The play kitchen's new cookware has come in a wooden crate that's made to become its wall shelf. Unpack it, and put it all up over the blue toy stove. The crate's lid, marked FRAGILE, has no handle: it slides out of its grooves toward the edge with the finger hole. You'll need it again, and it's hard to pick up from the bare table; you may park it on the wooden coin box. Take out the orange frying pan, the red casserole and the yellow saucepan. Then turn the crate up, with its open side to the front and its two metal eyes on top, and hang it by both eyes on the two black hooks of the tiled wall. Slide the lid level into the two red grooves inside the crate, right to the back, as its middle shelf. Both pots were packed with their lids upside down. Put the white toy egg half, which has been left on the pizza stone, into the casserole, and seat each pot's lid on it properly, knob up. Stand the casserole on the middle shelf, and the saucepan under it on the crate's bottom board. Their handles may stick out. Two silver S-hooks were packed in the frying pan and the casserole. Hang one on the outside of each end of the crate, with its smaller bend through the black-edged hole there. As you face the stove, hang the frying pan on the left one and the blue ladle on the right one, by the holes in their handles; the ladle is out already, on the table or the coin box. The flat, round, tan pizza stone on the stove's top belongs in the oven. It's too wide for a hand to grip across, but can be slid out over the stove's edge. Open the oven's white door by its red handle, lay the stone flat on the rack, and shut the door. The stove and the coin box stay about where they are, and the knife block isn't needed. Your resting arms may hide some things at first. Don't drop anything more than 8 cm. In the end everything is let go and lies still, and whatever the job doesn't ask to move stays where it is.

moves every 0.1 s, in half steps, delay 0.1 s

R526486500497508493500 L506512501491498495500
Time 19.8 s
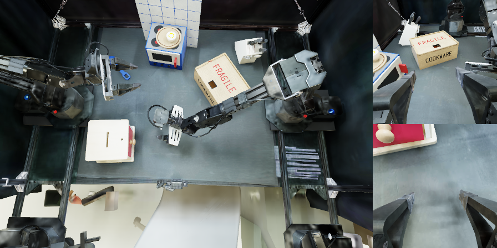C573 R467711312430571507514504599061 L455666348597519515516501401060

R555474500492514489500 L514524504481496491500
R553458496491516493500 L513522506483496491500
R556448490489516492500 L513520510483496491493
R564446490489518490500 L513522510481496491493
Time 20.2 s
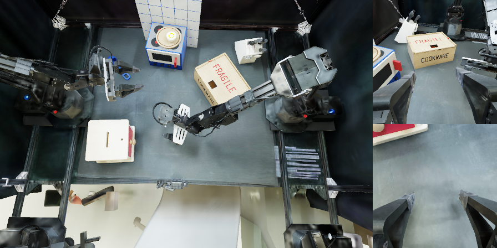C573 R475709313435576510522506597061 L457669348598516515517488402059

R572446493488520488500 L515522510479498489495
R573448501486522486500 L515524510475500490500
R573450509484522483500 L513524510473500490500
R559458509488518488500 L509518509479500493500
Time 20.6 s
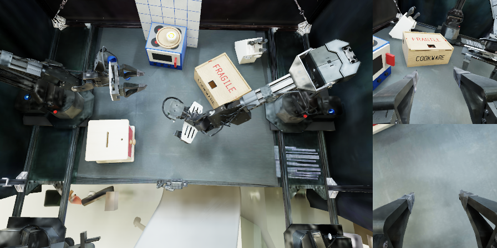C573 R487702313444582513534509593061 L460674349598513513517471406054

R555462525486524486500 L511516508475502492495
R555464541485528481500 L513520508467502491495
R537472536488520486500 L509514509479500493500
R529476549488522486500 L507512507479502495500
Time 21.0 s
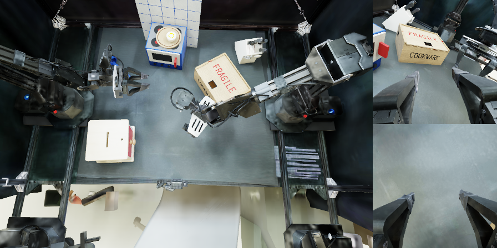C573 R497697317455589513548511587061 L462677349599511510514453413049

R530478557487524482500 L507518505470504496500
R519476545490520488500 L507510509479502495500
R515472551489522490500 L509508509479504495495
R518470555486524486500 L511510506471506494495
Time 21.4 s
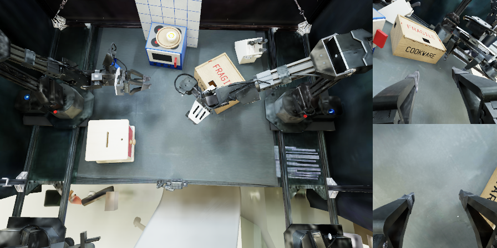C573 R503696326468594512560510580061 L463681350599511506512439422048

R511472546489520490500 L510502512479502493500
R514472555489522490500 L511500510477502492500
R520470556488524486500 L513504508471504494500
R511472546489520490500 L511500510479502495500
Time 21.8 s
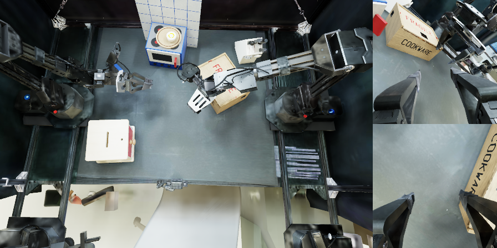C573 R508694334479597509570508571061 L464684350599510502509425434045

R514472555489522490500 L512500512477502494500
R518474555488522486500 L513500508473504494500
R511476546491518491500 L510498512479504493500
R511480548491518491500 L509496509483504493495
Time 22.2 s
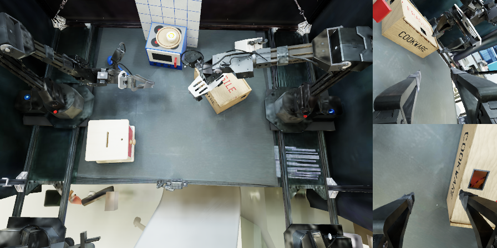C573 R512691344489599505579506560061 L465686350600509497507415448045

R510486540492516489500 L509498509483502495495
R510488540492516489500 L509498509483502495500
R506488537493514491500 L507496507485502494500
R502490525497508495500 L507494509493500495500
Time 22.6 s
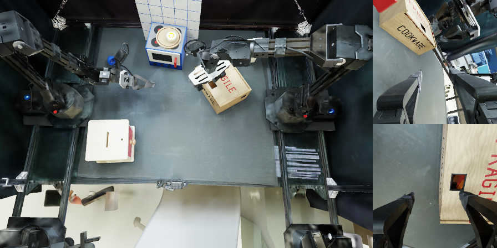C573 R515689350497600501585502552061 L466688350599508494505409460040

R496492514 L509496509483502495500
R493494505 L511500510472506496500
R491494505 L506500511479504495500
R491496503 L508498513479504495500
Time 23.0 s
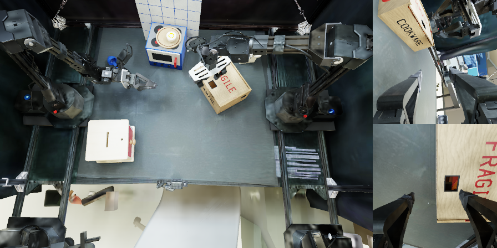C573 R516688352499600500587501550061 L467689350599507490504404473040

R491494505 L509500509473506494500
R493498503 L508498511479504495500
L508498511477504494495
L509500509470508496495
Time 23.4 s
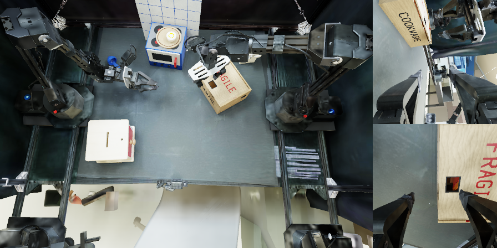C573 R515688352498600500586502550061 L468691351599504485503401489039

L507498509479504495500
L504492513493500495500
L501490506
L502490510
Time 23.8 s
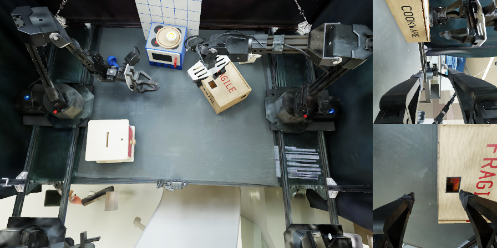C573 R515688352498600500587502550061 L469692351598502482502400502036

L503490509503498494500
L502490510503498494500
L501492508
L501494504
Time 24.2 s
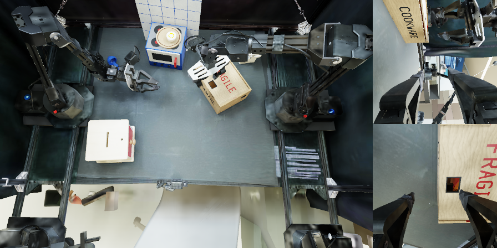C573 R515688352498600500587502550061 L469691351598500482501400502036

L502496500
L502494502
hold
hold
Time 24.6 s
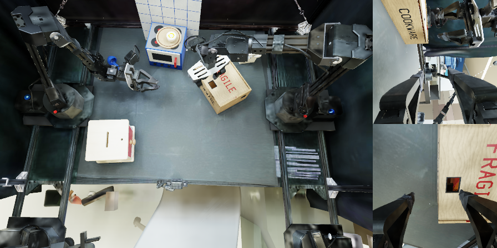C573 R515688352498600500587502550061 L469691352598500482500400501036

hold
hold
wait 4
R497512495500502500500
R496524489
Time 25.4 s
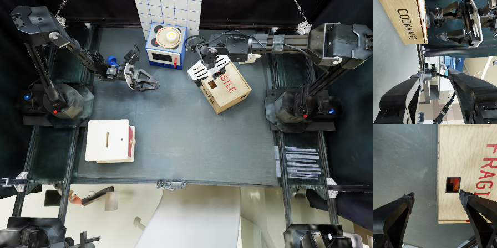C573 R515688352498600500587502550061 L469691352598500482500400500036

R498536488
R502540484498502498500
R504532486
R506528487
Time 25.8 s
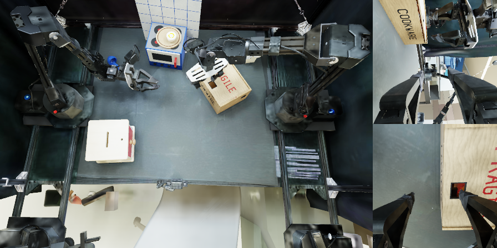C573 R513692352497600500587503548061 L469691352598500482500400500036

R506528489
R506528489
R506522489
R502514488
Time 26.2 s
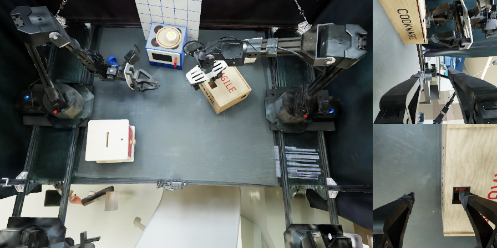C573 R513695352497600500588503548061 L469691352598500482500400500036

R498508484
R494506483
R491502480
R490500484
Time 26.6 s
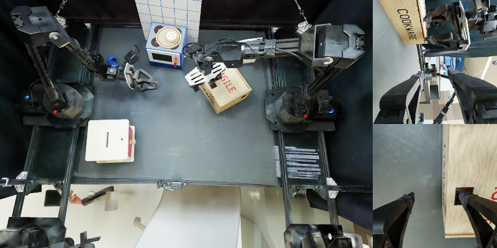C573 R513696351498600499588502548061 L469691352598500482500400500036

R494500487
R498500490
R500500490
R499500492
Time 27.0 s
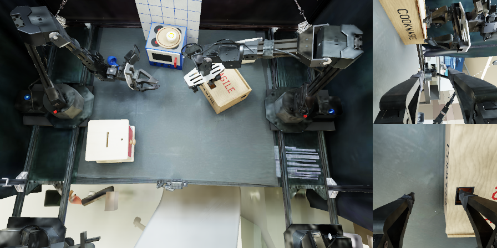C573 R512696351498600499588502548061 L469691352598500482500400500036

R500500490
R499500494
R499500494
hold
hold
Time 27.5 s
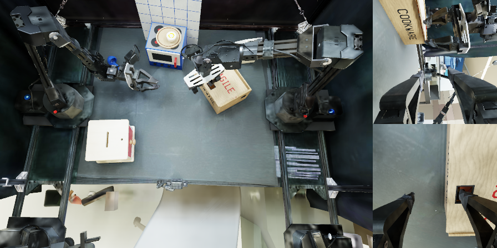C573 R512696350498600499587502548061 L469691352598500482500400500036

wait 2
R483500489
R467500481
R452504472
R446508470
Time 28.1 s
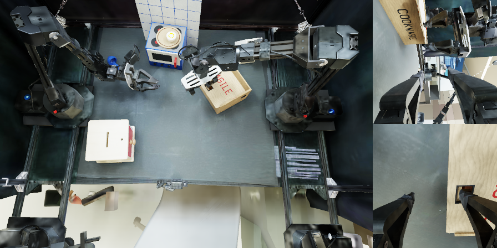C573 R508696347498600499588502548061 L469691352598500482500400500036

R444510469
R442514469
R442508469
R442504471
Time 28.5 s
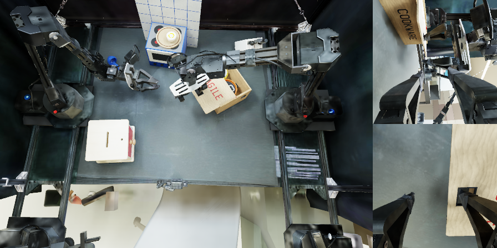C573 R498699342499600499588502548061 L469691352598500482500400500036

R444498471
R446496472
R466494485
R485494494
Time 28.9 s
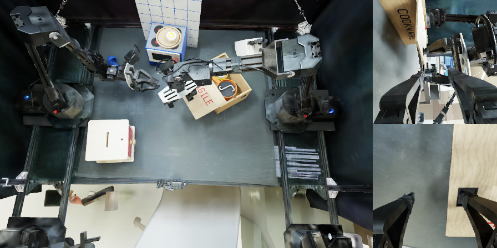C573 R489700336499600499587501548061 L469691352598500482500400500036

R497466504
R503440509
R522430517
R539426526503502507500
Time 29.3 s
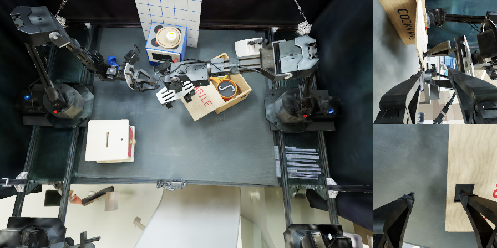C573 R489696335501600499587500549061 L469691352598500482500400500036

R559446537505504509491
R576468546505506507491
R583482551505506505494
R583488551506506503492
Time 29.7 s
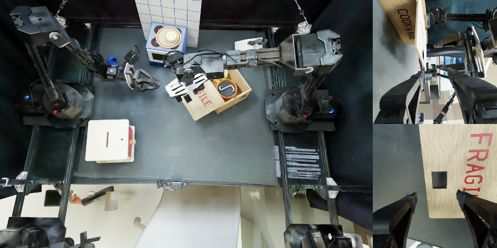C573 R498689339498600500588502547053 L469691352598500482500400500036

R584490549506504503493
R582490547505504505500
R582492549505506505493
R584494547504506503493
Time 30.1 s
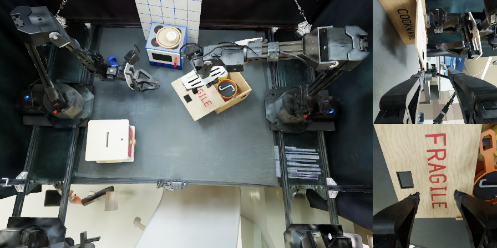C573 R511688346496600503589502545045 L469691352598500482500400500036

R578496544504506503500
R558498533
R548498528504502501493
R547502525504502501493
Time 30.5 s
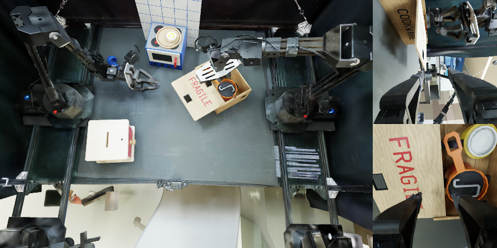C573 R522687351495600505590503543038 L469691352598500482500400500036

R545500525
R541502524
R533500521
R530502517502502498500
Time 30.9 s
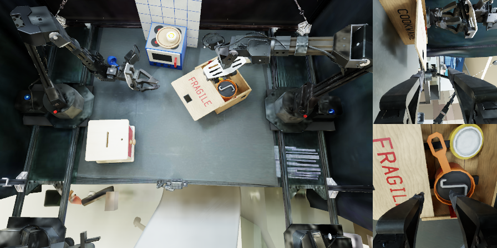C573 R527687354494600506591503542033 L469691352598500482500400500036

R526504514
R526502514
R526502516502502500500
R526502516
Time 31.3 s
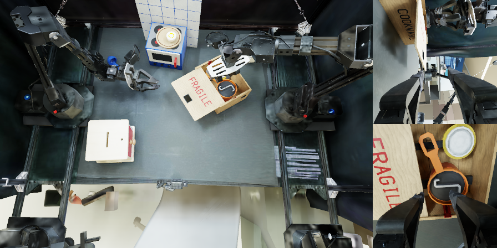C573 R530687355494600506591503542033 L469691352598500482500400500036

R518504513
R513504510
R511504508
R511504508
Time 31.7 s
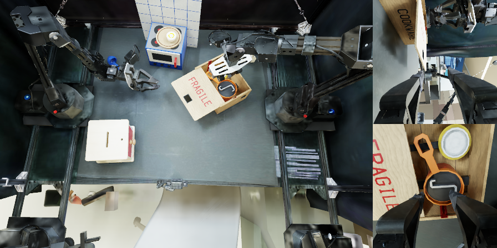C573 R532687356494600507591503541033 L469691352598500482500400500036

R511504508
R507502507
R504502503
hold
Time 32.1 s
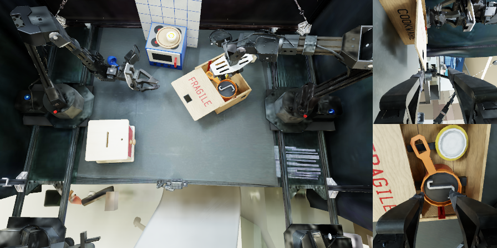C573 R533687357494600507591503541033 L469691352598500482500400500036

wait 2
L508528489
L516554476
L516548474
L542524478
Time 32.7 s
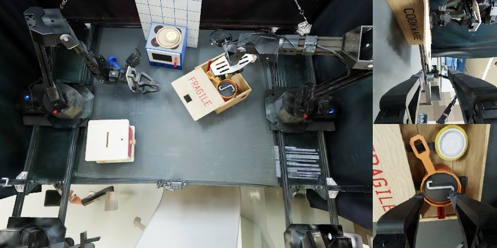C573 R533687357494600507591503541033 L471696350599500483500400501036

L565508484
L580504482
L555504484
L548502487
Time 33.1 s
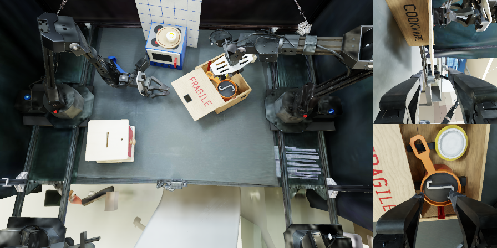C573 R533687357494600507591503541033 L480697347598499483499400500036

L550502491
L550502489
L545502487
L532502491
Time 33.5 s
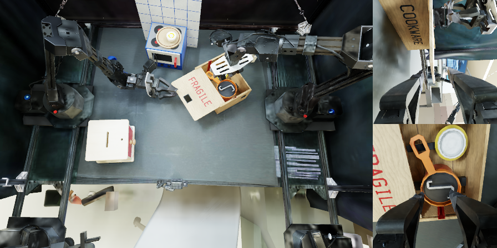C573 R533687357494600507591503541033 L488697346599500483500400500036

L526502492
L523500493
L524500491
L522500489
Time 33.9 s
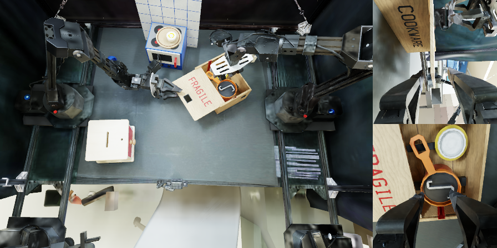C573 R533687357494600507591503541033 L492698346599500483500400500036

L522500489
L522498491
L517498493
L513498494
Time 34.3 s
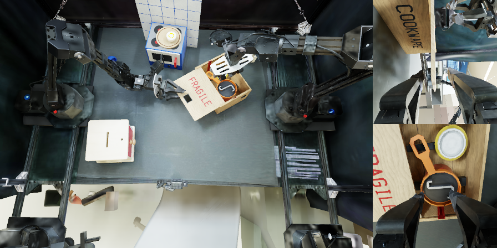C573 R533687357494600507591502541033 L495698345599500483500400500036

L507498495
L507498495
L505498495
L505500495
L505498493
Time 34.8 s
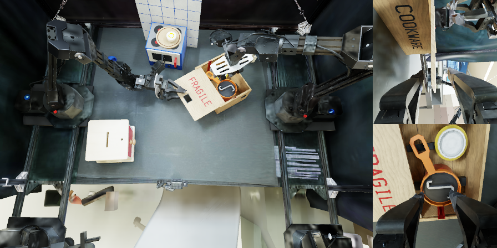C573 R533687357494600507591502541033 L496698345599500483500400500036

L503500496
hold
hold
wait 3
L500500500500500500463
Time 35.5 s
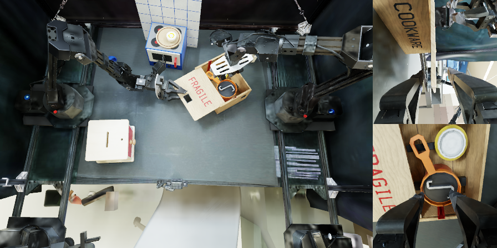C573 R533687357494600507591502541033 L496698344598500483500400500036

L500498500500498500463
L500498500500498500478
hold
hold
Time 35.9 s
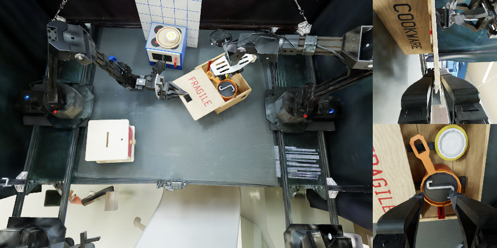C573 R533687357494600507591502541033 L496697345599499483499400501004

hold
L489502494500502502497
L479500491
L468500485
L464500482
L468502483
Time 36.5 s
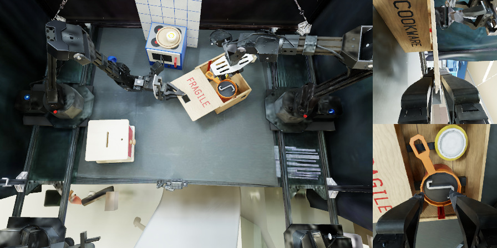C573 R533687357494600507591502541033 L494697343599499483499400500004

L477502488
L477502488
L479500489
L477502488
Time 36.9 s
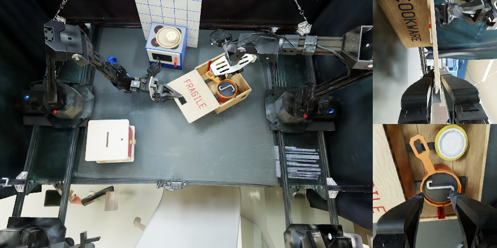C573 R533687357494600507591502541033 L491697342599499483499400500004

L477500490
L479494491
L483492493
L490490497
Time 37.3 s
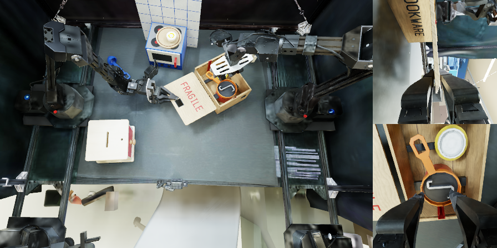C573 R533687357494600507591502541033 L488699340598501482501400501004

L494490499
L496490501
L496490501
L496492499
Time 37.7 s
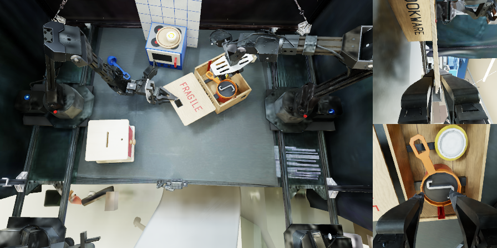C573 R533687357494600507591502541033 L487698339598501482501400501004

L498492500
L498496500
hold
hold
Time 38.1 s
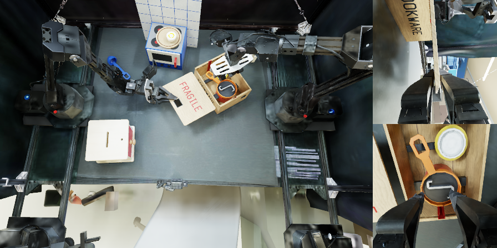C573 R533687357494600507591502541033 L487698339598500482500400501004

hold
R491502509498486498500 L493472495502500498497
R483504516496470497500 L485446490504498499497
R477504519495466495500 L478432474510494498497
R475500518494468497500 L471436461515490496497
R475500516494474497500 L470446457515488494497
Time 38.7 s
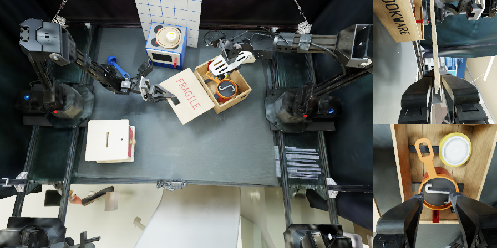C573 R532688359496600504583501556033 L484688337599498485498400496004

R475498516494474497500 L468448457513488494497
R478500515494474497500 L468446459511488494497
R478498515494474497500 L466444458511486492497
R482498509496484499500 L478468470507492497497
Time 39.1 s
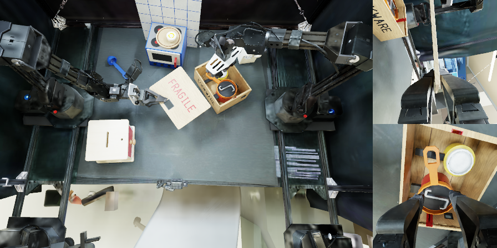C573 R529689362498600501572501570033 L478677330600494492493401486004

R487518506498494502500 L476472470502494498497
R490540502 L474464470500492498497
R494556501 L467452452501494494497
R498542498 L477472462
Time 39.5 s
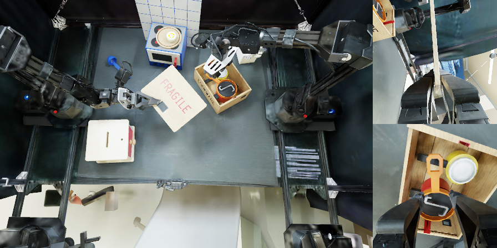C573 R527693363498600500568502573033 L473668324599490497489402483004

R500532500 L475478462496500499497
R500530498 L471478461496500501497
R500538498 L462468442494504501497
R500526498 L474484456495504503497
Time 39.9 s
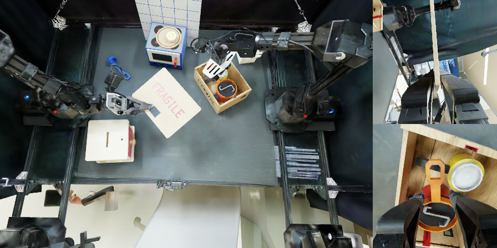C573 R526699363498600500568502573033 L467661317599487498487402485004

R500514498 L472492455493508505497
R500506498 L467494449493510507497
L458488431493514507497
L472496447495512505497
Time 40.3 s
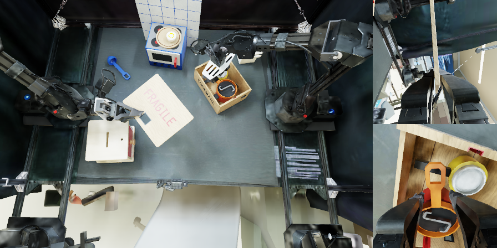C573 R526701364498600500568502573033 L461657309599487495487401491004

L472502447497514508497
L466506442497516508497
L455506422497522510497
L468508443499516508497
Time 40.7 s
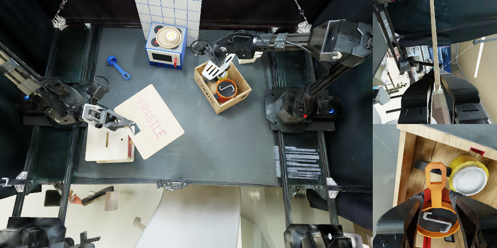C573 R526702363498600499568502573033 L454655301599490487489401496004

L468510445501516508497
L465508440499518510497
L457506425499524510497
L469506439499518508497
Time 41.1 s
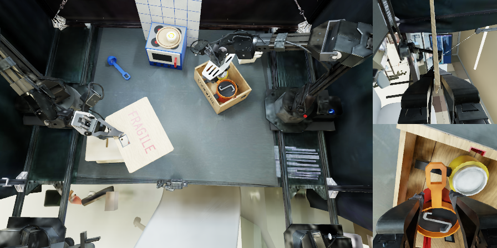C573 R526702363498600499568502573033 L447656292597494478493400499004

L476500448499514506497
L479500450501512506497
L480500448501512506497
L483498453499512504497
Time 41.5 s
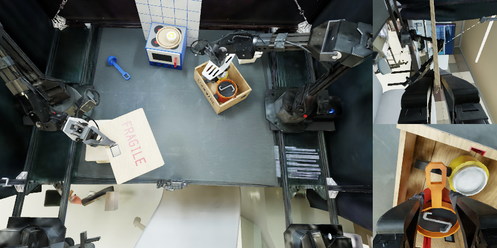C573 R526702363498600499568502573033 L442656286596497471497400500004

L486498459499510504497
L489498464500508502497
L489498466500508502497
L489498466502508502497
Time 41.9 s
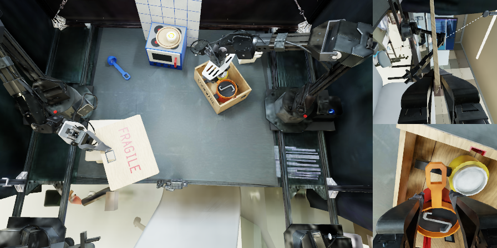C573 R526702363498600499568502573033 L439656282594499467499400501004

L491498466502506502497
L491498464500508502497
L494498471500506502497
L497500477
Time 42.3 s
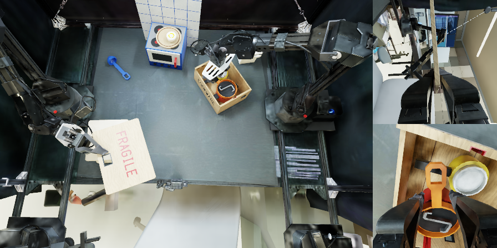C573 R526702363498600499568502573033 L437656279594500465501400501004

L499500480
L501500480
L501498478
L501498478
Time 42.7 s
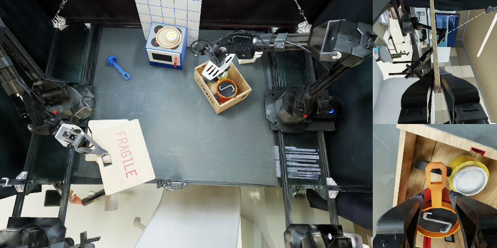C573 R526702363498600499568502573033 L437656279593501464501400501004

L500500484
L500500490
L501500496
L500500498
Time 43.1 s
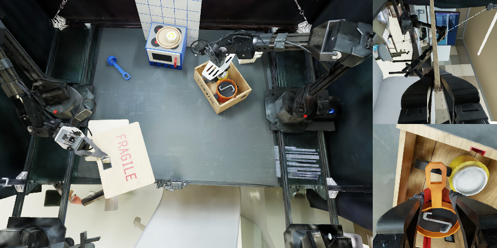C573 R526702363498600499568502573033 L437656277593501463501400501004

hold
hold
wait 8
R500500498500500500468
R500498500500500500468
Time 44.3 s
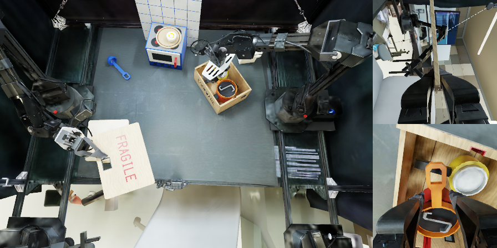C573 R526702363498600499568502573026 L437656277593501463501400501004

R500498500500500500482
R500500498500500500487
R500500500500500500487
R502500500500500500487
R500462502
R500430500
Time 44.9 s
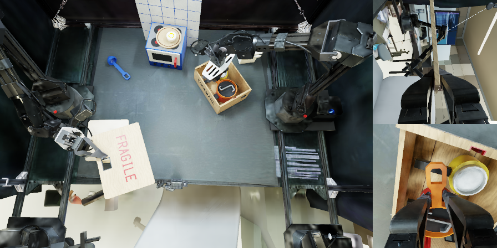C573 R527702363499600499568502573014 L437656277593501463501400501004

R475416488502512502490
R451422478503524505490
R432448465501534504490
R421464458501536504490
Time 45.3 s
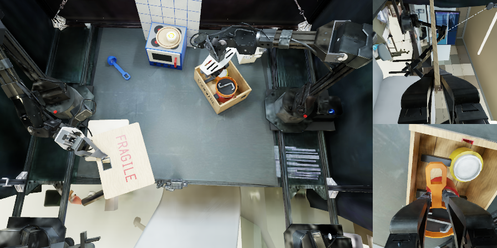C573 R523691361499600499576501565014 L437656277593501463501400501004

R444484471500524502490
R441490473500526502490
R434492470500534502490
R426500469500540500490
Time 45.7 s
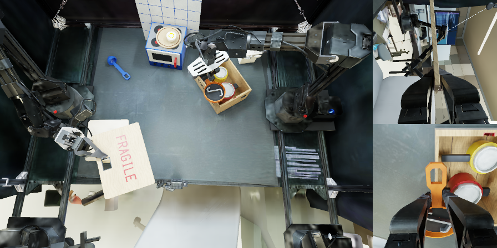C573 R513688355498600499588502548014 L437656277593501463501400501004

R424506468500540500490
R427512477502540502490
R429516485502540502490
R431522490502540502490
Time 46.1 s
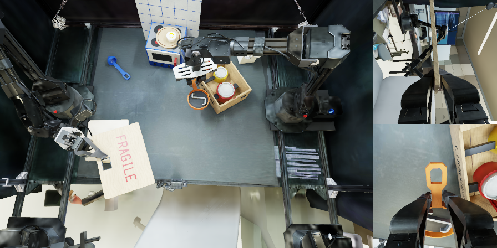C573 R502690351499600499597501523014 L437656277593501463501400501004

R430524493502542502490
R430528491502542502490
R430526493501542504490
R432524492499542504490
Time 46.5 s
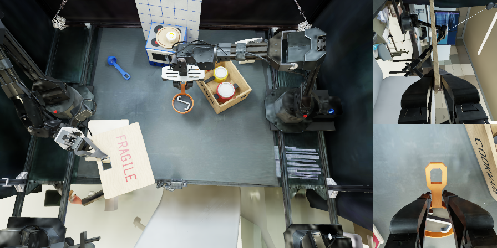C573 R491696350499600499600501495014 L437656277593501463501400501004

R432524494499542504490
R432524492502542502490
R430524491502540502490
R431522490501540504490
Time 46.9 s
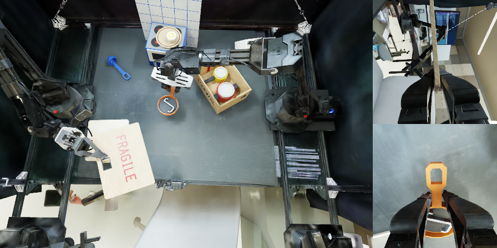C573 R480703349499600500594501467014 L437656277593501463501400501004

R434522492501540504490
R455510493502526502490
R464512495502518502490
R469512493502514502490
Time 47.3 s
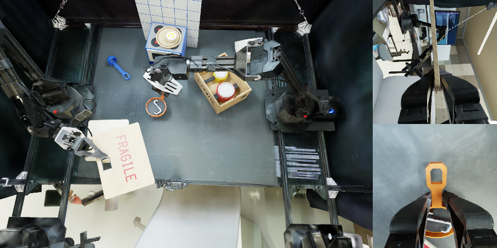C573 R472709348499600500585501447014 L437656277593501463501400501004

R471514494501514504490
R475506494501510504490
R483504495501504504490
R486502498
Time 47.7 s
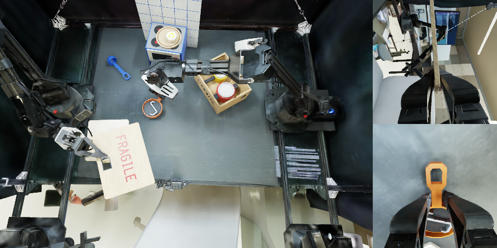C573 R469713348500600500581500441014 L437656277593501463501400501004

R490502497
R491504495
R494508497
R495506495
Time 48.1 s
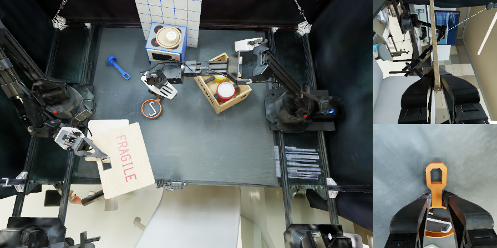C573 R468715348498600500580501441014 L437656277593501463501400501004

R497504495
R499500496
R499496496
R499494494
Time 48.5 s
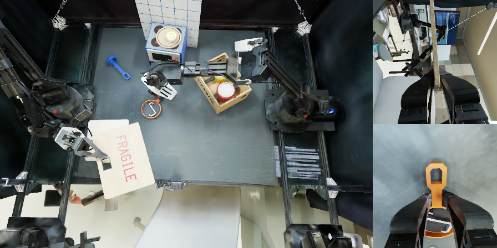C573 R467717348498600500580502441014 L437656277593501463501400501004

R499496494
R501498496
R501496496
R501496496
R499496496
R499496496
R499496496
R501498496
R501496496
hold
R501498496
hold
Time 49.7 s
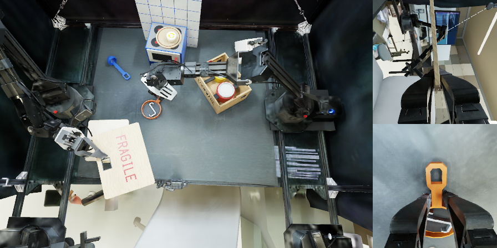C573 R467717348498600501580502441014 L437656277593501463501400501004

hold
hold
R498496502500502500517
R498498502500502500517
R498498502500500500514
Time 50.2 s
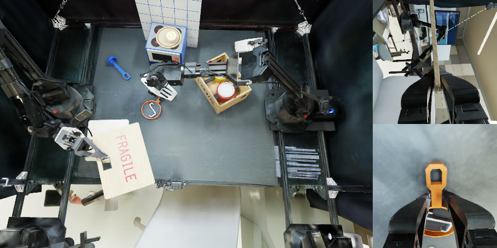C573 R467717347498600501580502441022 L437656277593501463501400501004

R497496506
R497496510
R497498510
R497498508
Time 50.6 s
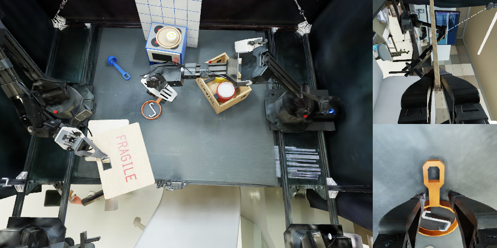C573 R467716346498600500581502441030 L437656277593501463501400501004

R503466507
R509434505
R542414504498506498500
R570410505498510498500
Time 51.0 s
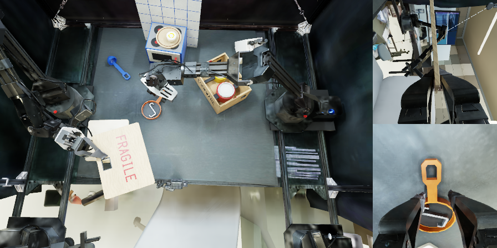C573 R469712346500600500581500441030 L437656277593501463501400501004

R584426507500512498500
R586444505501512496500
R578456504501510496500
R577460502500510498500
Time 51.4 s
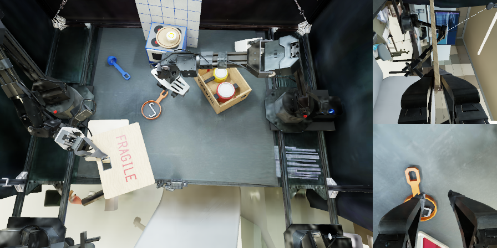C573 R481699346501600500577499437030 L437656277593501463501400501004

R579460502500510500500
R576464503500510500500
R579470502500514500505
R583478500500516500505
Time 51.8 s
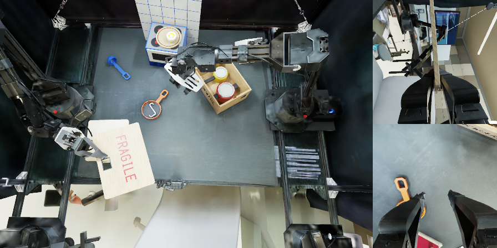C573 R494692346501600500574499433031 L437656277593501463501400501004

R581482502500518502500
R585494501500520500500
R585504501500524500500
R579510502500524500500
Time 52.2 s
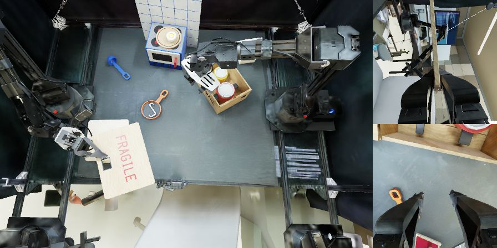C573 R507688346499600500566500425034 L437656277593501463501400501004

R557512500500516498500
R548514501500514498500
R544516501500514498500
R544518501500514498500
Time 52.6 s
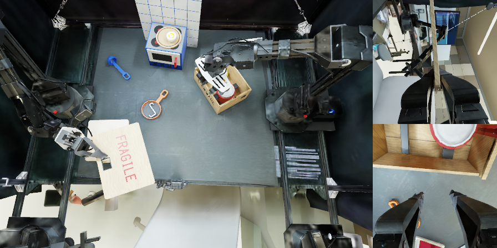C573 R517688346498600500558502419034 L437656277593501463501400501004

R538516502500512498500
R532516503500510498500
R528516502500508498500
R526516502499508496500
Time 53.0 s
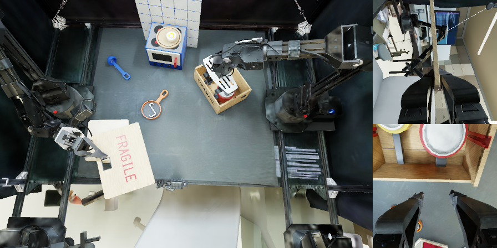C573 R522688346496600501553503415034 L437656277593501463501400501004

R524516502499508496500
R526518502499508496500
R524516502499506496500
R516514500499504496500
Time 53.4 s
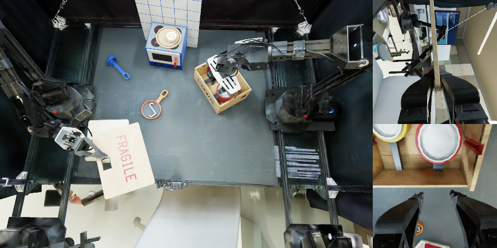C573 R524689346496600501550503414034 L437656277593501463501400501004

R512514500499504496500
R510514501
R510516501499502494500
R508514501
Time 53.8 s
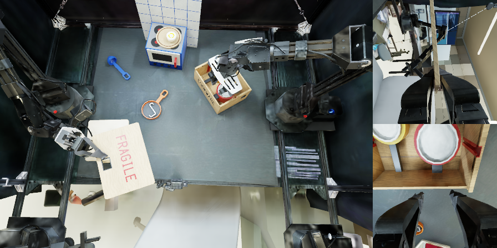C573 R525689346495600501549503413034 L437656277593501463501400501004

R508514501
R508514501
R506512501
R504508499
R502504500
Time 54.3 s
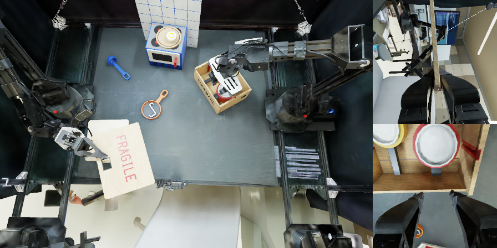C573 R526690346497600501549502413034 L437656277593501463501400501004

hold
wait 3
R504530503500500500506
R505554505500500500506
R505558505
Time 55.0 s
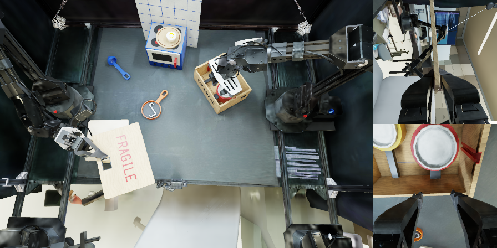C573 R527693346498600500549501413038 L437656277593501463501400501004

R504552503
R500542502
R498536502
R500522500
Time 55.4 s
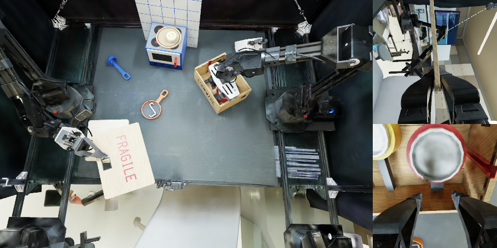C573 R527702347498600500548501412040 L437656277593501463501400501004

R498518502
R500518500
R500520500
R500518500
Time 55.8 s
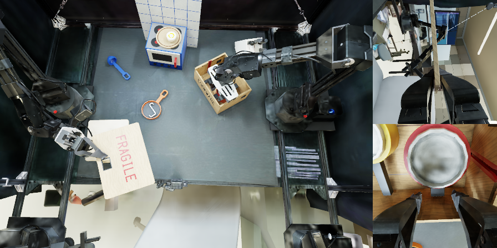C573 R527706347498600500548501412040 L437656277593501463501400501004

R500516500
R500516500
R500512500
R500508500
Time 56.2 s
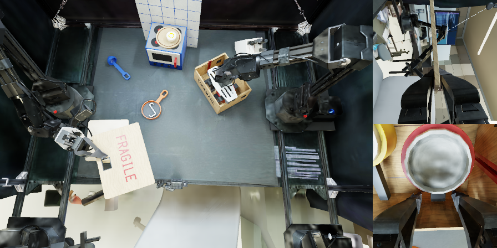C573 R527709347498600500548501412040 L437656277593501463501400501004

hold
hold
hold
hold
hold
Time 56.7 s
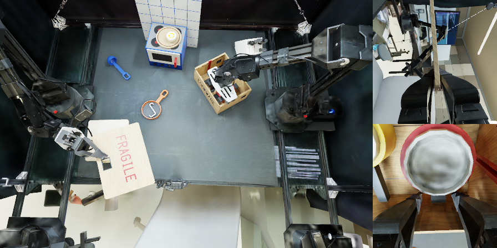C573 R527709347498600501548501412040 L437656277593501463501400501004

hold
hold
hold
R500502500500500500461
R500500500500500502461
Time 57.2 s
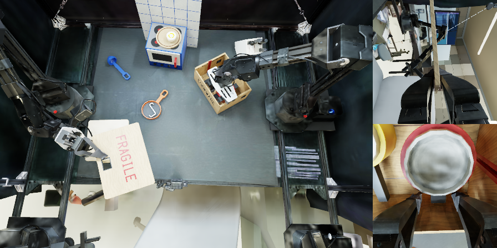C573 R527710347498600501548501412033 L437656277593501463501400501004

R500500500500500502475
R502500500500500500480
R500498500500500500480
R502500500500500500480
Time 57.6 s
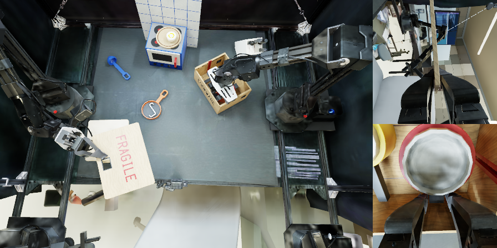C573 R527710347498600500548502412022 L437656277593501463501400501004

R500468500
R500434500
R496406501
R490394500
R490394500
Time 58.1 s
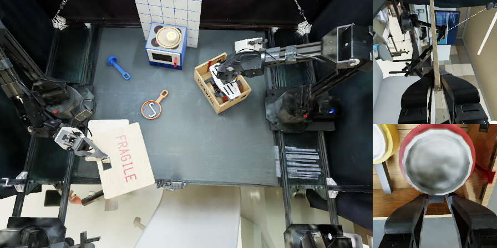C573 R529700347500600500549500413022 L437656277593501463501400501004

R488392498
R476418472501496504490
R466442446501492504490
R462462433501488504490
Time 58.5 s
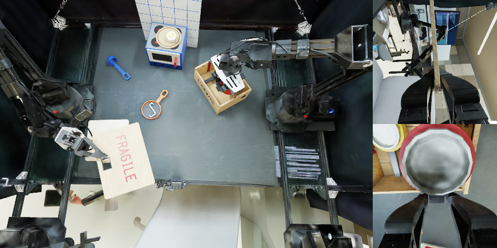C573 R527686345499600500549501413022 L437656277593501463501400501004

R458474427501486504490
R455482426502486502490
R455486422500486502490
R451490422500484502490
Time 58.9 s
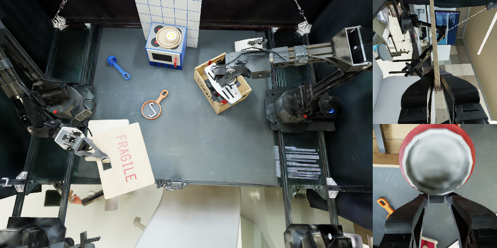C573 R522683333499600501556501417022 L437656277593501463501400501004

R447496423500484502490
R445498425499482504490
R440504430501482504490
R437512434499480504490
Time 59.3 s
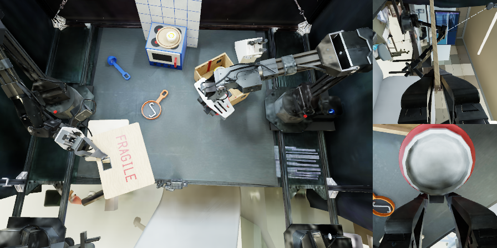C573 R514684321499600500564501423022 L437656277593501463501400501004

R435512436499480504490
R434518439499480504490
R434524443499478504490
R431526449499478504490
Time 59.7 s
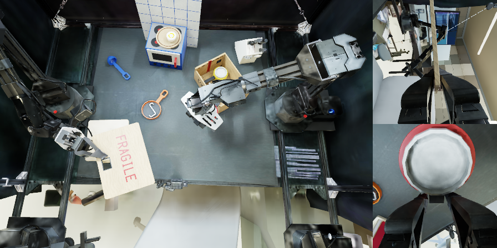C573 R504689312500600500572501431022 L437656277593501463501400501004

R429526449499478504490
R429528447499478504490
R431524447499478506490
R431524447499476506490
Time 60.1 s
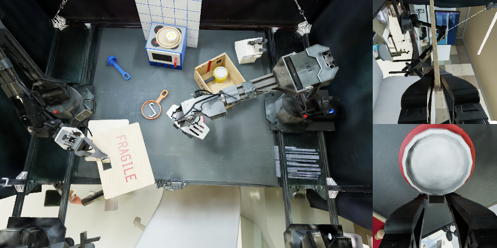C573 R494696305500600500580500440022 L437656277593501463501400501004

R435522450499478506490
R440518453499480504490
R457506463499486504490
R468506469499490506490
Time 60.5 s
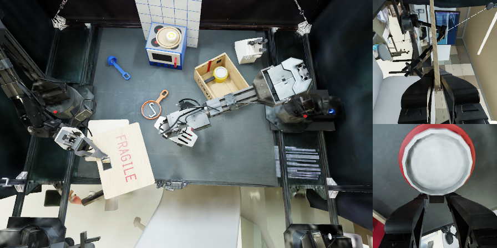C573 R484703298500600500587500450022 L437656277593501463501400501004

R473506476499492506490
R473508476499492506490
R479500479499494506490
R485498481499496506490
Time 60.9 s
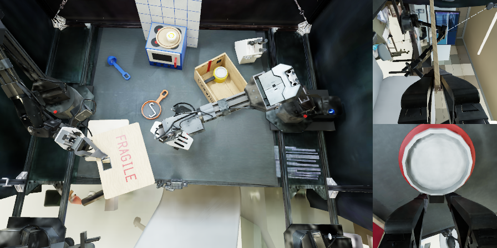C573 R481708296500600501589500454022 L437656277593501463501400501004

R486496484499496508490
R488498484499496506490
R492498485499498506490
R496502487
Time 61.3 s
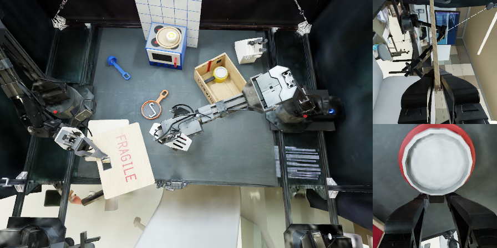C573 R480710296500600501589501454022 L437656277593501463501400501004

R496500487
R498500488
R498496486
R500498488
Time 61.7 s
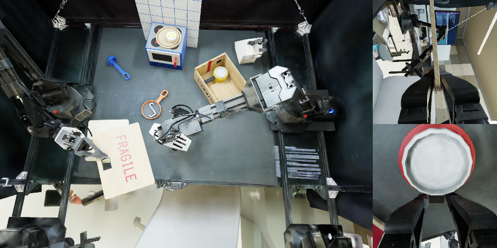C573 R479711296498600500589502454022 L437656277593501463501400501004

R502500486
R502500488
R500498486
R500498488
R500500490
R500500488
R500498488
R500500488
R500500488
R502500488
R500500488500498502516
R500500486500498502516
R500498488500498502513
R500490490
R499492494
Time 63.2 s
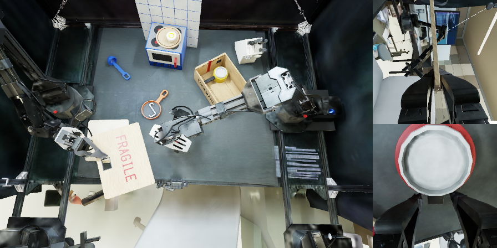C573 R480712295498600500589502455036 L437656277593501463501400501004

R498492498
R498490500
R501458504
R503422509
R513416532500506502500
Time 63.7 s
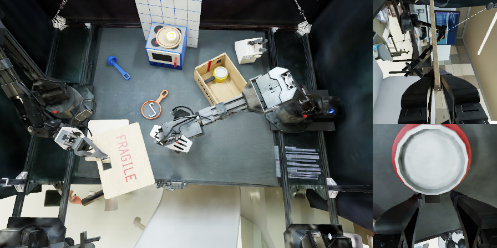C573 R481710295499600501589501455036 L437656277593501463501400501004

R520426552500508502500
R529448565498510502500
R533458578500512500496
R534462580500514502500
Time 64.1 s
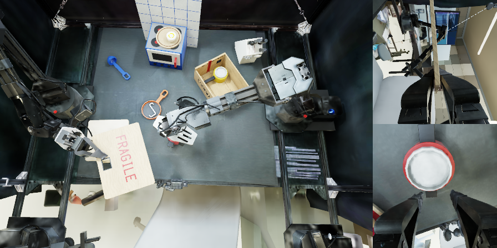C573 R485700301499600501588501452035 L437656277593501463501400501004

R535464576500514502500
R537468576498514502500
R539468577498514502500
R537470574499514504500
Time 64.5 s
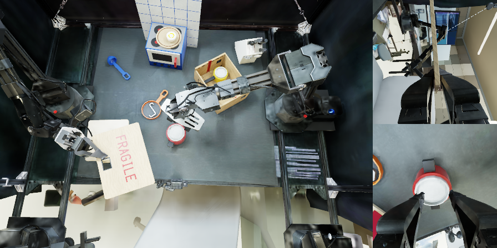C573 R491694313499600500584501446033 L437656277593501463501400501004

R539474575499514504495
R541480577500516502495
R539482577500516502500
R541486579500518502500
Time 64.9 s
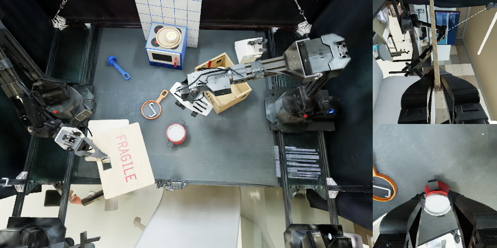C573 R498690325497600501579503439028 L437656277593501463501400501004

R543494579498518500500
R541496577498518500500
R541500579498520500500
R543504577500522500500
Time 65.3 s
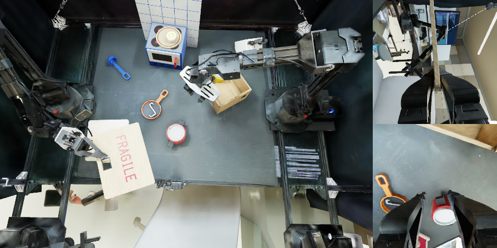C573 R505688338497600501572503431028 L437656277593501463501400501004

R541508575500520498500
R543510575498522498500
R543510575498522498500
R540512573498522498500
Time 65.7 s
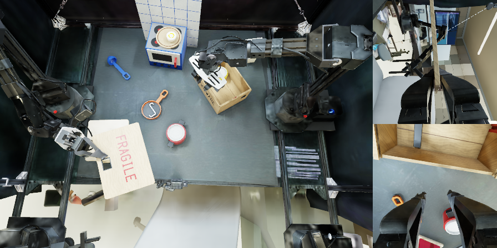C573 R512688350497600501563503423028 L437656277593501463501400501004

R529510551498514498500
R524508540498512500500
R521508536498512500500
R521508536498512500500
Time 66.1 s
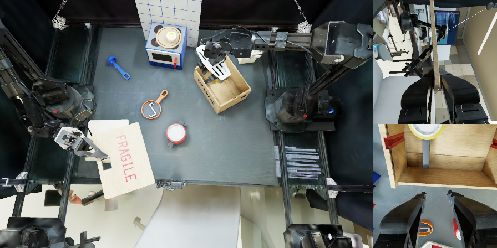C573 R517689359497600501556502417028 L437656277593501463501400501004

R519508533500510500500
R518508529500508498500
R515508522498506498500
R513506522498506498500
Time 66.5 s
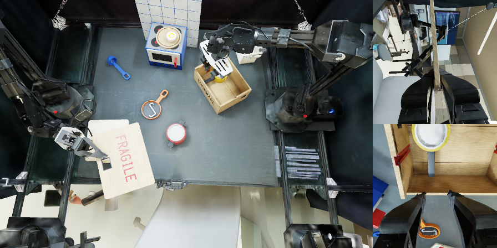C573 R519690363497600501552503414028 L437656277593501463501400501004

R513506522498506500500
R513508520498506500500
R511508520498506498500
R510506514
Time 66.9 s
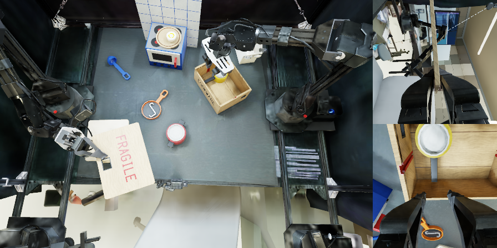C573 R521690366497600501549502413028 L437656277593501463501400501004

R507506509
R505506507
R503506507
R505506509
R503506507
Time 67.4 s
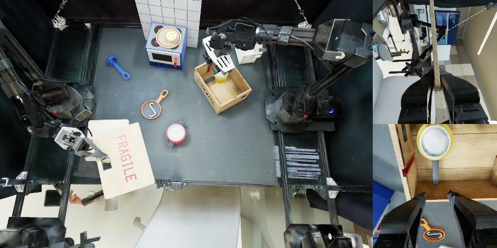C573 R521690367497600501548502412028 L437656277593501463501400501004

R501506504
R500506500
R500504500
hold
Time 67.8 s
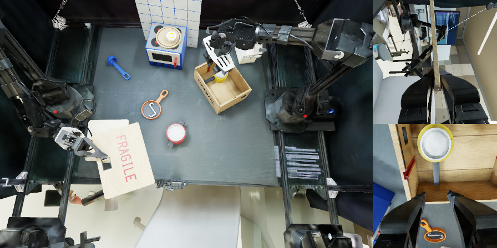C573 R522691368498600501548502412028 L437656277593501463501400501004

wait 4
R502530500
R502558500502498502500
R506558503
R504554501
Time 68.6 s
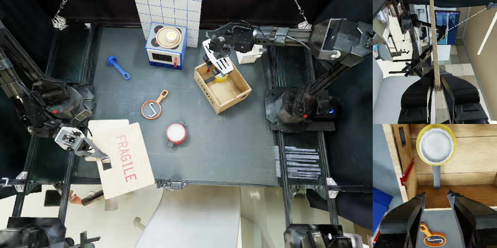C573 R522696368497600501548502412028 L437656277593501463501400501004

R504548501
R502534498
R504530499
R504530499
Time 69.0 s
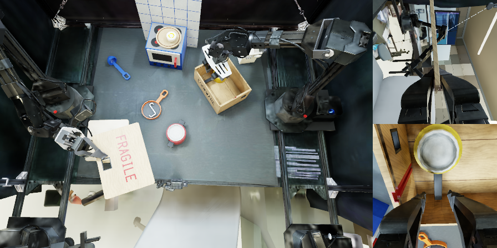C573 R522704368497600501548502412028 L437656277593501463501400501004

R502530498
R504520499
R504518499
R502518498
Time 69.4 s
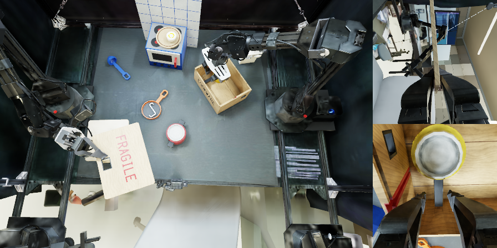C573 R522708368497600501548502412028 L437656277593501463501400501004

R503520496
R502518498
R502520498
R502514498
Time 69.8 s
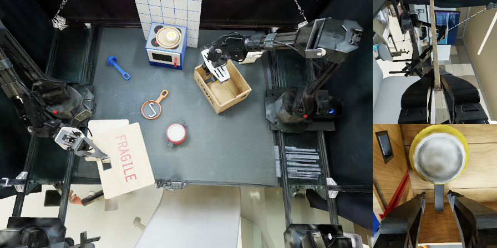C573 R522711368497600501548502412028 L437656277593501463501400501004

R505510497
R507506497
R506504499
R504502499
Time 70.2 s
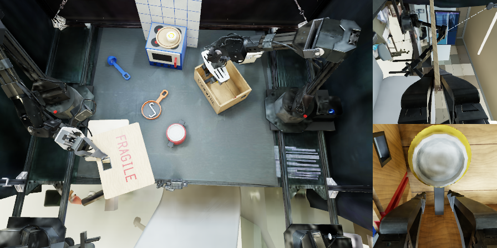C573 R522712368497600501548502412028 L437656277593501463501400501004

R503502496
R502502498
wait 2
R500500498498500500472
R500500498498500500472
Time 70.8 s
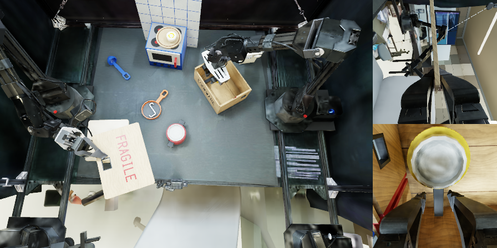C573 R522712368497600501548502412022 L437656277593501463501400501004

R500500500500500500486
R500500500500500500488
R500500500500500500488
R500500500500500500488
R500466500
R500432498
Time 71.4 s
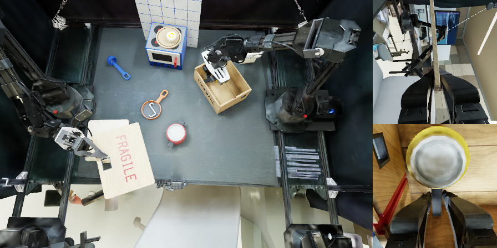C573 R523712368498600501548502413014 L437656277593501463501400501004

R496400501
R491388505
R490388502501498504490
R490388499501496504490
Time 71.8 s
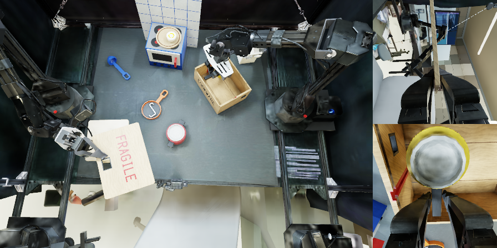C573 R523699367500600500549500413014 L437656277593501463501400501004

R484408475505482509490
R473428449506468513490
R466446430506458515490
R465454424506456513490
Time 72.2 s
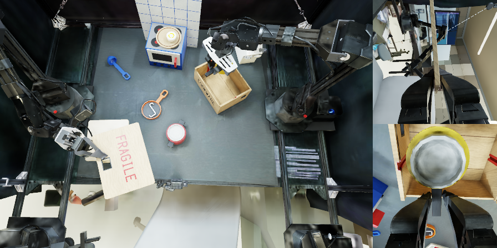C573 R522687363497600501559502419014 L437656277593501463501400501004

R464456428506458515490
R467458426506458515490
R466458428506456517490
R464458428506456517490
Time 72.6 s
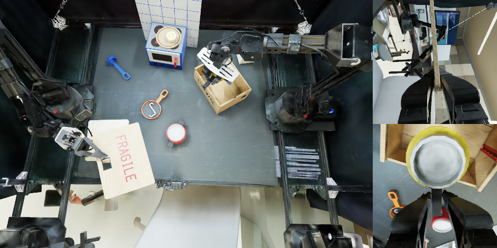C573 R518682349492600501577507437014 L437656277593501463501400501004

R466462430506456515490
R464464432506458515490
R465470440506458513490
R466476444504456513490
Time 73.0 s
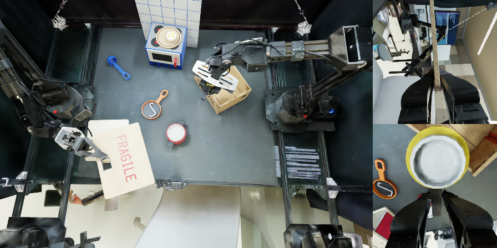C573 R513679337486599500591513460014 L437656277593501463501400501004

R466492458505456509490
R466508471505458505490
R469528491506458499490
R470542510507458495490
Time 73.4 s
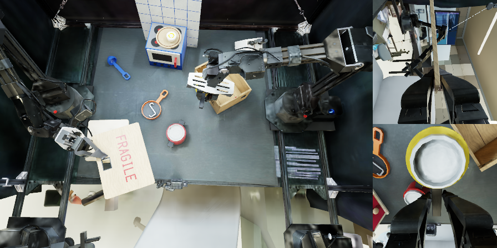C573 R509680331484599499598515486014 L437656277593501463501400501004

R470554524507460493490
R471556532505462493490
R472556538505462495490
R472556538505462495490
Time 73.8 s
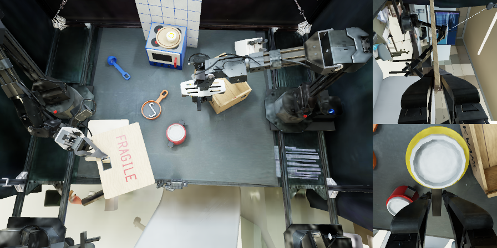C573 R506692334492600499599508513014 L437656277593501463501400501004

R470556536503462494490
R471552532503464494490
R476532525502476498490
R481526519502484502490
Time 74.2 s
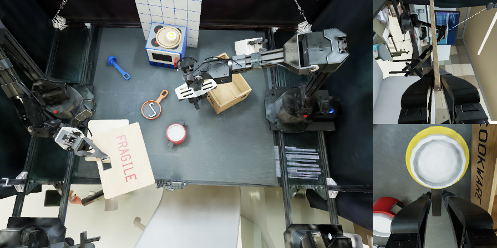C573 R504703339498600499593502536014 L437656277593501463501400501004

R479522517501488504490
R481522515501492504490
R484514512502494502490
R484508510
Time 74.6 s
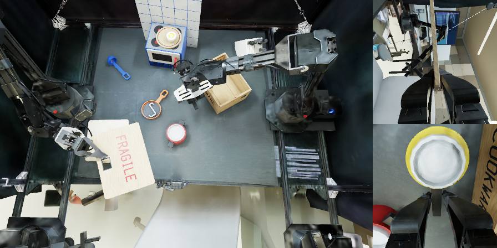C573 R503709341500600499590501544014 L437656277593501463501400501004

R487508506
R487508506
R487506504
R491508505
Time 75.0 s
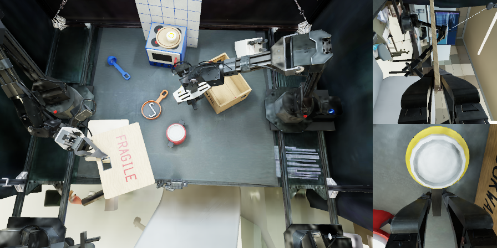C573 R502712341500600499590501545014 L437656277593501463501400501004

R493510505
R493504503
R497500506
R497500506
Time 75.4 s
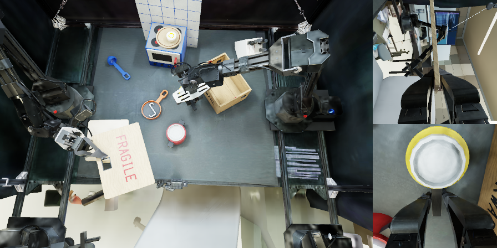C573 R501713341499600499589501545014 L437656277593501463501400501004

R497500506
R497500504
R497500504
R499500504
R497498506
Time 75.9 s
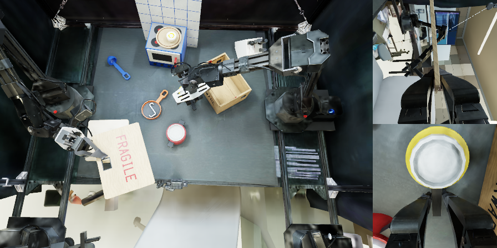C573 R501713341498600499589502545014 L437656277593501463501400501004

hold
hold
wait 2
R500500500500500500518
R500498500500500500518
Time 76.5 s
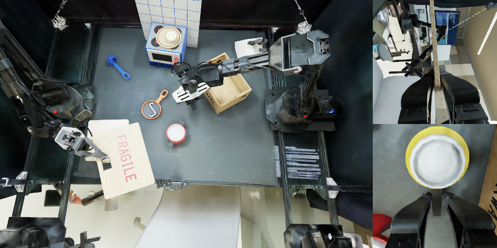C573 R501714342498600500589502545015 L437656277593501463501400501004

R500500500498500500514
R501496496
R499498496
R499498496
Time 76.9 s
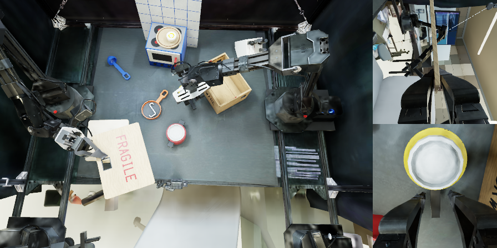C573 R501714342498600499589502545030 L437656277593501463501400501004

R499498496
R503460496502500502500
R507424495
R530396490513498510500
R549388483524498518500
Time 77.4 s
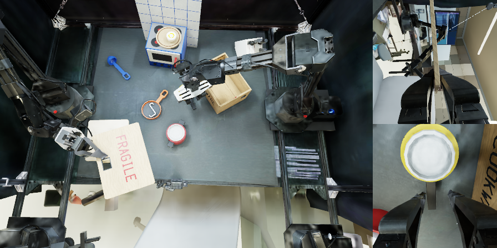C573 R503708342500600500590500544030 L437656277593501463501400501004

R572398479530494519500
R586406483530492519500
R587434503524494514500
R580456522521496511500
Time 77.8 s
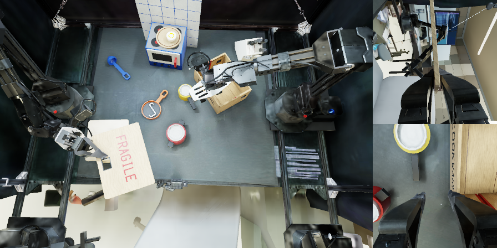C573 R516691340489598515589502546030 L437656277593501463501400501004

R574472531517498509500
R567488540513498506500
R561500552511498506500
R561510562509500505500
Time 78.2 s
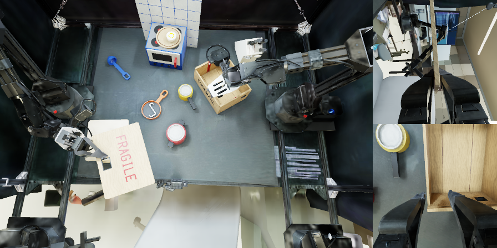C573 R528686345484596524588503548030 L437656277593501463501400501004

R561514562508500503500
R559514562508500503500
R554516557506500503500
R538512540
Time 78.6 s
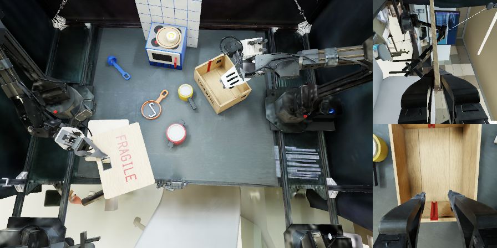C573 R539688355481594528587503549030 L437656277593501463501400501004

R531508533504500501500
R528510527
R528510529504500501500
R524510526
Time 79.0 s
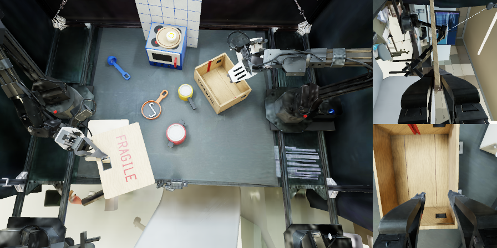C573 R545689361480593530587503549030 L437656277593501463501400501004

R517508521
R514510516
R514508514
R512506512502500500500
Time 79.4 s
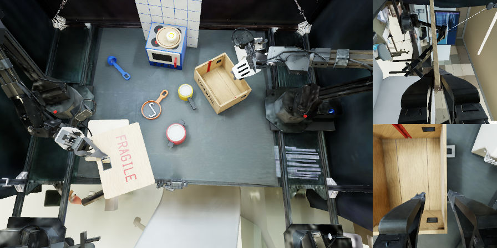C573 R548689364480593531587503549030 L437656277593501463501400501004

R512506512
R510508512
R506506511
R503506507
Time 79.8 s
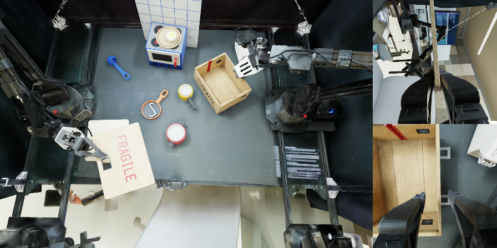C573 R550690366479593532587503549030 L437656277593501463501400501004

R502506502
R502504500
R502504500
R502504502
R500504502
R500504500
R500504500
hold
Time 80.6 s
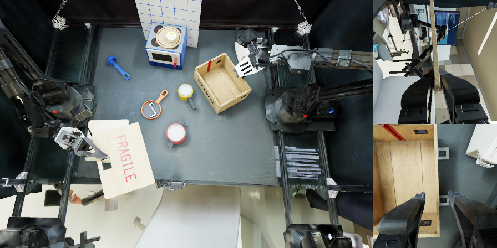C573 R550690367480593532587502549030 L437656277593501463501400501004

hold
hold
hold
R495520505
R492536511
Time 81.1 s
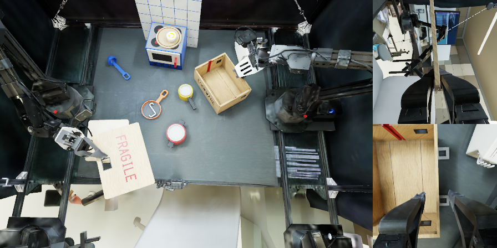C573 R550691367480593532587502549030 L437656277593501463501400501004

R494536511
R494532511
R494528511
R497524510
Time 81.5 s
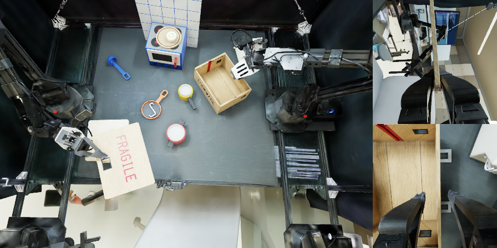C573 R549697369480593532587502550030 L437656277593501463501400501004

R497516506
R499514506
R499514506
R499514506
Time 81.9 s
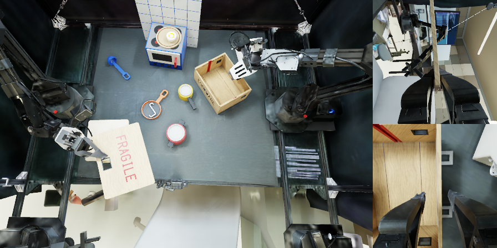C573 R548700370480593532587502550030 L437656277593501463501400501004

R499514506
R499518506
R499510506
R502506502
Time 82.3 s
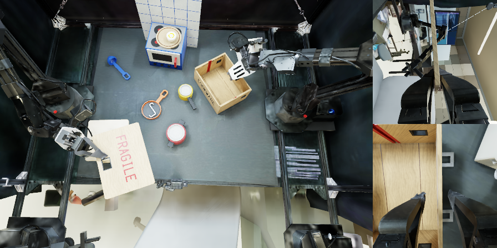C573 R548702371480593532587502550030 L437656277593501463501400501004

hold
hold
hold
R502500500500502500471
R500500500500500500471
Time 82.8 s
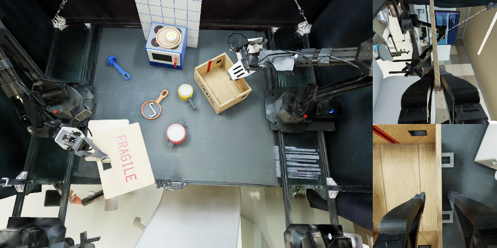C573 R548703371480593532587502549023 L437656277593501463501400501004

R500500500500500502484
hold
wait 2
R491480495508500487496
R481460489516500472496
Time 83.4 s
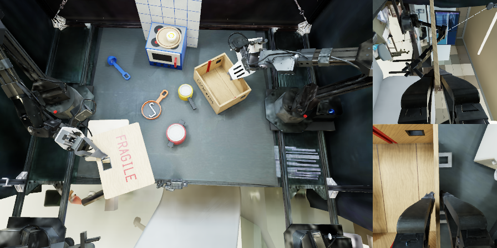C573 R548703371481593532587501548005 L437656277593501463501400501004

R468434485522496465496
R464422482524496461496
R464402482522496463497
R460386484523498467496
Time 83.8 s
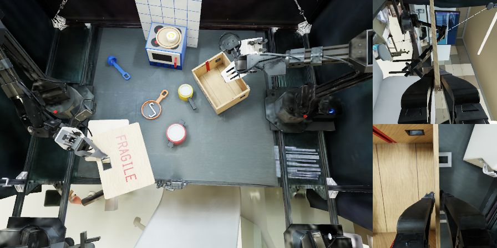C573 R545694368501591542585477547005 L437656277593501463501400501004

R460372486523498469497
R460366486521498471496
R455364489524494473496
R450362496528490476496
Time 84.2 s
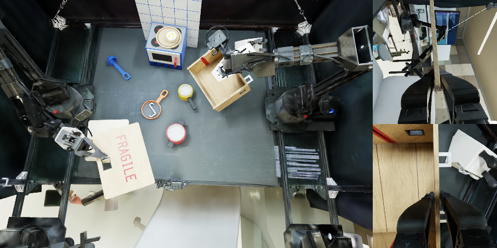C573 R538674365518584552577455545005 L437656277593501463501400501004

R443372503530482478496
R438378507531476480496
R435388514533474483496
R433394516535474485496
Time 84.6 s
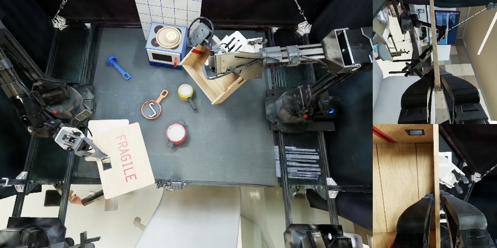C573 R529656366523571566563437546005 L437656277593501463501400501004

R430404520534474487496
R428410521534474487496
R426424521534476489496
R426432523534476489496
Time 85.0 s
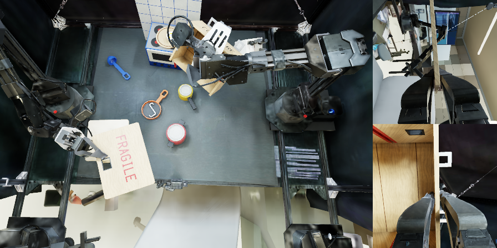C573 R516644370519555581546422543005 L437656277593501463501400501004

R447450516525484496496
R447450518525482496496
R438446519528478492496
R449452515523484495496
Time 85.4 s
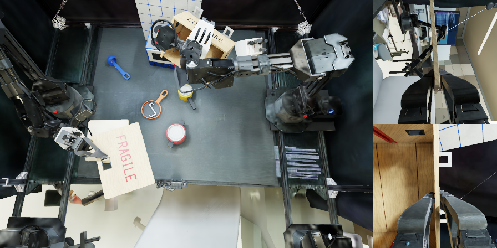C573 R506639373512542590533413536005 L437656277593501463501400501004

R447450516523484497497
R440444521527480494497
R451450519523484497497
R450444521525482498496
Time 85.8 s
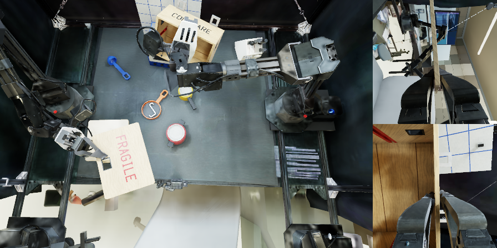C573 R495637376503531595521407530005 L437656277593501463501400501004

R443440526527480494496
R458444524523486497496
R456444526525486498496
R445436526527482496496
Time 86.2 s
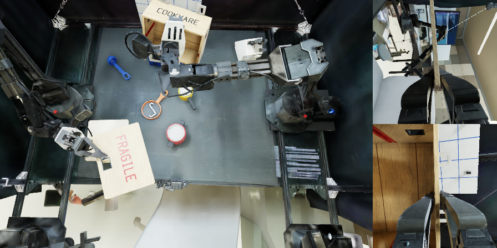C573 R485634379494520598510403521005 L437656277593501463501400501004

R456442522523484497497
R462438525522486499496
R466438525522488499496
R466438527522488499496
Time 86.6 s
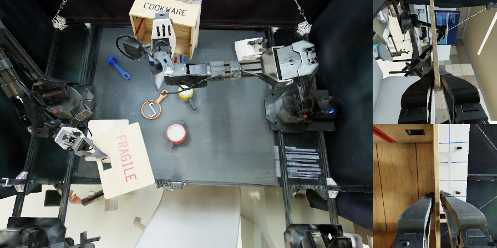C573 R475631383484511598501401511005 L437656277593501463501400501004

R481442521518492503497
R499444522513496506497
R507446523509498507497
R512448526507500509496
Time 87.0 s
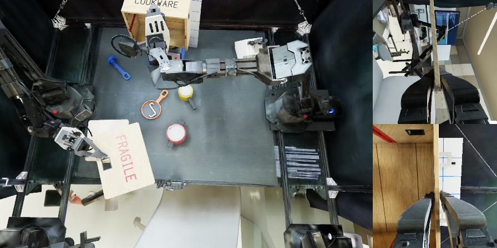C573 R470630387479506598497400505005 L437656277593501463501400501004

R514452524507502509497
R517448521507502509496
R515448519507502509496
R515448519509500509496
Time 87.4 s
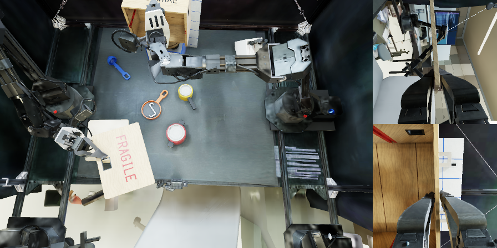C573 R470630391478505597497400505005 L437656277593501463501400501004

R518448517509502509496
R517450511507502509496
R517448505507502509496
R518450503507502509497
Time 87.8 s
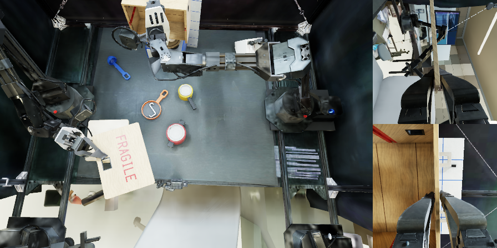C573 R470630393478505597496400504005 L437656277593501463501400501004

R518448501507502509496
R516448500507502509496
R516448500507502509497
R514456498505500509497
R516458500503500509496
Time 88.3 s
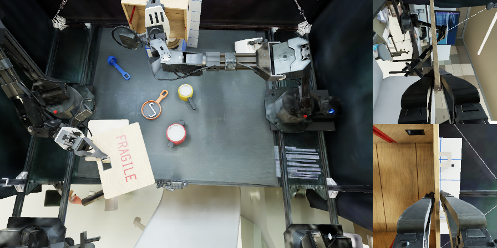C573 R470628393478503597497400502005 L437656277593501463501400501004

R510468501501500506496
R506488501
hold
hold
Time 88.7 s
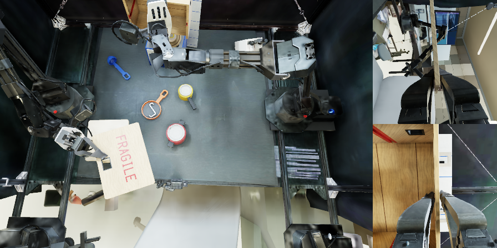C573 R472624393478501598500400501005 L437656277593501463501400501004

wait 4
R502500510
R504500517500502500497
R505502523
R504500515
R502504512
R500504512
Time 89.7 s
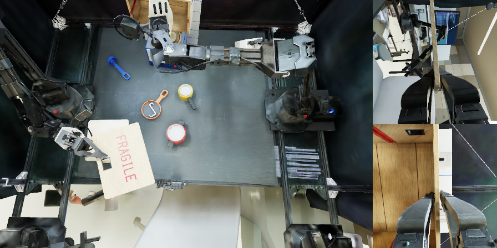C573 R473623397480501598500400501005 L437656277593501463501400501004

R500504512
R504506517500502498496
R502506512
R501506508
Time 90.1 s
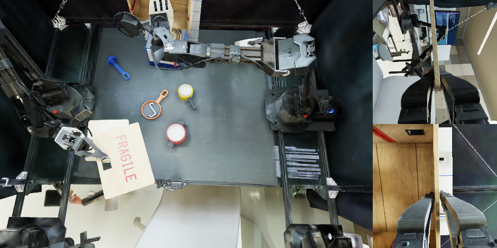C573 R474623399480501598500400501005 L437656277593501463501400501004

R498506502
R496506499
R496506497
R496508497
R494508497
R496506497
R494506497
R496506497
R498506500
R498506502
R498506500
R496506497
R498506500
R498506500
R496506499
R498506502
hold
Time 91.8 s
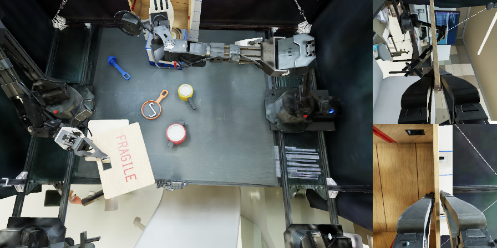C573 R474623400480501598500400501005 L437656277593501463501400501004

hold
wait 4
R499500504
R495498505500498502496
R498500514
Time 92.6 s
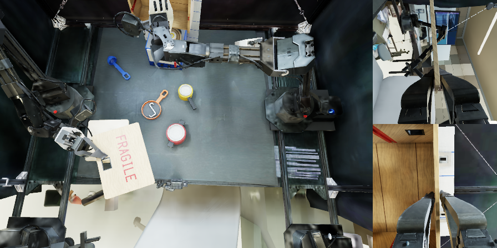C573 R473624400480501598499400501005 L437656277593501463501400501004

R501496518
R508496526
R510498526
R513498524
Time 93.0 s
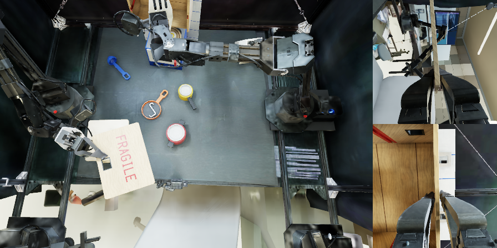C573 R473624402479501598500400501005 L437656277593501463501400501004

R510496516
R507496507
R506500503
R506504501
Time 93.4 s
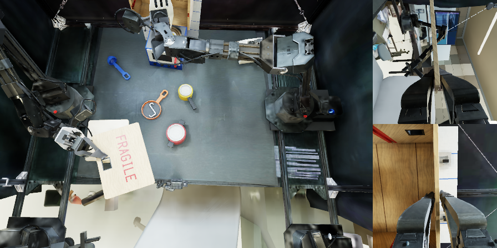C573 R473625404479501598499400501005 L437656277593501463501400501004

R506508501
R506506501
R504502499
R504502499
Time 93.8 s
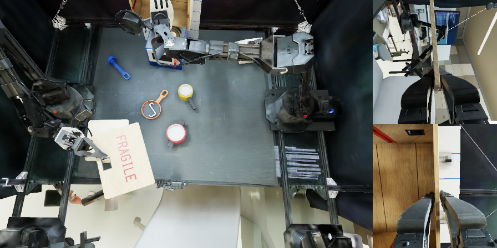C573 R473626404479501598499400501005 L437656277593501463501400501004

hold
R504504499
hold
R504502501
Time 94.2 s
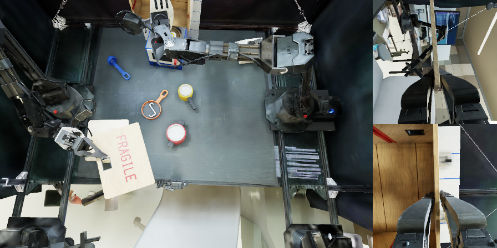C573 R473626404479500598499400500005 L437656277593501463501400501004

hold
R504500501
R504500501
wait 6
R500500500500500500522
R498502500500500500522
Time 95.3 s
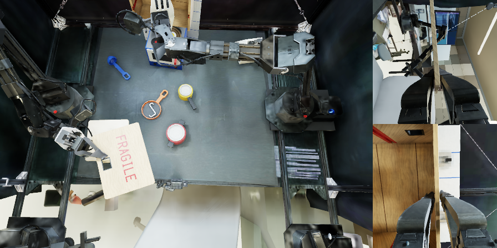C573 R474626403479501598500400501007 L437656277593501463501400501004

R500500500502500498516
R496496499
R498496500
hold
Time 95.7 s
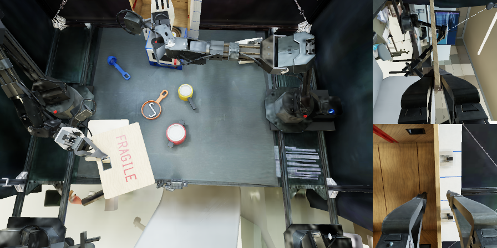C573 R474626404480501598501400502025 L437656277593501463501400501004

hold
hold
hold
hold
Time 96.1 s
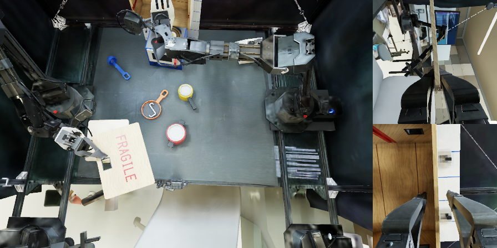C573 R474626404479501598500400501025 L437656277593501463501400501004

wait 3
R508500473
R511502443
R513496429
R519492418494494513500
R528496423490494523500
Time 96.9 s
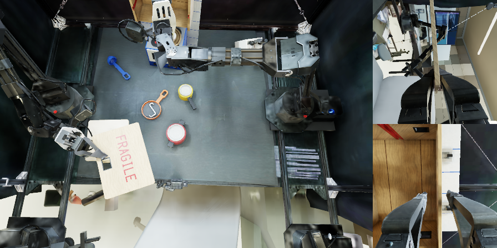C573 R475627396480501598499400501025 L437656277593501463501400501004

R533498442487492532500
R535502459482490538500
R535506471480488539500
R534506475482488540500
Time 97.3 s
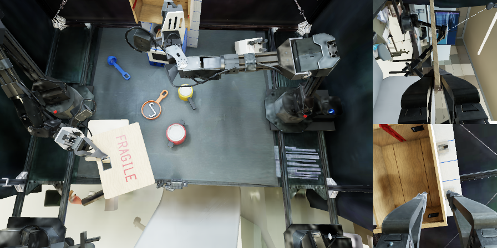C573 R481627386474505597518402509025 L437656277593501463501400501004

R527506472482488536500 L510496528500488498497
R524508473483490532500 L519492560500476498497
R518506476486492526500 L520492568500474500497
R517508478488492526500 L525492577500472500497
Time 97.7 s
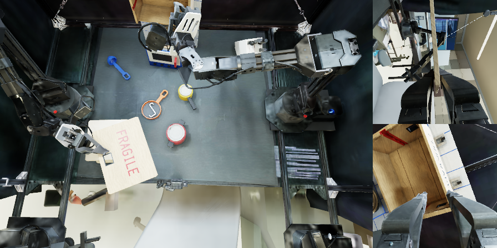C573 R486628383468508594538410521025 L439655281595500470500400501004

R519510479486490528500 L528494583502468500497
R517508478488490525500 L526496579502470500497
R518508476488490526500 L524496581500470500497
R518510476488490528500 L524496583500468500497
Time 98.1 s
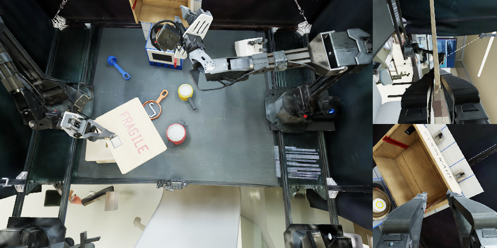C573 R490628380462509592551419529025 L443653294599500486500400501004

R515508480488492525500 L525496579502470500497
R515508478488492525500 L525494579502470500497
R518510476488490526500 L524494581502470500497
R515510478488490525500 L523494576502472500497
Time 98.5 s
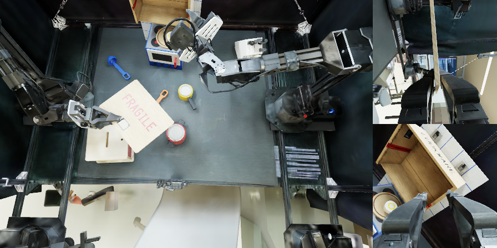C573 R494629377456509589563432538025 L447652307600500504500400501004

R515512478488490523500 L523494576502470500497
R517514478488492525500 L524492581500468500497
R513514478488492523500 L523488572500472500497
R513514478488492523500 L525486575500470500497
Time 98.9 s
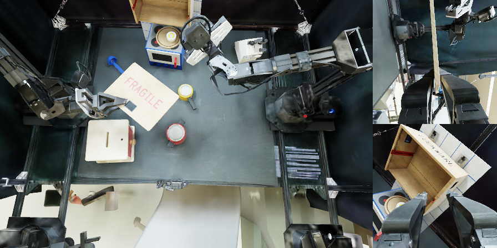C573 R498629374451508587571446546025 L451651321598500521500400500004

R515514478488490525500 L525486575500470498497
R513514478488490523500 L524486568498472498497
R513518480488492523500 L526488571500472498497
R515516478488492525500 L527484575500470498497
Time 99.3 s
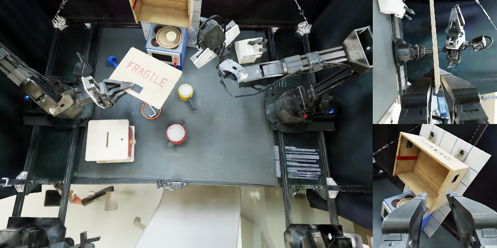C573 R502630372446506584577463552025 L455650334593500538500400500004

R513518478489492521500 L526488569500474500497
R513516478491490521500 L526488571500474500497
R511516479491490521500 L525486564500476498497
R511516481491492517500 L521486560500478498497
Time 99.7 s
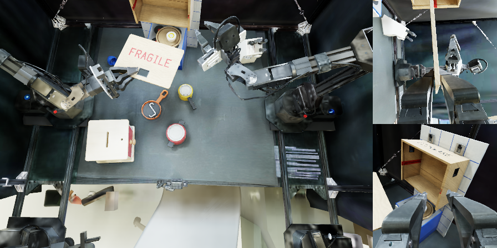C573 R505630369441503581579480558026 L459649346585500553500400500004

R506516485494494511500 L518488543500484498497
R504516486495496509500 L513490534500490498497
R502516486495496509500 L512492530
R502516486495496507500 L510492528
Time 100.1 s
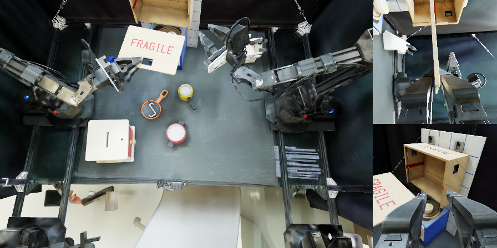C573 R508631367439500579579491561026 L461648354579500561500400499004

R502516488497496506500 L511492524
R500516490497496504500 L509492520498498498497
R499516492497496504500 L507492519
R498516490 L507490517
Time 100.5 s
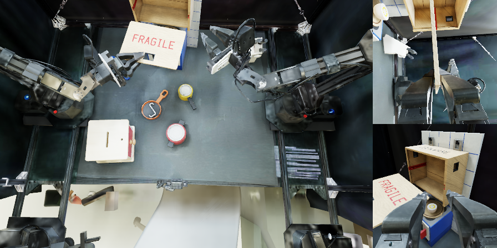C573 R509631366437498578578498563026 L462648358579500562501400499004

R496514487498496502500 L507492517
R496516489498498502500 L506490517499498496497
R495514493 L505490509
R493516495 L503490505
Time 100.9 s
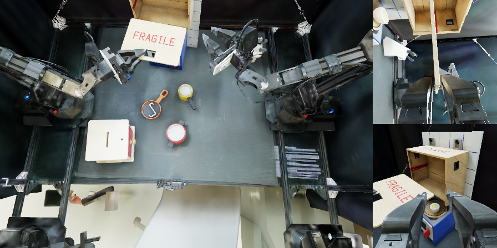C573 R510631365436498577577502564026 L462648361578500562501400500004

R493516495 L504492501
R493516495 L504490501
R493516495 L504490503
R493514495 L504492503
R494512497 L502494502
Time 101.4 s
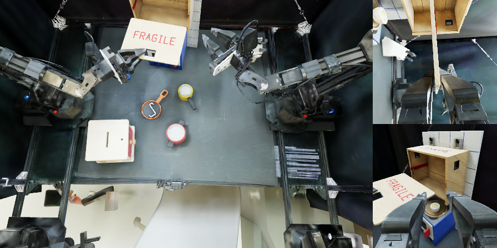C573 R510632365436498577577502564026 L463647361578500562500400500004

R496506497 L502496500
R498506500
hold
hold
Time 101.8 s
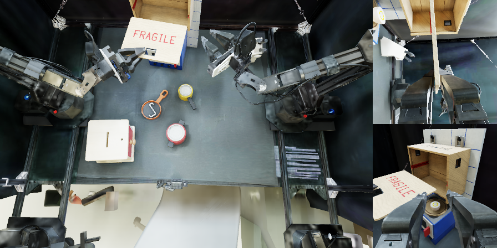C573 R509633364436498577577501564026 L463647361578499563499400500004

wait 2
L502498510500498502497
L505498519
L507498521502496500497
L504498515
L504498511
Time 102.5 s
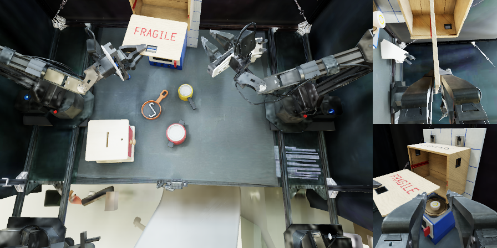C573 R509633364436498577577501564026 L464646364577499564499400500004

L504498511
L504500515502498502497
L506498515
L504498513
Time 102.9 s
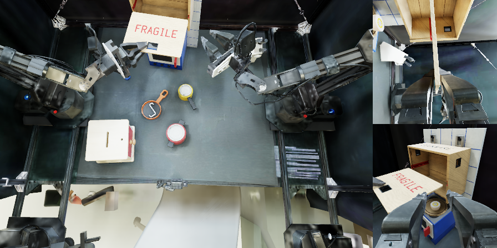C573 R509633364436498577577501564026 L465646366577499564499400499004

L503500507
hold
hold
hold
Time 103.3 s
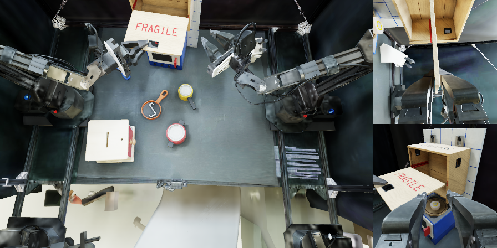C573 R509633364436498577577501564026 L465646368576499565500400499004

hold
L501500508
L501500518
L502498527
L502500527
L505498533
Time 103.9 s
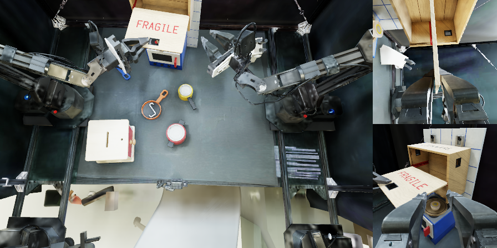C573 R509633364436498577577501564026 L466646370576499564500400498004

L506500539
L508500556
L506496570500494500496
L507498558
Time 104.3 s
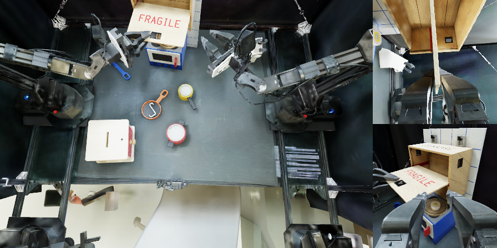C573 R509633364436498577577501564026 L467646377577499564500400499004

L507498548
L506498539
L505498523
L503496519
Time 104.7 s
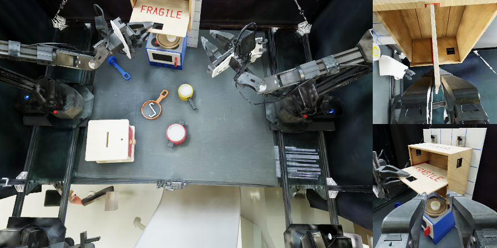C573 R509633364436498577577501564026 L468646385576499565500400499004

L501498518
L501496520
L501496520
L501496522
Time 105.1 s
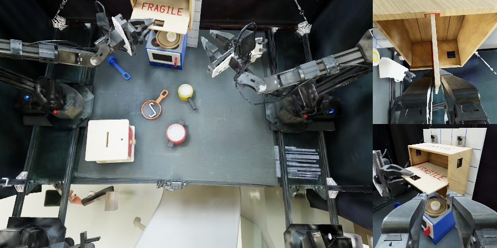C573 R509633364436498577577501564026 L469646388576500565501400499004

L501496518
L502496514
L499496508
L497496504
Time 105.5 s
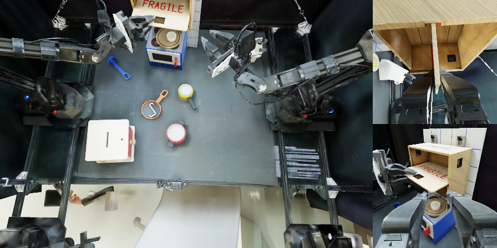C573 R509633364436498577577501564026 L470646391576500565501400498004

L497496504
L499494504
L497494504
L497496504
L497496504
L497496506
L497498504
L497496504
L497496504
L497498504
L498498502
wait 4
L498500502500500500523
L498498502500500500523
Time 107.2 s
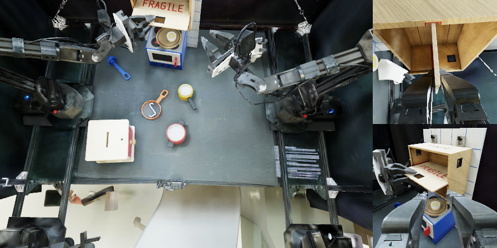C573 R509633364436498577577501564026 L470645391576499565500400499006

L500500500500500500516
L505502491
L505504491
L506504489
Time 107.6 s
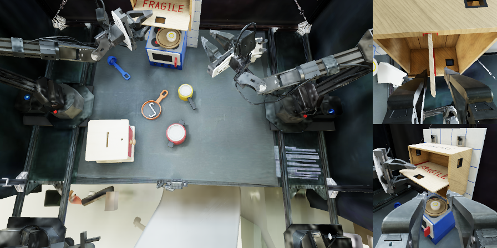C573 R509633364436498577577501564026 L468645393575499566499400499024

L505504491
L482504471
L458506457502500502500
L450506454
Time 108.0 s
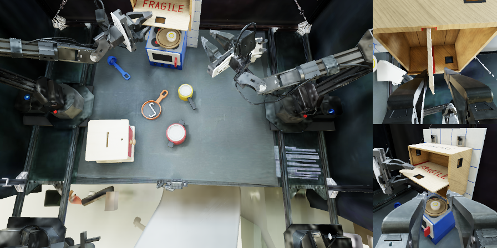C573 R509633364436498577577501564026 L467644390576498566499400499024

L447516449498502502500
L443524447493506503500
L454524455493506503500
L474542460487516506500
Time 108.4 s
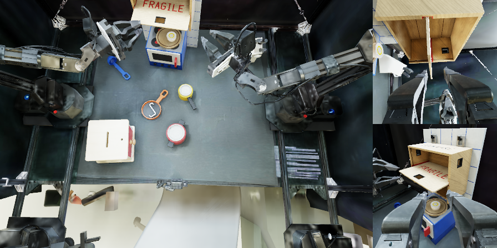C573 R509633364436498577577501564026 L459644381577498564498400500024

L492558458478524509500
L501570456472528512500
L502574460469528516500
L500574460469526518500
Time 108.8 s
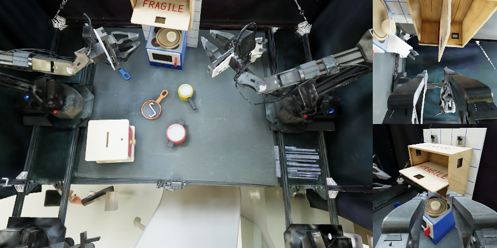C573 R509633364436498577577501564026 L458651372586507551500401514024

L500576462469524520500
L500576462468522523500
L500576462468520527500
L497574463469516530500
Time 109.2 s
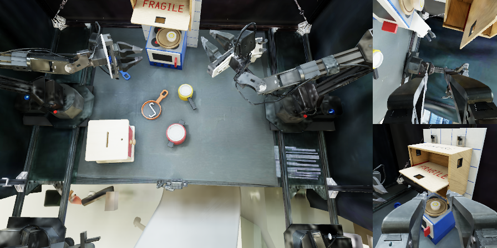C573 R509633364436498577577501564026 L459661365591524534513406532024

L501566464469514530500
L503560464469514532500
L503558468469512532500
L503556470471508534500
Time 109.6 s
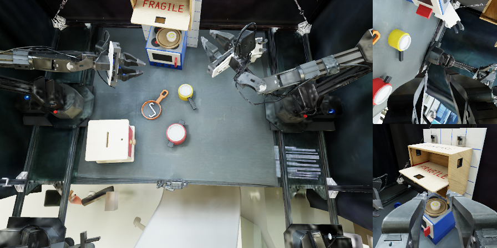C573 R509633364436498577577501564026 L459671357587545519533417546024

L503554470472508536500
L503554470476508539500
L503552470478508539500
L503552470480506539500
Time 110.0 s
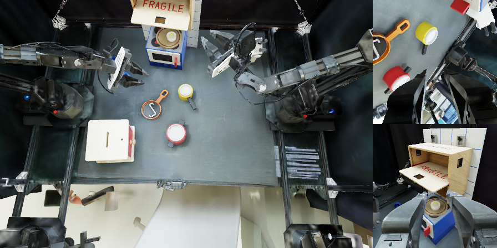C573 R509633364436498577577501564026 L459680351577564505551435556024

L501550468482504542500
L499550464485504544500
L502548462487506545500
L499550464491506545500
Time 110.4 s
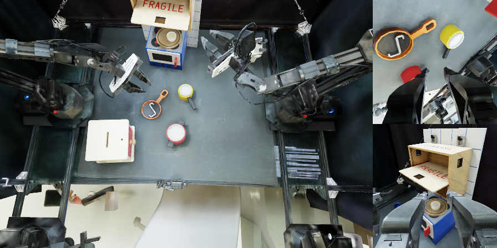C573 R509633364436498577577501564026 L460688345558581496566455560024

L499548465493504545500
L499546465497504546500
L497544465499502546500
L495530477499502530500
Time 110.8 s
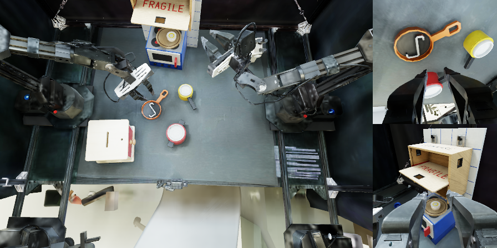C573 R509633364436498577577501564026 L460696339535593492577477559024

L495528479502500527500
L499526482504498527500
L497528477504500529500
L496518483503500519500
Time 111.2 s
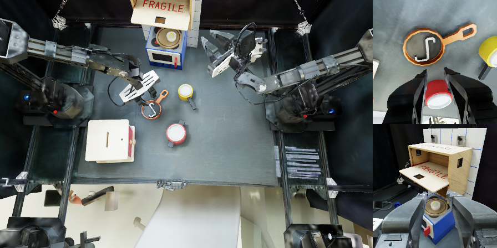C573 R509633364436498577577501564026 L460701336518598493581489558024

L496516489504500515496
L495514491504498515500
L494514487504498517500
L494514487506498517500
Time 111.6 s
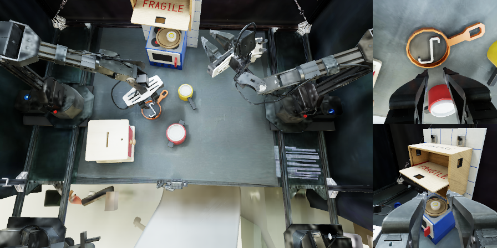C573 R509633364436498577577501564026 L460703334510599496582494557022

L496514487506498515500
L494516489504498515500
L495508491502498510500
L495504495501498506500
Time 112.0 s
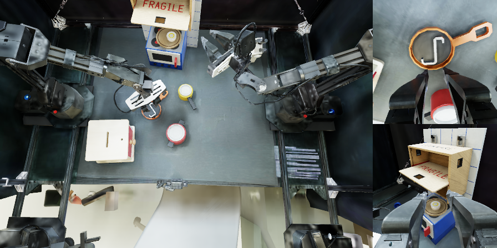C573 R509633364436498577577501564026 L460706332502600499582498557022

L494500497
L494500497
L496500499
L494500499
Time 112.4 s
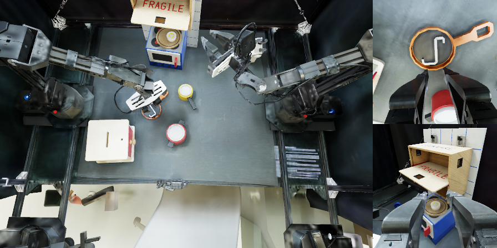C573 R509633364436498577577501564026 L460706332501600500582499557022

L496500497
hold
hold
hold
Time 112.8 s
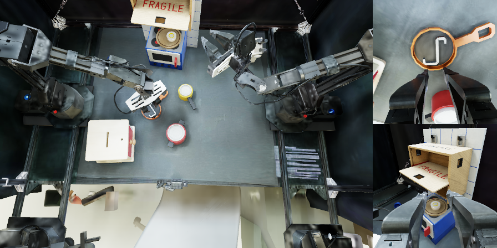C573 R509633364436498577577501564026 L460706332500600500582500557022

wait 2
L494504513500498500500
L490510525500496500500
L488530525
L491540519
L492544511
L490536511
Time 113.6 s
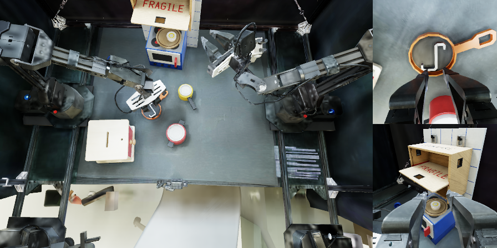C573 R509633364436498577577501564026 L460710333501600500581499559022

L493530509
L493528509
L491526509
L490524511
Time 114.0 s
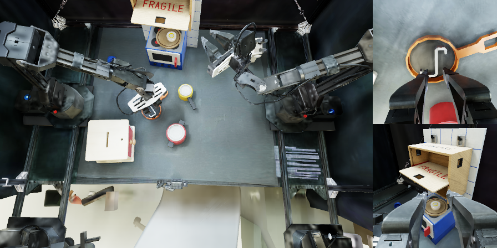C573 R509633364436498577577501564026 L460714333501600500581499559022

L490518511
L490514513
L486514514
L485512516
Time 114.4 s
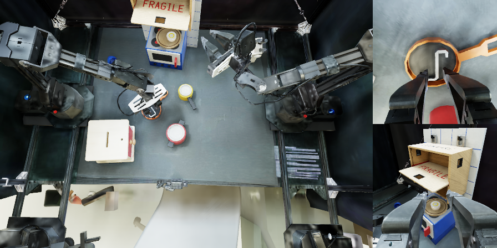C573 R509633364436498577577501564026 L460716334501600500581499559022

L487510520
L487510516
L490508513
L490508511
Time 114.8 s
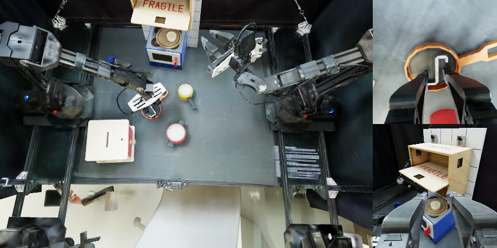C573 R509633364436498577577501564026 L459717335501600500581499559022

L489506508
L491506509
L491506509
L495504507
L495502505
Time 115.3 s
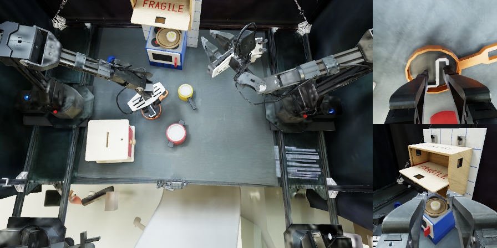C573 R509633364436498577577501564026 L458718336501600500581500559022

hold
hold
hold
R501514482511492494500 L498500502500500502478
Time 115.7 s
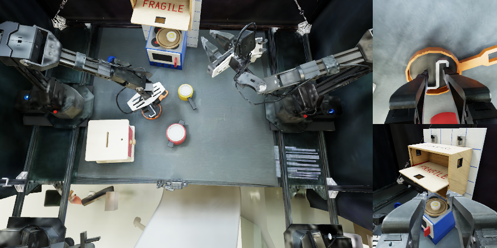C573 R509633364436498577577501564026 L458718336500600500581500559022

R501532464522486485500 L500500500500498500478
R504544450529482480500 L500500500500498500490
R502548444530480476500
R502550444532480477500
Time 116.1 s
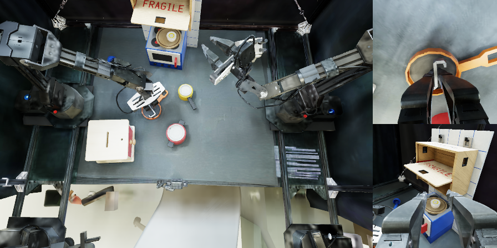C573 R510637359431494572572487568026 L458718336500600500581500559004

R502554446532480475500
R502554446532480475500
R504554446532480477500
R504552446532480477500 L500478498
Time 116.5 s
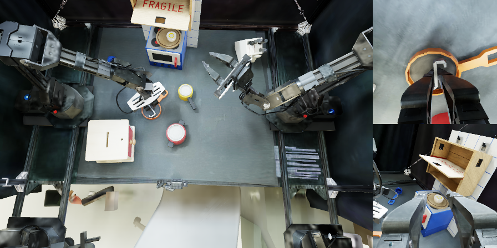C573 R510645351422492562561465571026 L458718336500600500581500559004

R504554444534480477500 L500454498
R506556446532480477500 L504436499
R506556446532480477500 L512426500
R506556446532480475500 L512446498499544496496
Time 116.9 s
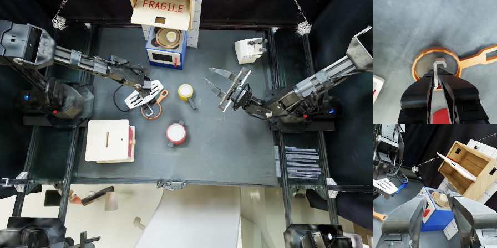C573 R511653342414491551547445569026 L456712336498600500580502559004

R508554449532482477500 L514466498499586496496
R508554447532480477500 L514482498499610496496
R508554449532480477500 L514486498499614496496
R508556449532480477500 L514490498499614496496
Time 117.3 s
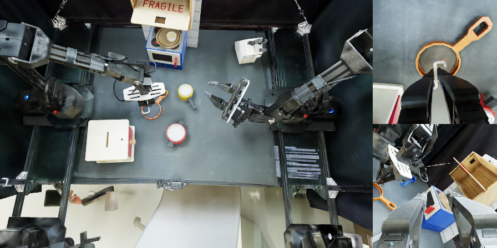C573 R511661333408494539531427561026 L456708336498600500599502511004

R508556449532482477500 L514492498499614496496
R478544472523486481500 L515494494498606498496
R448530494514490488500 L515494494498598498496
R440518511509496493500 L515492492499576496496
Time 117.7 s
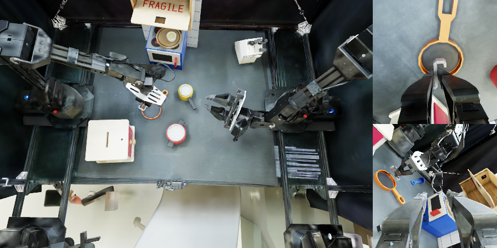C573 R509668325404499528515415550026 L456708337498600500583502444004

R464510513 L515492492499584496496
R486504502 L513494492499602496496
R496502499 L515494492499614496496
L517494493499616496496
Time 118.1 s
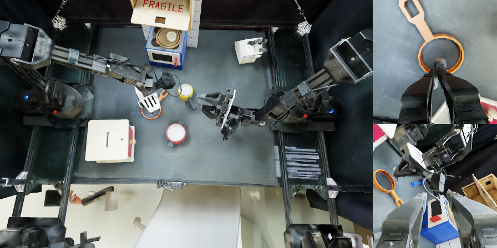C573 R503670327404501527513413547026 L456708337498600500538501408004

L515494492498616498496
L516494490498616498496
L513494492498616498496
L513494492499616496496
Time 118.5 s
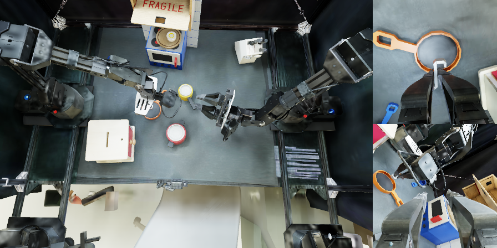C573 R503670326404501527513413548026 L456708337498600500466499406004

L511494492499616496496
L507492491498616498496
L507490491496616497496
L505492491496616497496
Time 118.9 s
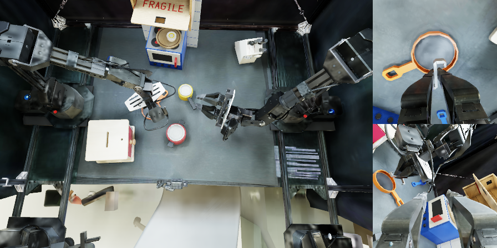C573 R503670327404501528513413548026 L457708337498600501411498455004

L525468484496578497496
L542448476498542498496
L553438474499522496496
L555438470499518496496
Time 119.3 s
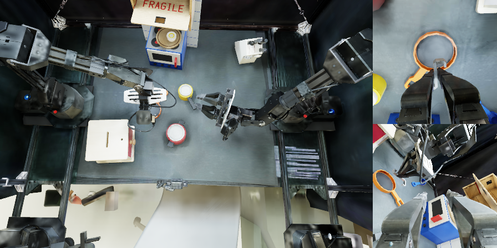C573 R503670327404501528513413548026 L460703336497600501400497497004

L561434469499518496496
L555440470498518498496
L557438472498518498496
L559434471496518497496
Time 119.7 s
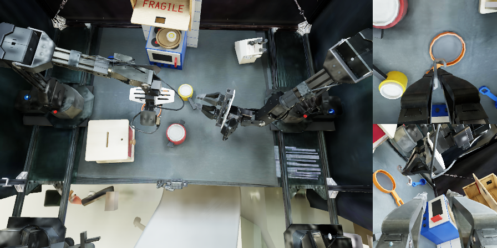C573 R503670327404501528513413548026 L467694332497600501400497507004

L555440472496516497496
L555436468497518495496
L555436468497518495496
L551438467497516495496
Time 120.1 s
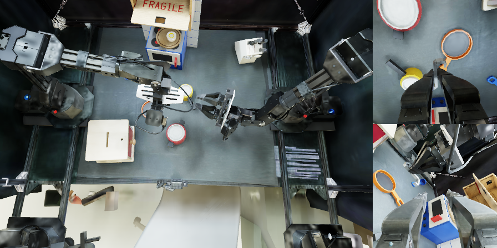C573 R503670327404501528513413548026 L475685329496600501401496516004

L536456475497512495496
L532460477497510493496
L530462478497510493496
L530462478497510493496
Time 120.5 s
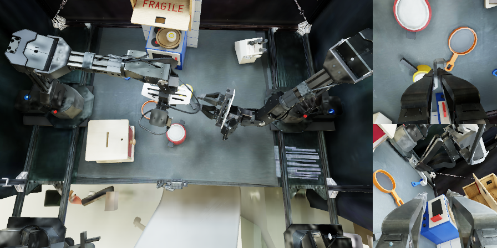C573 R503670327404501528513413548026 L481679327496600501402496521004

L527468480497510495496
L521470479497508495496
L521472481497508495496
L519472483497506493496
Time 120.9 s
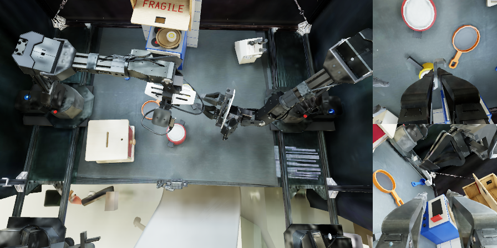C573 R503670327404501528513413548026 L484675326497600501403496524004

L519474483497506493496
L517474480497508495496
L517476482497506493496
L513480484497506495496
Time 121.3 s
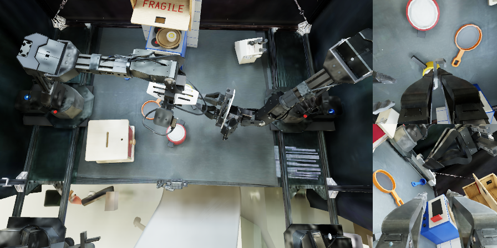C573 R503670327404501528513413548026 L486673325497600501403497526004

L510484487497504495496
L508482487497504493496
L508484487497504493496
L508484487497504493496
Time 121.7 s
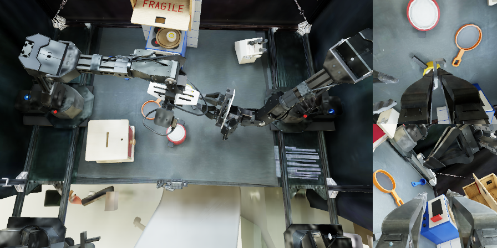C573 R503670327404501528513413548026 L486673325497600501404497526004

L506486489497504495496
L503488492
L500494498
L500494500
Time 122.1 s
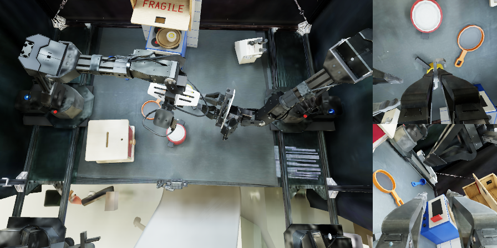C573 R503670327404501528513413548026 L487672323499600500404499528004

L500494500
L500496500
L500496500
L500496500
L500496500
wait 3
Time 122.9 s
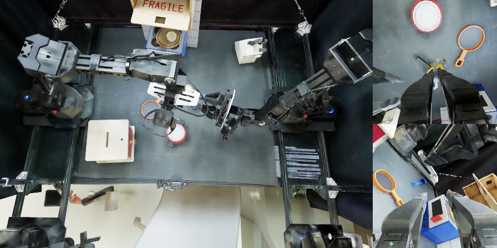C573 R503670327404501528513413548026 L487671323499600500404499528004

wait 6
R498500500513500496500
R498502500528500490500
R496500499536500489500
R496500499538500488500
R496500499538502488500
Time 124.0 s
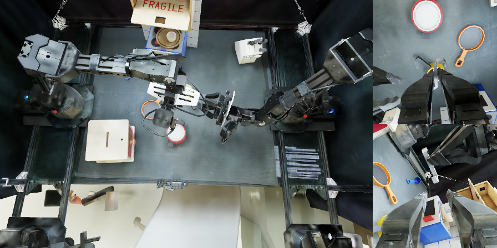C573 R503670327404501527508406533026 L487671323499600500404500528004

R494502499538502488500
R494502497538500488500
R492500497538500490500
R480502501523500493500
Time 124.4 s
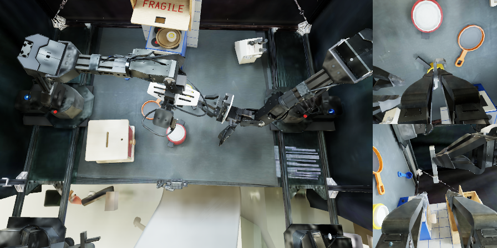C573 R503670327404501528501400508026 L487671323499600500404500528004

R469502505510500498500
R466502511
R470500512
R481500505
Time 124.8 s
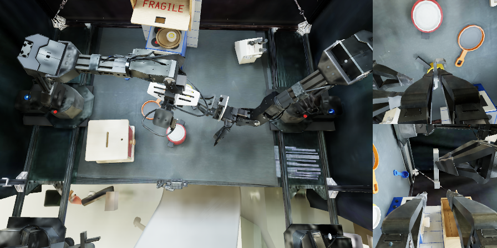C573 R499670328404501528499400501026 L487671323499600500404500528004

R483500504
R483502504
R481502505
R481500507
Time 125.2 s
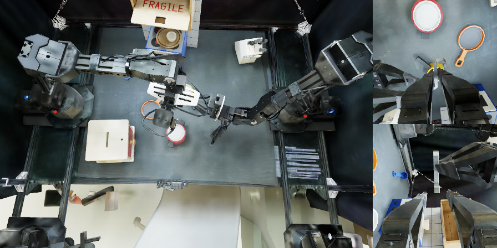C573 R496670328404501528499400500026 L487671323499600500404500528004

R479502507
R485502506
R490500502
R496500501
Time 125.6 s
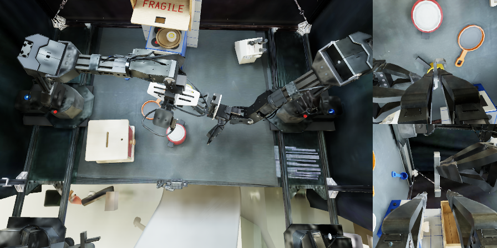C573 R494670329404501528499400500026 L487671323499600500404500528004

R496502501
R496500499
R496500499
R496500501
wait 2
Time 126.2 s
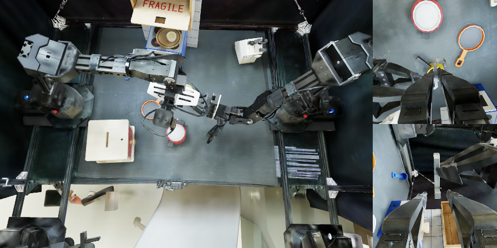C573 R493670329404501528499400500026 L487671323499600500404500528004

hold
hold
R500500500500500500475
R500500502500502500475
R500500500500500500487
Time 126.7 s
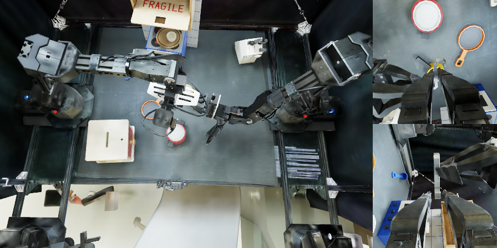C573 R493670329404501528499400500011 L487671323499600500404499528004

R502502500500500500494
R500502498500500500494
R502502500500500500494
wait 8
L500500500500500500514
L500498500500500500511
L500500498500500500508
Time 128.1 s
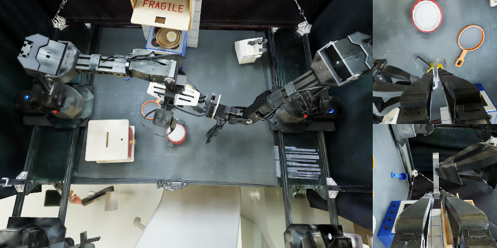C573 R493670329404501528499400501007 L487671323499600500404500528010

hold
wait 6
L500470498
L500440500
L498446502
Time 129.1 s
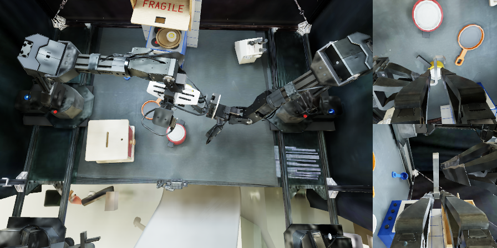C573 R493671329404501528499400501007 L487667323500600500404500529014

L500476498
hold
L502508498
L502510500
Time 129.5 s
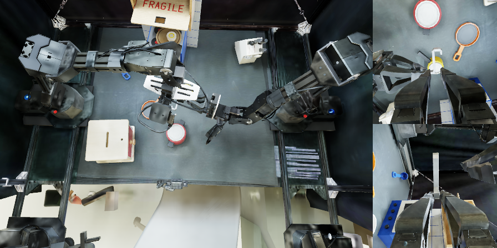C573 R493671329404501528499400501007 L487661323501600500404501529014

R528492500494500497494 L502512498
R559484501486500496494 L502510498
R571478499483498495494 L502504498
R575476501477496494494
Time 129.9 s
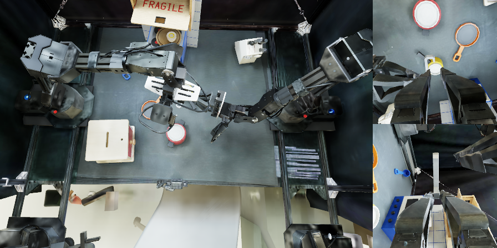C573 R499669330404504529497400506007 L487662323500600500404500529014

R573472509473496494494
R563476514475496494494
R561478511472494498494 L497510491500486500500
R567478512467494501494 L496518485500472500500
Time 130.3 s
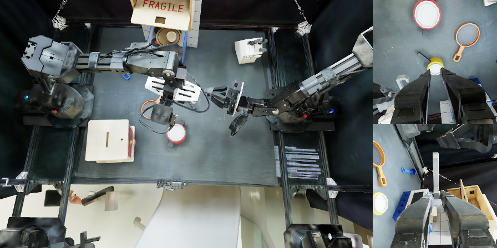C573 R511663332404510525495403522007 L487662323500600500404500527014

R551482512474496500494 L494522485500476500500
R546484517471496502494 L490526484500474502500
R551482526467498503494 L491528482500466500500
R553478538461504504494 L489528480500460500500
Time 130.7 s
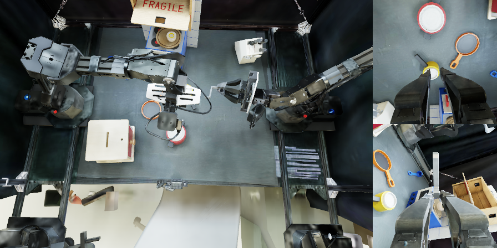C573 R521658334403512519497408540007 L487667320499600500401499510014

R546478543459506504494 L487528476500460500500
R530482553459510502494 L487524478500460500505
R519482564462516498494 L489524478500460498505
R501484575462520494494 L489524478500460498500
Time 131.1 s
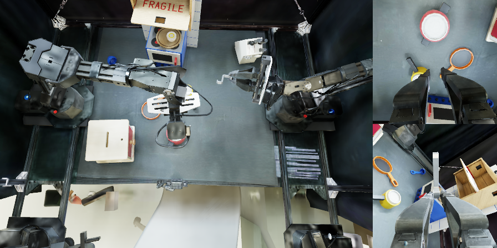C573 R530654342403514521502421561007 L486672316499600500401499484017

R485478575460520496494 L489526480500460498500
R476478579460518498494 L489526480500460500500
R472482579460516498494 L489524480500460500500
R477486557472510500494 L492518487500474500500
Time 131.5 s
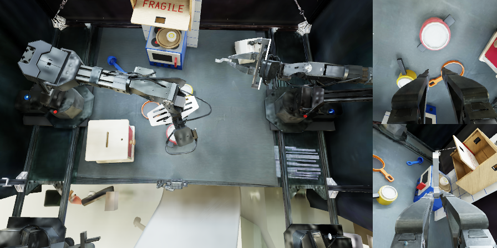C573 R529651356407522529509437577007 L485677312499600500408499460018

R475484557473506504494 L492522489500474500500
R471480560468504509494 L492528487500468500500
R477482557472506508494 L494522489500476500500
R479480561472504512494 L490526484502476502500
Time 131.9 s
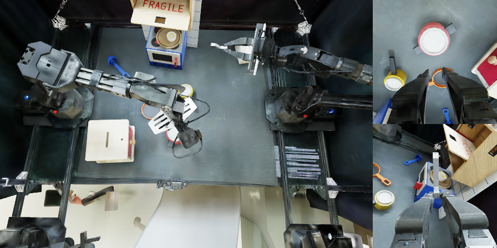C573 R526650367408525530514451586007 L484680309500600499417500444018

R470480564469500516494 L490530484502468502500
R477480557476500514494 L492526489502474502500
R479480561475500518494 L490528486502474502506
R472476565472496524494 L490532486500466500506
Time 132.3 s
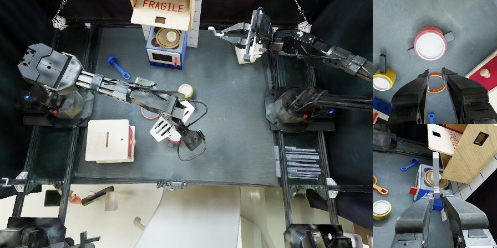C573 R524648377407524528519467592007 L483683306500600499428499431019

R472476577469494530494 L489538482502462500500
R476472577473494532494 L491538482500464502500
R481476556482494526494 L494528489502474502500
R485476546487494522494 L493524491502478502500
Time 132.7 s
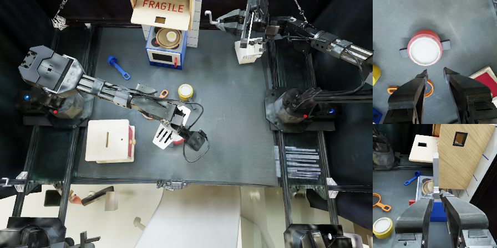C573 R520647388403514522520487597007 L482688302500600499445499417023

R486478540488494523494 L491524493502480502500
R488480541491496521494 L493522493502480500500
R490480537493498519494 L493520493502484500500
R492480529496498516494 L494516497500488500500
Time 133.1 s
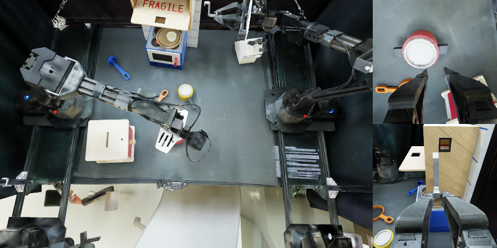C573 R518645394402506518518497598007 L482691300500600499456499410023

R495484521499498510494 L492518499502486502500
R496486516501500506494 L492520497502484502500
R496484512 L493520495502482502500
R497488510 L493522493502482502500
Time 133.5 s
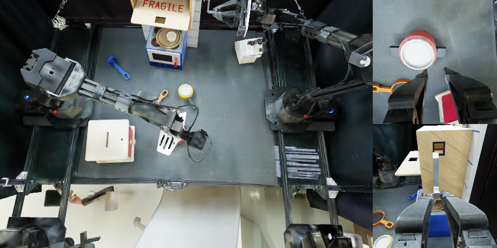C573 R518645396401503517517500599007 L481693299500600499464499407023

R497488508 L493520495502484502500
R497488508 L494514499502490502500
R497490506 L495510503
R499492504 L495508505
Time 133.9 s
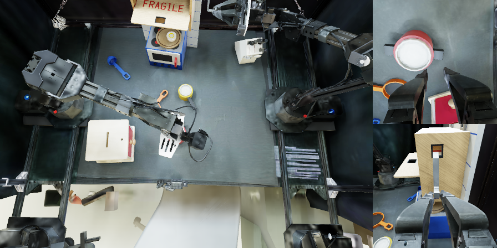C573 R518644397402502517517500598007 L481694297500600499471499404023

L495508505
L495506505
L495506505
L497504504
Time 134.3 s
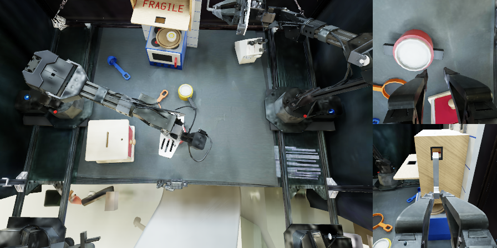C573 R517643397402501517517499598007 L481695298499600499472499404023

L499502504
hold
hold
hold
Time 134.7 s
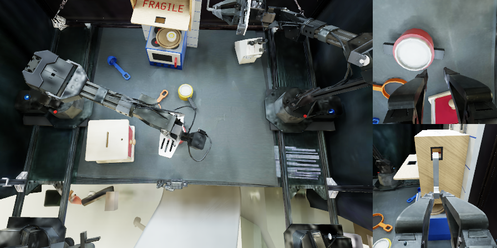C573 R517643397402501517517499598007 L480696298499600500472499404023

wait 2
R487504504 L513504506500500498507
R476506509500500502494 L526508512500500498507
R471508506 L525526512
R470508499 L519532509
R474504498500496502494 L513532508
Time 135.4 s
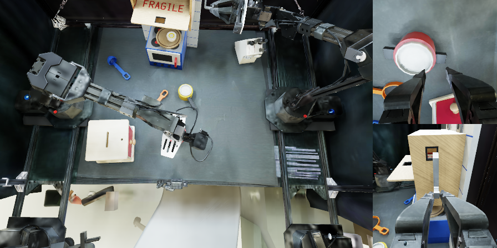C573 R515644399402500518518499598007 L482699298499600500472500404030

R480504497 L507532507
R484500496 L505526507
R489500492 L505520509
R491498491 L502518510
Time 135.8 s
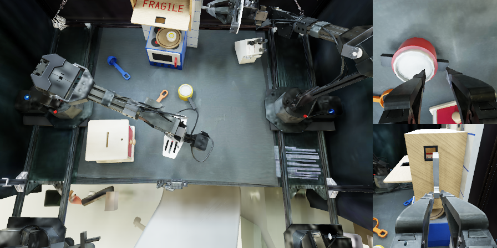C573 R512644400402500518518499598007 L483703298500600500472500404030

R493500493 L503520509
R493502491 L503520509
R495500493 L503520509
R497498495 L503516509
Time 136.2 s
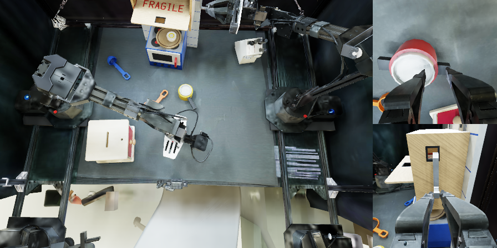C573 R512644400401500517517499598007 L483706298500600500472500404030

L503510509
L502506510
L503504509
L503504509
L503502509
L503504509
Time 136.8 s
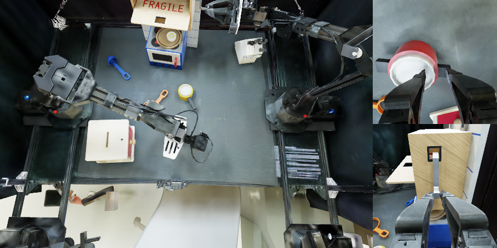C573 R511644399401500517517499599007 L483707298500600500472500404030

L503504509
L503502507
L501502506
L501500506
L503502507
L501502504
L501502506
L499504504
L501502504
L499504504
L499504506
L499502504
hold
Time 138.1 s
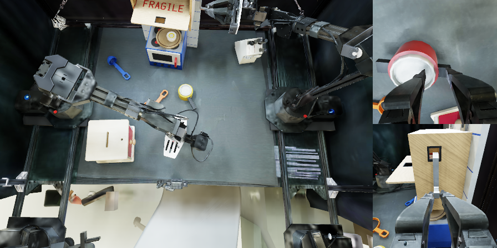C573 R511644399401500517517499599007 L483707299500600500472500404030

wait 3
L499504504
hold
hold
R488500500 L499502506
R478498501502500502494 L502500510
R469500503 L500502510500500502469
R469502505 L499502506500500502469
R481500505 L496504499500500502482
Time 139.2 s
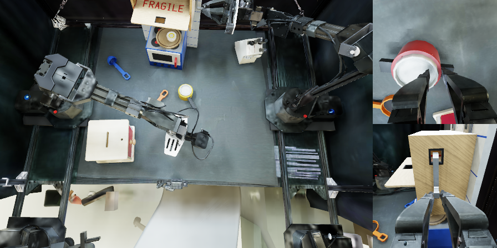C573 R508644399401498517517499599007 L484707300500600500472500404011

R491500503 L497504495
R498510502 L497502493
R499518504 L497502493
R500520502 L497502493
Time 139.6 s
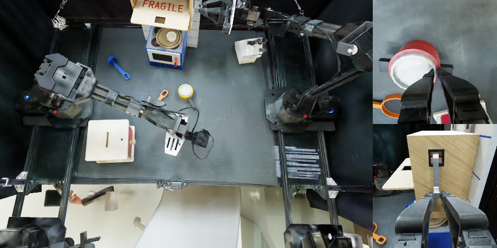C573 R506645400401498517517498599007 L484707301500600499473499404004

R500518500 L497502493
R502514500 L497502493
R502514498 L495504493
R502514498 L497472495498502498496
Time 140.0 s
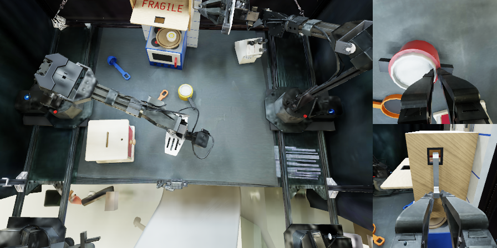C573 R506645400401497517517498599007 L484707301500600499473499404004

R502512498 L497444495497502495496
R502510498 L499438496
R500506498 L503432492487500480496
R500504498 L508436489479498466496
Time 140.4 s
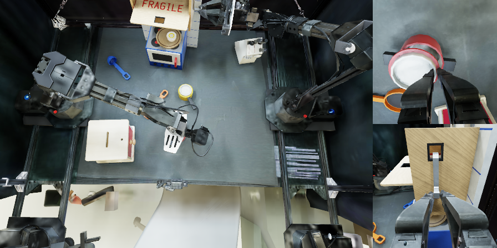C573 R506646400401498517517498599007 L483704303499600499473499404004

L509440493474496458496
L509448495474496456496
L507452495477496454496
L507452495479494454496
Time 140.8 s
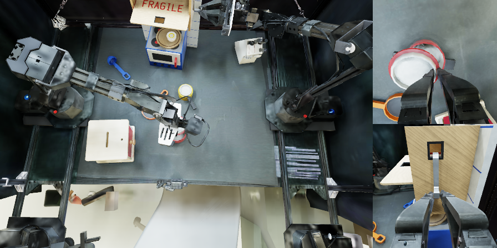C573 R506647400401498517517499599007 L484699305520597487476492403004

L507452495481492453496
L505454495481492453496
L507454497483494453496
L506454499485492453496
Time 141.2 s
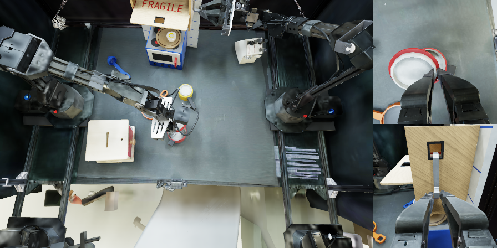C573 R506647400401498517517499599007 L485694307544587480479488403004

L506454499485490453496
L506454499487492452496
L506454501489490452496
L506456503491490452496
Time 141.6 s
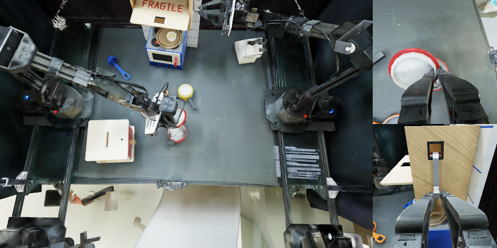C573 R506647400401498517517499599007 L486690310567571478482487403004

L504458501493490454496
L504456501495490453496
L504458499497488453496
L503456496497488453496
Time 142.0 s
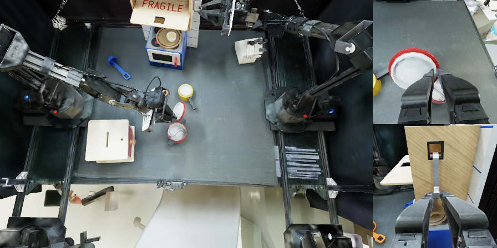C573 R506647400401498517517499599007 L487685314585551483488488401004

L501458496501488456496
L501458496503488456496
L500474490503494470496
L498482488504494476496
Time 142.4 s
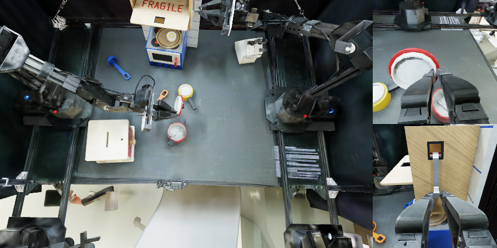C573 R506647400401498517517499599007 L488679317596528492495491401004

L498484490506494477496
L498482488506494475496
L498488486505498483496
L498488486504498484496
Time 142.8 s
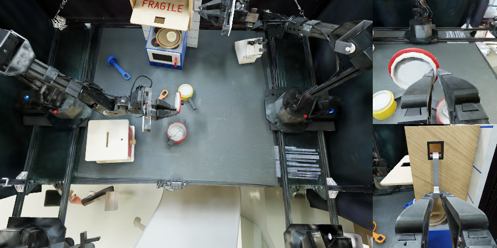C573 R506647400401498517517499599007 L488676319599515499500495400004

L498486488505496481496
L496484487507494479496
L496486485507496481496
L497492481504500488496
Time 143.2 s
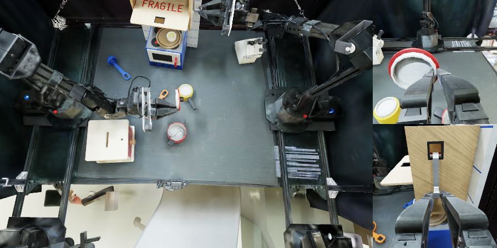C573 R506647400401498517517499599007 L489674321600504505505498400004

L497498479
L497498479
L495500477
L495500477
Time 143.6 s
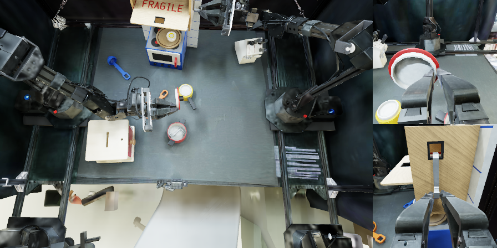C573 R506647400401498517517499599007 L489673321600501506506499400004

L497500481
L499500492
L499502496
hold
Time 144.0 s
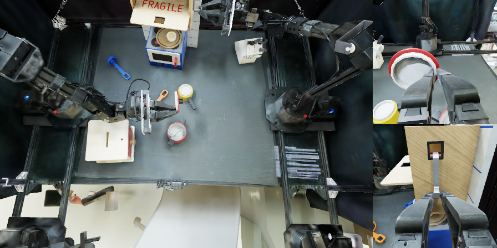C573 R506647400401498517517499599007 L488673319600500505505499400004

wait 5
R500498500500500502516
R502500500498500500516
R500498500500500500513
hold
hold
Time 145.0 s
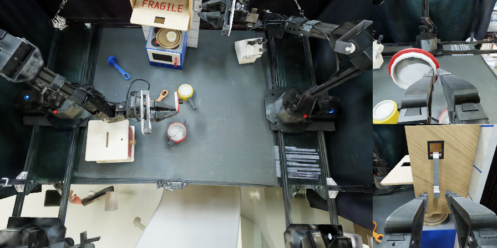C573 R506647400401498517517499599022 L488673319600500504504499400004

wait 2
R528500488
R554504478498500502500
R556502478
R534512463497500506505
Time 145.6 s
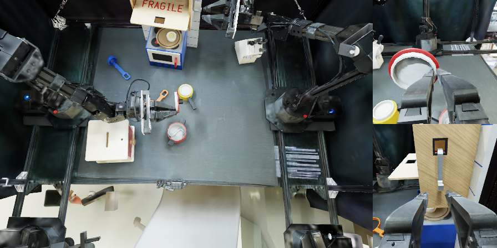C573 R511647397401498516517499599022 L488673319600500504504499400004

R509520439495498507505
R496526422495496509500
R489526415495494507500
R489530415493494507500
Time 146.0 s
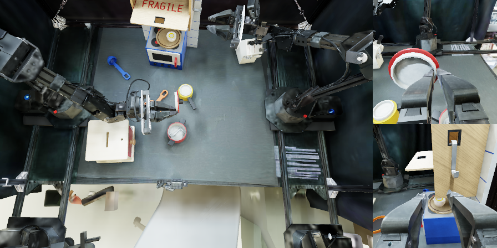C573 R513651388402495517516502599027 L488673319600500504504499400004

R488526417495494505500
R488528417495492503508
R491530416495492503508
R490532418496492501505
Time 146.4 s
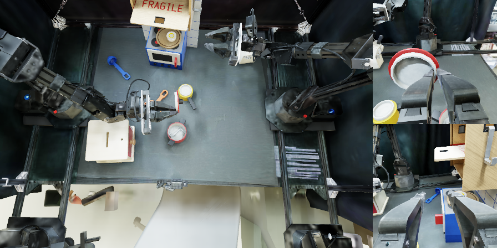C573 R511655374401492513513505599032 L488673319600500504504499400004

R491532416496492499505
R491532416498490500500
R490532418498490498500
R490534418498490498505
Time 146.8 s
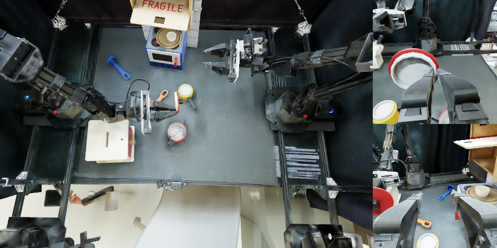C573 R510659360401491509508505600038 L488673318600500504504499400004

R490538418499490494500
R490542418499488492500
R490540418501488492500
R492542420503490492500
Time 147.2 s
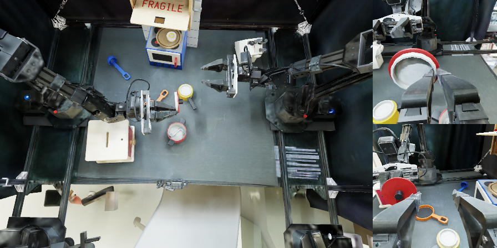C573 R508664346400493503502505600042 L488673318600500504504499400004

R493536428505490493500
R495530443503492492500
R488526460503494494506
R480522471503496494506
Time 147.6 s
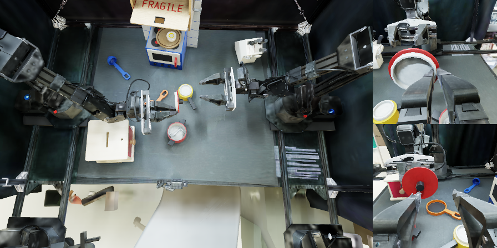C573 R506668335400496498498502600043 L488673318600500504504499400004

R476514474503496496500
R475510476
R479510479
R483508481502496498500
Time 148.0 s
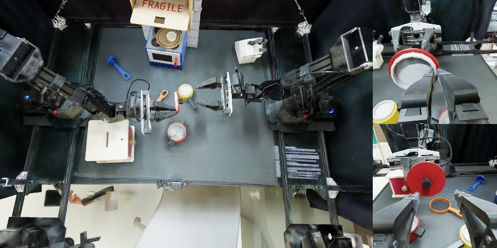C573 R503671331400498497497502600048 L488673318600500504504499400004

R483506481
R482506483
R483506479502494498500
R488506484
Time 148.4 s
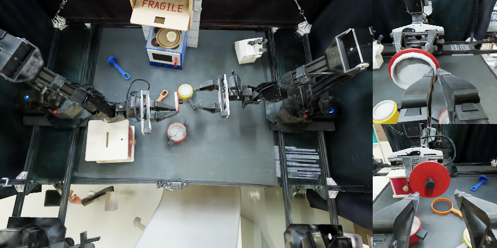C573 R501671330400499496496501600048 L488673318600500504504499400004

R494504489
R495502491
R495502491
R496502489
R495502493
R497502493
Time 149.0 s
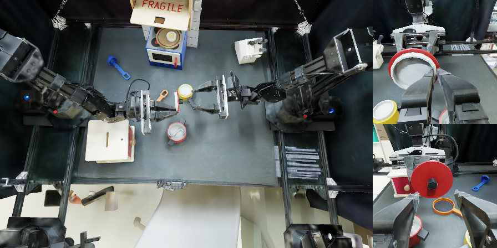C573 R500672329400499495495501600048 L488673319600500504504499400004

R499502496
hold
hold
hold
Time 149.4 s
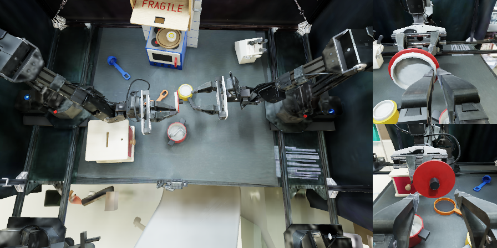C573 R500672328400499494494501600048 L488673319600500504504499400004

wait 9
R484502498
R472504496500498498500
R469504491
R472504496
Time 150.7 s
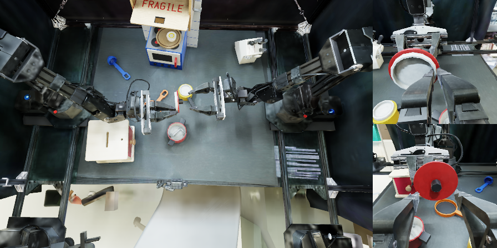C573 R497672327400499493493500600048 L488673319600500504504499400004

R483502495
R484500498
R484500500
R484500502
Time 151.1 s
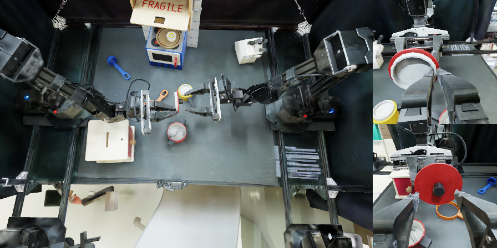C573 R493673326400500493493500600048 L488673319600500504504499400004

R484502502
R484500500
R488498500
R494500501
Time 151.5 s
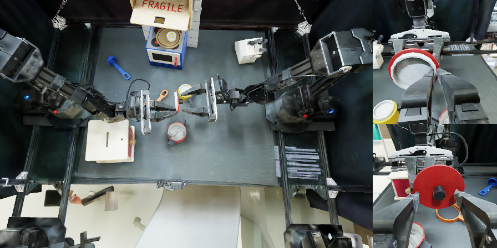C573 R490673326400500493493500600048 L488673319600500504504499400004

hold
hold
hold
R500498502500500498460
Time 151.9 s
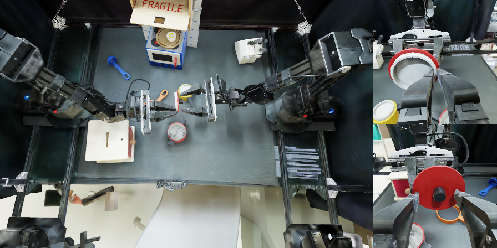C573 R490673326400500493493500600048 L488673319600500504504499400004

R500498502500500498460
R500496502500500500466
R502492500500500502484
R502492500500500502484
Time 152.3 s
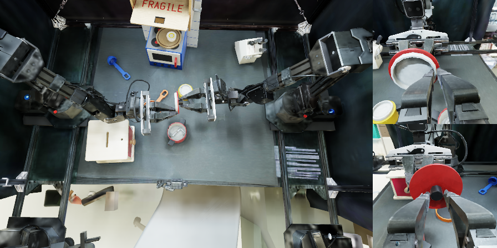C573 R490674326400501493493500600018 L488673318600500504504500400004

R502494500500500502484
R502494500
R502494500 L501500504
R502494500
L502502502
L499504504
hold
L502504502
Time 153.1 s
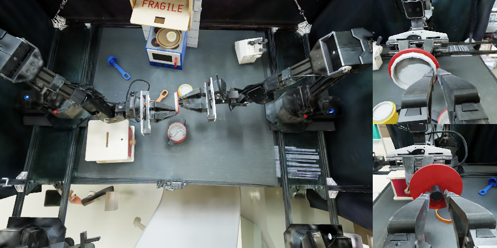C573 R490673326400501493493500600018 L488672318600500504504500400004

L502506502
L500504502
L500504502
L499506504
L500506502
L500506502
hold
L500504502
hold
L500504502500500502515
L500504502500500502515
L500500500500500500512
R498510502 L499496492
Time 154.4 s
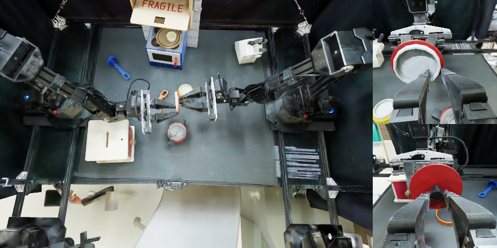C573 R490671326400499493493500600018 L488674319600501505505499400017

R498512502 L499494492
R498512502 L498494490
R498512502 L499496492
R498510502 L499496494
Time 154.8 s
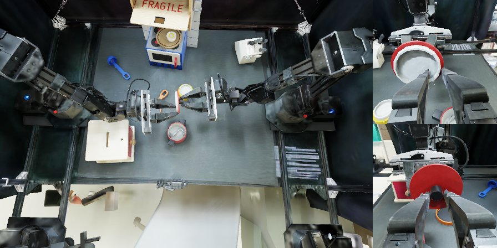C573 R490672326400499493493500600018 L488673319600501505505500400018

R500506502 L499498494
L499496496
L499498496
L470500497
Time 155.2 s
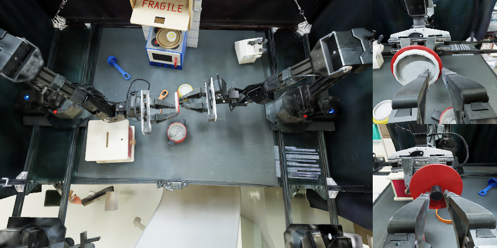C573 R490673326400500493493500600018 L488673319600500504504500400018

L440498497
L430494495
L439490513490510502500
L449490533483520507500
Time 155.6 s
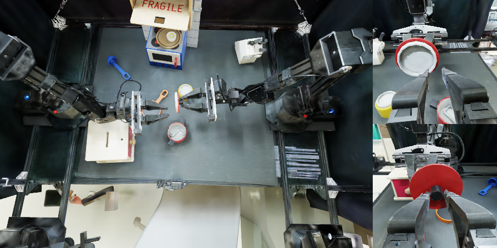C573 R490673326400500493493500600018 L479673317600501502502498400018

L451490555480522511500
L448494563484520514500
R522508491502498488490 L445496558490516515500
R547520483501494478490 L445498556495512517500
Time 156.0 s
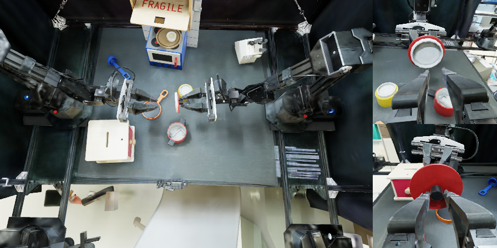C573 R490673326400502493493500600018 L470671325599506489490484402018

R551526469503492468490 L445498554504506517500
R542534462506490462490 L445500556511502518500
R533538458506488458490 L447500557518496517500
R532540460507488456490 L446502563524490518500
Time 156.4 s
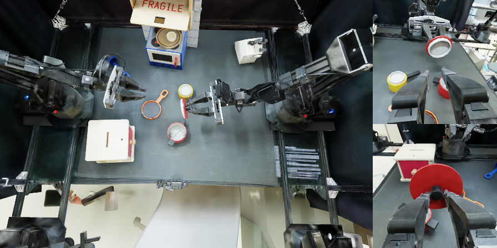C573 R497679321403521489489500599018 L460669334598514484487482402018

R526532461506490458490 L446502563530486517500
R522526459508488459490 L448502565532482517500
R522524459508488459490 L467502546523486512500
R522526463508488459490 L486506528513490506500
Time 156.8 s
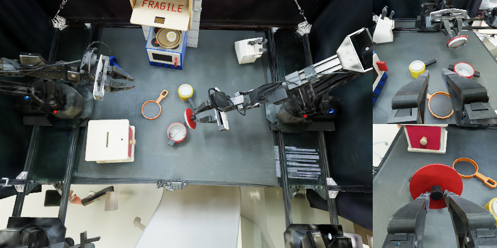C573 R502686315414548484482500598018 L451667343597523493494496400018

R520520463508490461490 L498508514505496505500
R520522463510488461490 L503506509
R518522464512490461490 L503504509
R517526466514488460490 L505504509
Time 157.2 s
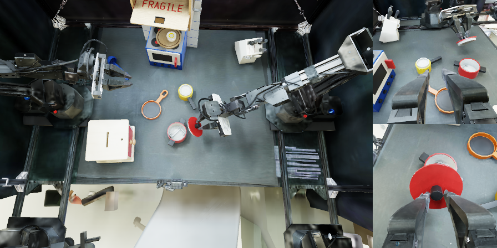C573 R506692309430569482476501597018 L449668344597525496496500400018

R517526466514488460490 L505502509
R517526468514490460490 L503500507
R519526467514490460490 L503498505
R519524467514488460490 L504496503
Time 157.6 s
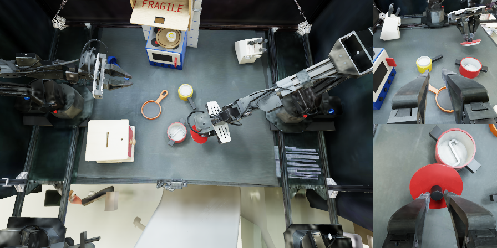C573 R510697304450586485471500596018 L449669345597526497497499400018

R519522468514490460490 L502496502
R519522468514490460490 L502496502
R519522468514490460490 L502496500
R517520470516488460490
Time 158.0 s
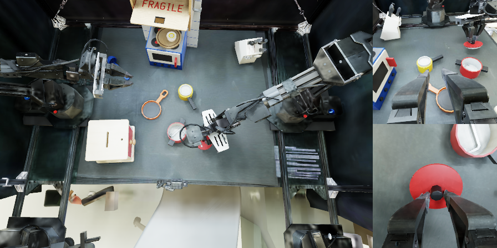C573 R513702299474596491466500594018 L449668345597526497497500400018

R514524474513490466490
R512524477510492473490
R507522483507494481490
R504512488506494489490
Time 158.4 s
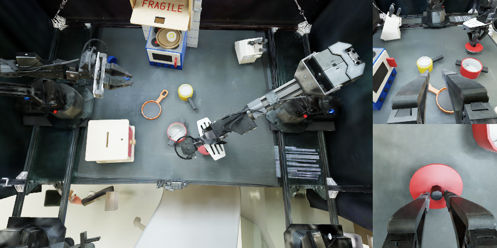C573 R516708295495600498462500592018 L450668346597526497497499400018

R501508492
R499508494
R499510496
R497510495
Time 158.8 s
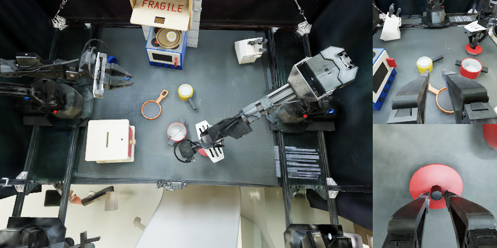C573 R516711294499600500461500592018 L450668345597526497497499400018

R499510496
R500512498
R502508498
R506506499
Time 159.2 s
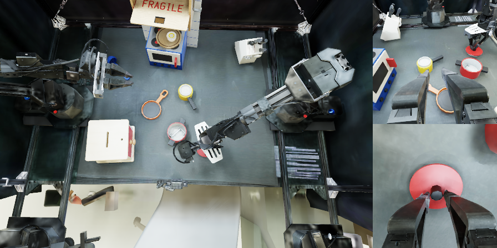C573 R515713294498600500461500592018 L450668345597526497497499400018

R506500499
R506500501
R508500499
R506500501
R506500501
R506500501
R506502499
R504500501
hold
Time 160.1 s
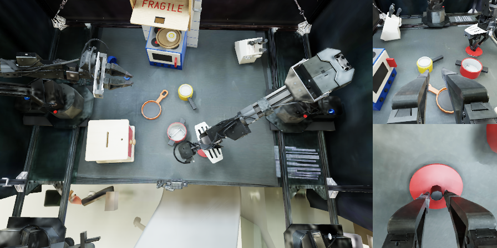C573 R516714294498600500460499592018 L450668346597526497497499400018

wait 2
R500498500500500500516
R500500498500500500516
R500500500500500500513
R494498499
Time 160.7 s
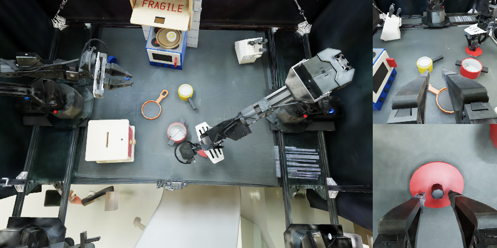C573 R517714294499600500459499591031 L450668346597526497497499400018

R496498499
R494496499
R496498501
R487466504
R482436513500496500500
R457434528498490502494
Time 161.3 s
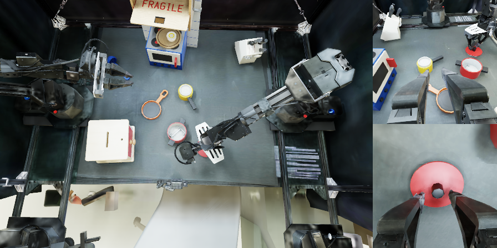C573 R517712294500600501458499591032 L450668346597526497497499400018

R437446543498486502494
R434464549498486502500
R434476551500486500494
R436480547498484500494
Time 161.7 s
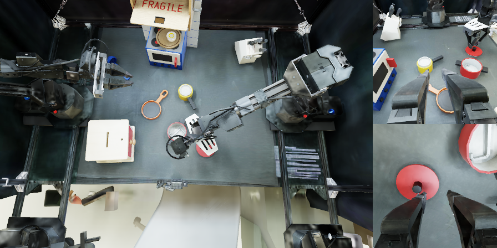C573 R508704300500600500449500586026 L450668346597526497497499400018

R439482545498484500500
R454486534498490500500
R461488529500492500494
R466488525500492502494
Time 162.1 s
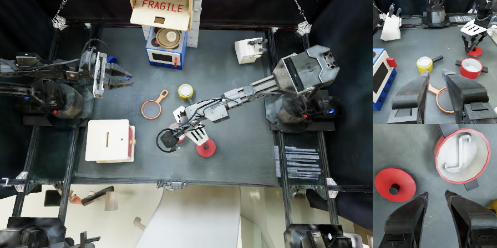C573 R499702307501600500440500580020 L450668346597526497497499400018

R468488523498492502500
R470488524498494502500
R472488522
R475490516500498502500
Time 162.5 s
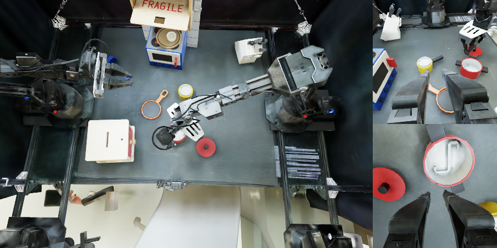C573 R495701310500600500435500576016 L450668346597526497497499400018

R478492515500496502500
R480492513
R481492515498498502500
R483490516498498502500
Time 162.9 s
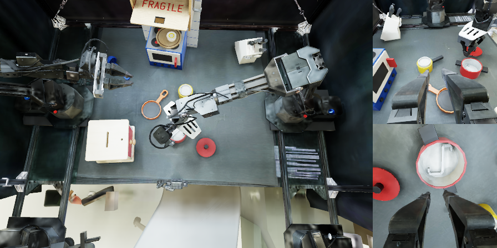C573 R492701312500600500433500574016 L450668346597526497497499400018

R486492512
R491494509
R493494505
R495494505
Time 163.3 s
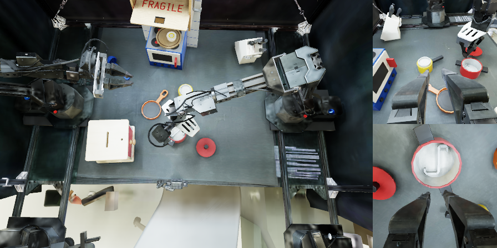C573 R491700313500600500432500573016 L450668346597526497497499400018

R495494505
R493494505
R493494503
R496496501
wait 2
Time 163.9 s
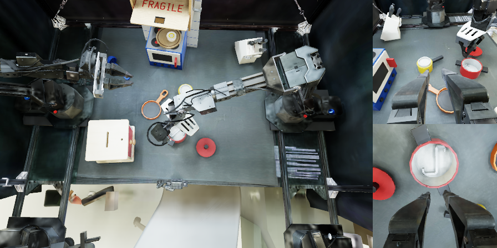C573 R490699313500600499432500573016 L450668346597526497497499400018

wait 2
R495502495493500509500
R490504486485500518500
R488502484478500523500
R488492484476498527500
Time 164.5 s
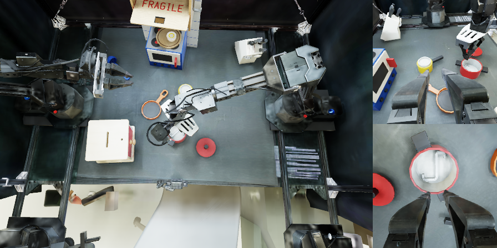C573 R489701312494600494432501573016 L450668346597526497497499400018

R488510486485500520500
R492526489492502511500
R498536490
R501540490
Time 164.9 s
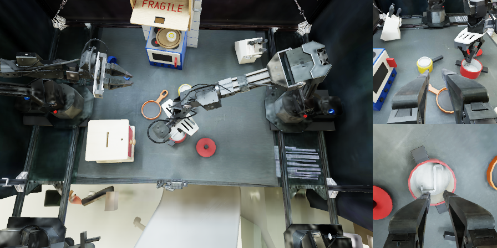C573 R486703310483598485432499573016 L450668346597526497497499400018

R504538488
R505532491
R507522491
R507520493
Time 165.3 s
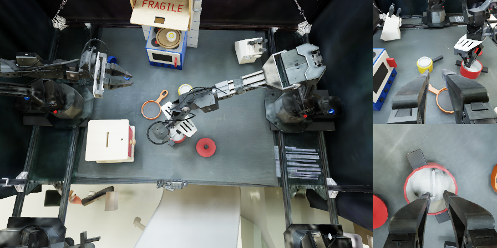C573 R485708310483597485433499574016 L450668346597526497497499400018

R508524489
R508524489
R507526491
R508522487
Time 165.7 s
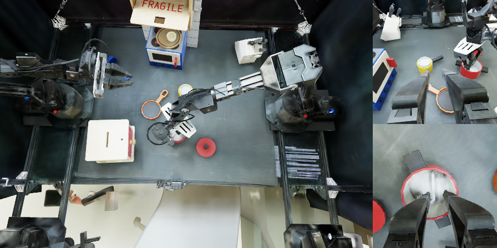C573 R484711310483597485433499574016 L450668346597526497497499400018

R510516487
R510510487
R512510490
R510510489
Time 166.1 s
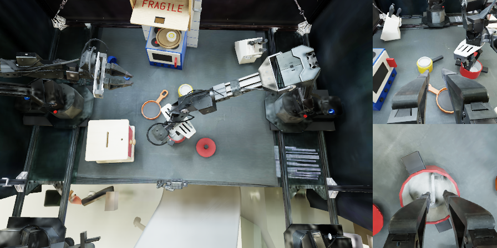C573 R484712310483597485433499574016 L450668346597526497497499400018

R512508488
R509508491
R505504495
hold
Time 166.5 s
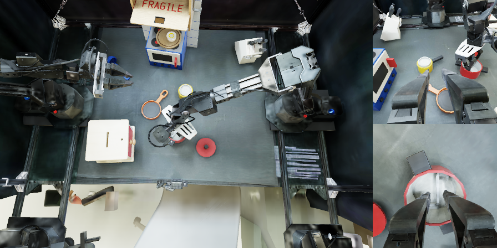C573 R485713309484598485432500573016 L450668346597526497497499400018

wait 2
R500500498
R499498496
R499504496
R496512497
R494516497
R497518495
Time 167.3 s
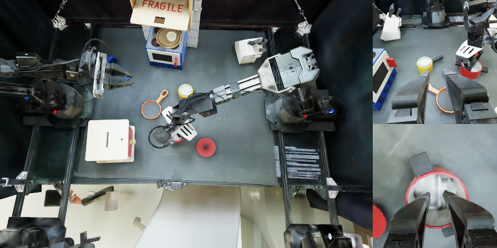C573 R485715308484598485432500573016 L450668346597526497497499400018

R496510497
R498506500
R500502500500500500485
R500500500500500500485
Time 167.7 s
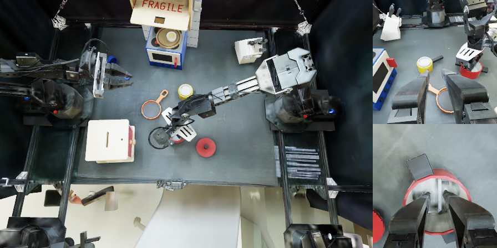C573 R485716308484598485432500573011 L450668346597526497497499400018

R500500500500500500495
hold
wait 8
R504470503 L503498490488500496500
R509442509 L509496483475500492500
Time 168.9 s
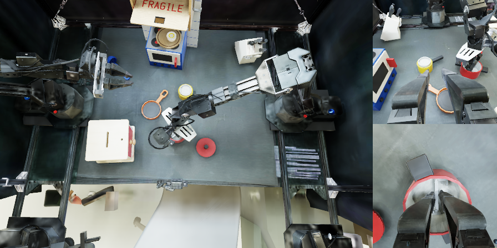C573 R485716308484598485432500573004 L450668346597525497497499400018

R509432509 L509500481475500494500
R504414515 L510504477473502494500
R504408517 L508508475470504496500
R500412516499502506497 L506508477474504496500
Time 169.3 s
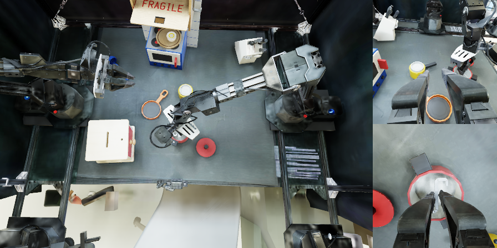C573 R488708308487598485431502572004 L452666343598520494497483401018

R492438513494546501497 L508506475471502494500
R488462512487588494497 L511504469465502491500
R488474512483612489497 L514506464459502492500
R486474512481614489497 L514502464459500490500
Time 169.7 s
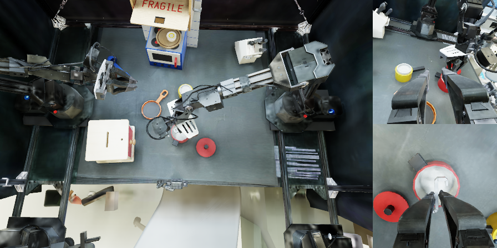C573 R489702309487598485459509591004 L454666339599513490495465407018

R486476512481616489497 L516500462459498490500
R486476510481616489497 L516502460459498490500
R486476510483616489497 L519502456459494492500
R488476510483616489497 L521502457463492490500
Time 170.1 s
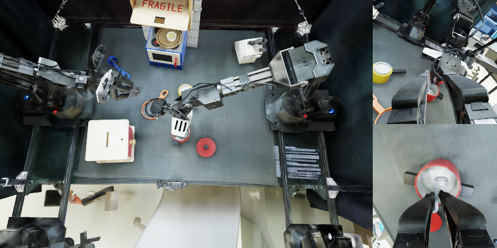C573 R489702309486598484532519593004 L458665333599504489494442419018

R488450526497580495497 L519500456469490491500
R489426543508544501497 L520494465475486492500
R489416545514522504497 L517490468481488493500
R486410551515520506497 L517490468485484494500
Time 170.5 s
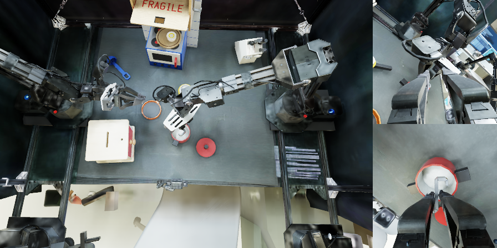C573 R489697311487598489570517569004 L461666326600499496497428431018

R486406552517522505497 L517492468487480494500
R488410551517520505497 L515490468489482494500
R488408551517520505497 L515490470489480494500
R492406553518522503497 L516490472491476495500
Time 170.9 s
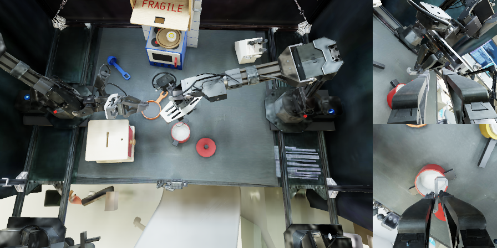C573 R489685318487599500577510562004 L465666321600497508503422438018

R490410551517520505497 L515490470491478495500
R492410553517520505497 L512492474492476497505
R492406553517522505497 L512490475490472499505
R492412553517522505497 L508490477492476499500
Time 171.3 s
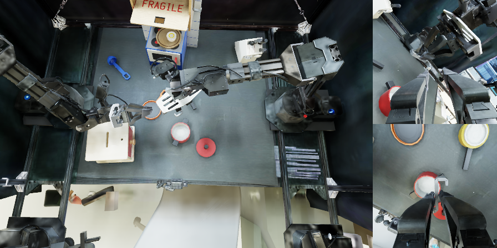C573 R488673324488599511583504555004 L468666317597497524511418444021

R494446538512514502497 L510490475490472499500
R496474526506508501497 L513490478488468498500
R495490517504506503497 L524488489490476499500
R493490517503506505497 L528490500494488499500
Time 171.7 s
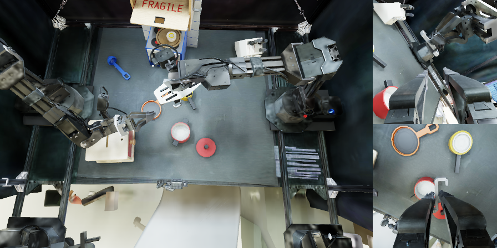C573 R488665328489598516586501550004 L470666314591500541521414453022

R494490515 L529490510498494498500
R496492516 L526490514
R496492512 L523488510500498498500
R497494508 L519488507
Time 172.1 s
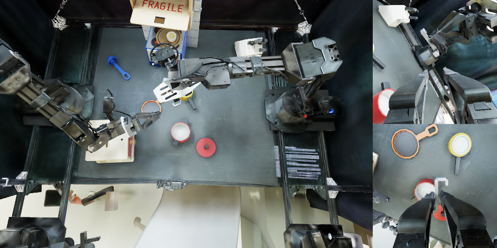C573 R487665329488598517587502549004 L474666315589501546524413456022

R497494504 L519486507498500498500
L519488507
L517488505500500498500
L514488504
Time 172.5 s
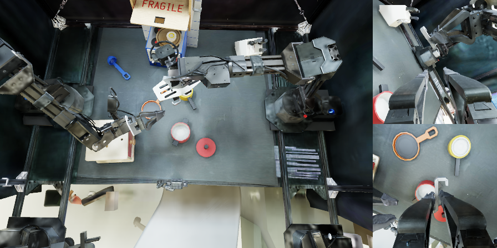C573 R487664330488598518588502548004 L477666316588502547525413457022

L508484501
L504486501
L502488502
L502488500
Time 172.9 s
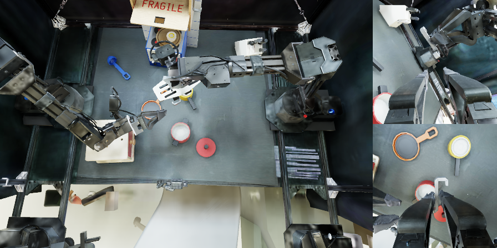C573 R487664330488598518588502548004 L478666316588502548525413458022

L502486500
L502490502
L500490502
L500490500
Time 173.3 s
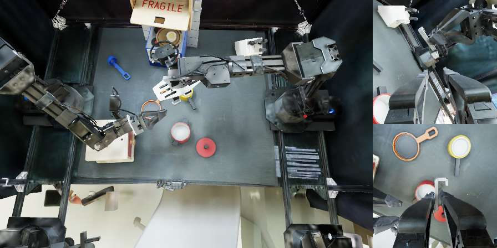C573 R487664330488598518588502548004 L479665316588501547524413457022

L500496502
hold
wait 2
L500498502487500492500
L499498506474498486500
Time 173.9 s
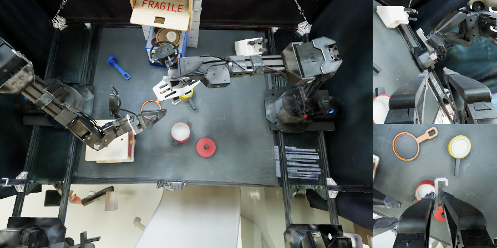C573 R487664330488598518588502548004 L479665316588501547523412458022

L499500508464498482500
L499502510462498482500
L499502508462500482500
L497506508464500482500
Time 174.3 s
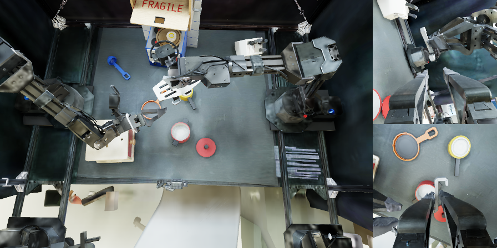C573 R487664330488598518588502548004 L479663317588501547513403478022

L497508510464500482500
L497506510464500482500
L512504514477500490500
L522506517492500497500
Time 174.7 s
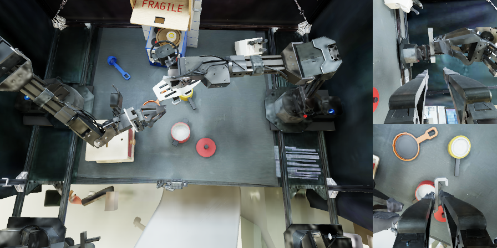C573 R487664330488598518588502548004 L479663318588501547502400500022

L527506520
L526506514
L519506507
L517508505
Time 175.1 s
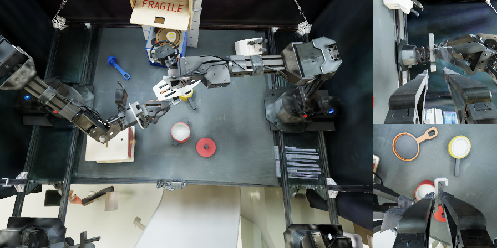C573 R487664330488598518588502548004 L483663321588501548501400501022

L518508503
L517508505
L517508507
L517508505
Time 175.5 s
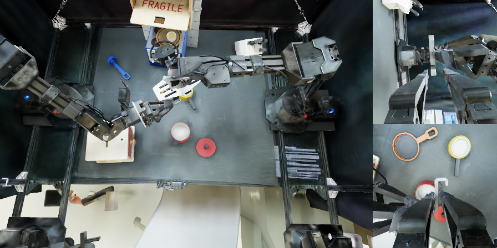C573 R487664330488598518588502548004 L485663323588501547501400501022

L514508504
L510506500
L507506497
L505508497
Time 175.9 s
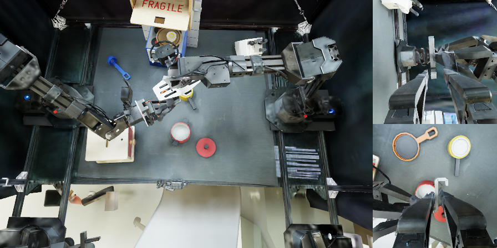C573 R487664330488598518588502548004 L487663323588501547501400501022

L504506499
L504508499
L502506498
hold
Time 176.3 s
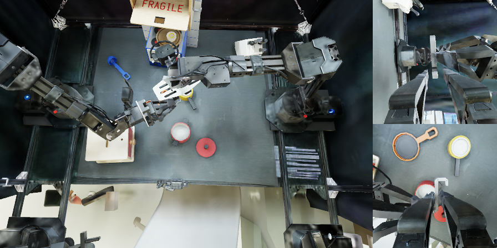C573 R487664330488598518588502548004 L487664323588501547501400501022

hold
hold
L500500500498500500477
L500500500500500500477
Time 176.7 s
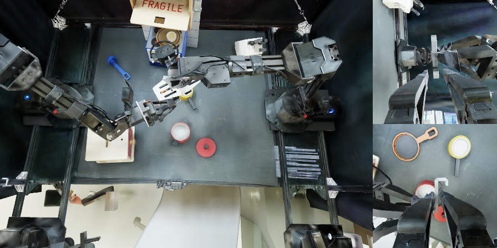C573 R487664330488598518588502548004 L488664323588502547501400502016

L500500500500500500489
L500498500500500500493
L500500500500500500493
L500500502500500500493
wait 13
R500500500500498500514
R500500500498500500512
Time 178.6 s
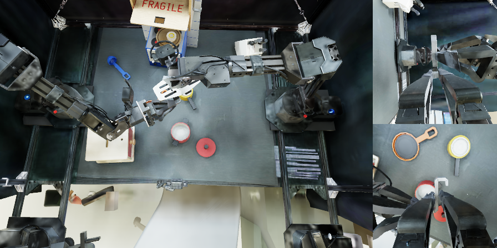C573 R487664330488598518588502548005 L488664323588501547501400502007

R500500500498500500509
hold
hold
hold
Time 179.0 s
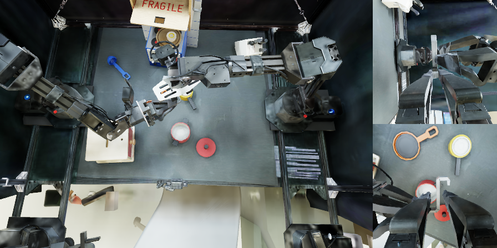C573 R487664330488598517588503548015 L488664323588501547501400502007

hold
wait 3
R505470493
R508442487
R508442489
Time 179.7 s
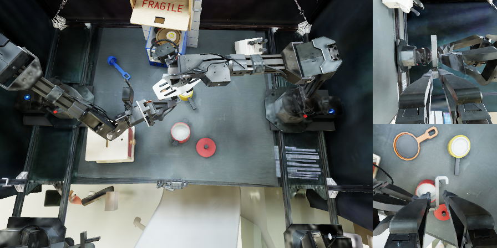C573 R487661330488598517588503548015 L488664323588501547501400502007

R527474508
R546502527
R541502524
R547500537
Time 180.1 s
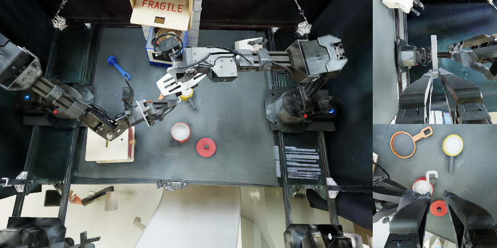C573 R491657332489598517588502548015 L488664323588501547501400502007

R556508543
R546504533
R526498518507456493500 L471498494503506509493
R512500502511408483500 L441496489505514519493
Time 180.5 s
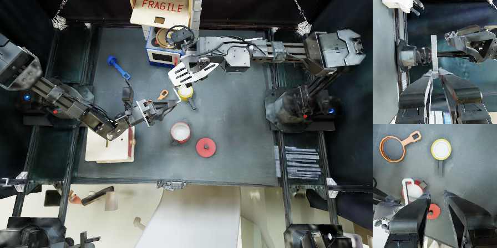C573 R498658338488598517586501551015 L487664324588502547502400501007

R507498497513384480500 L430490491506524525493
R505498497513380478500 L435488500508528529493
R503498492513380478500 L440492509512532530493
R501500490513380478500 L439492513512534526493
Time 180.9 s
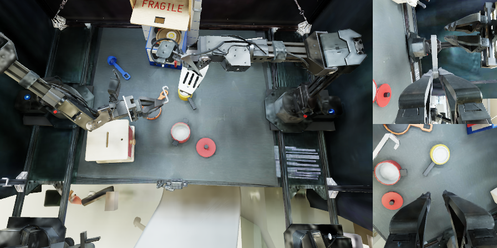C573 R499658339489598517531487594015 L476662323593514534516401495007

R500498490513380478500 L436492521513536522493
R500500488513380478500 L436492519515536519493
R482490509515414478509 L432496520520536513493
R467482529519450479509 L433494518523538508493
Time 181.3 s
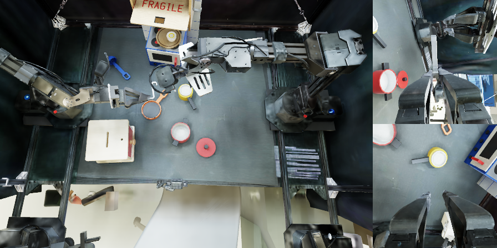C573 R499657340490598518457479588017 L464659326596522515525405481007

R459478546521470479514 L431494518526536502493
R458478552523476479509 L433494518529532498493
R461480557523478479512 L436494519531528493493
R465486557523478479508 L440496521534524489493
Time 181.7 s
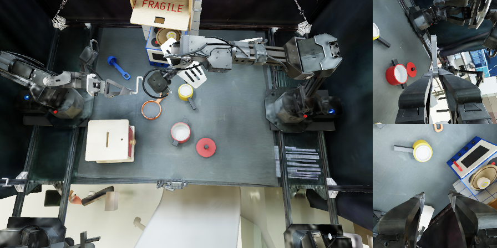C573 R492654347497595530434476571033 L451656329598519497517410460007

R471496556523478479509 L447494530538514488493
R475504559523478479505 L454498536542508488493
R481516560523478479506 L465498543544500490493
R487522559523478479500 L472496550544494492493
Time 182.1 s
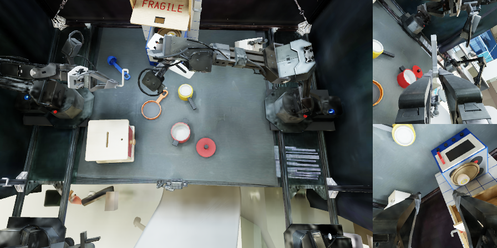C573 R487654357504590543421477557043 L441653335599511493504421439007

R487526559525476482500 L481498560541490498493
R489530559525476480500 L488496569536486499493
R491536557524476477505 L494492580530482504493
R492536555524476477505 L498488579527482508493
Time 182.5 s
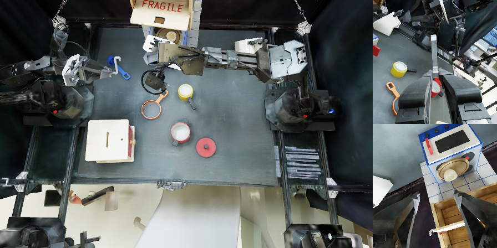C573 R484658367506582557411479540047 L437652346600508504508442419007

R496526540517484484500 L504488555517488507493
R497522534514486486500 L509484558515492508493
R499520536514486486500 L512482567517496511493
R496524538517484484500 L509480586518492513493
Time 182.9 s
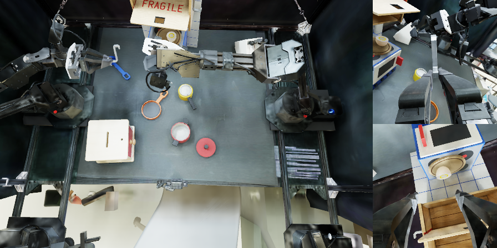C573 R482662374507575566405484528050 L436651356598512513517457412007

R496526540517484484506 L508478592515496510493
R496526540517484484506 L509478588511504510493
R496524540517484484500 L508476592509506507493
R500516526512490488500 L508480566504504503493
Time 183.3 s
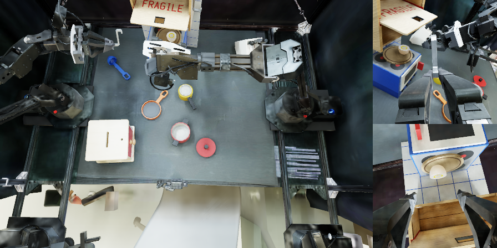C573 R481666381506568573402490517056 L437650371597519516522470407007

R500516528512490488500 L508478566506510499493
R497518530514486486500 L509478574509516497493
R496524538515484484500 L507474590509518495493
R500518528512488490500 L506478570503512494493
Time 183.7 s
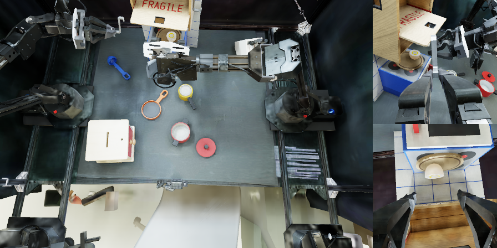C573 R480668386504562578400496509056 L438649382597521511516477404007

R504510515507494493500 L506476568506518489493
R505504505 L507474576512524486493
R504500503 L503476575510522485493
L501476573511520481493
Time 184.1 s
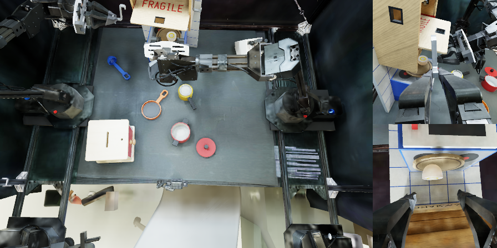C573 R479670389503559581400498505056 L438647393598518500503482402007

R504500499 L503478563513520482493
L501476559511518481493
L501478545508512485493
L500480538508510485493
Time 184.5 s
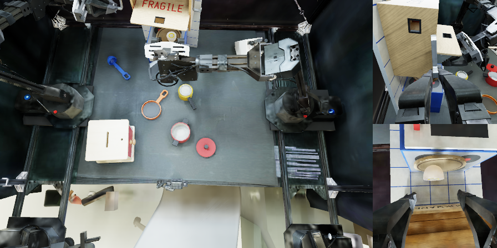C573 R480671389504559581400499505056 L439646402599511489490489401007

L501480535508508485493
L501482535508508487493
L499482530506506487493
L500482528506506489493
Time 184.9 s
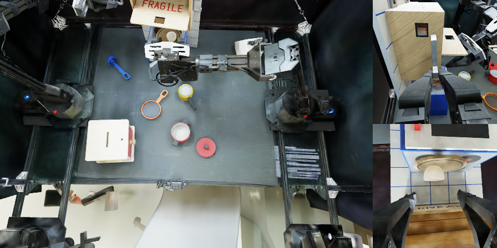C573 R480671389504559581400500505056 L439645406598507484484495401007

L500482528506506489493
L500482528508506489493
L498482524506504489493
R500496500 L497484518503500490493
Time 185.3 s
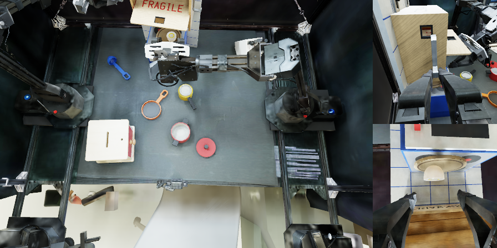C573 R480671389504559581400500505056 L439645409598505479479499402007

L498484512501498492493
L498484512501498494493
L499486510501498494493
L499486510501498494493
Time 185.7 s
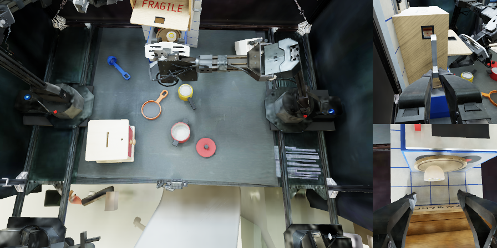C573 R480671389504558581400500505056 L439644410598504479479500402007

L499488510
L499492506
L499496504
hold
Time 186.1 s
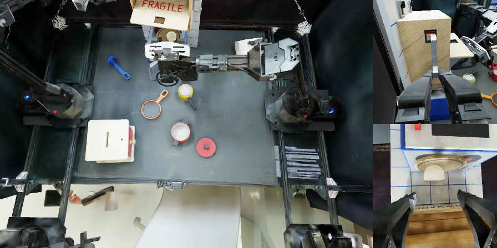C573 R480671389504558581400500505056 L439643411598502480480501402007

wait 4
R506516513500500500505 L518506499
R509528522500500502505 L533510499
R509526524 L533512497500502498493
R510522530 L523508495
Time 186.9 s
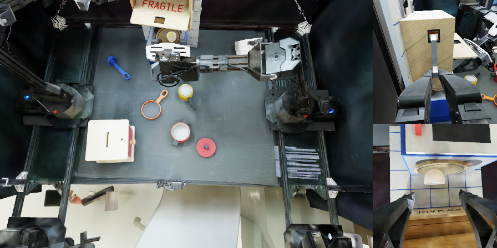C573 R480673390503559581400499504060 L441643412598501481481501402007

R506518529 L511502496
R504518529 L505500497
R503514521 L507500495
R502516514 L507500495
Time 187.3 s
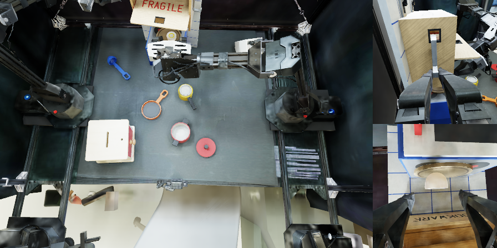C573 R481675394502559581400499504060 L442644412598501480480501402007

R502520514 L505500497
R503522519 L503500496
R505526521
R505528523
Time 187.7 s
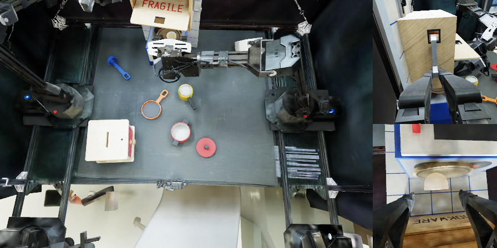C573 R481676395502559581400498504060 L443644412598501480480501402007

R504528517
R504526513
R501522506
R501522506
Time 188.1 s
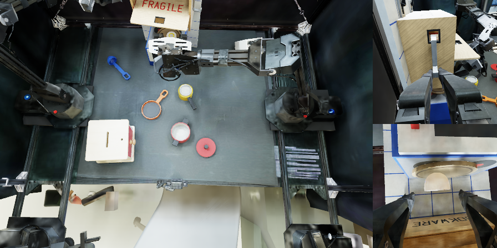C573 R481676397502559581400497504060 L443644412598501480480501402007

R503524507499502494500
R501516504
R500508502
hold
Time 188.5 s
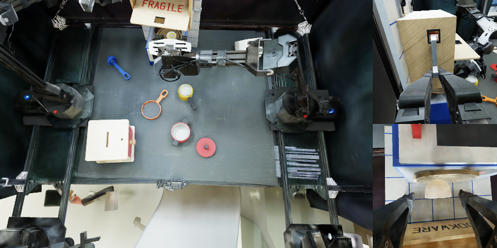C573 R482679398503559581400499504060 L443644412598501480480501402007

hold
hold
hold
hold
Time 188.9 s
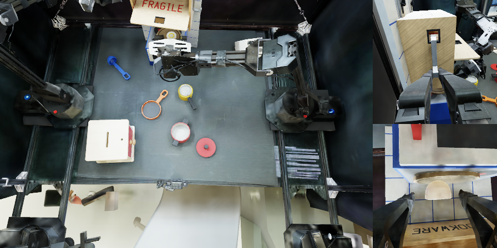C573 R482679398504559581400500505060 L443644411598501480480501402007

hold
hold
hold
R500502500500500500460 L510500498
R500500500500500502460 L523500493498498498493
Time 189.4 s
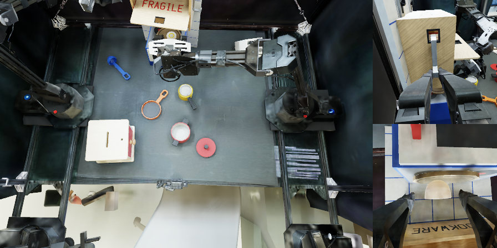C573 R481679398504559581400500505054 L443644411598501480480501402007

R500500500500500500460 L532500491
R500500502500500500464 L533498493
R500500500500500500464 L520496499
R500500500500500502464 L508496499
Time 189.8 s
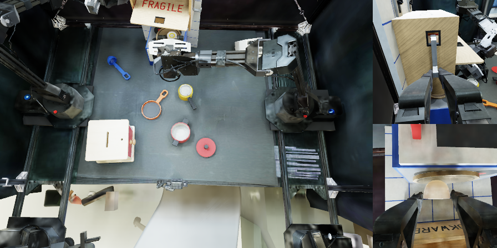C573 R481679398504559581400500505037 L448645410598500480480500402007

L502506500
L502516500
L502514500
L502512500
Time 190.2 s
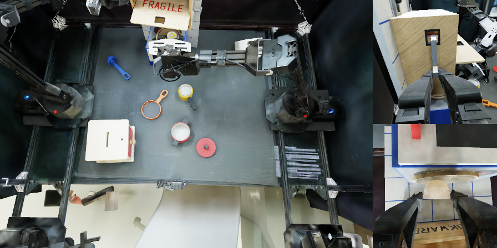C573 R481679398503559581400499505037 L448645410598500481481501402007

R500478486 L502506502
R502456474 L502506502
R498452445498498498490 L501506504
R492444420498492502490 L502504502
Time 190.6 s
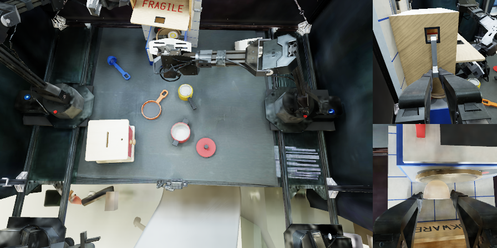C573 R483678397506559580400501506037 L448646410598500481481501402007

R492450408496490501490 L502504502
R494470406494484501490
R502494409490480497490
R506510410489478494490
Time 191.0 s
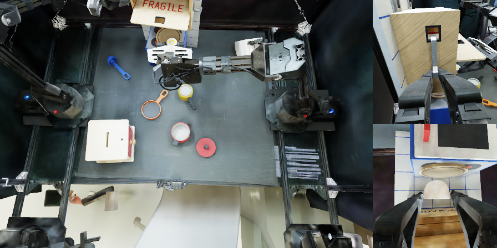C573 R482673384502562579400502501037 L449647410598499481481501402007

R506516408488476496490
R506518406488476496490
R504520408488476496490
R506520408488476496490
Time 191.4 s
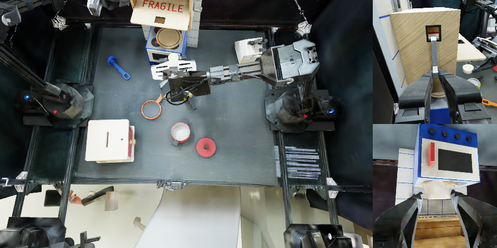C573 R483677370495567574401505489037 L449647410598499481481501402007

R508520408486478498490
R508518408486478498490
R508520408488478498490
R508522406488476496490
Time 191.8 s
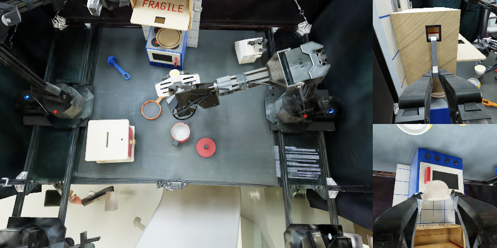C573 R485681355488573568403505477037 L449647410598499481481501402007

R508524408488478496490
R508524408488478498490
R510522408486478498490
R510524408486478498490
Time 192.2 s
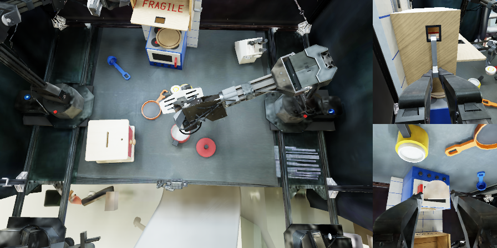C573 R486686341482577561406505466037 L449647410598499481481501402007

R512524409488480498490
R512524407488480496490
R512522411488480498490
R508514434490486499490
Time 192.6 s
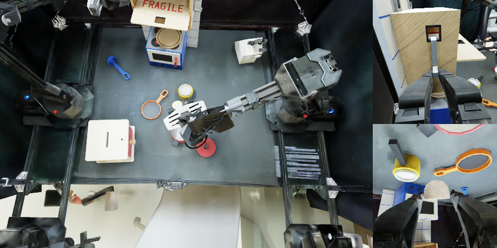C573 R487691327477582553410503456037 L449647410598499481481501402007

R506512444492488499490
R507512451494490499490
R507512451494488497490
R509512455494490497490
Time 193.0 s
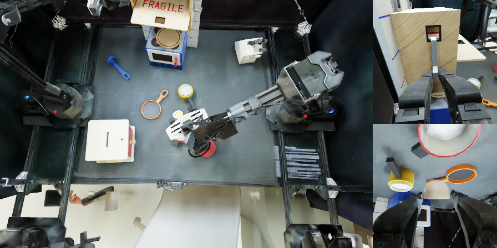C573 R488693319474584547413501451037 L449647410598499481481501402007

R508514461496492497490
R507512469498492498490
R507514469498492498490
R508516471497494495490
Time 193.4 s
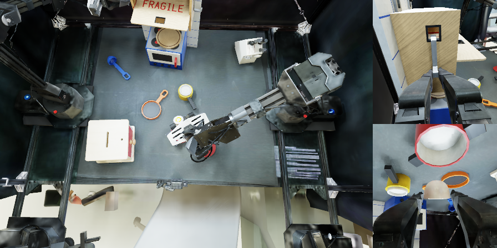C573 R488694315472585545415499448037 L449647410598499481481501402007

R508516473499494496490
R508516473499494496490
R508514477499494496490
R507514481
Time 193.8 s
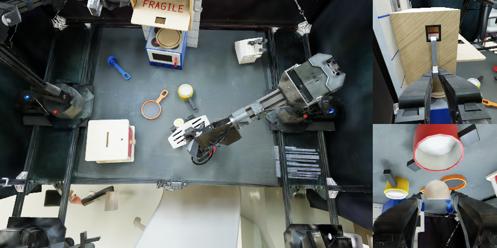C573 R488694312472586543415499447037 L449647410598500481481501402007

R504512486
R504512486
R506512489
R504510486
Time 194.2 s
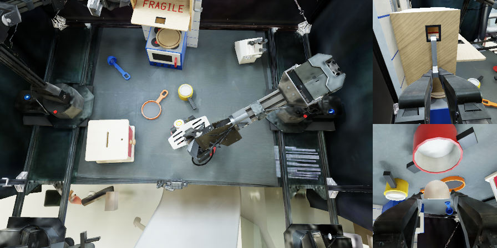C573 R489695312472586542415499447037 L449647410598500481481501402007

R504508488
R503506494
hold
hold
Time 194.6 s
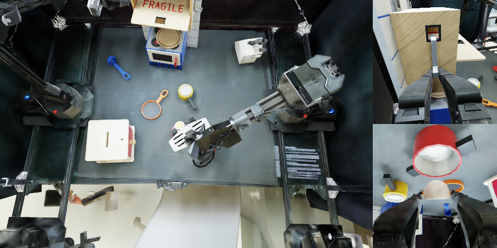C573 R489696310472586542416500445037 L449647410598500481481501402007

hold
R502528498 L498500500500500500515
R503552496 L498500502500500500515
R502558500 L500500502500500502512
R502550500
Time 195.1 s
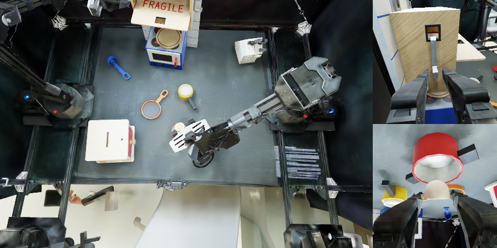C573 R489701310473587542416500445037 L449647410598500480480501402020

R500542500
R500542502
R500528500 L471500504502500502500
R502514502 L440504509505502505500
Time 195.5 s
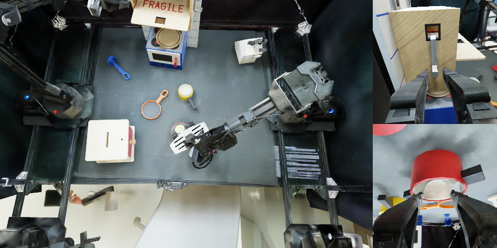C573 R489709310473587542417500445037 L449647410598500480480500402021

L436504510503500505500
L449518502510502516500
L468532483516508527500
L478542472521512536500
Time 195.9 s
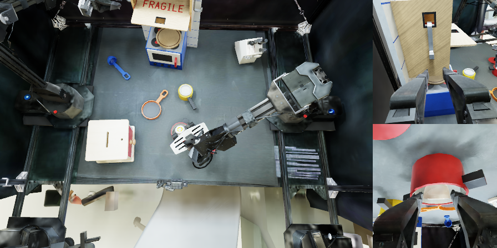C573 R489710310472587542417500445037 L440651410597508478478501402021

L480546475523512536500
L479548477523510538500
L480546475525512538500
L482548471523512538500
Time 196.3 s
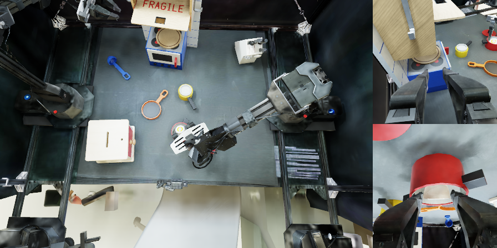C573 R489710310473587542416500445037 L436659405591532474471506405021

L482550471523512538500
L482552469521512538505
L480554469519512537505
L480556469519512537500
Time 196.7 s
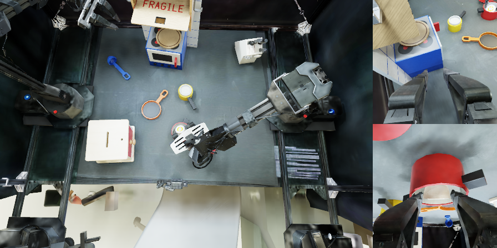C573 R489710310473587542416500445037 L433668401580555474461512408024

L480556469518512539500
L480556469518510539500
L480554469518512539500
L478556470518512539500
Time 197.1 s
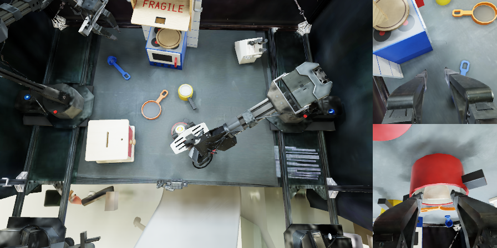C573 R489710310473587542416500445037 L430677396563574476453512413025

L478556470519512537500
L476556472519512537500
R498496500 L478556472521512538500
L476556472520512539500
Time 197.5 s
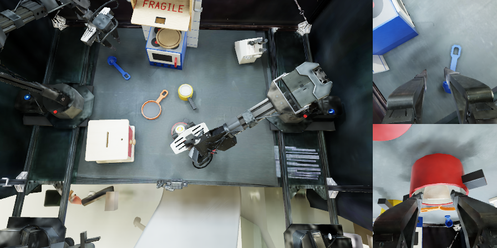C573 R489710310473587542416500445037 L427686391543588481444510418025

L476556472520512539500
L483538481512508526500
L484534485513508522505
L481534489513506524505
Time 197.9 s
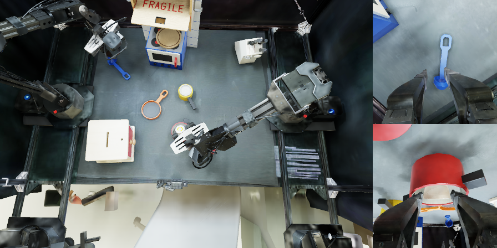C573 R489710310473587542416500445037 L424694387524596489438506422026

L484536483513510524500
L488526488507508517500
L487524490506506515500
L487524492506504515500
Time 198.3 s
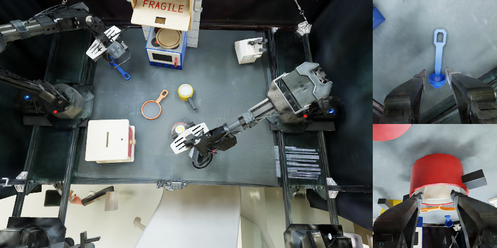C573 R489710310473587542416500445037 L422698384513599494435504424029

L489526490506504515500
L489526490504504513500
L489524492504506513500
L489522492506504513500
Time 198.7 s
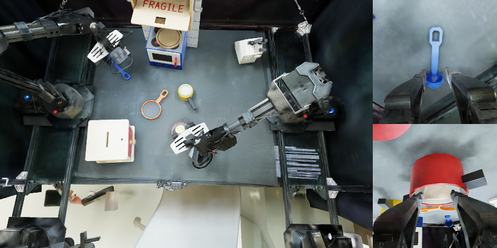C573 R489710310473587542416500445037 L421701383506600497433502426029

L489520494504504513500
L493516495503504509500
L492512497
L494510499
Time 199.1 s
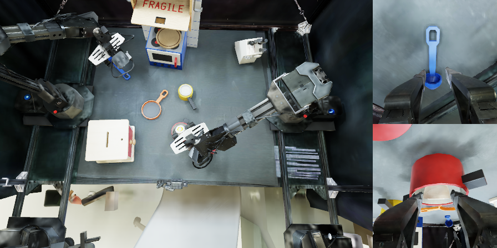C573 R489710310473587542416500445037 L421702382502600500432501427029

L494508499
L494508499
L496506499
L496506497
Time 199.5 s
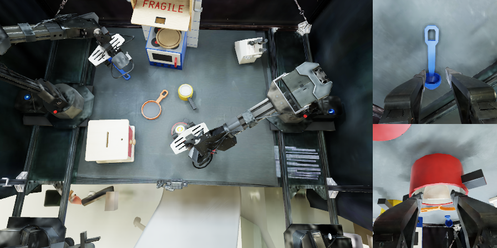C573 R489710310473587542416500445037 L420703382500600500432500427029

L498504498
hold
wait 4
R500502500500500500514 L492504523500506500500
R500500500502500500508 L483510544500514500500
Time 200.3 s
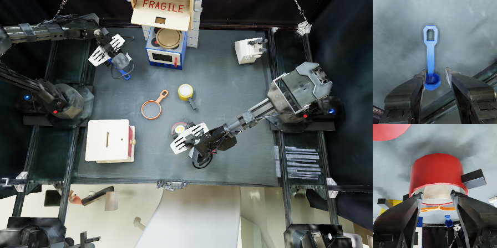C573 R489710310473587542416500445037 L420704382500600500431500428029

R500500498500500500506 L488538541500510498500
L494560527
L500556512
L497552504
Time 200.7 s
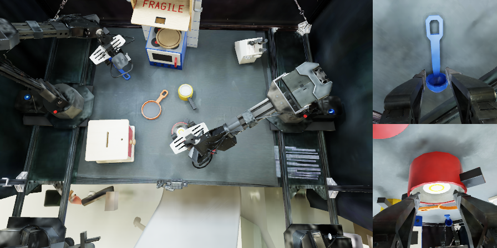C573 R489710310472586542416500445044 L419711387500600500427500431029

L496552501
L495534503
R502486500 L494518501
R502474498 L494506501
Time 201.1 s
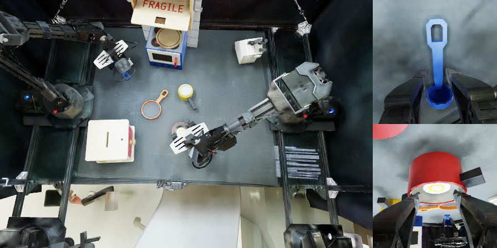C573 R489710310472586542416500445044 L419718387500600500427500431029

R502466498 L493502503
R498466498 L493502503
R496466497 L493502503
R496464497 L494500501
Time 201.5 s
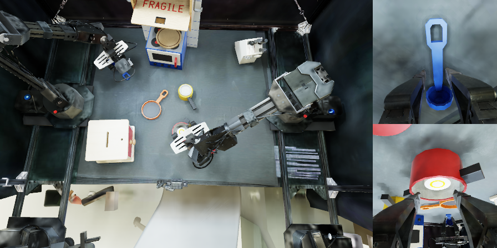C573 R490708310474587542416501446044 L419718387500600500427500432029

R497464495 L496500499
R496466497
R497466495
R497466495
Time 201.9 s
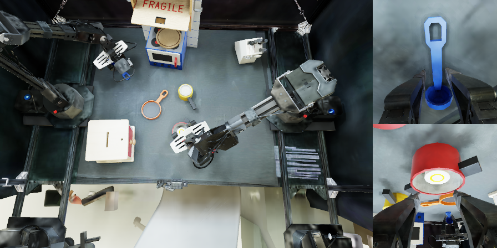C573 R490705310474587542416501446044 L418719387500600500427500432029

R497470495
R496476497
R496480497
R496482497
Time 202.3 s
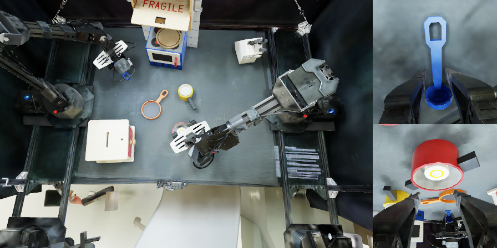C573 R490703310474587542416501446044 L418719387500600500427500431029

R496482499
R496484497
R496486499
R498490500
R498496500
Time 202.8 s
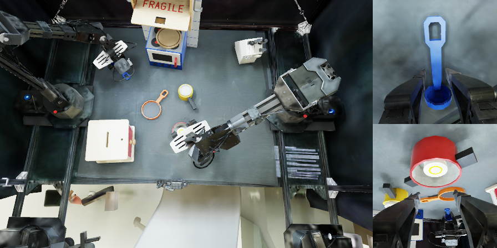C573 R490701309473587542416500446044 L418719387500600500427500431029

hold
hold
hold
R503492509492506511500 L502500500500500500470
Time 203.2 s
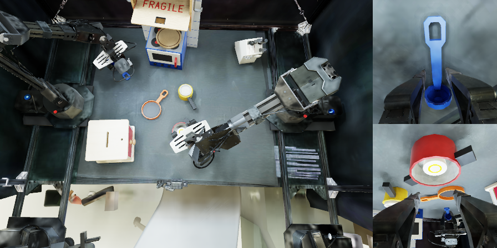C573 R490701309473587542416500445044 L418718387500600500427500431029

R506484517481514521500 L500502500500500500470
R510480528474522526500 L502500502500500500483
R511484536472524524500 L500502500500500500486
R512486540472526524500 L502500502500500500486
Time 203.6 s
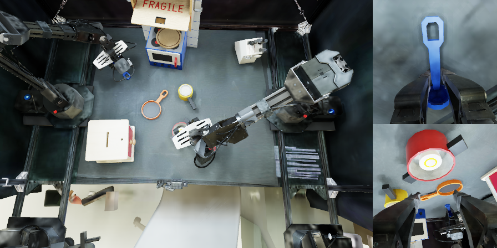C573 R490696310464587534414483452044 L418718387500600500427500431014

R512488538470526524500 L502500500500500500486
R513488536470526524500
R513490536470526524500
R511492536470526522500 L502470500
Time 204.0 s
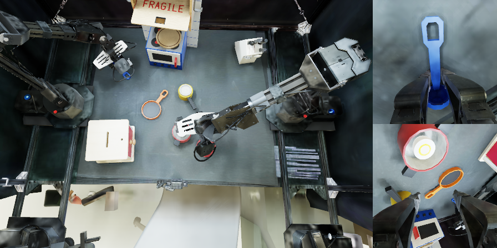C573 R491692315454585524413462469044 L418718387500600500427500431014

R511492534471524520500 L504440501502500498490
R508498528480518513500 L506438503
R510498526478518515500 L522446499514498488490
R512500530473522516500 L537450494523496479490
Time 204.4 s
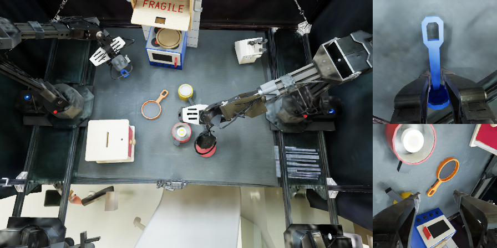C573 R492688319445582517416447485044 L418711387501600501428501431014

R513494536469526520500 L549456483529498472490
R511494536466528521500 L552466476527498468490
R511492532466526521500 L550472477523496465490
R511494532466526521500 L550472477522496463490
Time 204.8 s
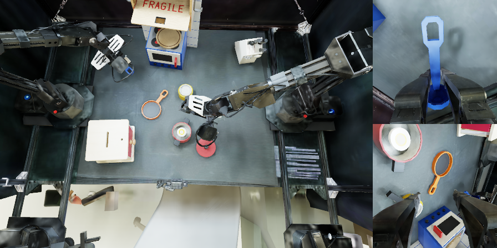C573 R494684323436576510424435507044 L425704385517597517432524431014

R511494534467526519495 L552472478518496460490
R511494534467524519495 L554472476514496460490
R511496534465524519500 L555472474510496459490
R511496534464524521500 L555470474506494458490
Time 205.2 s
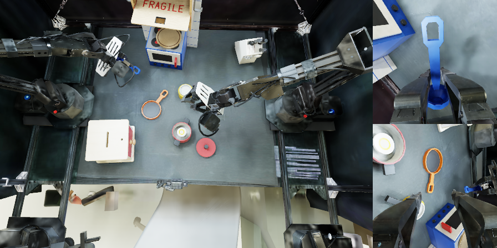C573 R495679328427568505436429529040 L434699382538588528444546431014

R511496534464524521500 L557468474503496456490
R511498532465522519500 L557468474500496458490
R511498532465520517500 L557468472496496457490
R509494532465520519500 L557468470494498457490
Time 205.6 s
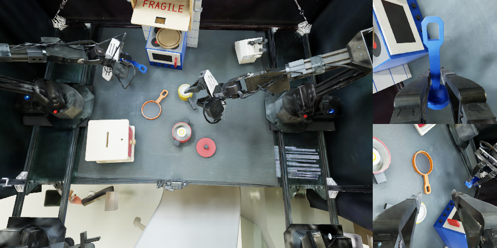C573 R497674332418557502452429551040 L443693378558576531461559429014

R511498534463522519500 L557466470490498458490
R511496534461524520500 L557468468486500459490
R511496534461524520500 L557468468484500461490
R511494536459524520500 L559470469482500461490
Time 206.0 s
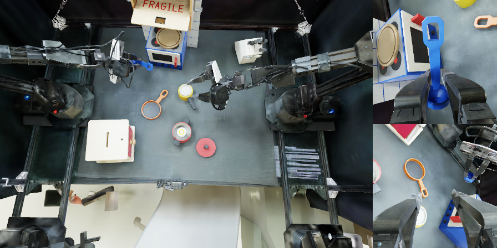C573 R498670337411545500467435569040 L452687374574561529478562425014

R510494538459522520500 L557470468475500462490
R510496538461520520500 L555470470473500462490
R510498538462518521495 L555472468473504466490
R511496536461516520495 L557468468475506466490
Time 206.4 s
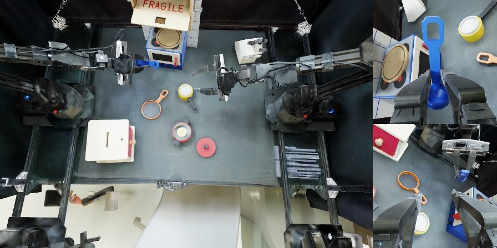C573 R500665342405531501484449585039 L461682370586546522493554416014

R510494538459516520500 L557466468473508466490
R512496538461514520500 L559458471471508465490
R512496538461514520500 L559458471471510467490
R512496538460512522500 L559460472470510469490
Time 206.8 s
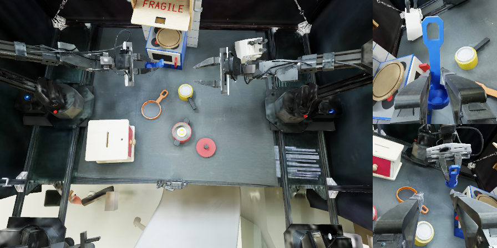C573 R502660347402517503497468595035 L470678365594533513499540408014

R510494538460512522500 L557458474468510469490
R510496540458512522500 L557458474468512469490
R488508537468508513500 L550462477472512473490
R471516532477506507500 L539468482477512478490
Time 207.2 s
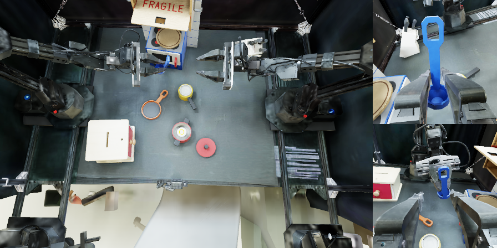C573 R503655352400502505505489599035 L478672361598518503499521402014

R462516527483506504500 L532472487480510483490
R462510525485506504500 L526474490486506486490
R473512518488504502500 L519480497492504489490
R482516509492500499500 L519482495489504490490
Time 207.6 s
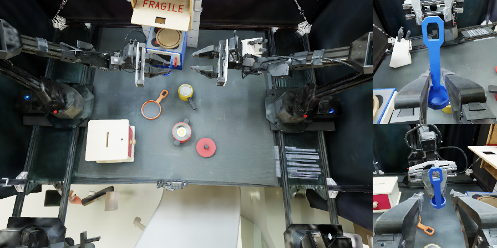C573 R499654355400498508508497600035 L483670358599511497495511401014

R491520507494502497500 L519480495487506490490
R493518507494502497500 L521478493488506488490
R493518507494502497500 L519478495490506488490
R493520507 L519480495490506488490
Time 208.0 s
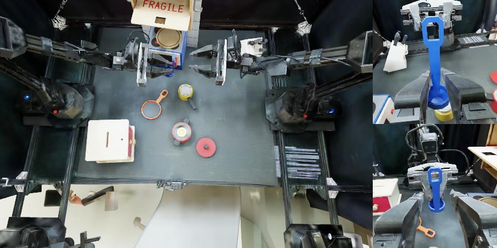C573 R498654356400498508508498600035 L485668357600506493493505400014

R495512505 L519480495489506490490
R499510506 L514484500493502493490
R500502502 L510484501497502493490
R499502504 L506488501
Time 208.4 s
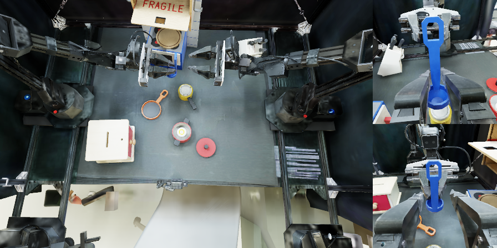C573 R497656356400499508508500600035 L487667356600503490490501400014

L506486501
L506488503
L505488505
L502492502
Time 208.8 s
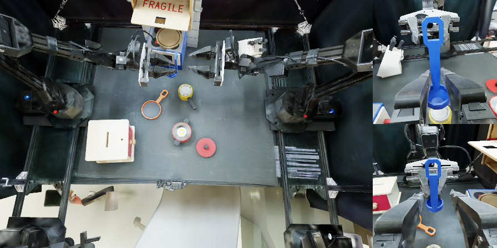C573 R497657356400499509509500600035 L487666356599502490490500401014

L502492502
hold
L502496500
hold
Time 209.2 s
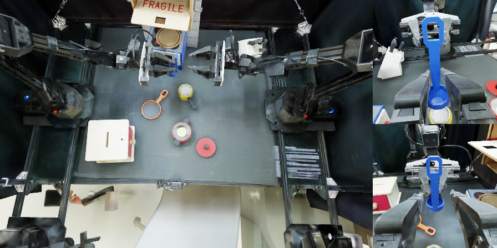C573 R497657356400499509509500600035 L488665356599500490490500401014

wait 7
R484502500
R470504496
R465506493
R468506487500498498500
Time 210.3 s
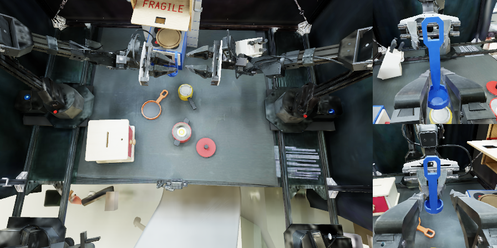C573 R494657357400499510510500600035 L488665356599500490490500401014

R479502491
R483500493
R484500498
R482498497
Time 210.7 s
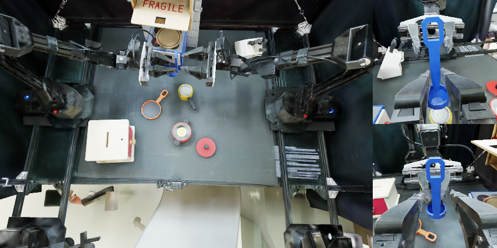C573 R490658356400500510510501600035 L488665356599500490490500401014

R483500495
R481496493
R485498492
R491498493
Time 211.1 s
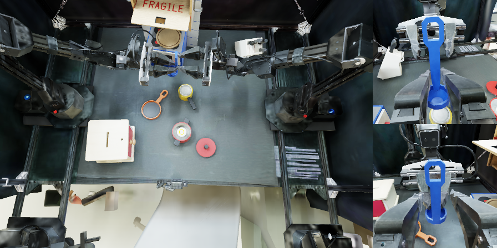C573 R487658357400500510510501600035 L488665356599500490490500401014

R497498493
R499496494
R499500494
R499496494
R499500494
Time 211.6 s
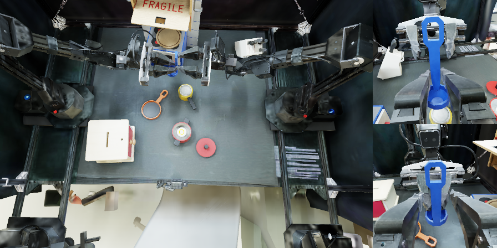C573 R487658357400500509509501600035 L488665356599500490490500401014

R499498496
R498496498
hold
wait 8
R502498500500500500465
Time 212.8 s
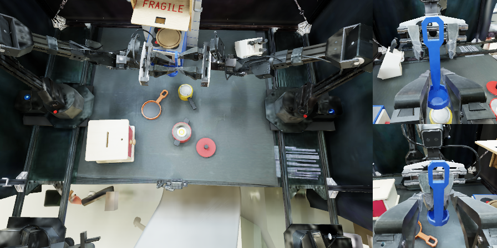C573 R486658356400500509509500600035 L488665356599500490490500401014

R502500500500500500465
R502500500500500500479
R500498498500500500487
R500498498500500500487
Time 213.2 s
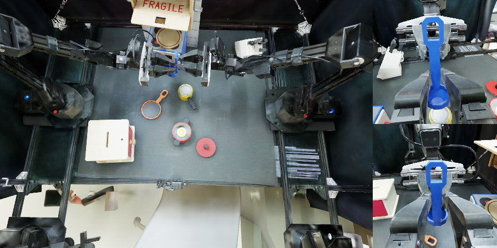C573 R486658356400500509509500600014 L488665356599500490490500401014

R501498496500498500487
hold
hold
hold
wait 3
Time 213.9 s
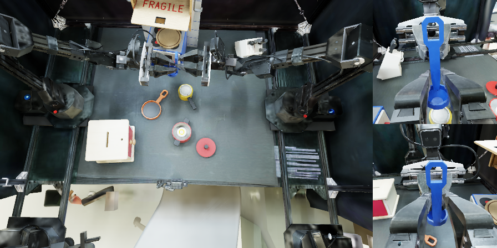C573 R486658356400501509509500600014 L488665356599500490490500401014

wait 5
L498502502500500500516
L500502502500498500516
L498500502500498500513
R499504504 L499502494
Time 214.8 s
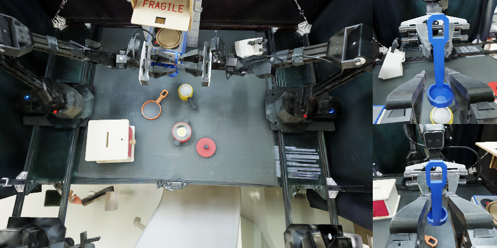C573 R487657356400500508508500600014 L488665357600500491491500400028

R497506504 L499502494
R499504504 L499502494
R500504502 L499502494
R500506502 L501502494
R500506502 L501500496
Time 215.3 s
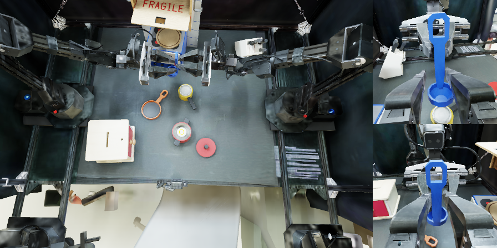C573 R487657356400500508508500600014 L488665357600500491491500400029

R500504502 L501498496
R500506502 L501498496
R500506502 L470500497
L441498501
L430494508
L455494513
L480496509
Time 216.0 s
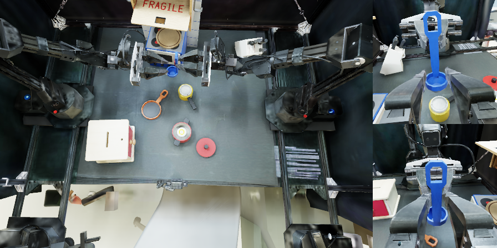C573 R486657356400500508508500600014 L479666357600501490490501400029

L493500503
L495500503
R526498518500502502490 L499498506
R549496536501504504490 L499498504
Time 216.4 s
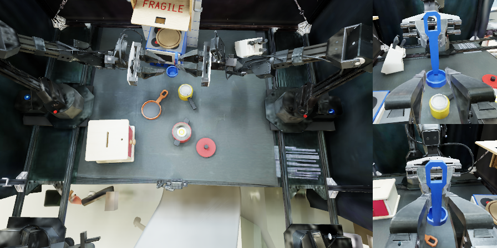C573 R487658356400501508508500600014 L478666357599501490490501401029

R563490550501506504490 L499498504
R561488564503508505490 L496508501495496507500
R555488567503506505490 L495518495491492517500
R552490573503506505490 L493526493490490525500
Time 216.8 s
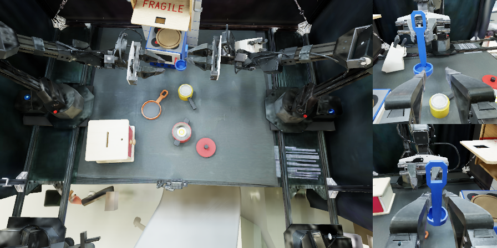C573 R496657364401499510510500599014 L477666358600503492492498400029

R537490552503506505490 L496522487495494519500
R537492552502506502490 L496522487493494517500
R541492553 L496526487493492521500
R550490572502506502490 L492530485490490525500
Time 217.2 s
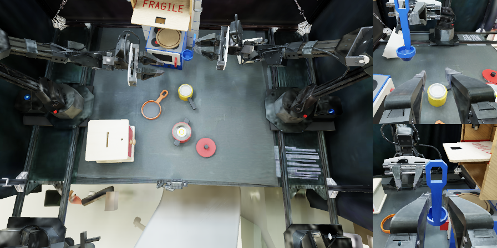C573 R502657373401497513513499599014 L476670358599514498499493400029

R538490556502506502490 L496522485493494517500
R534490554 L496520487491494517500
R536490556502502500490 L496522487491492521500
R547488576 L496524487490490525500
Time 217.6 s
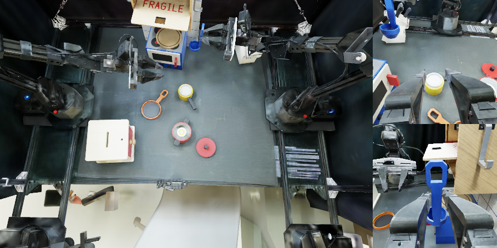C573 R509656383401497514514499599014 L475674356597526502505487401029

R535490560 L500514488493494517500
R515494559 L502514486489492519500
R498494564500500498490 L500520486486488526500
R498494554 L497526481485486532500
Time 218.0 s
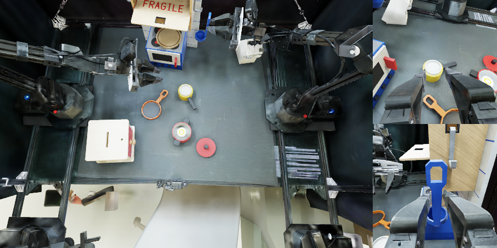C573 R514655393401497515515499599014 L473679355591540506514482403029

R501492535 L497526481485486534500
R500496512 L496524483483484534500
R501494508 L496526485482484536500
R501494508 L499528482484484538500
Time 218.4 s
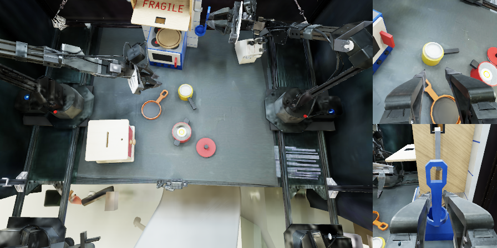C573 R513655398401498516516499599014 L470685353580559510529476408029

R501492508 L499530482484484538500
R501496506 L499528480484484536500
R501498504 L497526481486484536500
L496526483486482538500
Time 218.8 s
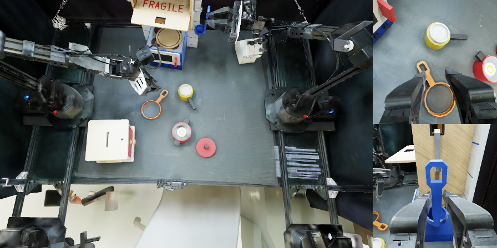C573 R513654398401497516516499599014 L468691351563577511546474415029

L499524482486484538500
L498524484486484536500
L496524483486482536500
L498522484486482536500
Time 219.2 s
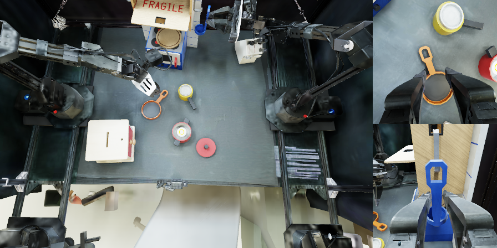C573 R513654398401497516516499599014 L466696349542590509561479424029

L496522483486482536500
L500512486492490525500
L502508488493492521500
L501508490493492521500
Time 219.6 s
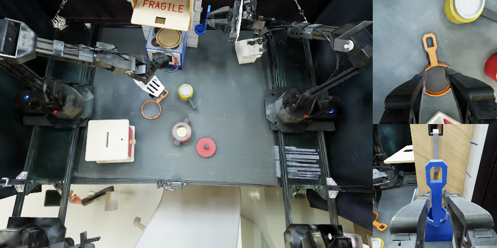C573 R513654398401497516516499599014 L465701347523597506572487432029

L501512490492490523500
L499510492492490523500
L499508494494488523500
L501510496492488523500
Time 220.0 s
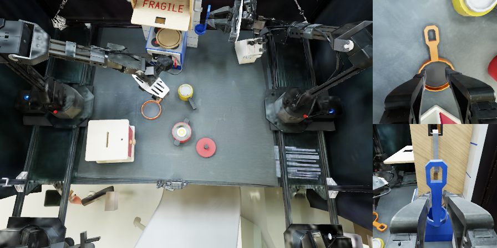C573 R513654398401497516516499599014 L464703345509600502577494437029

L503506496495492517500
L504498501499496508500
L506494503
L506494501
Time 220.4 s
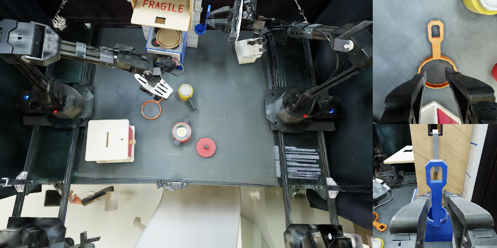C573 R513654398401497516516499599014 L463705344500600499581500441029

L506494501
L506494503
L506494501
hold
hold
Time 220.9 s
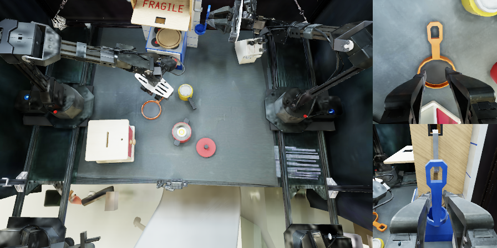C573 R513654398401497516516499599014 L464704344500600500581500441029

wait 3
R491502503 L510506512498500500505
R483500506 L520512527498500500505
R482502501 L518528527
R480498497 L510540516
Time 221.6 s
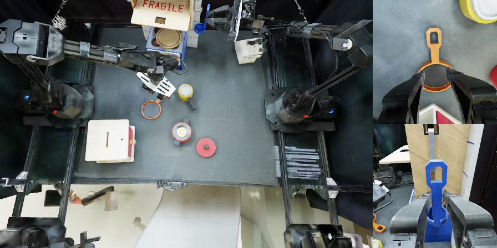C573 R513654400402497518518499598014 L466706347500600499581500441033

R483498493 L505540505
R484498496 L498538500
R487500494 L492532501
R487500494 L490528499
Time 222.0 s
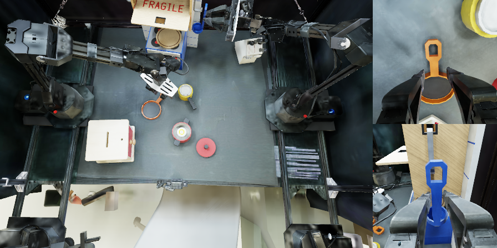C573 R511655401402497518518500598014 L468711348501600499581499441033

R487498492 L492524501
R489498492 L490524500
R487498494 L492524501
R487496494 L490524500
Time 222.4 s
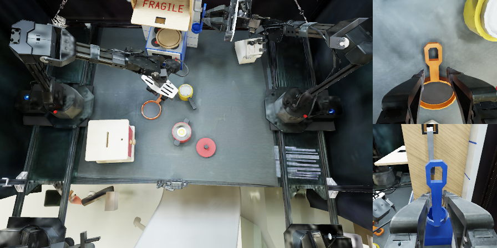C573 R510655401402497518518500598014 L468715348501600499581499441033

R487496494 L490522502
R489496492 L488518498
R491496493 L490510500
R491498491 L490506500
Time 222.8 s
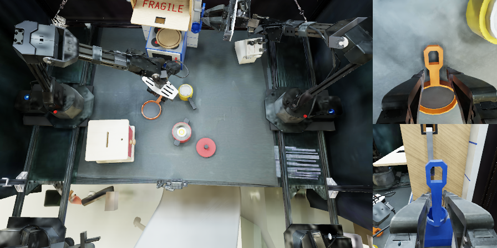C573 R509655401402497518518500598014 L468717348501600499581499441033

R493496491 L490504499
R491498491 L490506500
R493498493 L490504500
R495496493 L494504499
R497498495 L494502501
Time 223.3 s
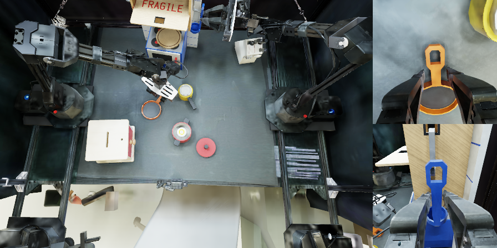C573 R508654400402497517517499599015 L467718348500600499581499441033

hold
hold
hold
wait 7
R506500499 L502498498500500500466
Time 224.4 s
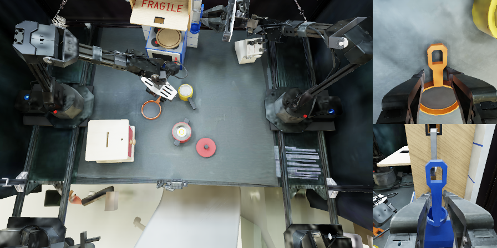C573 R508654400401497517517499599015 L466718348500600499581500441033

R510500498 L502496500500498500466
R511500496 L502498500500498500480
R510500489 L502498500500500500486
R509500491 L502498500502500500486
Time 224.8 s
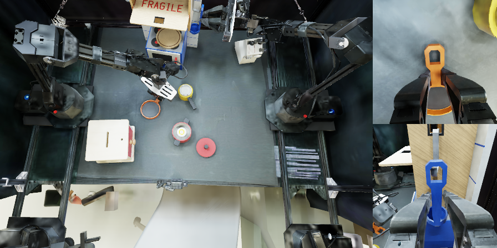C573 R508654399401497516516498599015 L466718348499600499581500441014

R509502495 L504498501500500500486
R506502499
R508500499 L506498499
R507504497 L502468500502500498490
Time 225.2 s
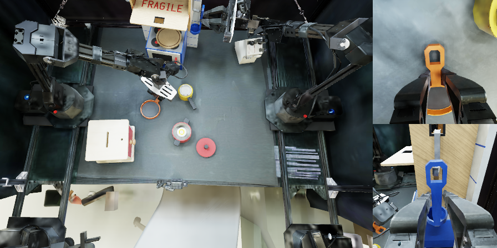C573 R509654399401497516516498599015 L466718348499600499581500441014

R506502499 L502440500
R504502499 L502438500503500496490
R504502501 L499446510509506483490
L494452515516512472490
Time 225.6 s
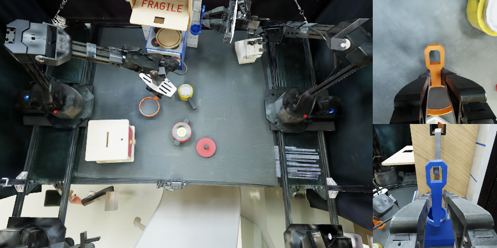C573 R509654398401497516516499599015 L466710349501600501581500441014

L485460518521518467490
L480470515521520467490
L480478515521522467490
L480480515521520467490
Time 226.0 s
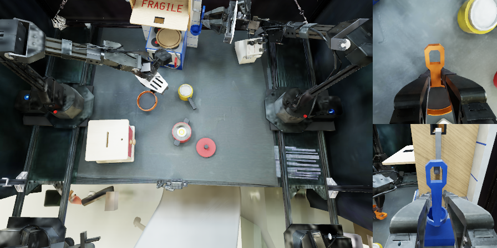C573 R509655398401497516516499599015 L465702353522597511574491434014

L481478515519522467490
L480480515519522467490
L479478517519522467490
L479478521520520465490
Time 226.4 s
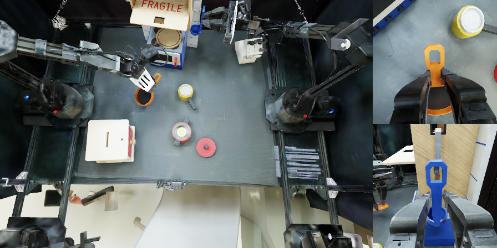C573 R509655398401497516516499599015 L462697356544588519563484424015

L476480527517518466490
L478480527517518466490
L476478527517518466490
L474478526517518466490
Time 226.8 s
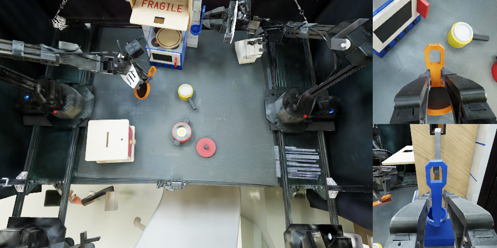C573 R509654398401497516516499599015 L459690361565572522551479416015

L473476530518516464490
L472476536518512464490
L471472544519512467490
L468470550519510467490
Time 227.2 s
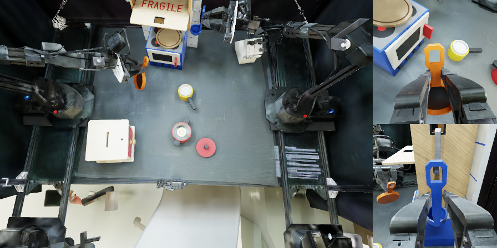C573 R509654398401497516516499599015 L456682368582551524539479411014

L468472554518510472490
L469474556516508474490
L474478549513506480490
L474482549509508483490
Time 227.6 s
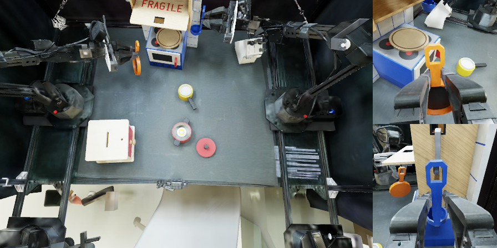C573 R509654398401497516516499599015 L450673379592530526532484407014

L476482553506510485490
L474478565506508485490
L487482547504506488490
L489480545502512488490
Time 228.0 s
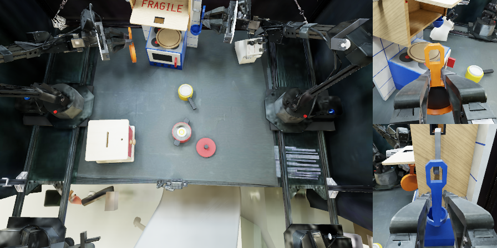C573 R509654398401497516516499599015 L445668389595519525527488405015

L488476551502518486490
L477468569504518484490
L475468571504526484490
L480470564504530484490
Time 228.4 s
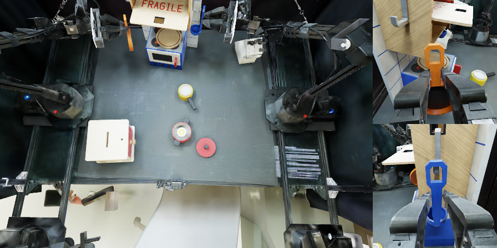C573 R509654398401497516516499599015 L443662398598511515516491402015

L484478550502526488490
L486482540501524490490
L489486535503524492490
L489488531501522492490
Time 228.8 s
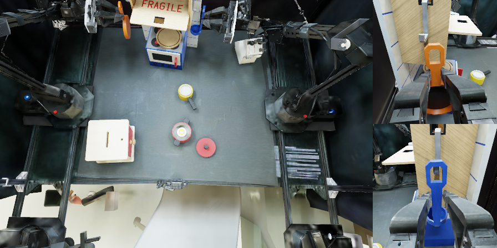C573 R509654398401497516516499599015 L440657407600505500500495400015

L492490529501518492490
L501494520501514494490
L508496515501512496490
L512498512501510496490
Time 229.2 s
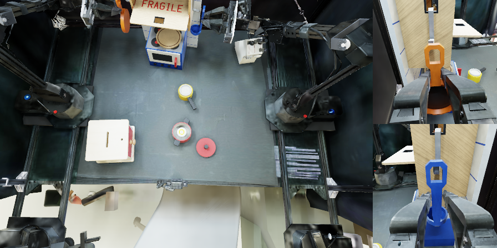C573 R509654398401497516516499599015 L439655411599503489489499401015

L517496511501510496490
L519496509501512496490
L519498505499512496490
L514500502497508495490
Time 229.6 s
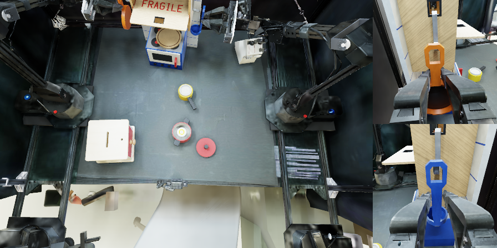C573 R509654398401497516516499599015 L440654413599502484484502401015

L510502500497504495490
L508502499
L508504499
L506502499
L506504499
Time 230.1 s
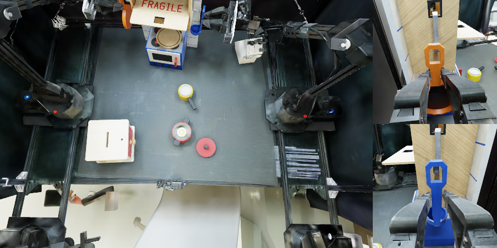C573 R509654398401497516516499599015 L441654413598502482482502402015

L506500499
L504502499
hold
hold
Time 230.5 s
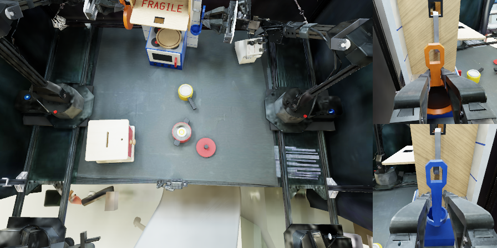C573 R509654398401497516516499599015 L442654413598500482482500402015

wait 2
R498498500 L503498494
R496498501 L505498491
R494500501 L510496487
R494498499 L508496487
R492498501 L503496490
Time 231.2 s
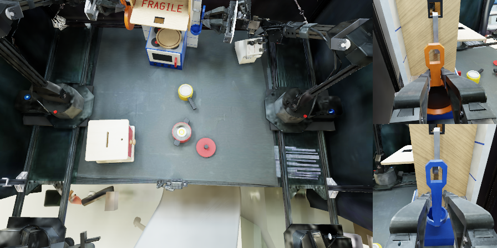C573 R509655399401497517517499599015 L443654412598500481481500402015

R488496498 L501496494
R484494500 L499498494
R480496497 L499496494
R483498495
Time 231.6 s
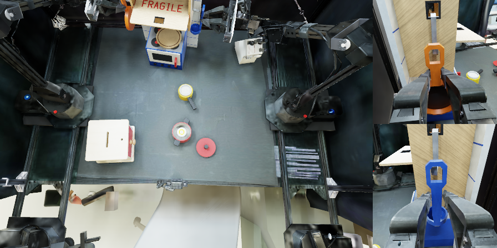C573 R509654399402497518518499598015 L443654411598500482482500402015

R488502496
R490500499
R490500499
R492500499
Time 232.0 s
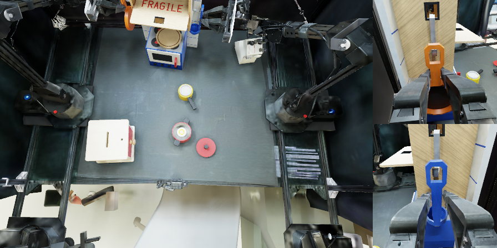C573 R508654399402497517518499598015 L443654411598500482482500402015

R492500497
R496500499
hold
hold
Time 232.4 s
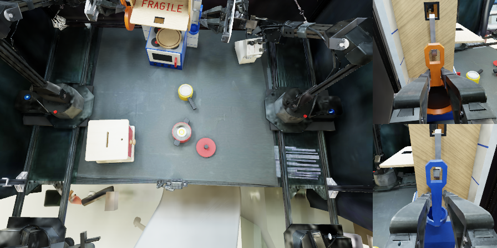C573 R507654399401497517517499599015 L443654411598500482482500402015

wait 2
R494498501 L506500499
R485500504 L512502498
R481502503 L519504497
R483504504 L519500497
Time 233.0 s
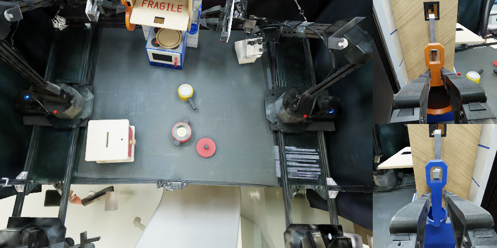C573 R506654399401497517517499599015 L444654411598500482482500402015

R490506502 L512502500
R495508503 L506500501
R498514502
R499514504
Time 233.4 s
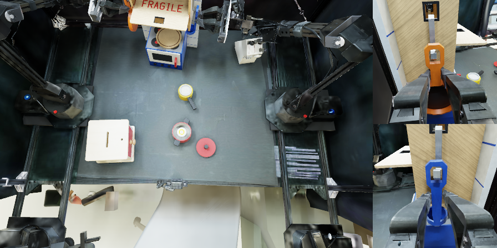C573 R504655399401497517517499599015 L446654410598500481481500402015

R500514500
R500510500
R500506498
R500504498
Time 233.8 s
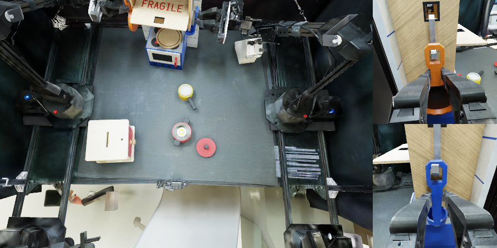C573 R504657400401497517517498599015 L446654410598500482482500402015

R500504498
hold
R502504498
R502502498
R501502496
R501502496
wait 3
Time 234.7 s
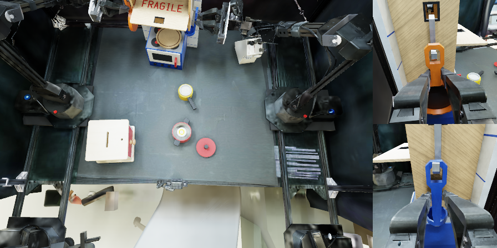C573 R504657400401497517517499599015 L446654410598500482482500402015

hold
R500500500500500500519 L510502500
R500500500500500500519 L518500499
R500498500500502500515 L519508497
L514512498
L506518499
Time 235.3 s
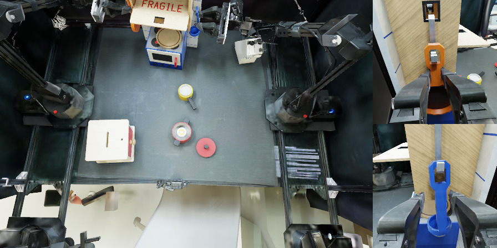C573 R504658400402497517517499599032 L449654410598500482482500402015

R500496500 L504522501
R531500495 L502518498
R559500487 L502512498
R566498490 L500506500
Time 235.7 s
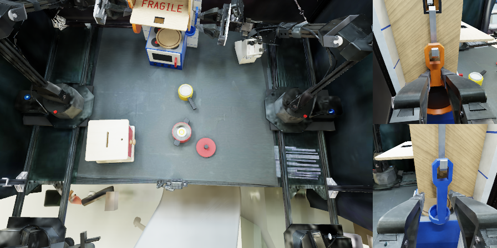C573 R506658398401498516516499599032 L450656410598500482482501402015

R551512473501506492500 L501504496
R534526449501510482500 L500504498
R518528436501510480500 L500504498
R509532429499506478500
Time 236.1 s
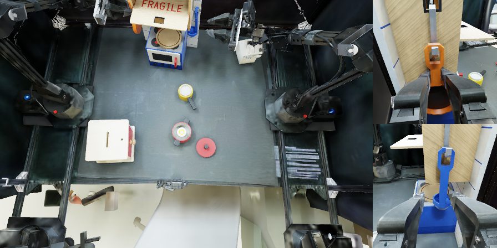C573 R514659392402503520520496598032 L450657410598500482482501402015

R505538428500504476500
R503542426500504474500
R502530450499502482500
R502530450499500482500
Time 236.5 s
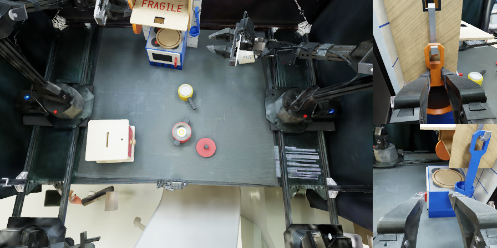C573 R515664379404516523522492597032 L450657410598500482482500402015

R504538444499500478500
R501540427500496476500
R500532447499496482500
R500530449499496482500
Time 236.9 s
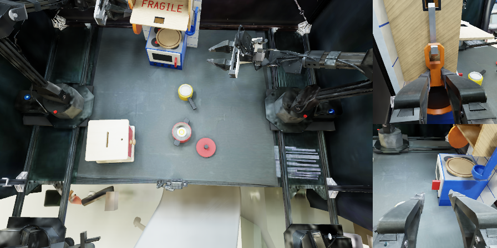C573 R515669368406526521519489598032 L450657410598500482482500402015

R502536444500494476500
R501542425498490471500
R500542421499488469500
R503544424499488467500
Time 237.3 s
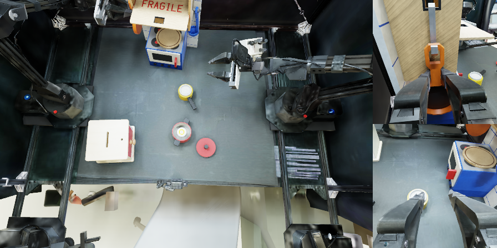C573 R515674358409539518513486598032 L450657410598500482482500402015

R500536435498490471500
R497530437498488471500
R494528432501488470500
R494524445502488474500
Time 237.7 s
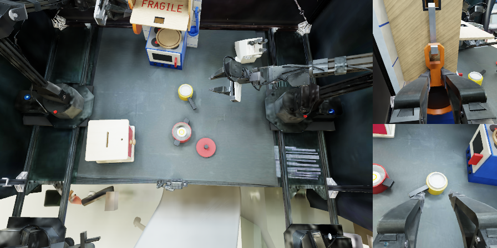C573 R517680345417555511504486599032 L450657410598500482482500402015

R492524444502488472500
R495530439503488466500
R493522450502490474500
R494522446502488472505
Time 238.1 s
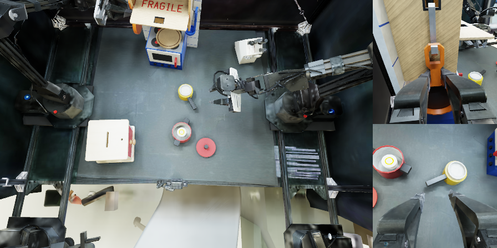C573 R517685334427568505493485599032 L450657410598500482482500402015

R495526443503488466505
R497532429502486460500
R497532425504484458500
R497532427504486458500
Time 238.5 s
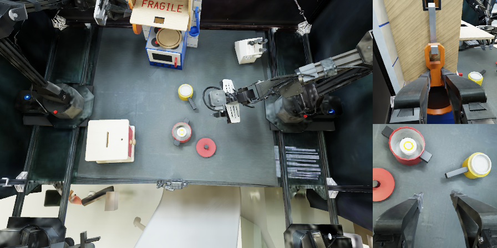C573 R517690324442582501483487598036 L450657410598500482482500402015

R497532429504486458500
R497530429504486458500
R497528429504488458500
R496528435504488460500
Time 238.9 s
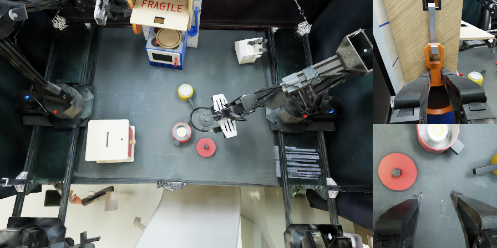C573 R518695311465594499472490595036 L450657410598500482482500402015

R494522445503490466500
R495518455502492472500
R492510471502494484500
R495508477502496486500
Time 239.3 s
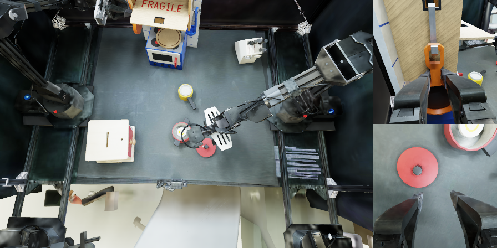C573 R518700302485599499465496593036 L450657410598500482482500402015

R493508477502494488500
R493508479502494488500
R495506479501496490500
R493506481500496490500
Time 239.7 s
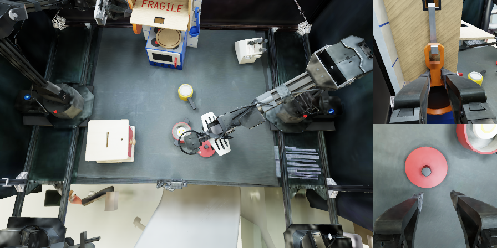C573 R518701298492600499462498593036 L450657410598500482482500402015

R493506483499496492500
R493504483501496492500
R494502487501496492500
R494500489
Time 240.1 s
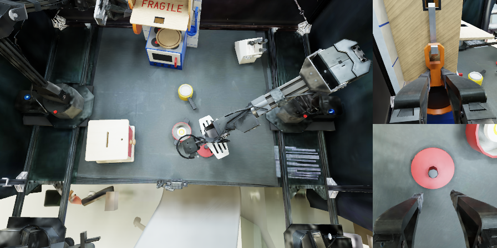C573 R519702295498600499460500592036 L450657410598500482482500402015

R493498495
R492500497
R492500499
R494498499
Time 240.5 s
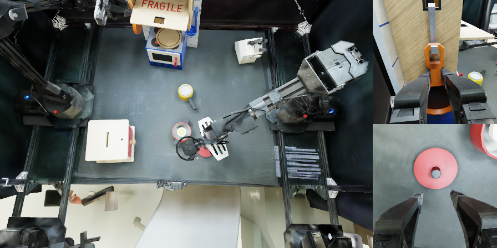C573 R519703295500600499460501592036 L450657410598500482482500402015

R494498497
hold
hold
hold
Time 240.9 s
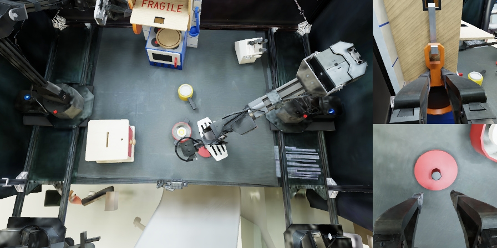C573 R518703294500600499459501591036 L450657410598500482482500402015

hold
hold
hold
hold
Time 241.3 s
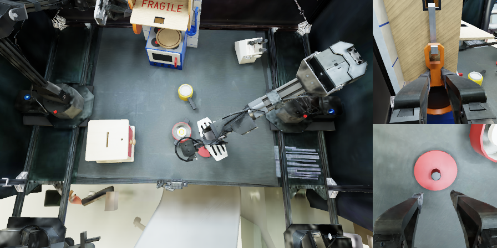C573 R518703294500600499459501591036 L450657410598500482482500402015

hold
hold
hold
hold
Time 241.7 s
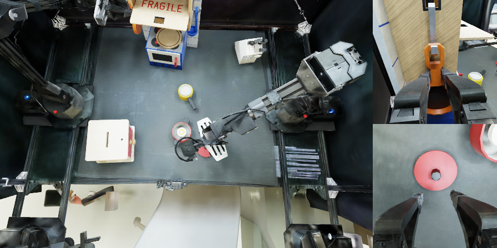C573 R518703294500600499459501591036 L450657410598500482482500402015

hold
hold
hold
hold
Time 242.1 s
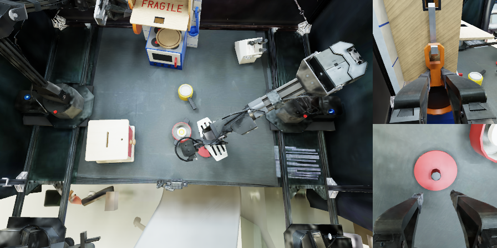C573 R518703294500600499459501591036 L450657410598500482482500402015

hold
hold
hold
hold
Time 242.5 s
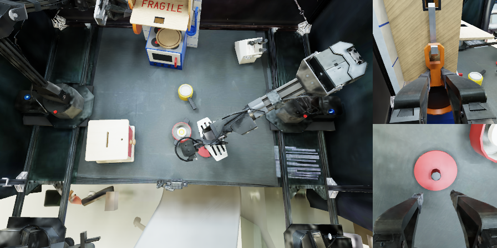C573 R518703294500600499459501591036 L450657410598500482482500402015

hold
hold
hold
hold
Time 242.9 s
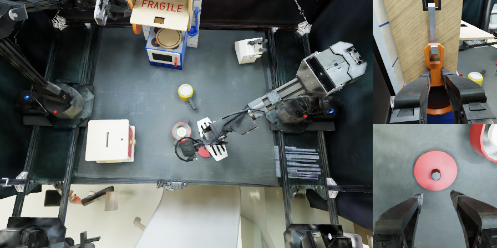C573 R518703294500600499459501591036 L450657410598500482482500402015

hold
hold
hold
hold
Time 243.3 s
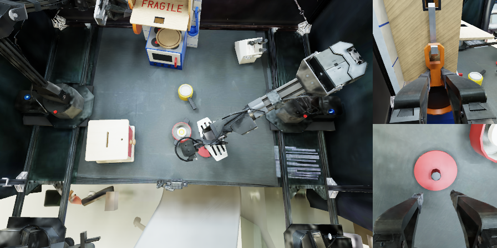C573 R518703294500600499459501591036 L450657410598500482482500402015

hold
hold
hold
hold
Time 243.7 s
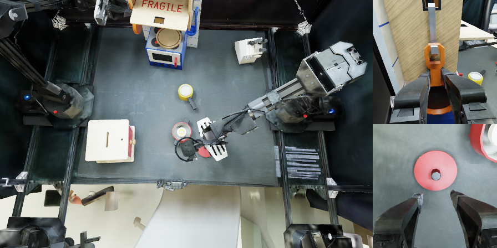C573 R518703294500600499459501591036 L450657410598500482482500402015

hold
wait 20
R491504495 L500500500500500502518
R482508487 L500500500500500502518
R483532489 L500502500500500502514
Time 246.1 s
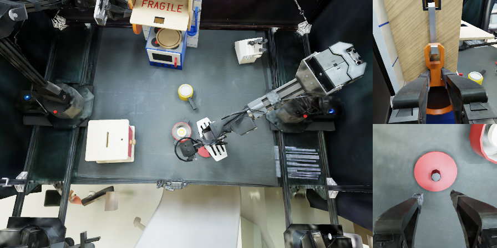C573 R517703294500600499459501591036 L450657410598500482482500402023

R491554493
R499560496
R504558501
R508538501 L469496505
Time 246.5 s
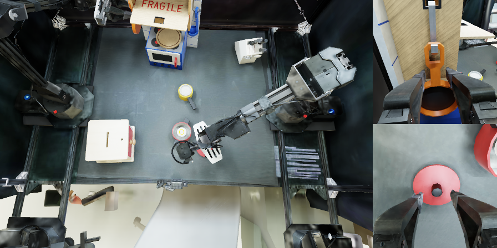C573 R514710293499600498459501591036 L450658410598501482482500402030

R508518501 L440496511
R510510501 L433494514
R510508501 L455502487502482502500
R510508501 L481506453505470507500
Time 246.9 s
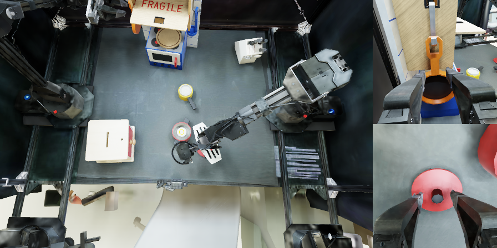C573 R514713293499600498459501591036 L442658411599501483483500401030

R510510503 L503510430511466510500
R506506501 L514516423513466510500
L515516440509476507500
L517518440511480510500
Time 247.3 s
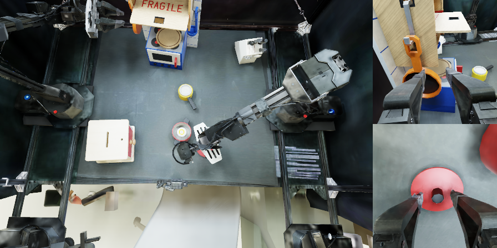C573 R515714293499600499459501591036 L441658400600507503502506400030

L518524436512480512500
L523524429514484512500
L529530430512488514500
L534538434511490518500
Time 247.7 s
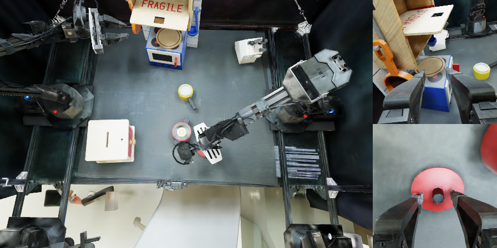C573 R515714293500600499459501591036 L445660389598512515513516402030

L531538442507492517500
L540544451505494523500
L548552461503492531500
L539544471500496526500
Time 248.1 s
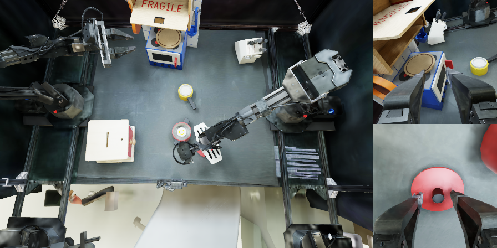C573 R515714293500600499459501591036 L451665379595521521516524404030

L544538476499496530500
L550542489499490536500
L560544479500492542500
L560546475499494544500
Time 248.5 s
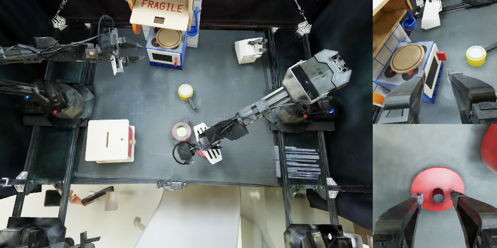C573 R515714293500600499459501591036 L459672374589539524515526405030

L555538482500492542500
L553536484498490542500
L551534483494490542500
L549534483493490544500
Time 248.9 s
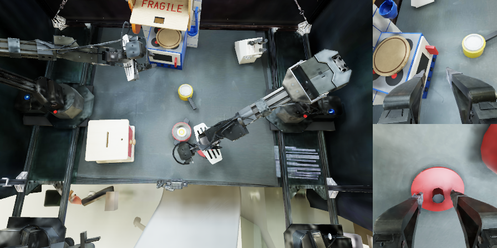C573 R515714293500600499459501591036 L467679371574561528513528405030

L547532483494490542500
L545532481492490541500
L545528485492490541500
L545528485490490541500
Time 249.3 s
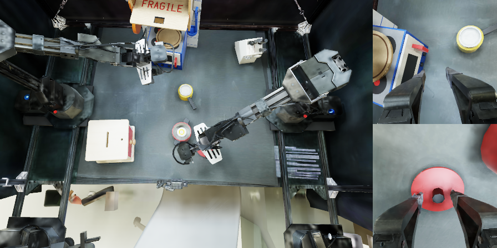C573 R515714293500600499459501591036 L474685367554579529513526404030

L545528483488492539500
L545526483484492538500
L543526482482494538500
L543524482480494535500
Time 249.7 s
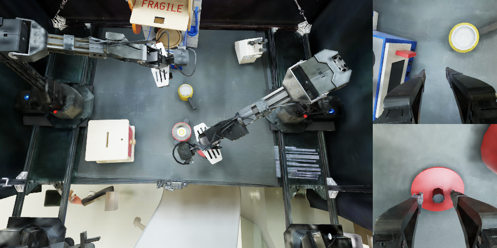C573 R515714293500600499459501591036 L481691364531592523513519403030

L539522484481496532500
L534516489482498526500
L529512496485498522500
L519504505492498513500
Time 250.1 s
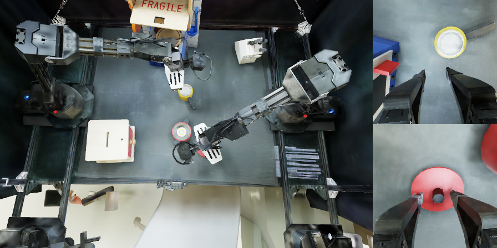C573 R515714293500600499459501591036 L487695359512599511512509401030

L515502506493500509500
L515502506493502507500
L517502509493500509500
L517500507493500507500
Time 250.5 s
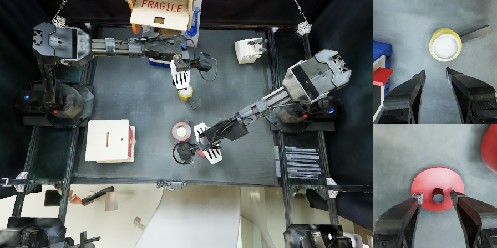C573 R515714293500600499459501591036 L489697358505600505512504401030

L517502507493500509500
L515500506493502507500
L511498510495500503500
L506496511
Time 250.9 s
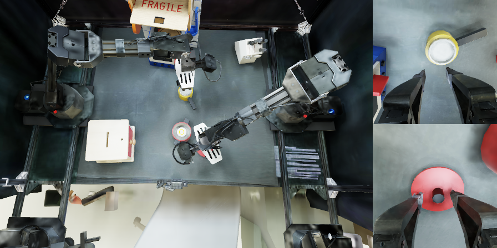C573 R515714293500600499459501591036 L492698357499600499512499401030

L504494513
L504492511
L504492513
L504492513
L504494513
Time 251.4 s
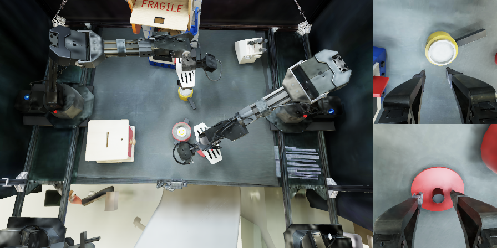C573 R515714293500600499459501591036 L492698357499600498512498401030

L501496506
hold
hold
hold
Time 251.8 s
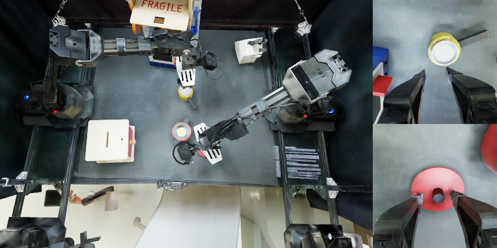C573 R515714293500600499459501591036 L492698359500600499512499401030

R502500500502500500464 L511504506
R500498500500502502464 L521508509
R502500500500500500478 L517538509
R502498500500500500484 L507564505
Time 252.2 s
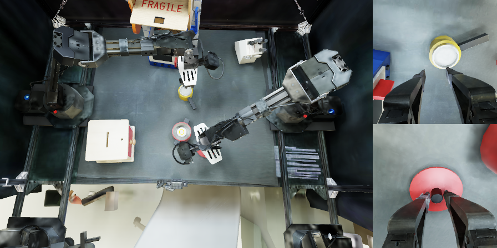C573 R515714293499600499460501591017 L494699359500600499512499401030

R502498500500500500484 L502568502
R502500500500500500484 L496564499
L494542499
L492524499
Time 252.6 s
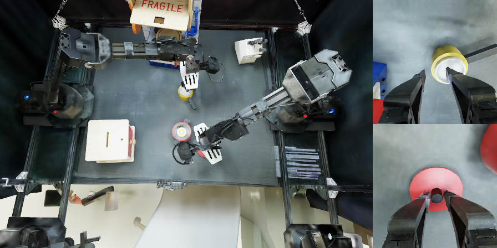C573 R515714293499600499460501592017 L496708360501600499512499401030

L490514499
L492512501
R500472502 L492510499
R497442504500502502490 L492512501
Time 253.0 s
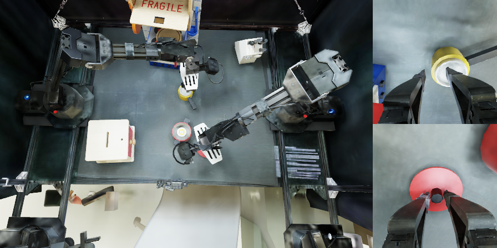C573 R516714293500600499460501591017 L496709360501600499512499401030

R481422515497506506490 L494508499
R468416525497510510490 L496504501
R467432529497512510490 L496504497
R459448544497516506490 L496504499
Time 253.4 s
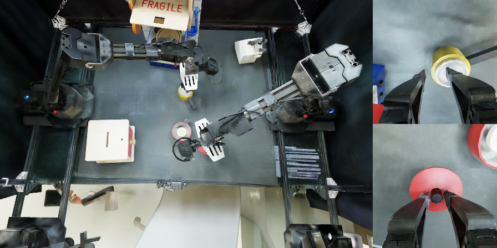C573 R515703295499600499462500592017 L495709360501600499512499401030

R454458550497516504490 L496502497
R454466552497518504490
R459482546500516502490
R464494537500512500490
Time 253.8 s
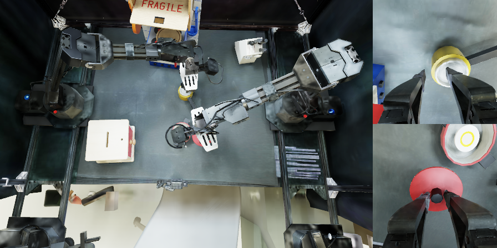C573 R510697302497600498470501595018 L495709360501600499512499401030

R469504530500510498490
R473508528500508498490
R476508525500506498490
R476508523500506498490
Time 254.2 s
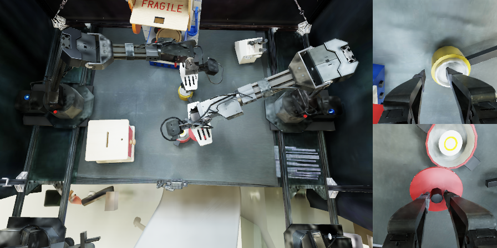C573 R506697307498600499475501597018 L495709360501600499512499401030

R477510521500506498490 L498504498
R477508521500506500490
R479508521500506498490
R481504517
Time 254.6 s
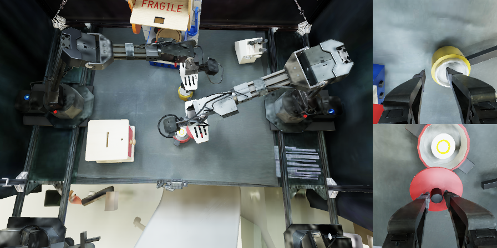C573 R505698309499600499477501597018 L495709360501600499512499401030

R486504514 L498504500
R486502510
R489502508
R488502510
R489502508
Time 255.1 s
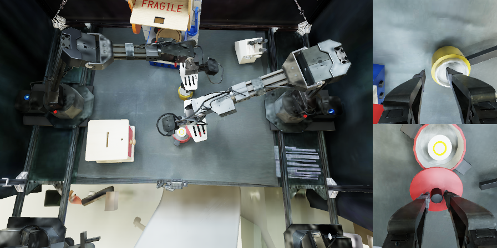C573 R504699310500600499478501598018 L495709360501600499512499401030

R491500507
R495500503
hold
L498504498
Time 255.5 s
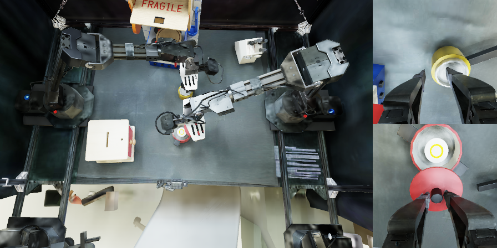C573 R503699311500600499479501598018 L495709360501600499512499401030

L498504500
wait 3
R486502498504500484490 L496504497
R473500494507500469490 L494506499
R466506495509500465490 L496506499500500502469
R460508494506500471490 L494506497500502502469
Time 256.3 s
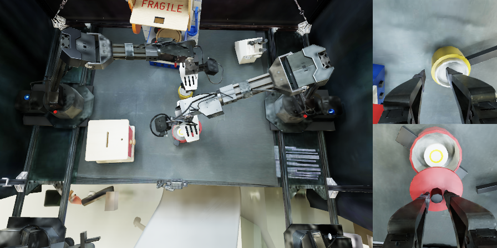C573 R499699310511599502479501598018 L495709360501600499512499401024

R469516493505500483490 L496506501502500502482
R479522495501500494490 L496506497500500502495
R483514495 L496506497
R481508495 L496506499
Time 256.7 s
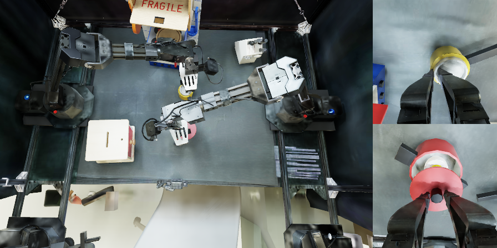C573 R494703309521598504479501598018 L495709360501600499512499401005

R478502497 L496506497
R481500495500500502490 L496508497
R481498495 L496506497
R479494495 L496506497
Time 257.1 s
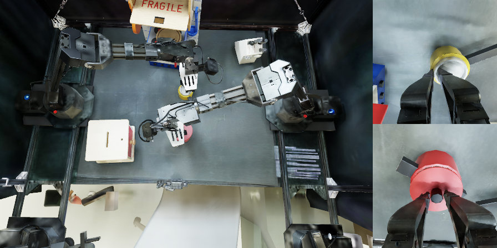C573 R491704308520598504479501598018 L495709360501600499512499401005

R484496496499500510490 L494478499502500500496
R494500499498500516490 L496446497
R500500500498500514490 L496442499503500496496
R502502500498500514490 L507434497509502479496
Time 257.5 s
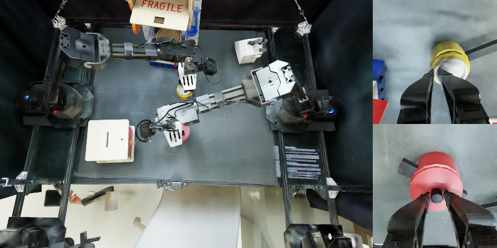C573 R488704308515599503479501598018 L493708360498600499512500401005

R504506501497500518490 L511434494516502462496
R506506499497500520490 L509440491517504454496
R508510499497500518490 L509448483517508452496
R512508500498500514490 L509452483515508452496
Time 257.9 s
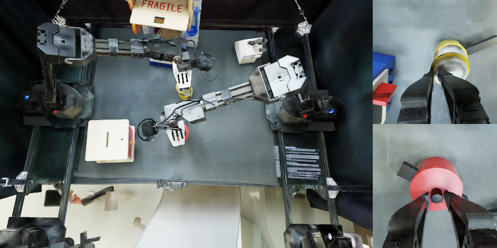C573 R488706308505600500479501598017 L493702361515599507511506401005

R512508502498500512490 L509452483513508451496
R510506500499500506490 L506454485511510453496
R510506500 L506456485511510453496
R510504500 L506456487509510453496
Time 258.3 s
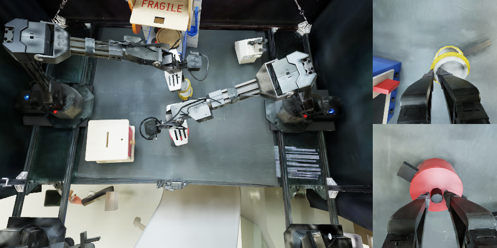C573 R488706308498600499479501598018 L492697361540590514509511401005

R510506501 L507456483507512451496
R510506501 L505458483505512452496
R512506502 L505456483503512452496
R510506500 L505458483501514452496
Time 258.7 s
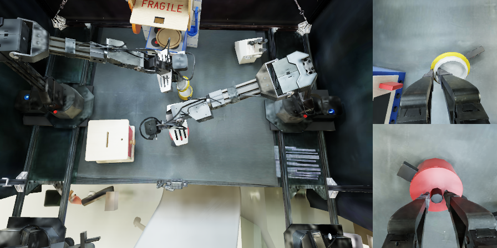C573 R488706308497600499479501598018 L492692359563576515506514401004

R510506501 L504458486501514452496
R510506501 L503458492497512453496
R510506501 L503456494497512453496
R508506499 L501458492495512455496
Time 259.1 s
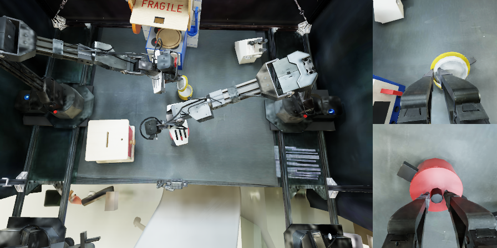C573 R488706308497600499479501598018 L492687358582556509502513401004

R508504499 L498460490493514454496
R508506499 L498458490490514456496
R506506501 L497460491488514456496
R508506501 L501472494492510471496
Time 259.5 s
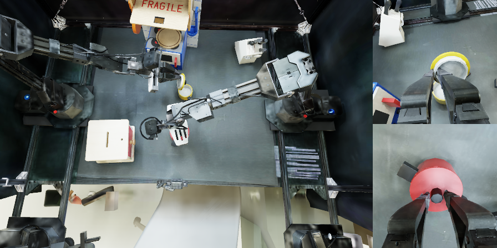C573 R488706308497600499479501598018 L491680356594533501497510401004

R508506499 L501480492489510476496
R506504499 L501486492489510478496
R506504501 L499484494487510476496
R506504503 L499486494487510476496
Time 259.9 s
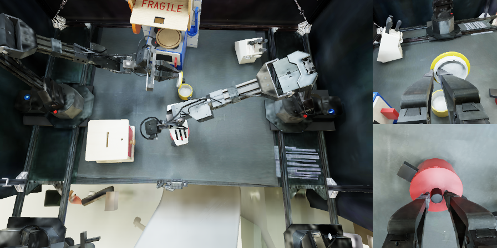C573 R488706308497600499479501598018 L490676355598517493492506401004

R506504501 L499486494487510476496
R506504501 L499486494487512478496
R504502501 L501490496488508484496
R506504501 L500498498493504493496
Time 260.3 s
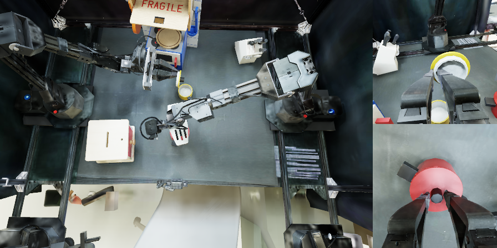C573 R488706308497600499479501598018 L490673355599503487487502401004

R506504499
R506504501 L502504498
R506504501 L502504500
R506504501 L502504500
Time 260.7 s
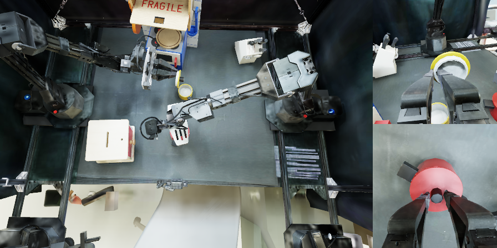C573 R488706308497600499479501598018 L489672354599501485485501401004

R506504499 L502504502
R506504501
R506506501
R504504499
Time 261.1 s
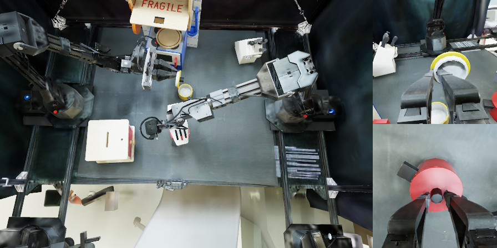C573 R488706308497600499479501598018 L490673355599501485485500401004

R504504501
R506504501
R506504501
R506504501
R506504499
R506504501
R506504499
R506506501
R504504501
R506504501500500498514 L502496500
R506506501500500498514 L500496498
R504502499500500498511
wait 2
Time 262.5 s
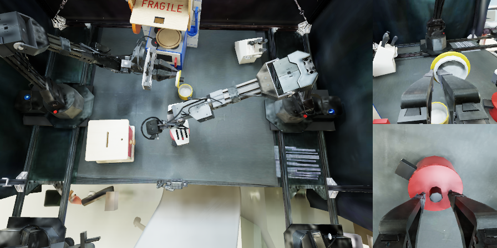C573 R489707309499600499479500598029 L490673355599501485485500401004

hold
R496498497
R499468504499500506500
R501434508498502514500
R507428519496504528500
R508436529492506539500
R508452538491508545500
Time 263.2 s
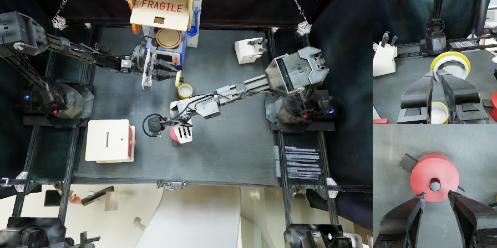C573 R491700309491600498480500598029 L490673354599501485485500401004

R508460542493510547500
R508462540493510547506
R511464536493508547506
R511464536495508548505
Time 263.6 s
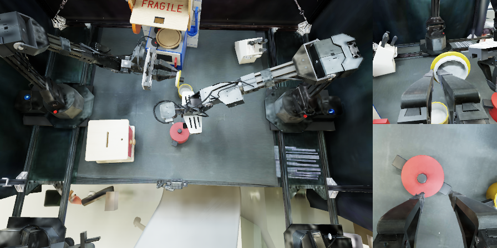C573 R493695315465594494485500599033 L490673354599501485485500401004

R512468538495510546500
R512468538495508546500
R512468540495508546500
R512468540495510546500
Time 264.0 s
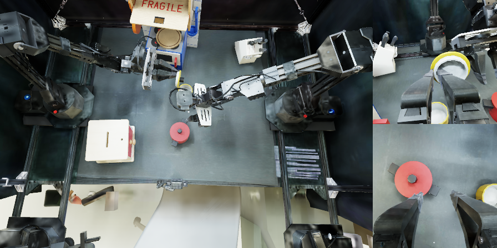C573 R495690321442581494489500599036 L490673354599501485485500401004

R512468538497510546500
R514468539497510546500
R514470539499508544500
R516472541501510545506
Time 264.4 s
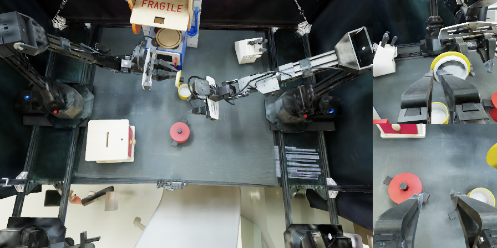C573 R497685327422563495495501600036 L490673355599501485485500401004

R516472541499512544506
R518470543497514544505
R519470545500514542500
R521472548502512543500
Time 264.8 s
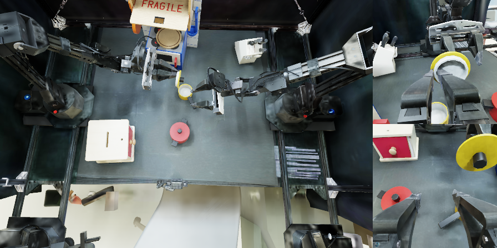C573 R500680334408540501501500600043 L490673355599501485485500401004

R521472546504512543500
R521474546502512541500
R520482539503512535500
R518490531502510527500
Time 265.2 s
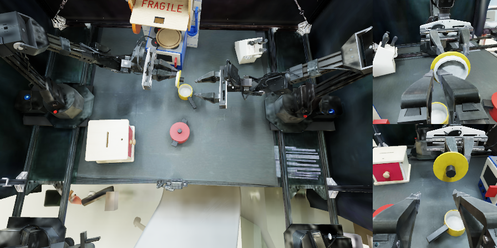C573 R503674341401515508508500600043 L490673355599501485485500401004

R502496525502506516505
R493500519502504510505
R487504518501504506500
R486500514501504506500
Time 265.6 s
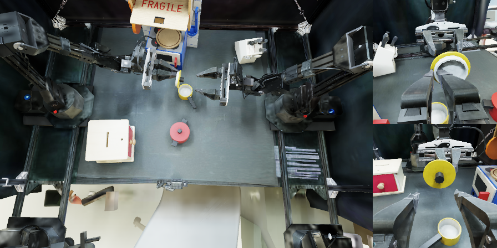C573 R503673345401504511511500599047 L490673355599501485485500401004

R484496514501504506500
R484496514501504506500
R486498514501502506500
R488496512501502506500
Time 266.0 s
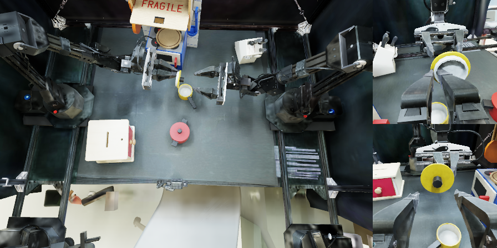C573 R501672346401501512512500599047 L490673355599501485485500401004

R492498511
R495500505
R497500506
R499500506
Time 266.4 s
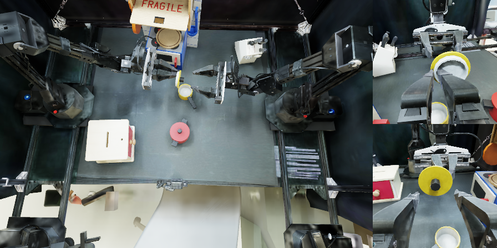C573 R500672347401499513513500599047 L490673355599501485485500401004

R499502504
R499500506
hold
hold
hold
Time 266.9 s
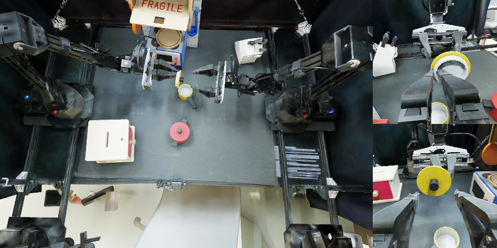C573 R500672348401499513513500599047 L490673355599501485485500401004

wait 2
R484502498
R474504498
R470506496
R475506492
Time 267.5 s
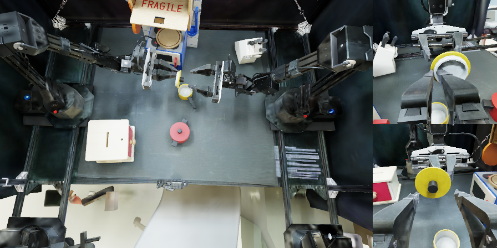C573 R497672349401498514514501599047 L490673355599501485485500401004

R483504489
R485500492
R485498492
R483502493
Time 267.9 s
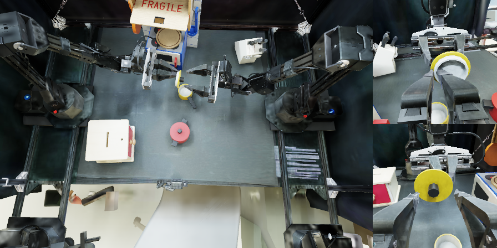C573 R494673349401498514514501599047 L490673355599501485485500401004

R483502493
R483498491
R489502492
R495502491
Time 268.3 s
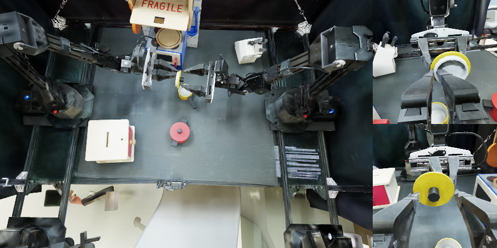C573 R491673349401498514514501599047 L490673355599501485485500401004

R497502491
R497498491
R497498491
R500500490
R499500492
R501500496
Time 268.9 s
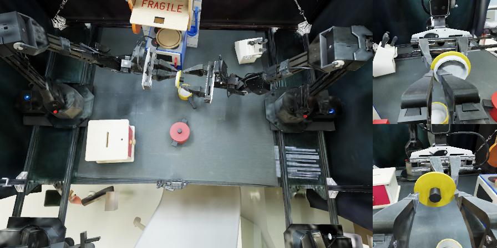C573 R491673349401498514514501599047 L490673354599501485485500401004

hold
hold
hold
R500498500500502500460
R500498498500500500460
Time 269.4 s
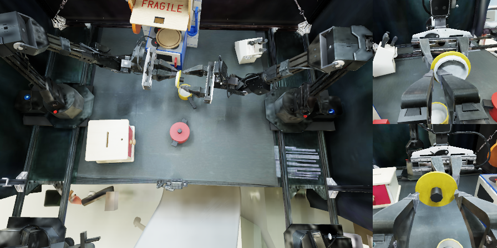C573 R491673348401499514514500599041 L490673354599501485485500401004

R500500498500500500466
R500498500500500500484
R500498500500500500484
R500498500500500500484
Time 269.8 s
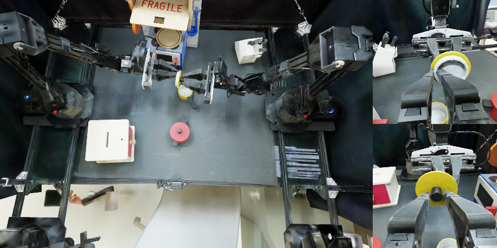C573 R491673348401499514514500599017 L490673355599501485485500401004

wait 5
L500500500500500500515
L502500500500500500515
L500502500500500500512
hold
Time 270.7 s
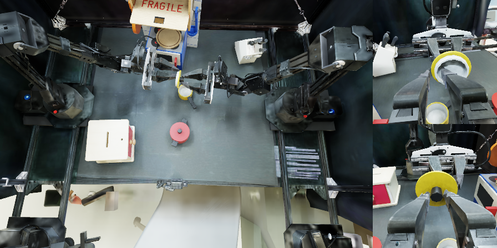C573 R491673348401499514514500599017 L490673355599501486486500401017

hold
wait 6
L471502504
L442504509
L429498516
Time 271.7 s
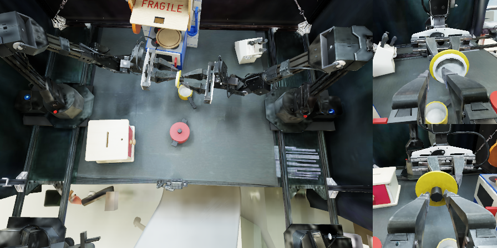C573 R491673348401499514514500599017 L487673354599501485485500401018

L453508489492500515500
L477520462486500528500
L493530438482502538500
L494534430482502542500
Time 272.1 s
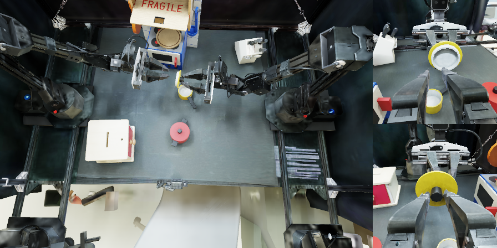C573 R491673348401499514514500599017 L481674353598509485486493401018

R522508501498502490490 L496534433484500542505
R543518498497502479490 L500528435486498540505
R542530500495502467490 L504524436488494541505
R532540505494502459490 L503524438488492541500
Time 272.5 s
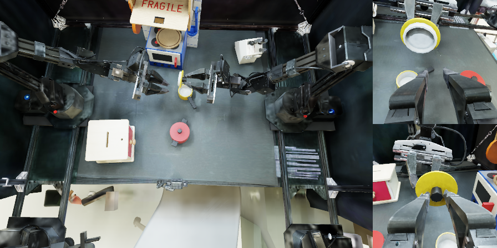C573 R494673348401505514514501599017 L480681342593533484490478403022

R523546508493502452490 L504524434490488539500
R518544513493504452490 L504522436492486537500
R514538514493504454490 L504522434494484538505
R514536514492504456490 L504524436494482538505
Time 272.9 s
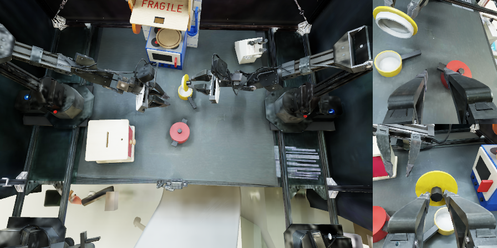C573 R498680348406532513515501599017 L480686330584553487504471405025

R514534514494504457490 L503528438498476538500
R514532514494504457490 L504528436501474536500
R512532512490504456490 L503524438507474533500
R510528514490506458490 L501524438508472529500
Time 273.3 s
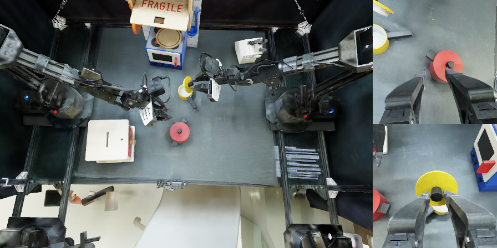C573 R500686349418556513515500599017 L480691319570571497526471408028

R512530512490504456490 L503524442510468526505
R514536514497502453490 L502522444513466524505
R514536514495502453490 L503520442515466520505
R512534514493504454490 L502520444518464517500
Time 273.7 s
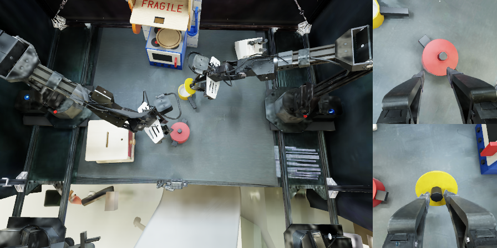C573 R502690350435575510517501599017 L480696309556582514548481414033

R514532512491504454490 L502518446518462513500
R514532512491502454490 L502516448519462509500
R514532512491502454490 L501514452519462505500
R512528512490504456490 L501512456520462501500
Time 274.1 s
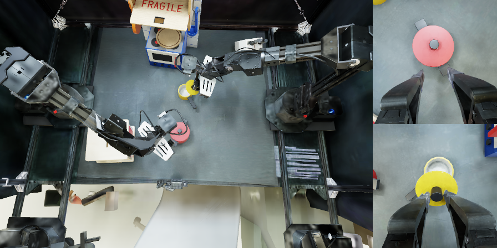C573 R503694351457590507518501598017 L480701300543584533568494427035

R509522509495502469490 L501502470514476500500
R507518507494502473490 L502500472512478498505
R509518509494502473490 L504500476513476496505
R509516507494502473490 L502500474513476496500
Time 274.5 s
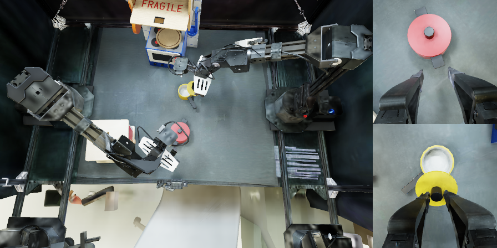C573 R505698352476597504519501598017 L480703294535581547580500440038

R507510509497502481490 L499496480509484495500
R505512507496502483490 L499494482507488495500
R505510507496502485490 L502492484507486493500
R507512507496502483490 L502492486507486493500
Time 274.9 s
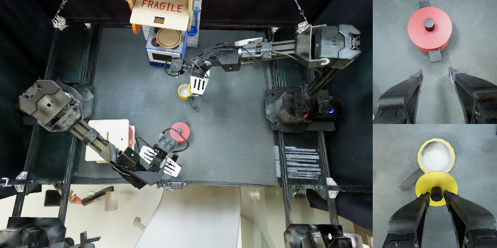C573 R505699352487599501519501598017 L480705290531579554586501449039

R507510509496502483490 L502492484507486495500
R507510509496502483490 L500494484507486495500
R507510507498502486490 L500492486507488495500
R503506507497502491490 L497490491505492495500
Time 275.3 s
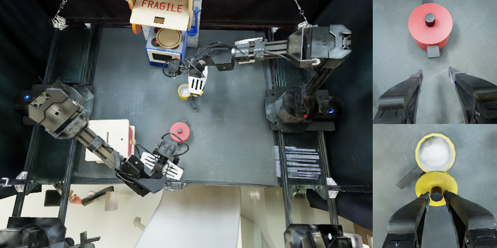C573 R506701352496600500520501598017 L480706288527576559590501457039

R503504507 L501488496503496496500
R503502507 L500486498
R503502507 L500484498
R503502505 L500486500
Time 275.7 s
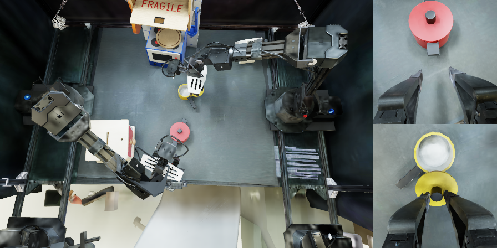C573 R506701353498600499520501598017 L480706287526576560591501459039

R503502505 L500488498
L500490498
L500492498
L502492498
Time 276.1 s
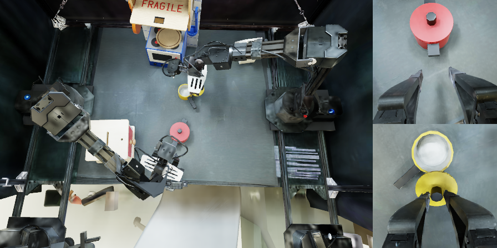C573 R507701353498600499521502598017 L480706287527575561591501459039

L502494500
L502494500
L502494500
L502496502
L502494500
L502494500
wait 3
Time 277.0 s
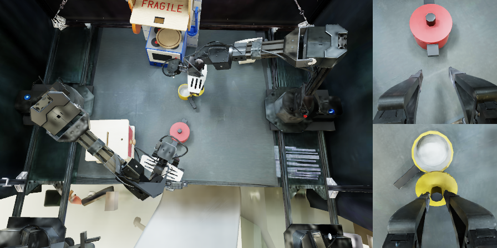C573 R507701353498600499521502598017 L480705287527575561591500459039

hold
R490498500498500486490 L504492517500502500500
R482498499494500471490 L505486531
R478494501492500462490 L511514546
R474494496490500460490 L517542561
R468498497492500471490 L518554557
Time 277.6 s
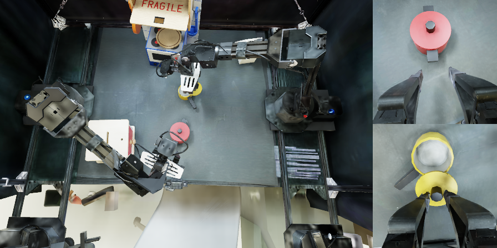C573 R503701354515599495521502598017 L481704290529575559591498458039

R464504501496500483490 L513552550
R471512502499500492490 L505542533
R480516497 L497532520505500505500
R482512497 L494528513505500505500
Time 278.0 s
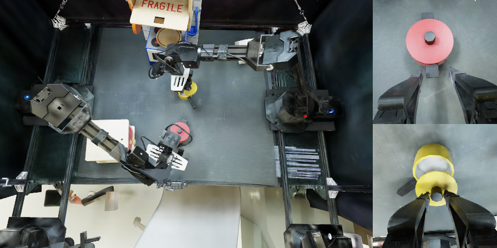C573 R499704355526596492521502598017 L485708296530575559591497458039

R482504499502500502490 L492528513505500505500
R480500499 L490530511505498507500
R480498499 L490528513505498507500
R478498497501500504490 L493520509
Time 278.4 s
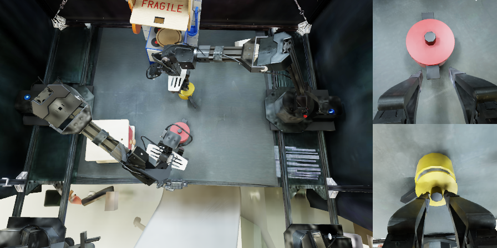C573 R496705355526596492522502598017 L485709297529575560590498457039

R480496497 L495514507
R484494496 L497508506
R491496495503500509490 L499504504
R497498493504498515490
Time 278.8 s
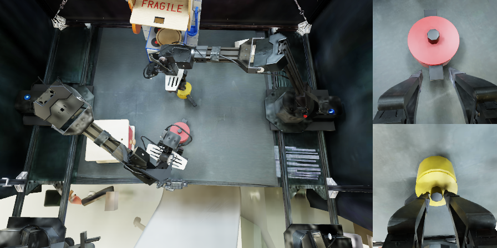C573 R493706356525597492522502598017 L484711298528575561591500458039

R499500494505500519490
R501500492505498521490
R501504492505498521490
R505504493505500521490
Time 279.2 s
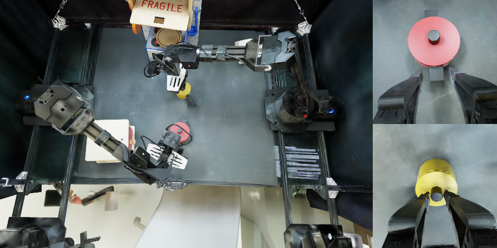C573 R492706356514599495522502598017 L484711298528575561591500458039

R507504493503498519490
R507504493504498517490
R509504493504500515490
R509506491502500510490
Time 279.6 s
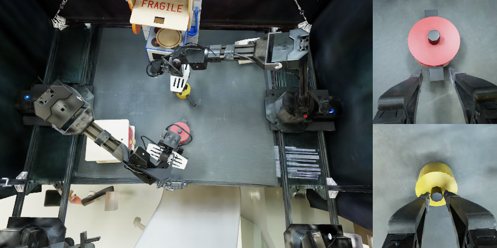C573 R492707356503600497521502598017 L484711298528575561591500458039

R507504493501498506490
R507504493
R507504491
R509504491
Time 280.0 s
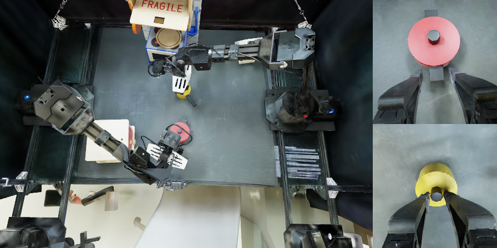C573 R493707356499600498521502598017 L484711298528575561591500458039

R507504493
R507504491
R507504493
R507504493
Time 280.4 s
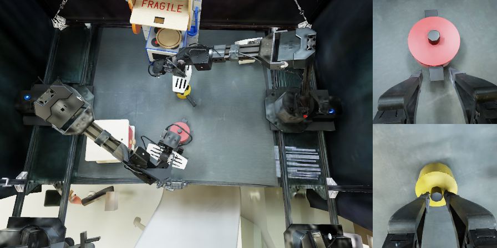C573 R493707356498600498521502598017 L484711298528575561591500458039

R507504493
R505504491
R505502493
R505504491
R505504493
R505504493
R505504495
R505504495
R503502494
R505504493
R505504495
R503502494
R501502494
R503502494
R503502494
R503502494
R503504496
R503502494
R503502496500500500514 L498502498500500500460
R501502496500500500514 L498502498500502500460
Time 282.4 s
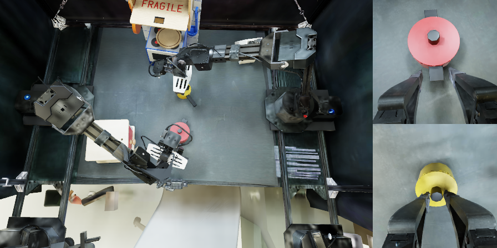C573 R493707356498600498521502598018 L484711298528575561591500458032

R501502494500500498511 L500500500500500500474
R496498501 L500500502500500500479
R493496505 L500500500500500500479
R493494507 L500500500500500500479
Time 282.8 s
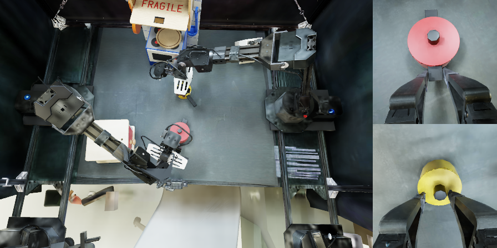C573 R494708354500600497520503598029 L484711298528575561591500458021

R493494505
R495496505
R497498504
R497496504
hold
R504470499497502508500
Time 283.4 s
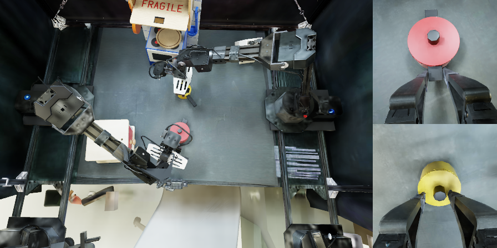C573 R494708355499600498521502598029 L484711298528575561591500458021

R510442498492506513500
R525446494488512523500
R534464491485518532500
R538488492485520534500 L498470502
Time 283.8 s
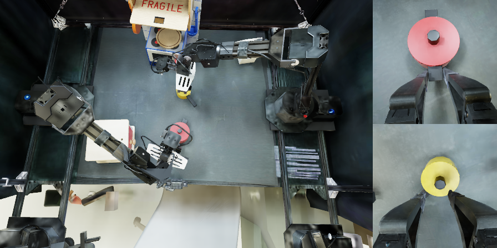C573 R495702354490599493525509596030 L484711298528575561591500458021

R536494491487522534500 L497442504
R529496492490516525500 L498434502
R526498492493514521500 L493422507497502495490
R526500492495516521500 L486414514497504495490
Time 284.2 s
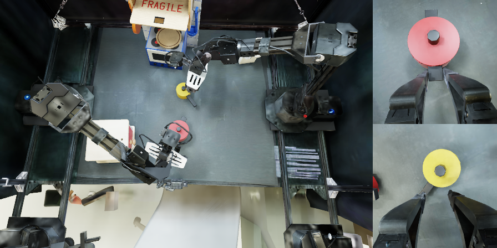C573 R500701352472595488533521592030 L483705299527574561591502458021

R524500489494518523500 L479410521498506498490
R522500491496518524500 L476414525
R522502491496518524500 L473414528500504500490
R522502491498518524500 L471414532500504500490
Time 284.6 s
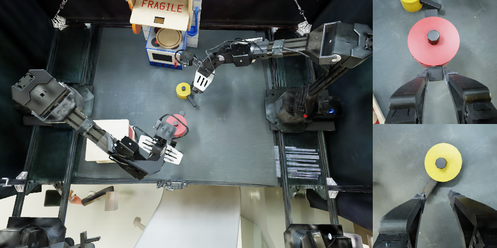C573 R503700350458590490539528588030 L480692301530575559589500455021

R517504494500512514500 L480440525
R513504492500512514500 L480440525500502498490
R514508488502514516500 L478434527502504500490
R513506484503516521500 L475420533
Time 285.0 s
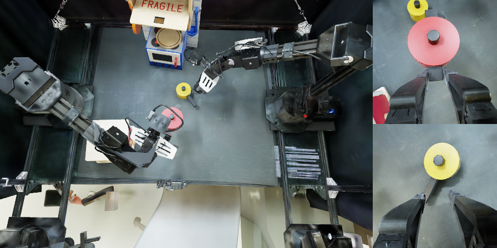C573 R505700350447584494544533584030 L476681304531575559588500453021

R511506483502510514500 L482444524
R508506485504510513500 L484444526500502498490
R507508483508512515500 L479438529502504500490
R507508481509516520500 L475422535500506500490
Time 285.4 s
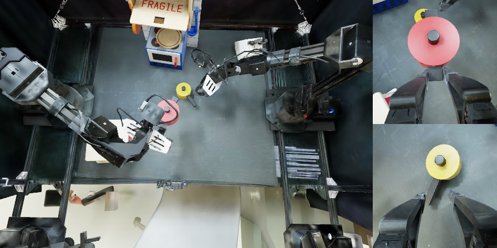C573 R505700349437578501547536580030 L473671308533575558587500451021

R507508483506510513500 L482444528
R507508483508510511500 L483446530
R506510485512512512500 L480442537502502500490
R507510479516514515500 L477426543
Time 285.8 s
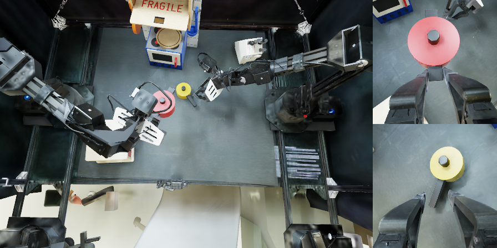C573 R504700346430571509549538579030 L470660312534575557585501448021

R511512483509514507500 L485446532
R510514485511514506500 L490450539500502498490
R512518488515514506500 L491448549
R511522481521516507500 L486438563500504498490
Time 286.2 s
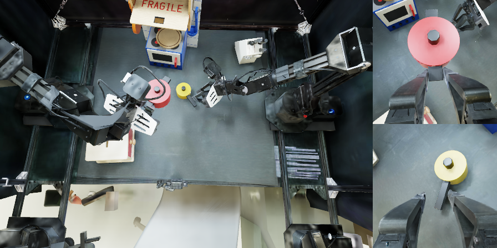C573 R504698344425563521552537577030 L467651317535575556584501446022

R511522483516508502500 L491458547
R512520488518510501500 L492468551
R513520494520514499500 L493474562502502500490
R512520486526514500500 L492470580500502500490
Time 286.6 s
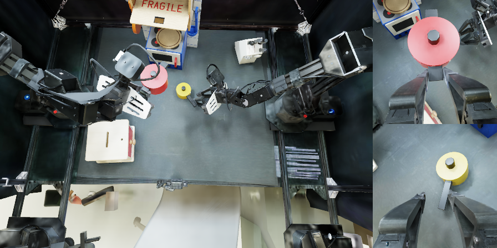C573 R504699341424556533557533575030 L465643326537575556583500445022

R508516487518508499500 L496480556
R505512491518508501500 L497488558
R503510492522512501500 L498492564502504500490
R502510486526514500500 L498490581
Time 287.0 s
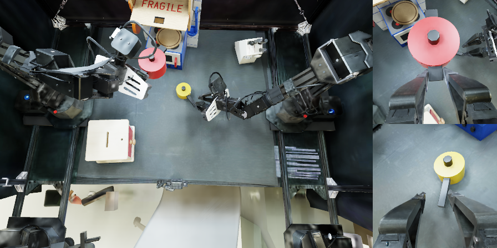C573 R505700339426551544562526574030 L464639337538575555583500444022

R504508486520508499500 L499492561
R505508493520510499500 L500494557
R505508495522512499500 L501496561501504504490
R504508488524514500500 L500490579
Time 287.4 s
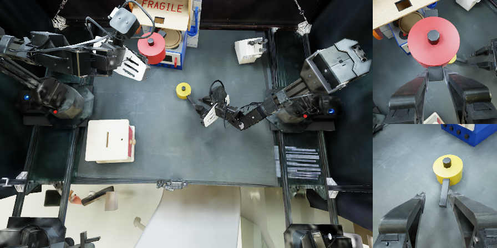C573 R504701337429544556568519571030 L463636348539574555582500443022

R506508489518508499500 L501494559
R507508493516510498505 L500496551
R505508495516510498505 L502496543500504500490
R505508495516510498500 L501498549
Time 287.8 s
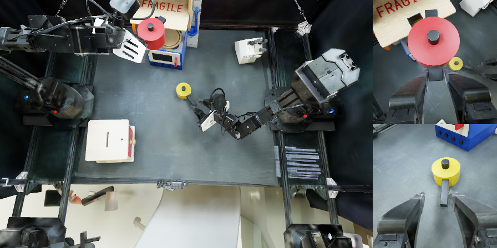C573 R504701336433537565573513567033 L463634359539574555582500442022

R505508495514508498500 L501498547
R505506497512506498500 L503500533
R505506495512504498500 L504502525
R505506495511502496500 L505500521
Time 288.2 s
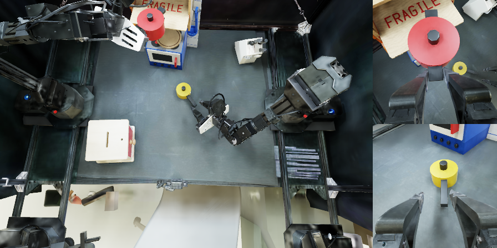C573 R504701335437532571577510563034 L462633366539574555581500442022

R507506497509500495500 L504500515
R505504495516512498500 L507500509
R506506489524524502500 L505498505
R506504485528530502500 L506500501
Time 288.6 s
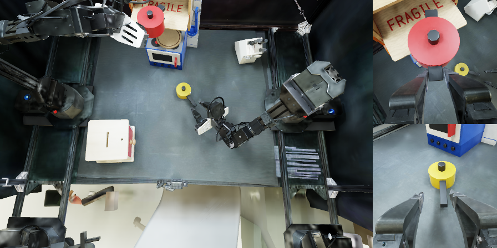C573 R504701334442528576580507559034 L462633368539574555581500442022

R507504483528534502500 L506498501
R507502491520522501500 L508500503
R507504497510510500500 L506500501
R507504497 L506500501
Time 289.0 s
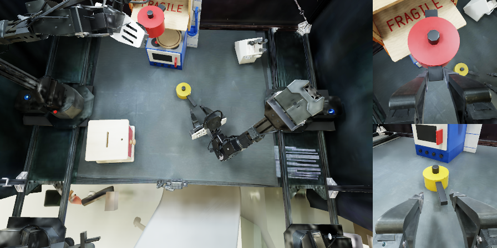C573 R504702332455516588589503545034 L463633368539574555581500442022

R504502499 L504502501
R506502499
R504502499
R504502499
R504504501
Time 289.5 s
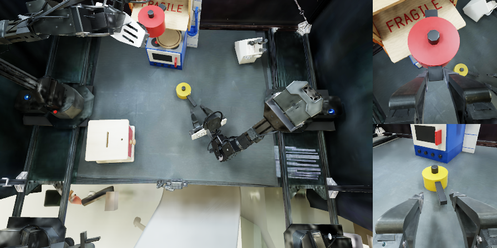C573 R505702332455515588589503545034 L463633368539574555581500442022

R504502501
hold
hold
hold
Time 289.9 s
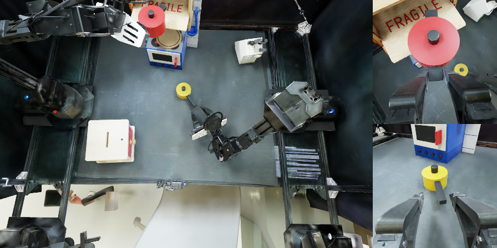C573 R505702332455515588589501545034 L463633368539574555581500442022

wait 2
R507518505500492500500 L500510524
R515536508500482500500 L501520547
R517552511500476500500 L499526562
R517554509500474498500 L497530562498498500490
R499540520500482498500 L500522553
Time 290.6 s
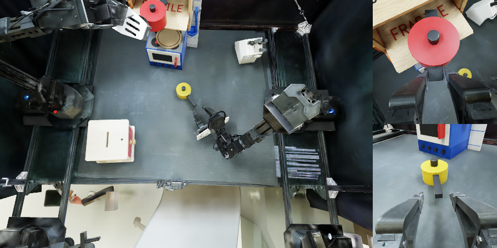C573 R507708333446514583584501554034 L464635376540573555581500442022

R483524534500492498500 L503516545
R473514542 L506512539
R476510549 L506510537
R485506534 L508504538
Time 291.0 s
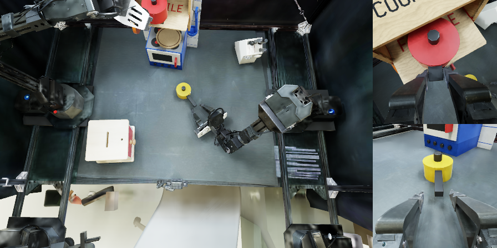C573 R505712337441514579580499560034 L464637384540574555581500442022

R491504519 L509500536
R495502509 L508498526
R497502506 L507498519
R497502504 L508496515
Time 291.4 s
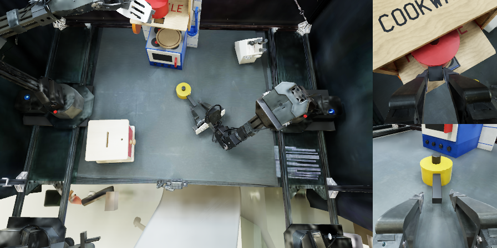C573 R504712340441514579580499560034 L465638390539574555581500442022

R497502504 L508498515
R497500504 L506496517
R499500506 L504496513
L503502507
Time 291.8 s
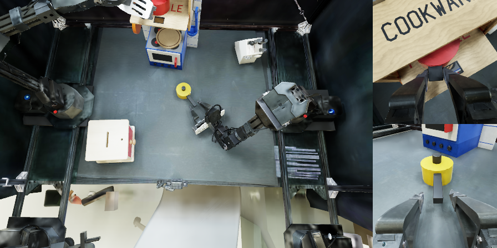C573 R503712340441514579580500560034 L466638393539574555581500442022

L504506501
L505508497
L500508498
L498508498
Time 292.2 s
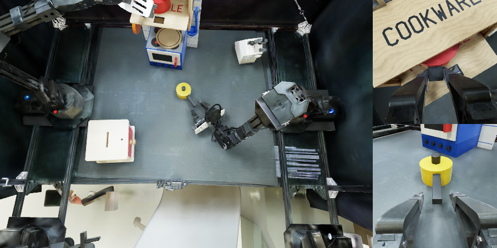C573 R503712340441515580581500559034 L467637394540573555581499442022

L498508498
L498508498
L498508498
L498508498
L499504496
L498504498
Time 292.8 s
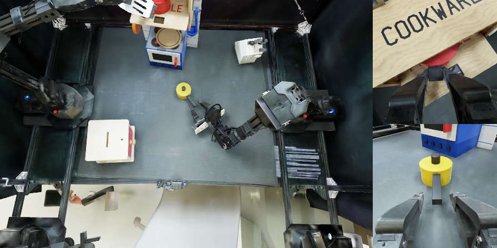C573 R503712340442515580581500559034 L467638394540573555581499441022

L498504498
L498504498
L498504498
L499504496
L498504498
L501504496
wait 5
R500502500500500500466 L500502502500500500514
R500500498500500500466 L500502500500500500512
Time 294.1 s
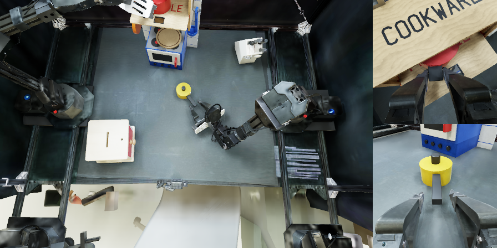C573 R503712340442515580581500559027 L467638394540573555581499442022

R500498498500500502480 L500500500502500500509
R500500500500500500488 L504492503
R498500498500500500488 L504490503
R500502500500500500488 L504492501
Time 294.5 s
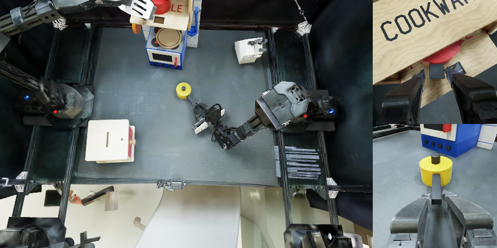C573 R503712340442515580581501559014 L466639394539574554582499442032

L504494501
L502494498
L500496500
L502494498
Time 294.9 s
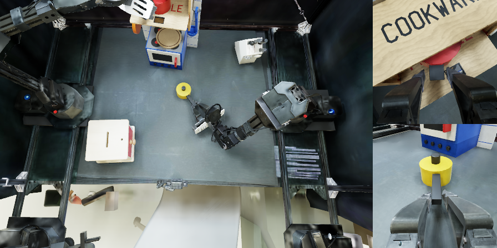C573 R503712340442515580581501559014 L466639394540574555582499442032

L487478480
L473462462498498500500
L474458460
R498476500 L470486455496494497505
R498452502 L465516452494490499505
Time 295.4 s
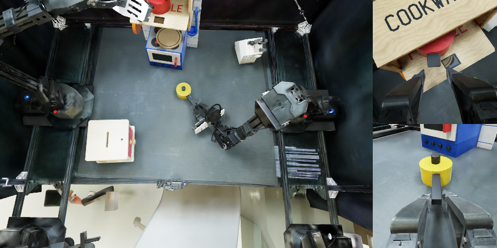C573 R503712340442514580581500559014 L463635389539574554582499442033

R495440503500502500490 L463534450492490501500
R484432512504508501490 L463542448491492503500
R475430518508516501490 L459548449493492503500
R468428522507518505490 L459550449495492505500
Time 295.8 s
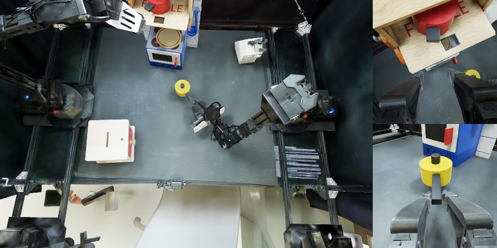C573 R501704341443513581582498557014 L457640380537576553585496447036

R462424525507520505490 L461550448495492505500
R458420524507522505490 L462554446497494506500
R458422524505522505490 L461552452497494504500
R458420524503522505490 L459552449
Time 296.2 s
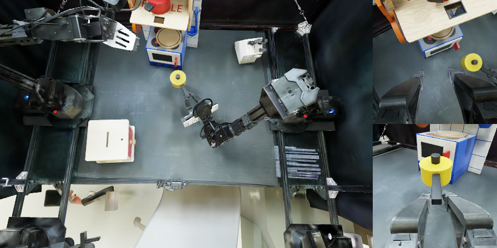C573 R495694344453508588588494547014 L451648370534578552587495451036

R456416524501522504490 L459554449499496504500
R456418524501522506490 L461552452501498506500
R458418524499522506490 L461552452503500507500
R456418526499524506490 L459556449503502507500
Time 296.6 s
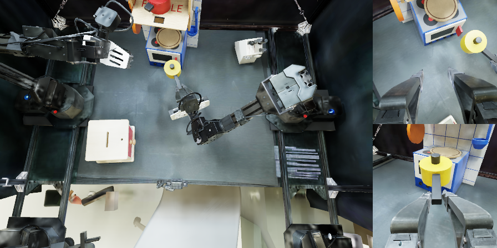C573 R488683348465506594593493535014 L445656361532579552588495453036

R458424524499522504490 L461554452505502505500
R458430524495522503490 L461554452507506505500
R458430524493520505490 L462552454507508505500
R461434520493518505490 L464548458509508505500
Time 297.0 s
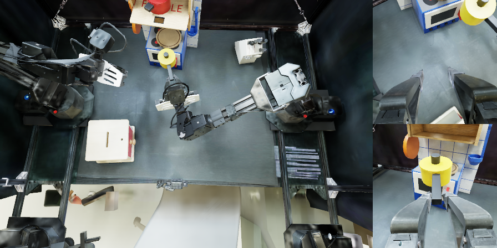C573 R481671352478508597597494522014 L439664351533578553587496451036

R471450518495512505490 L472536473507506505500
R476458514495510505490 L483522489505502505500
R478458513495508507490 L490514502503498505500
R480460513495508507490 L493508509503496505500
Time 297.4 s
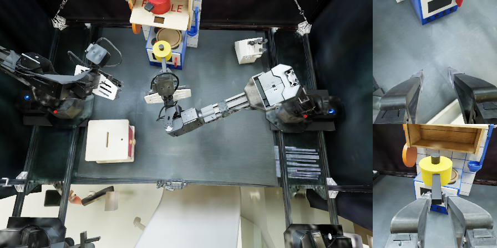C573 R476664354486511599599496514014 L436669346535577553585497447036

R482464511495506505490 L493508507503498505500
R486470510495504503490 L495508507
R488468510497502506490 L495508507503498505500
R488470510499504506490 L495506505
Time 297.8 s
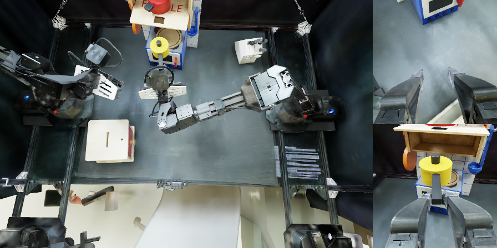C573 R473661355490513599599498510014 L435669346535577553585498447036

R489470508497504506490 L497504504
R489472508
R493472509
R493478505
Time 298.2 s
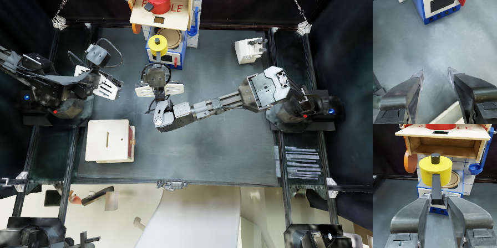C573 R472659356492515599600499508014 L435670346534577554585500447036

R495482505
R497484506
R497482506
R497484506
R499486506
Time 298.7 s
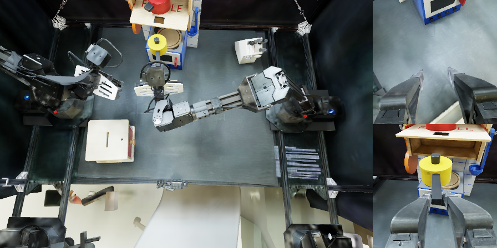C573 R471658356492515599600499508014 L435670347534577554585500447036

R497486504
R500488500
R500490500
R502492500
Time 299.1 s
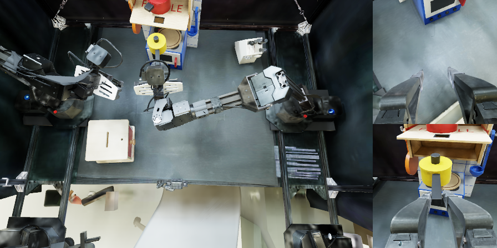C573 R471657357492514599600500508014 L435670347534577554585500447036

R500492500
R502494500
R502494500
R502494500
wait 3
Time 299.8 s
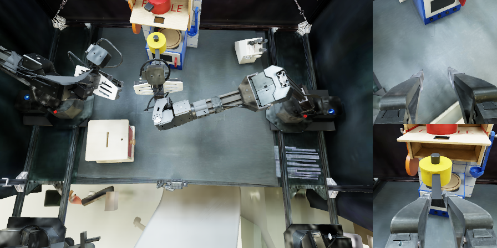C573 R471656357492514599600501508014 L435670347534577554585500447036

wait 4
R499502518
R500500538
R502500555500498500490
R503500561
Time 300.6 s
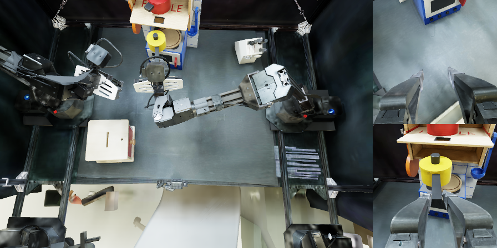C573 R471656360491515598600500509014 L435670347534577554585500448036

R504498551
R506498543
R506498539
R506496541
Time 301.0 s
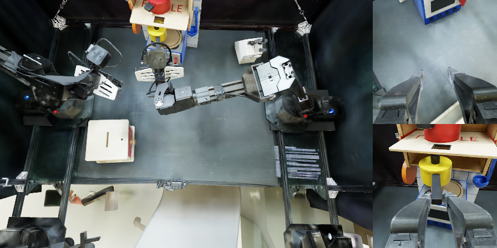C573 R472655369490515598600501510014 L435670347534577554585500448036

R509500548
R509500550
R511506550
R511504550
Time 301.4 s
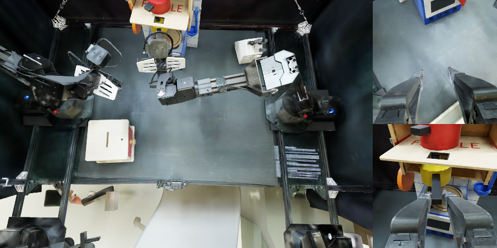C573 R473654376490515598600501510014 L435670347534577554585500448036

R509504548
R509504546
R507506533
R504502527
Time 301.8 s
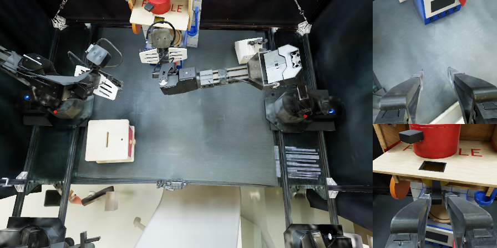C573 R474654384490515598600501510014 L435670347534577554585500448036

R503506523
R503506521
R505508519
R505504519
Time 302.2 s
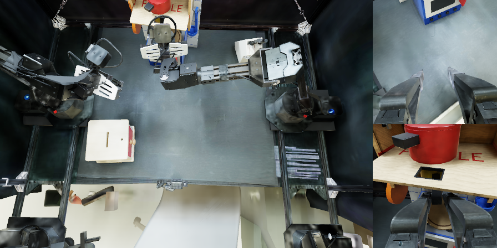C573 R475654388490515598599501510014 L435670347533577554585500448036

R502504514
R501508508
R502514502
R500514502
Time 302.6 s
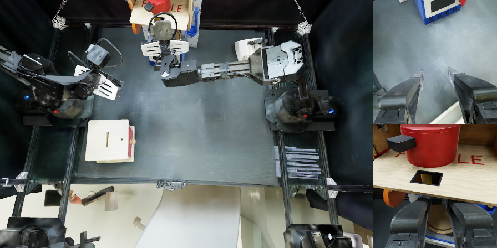C573 R475654390490515598600501510014 L435670347533577554585500448036

R500514500
R500510502
R500510502
R498510500
R500510500
R500510500
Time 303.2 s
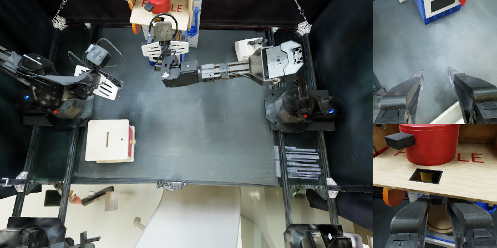C573 R476655390490515598599501510014 L435670347533577554585500448036

R500508502
R500506502
R500508502
R498508502
R498506500
R498508500
R500506500
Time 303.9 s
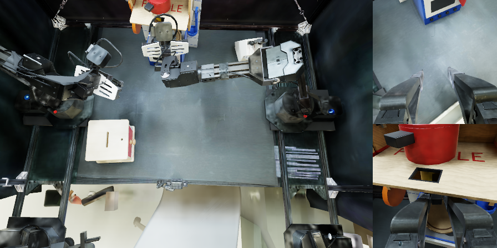C573 R476655390490515598600501510014 L435670347533577554585500448036

hold
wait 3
R500500500498498498516
R500500500500500498516
R500500500500500500513
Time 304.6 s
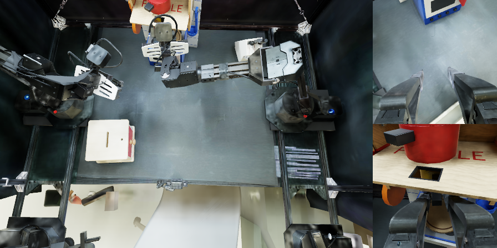C573 R475656390490515598599501510021 L435670347533577554585500448036

hold
hold
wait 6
R503496470
R505490440
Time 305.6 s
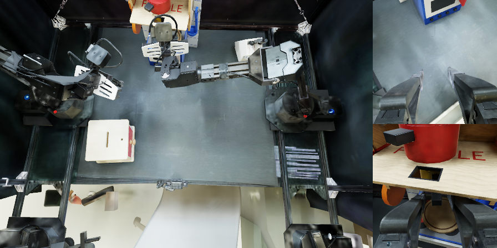C573 R476656390491515598600501509028 L435670347533577554585500448036

R503490430
R512492419496494512500
R529496426492494525500
R544496438489496535500
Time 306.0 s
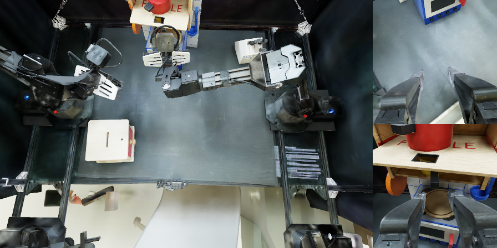C573 R478657381490515598599504510028 L435670347533577554585500448036

R549500447486494538500
R545504458487494534500 L527514510500494500500
R538504465489496531500 L550528520500488500500
R534506465492496527500 L568534529500484498500
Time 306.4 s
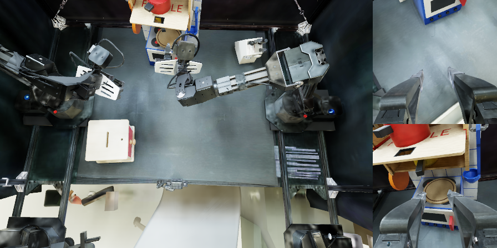C573 R485658373485519597596526510028 L437672347532577555586501449036

R520502473495496517500 L550518520501490496500
R520502473493494517500 L552518518501490496500
R527504472493496521500 L560524521501488496500
R529506468490496525500 L573530527499484496500
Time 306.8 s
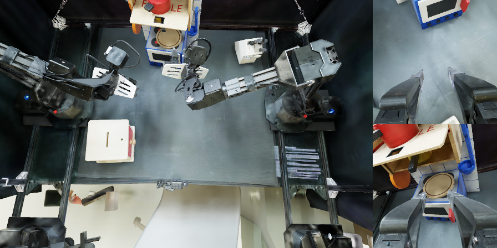C573 R489659370481520596592539510028 L446677351527577558589502455036

R520504473493496517500 L551518522501488496500
R520504473493494517500 L552518520501490496500
R527508472493496521500 L560522521501488496500
R531508466492494523500 L570528529499484496500
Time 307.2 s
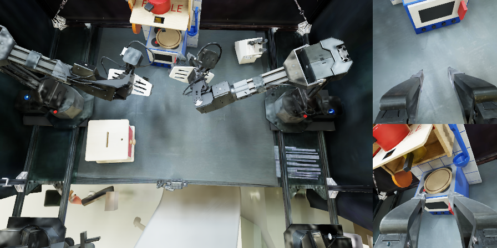C573 R494660367478522595586551509028 L456683355523576560592502462036

R520504473496494516500 L551516522499488496500
R520506473496496516500 L552516520499490496500
R524508473493496519500 L561520521501488494500
R529510468492494523500 L571526527501484494500
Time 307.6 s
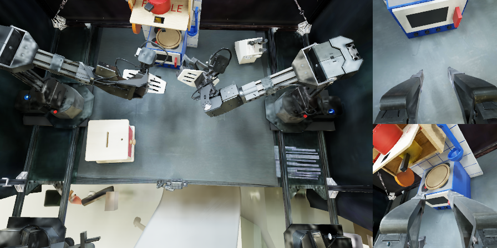C573 R498661363474522594578562507028 L465688358519576562595502469036

R520506475496494516500 L551514522501488496500
R522510475496496514500 L551514522501490496495
R526510474495496517500 L559518523501488496495
R531510468492494523500 L568524529501484494500
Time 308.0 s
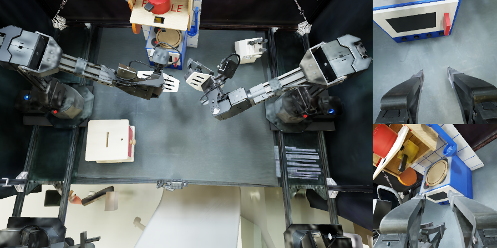C573 R502662360470522593569572505028 L475694362514576563597502475034

R522506475496496516500 L549510524499488494500
R527512472495496519500 L526494512499494494500
R537516467492496527500 L512484504499498494500
R547518457491494533500 L506484501
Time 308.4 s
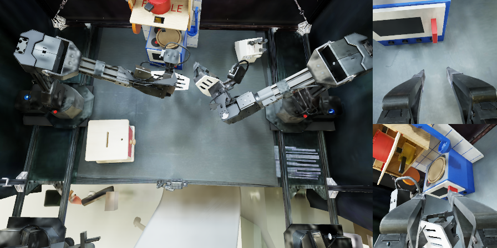C573 R506664356466522591557582502028 L481698365511576564598502481032

R547520455491492535500 L506484499
R549520457491492535500 L506484501
R551520459491494535500 L504486501
R546518461491494531500 L504486501
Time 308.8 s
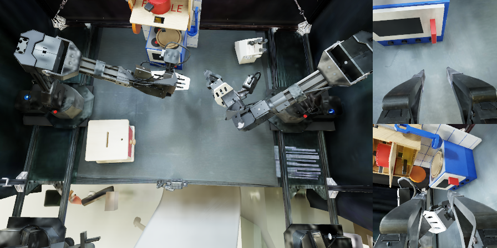C573 R514666350458519589535594497028 L482698365512576564598501481032

R542520466494494525500 L502488500
R537518471495496519500 L502490502
R525514484499498510500 L500494502
R520510485499498508500 L500496500
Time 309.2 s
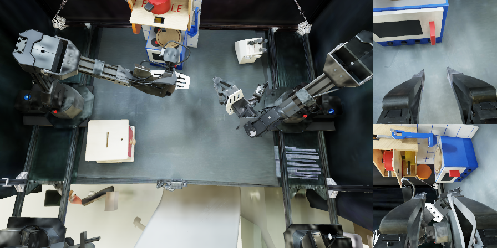C573 R520668344453515587517598492028 L482697365513576564598500481032

R520510487499498508500
R520514485499498508500
R519512485499498506500
R518512487499498506500
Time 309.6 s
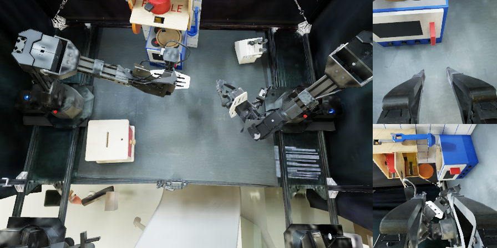C573 R523669342451514586510599490028 L482696365513576564598499481032

R520514487501498504500
R518514487501498504500
R513512492
R509510495
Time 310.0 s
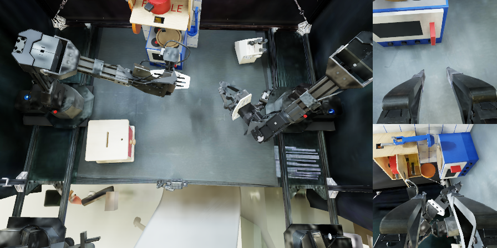C573 R525669341450512586503599488028 L482696365513576564598499481032

R507510497503498494500
R507510497505498495500
R505510495503498494500
R505508497 L498504498
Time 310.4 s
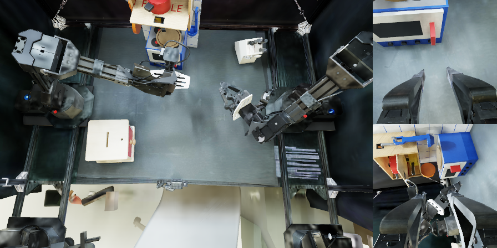C573 R525669340450512585504599488028 L482696365513576564598499481032

R502508498
hold
hold
hold
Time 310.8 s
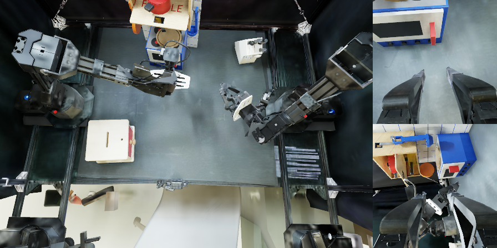C573 R526670340450512585505599489028 L482696365513576564598499481032

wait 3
L504496527
L509492550500498500500
L509490560
L512494556
L513498545
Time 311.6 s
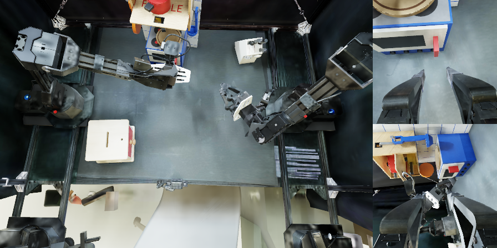C573 R526670340450512585505599489028 L483695372512576564598500482032

L513502536
L512506530502500502500
L510514526
L509516522
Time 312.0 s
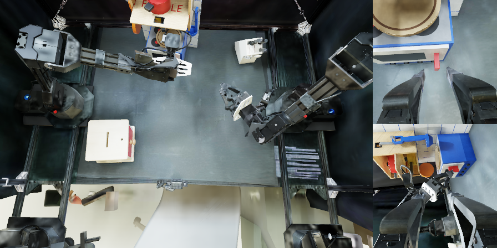C573 R526670340450512585505599489028 L484695377512576564599499483032

L507518519
L507518519
L507520517
L508518515
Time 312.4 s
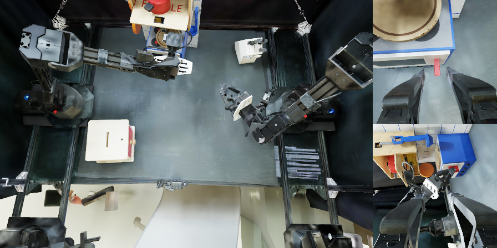C573 R526670340450512585505599489028 L484696380512576564599499483032

L504514511
L505510507
L505508507
L505506507
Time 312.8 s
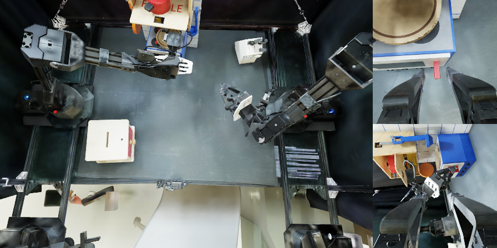C573 R526671340450512585506599489028 L485697381512576564599499483032

L505508507
L503506505
hold
hold
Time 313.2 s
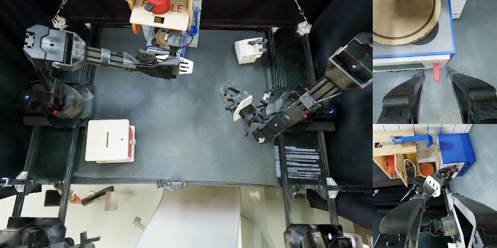C573 R526671340450512585506599489028 L485698381511576564599500483032

hold
hold
L502500500500500498467
L500500500500500500467
L500500498500500500481
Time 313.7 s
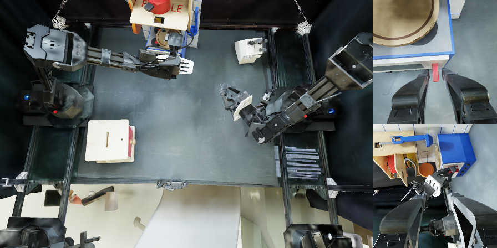C573 R526671340450512585506599489028 L485698382511576565598500482013

L500500500500500500493
L498500500498498500492
L498500500498498500492
hold
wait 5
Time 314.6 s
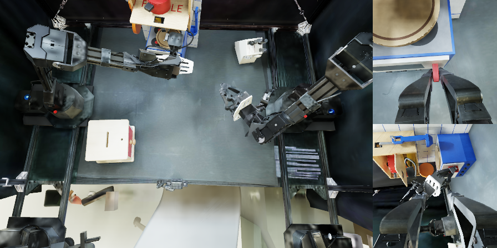C573 R526671340450512585506599489028 L485698382511576564598500483008

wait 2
L494500483500516500492
L491498468500532498492
L483500455500544500492
L479500454500546500492
L474500456500546500492
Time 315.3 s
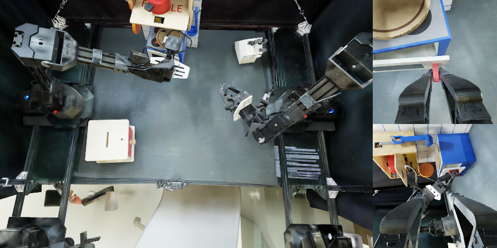C573 R526671340450512585506599489028 L484698377522576561594500466008

L472500457502546500492
L468502461502546500492
L463500464502546500492
R476508514502506500500 L464500470502540500492
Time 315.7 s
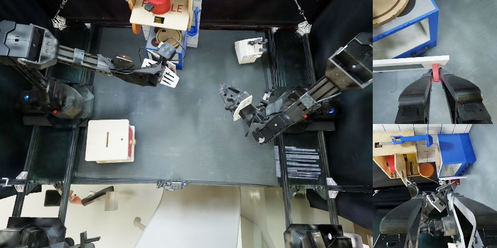C573 R526671340450512585506599489028 L480698370538576553581500442008

R451514529502512500500 L467500475500536500492
R433518544502520502500 L469500479500532500492
R448512535499516504500 L477498488500520500492
R447514532499514504500 L479500491500518498492
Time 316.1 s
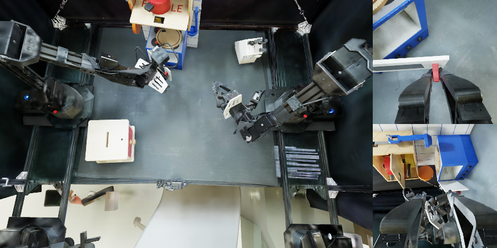C573 R519673344455511589506599490028 L475698365548576544567500426008

R438514533501514504500 L475500490500522498492
R429518544501518504500 L470500487500528500492
R448510537499514504500 L477500492500520500492
R448512535500514502500 L475500494500518500492
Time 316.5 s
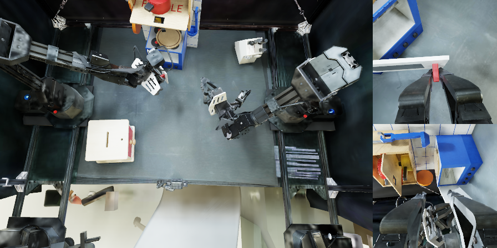C573 R509677350463510592504600491028 L472698363554576537556500417008

R440512535502516502500 L470500496500522500492
R431514544502518502500 L469500493500526500492
R450508537502514502500 L474500496500518500492
R450506537501516504500 L476502498500516500492
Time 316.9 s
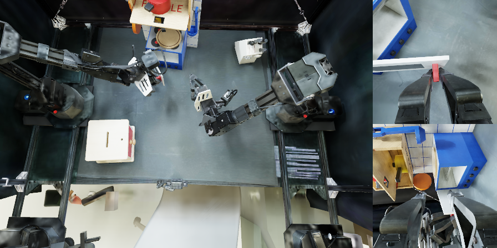C573 R499680355471509595503600492028 L468698361558576529544500410008

R440508537501516504500 L474500498500518500492
R431512544501520504500 L470500497500520498493
R452504539501516504500 L478500501498514498492
R452504539501516504500 L482500501498510498492
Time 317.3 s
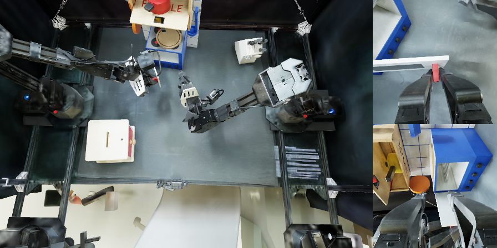C573 R489684360479507597503600493028 L464698359561576522533500406008

R441504542501516504500 L482500501498510500492
R430508546501518504500 L481500503498510500492
R452502539499514506500 L487500504498506498492
R470494554499512506500 L485502504498506498492
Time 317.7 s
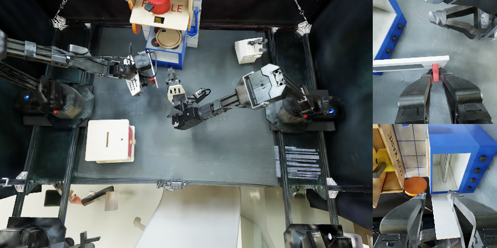C573 R479687366487506599503600494028 L462698359562576517525500403008

R477492569499510506500 L483500504498508498492
R484490564501508506500 L485502504498506498493
R491486545501506506500 L487500504498506498492
R493484519 L483502504498508498493
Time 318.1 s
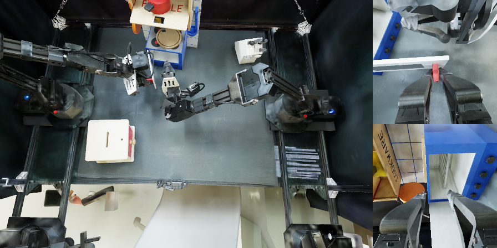C573 R476689375492506600502600494028 L460698358563576512519500402008

R493482505 L481500503498512498492
R493482503 L479500503498512498493
R493480503 L475502502498516500493
R493480503 L473500504498520500493
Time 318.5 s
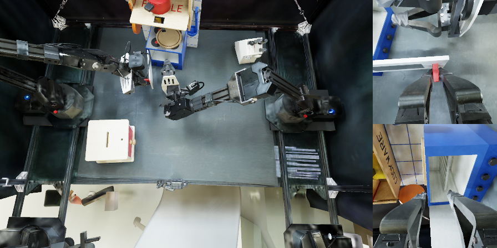C573 R476689376493505600501600495028 L457698358564576506509500400008

R495484503 L465502507496526499493
R497486504 L458500508496532497493
R497488504 L460500510496532497492
R499490504 L466500513496528497492
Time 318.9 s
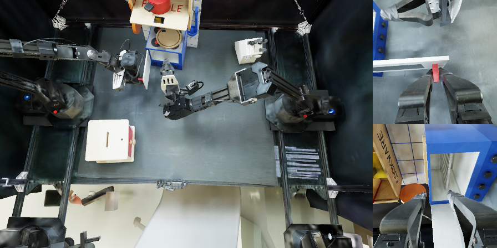C573 R476688376493505600500600495028 L451698359564576492488500401008

R500492502 L470500512498522500492
R502492502 L482498509498512498492
R502494502 L486500510496508499492
R502496502 L488498510496508499492
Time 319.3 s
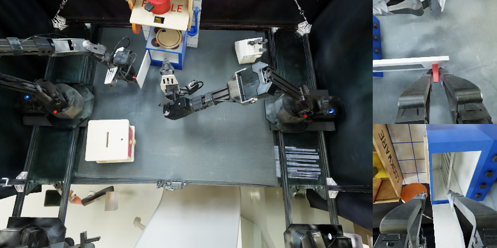C573 R475687376492505600500600494028 L446698360563576483473501404008

L486500510496510499492
L488498510496510499492
L488500510496512499492
L492498511496508499492
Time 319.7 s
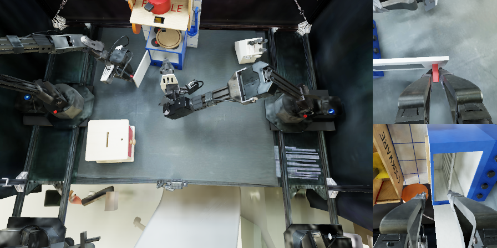C573 R475687376493505600499600494028 L443698361561576478464501407008

L497498508
L501498504
L503500505
L503500505
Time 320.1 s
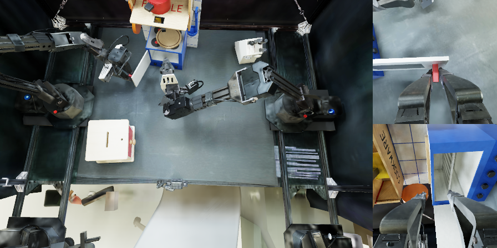C573 R475687376493505600499600494028 L442698362560576475460501408008

L503500505
L504500503
L503498505
L504500503
L504500503
L503498505
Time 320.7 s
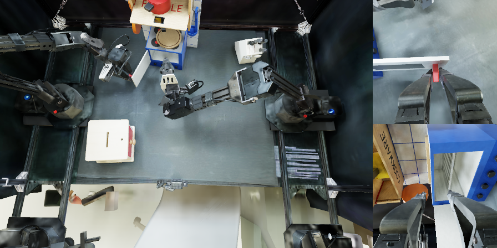C573 R475687376493505600499600494028 L442698362560576474461500408008

hold
L499500504
hold
L501498504
hold
L501500504
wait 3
R500494516500498500500
R497490532500496500500
R499490546
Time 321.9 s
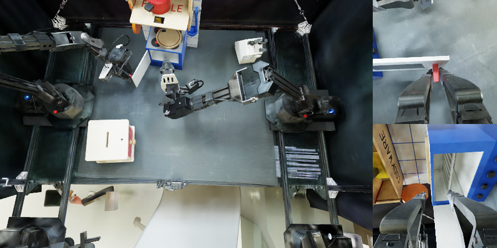C573 R475687377492505600499600495028 L442698361560575474461499408008

R504492555
R506496555
R506498554
R503500533
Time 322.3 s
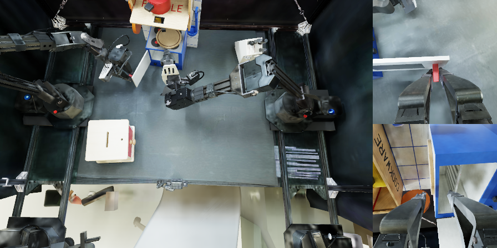C573 R476686386491505599499600494028 L442698361560575474461499408008

R502500529
R500498524
R502498527
R503498523
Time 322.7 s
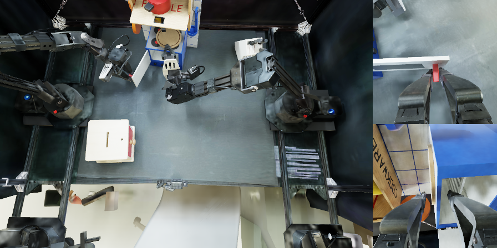C573 R477686391491506599499600494028 L442698361560575474461499408008

R501502518
R500508514
R498508512 L501500504
R499514508
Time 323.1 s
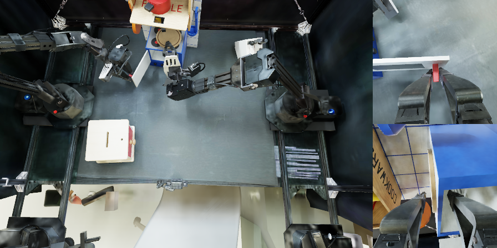C573 R477686395491505599499600494028 L442698361560575474461499408008

R499520504 L499500504
R498526500
R500526500
R498524502
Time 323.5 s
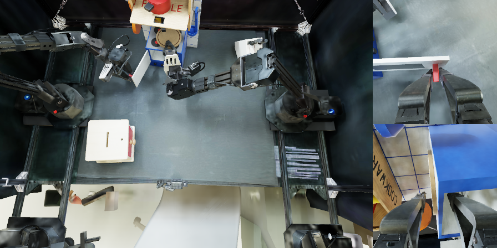C573 R477686395491505599497600495028 L442698361560575474461499408008

R500522500
R500522502
R498522502
R500522502
R498514500
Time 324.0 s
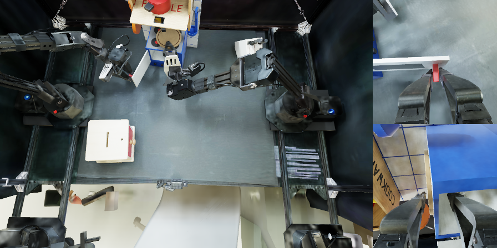C573 R477688395491505599498600495028 L442698361560575474461499408008

R500512500 L501498504
R500512500
R500508500
R502508500
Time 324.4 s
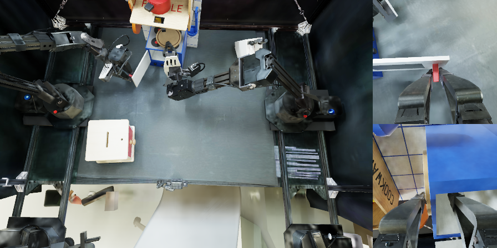C573 R477688395491504599499600496030 L442698361560575474461499408008

R500508500
R500508500
R502506500
R502506500 L501498504
R502506500
R500508500
R500508500
R502506500
R500506500
R502506500
R502506500
R502506500
R502506500
R502508500
R500506500
R502508498
R502506500
R502506500
R500506500 L501498504
R500508490
R497508479
R497508467
R496508459
R494510448 L501498504
R487508437496496497500
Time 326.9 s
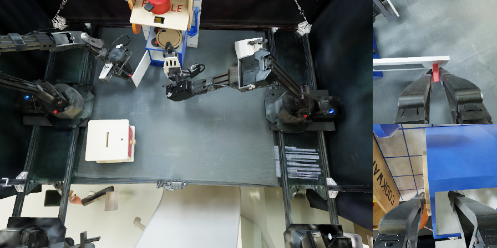C573 R478688394493504600498600496030 L442698361560575474461499408008

R484508435496494497500
R482508433498492498500
R485508441498492498500
R487506453498494498500
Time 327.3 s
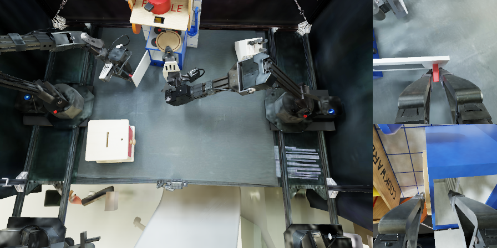C573 R477688390494504600498600496030 L442698361560575474461499408008

R488508462498494498500
R489508464498494498500
R487508464496492497500
R487498466496494499500
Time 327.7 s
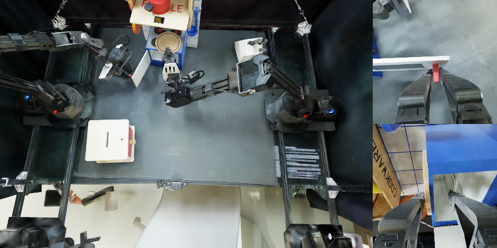C573 R477688388494504600499600496030 L442698361560575474461499408008

R489492468498494498500
R489482468502492498500
R490472470506492501500
R489474468506492501500 L501498504
R490476474504494503500
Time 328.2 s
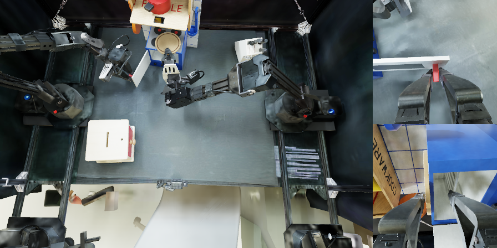C573 R477688387493504600500600496030 L442698361560575474461499408008

R493476481
R494476485
R496476485
R498476488
R496476487
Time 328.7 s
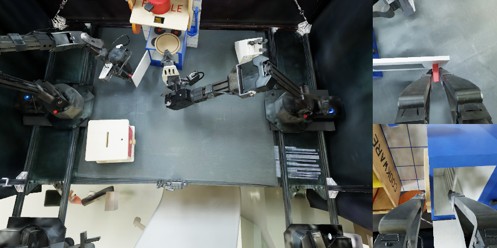C573 R476688386491503600500600497030 L442698361560575474461499408008

R495478493 L501500504
R498486498
R501492504
R501496504
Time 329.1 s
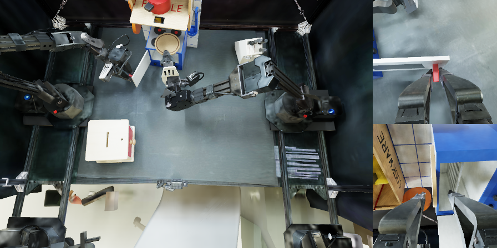C573 R476686384490502599499600498030 L442698361560575474461499408008

hold
L501498504
R501500504
L501498504
R502500502500500500471 L501498504
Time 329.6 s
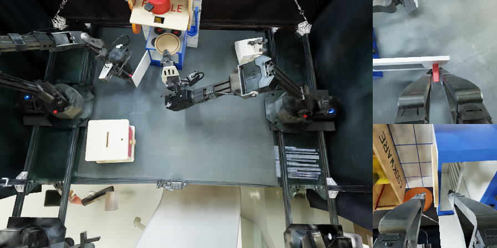C573 R476685384490502599499600498030 L442698361560575474461499408008

R500500500500500500471 L501500504
R498502498500500500485
R500502500
R500504500
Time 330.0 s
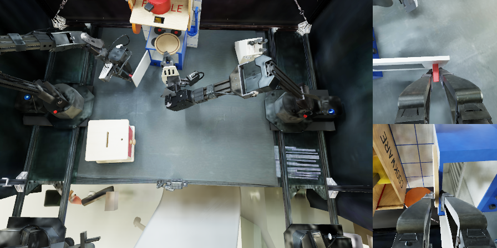C573 R476685384490502599499600498005 L442698361560575474461499408008

hold
R495496477
R491486454
R485488427
R479494410502498500496
R479500422
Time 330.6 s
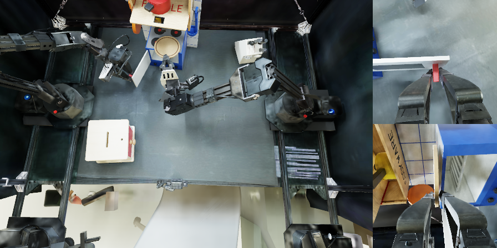C573 R475683377491502600499600498005 L442698361560575474461499408008

R481510428
R483512437
R485512441 L501498504
R488512458
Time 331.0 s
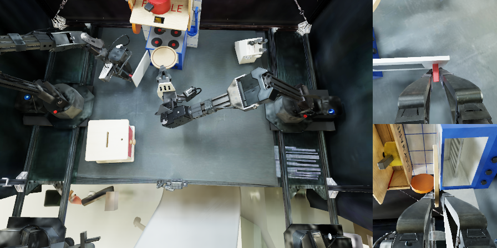C573 R472682366491502600499600498005 L442698361560575474461499408008

R489524476
R493532491502500498496
R494534497
R494532497 L501500504
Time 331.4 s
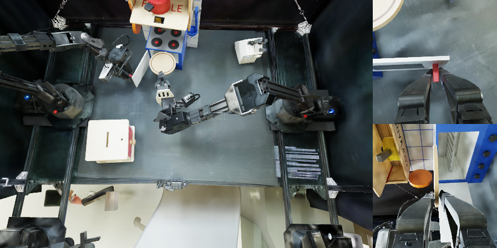C573 R471685362491501600500600499005 L442698361560575474461499408008

R494528497
R495526495
R496526497
R497522495
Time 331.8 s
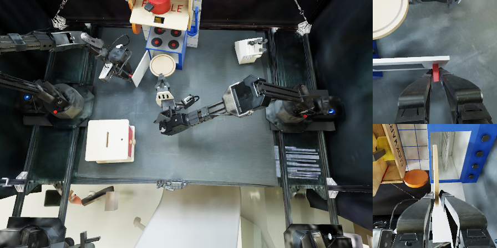C573 R471689362491501600500600499005 L442698361560575474461499408008

R497522495
R497516495
R497512495
R497508495
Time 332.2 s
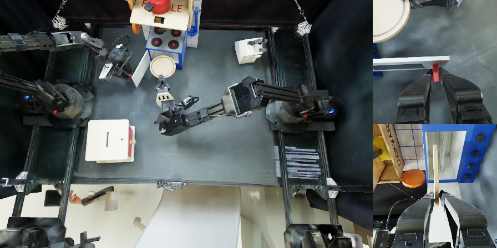C573 R471691362491501600500600499005 L442698361560575474461499408008

R497508495
R499506496
R498502498
hold
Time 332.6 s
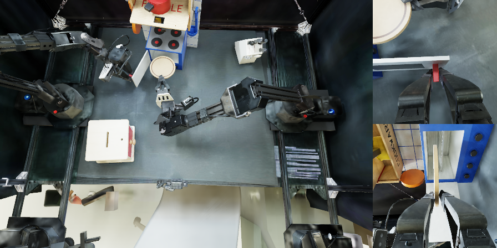C573 R470692362491501600500600499005 L442698361560575474461499408008

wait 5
R502502514502498500496
R505504531504498499496 L501500504
R509506548
R513502559503502496496 L501498504
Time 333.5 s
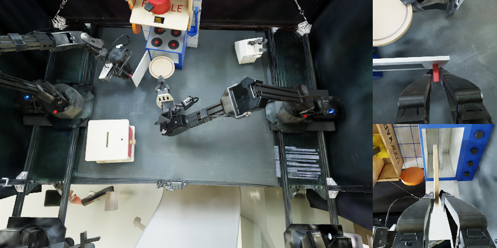C573 R470693362488499599500600501005 L442698361560575474461499408008

R513500563
R513492559
R512486552
R511484550
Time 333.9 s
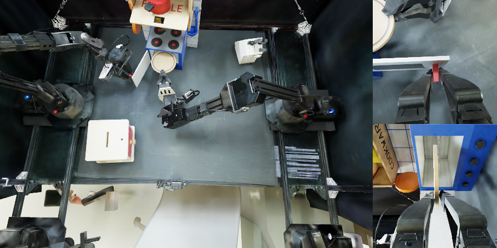C573 R471695370488498599502600502005 L442698361560575474461499408008

R512484554
R510484552
R512484554
R510486552
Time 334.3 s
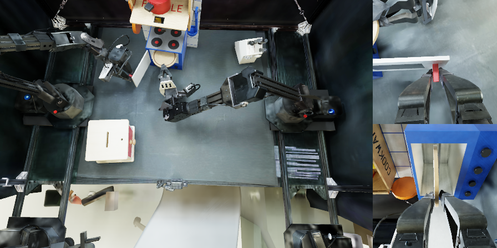C573 R472695377488498599502600502005 L442698361560575474461499408008

R512486552 L499498504
R512486552
R510486552
R511488550
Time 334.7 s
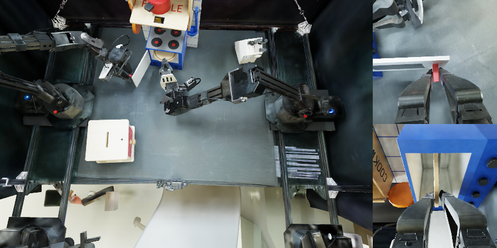C573 R473696384488498599502600502005 L442698361560575474461499408008

R512488542 L499500504
R513490536
R511490532 L501498504
R511490532
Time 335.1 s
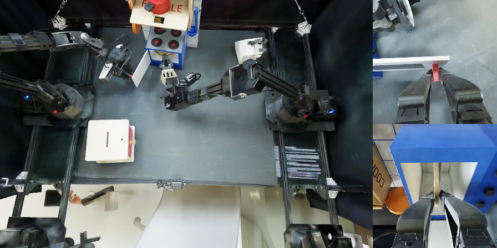C573 R473696389488498599501600502005 L442698361560575474461499408008

R512492530
R512500526
R509504520
R509506518
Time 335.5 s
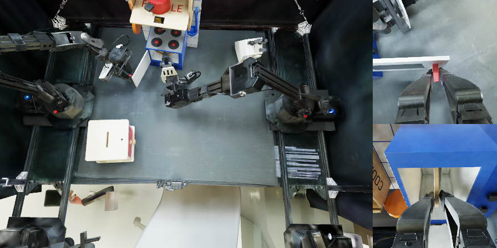C573 R473696391488498599501600502005 L442698361560575474461499408008

R510504516
R510506516
R508504515
R508506515
R510504516 L499498504
R510506516 L499498504
R508504513
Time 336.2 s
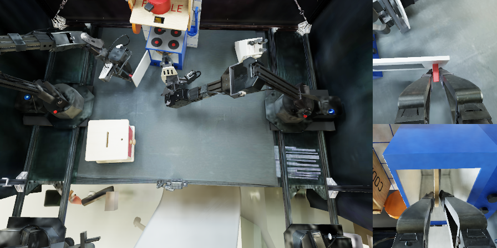C573 R473696392488498599500600502005 L442698361560575474461499408008

R505504509
R505506505 L499500504
R505504505
R505504505
R504504503
R504504503
R504504503
R504502503 L501498504
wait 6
L501498504
hold
hold
hold
R500500500500500500515 L501500504
R500500500500500500515
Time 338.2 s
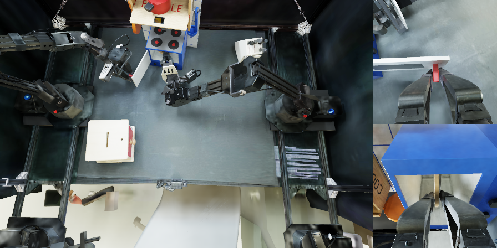C573 R474696393489498599501600502006 L442698361560575474461499408008

R500502502500500500511
R493492495
R491492493
R491490493 L499498504
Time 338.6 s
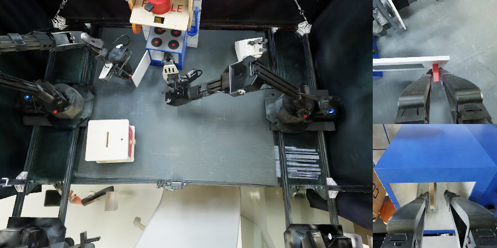C573 R475698394491499600502600501019 L442698361560575474461499408008

R491492493
R495490477
R498490461
R502490436
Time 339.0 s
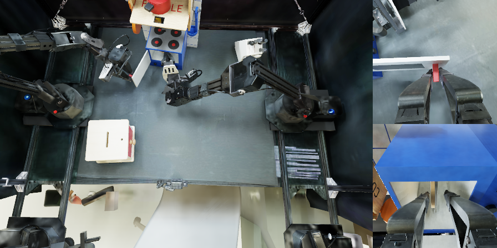C573 R475697393490498600502600502019 L442698361560575474461499408008

R503490415
R514482407499496504500
R524476409497494504500
R522472437497494506500
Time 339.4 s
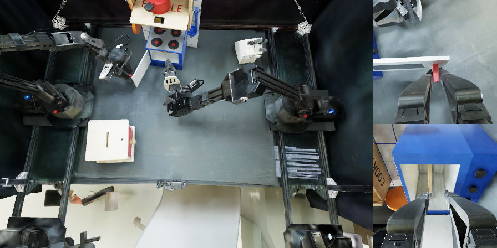C573 R477698381489499599504600502019 L442698361560575474461499408008

R534466449497490506500
R549462455495488503500 L501498504
R558456448493486503500
R539468455495488503500
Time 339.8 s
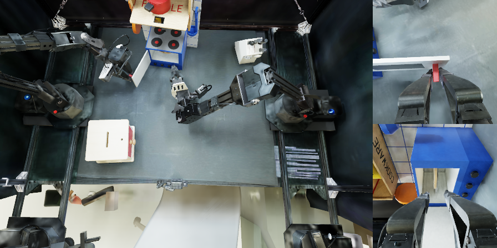C573 R484695373484500599504600500019 L442698361560575474461499408008

R539468455495488503500
R551468455493486503500 L501500504
R560462448493484503500
R541470456493488503500 L501498504
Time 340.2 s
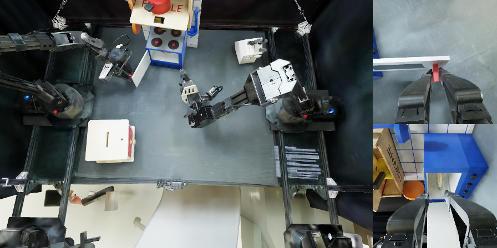C573 R492690366476503597504600498019 L442698361560575474461499408008

R545472458494488501500
R553472457494488501500
R560466448494484501500
R543476458496488501500
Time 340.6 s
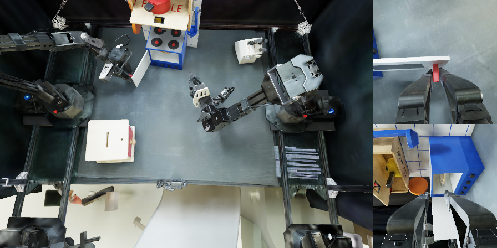C573 R501685359469506595504600495019 L442698361560575474461499408008

R544478460496488501500
R555476458494488501500
R564470449492484501500
R545480458494488501500
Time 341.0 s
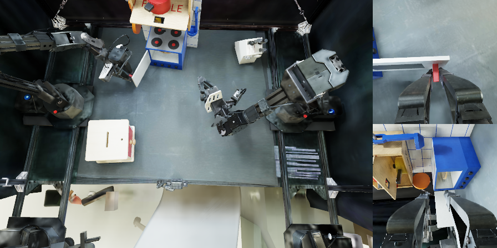C573 R509681352462508592504600493019 L442698361560575474461499408008

R544482460496488499500
R553480459496488499500
R560474452496486497500 L501498504
R546480461496488497500
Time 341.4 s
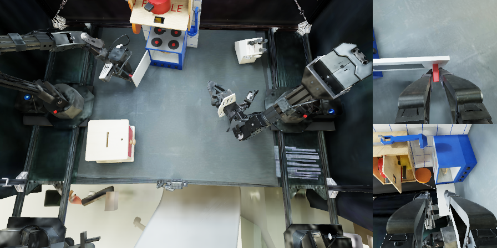C573 R517676345455511589505599490019 L442698361560575474461499408008

R541486470496490497500
R536490475498492498500
R536490475498492498500
R530492476500494498500
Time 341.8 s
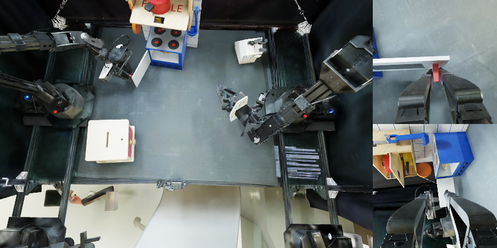C573 R524673340450514585506599487019 L442698361560575474461499408008

R523494481500494498500
R520496485
R518498487501496496500
R516498486
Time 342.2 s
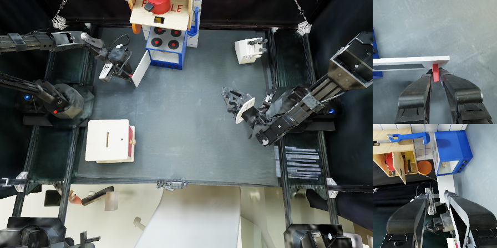C573 R528671337447514584506599487019 L442698361560575474461499408008

R516498488500496498500 L501500504
R516498486
R512502490
R507504493
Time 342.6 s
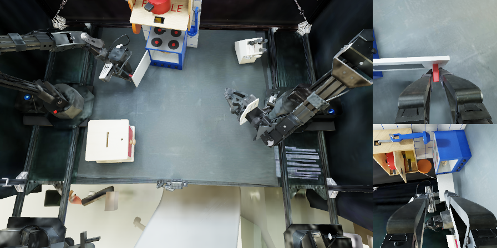C573 R530670336446515583506599486019 L442698361560575474461499408008

R505504497
R505504497 L499500504
R505504497
R503504496
R500504498
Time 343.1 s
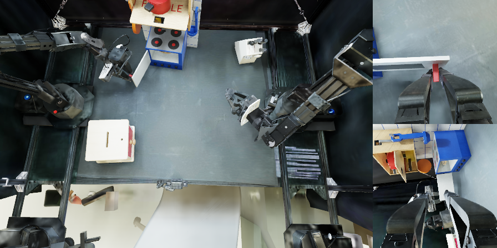C573 R531670335446515583507599486019 L442698361560575474461499408008

hold
hold
hold
hold
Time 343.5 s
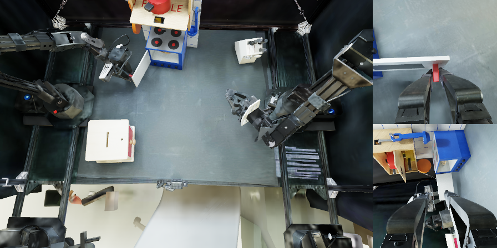C573 R531670335446515583507599487019 L442698361560575474461499408008

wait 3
L515500496500484500492
L530500490500468500492
L540500490502458498492
L544500492504456499492
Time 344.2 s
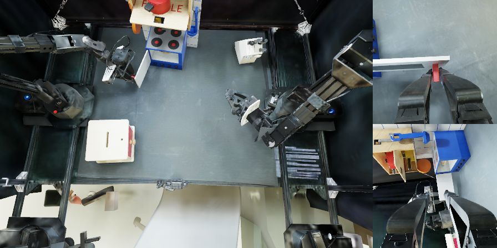C573 R531670335446515583507599487019 L446698360562576480472497404008

L543500494504456499492
L541498498506456499492
L534502501506464499492
L532500503506472499492
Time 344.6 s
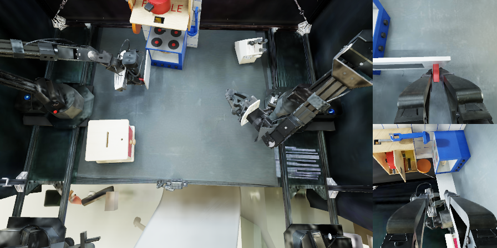C573 R531670335446515583507599487019 L453698358565576498501496400009

L526502504506480499492
L520502503508486501491
L517502505508488501491
L514502504508490501491
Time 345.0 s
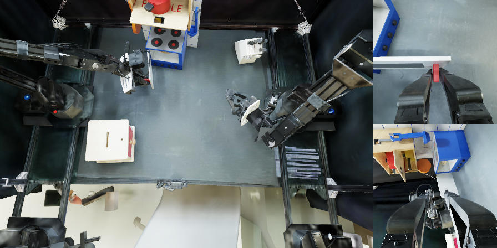C573 R531670335446515583507599487019 L458698358565576508517496402009

L513502506508492501491
L513502506508492501491
L515504506508490501491
L517504509508490503491
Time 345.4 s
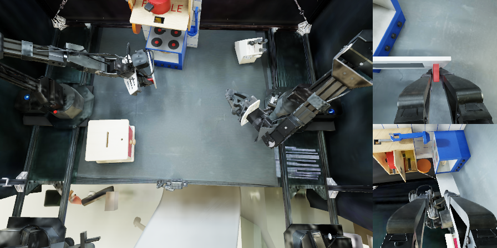C573 R531670335446515583507599487019 L461698359564576515528496404009

L523502512510484503491
L526502514510478503491
L530504519509470505491
L535502522509466505491
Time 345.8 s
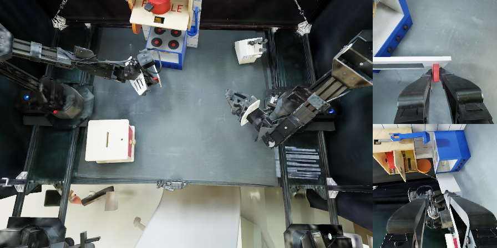C573 R531670335446515583507599487019 L466698360561576524543495410009

L535502523509466505491
L532502527509464505491
L532502529509464505491
L528502531509462505491
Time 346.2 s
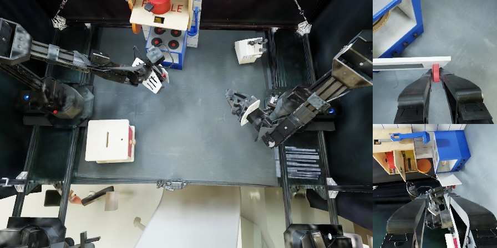C573 R531670335446515583507599487019 L474698364552576539565495424009

L525502532509462505491
L525502534509464507491
L523502534507464507491
L521502536507462507491
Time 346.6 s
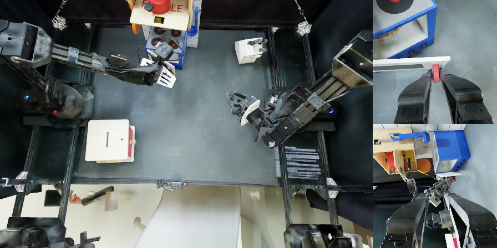C573 R531670335446515583507599487019 L480698370539576552583496444009

L517502535505462505492
L511502532505466505492
L507502521505478505492
L504502515505484505492
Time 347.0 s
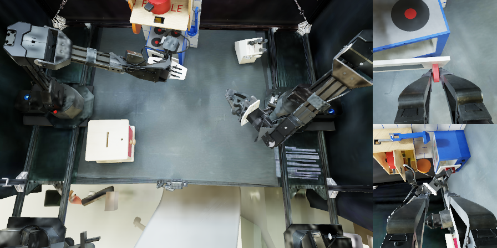C573 R531670335446515583507599487019 L484698377524577560594497466008

L502502512505486505492
L499502506505494505492
L500502502505496507492
L499500506505494507492
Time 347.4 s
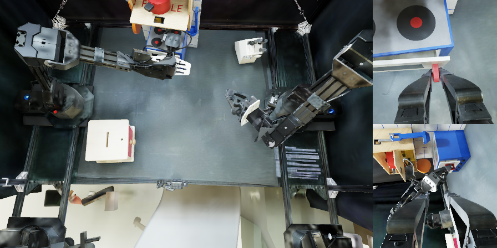C573 R531671335446515583507599487019 L485698380518577562597497476008

L499502506505494505492
L499500504505494505492
L501502506505492505492
L501502504505494505492
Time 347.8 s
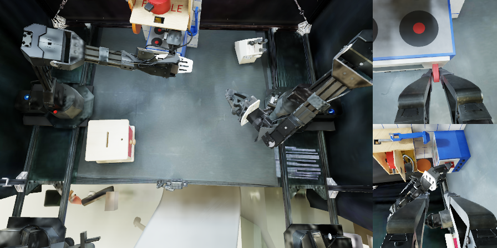C573 R531671335446515583507599487019 L485698382513577563598498483008

L499502504506498503492
hold
hold
hold
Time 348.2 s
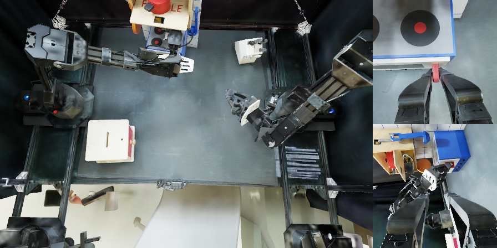C573 R531671335446515583507599487019 L485698382510577563599499486008

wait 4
L499502504506502503492
hold
L499500504506504501492
L499502504506504501492
L501500504506504501492
L501500504506504501522
L500502502506504501522
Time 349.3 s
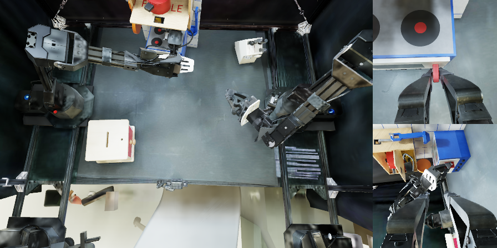C573 R531671335446515583507599487019 L485698382509577563599499487010

L500498502506506503517
L496492501505506505500
L494494497503504505500
L494496497504504503500
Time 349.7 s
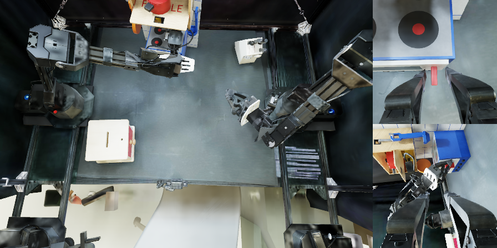C573 R531671335446515583507599487019 L486699382510577563599498486029

L496496497
L494468475
L491442452
L473424435507504497500
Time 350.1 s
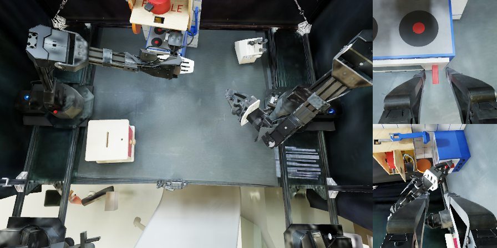C573 R531671335446515583507599487019 L485697381509576565599500485030

L467424424513512492500
L457436427520520491500
L449450436524522489500
L458464455520516491500
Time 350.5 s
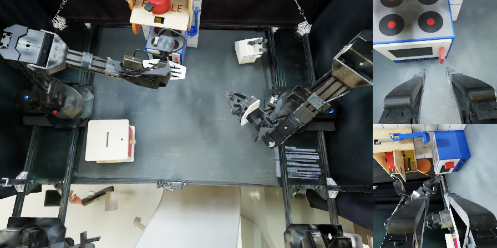C573 R531670335446515583507599487019 L478685371517569571598499478030

L458468457519518493500
L450466456521518493500
L458472459519516493500
L458470455519518493500
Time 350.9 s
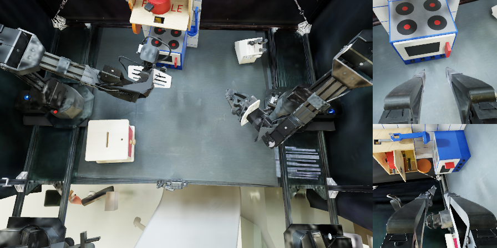C573 R531670335446515583507599487019 L470679364527558577595498468030

L458474459519518493500
L458474459519516495500
L474484470513512496500
L477490476510508498500
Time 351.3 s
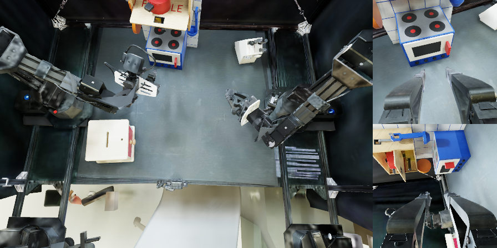C573 R531670335446515583507599487019 L463673358537548579591498459030

L479494479509508497500
L479492477510508498500
L483494479509508497500
L485496481506506499500
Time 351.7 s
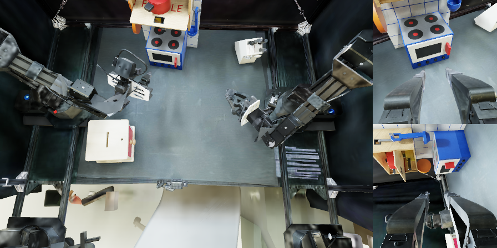C573 R531670335446515583507599487019 L459670356541543580589498455030

L486498484506506499500
L488500484506504501500
L489500482506506501500
L488500484504504499500
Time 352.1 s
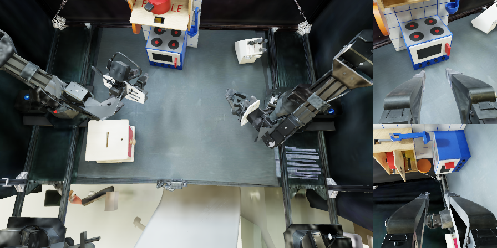C573 R531670335446515583507599487019 L457669354544540581588499453030

L494504487
L497506491
L499506494
L499508494
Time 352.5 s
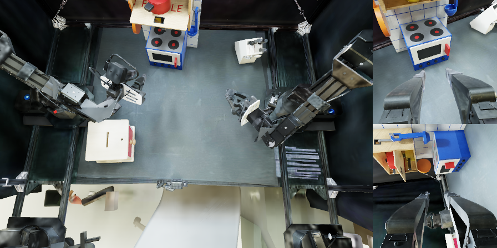C573 R531670335446515583507599487019 L456668353545538581587499452030

L499506494
L499506494
L501506494
L501508496
L500506498
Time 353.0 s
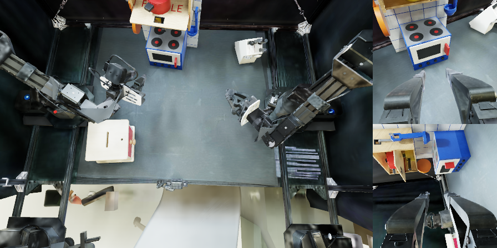C573 R531670335446515583507599487019 L456668352546538580587499451030

L500504498
hold
hold
hold
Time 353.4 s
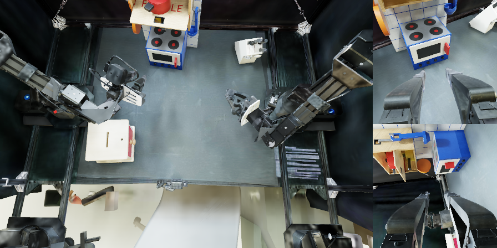C573 R531670335446515583507599487019 L456669352545538581587499451030

hold
hold
hold
hold
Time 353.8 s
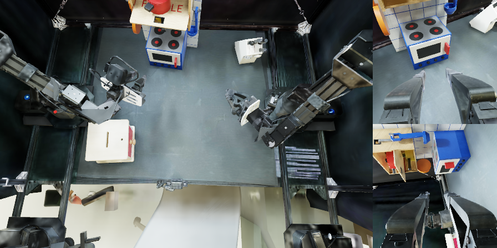C573 R531670335446515583507599487019 L456669352545538581587499451030

hold
hold
hold
hold
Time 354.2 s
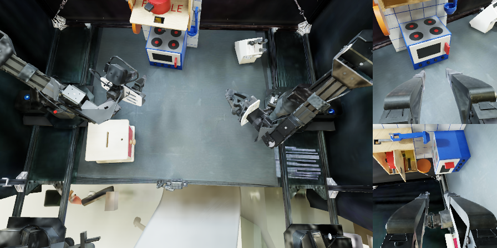C573 R531670335446515583507599487019 L456669352545538581587499451030

hold
hold
hold
hold
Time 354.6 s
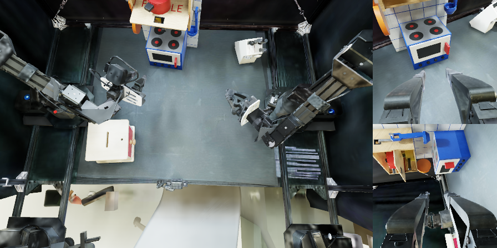C573 R531670335446515583507599487019 L456669352545538581587499451030

done
